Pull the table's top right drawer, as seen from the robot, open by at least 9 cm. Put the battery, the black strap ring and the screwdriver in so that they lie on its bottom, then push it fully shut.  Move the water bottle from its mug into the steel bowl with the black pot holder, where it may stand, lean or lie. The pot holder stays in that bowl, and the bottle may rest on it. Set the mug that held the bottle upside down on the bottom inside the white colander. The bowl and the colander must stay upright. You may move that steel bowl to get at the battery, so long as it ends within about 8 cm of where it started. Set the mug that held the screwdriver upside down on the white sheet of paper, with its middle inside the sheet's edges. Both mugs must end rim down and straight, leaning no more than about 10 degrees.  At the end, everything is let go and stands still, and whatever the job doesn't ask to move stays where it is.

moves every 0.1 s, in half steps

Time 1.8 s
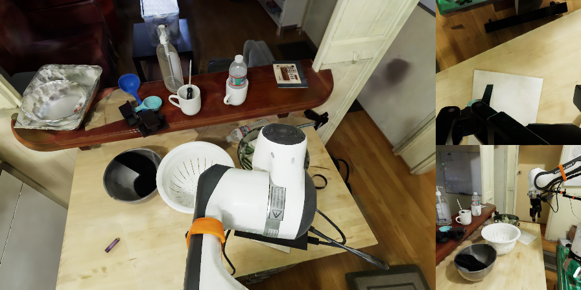C556 R527661288502598481403507522088e500559190

R517510488497496507500
R533518476493492516500
R549536461489486524500
R556550451489484530500
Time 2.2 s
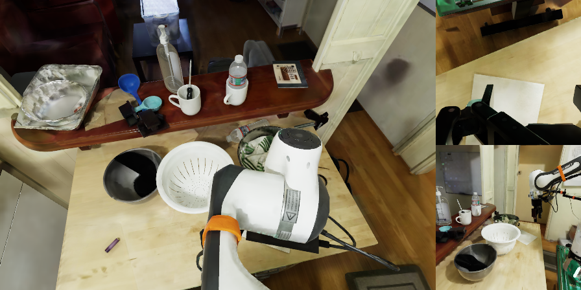C556 R531664285496598478402500518088e501559191

R557558447489482530500
R553564447492482532488
R549570450495482531488
R546574453497482530491
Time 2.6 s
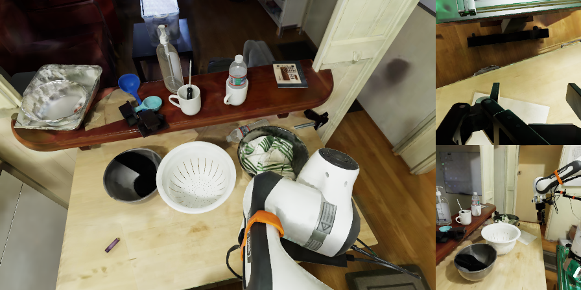C556 R538673277483595473402485510076e505557197

R535560467501486522500
R533564471505488522488
R532568473507488523487
R535576467511486525488
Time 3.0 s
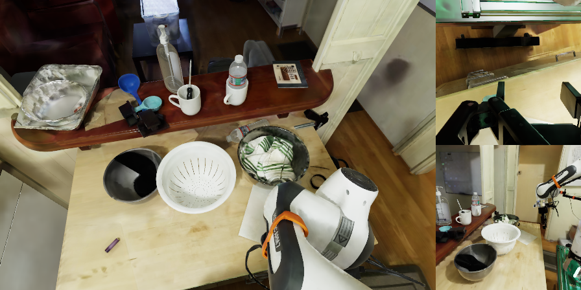C556 R543682271474592472403474504065e508556203

R530564474509490519500
R530568474511490520487
R531572477514490522487
R534582474518490524486
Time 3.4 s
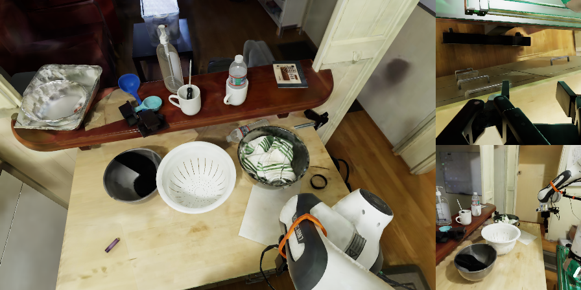C556 R546691267467591474406465498057e512556209

R530570478514492517494
R531574479519492517486
R533580485523492517486
R538586484527490519488
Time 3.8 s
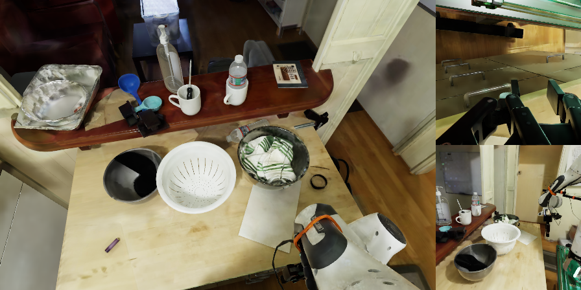C556 R550702264457589483411455490037e516557221

R542596484531490519484
R550600488534490518485
R548584491527492512488
R550582501533492510484
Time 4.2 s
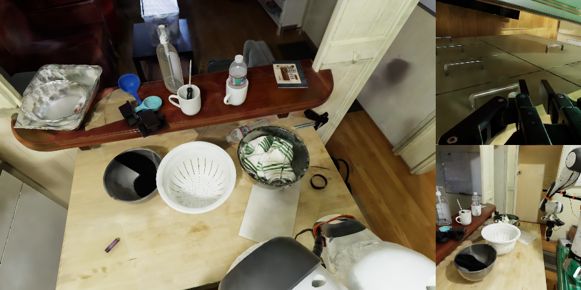C556 R553714262449586496417449479020e522561238

R548582515539492511486
R544576533548494511481
R539568540548496511492
R528548535537496510493
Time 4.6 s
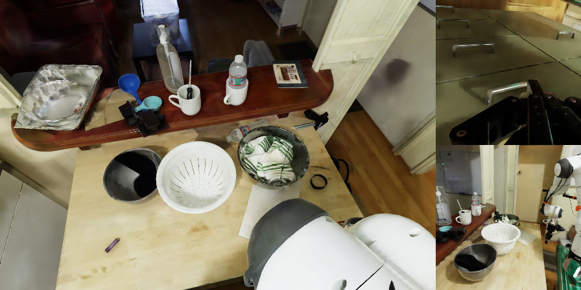C556 R558725265445582513419451468000e530569250

R521532540533498509500
R516520547532500506500
R512512550532500506500
R510508544531502505500
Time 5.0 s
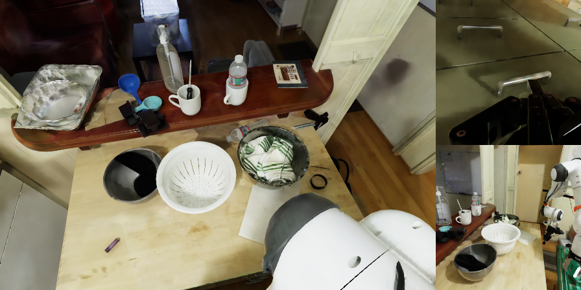C556 R559728270442578524421453461000e536574254

R511506534523500504500
R509504528521502503500
R506504529522502501500
R504502530523502502500
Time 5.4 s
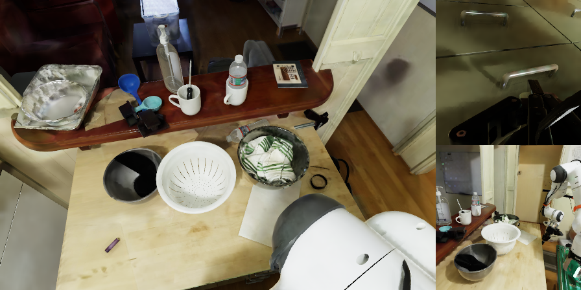C556 R559729274441575531421456458000e539575254

R504502530525502503500
R505502527523502502500
R508502521519502502500
R508500517513502501500
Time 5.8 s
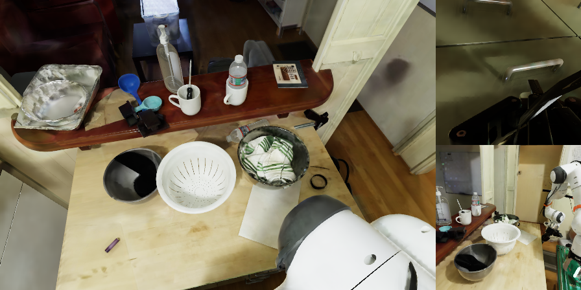C556 R559730276441572536421458455000e541577254

R507498514508502502500
R507498514508500502500
R507498514508500502500
R508498512507500499500
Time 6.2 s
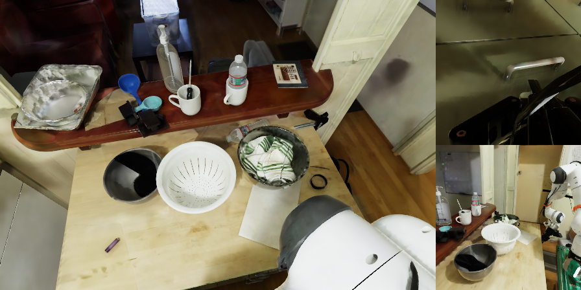C556 R559730277440571538421458454000e541577254

R507498508
R505498504
hold
hold
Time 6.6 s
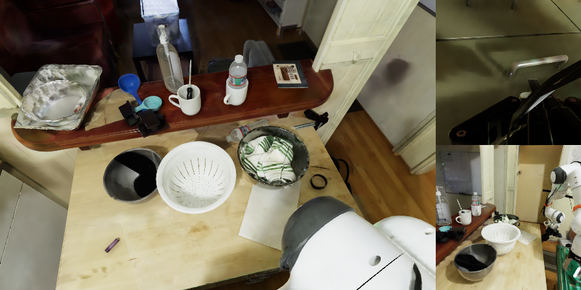C556 R560729277441570539421460454000e542577254

hold
hold
R490512507
R481522513
R473534516
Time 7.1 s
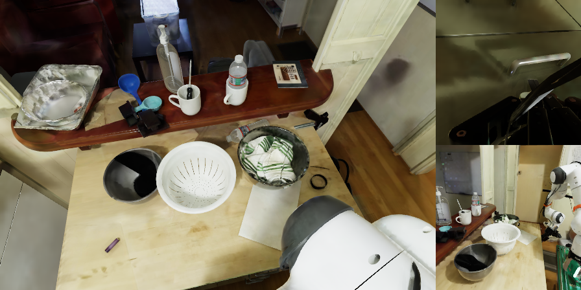C556 R558730279441570541421460453000e542578254

R469542514
R471544511
R476544509
R485532504
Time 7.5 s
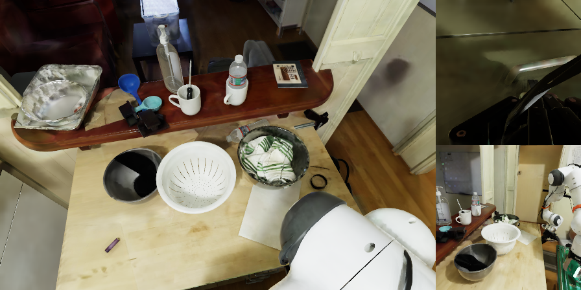C556 R554735282440569541422459453000e543581257

R494522499
R500512500
R504506502
R504506502
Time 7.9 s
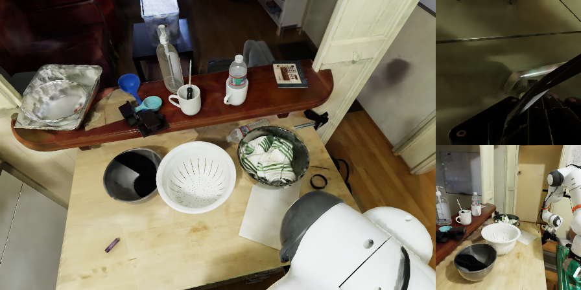C556 R553737282440569541422459453000e544582258

R504506502
R505506489491500496500
R506504477485500495500
R508502459476500495500
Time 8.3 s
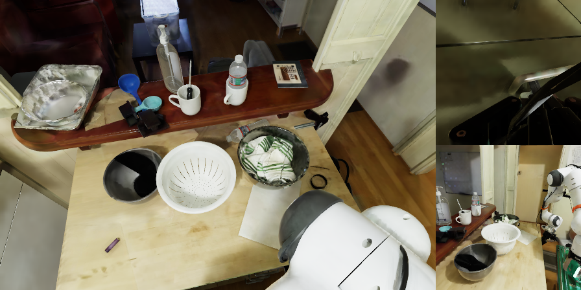C556 R554738282441571539421460454000e543582259

R506500443469500495500
R513500414461500493500
R518500387458500492500
R516498393464500492500
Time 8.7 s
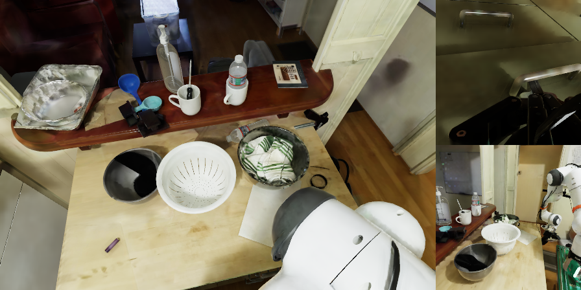C556 R555738275442576529420455459000e541580259

R518498387467500491500
R517498391470502493500
R514498407475502493500
R512498415477502494500
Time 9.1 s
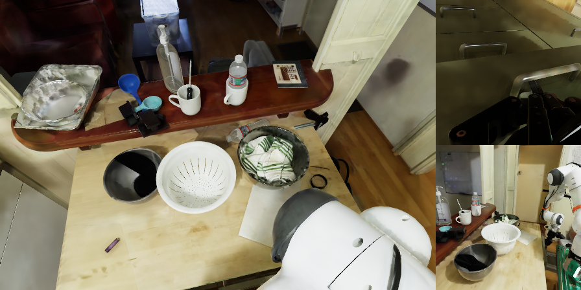C556 R558738264444580521419453464000e540579258

R511496424480500495500
R508496429480500495500
R508496433482500496500
R507496442485500495500
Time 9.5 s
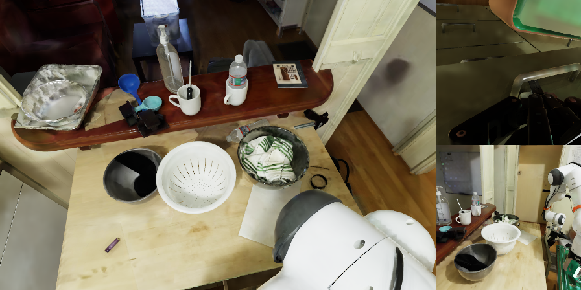C556 R559738258445582518419452466000e540579257

R505496445486500496500
R505496450486500496500
R505496450486500496500
R505496450486500496500
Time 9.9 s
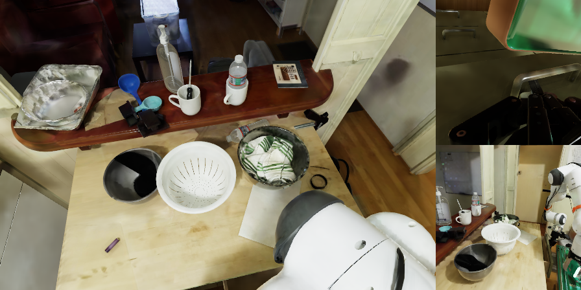C556 R559738255445582516419452467000e541579257

R505496450486500496500
R504496453488500497500
R504496458488500497500
R502496457488500497500
R502496457488500497500
R504496458488500497500
R504496458488500497500
R504496458488500497500
R504496458488500497500
R517476477489502491500
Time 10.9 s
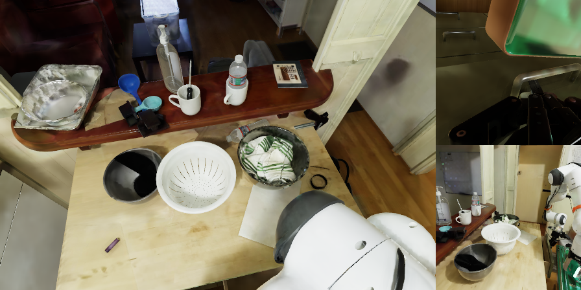C556 R560738255445582516418452467000e541579257

R532456497489504486500
R546430495483506475500
R553410494480508467500
R544388491482510459500
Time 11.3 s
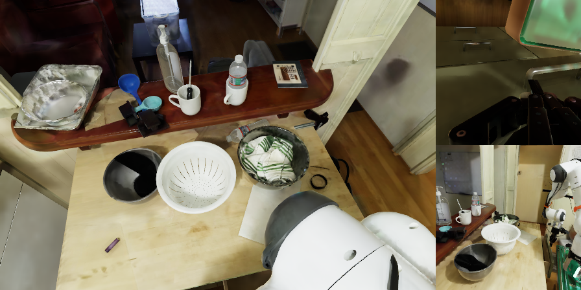C556 R568734254454588510414458471000e536574255

R528376491485512456500
R515376505481510465500
R508380521480510476500
R509406548481510489514
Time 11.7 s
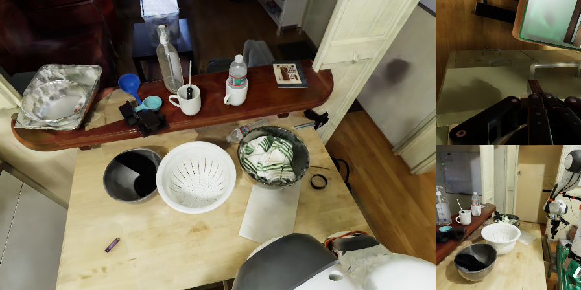C556 R577715254474597496406474477002e523561236

R517430565479510497500
R522450567473510505500
R525470547473506505491
R532478545470504504495
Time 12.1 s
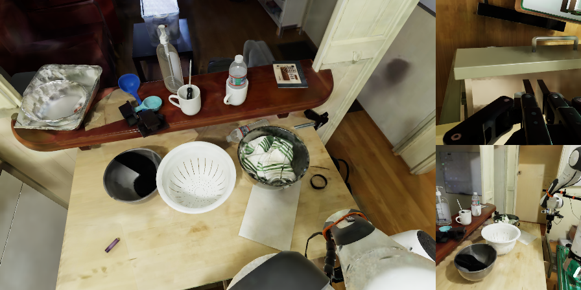C556 R579707265474596492406473481012e520559233

R536484547469504501500
R541482559469504501500
R536486547473504501500
R536488552473506501500
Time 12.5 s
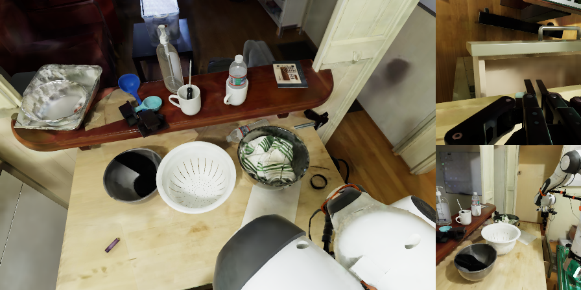C556 R584704276474595482406471483009e521563244

R536488556476508500500
R538484566474508499500
R531486552478508499500
R531486556479508497508
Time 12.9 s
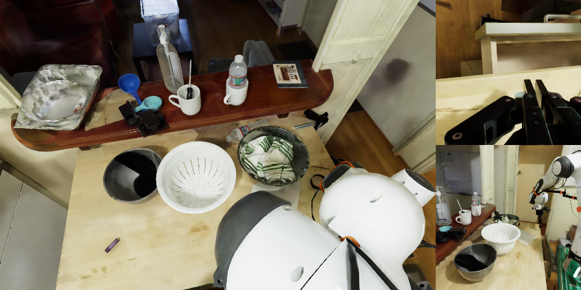C556 R588701286474593475405470486010e522568254

R532486561479508497508
R536482571478508494506
R531484556482508496500
R532486559483508494500
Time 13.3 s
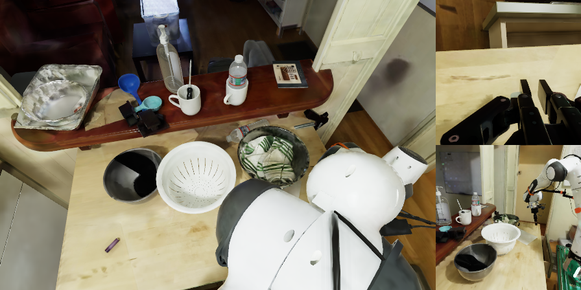C556 R592699297476593471405472488017e522573261

R533484561481508494500
R536482571481510494500
R531484558483510494500
R532486561484510493508
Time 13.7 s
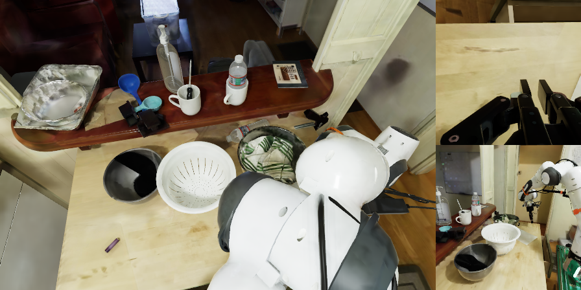C556 R594697308479592466404474490018e523578268

R533486561484510491508
R536482571484510491506
R531484556486510492500
R533486561486510492505
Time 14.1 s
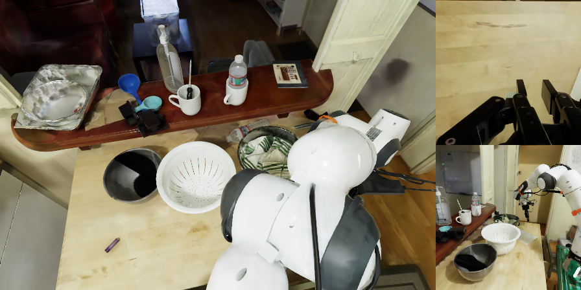C556 R597695319482591463403478492025e525585274

R534486566487510490505
R536484576488510488505
R532486561488510488500
R531488562489510486500
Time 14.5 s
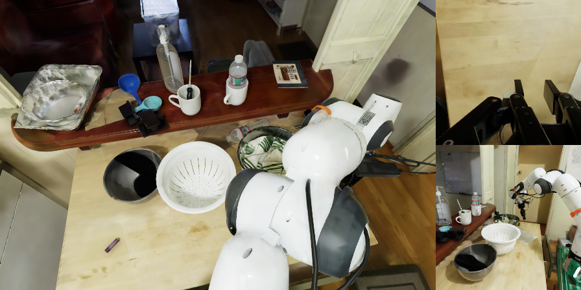C556 R599693331486591462402482493031e527592279

R530490564489512486500
R529490566490512484500
R529492562490510484500
R526494538491510487500
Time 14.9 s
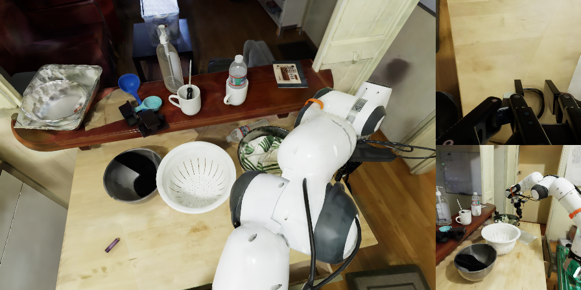C556 R601692340490591460401487495031e529600282

R524502529492510488500
R523506522492510488500
R520506518493510486500
R518506515493510486500
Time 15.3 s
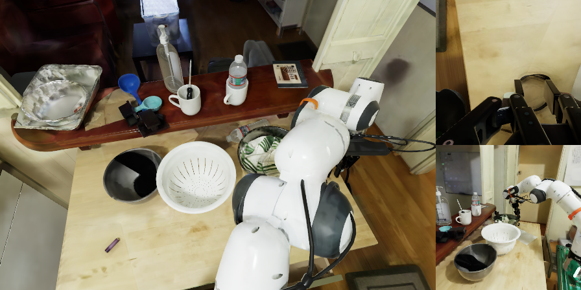C556 R602694347495591460400492496031e531606285

R516504509492510488500
R516502507494508489500
R517500506494508489500
R518500504494508489500
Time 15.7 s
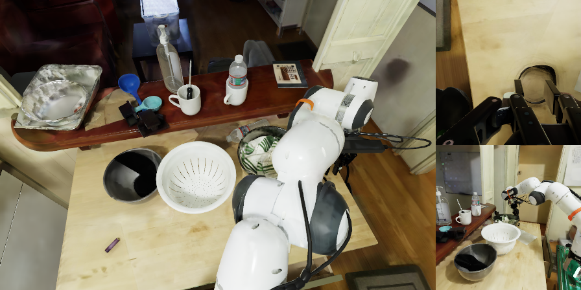C556 R602696350497592460400495496031e531609286

R517498501494510489500
R517496497493508490500
R517494492493508490500
R517492488493508492500
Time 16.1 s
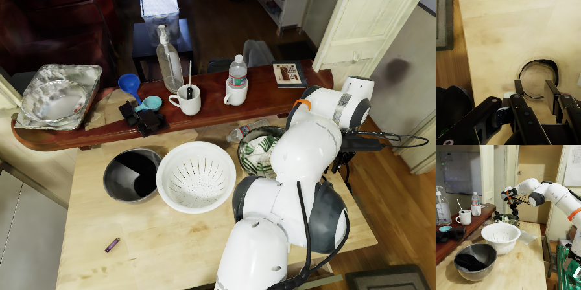C556 R602697352499592460400497497031e531611287

R517490486493508492500
R516490485494508493500
R516490483494508493500
R514490484494506495500
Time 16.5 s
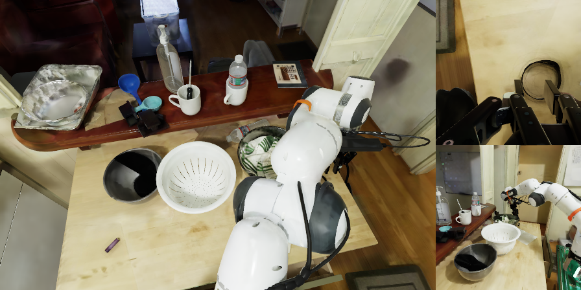C556 R603697351499591459400499499031e531612287

R509492489495504496500
R504496495
hold
hold
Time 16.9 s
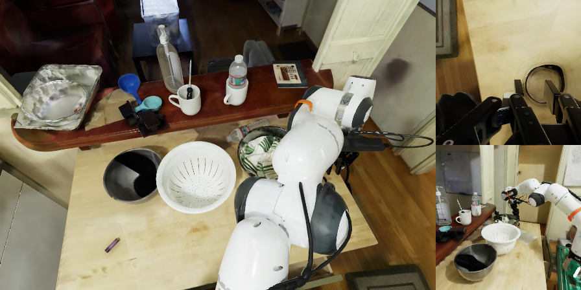C556 R605696350500591458400500501031e532612287

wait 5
R498514499
R499530497
R499546493
R501556494
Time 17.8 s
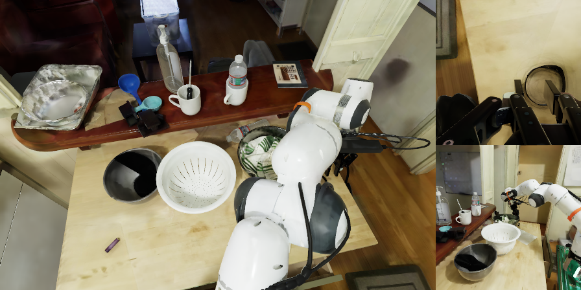C556 R604699349500590457400500501031e532613287

R503560493
R503560493
R503556493
R502550495
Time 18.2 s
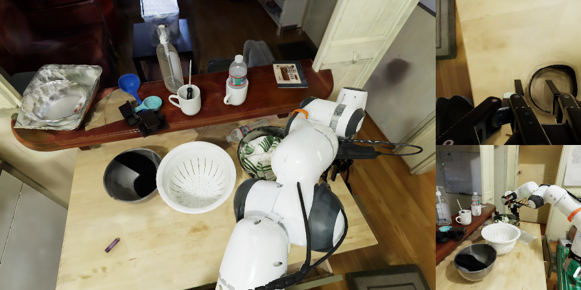C556 R604707348500590456400500500031e532616288

R502534496
R501520498
R500510500
R500506500
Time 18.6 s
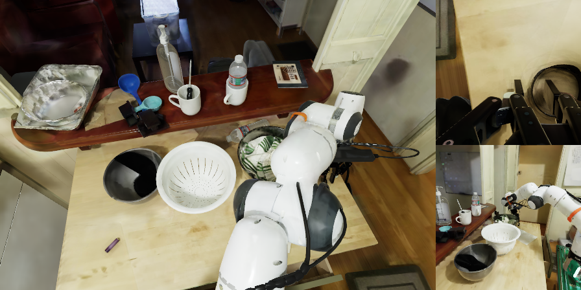C556 R604710348500590456400500500031e532617288

R500506500
R500506500
R498504499504502502470
R496500498502502501470
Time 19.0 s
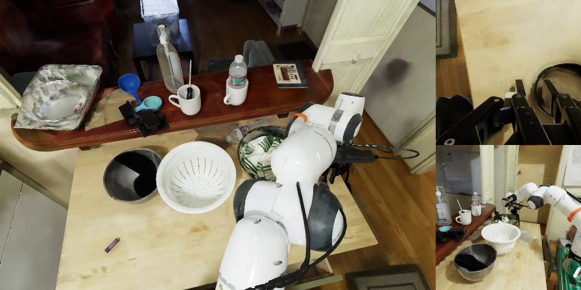C556 R605711348501590457400501500022e532617288

R494496499502502501473
R496494500501500503483
R496494500501500503493
R497496501
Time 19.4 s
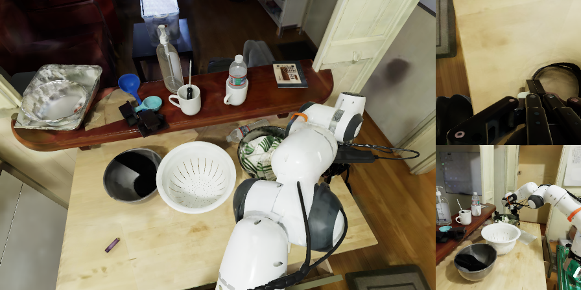C556 R605711348500591457400501501004e532615288

hold
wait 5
R501476498
R501450498
R501426498
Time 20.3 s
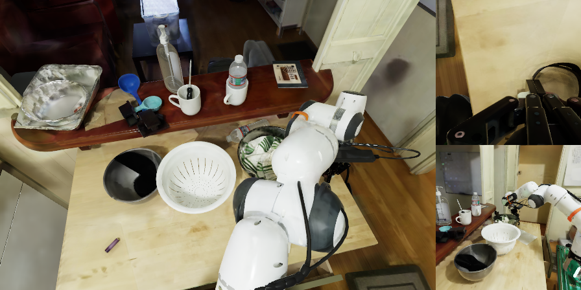C556 R604708348499591458400500501004e532614287

R503410499
R506428496
R509454495
R510480493497496497496
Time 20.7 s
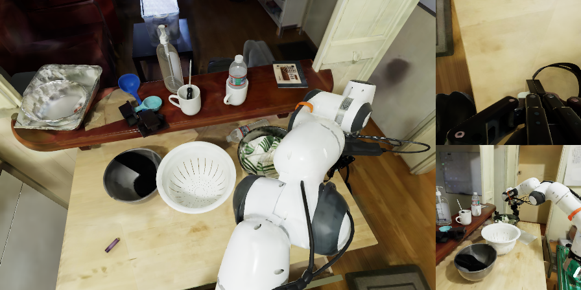C556 R603699349498591460400498502004e531610286

R512494492495496496496
R511498490495496496496
R513498491495496496496
R510498493495496498496
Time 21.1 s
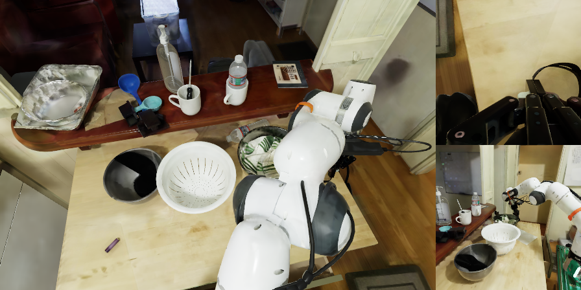C556 R604698348499591459400499502004e531609286

R506500496
R505500498
R504502502
R503502503
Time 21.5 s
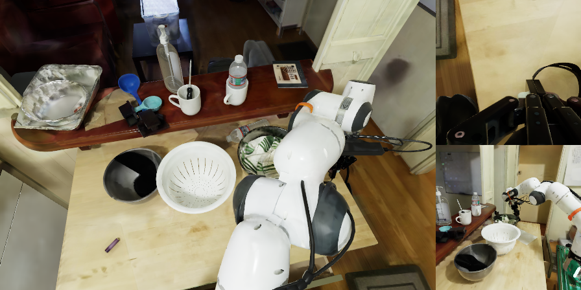C556 R604698347499590457400499501004e531610286

R503500503
R503500503
R503500503
hold
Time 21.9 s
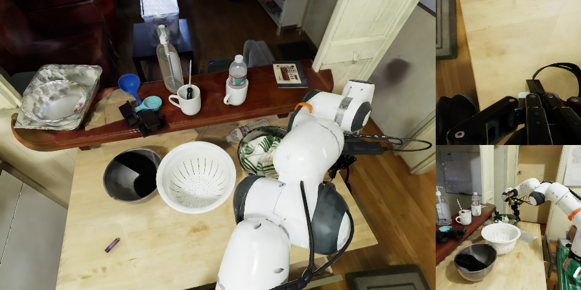C556 R604698348500590457400500500004e531610286

hold
hold
hold
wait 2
R498488486507498508496
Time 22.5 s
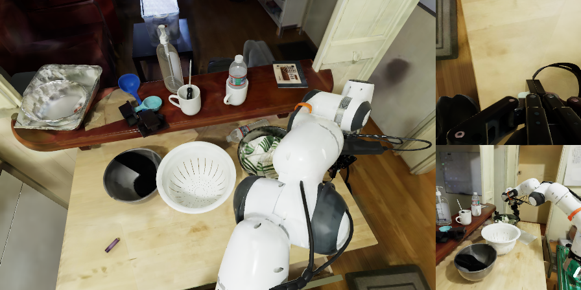C556 R605698348500590457400500500004e532610286

R497476472513496515496
R486476443523494526496
R474476422533494535496
R467482432530498531496
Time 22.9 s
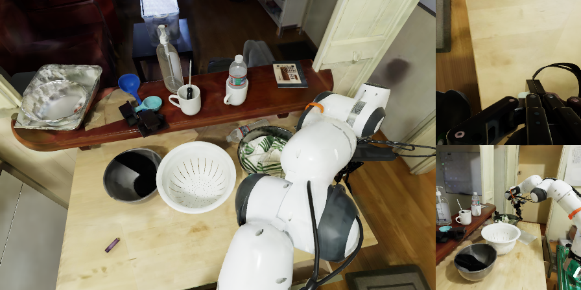C556 R607696343496592461400493496004e532605284

R449492424532498532496
R434504424534496531496
R430512431533494528496
R425514424535494529496
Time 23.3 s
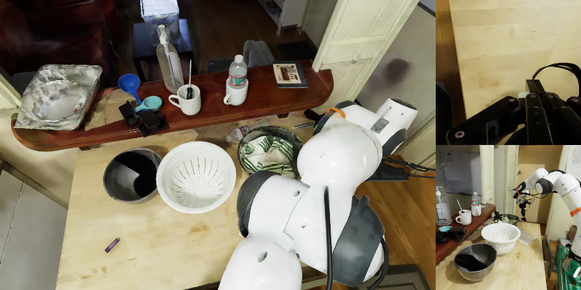C556 R605696332484594471402481492004e531592276

R422512420538494528496
R424510421537496526496
R423508419538496524496
R419506417538496522496
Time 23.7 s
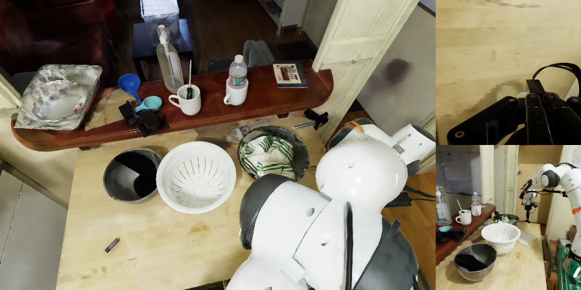C556 R599698319471594485406469485004e531581266

R417506416541496521496
R416504415540498518496
R416504413541498516496
R416502415540498514496
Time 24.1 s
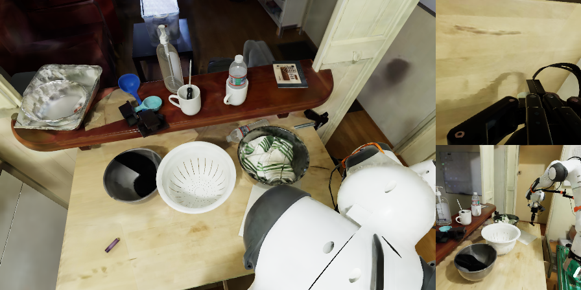C556 R592700308462593497410463478004e531573258

R429498439532500508497
R429496439532502506496
R429496439533502504496
R424498430536502503496
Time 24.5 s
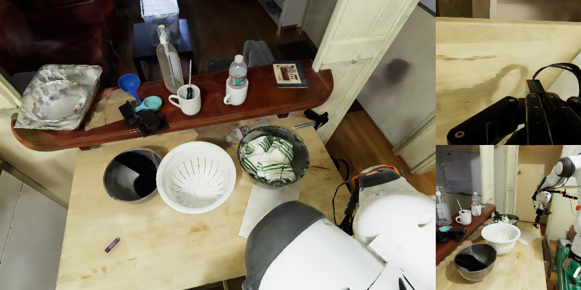C556 R585701296457590511413461471004e529567248

R436498442528502502496
R434496437529504498496
R432496436530506496496
R427498425535508496496
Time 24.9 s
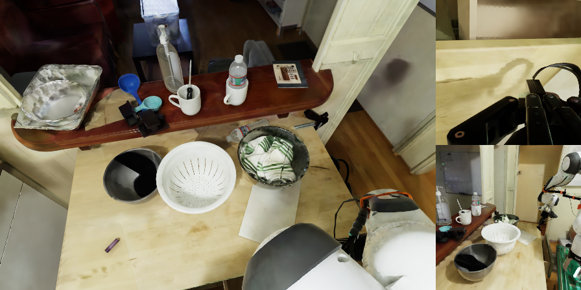C556 R579702287456587522413464467004e527563239

R436496438528506495496
R434498437530510492496
R434502437531512486496
R432506438532514484496
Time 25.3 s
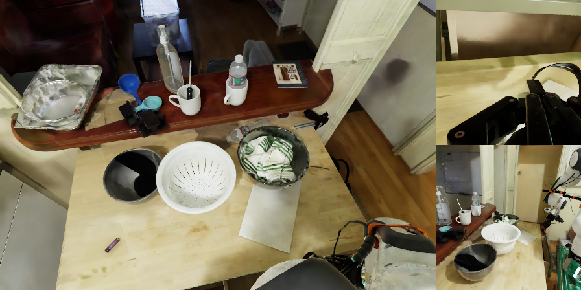C556 R573703277459584535411471465004e524560230

R438524448528514482496
R449538463525516483496
R457554478517512486496
R464566483510506492496
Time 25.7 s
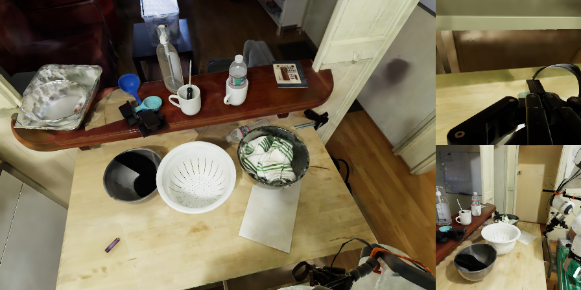C556 R568708273467581548407481468004e522558226

R465574484509502495496
R467580485507500499496
R462582487498500499496
R459580492489500499496
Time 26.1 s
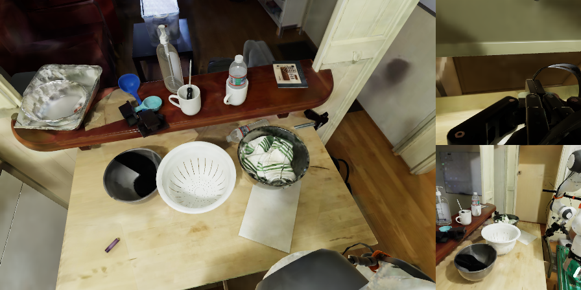C556 R565717272469580552406483469004e527561234

R462572500476500495496
R467568505464498492496
R466564511458498490496
R464560516459502492496
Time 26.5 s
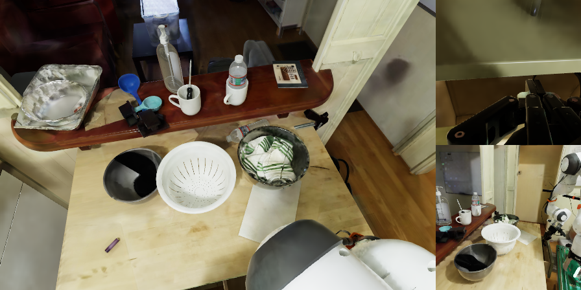C556 R562725273470586542407482469004e528564241

R461564517469504495496
R459566518479504497496
R471556502484504497496
R478554490487504499496
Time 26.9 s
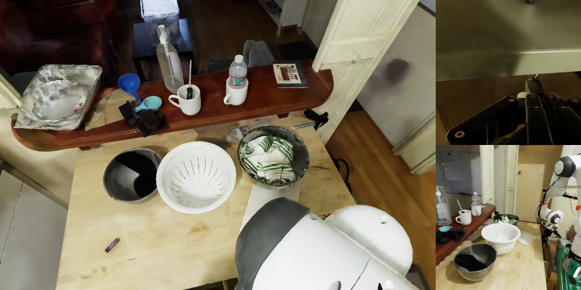C556 R557733278471590533406480471004e528568251

R482548487491502496496
R483544488493502497496
R483538488493500497496
R483534488493500497496
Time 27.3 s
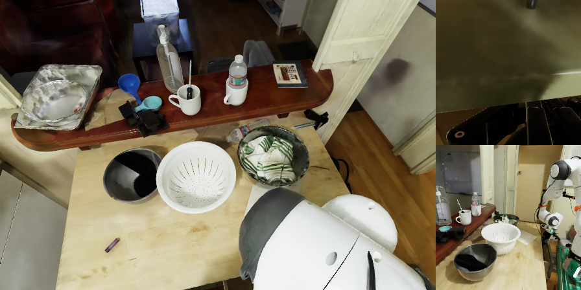C556 R555738279471590532406479472004e530572256

R485530489495500496496
R483528488495500496496
R484526486495500496496
R482524485495500498496
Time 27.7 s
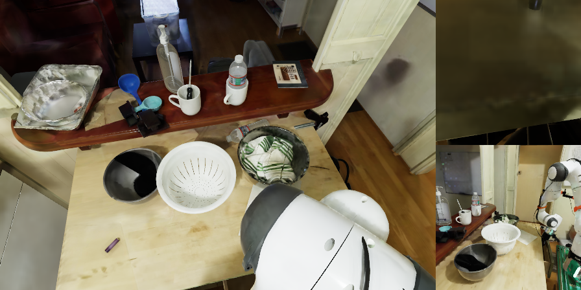C556 R554741279471590532406480472004e531575259

R484522486495502498496
R484518486495502498496
R487512485495502498496
R488508483495500496496
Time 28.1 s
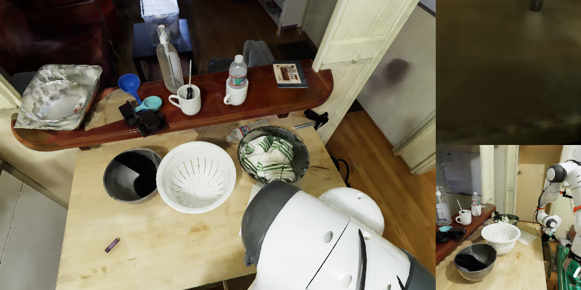C556 R554743280471590532406480472004e531576261

R490506484495500496496
R490504482495500496496
R490504482495500498496
R489502482
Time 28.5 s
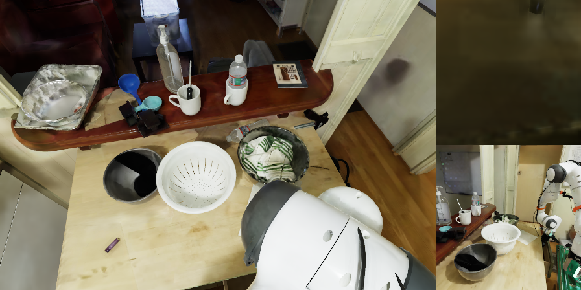C556 R554744279472591531406480472004e531577261

R490500484
R492498490
R495496496
R498496499
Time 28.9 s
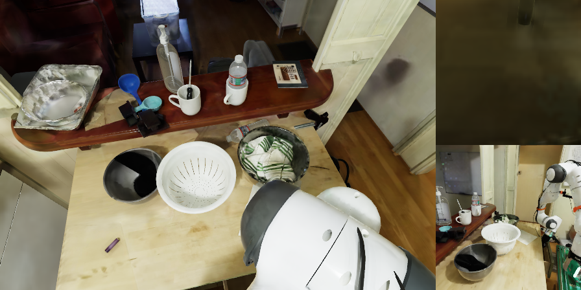C556 R552744277472591529406480473004e531577262

R499494502
R501494503
R501494503
R501494503
R501496503
R499496502
hold
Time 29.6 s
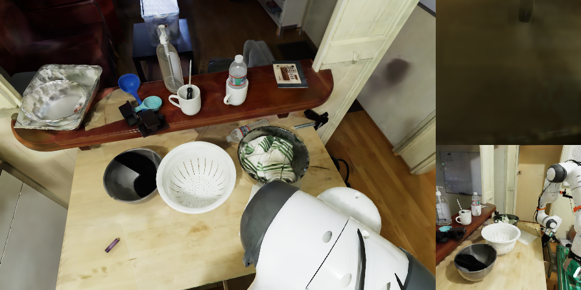C556 R552744278472591530406480473004e531576261

hold
hold
hold
hold
R500502500500500500524
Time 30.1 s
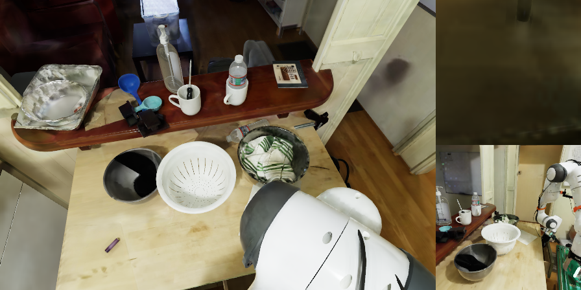C556 R552744278472591530406480473004e531576261

R500502500500500500524
R500502500500500500522
R500502500500500500512
hold
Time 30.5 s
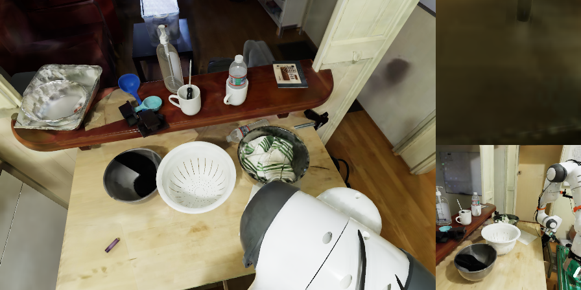C556 R552744278472591530406480473028e531576261

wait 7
R512474492
R524446487
R539412478
R547384473
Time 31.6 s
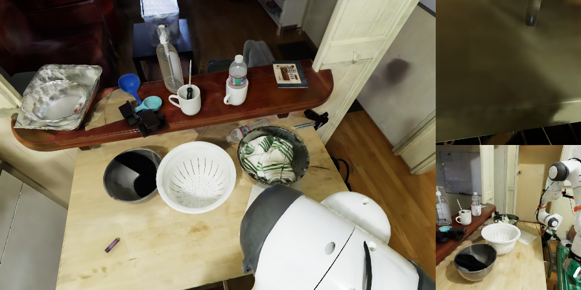C556 R556739275472592528406481471028e530572256

R547366473
R543358473504506502500
R534354483504506502500
R526354492505506504500
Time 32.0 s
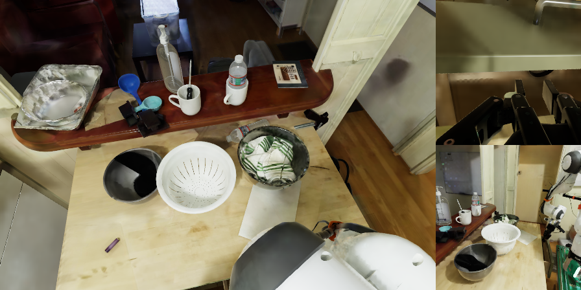C556 R566721271474593527406482471028e524562238

R485364504499506517500
R449374510490504531500
R421402510482506534500
R409426507480508530500
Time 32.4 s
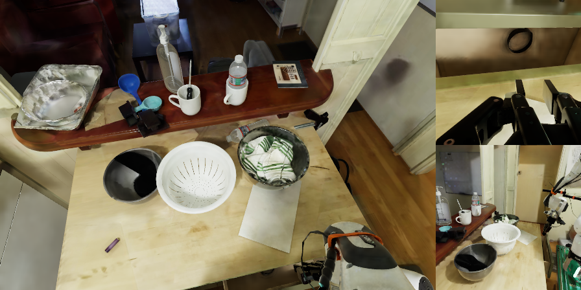C556 R562706274464590525409472471028e516557222

R405444505475510526500
R425464501478510519500
R423468500477510516500
R419470500476512513500
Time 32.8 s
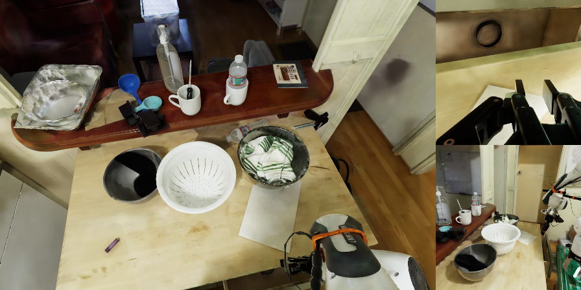C556 R550700276456587519411460477028e512556215

R409468502474512514500
R425472501478510510500
R422472502476512509500
R419474500474514508500
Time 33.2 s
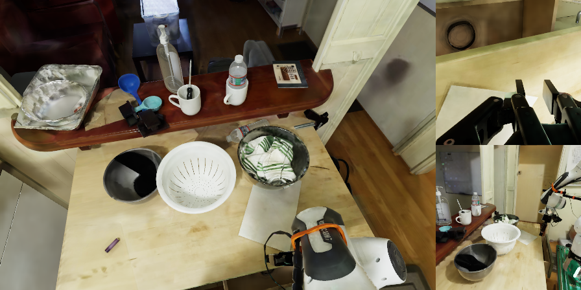C556 R537696278451586513413452486028e507555211

R409472502473516507500
R426478499478512505500
R423478500476512504500
R418478502476516504500
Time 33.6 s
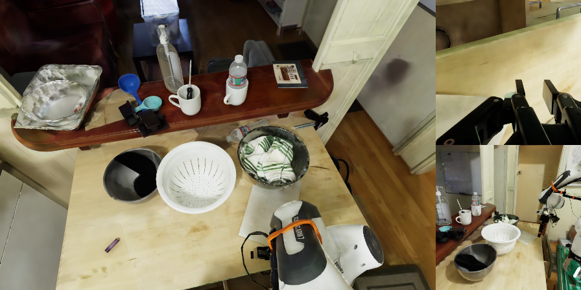C556 R525694280449586507414449495028e504555207

R408478504472518505500
R421480504477514503500
R419480505477516503500
R414480505477518503500
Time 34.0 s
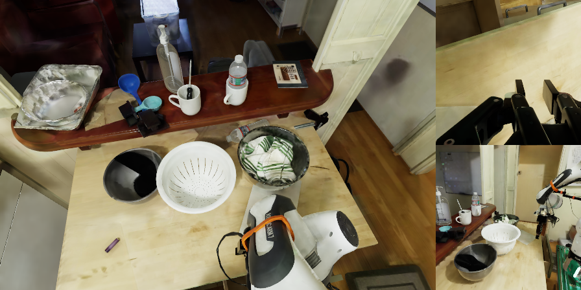C556 R515692281448586502414448504028e501556204

R404480507473520501500
R421484504478516501500
R420484503476516500500
R417486504476518500500
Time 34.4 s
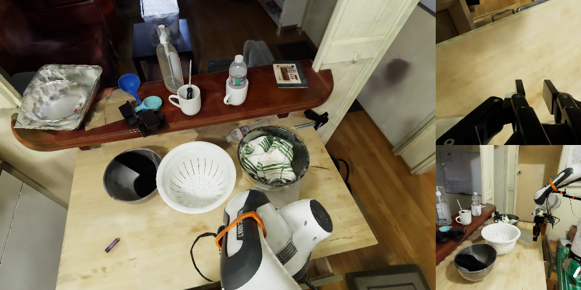C556 R503690283448586498415449514028e499556202

R405486505474520499500
R422488502477516498500
R420488501477516498504
R419488505476518495500
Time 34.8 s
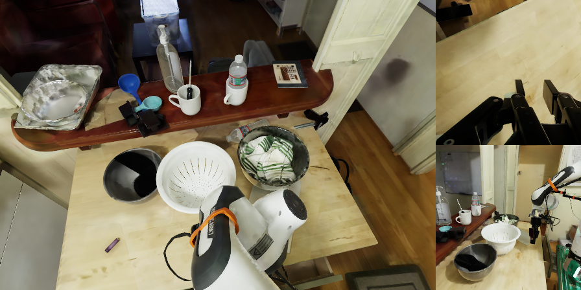C556 R490689285448585493417451526030e498556201

R409488507473518496500e486500507
R425490505477516496500
R423490511478516494500
R419490514477518494500
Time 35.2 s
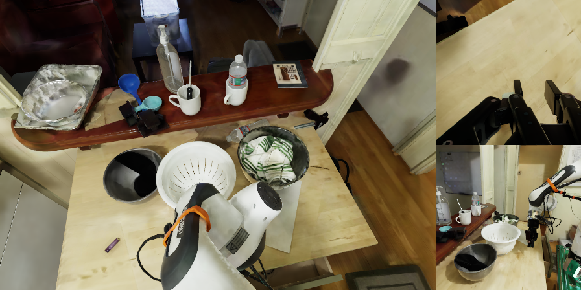C556 R478688286449585489418456536032e496556201

R407492515474518495500
R423494513478514494500
R421500514477516494500
R417502517477518494500
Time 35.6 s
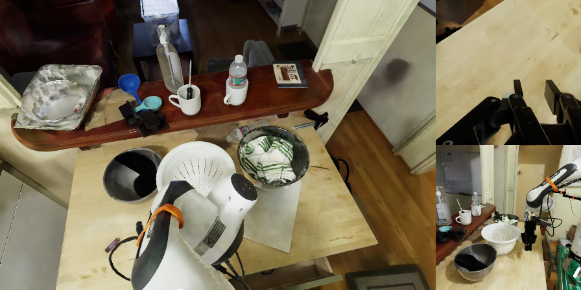C556 R468687286450586486419460543032e495556202

R407504521475520493500
R421506519479516493500
R418508520477516492500
R414508520477516492500
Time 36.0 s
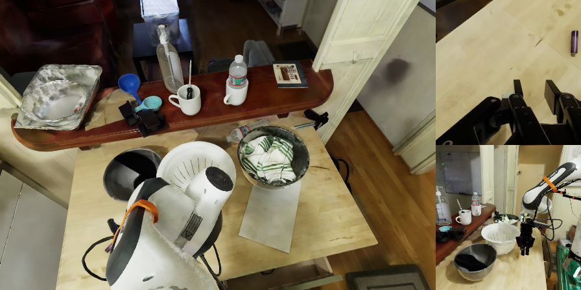C556 R455687288452586482421467552032e494556207

R402508521476518491500
R417508517479516493500
R413512517477516492500
R410514518477518492500
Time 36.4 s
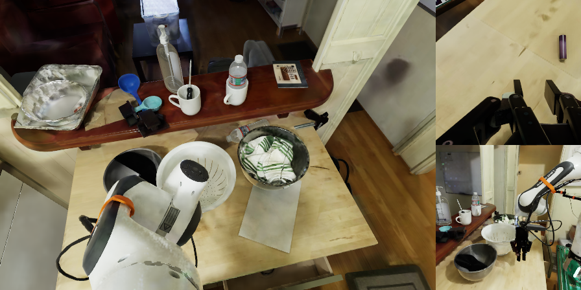C556 R445687289454586478423473558032e493555212

R399516518476518491500
R416514516479516493500
R412518515479516493500
R414520516478516490500
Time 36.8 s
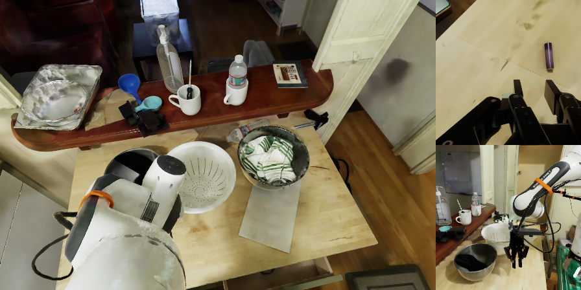C556 R433688291455586475427481565032e492556220

R412522515478516490500
R418522515481514489500
R431526512481514489500
R445528510483512490500
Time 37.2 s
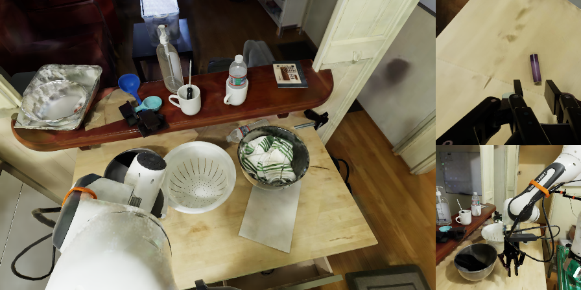C556 R421690291456585471431488571032e490557230

R456528509484512491500
R464526508486510492500
R468522507487508490500
R471520506489508491500
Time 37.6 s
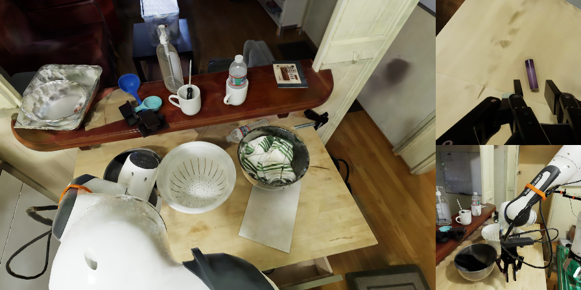C556 R417693292457585469433493574032e490558235

R473518505491508491500
R473518505490508493500
R476518504491506491500
R482514505493504492500
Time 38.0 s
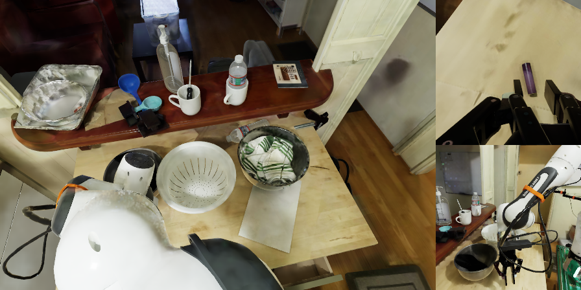C556 R414695292458585468435496576032e489559238

R487510505494504495500
R489508504494504495500
R493506506495504496500
R493506506495504496500
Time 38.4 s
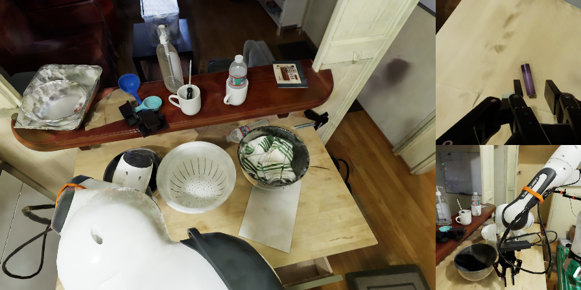C556 R413695292458585467435498576032e489560240

R494506504495502496500
R495504502
R497504501
hold
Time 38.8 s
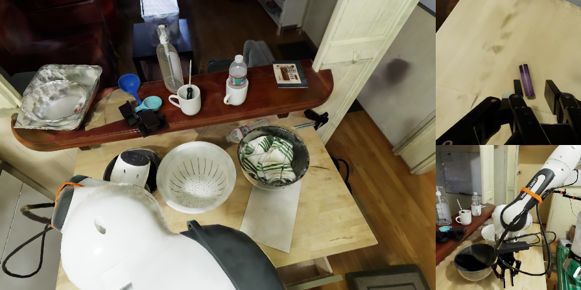C556 R412696292459585466436500577032e489561242

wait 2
R504496500
R503496499
R503496499
R501496498
R502496496
R502496496
R503496497
R503496499
R503496499
R502498496
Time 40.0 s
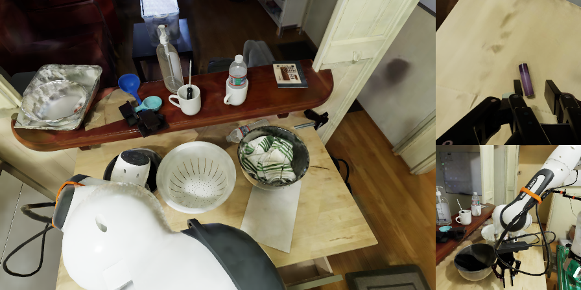C556 R412696293459585466436500577032e489561242

R502498496
hold
hold
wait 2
R499510497503492499500
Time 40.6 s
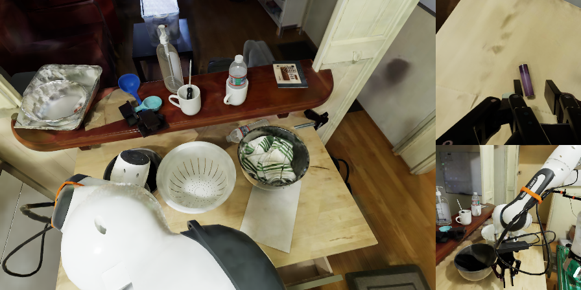C556 R412696292460585466435500576032e489561242

R496518498503482497500
R494526499504474495500
R487532500504468495500
R481540502502474496500
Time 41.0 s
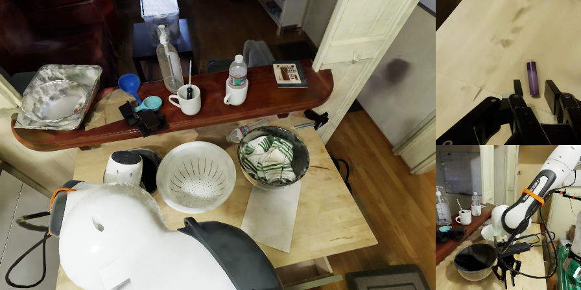C556 R413698291468588464427500568032e488561243

R476546504500480500500
R475554502499490502500
R475560502
R474562504
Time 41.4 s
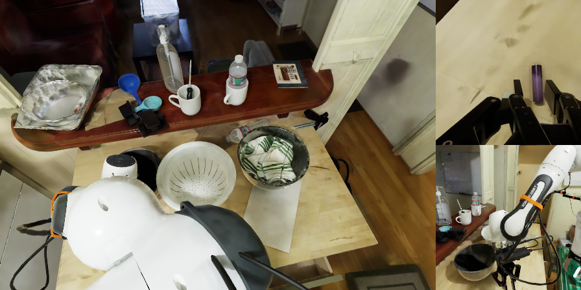C556 R412704289471588462423502564032e486564249

R474560504
R478546505
R482532510
R484520515
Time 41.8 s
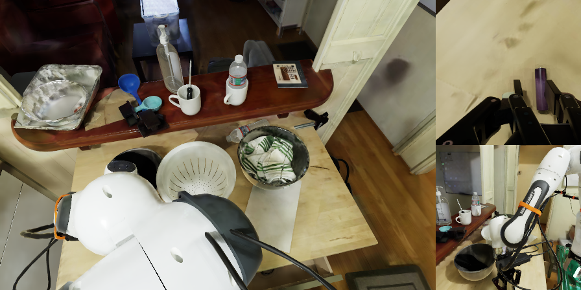C556 R411709288471587461423503564032e485566253

R486514516
R486512516
R487514514
R488512512501498503468
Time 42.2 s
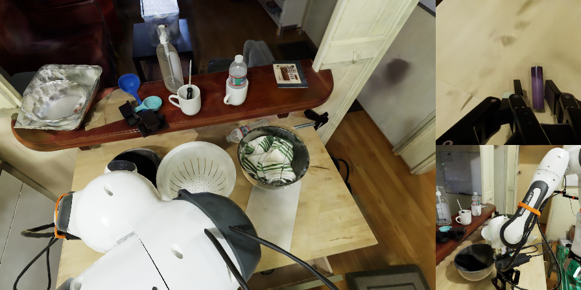C556 R410709289470588462423501564031e485566253

R492510507501498503468
R494506504499500502471
R497504501500500500482
R500502500500500500487
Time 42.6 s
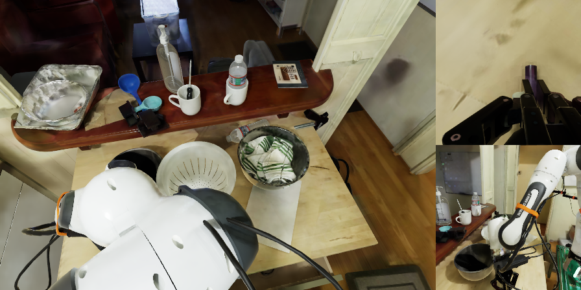C556 R409710290470587462422500563013e485567255

R501502498500500500487
R501502498500500500487
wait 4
R506476505
R512452512
R517430516
R522408519
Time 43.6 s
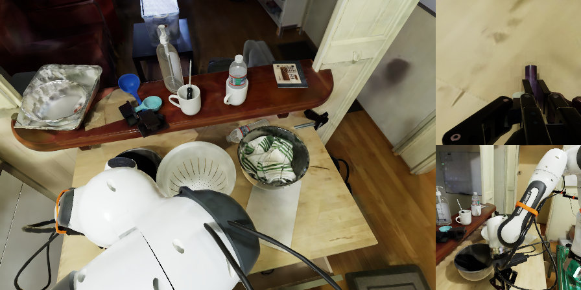C556 R409707292469587463423500563013e485567254

R521418512
R520438505
R517460497
R515472491
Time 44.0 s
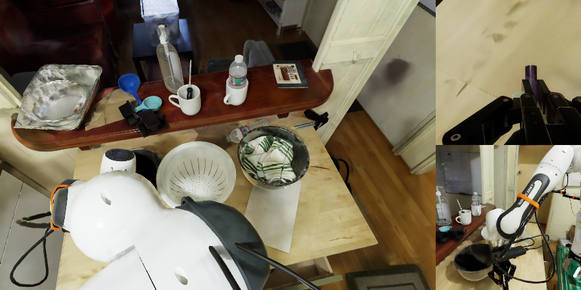C556 R410701294469588463422499563013e486564249

R513478491
R513478491
R511480494
R509484495
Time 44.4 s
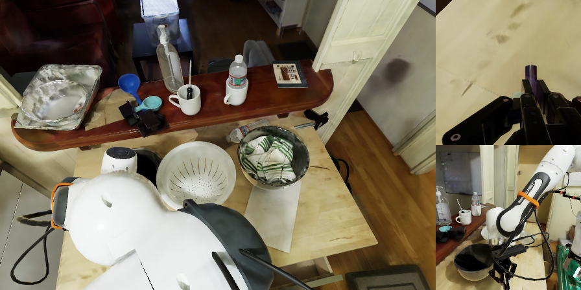C556 R411699294470587462422500563013e487563248

R504490495
R501496494
R498500495
R497502497
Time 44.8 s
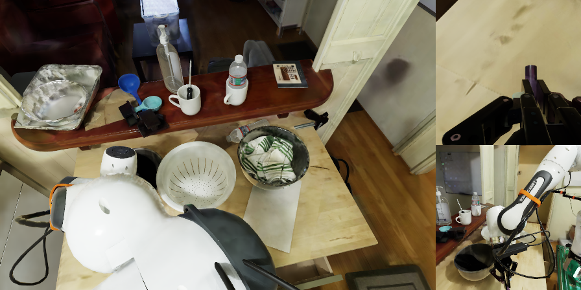C556 R412698293470588462422500562013e487563247

R496502498
R497502501
R497502503
R498502504
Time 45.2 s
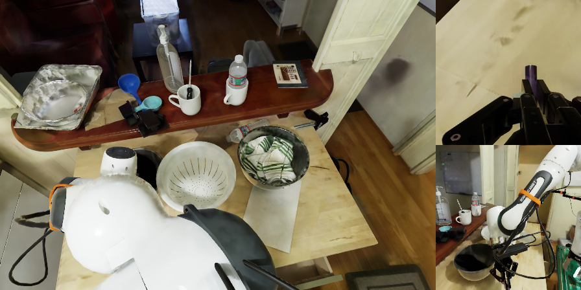C556 R412698293470587462422501563013e487563247

R498502504
R497502503
R497502503
R497502503
R497502503
R497502503
R497502503
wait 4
R514482493505494504490
R531460486509490509490
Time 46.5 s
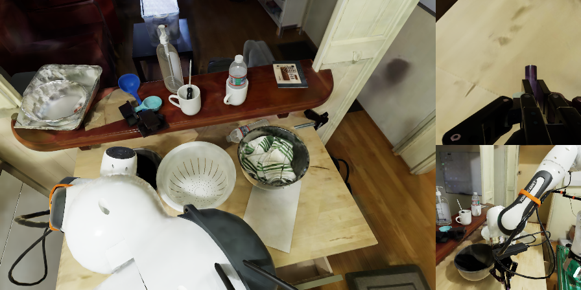C556 R412698293469587462422499563013e488562246

R558450483516484514490
R587444478519480515490
R606444474522476514490
R589456473516480509490
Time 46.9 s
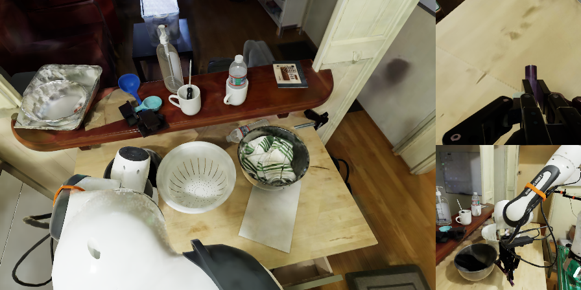C556 R418693293465587467419490558013e489559237

R591466474516480509490
R595472475517480512490
R605476478518478515490
R586480480515482511490
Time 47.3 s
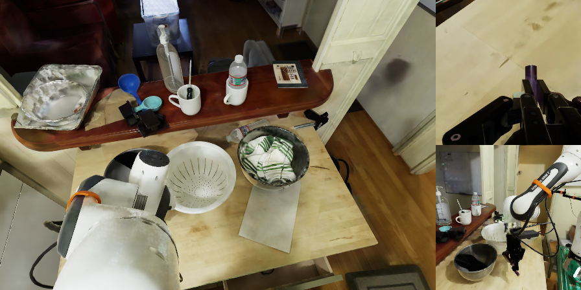C556 R430690291463588471416481550013e491556226

R588480481515482511490
R589482479517480512490
R598484479518478513490
R580486479515482511490
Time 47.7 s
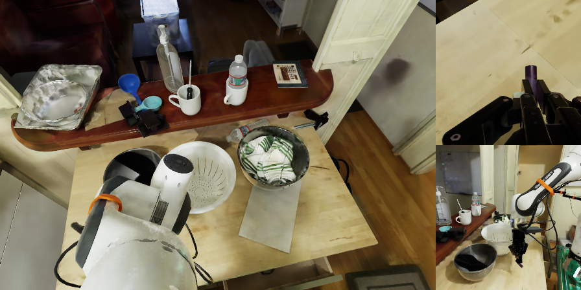C556 R445689291461589476413473542013e493555217

R582486478517482512490
R582488478517480512490
R593488479518480513490
R575488479515482511490
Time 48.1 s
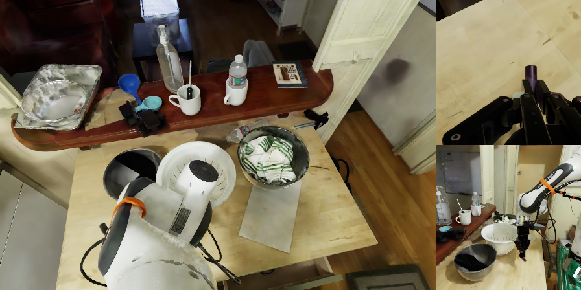C556 R455689290459589480412467534013e495555212

R578490478517482512490
R582492478517480510490
R594494477519478511490
R575492479516482507490
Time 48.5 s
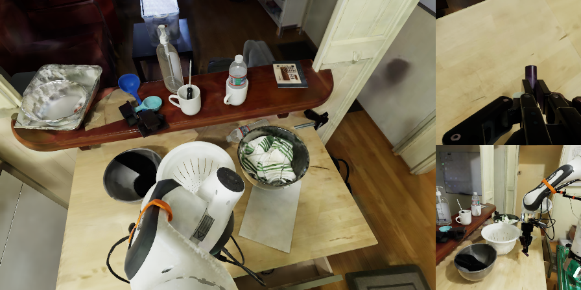C556 R468690289456588485412460525013e496555207

R578492478516480507490
R581494476518478508490
R592496476521476507490
R574496477516482507490
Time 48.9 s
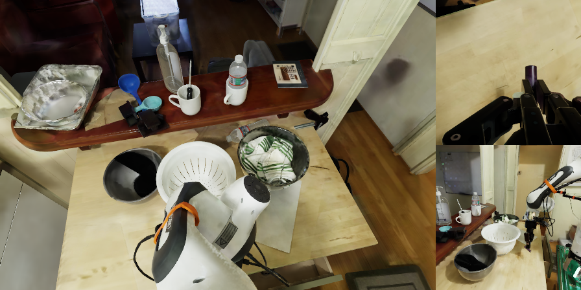C556 R478690289455588489412457517013e497556205

R577496476516482507490
R579496477519480506490
R590498475522478506490
R570496477517480506490
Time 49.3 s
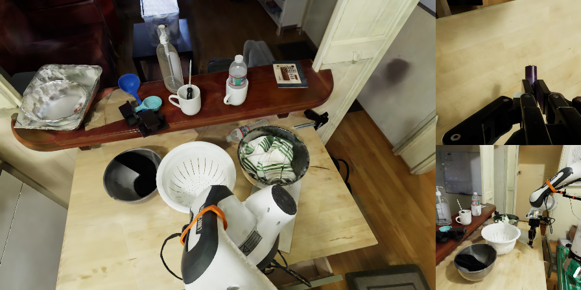C556 R492691288453588495412453507013e498556203

R573498476519480506490
R575498475520480505490
R587500474522478506490
R570500477518482504490
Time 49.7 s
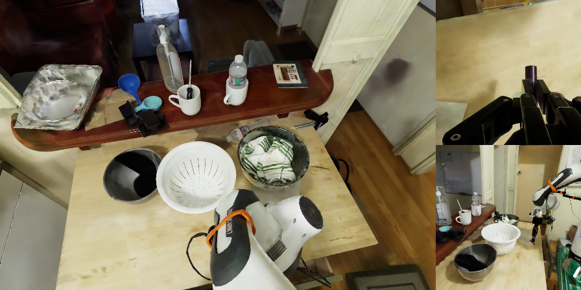C556 R504692286452588500412452497013e499556203

R572502478520482505490
R575504475521482503490
R587508474523480502490
R572508478517484501490
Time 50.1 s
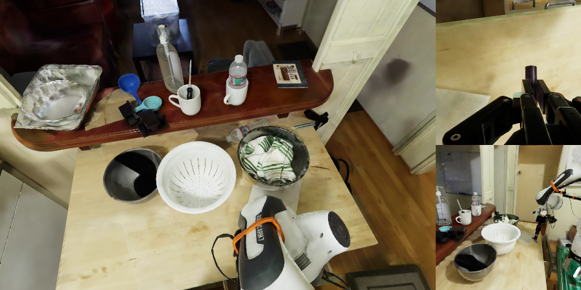C556 R513692284451587506413452489013e501556202

R575510479518484499490
R583510481521482498490
R597510481523482497490
R582510485519484498490
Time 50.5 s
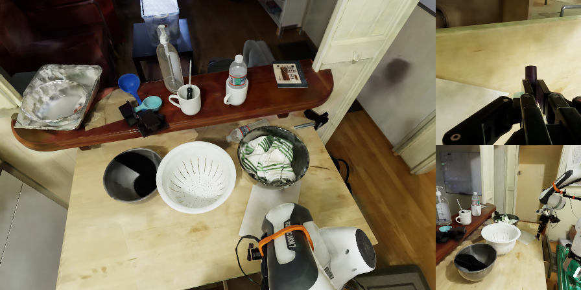C556 R523693282450586512414453480013e503556203

R585512482517486497490
R588514481520486494490
R599516477523486493490
R581514478518488495490
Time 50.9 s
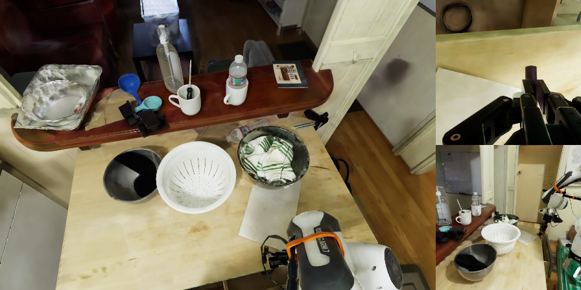C556 R537695279452585520414458472013e506556206

R583514477519490493490
R587516478519490491490
R597518476525492489490
R577514480519494491490
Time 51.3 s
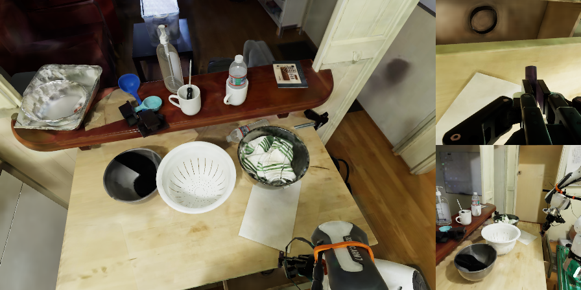C556 R548696276455585528413464467013e510556209

R579520477520498489490
R581526476524500487490
R591530474527504484490
R581548473526508481490
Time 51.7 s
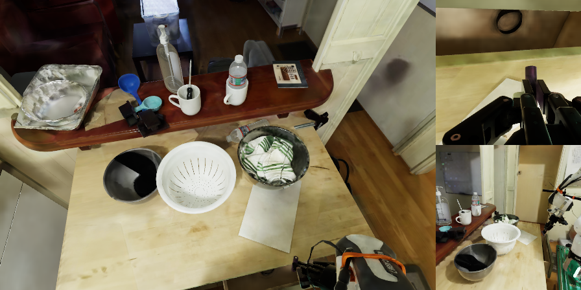C556 R557699274460584537410472467013e513556212

R569564474524512480490
R544576481516508485490
R525584485507500490490
R511586490501494494490
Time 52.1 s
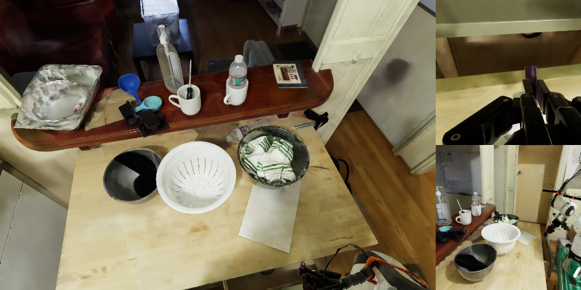C556 R564709271469581550406481473013e520558223

R506584496498492495490
R504580506492490494490
R500574513489490495490
R499568522478490494490
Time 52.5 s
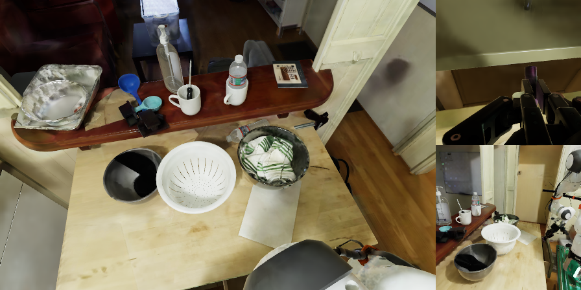C556 R563719271470583546406481474013e525562237

R500562524469490490490
R500562524465492490490
R496564527467494491490
R497568525475496493490
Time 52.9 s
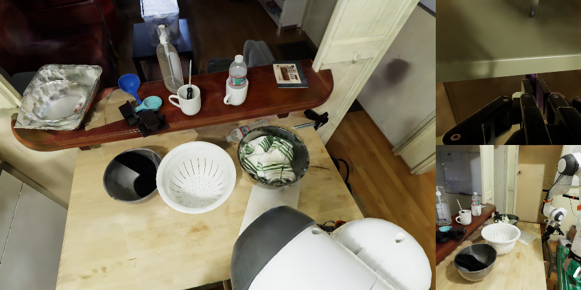C556 R562728274472590532406480474013e525566248

R500570520481496494490
R506556511486498496490
R508550510491496496490
R510544511497496497490
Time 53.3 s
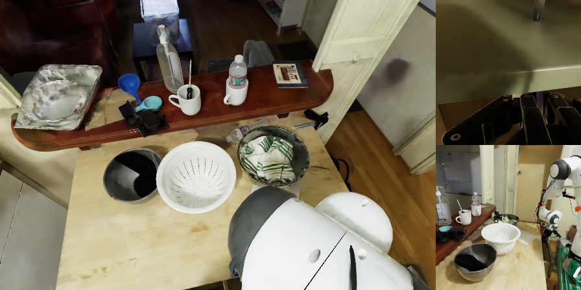C556 R560735276472592526406479475013e526571256

R509538515
R508534512502496496490
R508526510502494496490
R510522511504494495490
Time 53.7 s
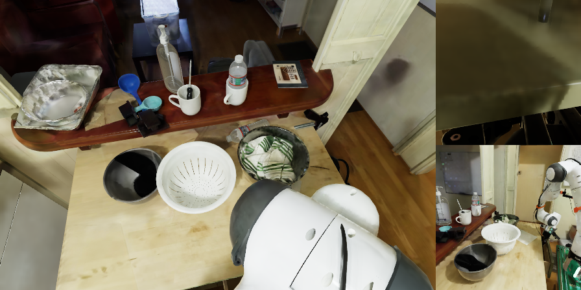C556 R559740277472593525405478477013e527575261

R510518511508494497490
R509518513510494498490
R509518513512494499490
R507516514512494499490
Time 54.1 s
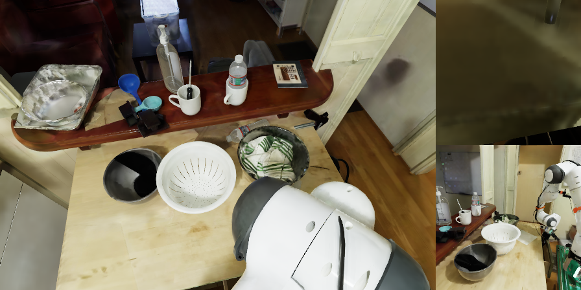C556 R559742278473593526405479476013e528577263

R508512512511494501490
R508506512509494500490
R508502510509494500490
R508500512507494499490
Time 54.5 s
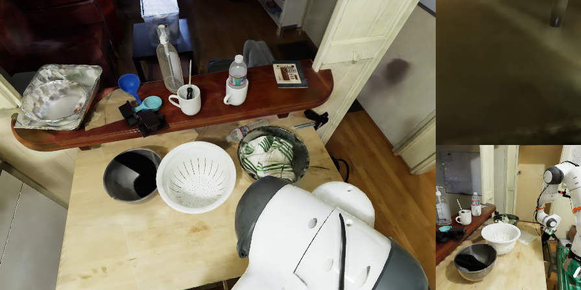C556 R559744278473592528405479476013e529578264

R508500512507494499490
R508500512507494499490
R507500508507496499490
R505500504
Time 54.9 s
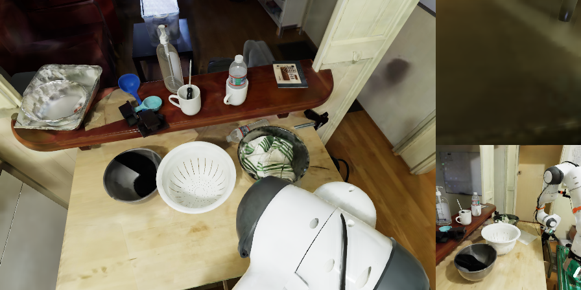C556 R560744279473592529406480474013e530578264

hold
hold
hold
hold
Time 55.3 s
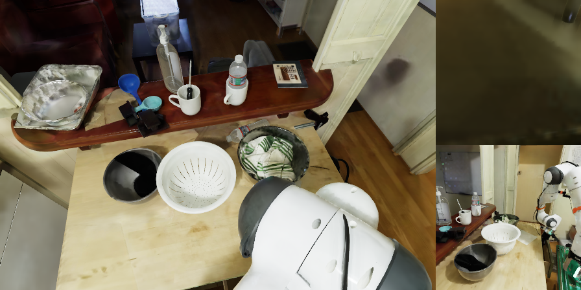C556 R560744279473591530406481473013e530578264

hold
hold
hold
R501500498498500499524
R501500498498500499524
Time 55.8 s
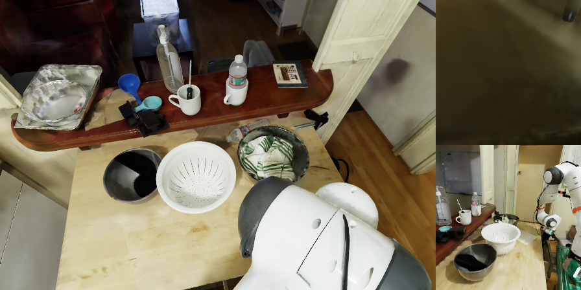C556 R560744279473591531406481473018e530578264

R501500498498500499524
R501500498498500499514
hold
hold
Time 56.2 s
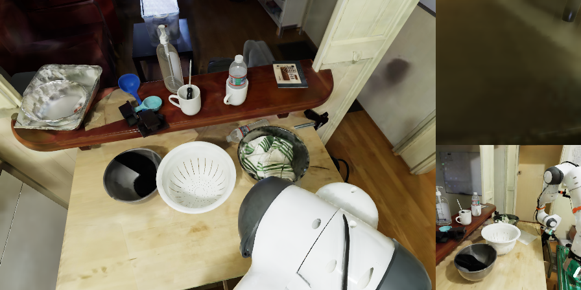C556 R560744279473591531406481473037e530578264

hold
hold
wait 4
R503472493
R509444484
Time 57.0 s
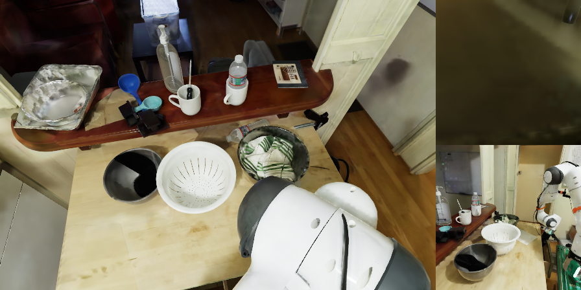C556 R560744279473592530406481473037e530578264

R514408474
R515378467
R510358465505502502500
R504348467507504503500
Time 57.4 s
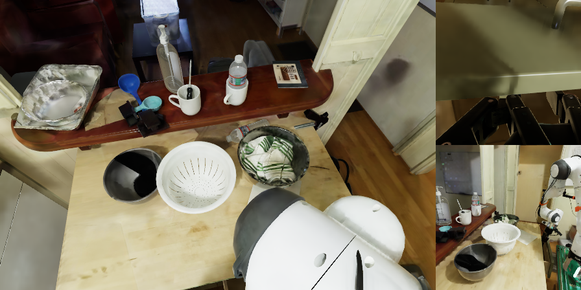C556 R567731274473593526406481472037e526569252

R495346478507506503500
R487348490509506504500
R473374507507518510500
R463400518503532517500
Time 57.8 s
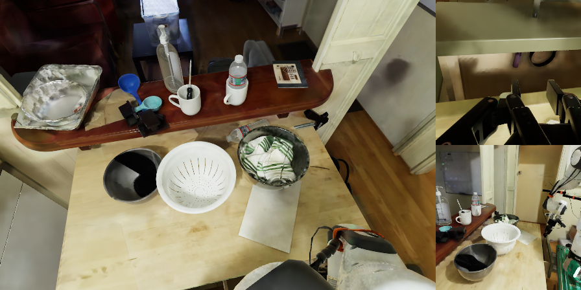C556 R569712272473592527405479477037e520559229

R454422529498540523500
R452436533491544529500
R451442539489546530500
R451442546487546529500
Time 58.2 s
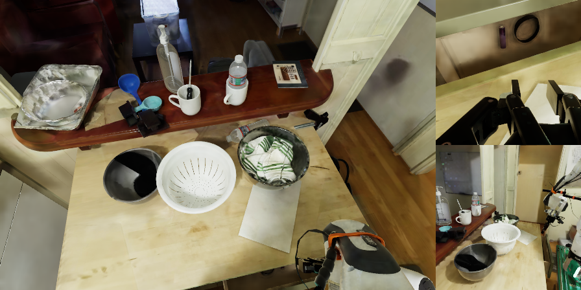C556 R564703278469590530405468499037e516556218

R449442554487546529500
R449440558484546530500
R452438562484544530500
R453438564483544527500
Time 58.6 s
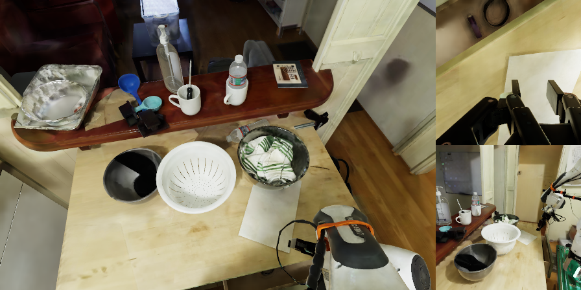C556 R558697287466589531412458521037e513556215

R464452545488532521500
R461454546486530520500
R457454551486532522500
R461458546488528521500
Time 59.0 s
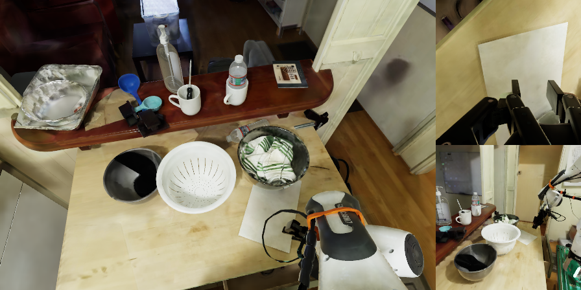C556 R553691295463588531421453539037e511556214

R459454556488528521500
R456452561487532523500
R460456554488528521500
R456454559486530520500
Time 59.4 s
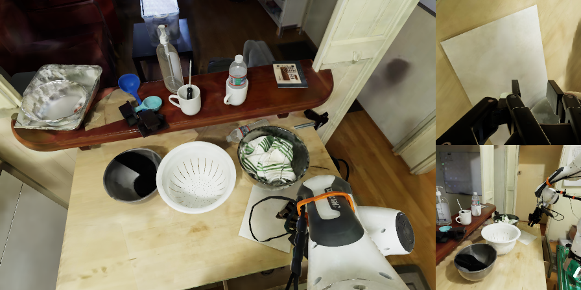C556 R548685305461587532433450555037e510555215

R456454559486530520500
R456456557486528520500
R467466538491520516500
R472470531491516516500
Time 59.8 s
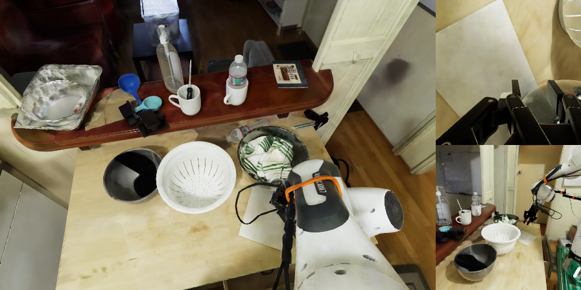C556 R543680313460586532444449565037e509555216

R476474524492516514500
R478476525493514515500
R478478525494512513500
R479482521494510513500
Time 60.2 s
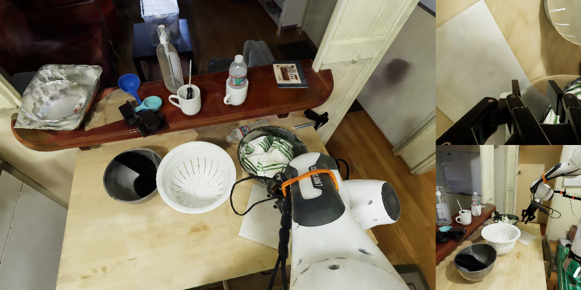C556 R541678317459585533450449570037e508555216

R481484518493510510500
R482486516493508510500
R483488514493508510500
R483488514493506510500
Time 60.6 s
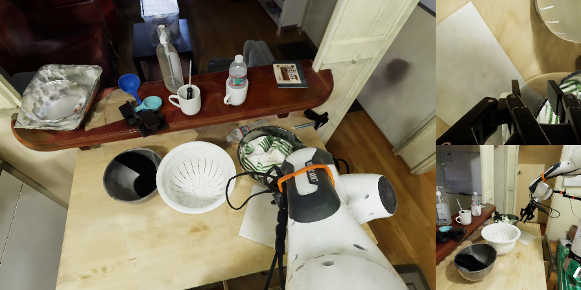C556 R539676320459585533455449573037e508555216

R486490511494506508500
R489494506496504509500
R492496503497502507500
R494498499497500507500
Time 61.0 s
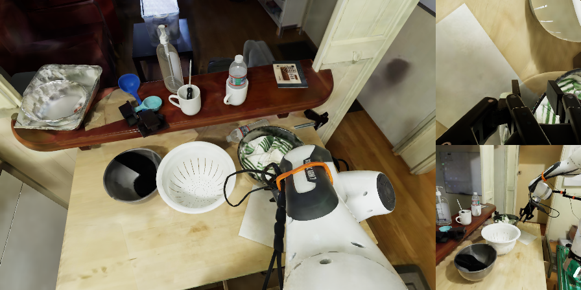C556 R538675321458585533456449574037e508555216

R494498499497500507500
R494498499497500507500
hold
hold
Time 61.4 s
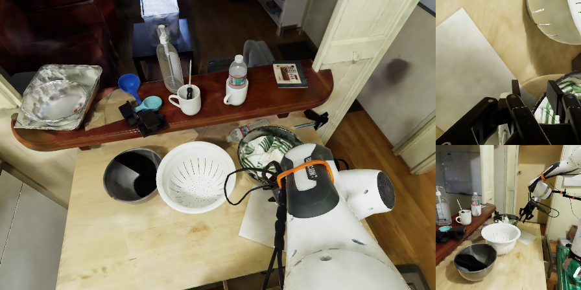C556 R537674321456584532458449575037e508555217

hold
R503500497
R503500497
hold
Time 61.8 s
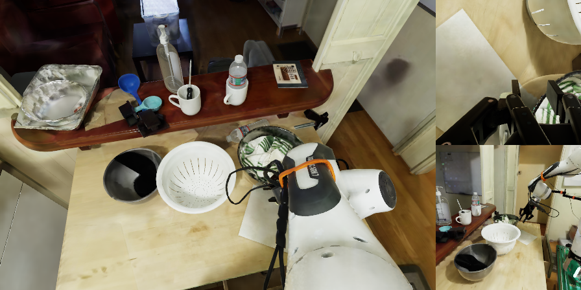C556 R537675321456584532458449575037e508555218

hold
hold
R486486522496508505500
R472472547490518508500
R466466559487524509500
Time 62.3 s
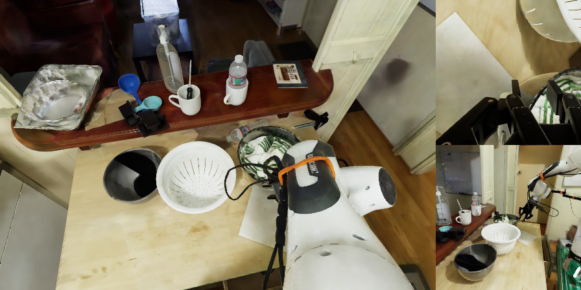C556 R536672324455583532464450579037e508555218

R459462571485526513500
R456462577483528514500
R457466575483528514500
R457466579483530514505
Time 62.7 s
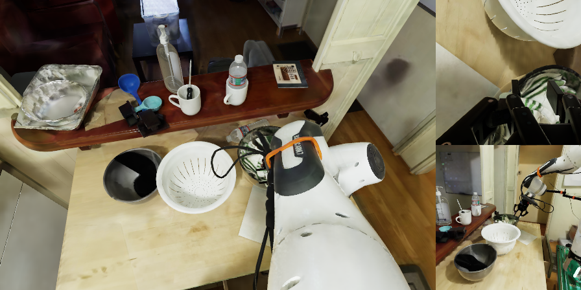C556 R530666334454583533479454586037e507555221

R456464581483530514505
R457466579483528512500
R457464579483528514500
R454462580483530514500
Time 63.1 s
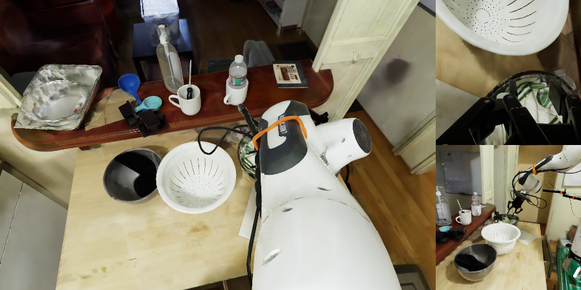C556 R524660345453582533495460592042e507556226

R456462581483530514500
R454462582483530514500
R454460582483530514500
R454460582483530514500
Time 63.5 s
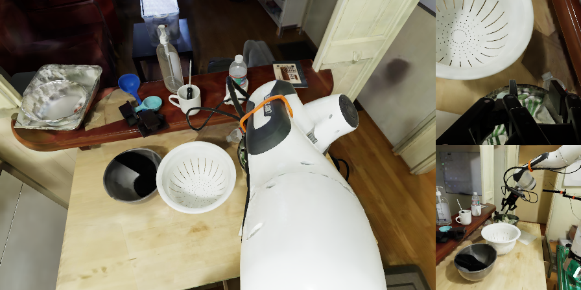C556 R518654354452581533510467594042e507556230

R455460585481530513500
R455460585481530513500
R455460585481528513500
R456460586482528511500
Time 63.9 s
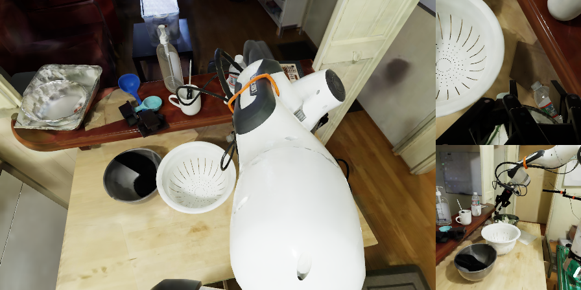C556 R512647366451580534527477594042e507558236

R456462586480528511500
R457462584480528511500
R457462584480528511500
R456462586478530510500
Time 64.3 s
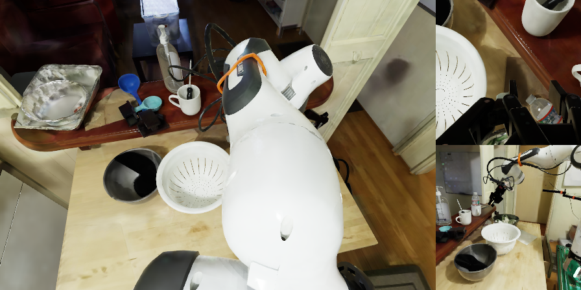C556 R505641377450579534541487590042e507560243

R457462584479530508500
R456462586479530508500
R456462587481530509500
R456462586481528509500
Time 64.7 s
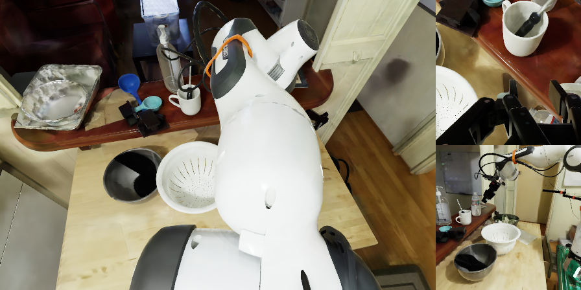C556 R498634390450579534557500582042e507564251

R457462588481528509500
R455462589479530508500
R456466586481530509500
R456468587479530508500
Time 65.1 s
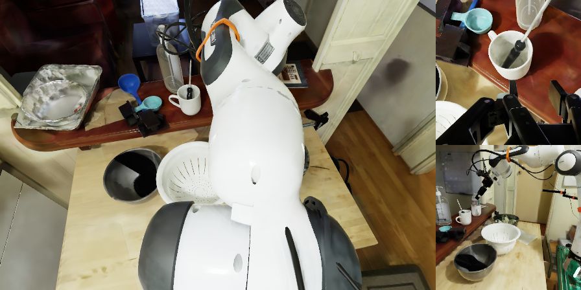C556 R493629400450579534567511574042e506568259

R455470589479532508500
R460472583481528507500
R461478577484528506500
R465486567485526504500
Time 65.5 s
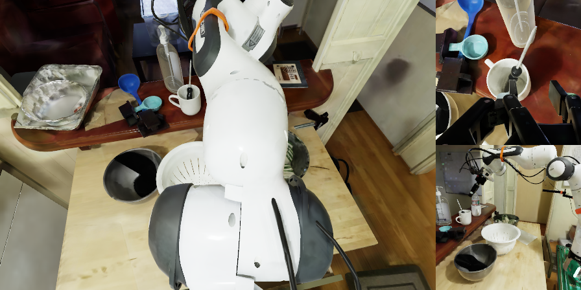C556 R486624410449579534575522562042e505575268

R468490560485524504500
R472490551488522503500
R481492542491516500500
R482496534492514498500
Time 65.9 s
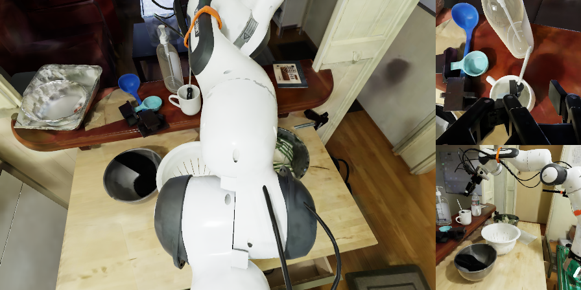C556 R482623417449579533580530551042e504581275

R485500528493514497500
R484504526493514497500
R480504524495514498500
R481506522494514499500
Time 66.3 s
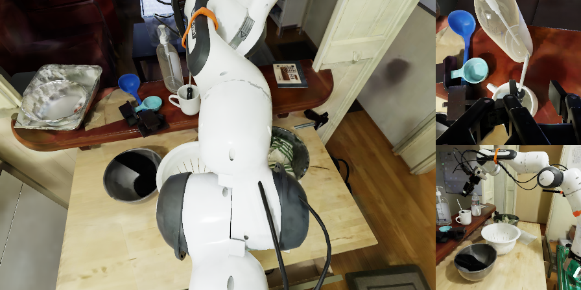C556 R481624420450580533583534545042e504585278

R482504520494512499500
R488502517496510498500
R490498513497506497500
R491496509500504496500
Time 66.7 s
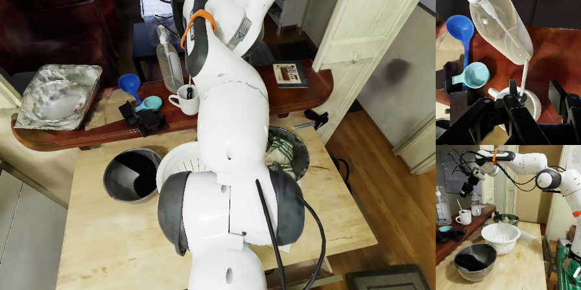C556 R480625421450580533584536541042e503587280

R492496507501502494500
R493496506501502494500
R493496506501502494500
R494496504
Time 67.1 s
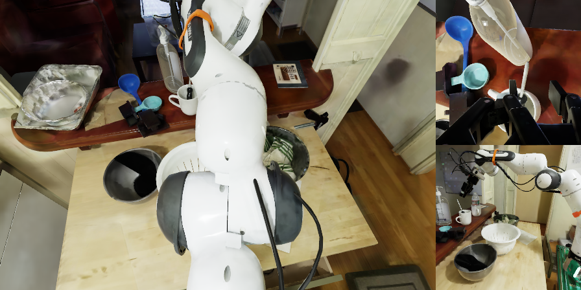C556 R479625422451580534584535541042e503587280

R495498502
hold
hold
R504502502
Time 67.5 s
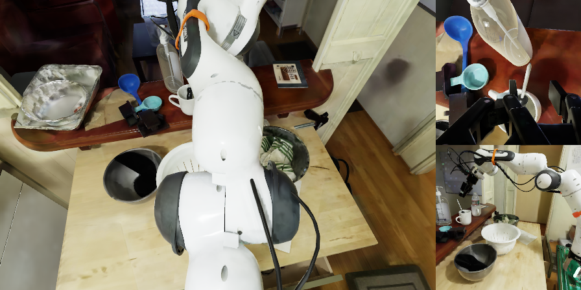C556 R478625422452581534585533541042e502587280

hold
hold
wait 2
R489512506504504502500
R479524512506506501500
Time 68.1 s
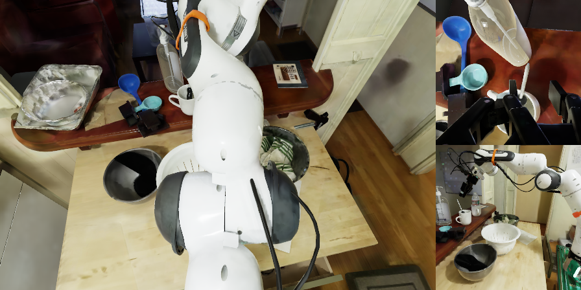C556 R479625422453581535585533540042e502587280

R471536515506506501500
R466542511
R469542510
R473540510
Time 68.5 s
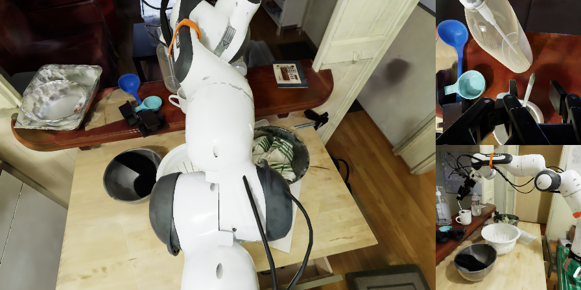C556 R474631425454581537586532540042e500588281

R477538512
R479534512
R483522508
R489512506
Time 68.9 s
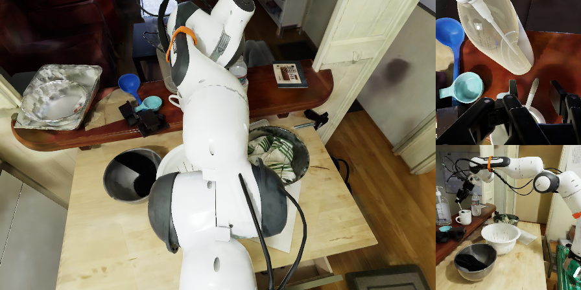C556 R472636426454581536586532539042e499590282

R492502503
R495498502
R495496502501500503460
R493496501501500503460
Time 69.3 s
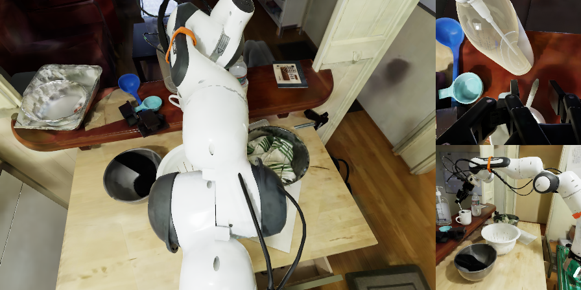C556 R472636427454581537586531539033e499590282

R493496501501500503462
R495498502501500503472
R497498501501500503483
R500500500499500502493
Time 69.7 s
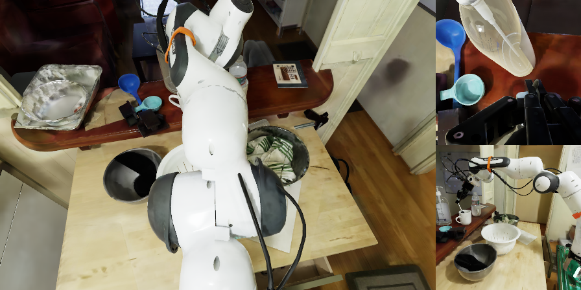C556 R471636427454580537586532539006e499590282

R501500498499500502494
R501500498499500502494
R501500498499500502494
hold
hold
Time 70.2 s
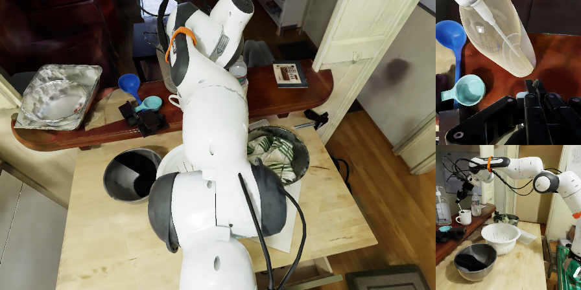C556 R471636427453580537586533539006e499590282

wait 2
R498492486505500498494
R496482476512500497494
R494472464518500495494
R492466450520498494494
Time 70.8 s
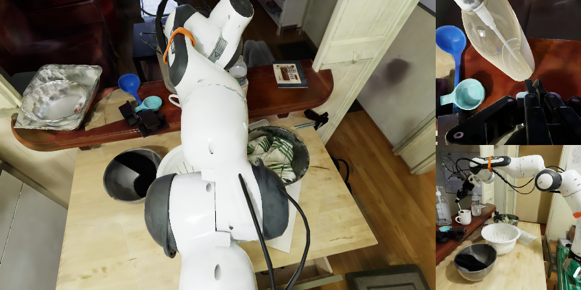C556 R471634427454578542587530539006e498586279

R492450441521496492494
R492440435523496493494
R497416435527496490494
R499400436531496490494
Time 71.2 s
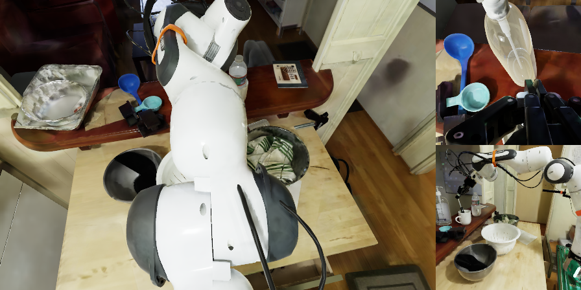C556 R470626424455574550587525542006e497578272

R500386436534496489494
R500382436535498490494
R501394441532498488494
R501408445529498489494
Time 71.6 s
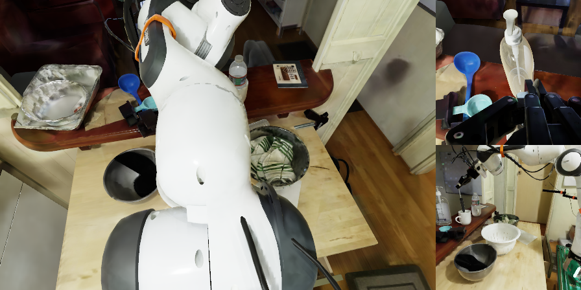C556 R469606418458565563588513546006e497568259

R502444457519496491494
R504476467511498494494
R506496478505498494494
R505504485504498495494
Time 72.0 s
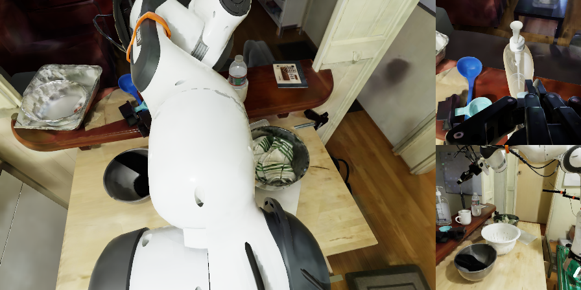C556 R469601415458563566588510546006e497565254

R503502488504498495494
R503498488504498495494
R501496489
R500496491
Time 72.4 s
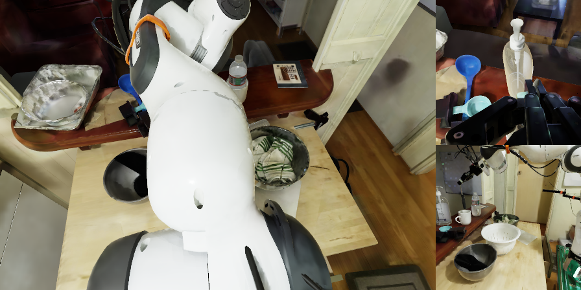C556 R469601414459562567588507547006e497564253

R501496494
hold
hold
hold
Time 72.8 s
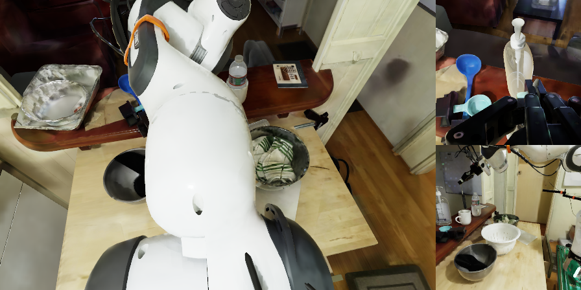C556 R469601413459562567588507547006e497564252

hold
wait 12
R504490491501490498494
R509478480499482497494
R523474454499468493494
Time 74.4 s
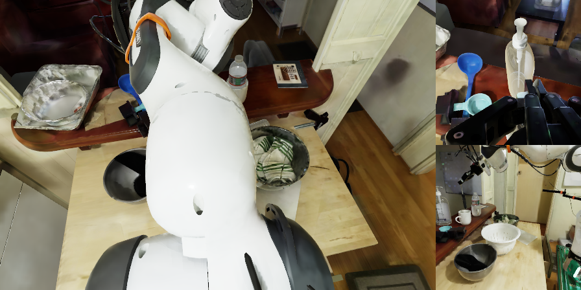C556 R469600412457562565586506551006e498564251

R537472429500458491494
R536476435499464493494
R539484423502464492494
R539496415502462490494
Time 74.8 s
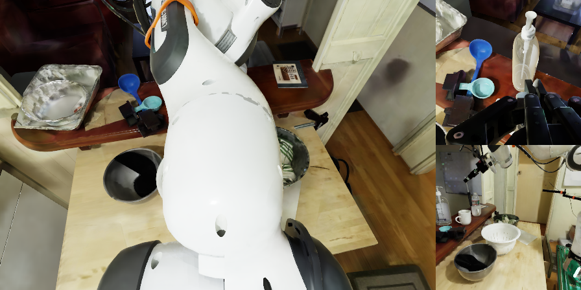C556 R475597405449564558576501565006e501562248

R536504417502464490494
R542512407502464490494
R546518400502464490494
R546520400502466490494
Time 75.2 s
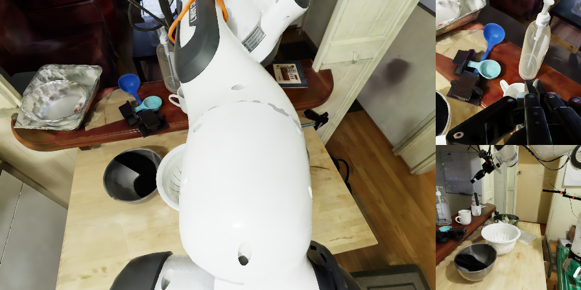C556 R482598396443565550563496577006e503560244

R547522396503464488494
R548524395505464489494
R546526394505464489494
R549528393505464489494
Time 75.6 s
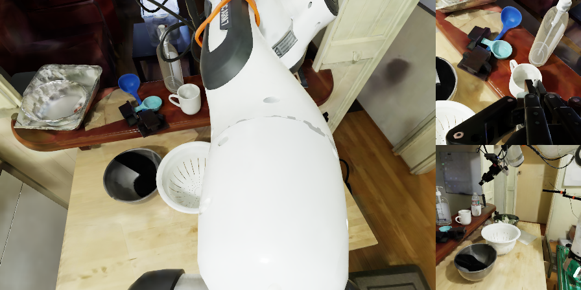C556 R489601386440567543551490586006e505559240

R550530391507466490494
R550532391508466488494
R551534389506466487494
R551534389507464485494
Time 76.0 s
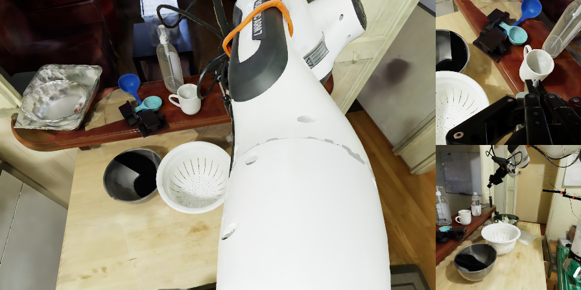C556 R497606373437569536533482593006e506557234

R552536387507464485494
R539528410503474488494
R539530410503474488494
R541534406504472486494
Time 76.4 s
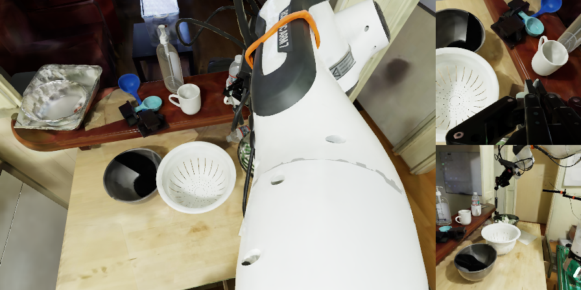C556 R504609363436571530519477595006e507557230

R547538396505468485494
R538530412501476487494
R539530410502476490494
R541532406503472488494
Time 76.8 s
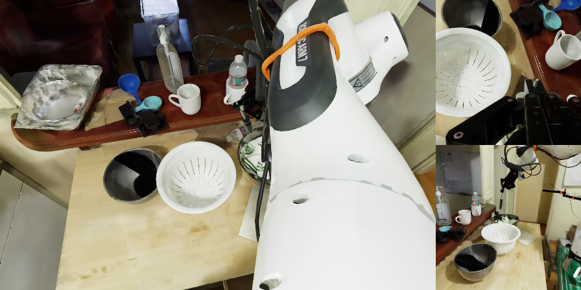C556 R510613355437573526508473596006e508556227

R549538397504468486494
R540530413501476487494
R541530411503476488494
R541532406503472488494
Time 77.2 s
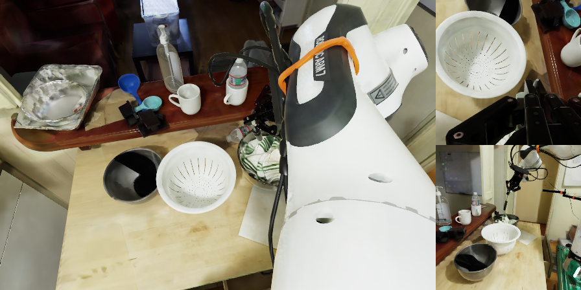C556 R517617345438576520492469595006e509556224

R547538396504468486494
R538530412502476490494
R539530410502474490494
R541532406503472488494
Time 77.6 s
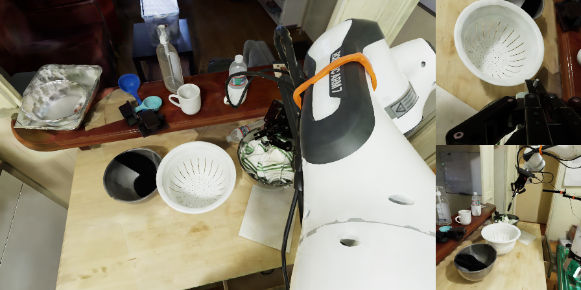C556 R523621337439578516481466592006e509556221

R547536398502468486494
R535530413501476489494
R536530411502474490494
R539532406502472490494
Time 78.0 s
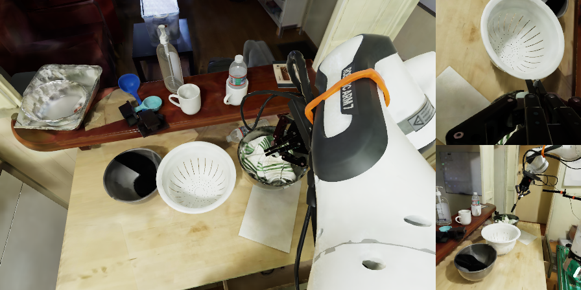C556 R530626327442581510466464587006e509555218

R547536396503468488494
R538528412500476491494
R536528411500474491494
R538530407501472489494
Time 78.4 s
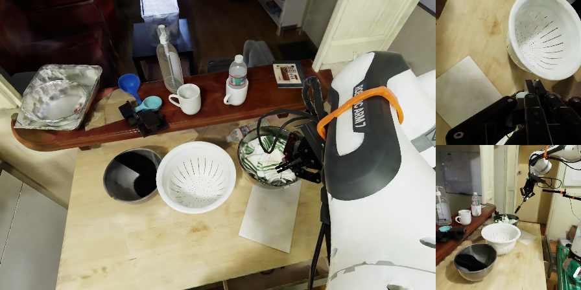C556 R537631318445583505453464581006e509555216

R544534399501468487494
R535528413500474491494
R536528411502474492494
R538530407502472492494
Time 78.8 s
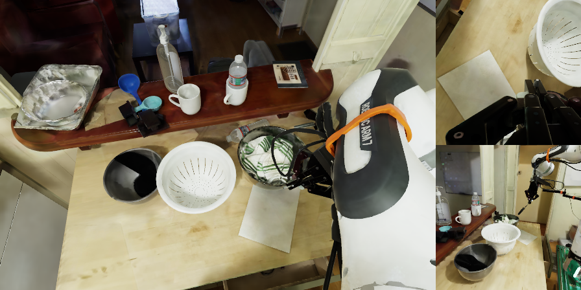C556 R543635310448585501443464574006e509555214

R544534399501468489494
R533526414500474491494
R534526412500474491494
R537528409500472491494
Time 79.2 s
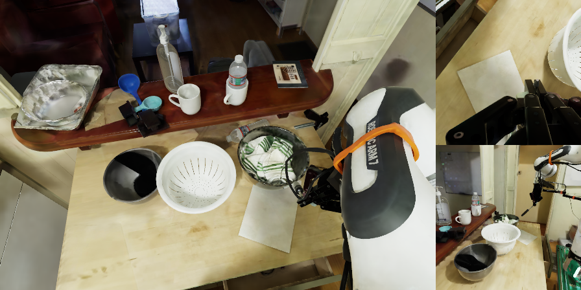C556 R549639301451587496433465565006e509555212

R546534400500468491494
R535528415499474493494
R535528415500474491494
R538530412500470491494
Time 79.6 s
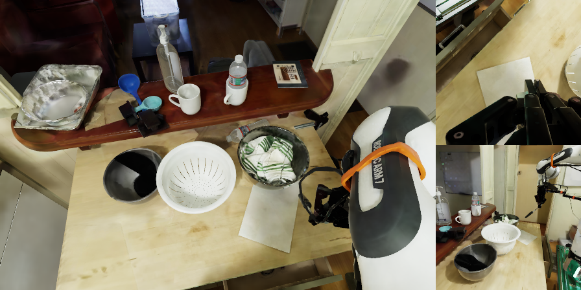C556 R555644291455589491424466555006e509556210

R545536406501468489494
R536530422500474491494
R538532421501474489494
R541534420501470489494
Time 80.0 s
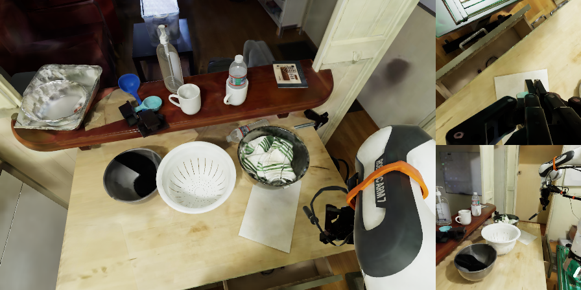C556 R561648281459590486416468544006e509556208

R547540412501468487494
R536532426502474490494
R537534424502474492494
R539536419500470491494
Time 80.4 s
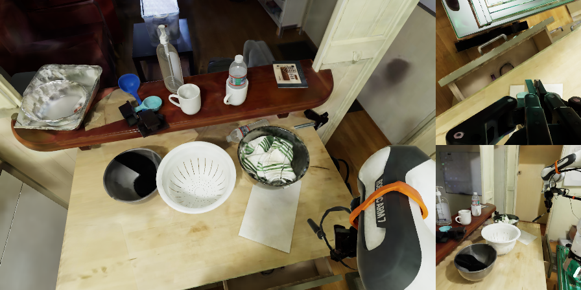C556 R567653272464591481410471532006e509556206

R547542412499466488494
R534532430500474491494
R532536429500472491494
R534538430500470491494
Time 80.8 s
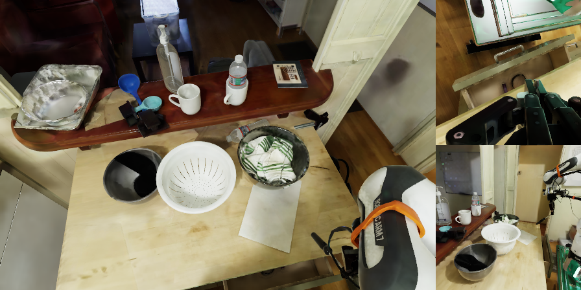C556 R574659263470592476405474517006e509556205

R537542424498468490494
R529534436500474491494e495504467
R523534445499476493494e496504470
R516530455499478493494
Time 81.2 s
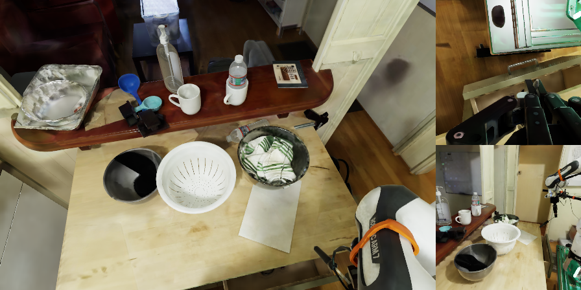C556 R579665255475593472403476506006e510556204

R513530462499478493494
R510526469499480493494
R508522473498484495494
R507518475498486495494
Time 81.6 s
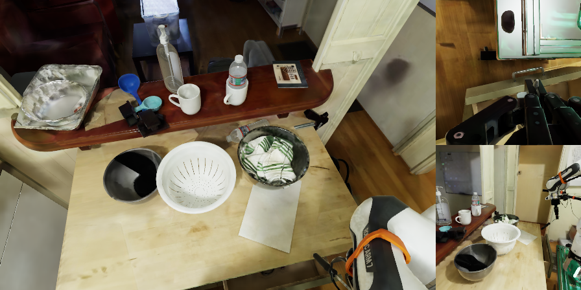C556 R580669252479593470403477499006e510556203

R508516477498486495494
R508516477498486495494
R508516477498486495494
R507514479498488495494
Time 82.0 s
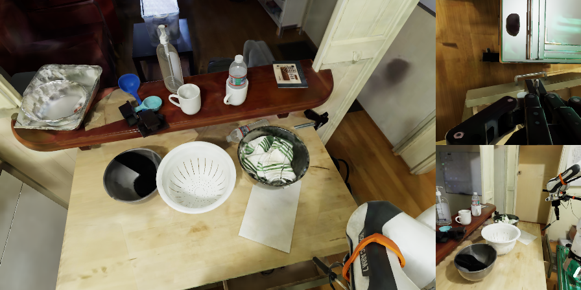C556 R581671250481593469403478494006e510556203

R506510483498492495494
R505506485500494496494
R504502486500494496494
R504500486500494496494
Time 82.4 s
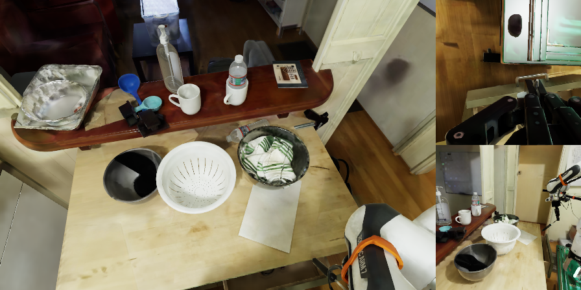C556 R581672250482593469403478493006e510556203

R504500486499496497494
R503500488499496497494
R502500490
R501500494
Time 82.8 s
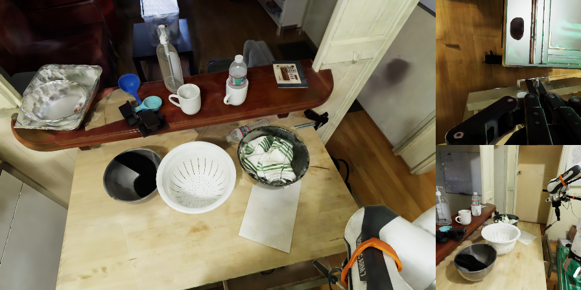C556 R582672249483593467403479492006e510556202

hold
hold
hold
hold
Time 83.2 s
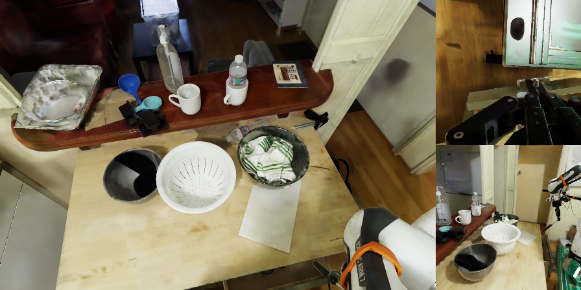C556 R582672248483593468403479491006e510557201

R501530498498496499494
R504560495497492497494
R502574495496490498494
R501588498496492500494
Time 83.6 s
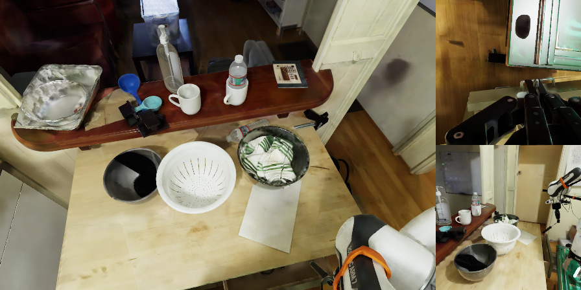C556 R582679248486594469403481488006e511556203

R503596503495496502494
R504588506493498501494
R502588521493500501494
R498586539
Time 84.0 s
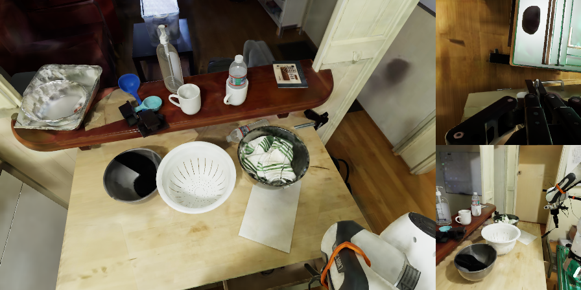C556 R581691250487594468403482485006e514556212

R497578545
R496580547
R497582549497502503494
R501576547
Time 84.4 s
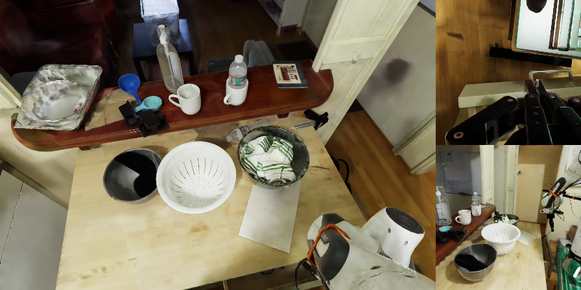C556 R579700256487594469403482485006e517557223

R502574549506502505494
R504574550517500506494
R503570552525500507494
R498566548529502509494
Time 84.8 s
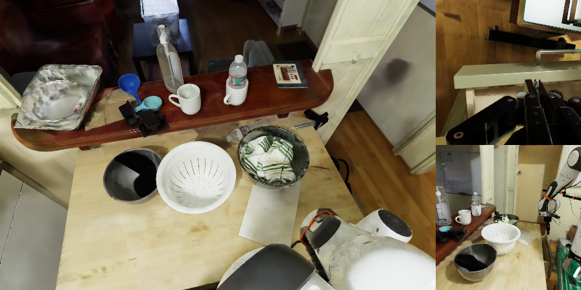C556 R578710264485596477403481483006e520560235

R493564545533502509494
R490562542535502510494
R490562535540502509494
R491564529543500511494
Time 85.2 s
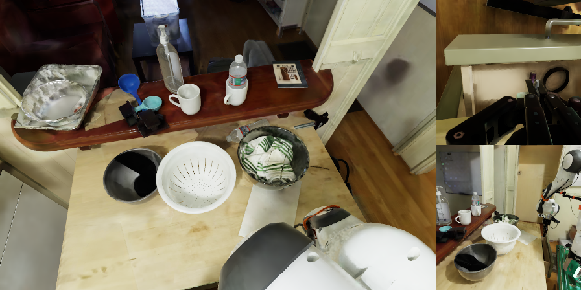C556 R576718273480598499404480479006e523562241

R492568523545500512494
R491570520543500511494
R493574521535500510494
R495576526528500506494
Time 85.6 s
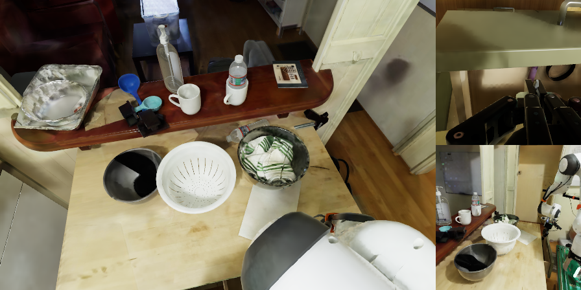C556 R573726275475595520405481475006e529566245

R499558526517500506494
R499558526509500504494
R497554525505500502494
R496554527
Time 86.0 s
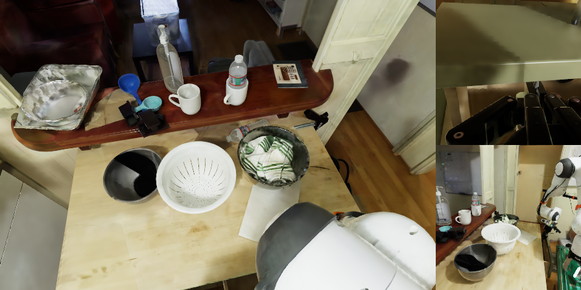C556 R573732277475594524406481473006e533570249

R497548521
R499546517
R500542513
R502540514
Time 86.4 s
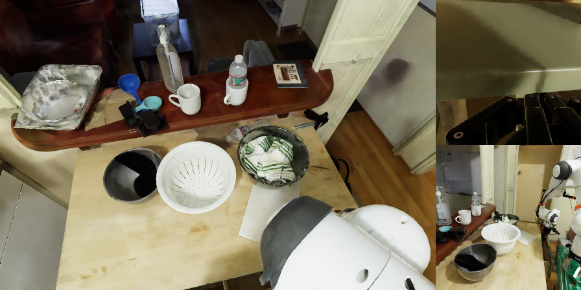C556 R572736278474594524406481473006e535572252

R500538513
R500538515
R500536515
R500532513
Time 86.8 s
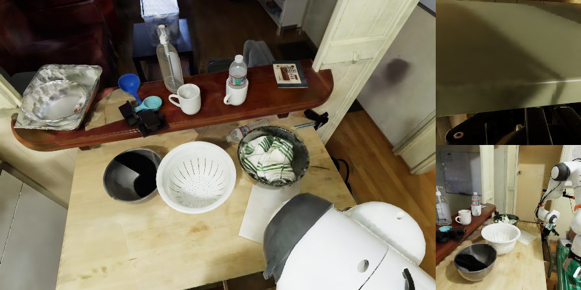C556 R572739278474594524406481473006e537574254

R501526512
R501522512
R501518512
R501518512503504503494
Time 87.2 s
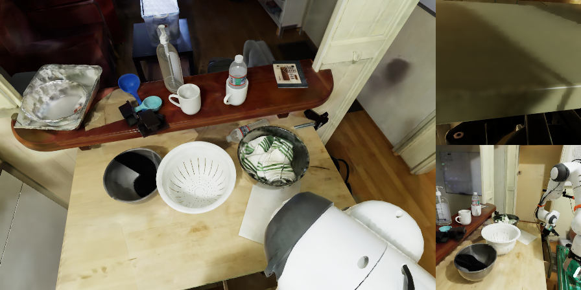C556 R572740278474594524406481473006e538575255

R499518511
R500516509
R499512506
R498508504
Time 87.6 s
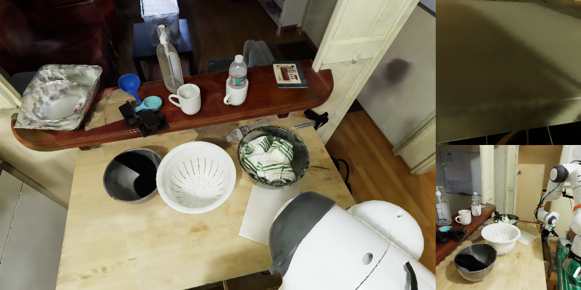C556 R572742279474593525405480474006e539577256

R498502504
R498498504
R497494503
R497494501
R496494500
R497494501
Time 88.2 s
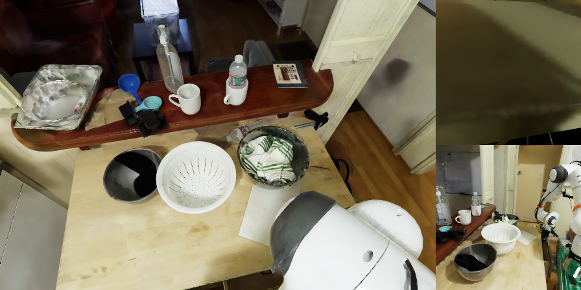C556 R572743280474593525406480474006e540578256

R497494501
R498494499
R498494499
R498494499
R498494499
R499496497
R499496497
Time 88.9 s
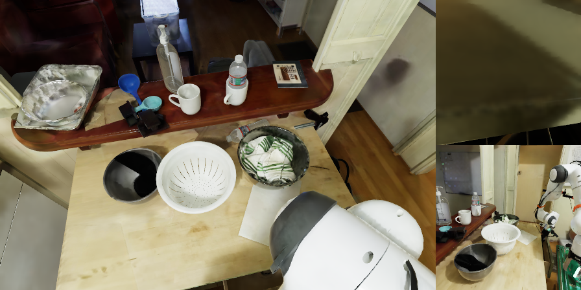C556 R572742280474593525406480474006e540577256

R497498497
R497498497
R497500497
hold
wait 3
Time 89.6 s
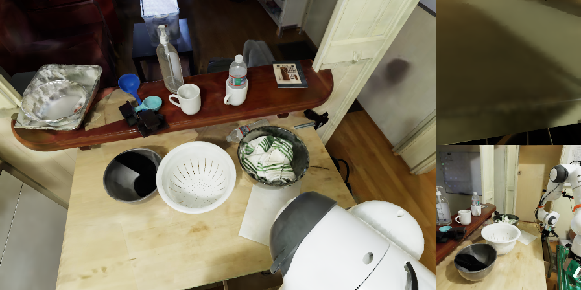C556 R572742280473593525406480474006e539577256

R500500500500500500524
R500500500500500500524
R500500500500500500523
R500500500500500500513
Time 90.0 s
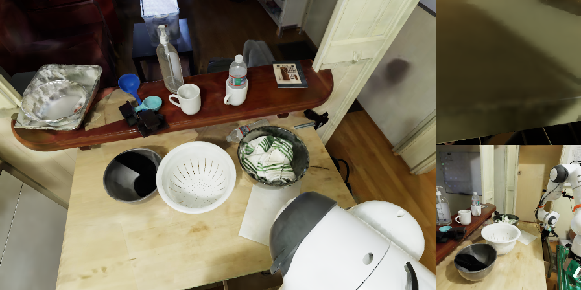C556 R572742280473593526405480474029e539577256

hold
hold
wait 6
R505472494
R509444489
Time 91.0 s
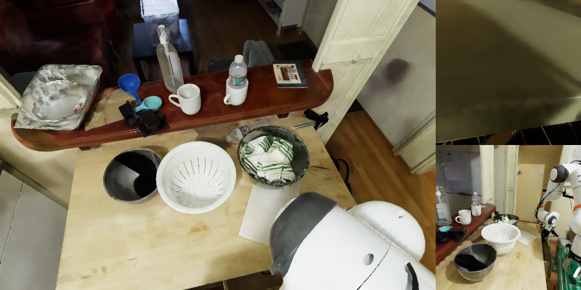C556 R572742280473593525406480474030e539577256

R515410476
R517384473
R514366474
R510360478
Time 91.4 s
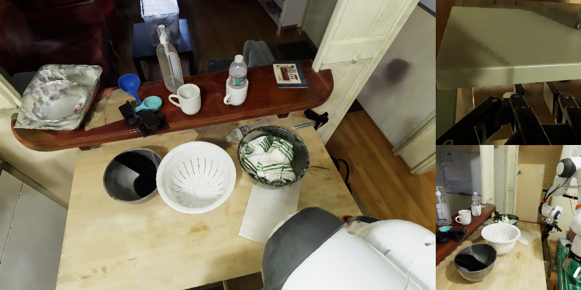C556 R577727274473593524406480472030e533568245

R506368478
R505380476502506501500
R508430458502508501486
R514478440502508501486
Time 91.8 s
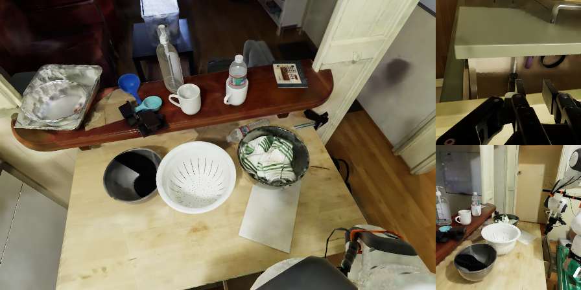C556 R579711270473593527406480474022e524560231

R522516424501508503490
R520528437
R527548442499500502484
R531566451499498502484
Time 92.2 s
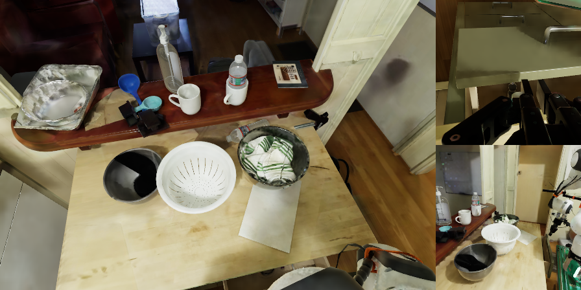C556 R580713260472592528405479476009e526560229

R536582450499498502486
R537570462
R535582481500494504500
R530592503502492505500
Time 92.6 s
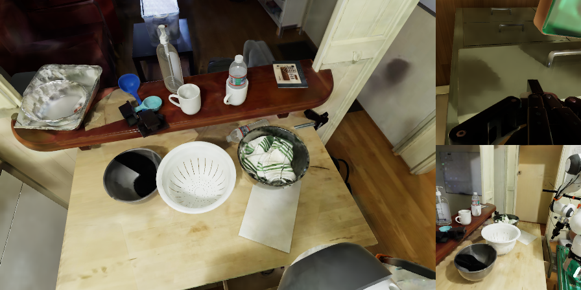C556 R581721254471591528406478476000e533564235

R526606516504490506500
R522590514500492504500
R518586524513494506500
R517580534524498505500
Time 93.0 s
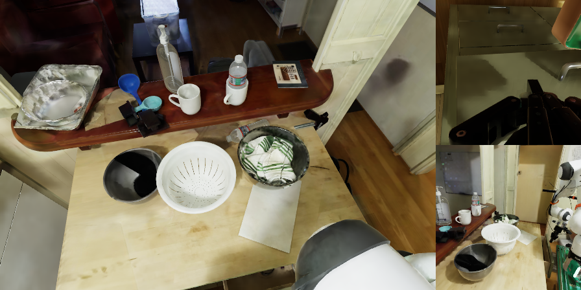C556 R581732255467590529407475471000e542571243

R513564559529500504500
R511552573527500504500
R505540590523500504500
R498530609523500504500
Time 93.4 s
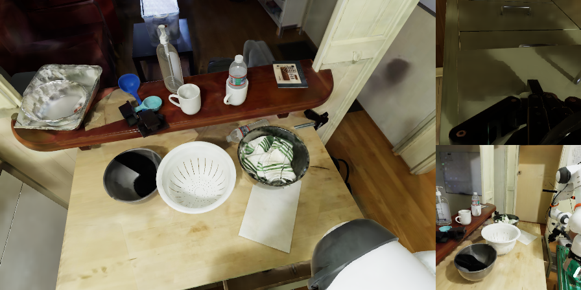C556 R581738262465585540408477469000e549577245

R493522622523500504500
R492520619521498503500
R496518595516500503500
R499518579513500501500e522526510
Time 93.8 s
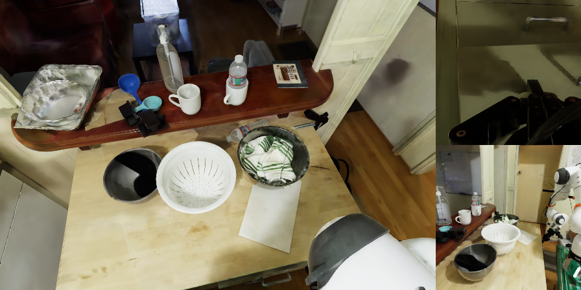C556 R578739277463580547408478466000e550580248

R502518567510500502500e523524508
R505518551508500502500
R505518546506502501500
R506518545506504501500
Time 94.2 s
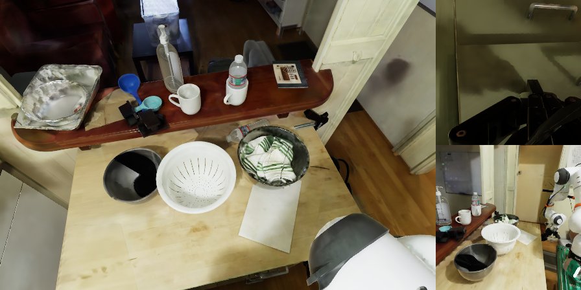C556 R577739282462579549409478465000e550580248

R505518546504504500500
R508518541
R508518541
R508518541
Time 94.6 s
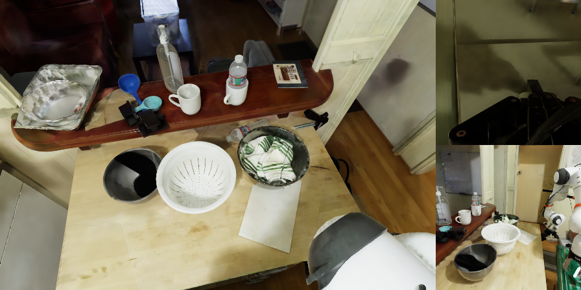C556 R576739285462578550409478465000e550581248

R508518541
R507518543503502499500
R508518541
R508518535
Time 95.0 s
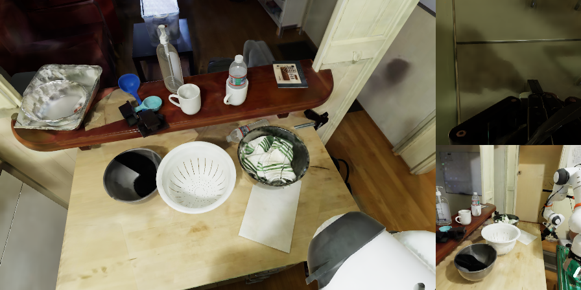C556 R576739287462577551409479464000e550581249

R509518533
R509518533
R509518533
R507516532
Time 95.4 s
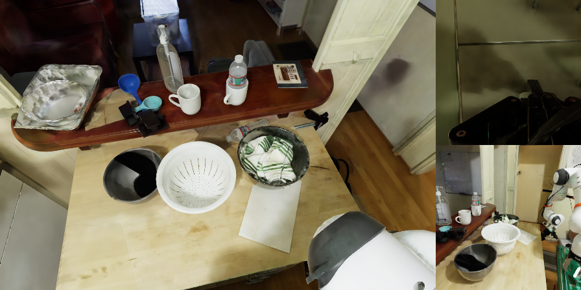C556 R576739287462578551409479465000e551581249

R506512531
R504510530
R503510532
R503510532
R505502502497502497500
R511496472492504494500
R512490444486504492500
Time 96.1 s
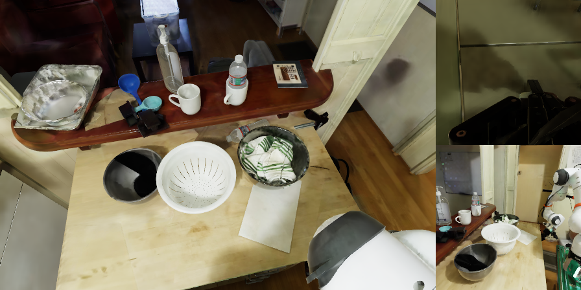C556 R577740286464579550408479466000e551581249

R511488443488504492500
R511460424480506486500
R511434408473508483500
R509394407468508479500
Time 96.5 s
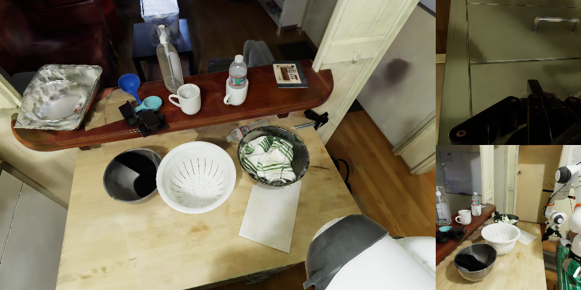C556 R581737276470585543406482469000e546576245

R504360418470508480500
R486340469489506486500
R470334513507502494500
R455350556517500501514
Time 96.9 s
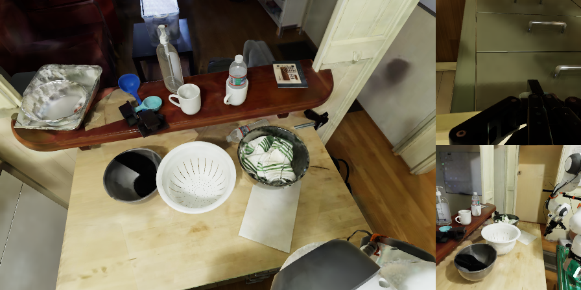C556 R582716273476589539405487471002e531563235

R446368581520498505508
R443386597519498506515
R440400607516496507506
R441408614516496507515
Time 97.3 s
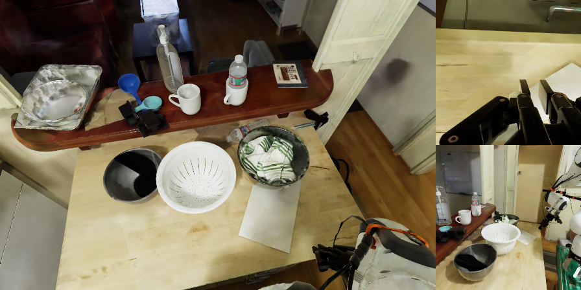C556 R575699288472583548406488467020e519558226

R443414619516498507508
R453424608515500507515
R462434597513500506508
R469442587511500505506
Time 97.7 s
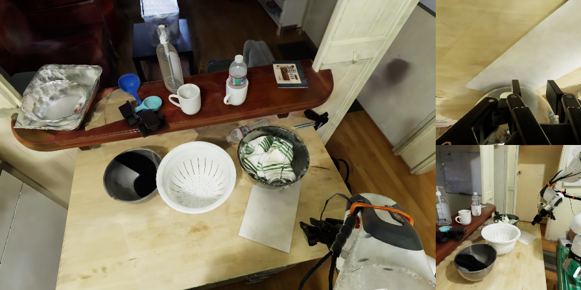C556 R567688305469578554408489464035e513556223

R480458563509500504500
R482460564508502506508
R480460568508502506508
R478454578508500506506
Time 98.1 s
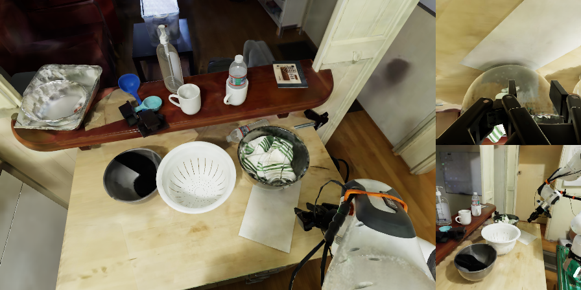C556 R564682314467575557408489462043e512556223

R481462566506500505500
R480460568507500503507
R478458571509502504507
R475454579508502506508
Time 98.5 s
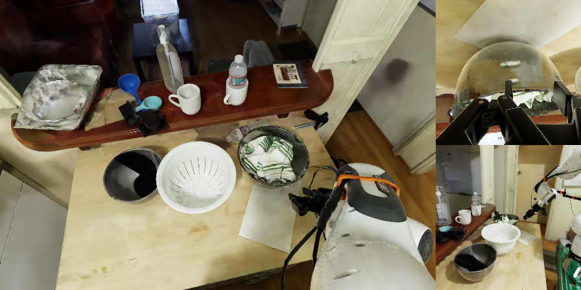C556 R561677323466572560409490460051e511556224

R479462565506502505500
R480462568506500505508
R478460571506500505508
R477456580508500506508
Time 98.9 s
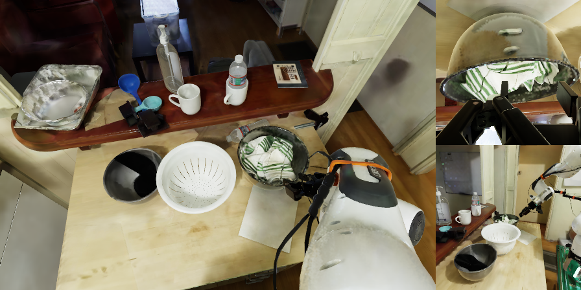C556 R556669334464569563409491459058e510556225

R483468567506500505500
R481470570506500505508
R482470573506500505508
R479466585508500506506
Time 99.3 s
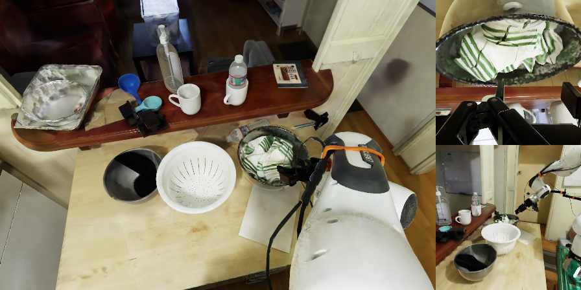C556 R552663344462565566410492457067e509556226

R485476572506500505500
R484476574505500504508
R485474577505500504508
R482470587506500505506
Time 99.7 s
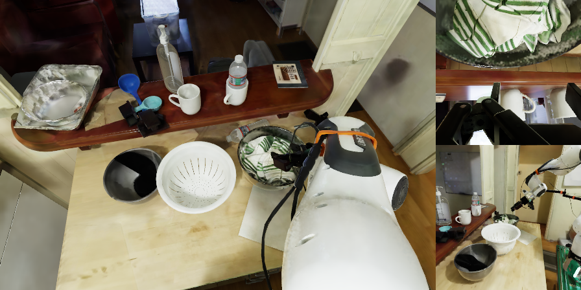C556 R548657353460561568411493455075e510557229

R486478573505502504500
R485478577506502505509
R485476581506502505509
R483470589506502505509
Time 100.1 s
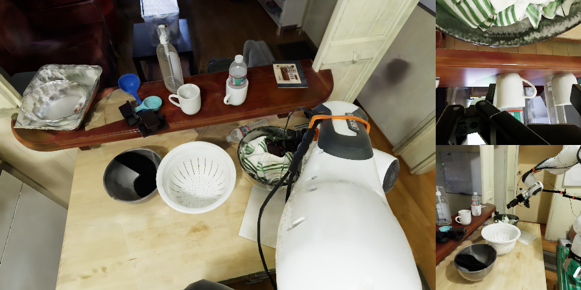C556 R544652362459558570412493454083e510557231

R489480576
R488480578505502502505
R487478582505502502505
R484474592508502502505
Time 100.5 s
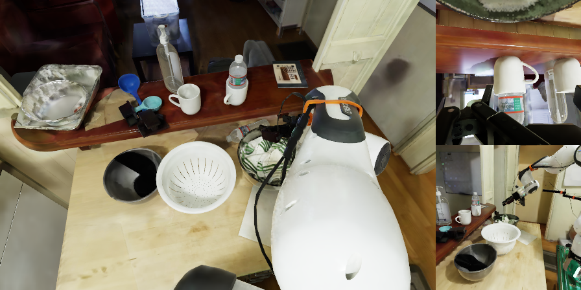C556 R539645373456553572413494451088e511558236

R488482578505502502500
R487482582505502502500
R488480585507502503500
R484474594508502502500
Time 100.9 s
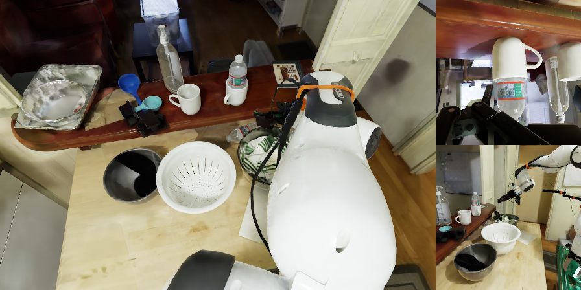C556 R536641381454550574414495450088e512559239

R489482581505504502500
R486484584506504501500
R482486587507504503500
R482486588510502502500
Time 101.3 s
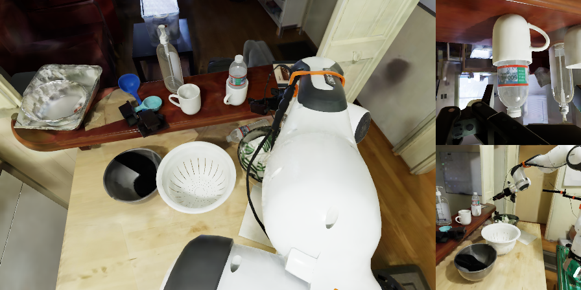C556 R530635392453545576414497448088e513561244

R484490583508502502500
R490498575508502502500
R494506566506502501500
R498510558506502501500
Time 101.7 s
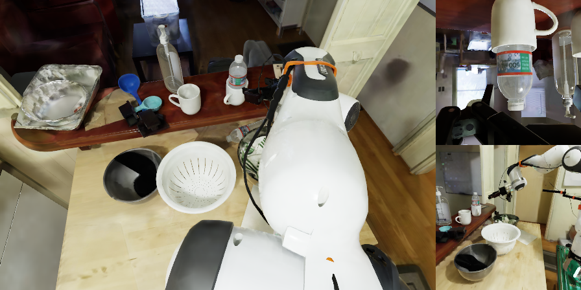C556 R526632400451541577415497447088e514564249

R499512550507502499500
R502514545505504498500
R501514540505504498500
R502514538503504497500
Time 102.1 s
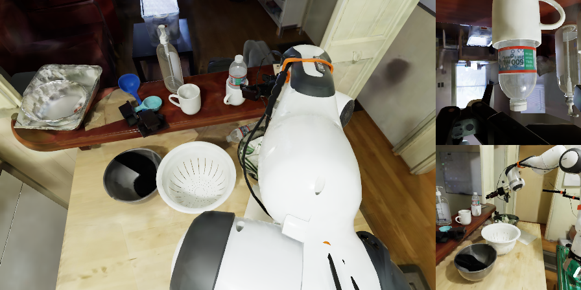C556 R525632404450539578415497447088e515565252

R501512536504502495500
R501512536504502495500
R506514531
R508514526
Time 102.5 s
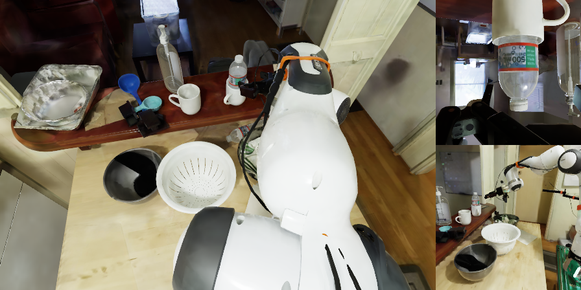C556 R524631407450538578416498446088e515566254

R510516522
R511514518
R510514518
R510514518
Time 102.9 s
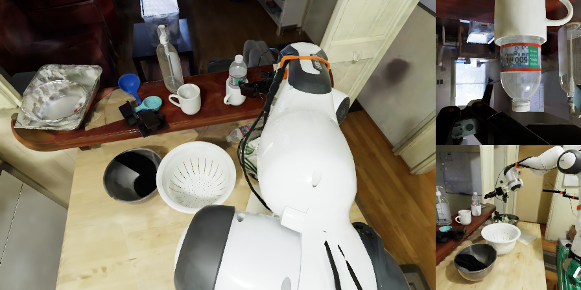C556 R524632408450538578415499447088e515567255

R507514514
R504510511
R504504506
hold
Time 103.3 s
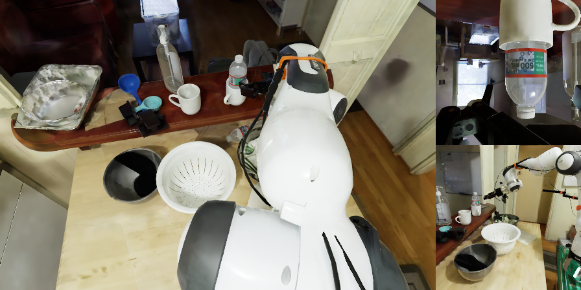C556 R525634409451538579415500447088e516568256

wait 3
R500500496
R500500496
R500500496
R500500496
R500500496
R500500496
R500500496
R500500496
R500500496
R500500496
R500500496
R500500496
R500500496
R488510517
R476520538
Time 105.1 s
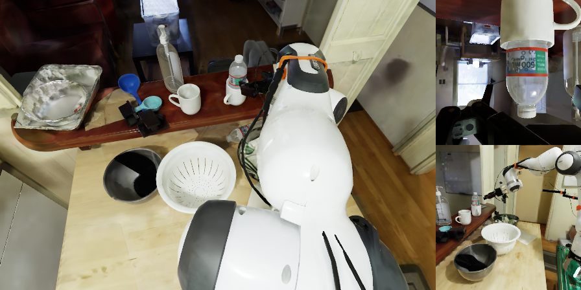C556 R525633410452538579415500448088e516568256

R469528554
R467534568
R468532575
R473530578
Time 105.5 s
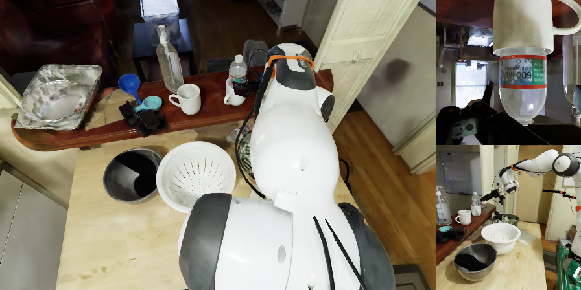C556 R519638415451539578415500447088e515570261

R477524573
R481522570
R489514557
R495508544
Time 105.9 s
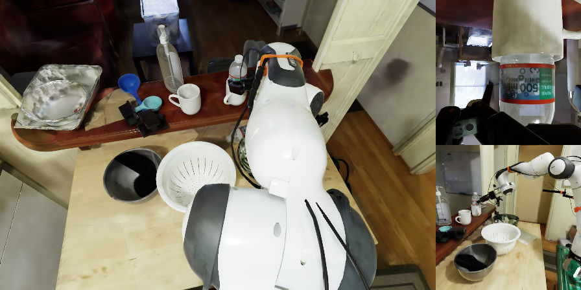C556 R516641421451539578415501447088e516574266

R499504535
R501500527
R500500524501502503460
R500502524501502503460
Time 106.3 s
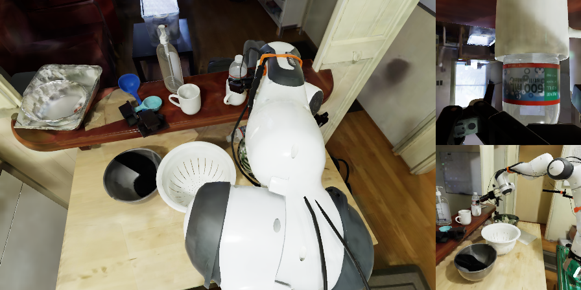C556 R516641422451538578415501447086e516575267

R499502522501502503460
R499504517499502502466
R500502509499502502476
R501504503499500502478
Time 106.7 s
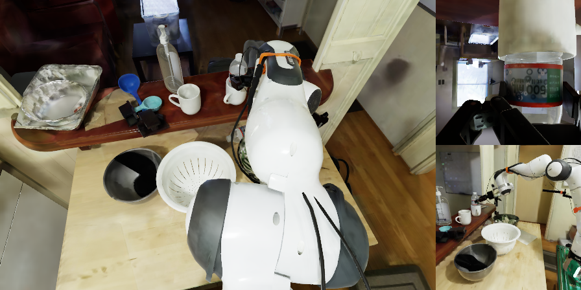C556 R516640425451538579415500448062e516577268

R500504500500500500479
R499504497500500500479
R499504497
R499504497
R500504496
R500504496
R500480496
R500458496
R500424496
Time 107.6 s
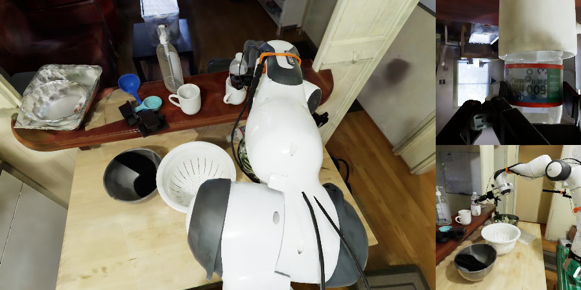C556 R516639425452537579415499448061e516577268

R500392496
R497370492
R496364489
R499378488
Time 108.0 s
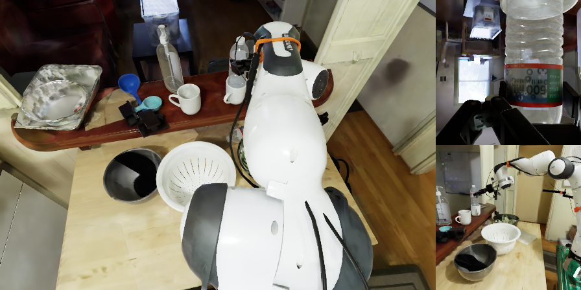C556 R516624426452536580414500449061e515574266

R500396487
R500432487
R500462487
R498482486496496500490
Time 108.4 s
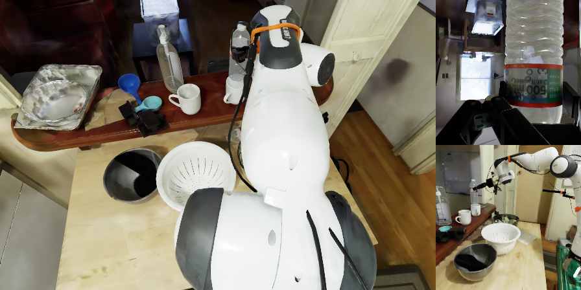C556 R516614426453536581414501449061e514572264

R498488486496496500490
R498488486496494498490
R498488486496494498490
R500488487
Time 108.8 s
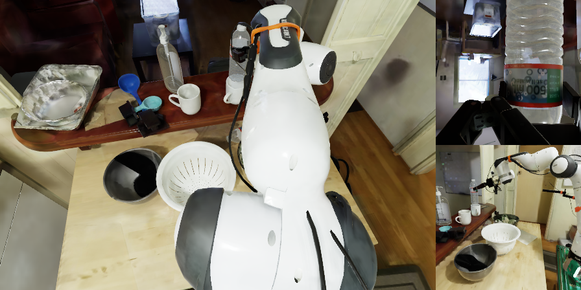C556 R516614426452537579414500448061e514572263

R501488489
R499492493
R498498495
R497502497
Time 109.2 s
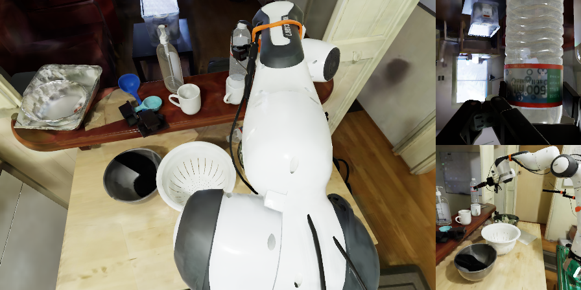C556 R516612425451537579415500447061e514571263

R499506497
R499506497
R501506498
R501504498
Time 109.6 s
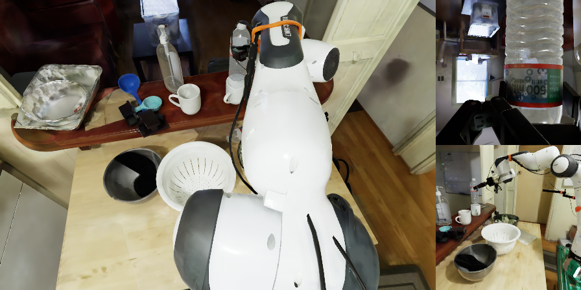C556 R516613425451538579415500447061e514571263

hold
hold
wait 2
R482486485495502496490
R467472472490502493490
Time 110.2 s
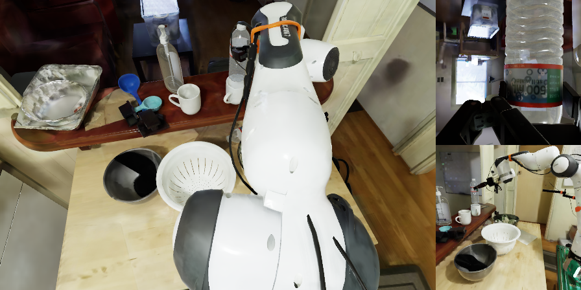C556 R515613424451539578415500447061e513571262

R445476453486502492490
R432482442486504492490
R427496434486504492490
R448506445490506493490
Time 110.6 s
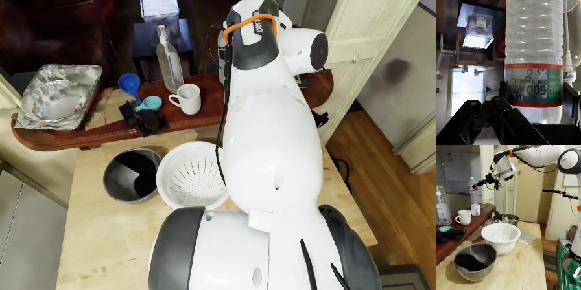C556 R505610417452546575416499446061e509566256

R451514444490506493490
R449518444489506491490
R440522439489504491490
R449514453493504492490
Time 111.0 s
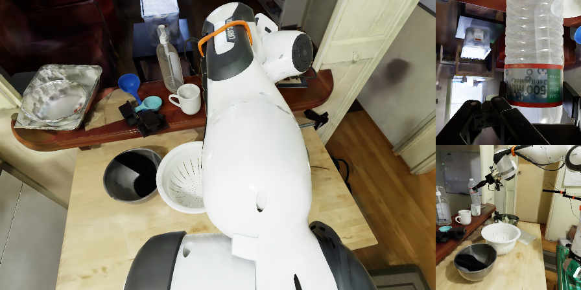C556 R497612409454552572416500446061e505562249

R444514450492504494490
R443518447490506493490
R434522443489506491490
R446516455493504492490
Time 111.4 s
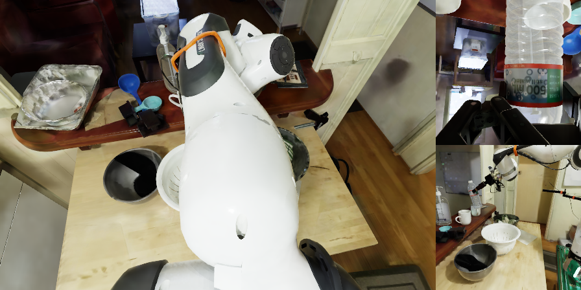C556 R488615402456558569415499447061e502560243

R444514455493504492490
R443516452493504492490
R436520447491504491490
R447516458494504493490
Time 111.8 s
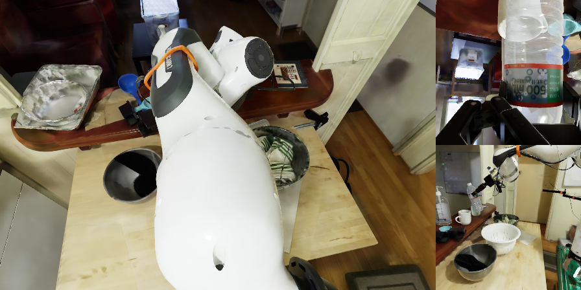C556 R479619395458563565415499447061e500558238

R443516456493504492490
R441518456493504492490
R435520450491504491490
R447514462494504493490
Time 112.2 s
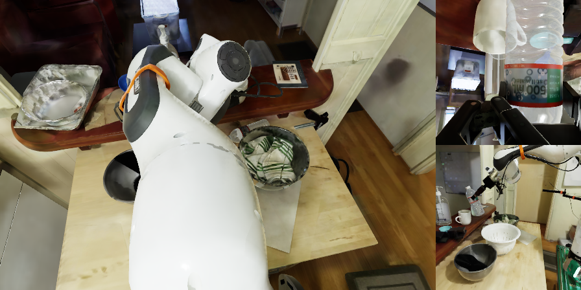C556 R470622388461569561415499447061e498557234

R443514461493504492490
R441518460493504492490
R433522454491504491490
R443514465494504495490
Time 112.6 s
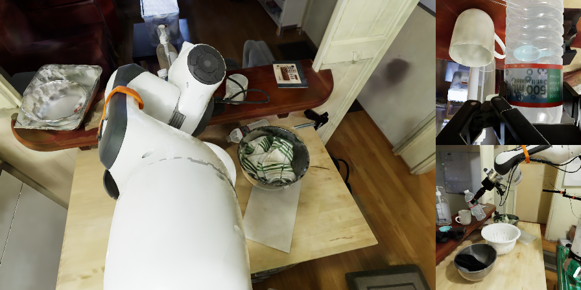C556 R461626381464574557415500447061e497556230

R441514464494504495490
R440516464493504492490
R431522458489504491490
R441516466492502494490
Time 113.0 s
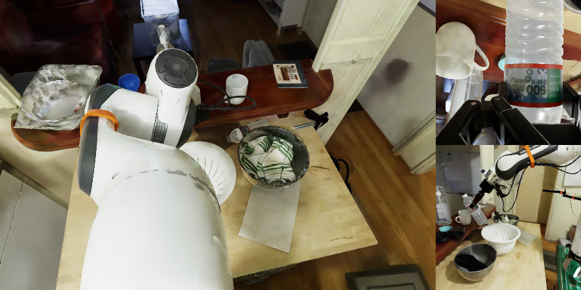C556 R452630374468579553415501448061e496556228

R439520465490502493490
R438522463488502492490
R430528457484502491490
R441520466487500494490
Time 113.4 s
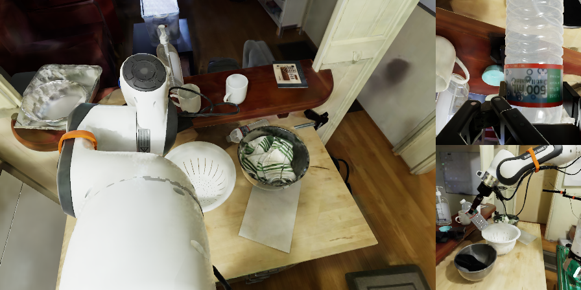C556 R443635368472584547415501448061e494556227

R440524468485500493490
R437528469484500493490
R427536467482502492490
R437526480485500493490
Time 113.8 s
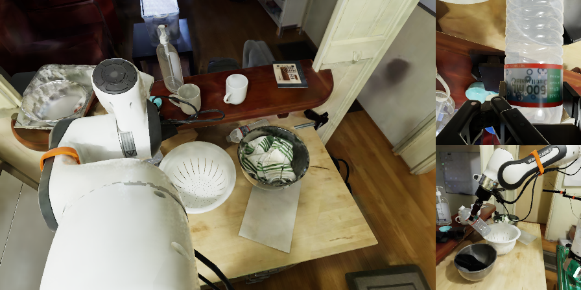C556 R437640361477588541415502448061e493556227

R433534487483500494490
R432540491481500494490
R424550489477500492490
R433540498482500496490
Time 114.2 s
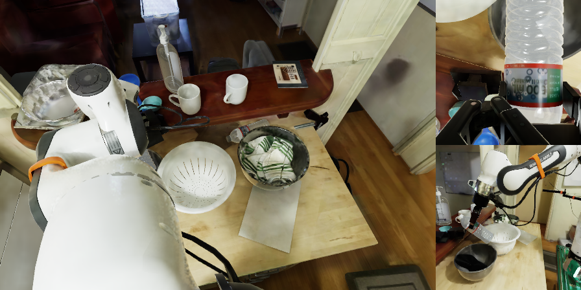C556 R429648355484593532415503448061e492557232

R438550505482500496490
R448560509480500495490
R448574509477500494490
R452558513482498496490
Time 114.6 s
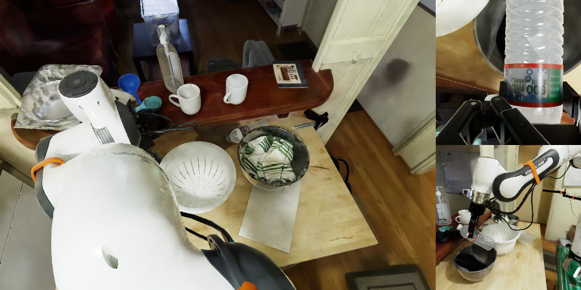C556 R425658352489597523415503448061e491559239

R457564518487500500490
R465570519492500503490
R471576520495500502490
R471580520
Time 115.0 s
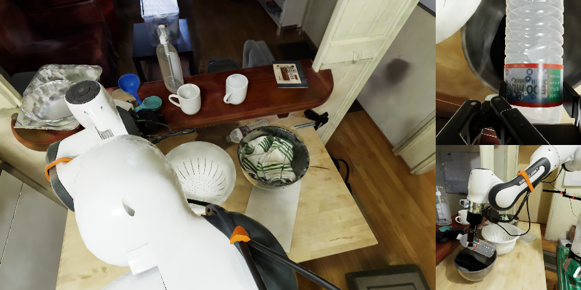C556 R424669352492598517415502447061e491562247

R472576522501500507490
R473566521501500507490
R476556520504500506490
R476544518504502506490
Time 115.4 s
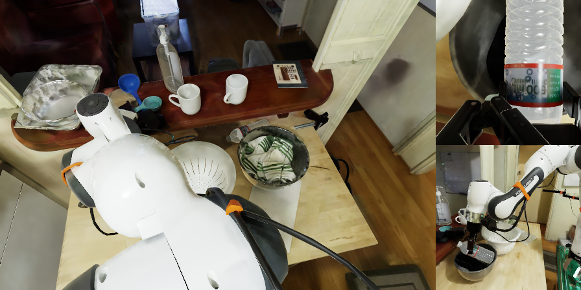C556 R424678352492598516415502447061e490565253

R475536515504502506490
R476524513504502506490
R478518514504500506490
R479516517504500506490
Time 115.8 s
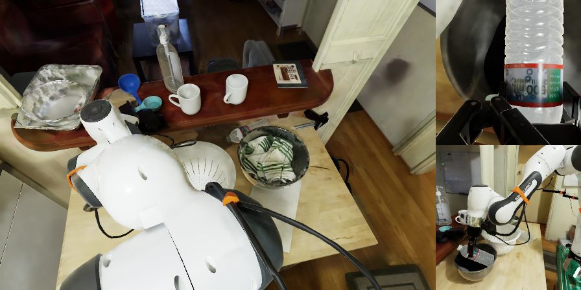C556 R423683352492598516415501447061e490567255

R479518517504500506490
R480520515504502506490
R478520514504502506490
R478518514504502506490
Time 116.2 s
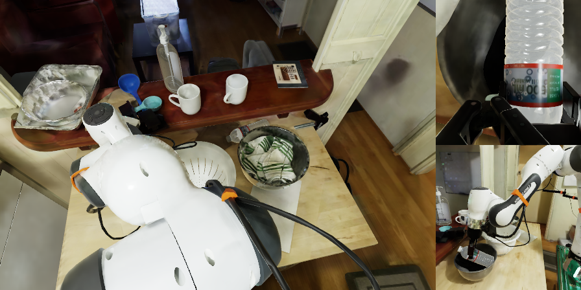C556 R423686353492598516415501447061e490567257

R478510514504500506490
R480506515502500505490
R481504513
R481502513
R481502513
R481502513
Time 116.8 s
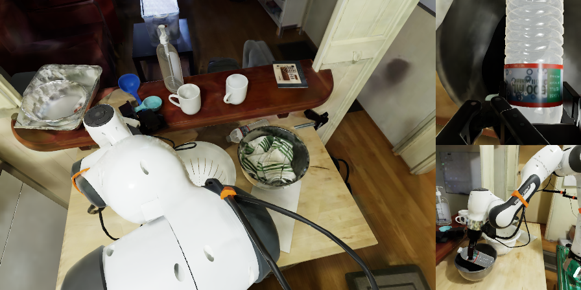C556 R423687353491598516415501447061e490568257

R483502514
R485500513
R491498511
R494498508
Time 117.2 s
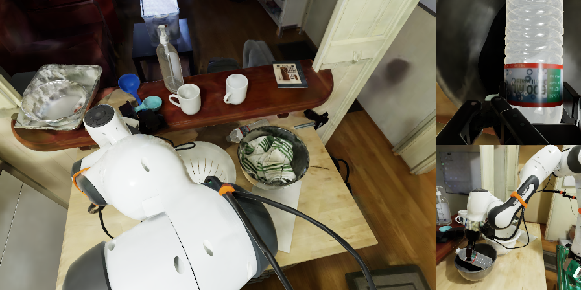C556 R421687354489598517415500447061e489568259

R498498505
hold
hold
hold
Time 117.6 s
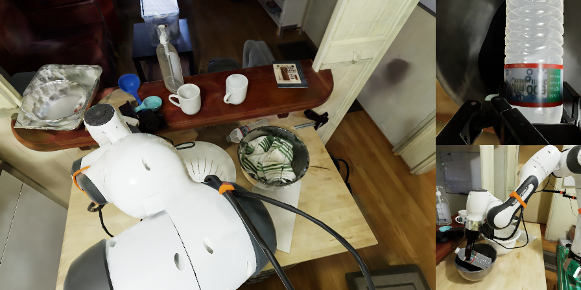C556 R420687355489598517415500447061e489569259

hold
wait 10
R502500496500500500527
R502500496500500500527
R502500496500500500527
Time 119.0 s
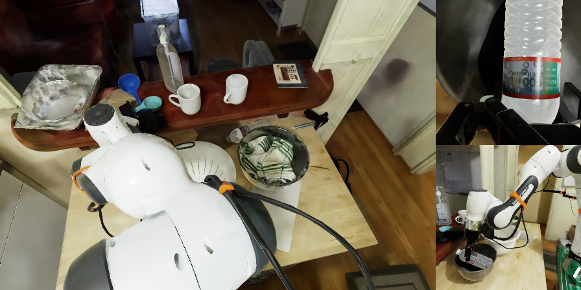C556 R420687355489598517415500447075e489569259

R502500496500500500518
R502500496500500500509
hold
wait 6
R502468495
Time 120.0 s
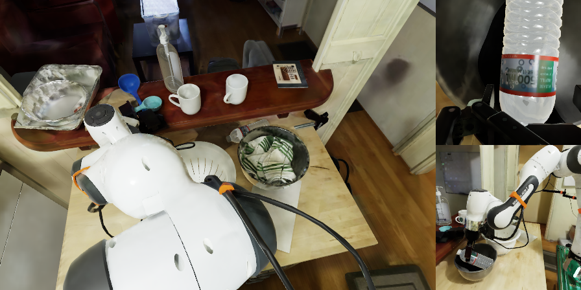C556 R421687354489598517415500447088e489568258

R507440490
R512406483
R518384475501498498500
R539370487507494499500
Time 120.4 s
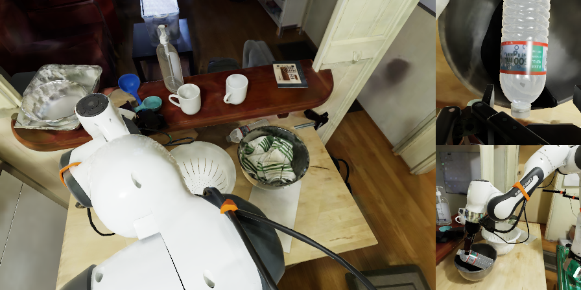C556 R421677354488598519414499449088e490565253

R563368502515492500500
R588382529517490501488
R604398547516488503488
R598424556512486503482
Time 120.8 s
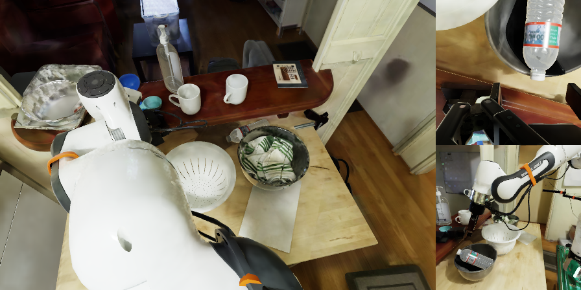C556 R429657358486595527415502448076e492559240

R585444559510486502492
R572456559507486503493
R543470546505488502500
R539470555505488504493
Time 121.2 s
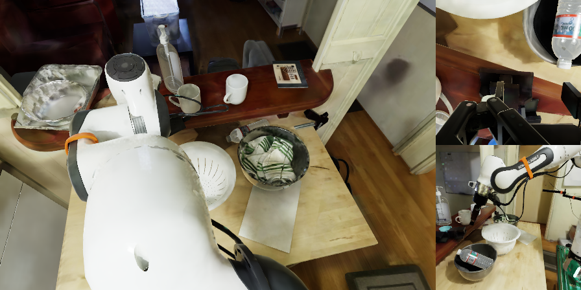C556 R443649366483593532417503445067e494558237

R540468562505486504493
R547464574506484505494
R538474566505486504500
R538480570502486505492
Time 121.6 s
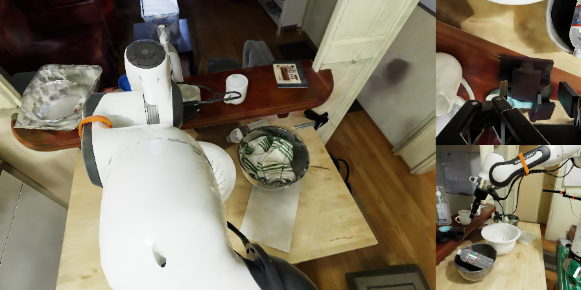C556 R450643373480591536418505442059e496559239

R536484576501484507492
R542480587503484508494
R533486577501486507500
R533490581501484507500
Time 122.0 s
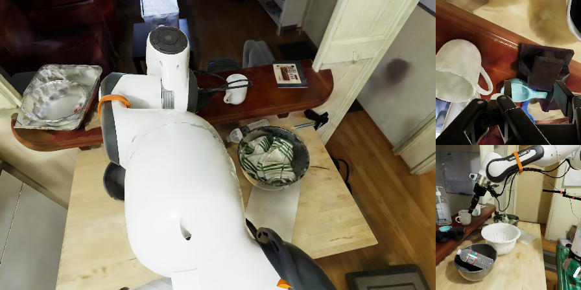C556 R456639382476590537421504439052e498560244

R531492582501482507500
R532492585500482509500
R532494583500484509500
R527500576502484510500
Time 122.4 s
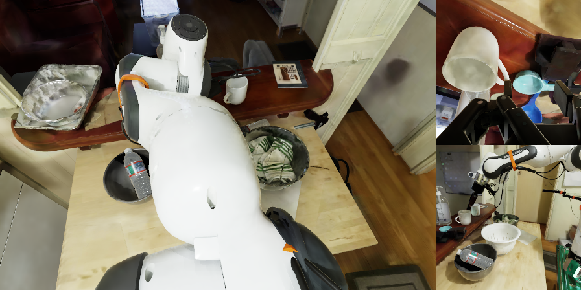C556 R462637390472589537423503436052e500563250

R519508568503484508500
R513512559501484507500
R509512548501484507500
R507510543501486507500
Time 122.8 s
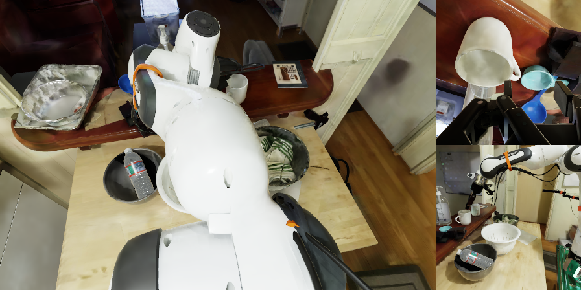C556 R464638396468587537426502433052e502565255

R509508539501488507500
R508508536500488504500
R508508536500488504500
R507508534500488504500
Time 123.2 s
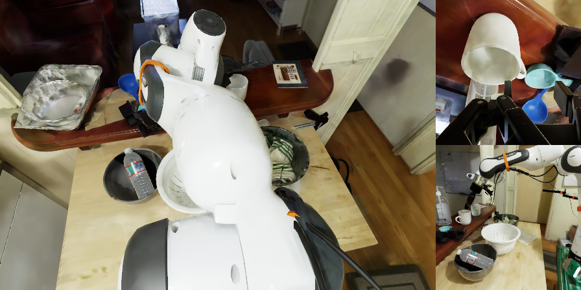C556 R465639399466587537428502431052e503567258

R505508528500490504500
R504508524500492504500
R502506521500492504500
R501504518500492504500
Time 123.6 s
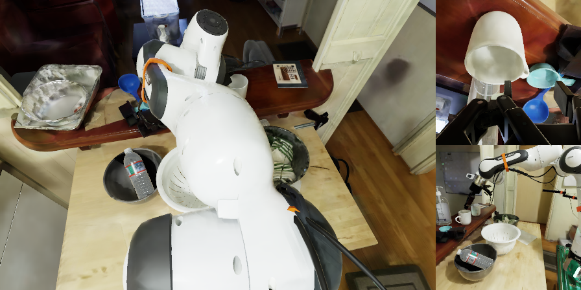C556 R465639400466586537429501430052e503568259

R501504518498492504500
R501504516498492504500
R501506516498494504500
R500504513
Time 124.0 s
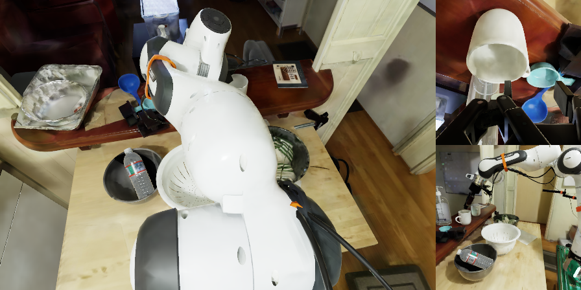C556 R466640402464586536430500428052e504569261

R498504508
hold
R497498497
R498496495
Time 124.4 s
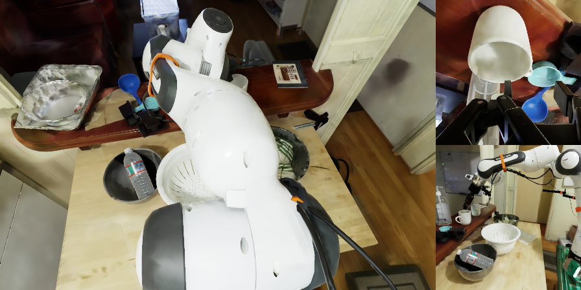C556 R465640403462586535431499427052e505570262

R501498494
R502498495
R502500495
R502500495
R502500495
R502500495
R502500495
R502500495
R502500495
R502502495
R504502495
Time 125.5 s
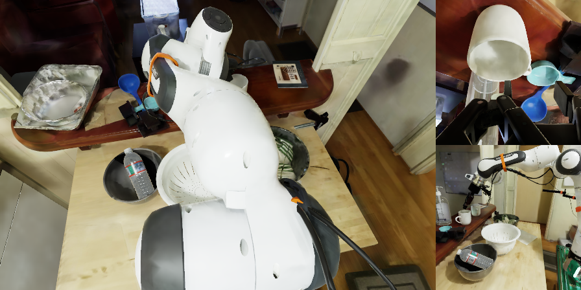C556 R465639403462586535431500427052e505570262

R503502497
hold
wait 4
R498518510
R499536517500502500500
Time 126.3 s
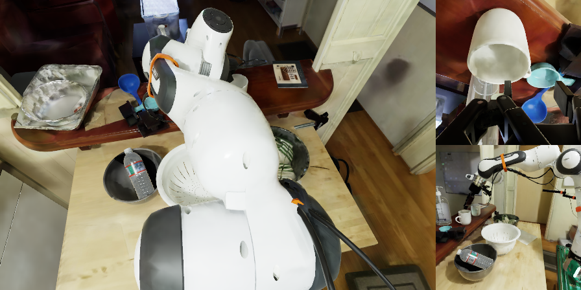C556 R466640402463586535431500428052e505570262

R497548521
R495556526
R491558529
R489558528
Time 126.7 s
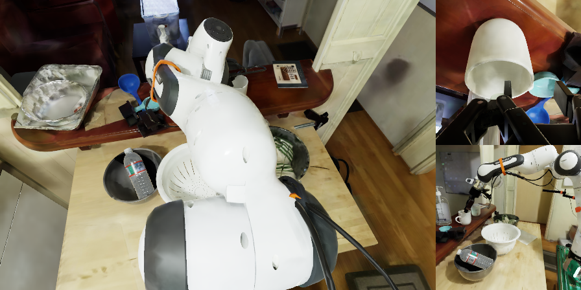C556 R466647403463587534430498428052e505571264

R488554525
R491550524507500499500
R492534523507500499500
R495522520505498498500
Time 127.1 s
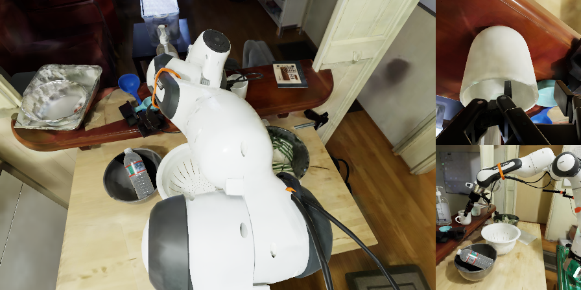C556 R465653404463586534430498429052e505573266

R496510518
R496506518505498498500
R496506518505498498460
R496506518505498498460
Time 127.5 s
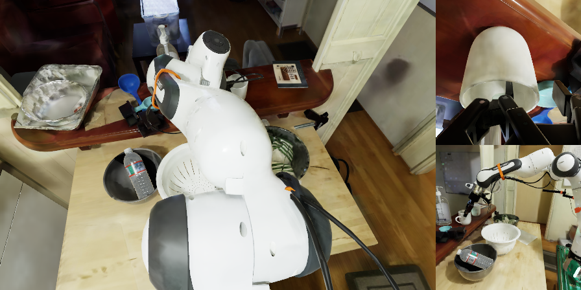C556 R465654404463586535430498429044e505573266

R494506517505498498460
R498506514503498499462
R499504511503498499472
R500500509502500501482
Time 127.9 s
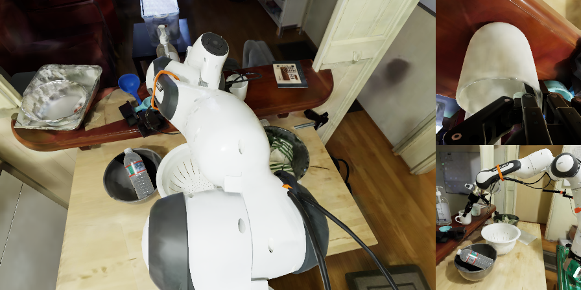C556 R464655405463586536430500428011e505574267

R501498507500500500489
R502498505500500500489
R500498504500500500489
hold
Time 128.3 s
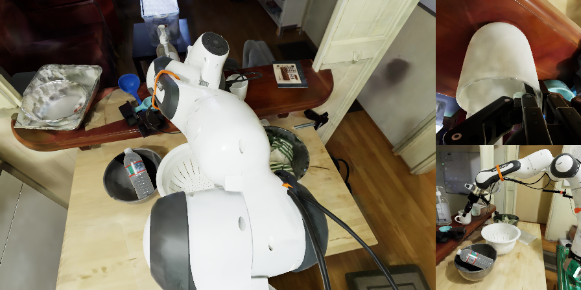C556 R465655406463586536430500428011e505574267

hold
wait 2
R501472487
R504446477
R506422468
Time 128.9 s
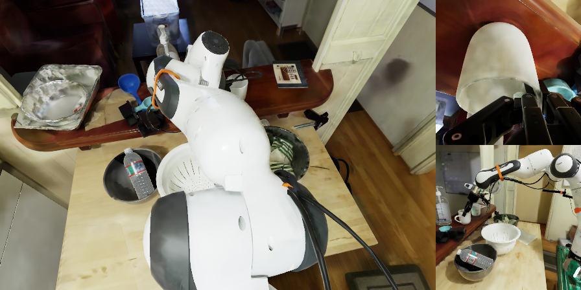C556 R465653406463586536430500428011e505574267

R508404458
R508418459
R508442464
R506468472
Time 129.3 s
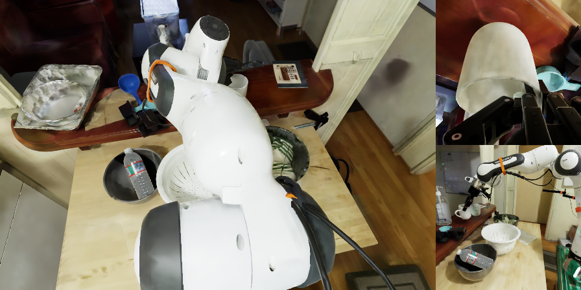C556 R465644404464586537431502427011e504571263

R505484476497504503490
R504490477496504505490
R504490477496504505490
R504488477
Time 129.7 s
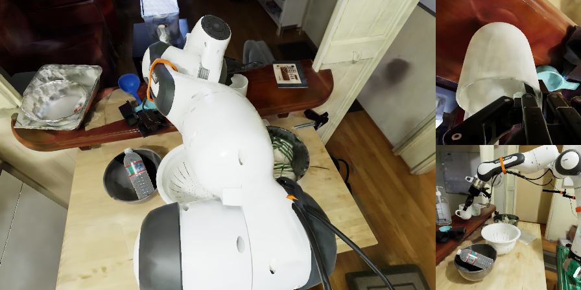C556 R465643403463586536431501428011e504570262

R502488481
R500490485
R497494492
R497500497
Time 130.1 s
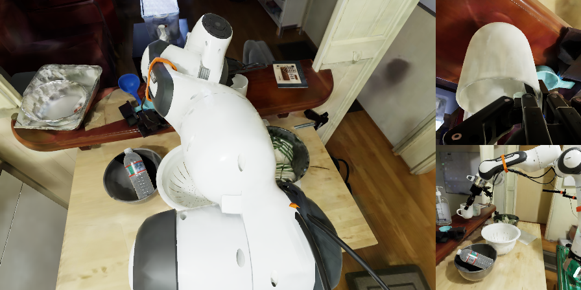C556 R466641401463586536430500428011e504569260

R497502501
R500504504
R499502506
R499500506
R499500506
R498500508
R500480487497496492490
R498460466493494486490
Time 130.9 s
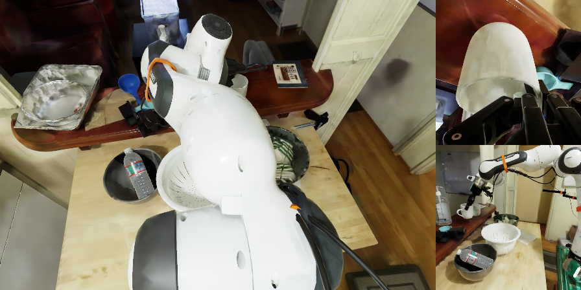C556 R466641399463586535431499428011e504568259

R492452441488490477490
R486448421486488472490
R479452411486488469490
R485466432489492475490
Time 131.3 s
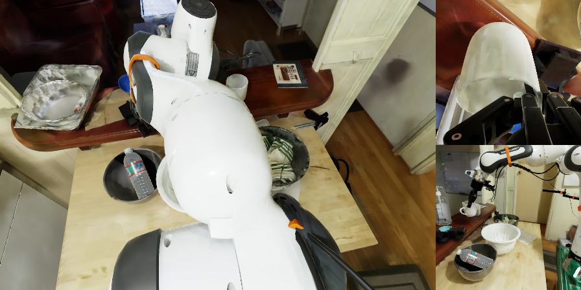C556 R462635389471592526436502423011e502565254

R487482428487492474490
R487496422486490472490
R483504411486490469490
R485502427489492475490
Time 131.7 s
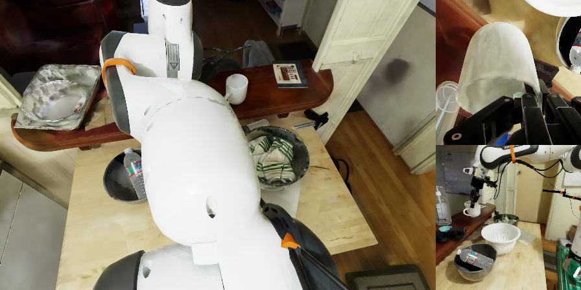C556 R458633379480596518441503420011e499563250

R482504424489492475490
R484506420488490473490
R482510410486488469490
R485508427489492475490
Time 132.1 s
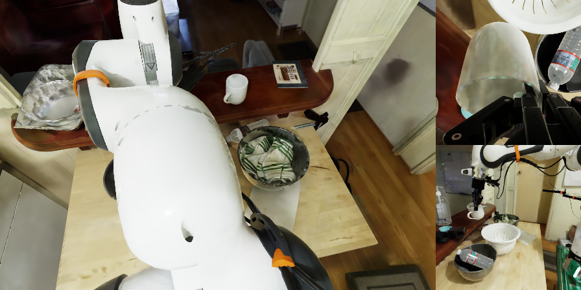C556 R453635367489599510446503416011e497561246

R483510426489492475490
R487512423489490475490
R484516416486488472490
R487512432491492476490
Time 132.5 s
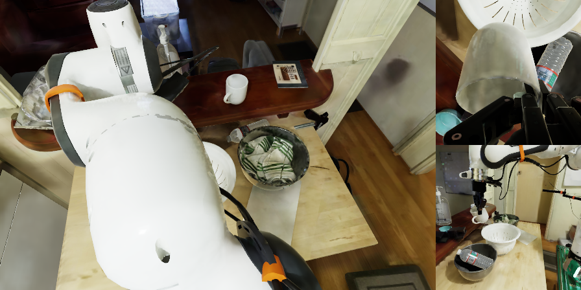C556 R449637357497600503451502413011e495560243

R485512432492492474490
R487516428490490473490
R485520418486488472490
R488514435491490476490
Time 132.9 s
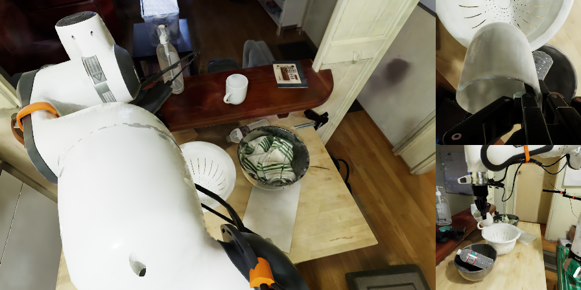C556 R444640345508600496457500410011e492560242

R486516434491490476490
R487518432490488473490
R485522423486488472490
R488518440491490476490
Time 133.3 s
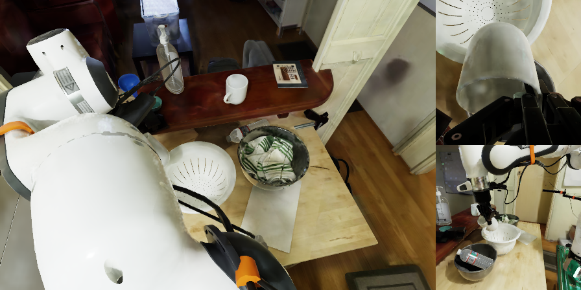C556 R440643334518598489463497407011e490560241

R485522441491490476490
R484526440489488475490
R481532432486486474490
R484526449488490477490
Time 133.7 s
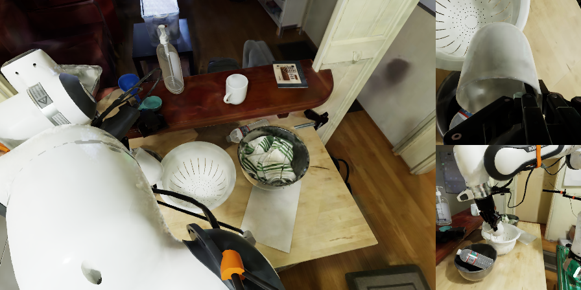C556 R436647324527595485468494405011e489560241

R482530448488490477490
R481532445487488474490
R478538437486486474490
R481530450488488477490
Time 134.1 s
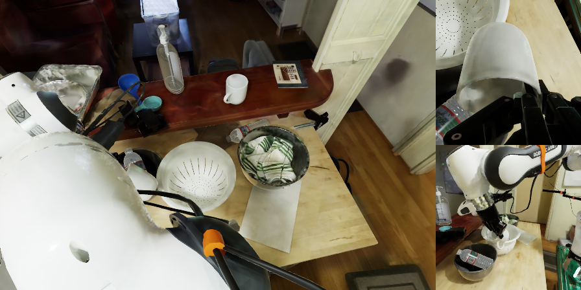C556 R432652313538590479475488404011e486562244

R481532450488488477490
R482536448489488475490
R478540442486486472490
R481532454491488476490
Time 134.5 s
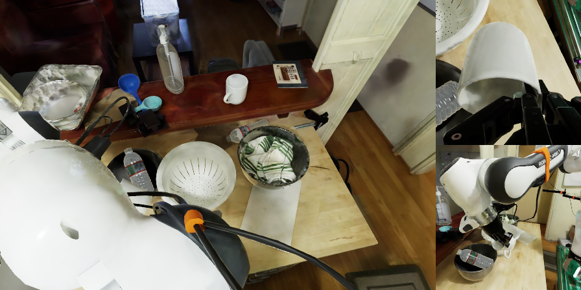C556 R428658303547585475480483404011e482564247

R479538455489488475490
R480540453487488474490
R478544448486486474490
R478536461488488477490
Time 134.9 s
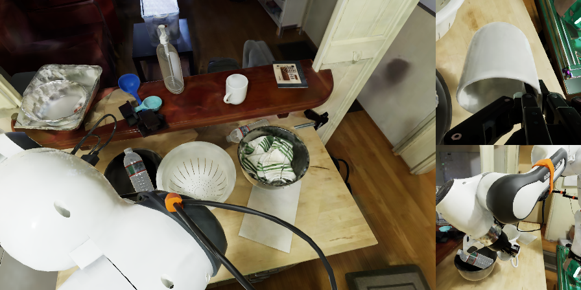C556 R425665293557578472485477404011e478568252

R477542463489488475490
R477546463487488474490
R476556456486486472490
R479546469489488475490
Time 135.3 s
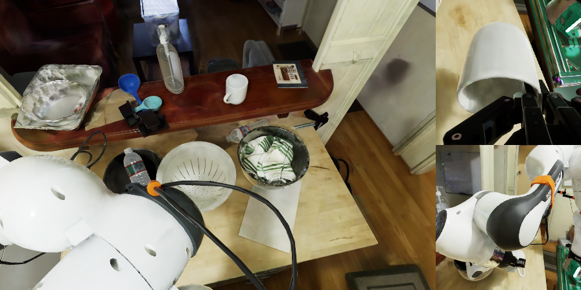C556 R422672285565570471489471405011e472573257

R480556471489488475490
R483562475489486475490
R484570473488486473490
R488554483493488477490
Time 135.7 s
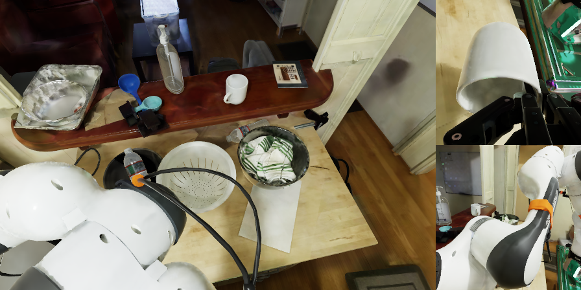C556 R419681279572562470493464407011e465581262

R490556493495490478490
R493552501497490479490
R497548507498492479490
R498546510499494482490
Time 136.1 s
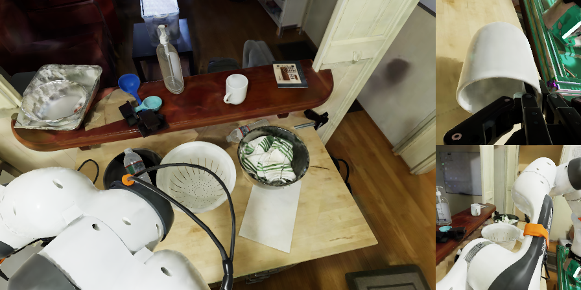C556 R418690276577557471494460408011e459588266

R499540511502496486490
R501532512503496488490
R501520512505496489490
R501516512507496490490
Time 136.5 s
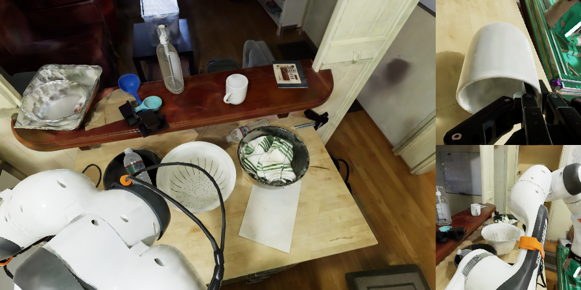C556 R418695276578554470494459409011e457592268

R500516513506496492490
R501518512506498492490
R501520512508498493490
R501524512508498493490
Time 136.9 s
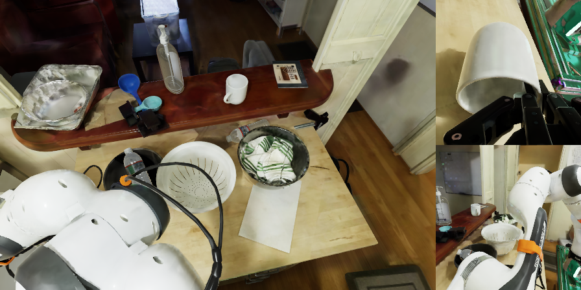C556 R418696276579554470494459409011e456594268

R499522511508496493490
R499516511508496493490
R498512510508496493490
R497508512507498494490
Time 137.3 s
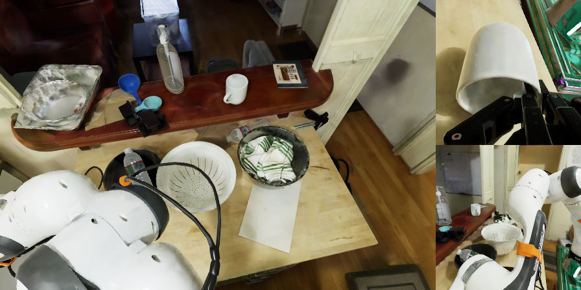C556 R418698276579553470494458409011e456595269

R499506513507498494490
R500506513507498494490
R500506509507498494490
R500504504504498495490
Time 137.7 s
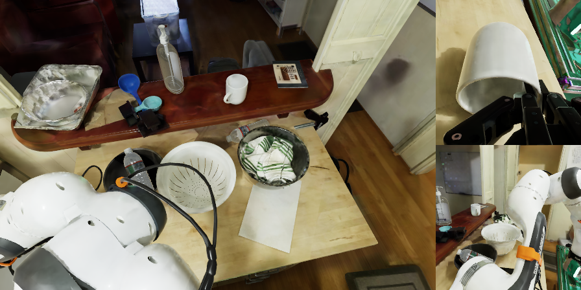C556 R418699278580553472494461408011e455595268

hold
hold
R504494502
R504494502
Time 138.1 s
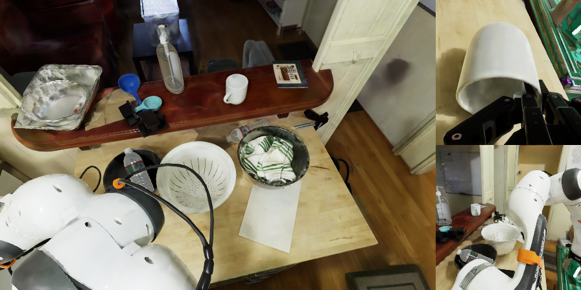C556 R418699278581553473494462408011e454596268

R504496500
hold
hold
hold
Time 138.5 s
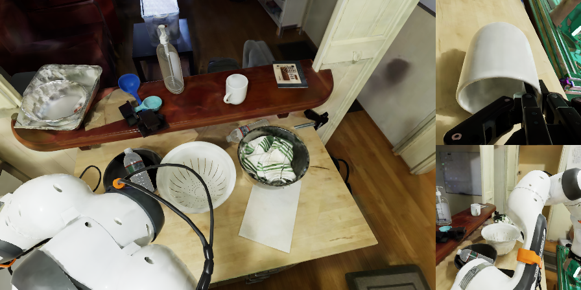C556 R418699278581552473493462408011e454596268

R503500499500500500539
R503500499500500500539
R501500498500500500538
R498502499499500502528
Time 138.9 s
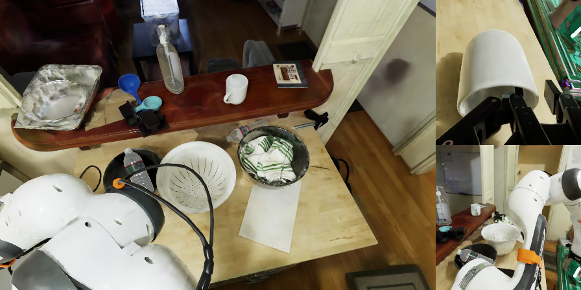C556 R418698278581551473493462408036e454596268

R498504499501500503519
R498504499501500503509
R498504499
R498504499
R498504499
R498504499
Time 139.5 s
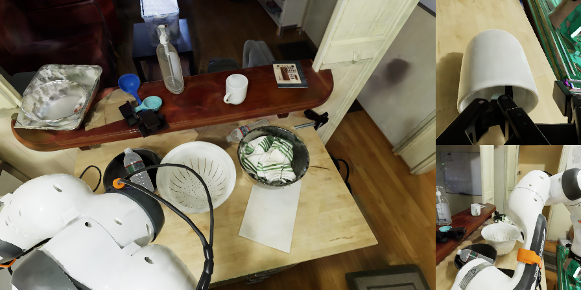C556 R418699278581552473493462408050e454596268

hold
hold
hold
R477494503
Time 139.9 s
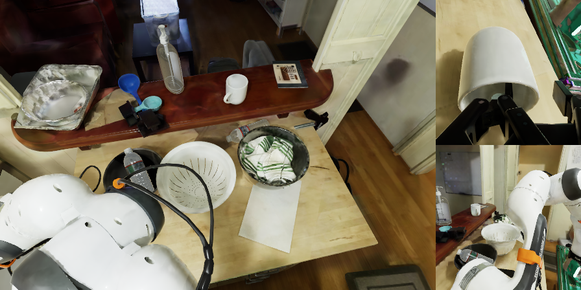C556 R418699278581552473494462408050e453596268

R451488506
R425474510
R407462510
R425470505496500494500
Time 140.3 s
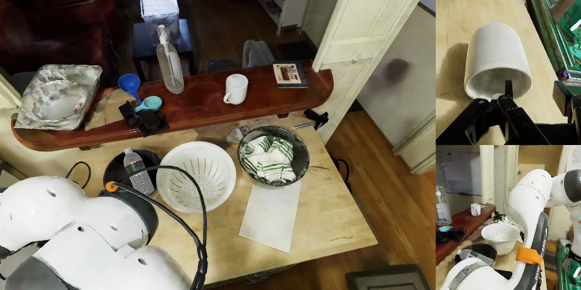C556 R409694279579555475495464407050e451597266

R442470502495502506500
R460468501496504518500
R478466501497504531500
R490462498497506545500
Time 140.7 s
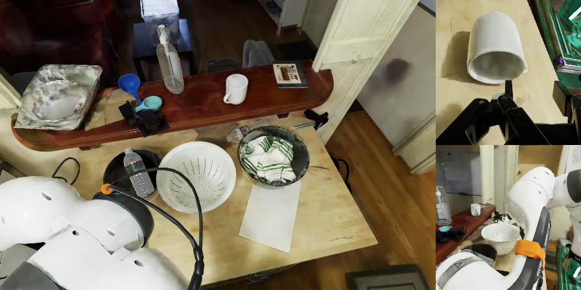C556 R402691280573563474497465406050e452595265

R510464493498504552500
R529466489500502553500
R542470484503502552500
R550476481505502551500
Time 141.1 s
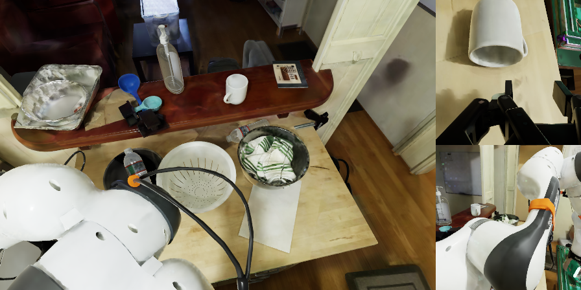C556 R401687280552581472503466406050e466579261

R556480479507502552507
R557484480509502552507
R561484482512502552508
R562484484513502552500
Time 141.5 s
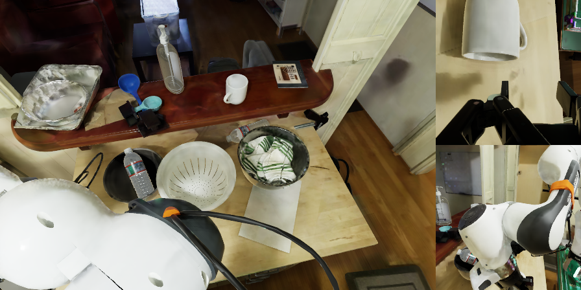C556 R405685278526593473508470405059e479565246

R562484489516504551506
R562484493518504552500
R563484498521506551507
R562484500522506552500
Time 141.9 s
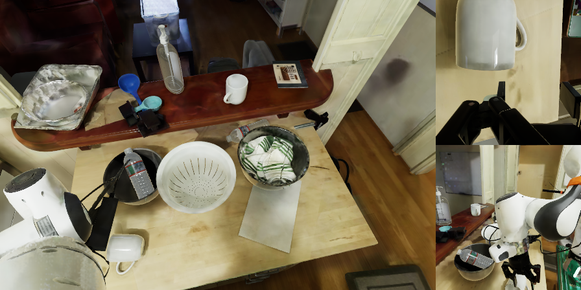C556 R412685276500597477509477403066e487557222

R560486503522508552507
R556486503522508554500
R552488502520506553508
R548490502519506555505
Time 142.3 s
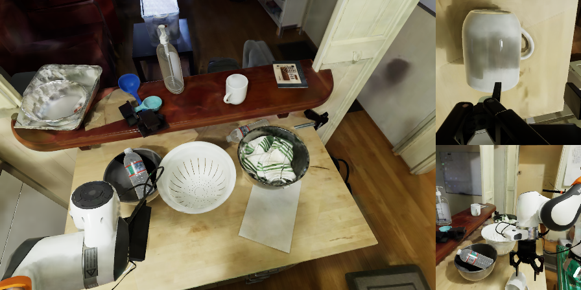C556 R421685277476596485506486401072e491556205

R543494502517506554509
R540498505517506554505
R537504510514508555510
R533508515514508555506
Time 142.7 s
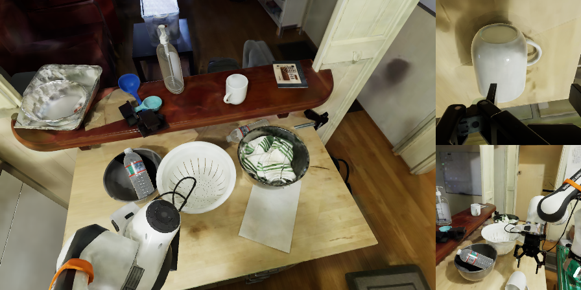C556 R430687279451587495501494400081e498557198

R524514524512506552507
R514516528512504545500
R500516529509502539500
R487510525506498531500
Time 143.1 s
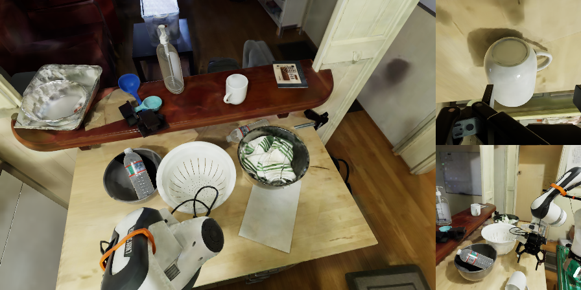C556 R438691281433574504494499400088e501556203

R478510525504498526500
R470508526504498524500
R466504531504498524500
R467504533505498522500
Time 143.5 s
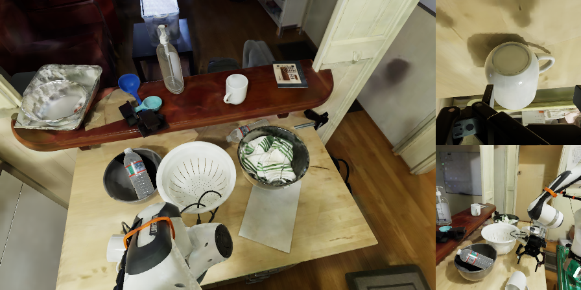C556 R438693282427569505492499400088e500555210

R467504538505498522500
R469504539506498520500
R469504539506498520500
R471500535506498516500
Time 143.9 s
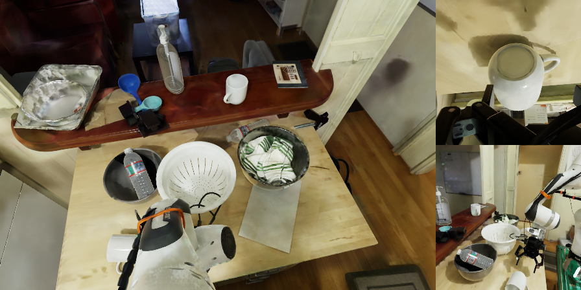C556 R437695283424564506491499400088e499555216

R472496533505498513500
R473492530506496511500
R473488530506496511500
R474486528506496511500
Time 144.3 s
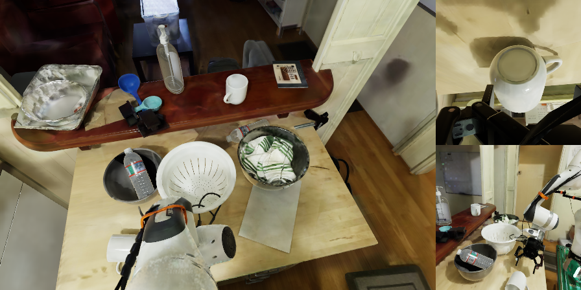C556 R437696283423564506491498400088e498555218

R474486528506496511500
R480492524505498509500
R486498516
R492502507
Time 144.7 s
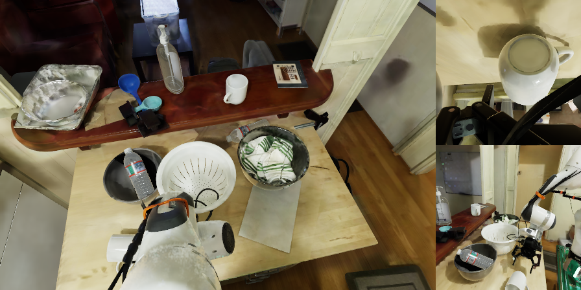C556 R434695287420560507492500400088e498555221

hold
hold
R502496496
R502496496
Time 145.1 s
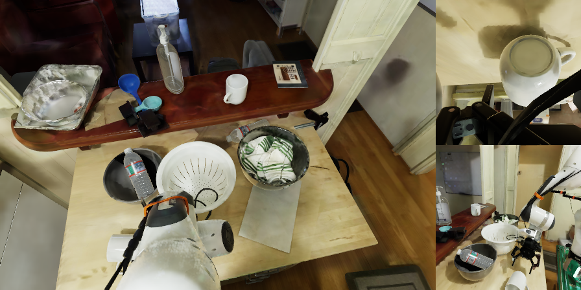C556 R433695287420560506492500400088e497555223

R502496496
R502496496
R502496496
R492506498501492498500
R481516502499482497500
R471526502499480497500
R462536502499482497500
R455546502497486497500
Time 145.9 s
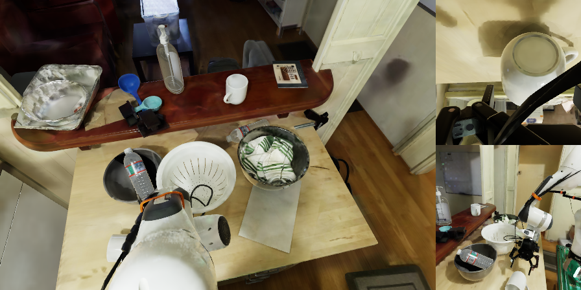C556 R431696288420560503497501400088e496556226

R451550497496490498500
R448548498496494498500
R451548497497494497500
R463538499497496497500
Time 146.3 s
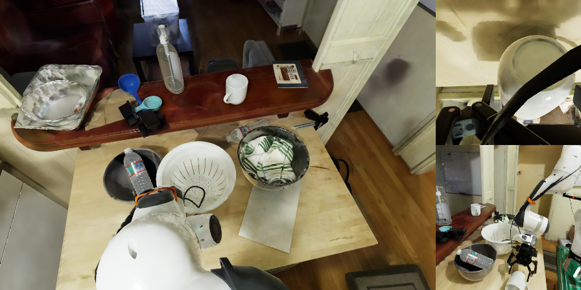C556 R425701287419559500500500400088e492558235

R476530500500496496500
R487524500501498494500
R491518500501498494500
R492516498501498494500
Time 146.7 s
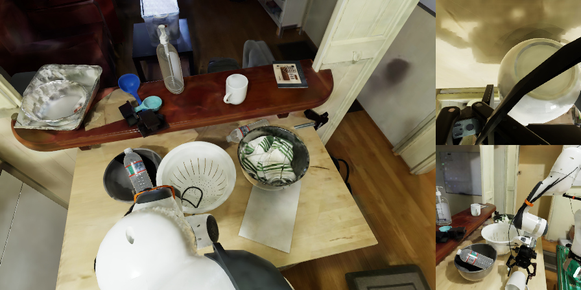C556 R423702288419558499501500400088e491559238

R492514498501498494500
R493514497500498496472
R496510498500498496472
R500506500499498497475
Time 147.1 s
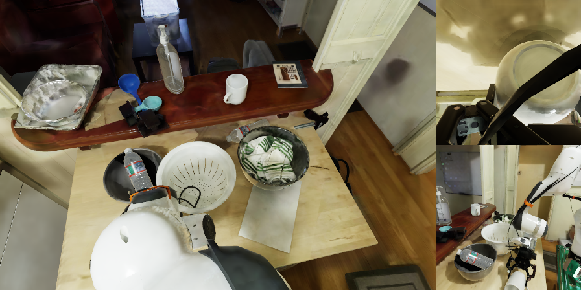C556 R422703288420560499502500400082e490559238

R502506501499500497478
R503506499498500499478
R503506499498500499478
R503506499
R503506499
R503506499
R503506499
R503480499
R503454499
R503430499
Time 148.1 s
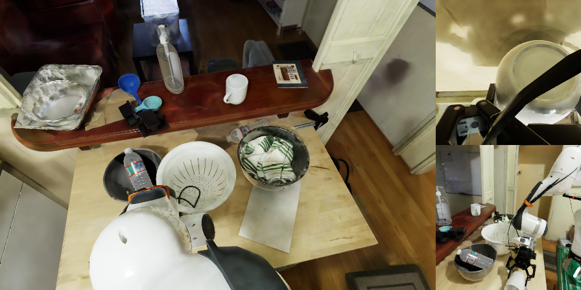C556 R422703288421561498502500400082e491559237

R503406499
R503412497
R506430492
R509454484
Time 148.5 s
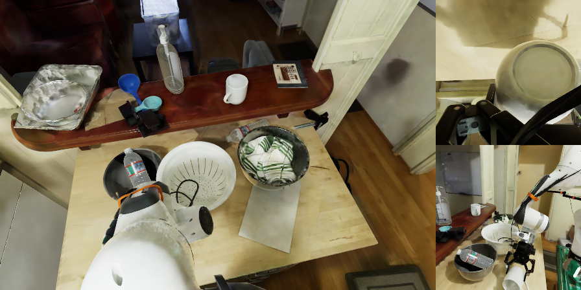C556 R421695290421561499502501400082e493557230

R510470483
R509476484
R505476489
R502476496
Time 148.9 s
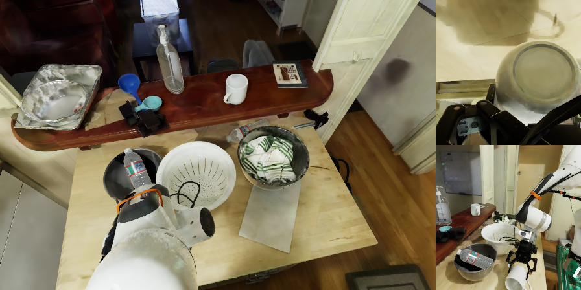C556 R423694288421562498502499400082e494556226

R498480499
R496486500
R496494500
hold
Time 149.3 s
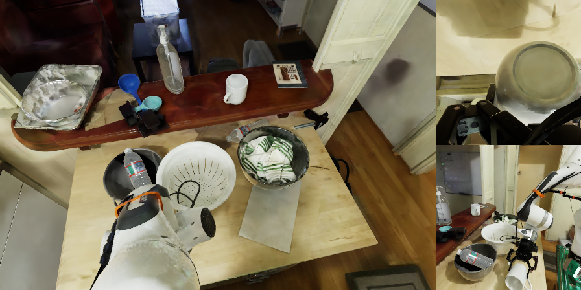C556 R423691287420561499502500400082e495556223

R497504501
R499504502
R499506502
R501506503
R501500503492504498490
R501494503485508500490
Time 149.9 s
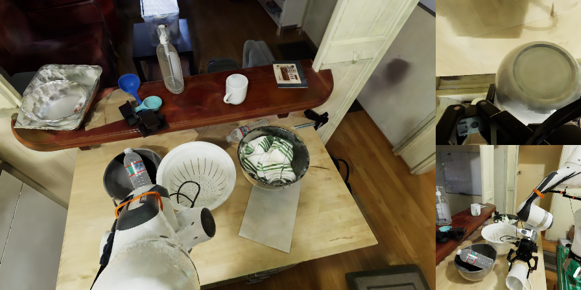C556 R422691287420561498501498400082e495556223

R508484502471516500490
R512474503464522501490
R522464506458526501490
R529458504456530500490
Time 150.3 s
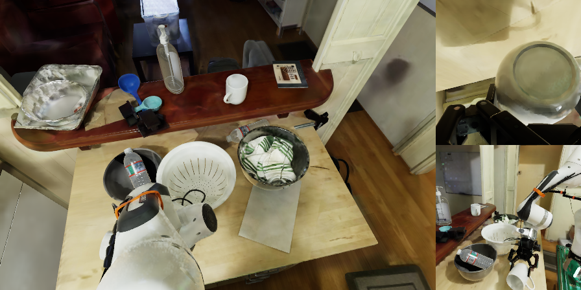C556 R424689286421561494492479403082e496555222

R536456503456530500490
R541456497455532497490
R547458493455532497490
R550458492455532497490
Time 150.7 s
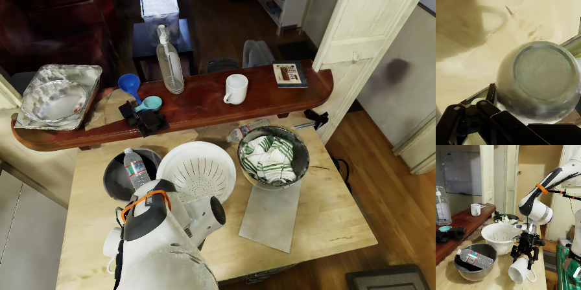C556 R428686286421560491479460411082e498555217

R552458491455532497490
R556460493455534497490
R559460492455534497490
R561462493456534495490
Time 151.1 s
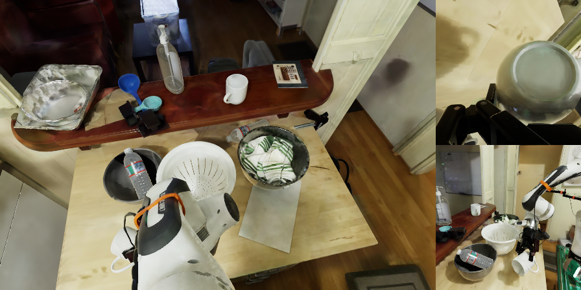C556 R437681284421560488464439430082e501555210

R562462493456534495490
R562462495456536495490
R565464497457536493490
R567466498457536493490
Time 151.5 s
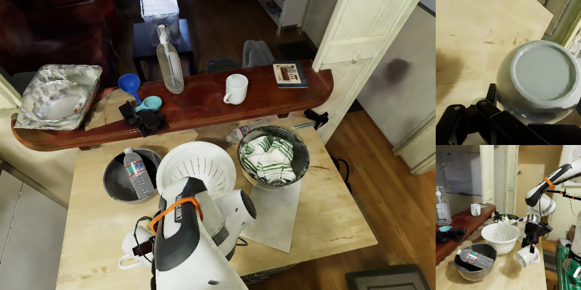C556 R447677283422561487451427453082e502556204

R569466498457536493490
R569468498457536493490
R571470499459538494490
R572472502459538492490
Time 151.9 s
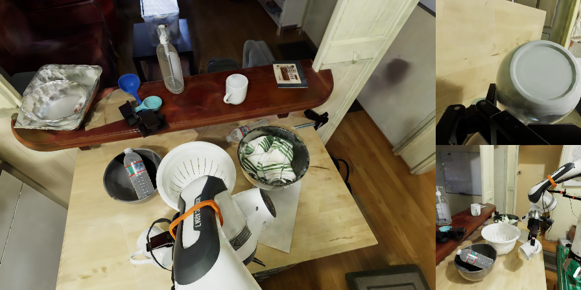C556 R457674282422561487442421479082e501557199

R575472504459538492490
R576472506459538492490
R576472511459540492490
R579472514459540492490
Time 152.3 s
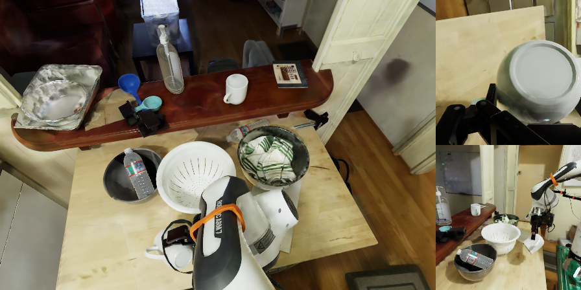C556 R469673281423563488436423508082e499557196

R582474518459540492490
R583476520461540493490
R586478524461540493490
R588482525461540493490
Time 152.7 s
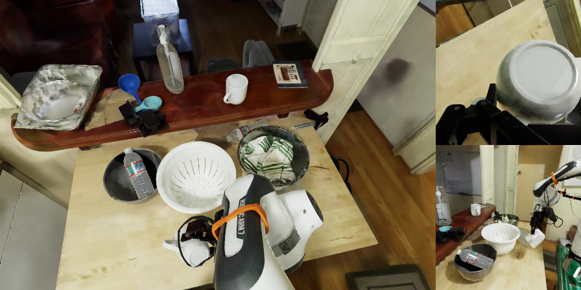C556 R481671281424565491437431535082e497557197

R589486527461540493490
R591490531460542495490
R592494533460542495490
R596498535460542495490
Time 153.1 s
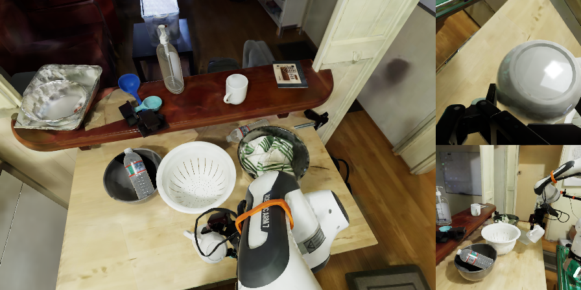C556 R494670283426567494444443560082e497556201

R597502538462542496490
R598504540461544498490
R599510543463544499490
R600514546464544497490
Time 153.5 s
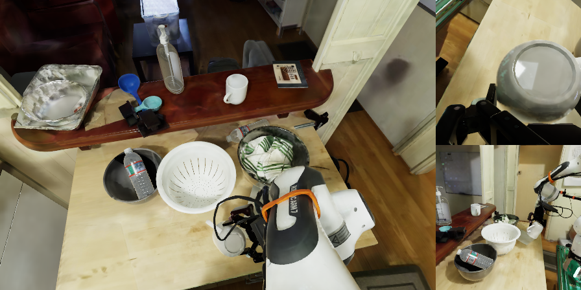C556 R507671287427569498458457580082e500555208

R601520548464544497490
R601526553467544496490
R578522547475534497490
R577528548477534496490
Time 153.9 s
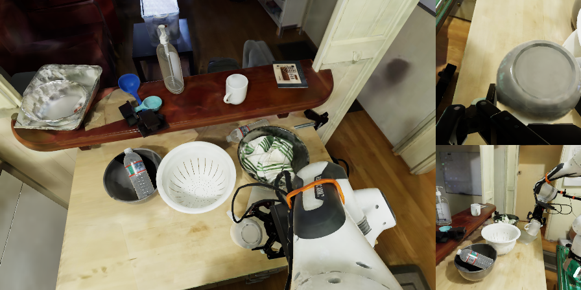C556 R519674291429570502475471592082e505555216

R580534552477536496490
R569528547482530496490
R571534552481534498490
R575540558478538499490
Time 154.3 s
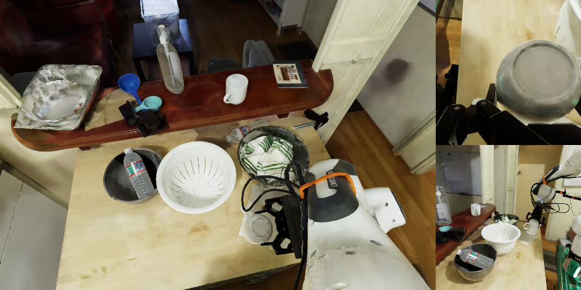C556 R526677295430572505486480597082e509556221

R564536553483534499490
R560540556485534500490
R554540555487534500490
R550538554489532499490
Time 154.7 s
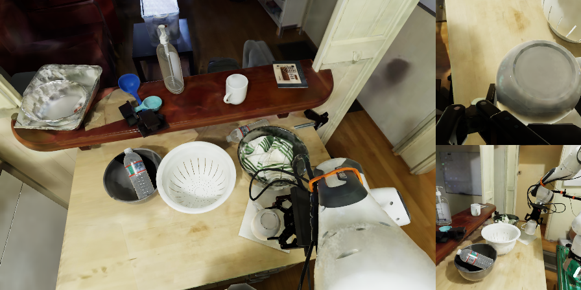C556 R534683300433573509503491600082e514557228

R544532549491528500490
R537530543493524501490
R533528539495522502490
R528526535496520500490
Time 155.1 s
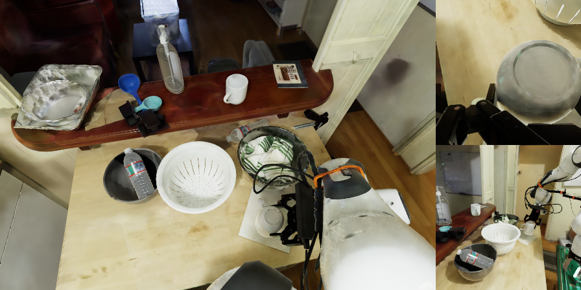C556 R538686303433574512512495599082e517558232

R526524534496520500490
R523522532496518500490
R523520532498518499490
R523520531498518499490
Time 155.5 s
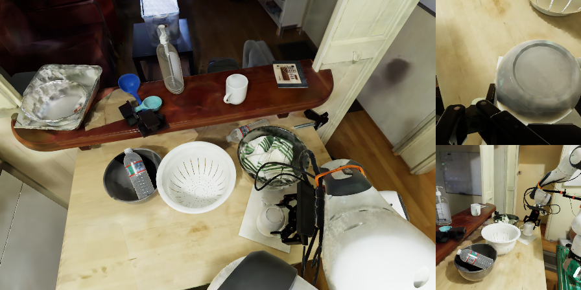C556 R540689305434574514520499598082e519559235

R520516529498514499490
R517512525500512500490
R516508523500508500490
R514506522503508499490
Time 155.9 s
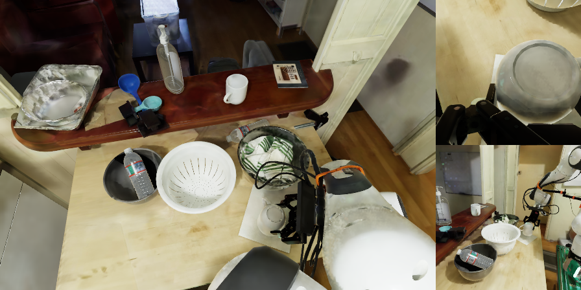C556 R540691305434574515522500597082e519560236

R514504522503506499490
R512504521503506499490
R510504516
R508504510
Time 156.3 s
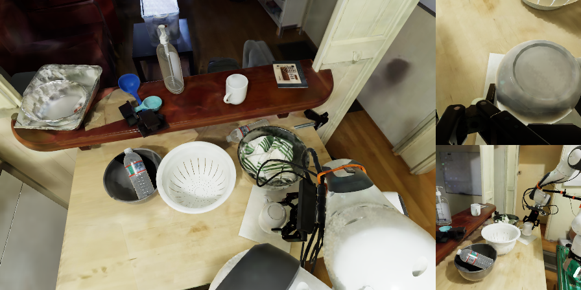C556 R542691308435574517525499597082e520560236

R504504506
hold
hold
hold
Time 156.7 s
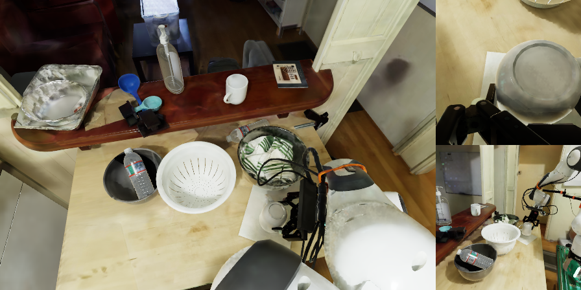C556 R542691308435574518525499597082e520560237

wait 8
R498516499498504499490
R500530500498506499490
R500532500497508501490
R497540497497506501490
R497540497
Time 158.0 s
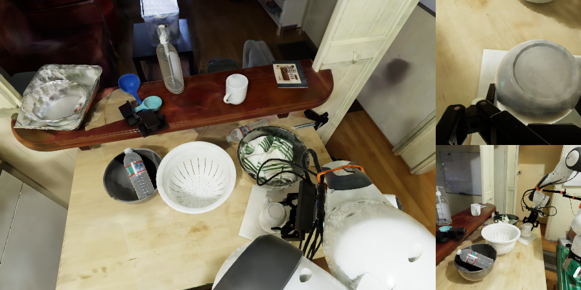C556 R543694309436574519528499596082e521561238

R497538497
R495530496
R497526497
R497526497
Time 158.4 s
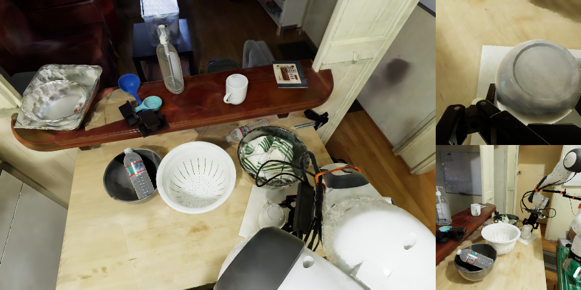C556 R542698309436574519529501596082e523562241

R497526497
R497528497
R497528497
R496522498
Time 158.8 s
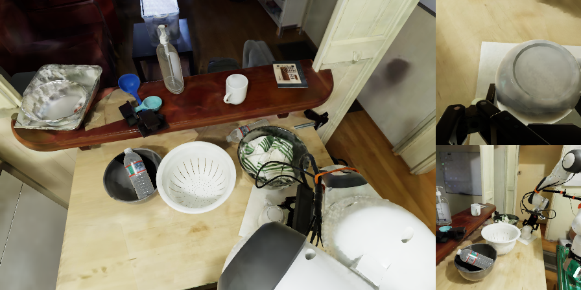C556 R543701308436574519530501596082e524563242

R496516498
R496512498
R498508499
R498508499
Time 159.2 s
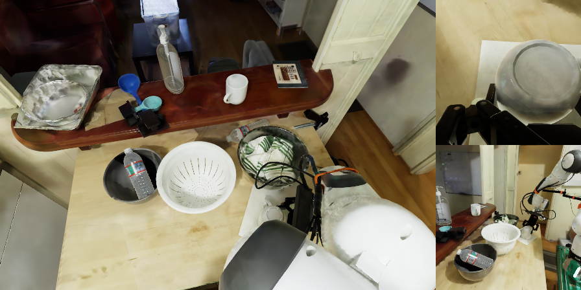C556 R542701308436574519529501596082e524563243

R498508499
R498506499
R498506499
R498506499
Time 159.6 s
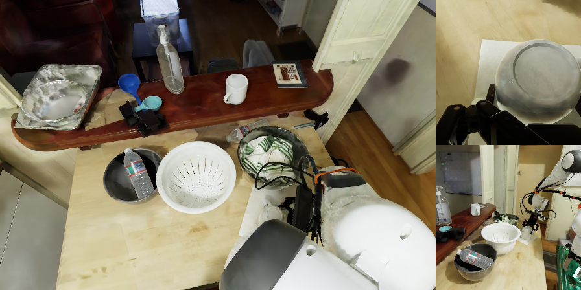C556 R542702308436574519529500596082e524563243

R498506499
R498506499
R498506499500500500514
R498506499500500500506
R498504499500500500506
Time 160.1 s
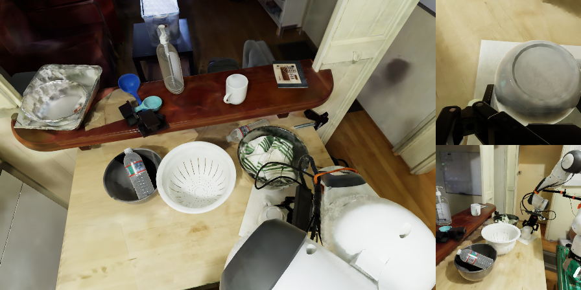C556 R542702309436574519528500596088e524563243

R499504497
R504498495
R507494494
R506494496
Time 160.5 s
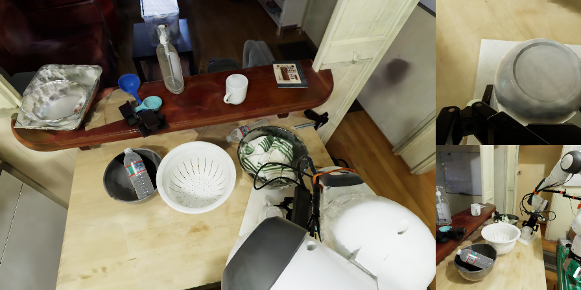C556 R542703309436574519528500596088e525564244

R503494497
R501494498
R501494498
R501494498
R513468495
R527444490
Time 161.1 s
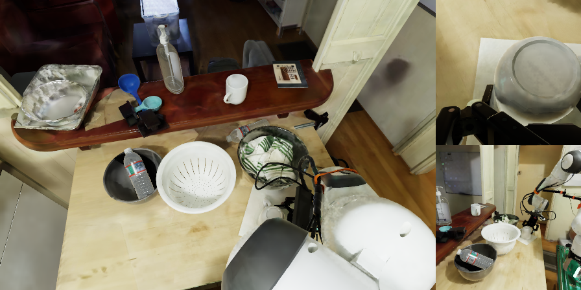C556 R542703309436574520529499596088e525564243

R537414486
R543392482
R534378487498494499500
R525370494500490496500
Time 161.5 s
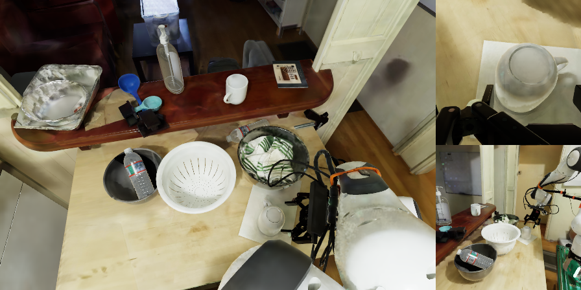C556 R549688307437575521527496596088e521560236

R507388519507480490500
R494408541512472483500
R484436563515466482500
R476454577517460481500
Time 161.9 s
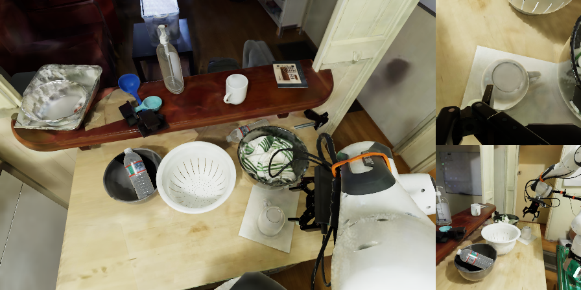C556 R550674313441578520514486598088e516558230

R479474565513466486500
R484482568513466486492
R490486575516466483492
R494492570514470484494
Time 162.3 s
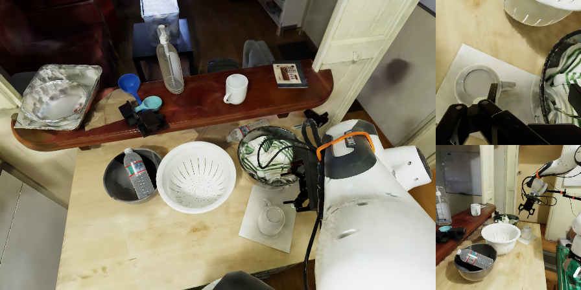C556 R546668323444580519497476597080e514558231

R492494580516470485500
R491494588516466483500
R492498580513470486500
R491496588516468485493
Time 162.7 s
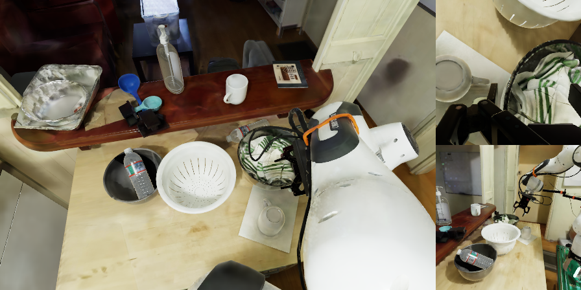C556 R544665334447582519482467593080e514558234

R491496593516466483493
R493498583516470485494
R491496588516468485500
R491496593516466485500
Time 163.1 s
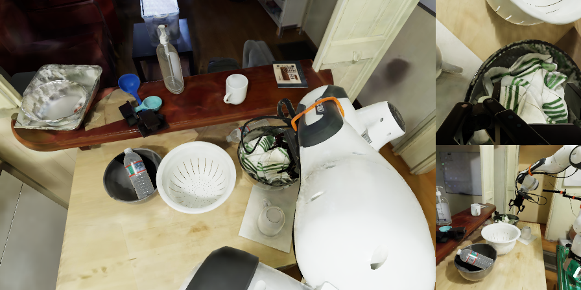C556 R542662343449584520468461586073e515559238

R492498584515470487500
R492496591516468485494
R490496594518466484494
R492498584516470485495
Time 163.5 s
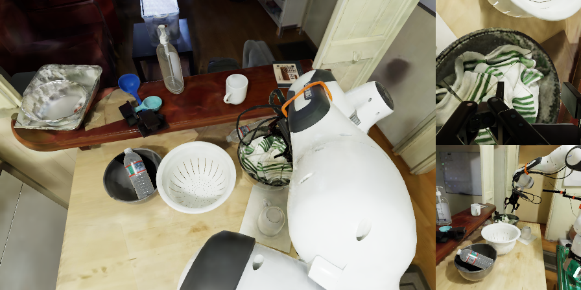C556 R540659356452585521451454575067e516561243

R490496590516468485500
R487496595518466484500
R490498585516470485500
R489498592516468483494
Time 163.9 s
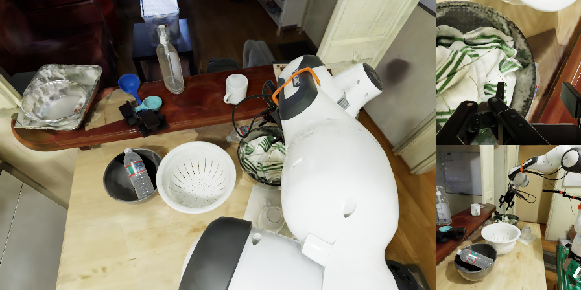C556 R537655367455586522438451562066e517564248

R487496595519466482494
R490498584516470485495
R488496589516468485500
R488494593519466482500
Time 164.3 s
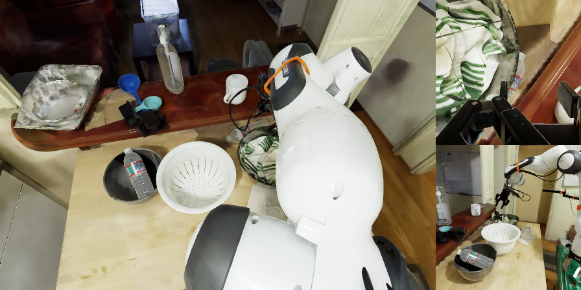C556 R535652377457587524427451547060e518566253

R491498582516470485500
R488496589516468483494
R485494594519464482494
R489500581516472485495
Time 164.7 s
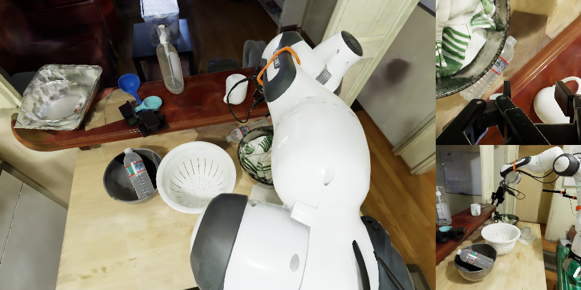C556 R533649387460588526417453530054e518570259

R487498586518468484500
R486496593519464482500
R484490603523460478500
R481488608526456477500
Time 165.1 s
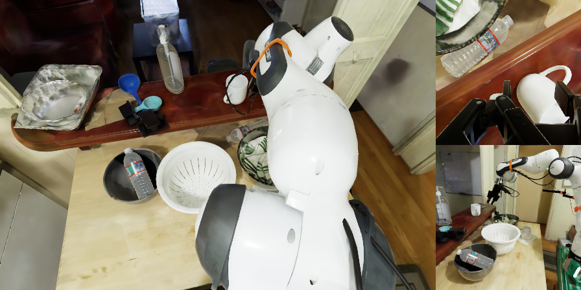C556 R531645398462588529410458510054e519574265

R479488609526456477500
R481490608526454477500
R483492604526456477500
R485496596524456476500
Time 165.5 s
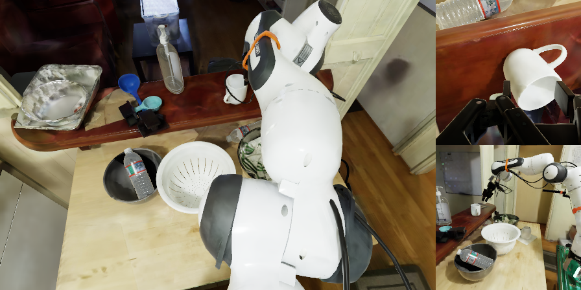C556 R528641411466587534406469485054e519581272

R488502574517468481500
R490504566516470483500
R489506557514470484500
R489506552514470484500
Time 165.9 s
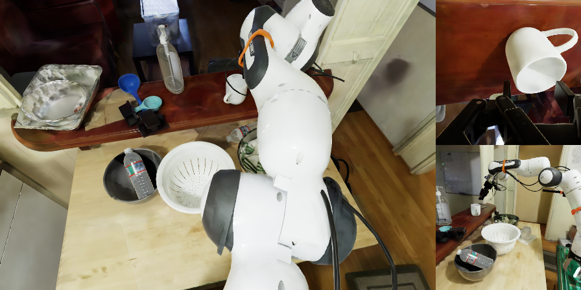C556 R527639419468587538407479469054e520586277

R490510542508478486500
R490512537508478486500
R490514533508478486500
R489514530508478486500
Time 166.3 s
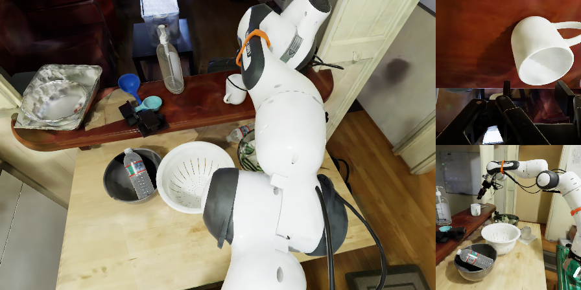C556 R527638423469586540409486460054e520590279

R489514530510478487500
R488514525507482490500
R490518526510478487500
R490524526515474482500
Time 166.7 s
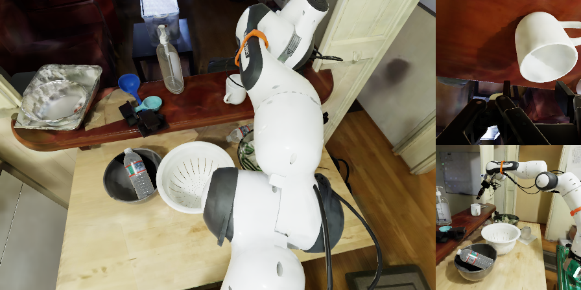C556 R526638425469586541413492451054e519592281

R492524523511480485500
R492524518507486490500
R492522514502492495500
R492520512502496496500
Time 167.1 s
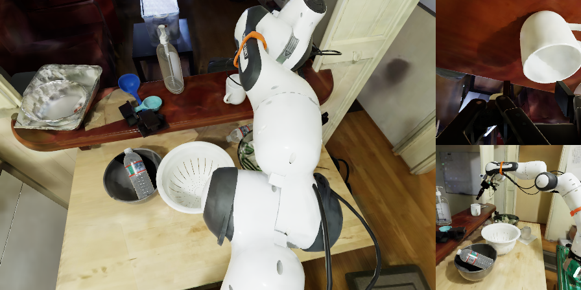C556 R526638426470586542417498444054e519592281

R492518512
R492518512
R493516510
R496512509
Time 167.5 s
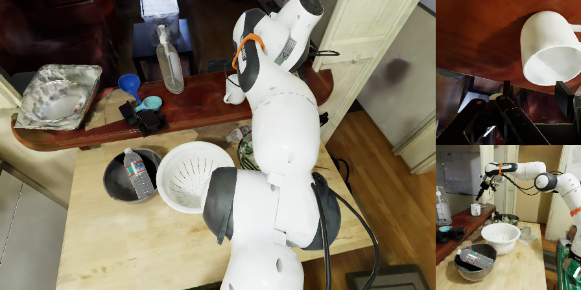C556 R525640427470586542417499444054e519593282

R499506506
R501498503
R504496502
R502496501
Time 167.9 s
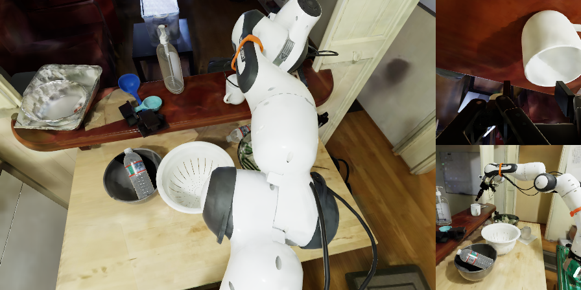C556 R525641428471586542418500443054e519594282

hold
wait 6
R497516507
R495534515
R494546519
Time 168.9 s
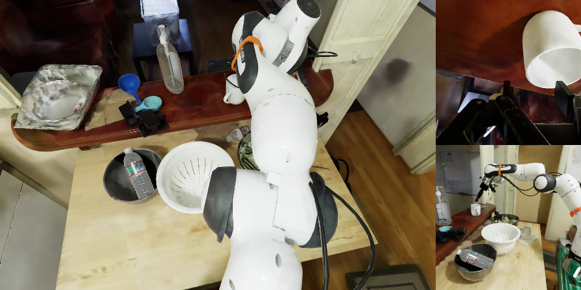C556 R524643428470586542418499443054e519595283

R493552521
R494552519
R495548515
R497544512
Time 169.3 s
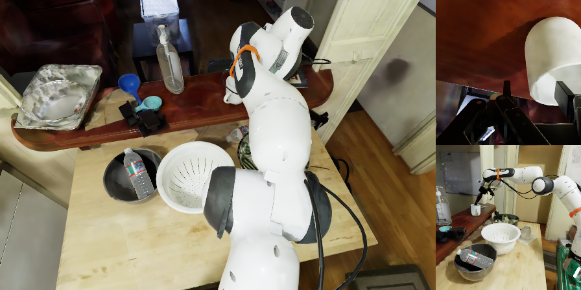C556 R523650430470586541418498443054e519599285

R498540510
R498526505
R499516502
R500506500
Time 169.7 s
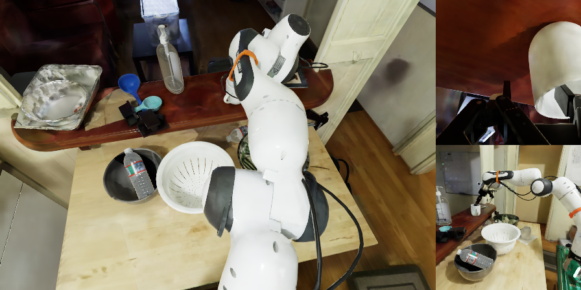C556 R523655431470586542418499443054e519601286

hold
R499500497501500498460
R499500497501500498460
R499500497501500498460
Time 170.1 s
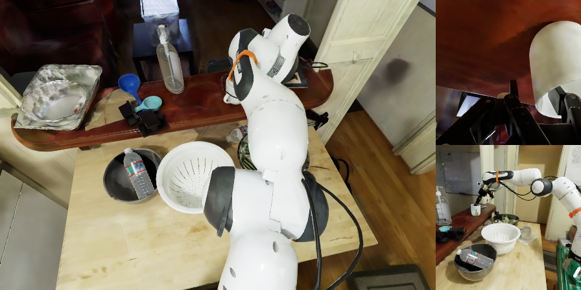C556 R523655432470586542418499443035e519601286

R499502497501500498460
R500500496500500500470
R499500493500500500481
R501496494500500500491
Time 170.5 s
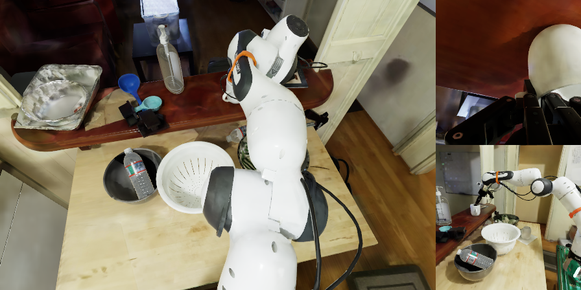C556 R523656432471586543418500443008e519600286

R501496494499500502492
R500496496499500502492
R500496496499500502492
R497496497
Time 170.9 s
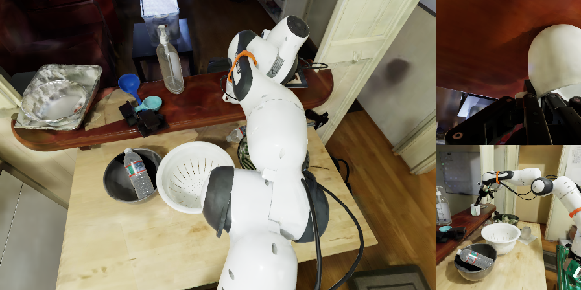C556 R523656432471586542418500443008e519599286

R496496498
R498496499
R497496501
R500472491
R502446481
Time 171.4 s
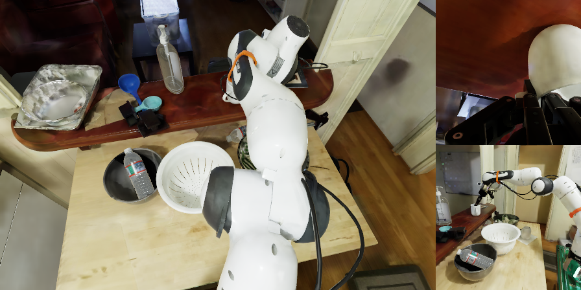C556 R523655431471586543418500443008e518598285

R504424471
R506410463
R504432467
R503460475
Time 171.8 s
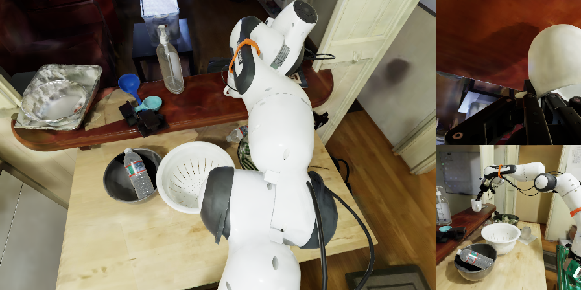C556 R524644428471585543418501443008e518593282

R500486485
R501500494
R501502498
R503498499
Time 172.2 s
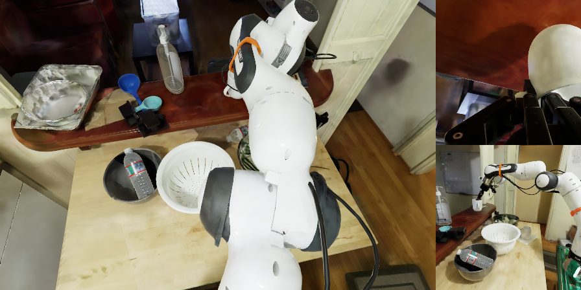C556 R524643426471586542418500443008e518591281

R502494501
R499494502
R498494504
R497494503
R497494503
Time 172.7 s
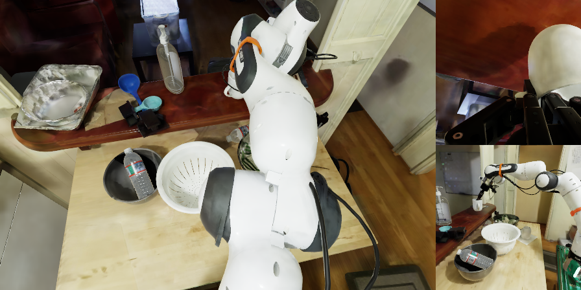C556 R524643426471586542418500443008e518591281

R498496504
R498496504
hold
hold
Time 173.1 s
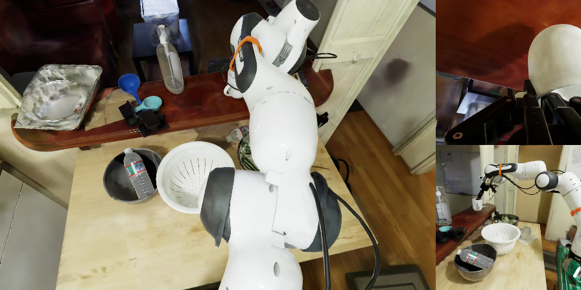C556 R524642426470586542418500443008e518591281

hold
R501504503
R501504503
R495486482492502494492
R489466462486502487492
R475460440480504482492
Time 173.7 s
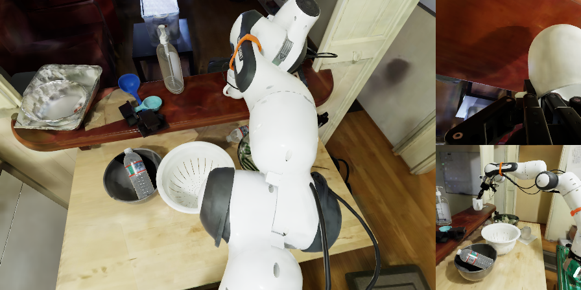C556 R523641424471588539418498443008e517590280

R460460424478506477492
R451466414477506474492
R463482426481506478492
R464496420481506478492
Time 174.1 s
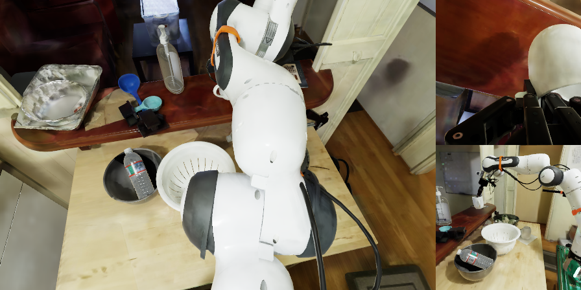C556 R514635416479593531417500445008e512584276

R467504414481508480492
R461510407480508477492
R469506420482506481492
R464506415483506479492
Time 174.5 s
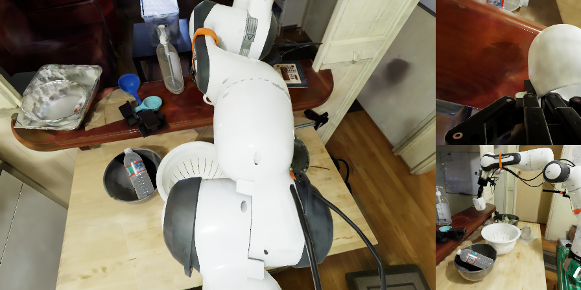C556 R507635407486596523415500447008e507578272

R463508413483506479492
R459510407481506478492
R469508420485506480492
R467508419485506480492
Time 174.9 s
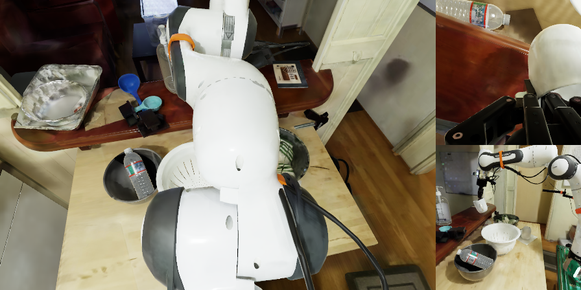C556 R499636397494599514414502449008e503574267

R466510416485506480492
R460514409483506479492
R471510425487506481492
R470510422487506481492
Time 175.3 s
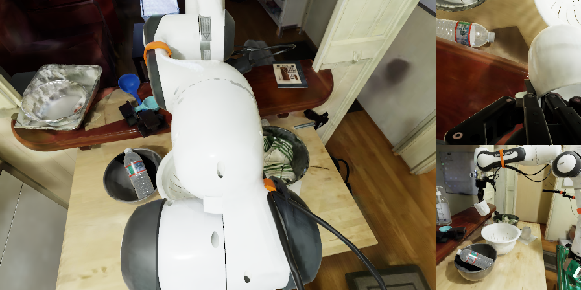C556 R491637387501600506413504451008e500571263

R469512420487506481492
R463514413483506479492
R472512428487506481492
R468512426487506481492
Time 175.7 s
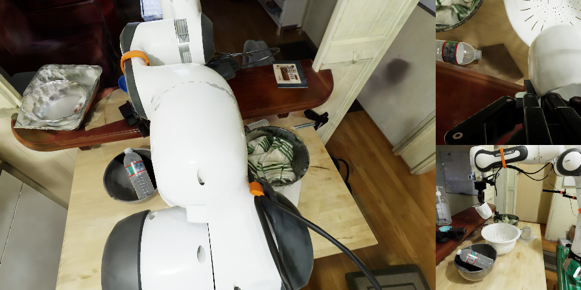C556 R483639378507600498412506453008e496569261

R467512423488506479492
R461516416486506478492
R469512429489504482492
R467512428489504482492
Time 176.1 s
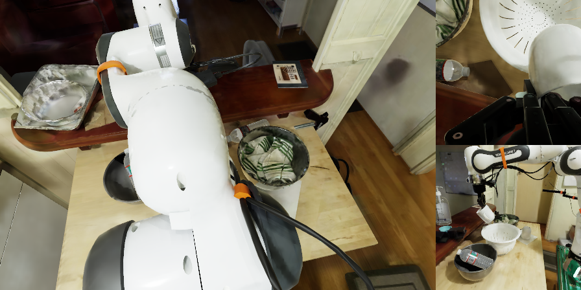C556 R476641369514599490411508455008e493568259

R469512424489506482492
R463516417488506479492
R473512430489504480492
R471514429489504480492
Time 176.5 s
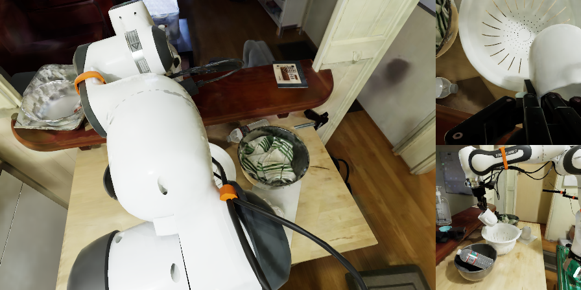C556 R468644359520596483410511458008e490568257

R470514427489506480492
R464516420488506479492
R473514435489504480492
R471516434489504480492
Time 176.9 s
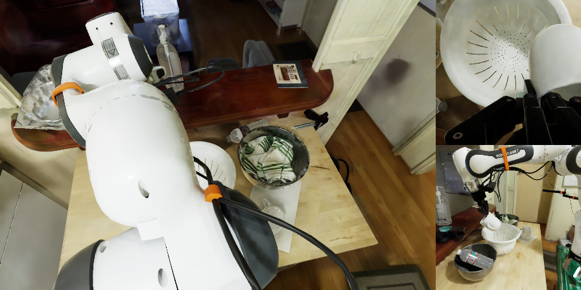C556 R461646349526593475410515460008e488568257

R469518433489506480492
R465524427488508477492
R474522442489506480492
R470524440489506480492
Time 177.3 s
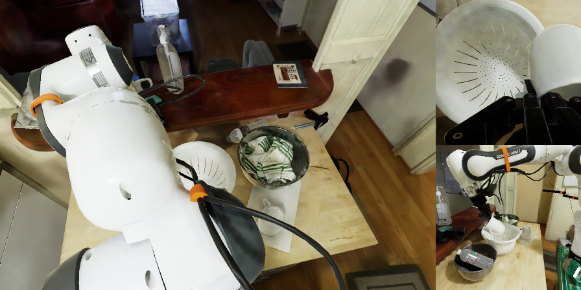C556 R454648339532589469409519463008e485568256

R468526439488506479492
R462528430487508476492
R469524444489506482492
R465524442489506482492
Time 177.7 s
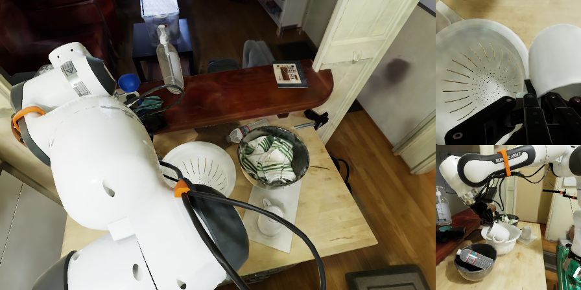C556 R448651331538585462410524464008e481570257

R462524439489508482492
R455526429488510479492
R460522442490508484492
R459522441489508482492
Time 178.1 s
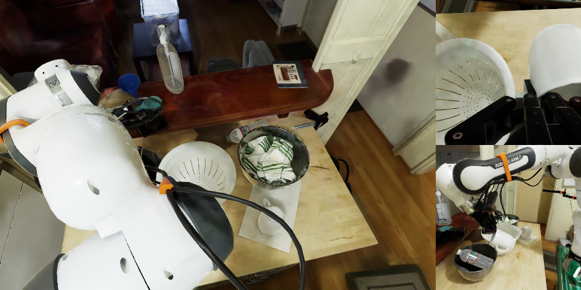C556 R442654321543579457411530466008e478571258

R458524439489510482492
R452526432486512478492
R461522445489510482492
R460524444489510482492
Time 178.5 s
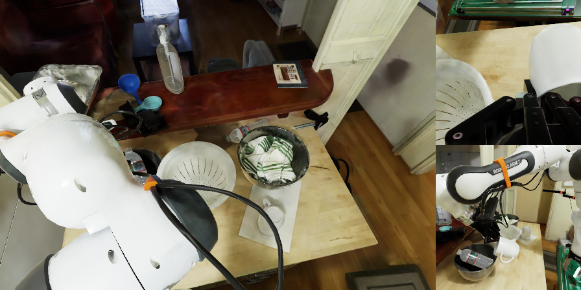C556 R434658311547572450412536469008e473575260

R457526441489510482492
R452528432488512479492
R460524444490510482492
R460528442489510480492
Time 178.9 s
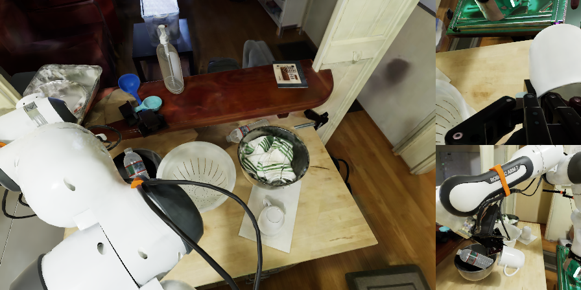C556 R428662303550567444413541472008e469578262

R459530440490512478492
R454532433489514475492
R461528445492510479492
R461532445490510478492
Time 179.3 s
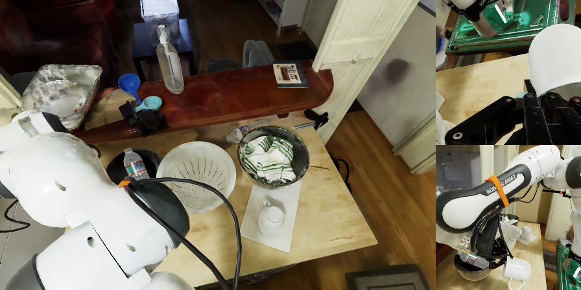C556 R421667293552559438416549475008e464582263

R460536442491512476492
R457540434490514473492
R465534447493510477492
R467542447494512475492
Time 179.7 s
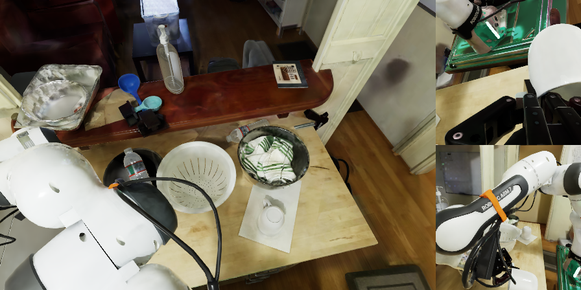C556 R415673284554551433420556478008e459588265

R467548447495514473492
R464554444494516471492
R475542458494512475492
R484548468496510476492
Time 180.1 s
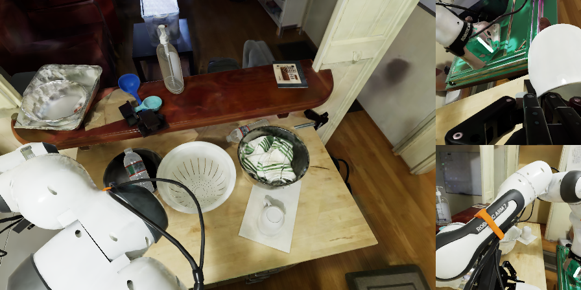C556 R410680277554544428425564482008e454594267

R488550479497510477492
R492548483497510479492e477552516
R494546489497508483492e480546515
R499540493497504488492
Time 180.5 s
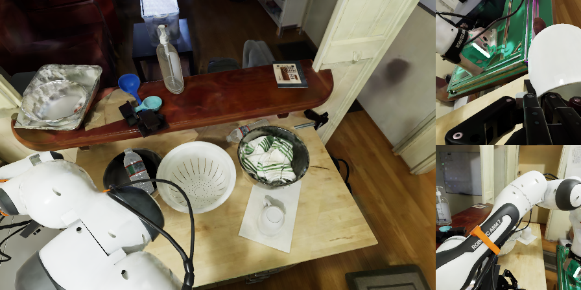C556 R409687275555539426429569485008e451600269

R498532495497502492492
R500520496499502493492
R499516497
R500516496
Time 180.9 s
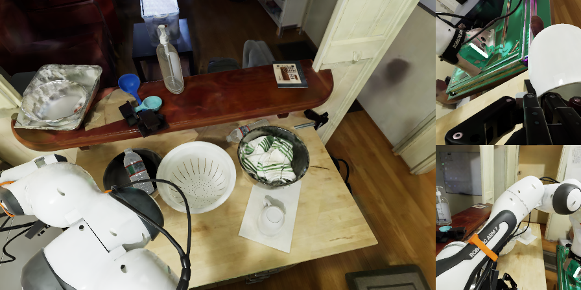C556 R409691274555537425431571485008e450604270

R500520496
R500522496
R500526496
R500522496
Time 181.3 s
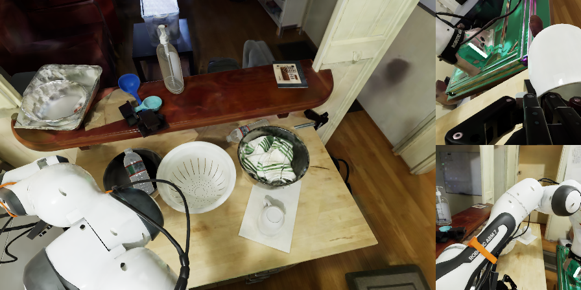C556 R409693274555536425431571484008e450605270

R501518498
R501514498
R501510498
R501510498
R501510498
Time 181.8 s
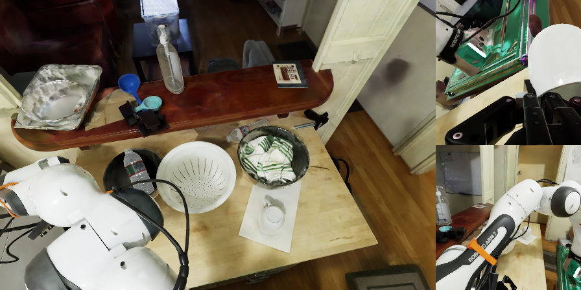C556 R409694274555536424431571484008e450606271

R501508498
R501508498
R501504498
hold
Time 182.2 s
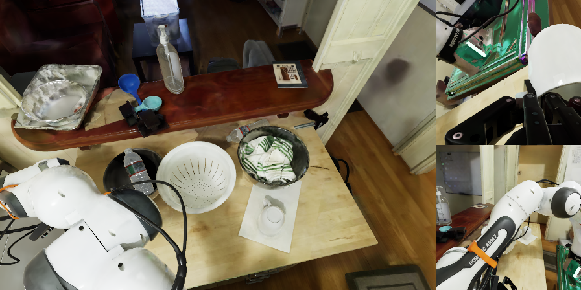C556 R409695274555536425432572485008e449606270

hold
hold
hold
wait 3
R500498500499500502540
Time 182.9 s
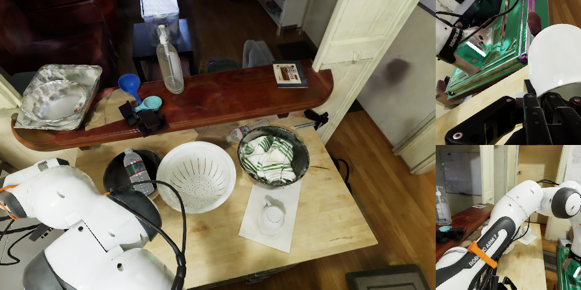C556 R409695274555536425432572485009e449606270

R500498500499500502540
R500498500499500502540
R504500500500500500530
R504500500500498500520
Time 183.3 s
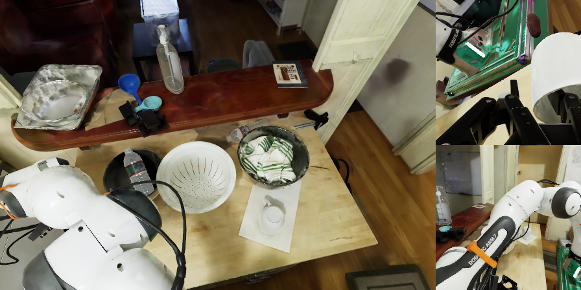C556 R408695274555536425432572485039e449606270

R504500500500498500511
R504500500
R504500500
R504500500
R504500500
R504500500
R504500500
R504500500
R497498525
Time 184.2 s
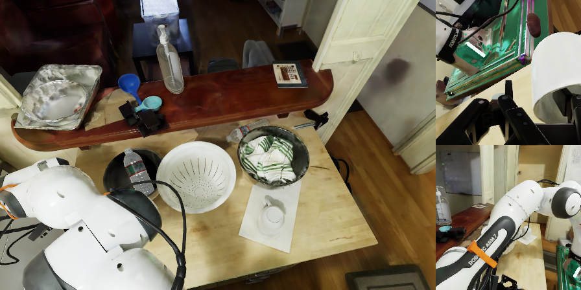C556 R408695274555537425432572485050e449607270

R486494549
R477482573
R467478591
R470492574
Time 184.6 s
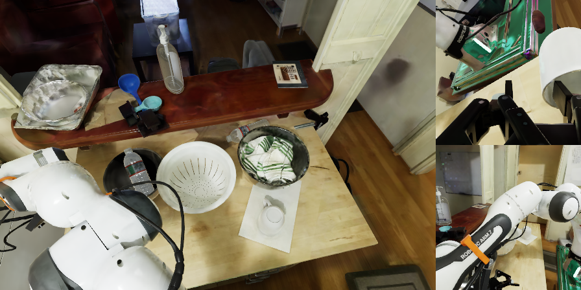C556 R407690280556537426432572484050e448610271

R473492558509500504500
R478486543518496508500
R479480526530490511500
R479478512541486516500
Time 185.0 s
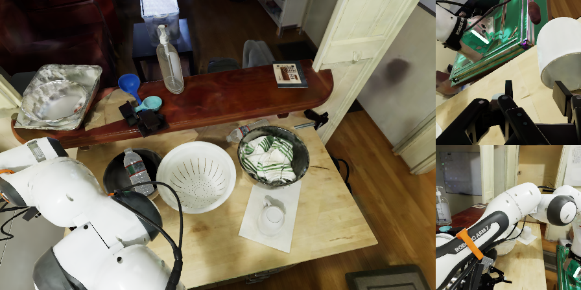C556 R404687288556545430430570489050e448611271

R480480495546482519500
R489482480548480520500
R498486471549478518507
R507490466549480518507
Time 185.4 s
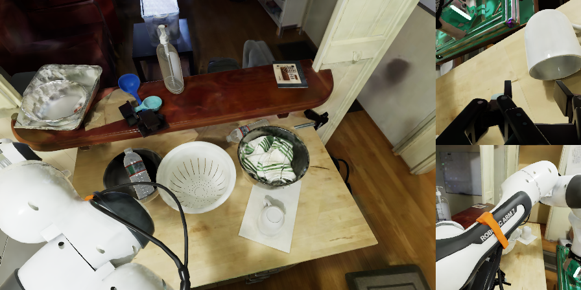C556 R400684288556565449423564498055e450594262

R511496461548480520509
R512498459548482520500
R511500457548484520506
R512502455550486521500
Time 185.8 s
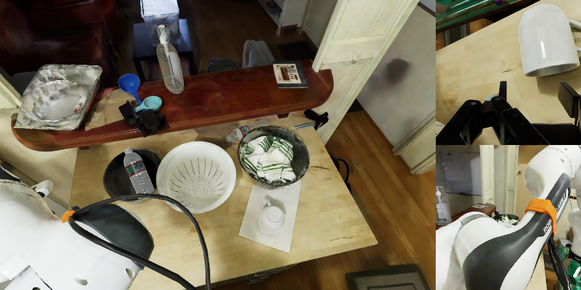C556 R399683284554578469418557501061e456580252

R510504454549486522507
R510506454549484522500
R510506454548484524507
R509506456548484524500
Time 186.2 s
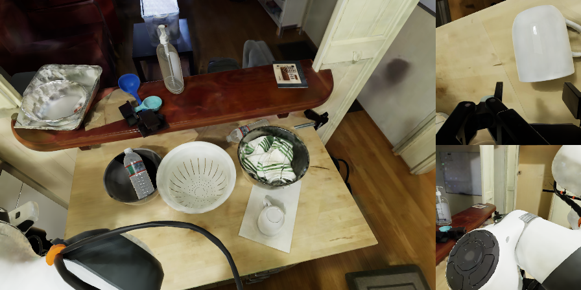C556 R399684277546589497412546505071e465567238

R507508455547484526506
R507508455547482528500
R507508455547482528507
R508508453547482528500
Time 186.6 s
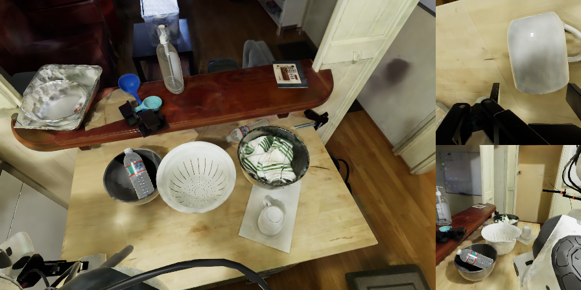C556 R400686272537591520407537504076e473561229

R508510453544482529508
R506510454543482531500
R507512455541482530507
R507512457541482530500
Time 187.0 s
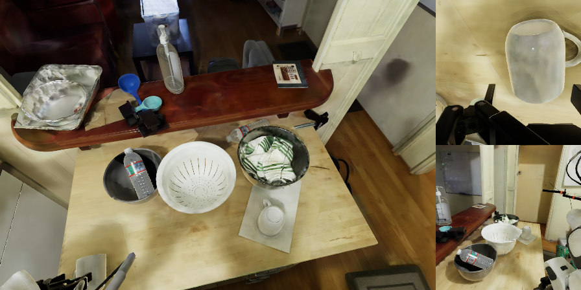C556 R402688266521586547403524498086e481558221

R505514456539480529500
R505514456539480531500
R503516460537480530500
R501514463533482528500
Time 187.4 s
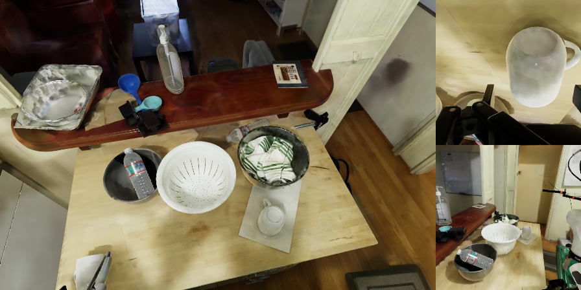C556 R404691261504575566402514490087e484557217

R498512471526486525500
R496510476523490522500
R492506483521490521500
R491506485524490520500
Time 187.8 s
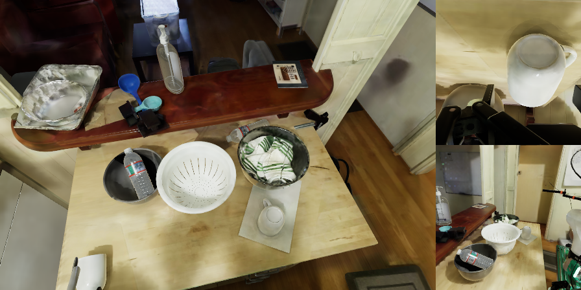C556 R406693258493567574402508484087e484557215

R489508486519494517500
R488512488521492516500
R485516493525490518500
R484516493518492515500
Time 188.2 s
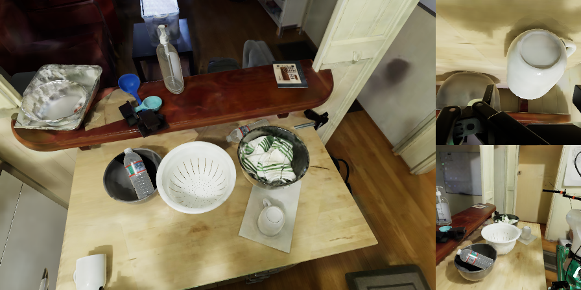C556 R407693259483555582403504478087e482557215

R484518491508496512500
R483514490500500509500
R480508491501502507500
R482504492499502506500
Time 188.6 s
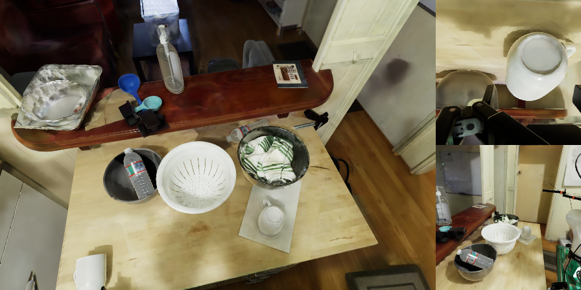C556 R407694258481552583403502476087e479558216

R483506490499502506500
R483506490
R484506493
R488504497
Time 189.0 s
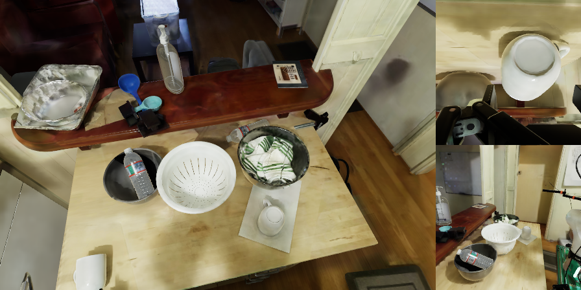C556 R405695257480552583403500477087e478558216

R494504499
hold
hold
hold
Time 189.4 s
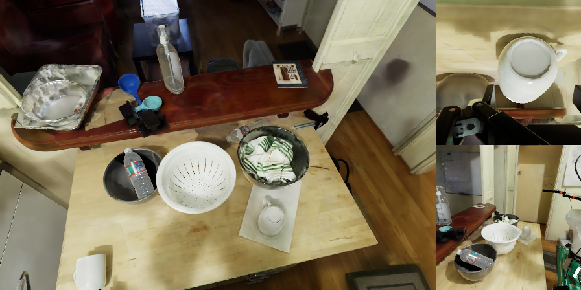C556 R404696257480552583403500477087e476559217

R501496503
R501496503
R499510522509502500500
R494524541517502501500
R490536550515502500500
R490546550509504500500
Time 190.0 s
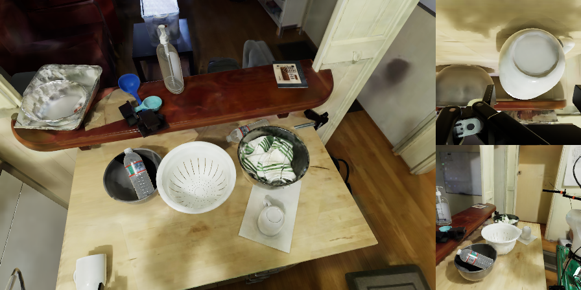C556 R404696262479545587403500477087e472561219

R488548550
R488542550
R488536550
R492532547
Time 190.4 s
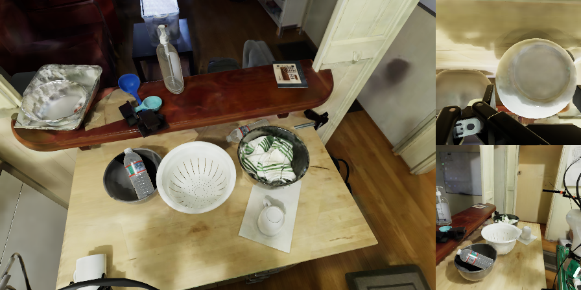C556 R402701268480544588403500477087e465564224

R496522533
R499516522
R501510512
R501506507
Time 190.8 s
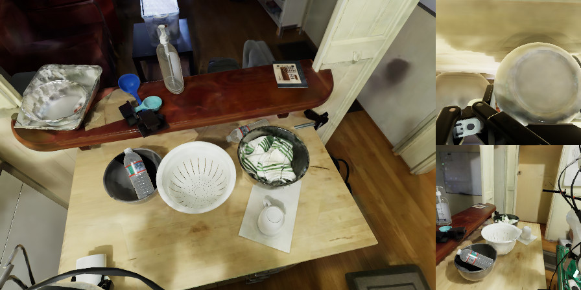C556 R401703271480544588402501478087e463565226

R504506506
R504506506
R504506506498500499473
R503504503498500499473
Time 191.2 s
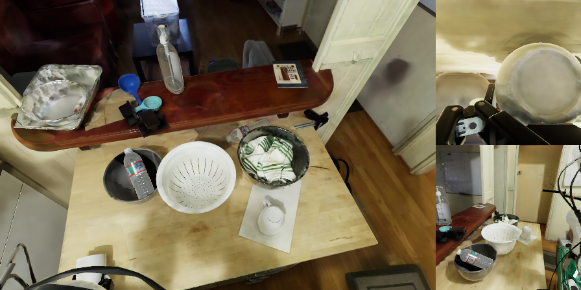C556 R401703272481544588402501478083e463566226

R502504501498500499476
R503504499498500499478
R503504499498500499478
R503504499498500499478
R503504499
R503504499
R503504499
R503504499
R503478499
R503452499
R503428499
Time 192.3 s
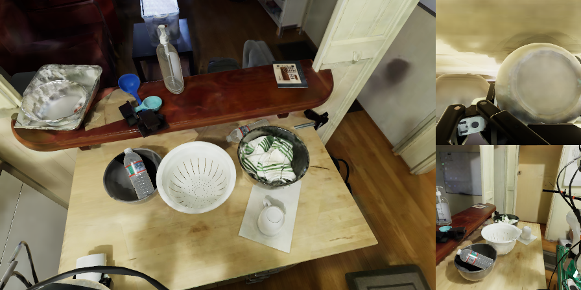C556 R401703272481546587402500478082e464565226

R503404499
R503408497
R506422496507498499490
R511444496507498499490
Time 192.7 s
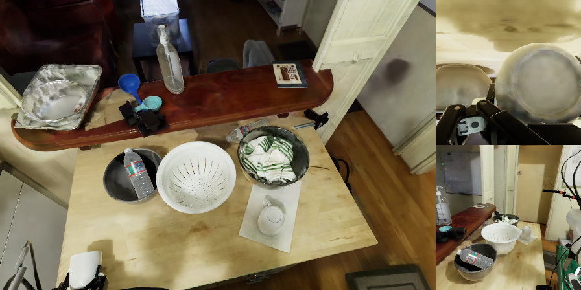C556 R400696273481546586402500479082e470561224

R511460496505498498490
R511468496
R506468496
R503468497
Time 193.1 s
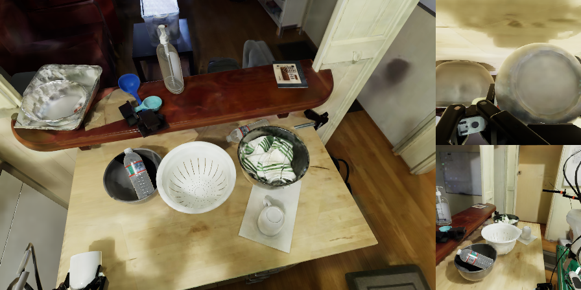C556 R401694272481546587402500478082e472560222

R503474499
R503484499
R503494499
hold
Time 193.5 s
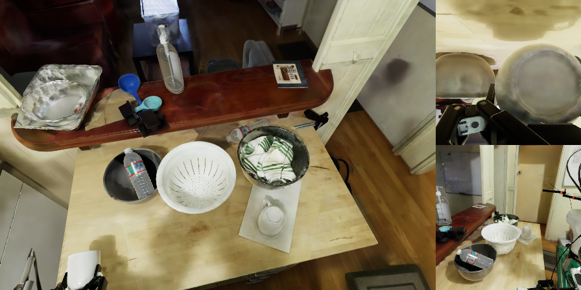C556 R402690272480544587403501478082e476559220

R498506499
R496506498
R496506500
R497492501492506498490
R499478502484510497490
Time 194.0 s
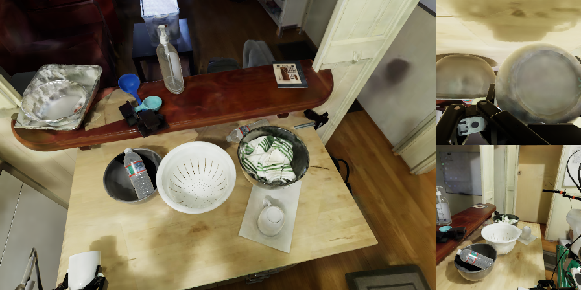C556 R402691271482546587402501479082e477559220

R505452513474516495490
R509426524467520491490
R520410538462522491490
R527406543460522491490
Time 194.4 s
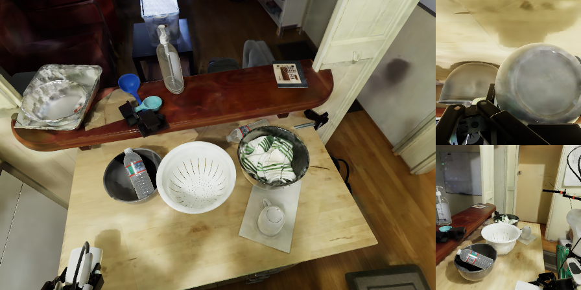C556 R405684274495562578401504490082e488556216

R537410550460522491490
R544416553458520490490
R550424558457518489490
R555430563456518486490
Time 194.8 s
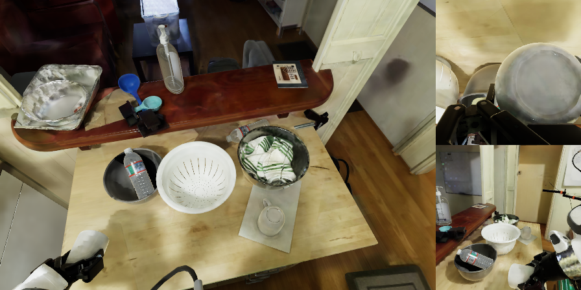C556 R412671281508578562400509501082e501555211

R559438564457514487490
R562446566458514485490
R553458553466510487490
R555464554467510485490
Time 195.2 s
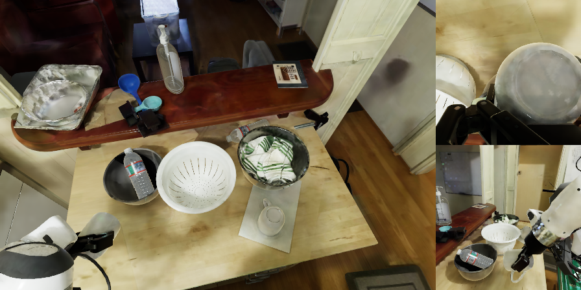C556 R419664289514588546401514504082e507555211

R558466555467508485490
R555470554469508486490
R560470561466508487490
R564472562464506488490
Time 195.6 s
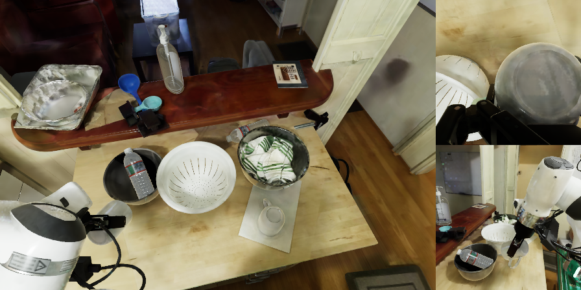C556 R429658296519594529402519504082e509555213

R562478561466506489490
R562482566464504488490
R564488567464504488490
R562490566464502488490
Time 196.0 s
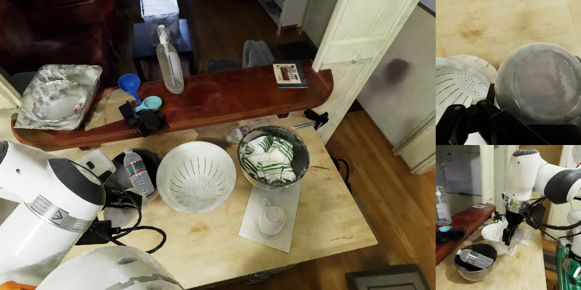C556 R439655304521597513402521500082e508555216

R567494570463502490490
R569498571460500491490
R569500571460500491490
R571504572461498493490
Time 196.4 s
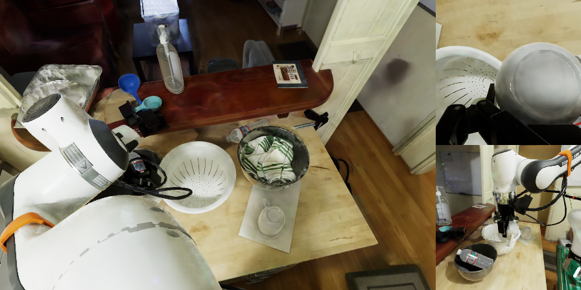C556 R450653313522598496402521494082e504555222

R572510573461498493490
R573512571460498495490
R573518571462498496490
R573524571461496498490
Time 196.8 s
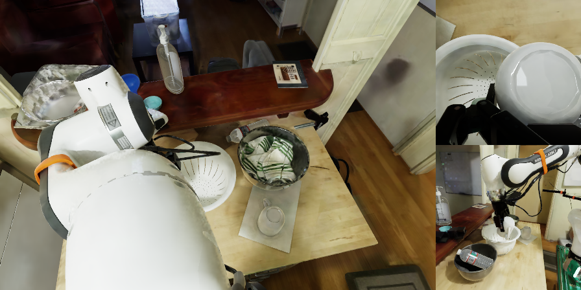C556 R461654321519596480402517488082e497557231

R573528571461496498490
R572536568461494498490
R571544566461494500490
R570550563462494500490
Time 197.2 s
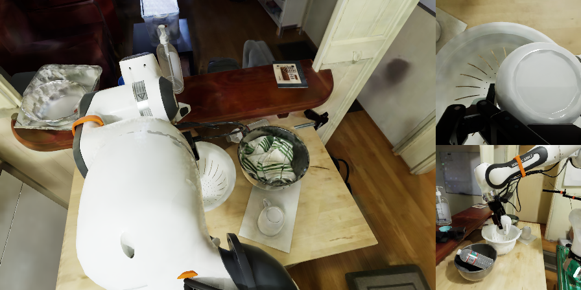C556 R471659329516592465402510481082e490561242

R562564557462494502490
R555574549461494504490
R544574542463494503490
R530584531472496498490
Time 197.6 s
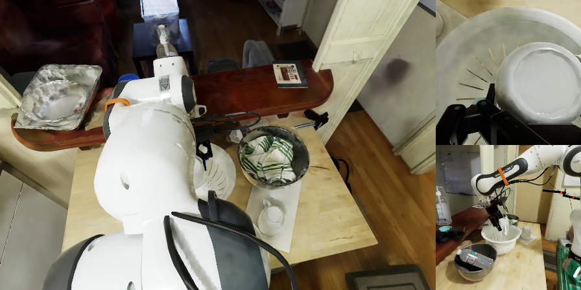C556 R479669335512587452403500475082e484568256

R517592521480500495490
R508576510487500494490e481546557
R503580508493502492490
R505580509494502493490
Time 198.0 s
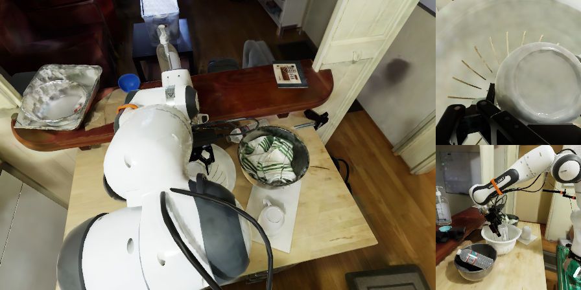C556 R480681336513584448403498474082e481574264

R507570508497504492490
R509570504496504494490
R510566502496504494490
R510552498496504494490
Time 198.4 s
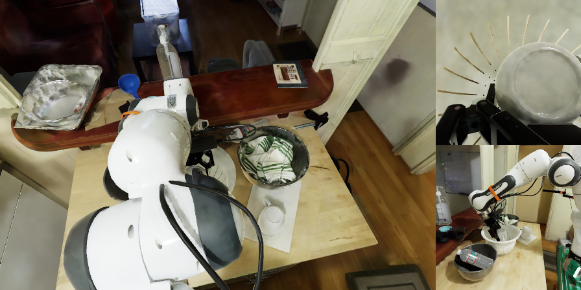C556 R479689337513584447403498474082e480577267

R511546496496504494490
R509542495496504494490
R509540495498504495490
R509538495498504495490
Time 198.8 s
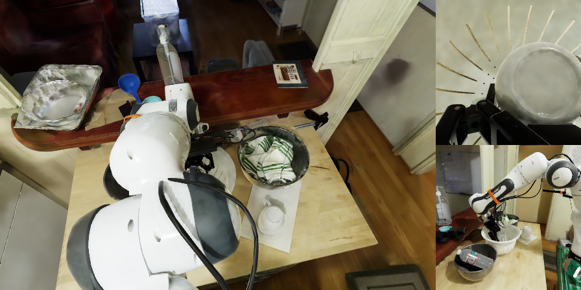C556 R479693338513584447403498474082e479579268

R511536494496504494490
R511536494496504494490
R511536494496504494490
R511536494496504494490
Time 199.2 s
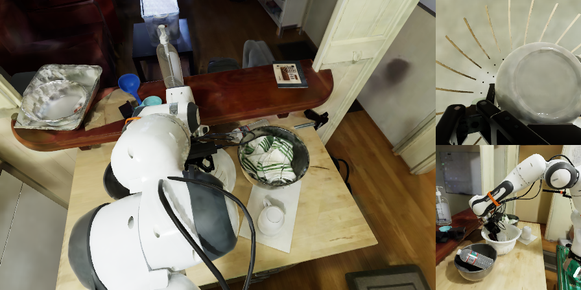C556 R479696338513584447403498474082e479580269

R510530493496504494490
R510524493496502494490
R510520493496502494490
R510516493498504495490
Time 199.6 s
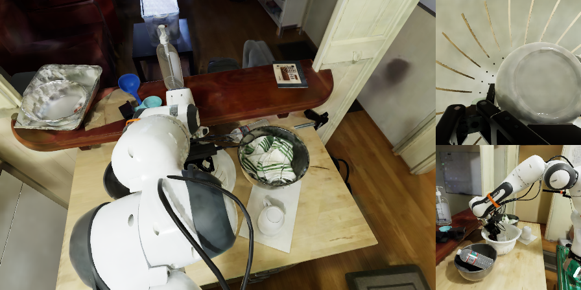C556 R479698338513584447404498474082e478581270

R511516494498504495490
R511514494496504494490
R510514493496504494490
R508510497498504495490
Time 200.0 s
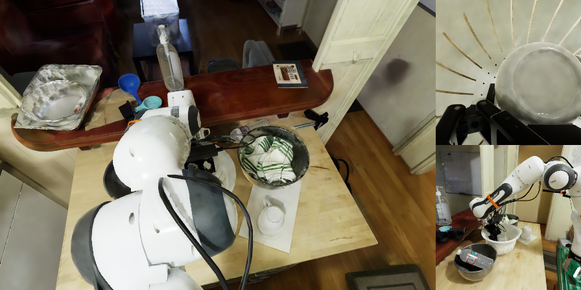C556 R480700337513583446403499474082e478581271

R503504499500502496490
hold
R499496502
R501494503
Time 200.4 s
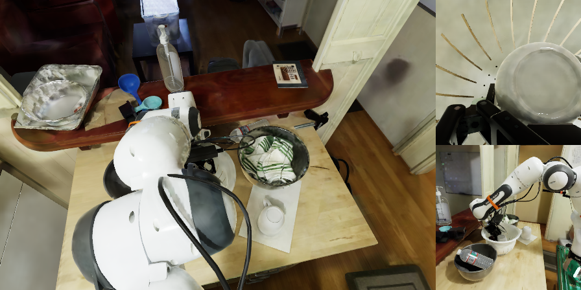C556 R481700336513583446403499476082e478582271

R501494503
R501494503
R501494503
R500496500
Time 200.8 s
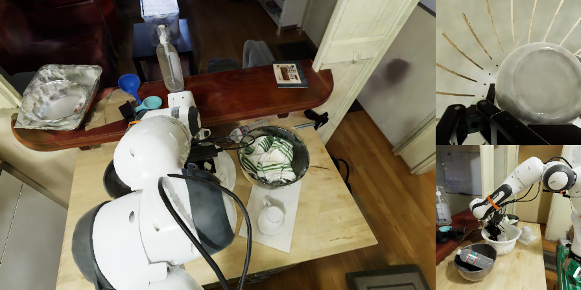C556 R481700337514583446403500476082e478582271

hold
hold
hold
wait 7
R502500496498500499514
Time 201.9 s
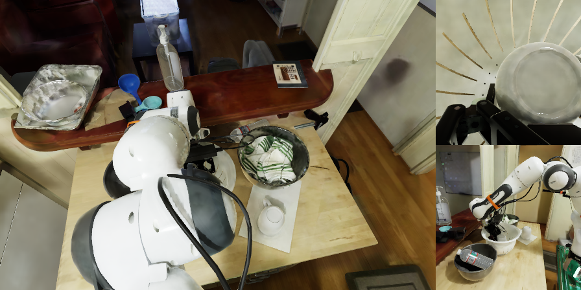C556 R480700337514583446403500475082e478581271

R501500498498500499506
R501500498500500500506
hold
hold
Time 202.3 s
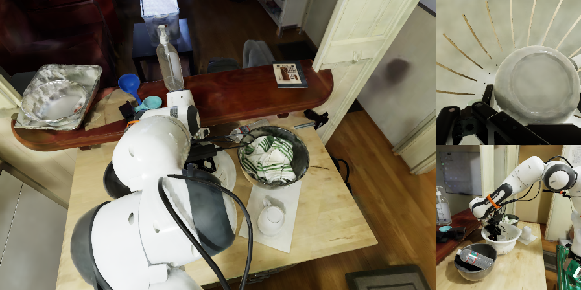C556 R480699337514583447403500475088e478581271

R502504496
R501504498
R502504501
hold
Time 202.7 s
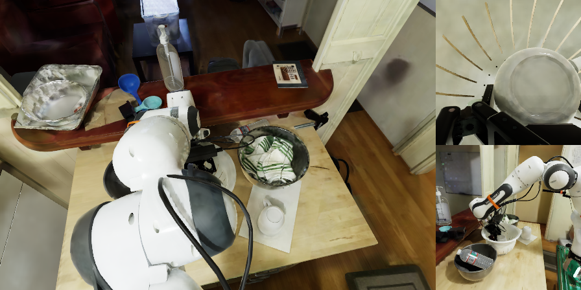C556 R480699337514583446403500475088e478581270

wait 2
R498476508
R499450513
R496416518
R494392523
R492368523
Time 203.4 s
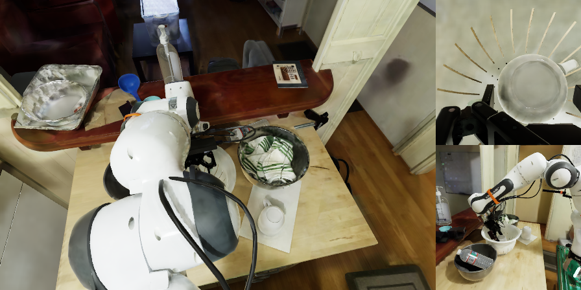C556 R480689338514583446403500475088e479579269

R493356521
R494348517
R495346515
R498350504
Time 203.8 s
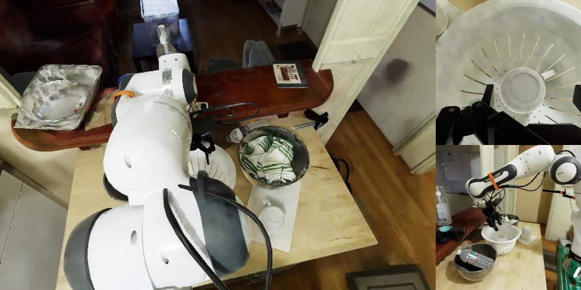C556 R480667340514583446403500475088e482574264

R502354492
R504372477
R504386467
R503426475
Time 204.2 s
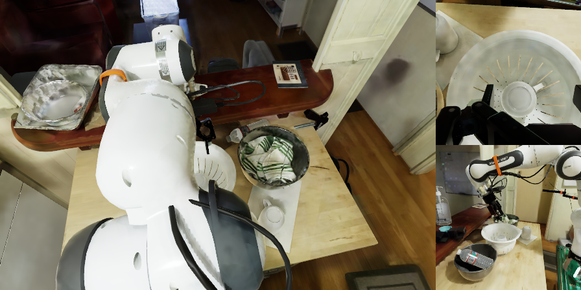C556 R481650337514583447403500475088e485570260

R500460485
R501486494
hold
hold
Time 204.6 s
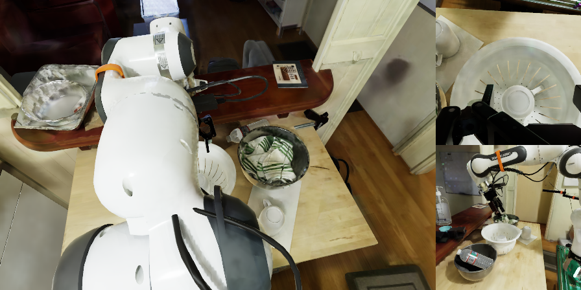C556 R481645336514584447403500475088e486568257

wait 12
R498498504
R498498504
hold
hold
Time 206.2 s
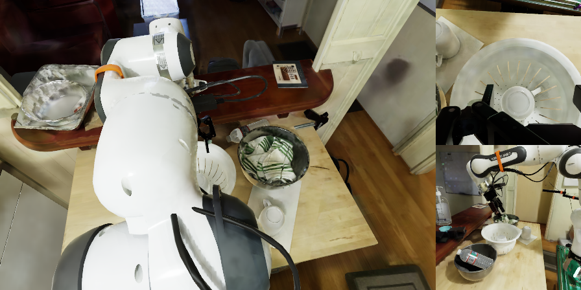C556 R481645335514583447403501475088e486569258

hold
hold
hold
hold
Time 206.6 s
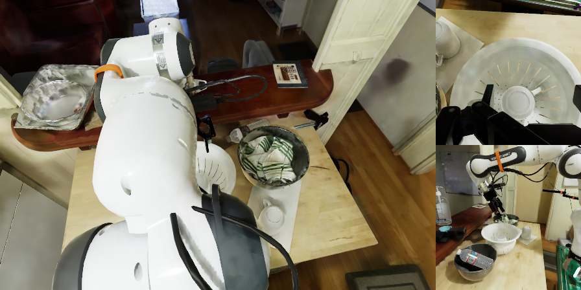C556 R481645336514583447403501475088e485569258

done
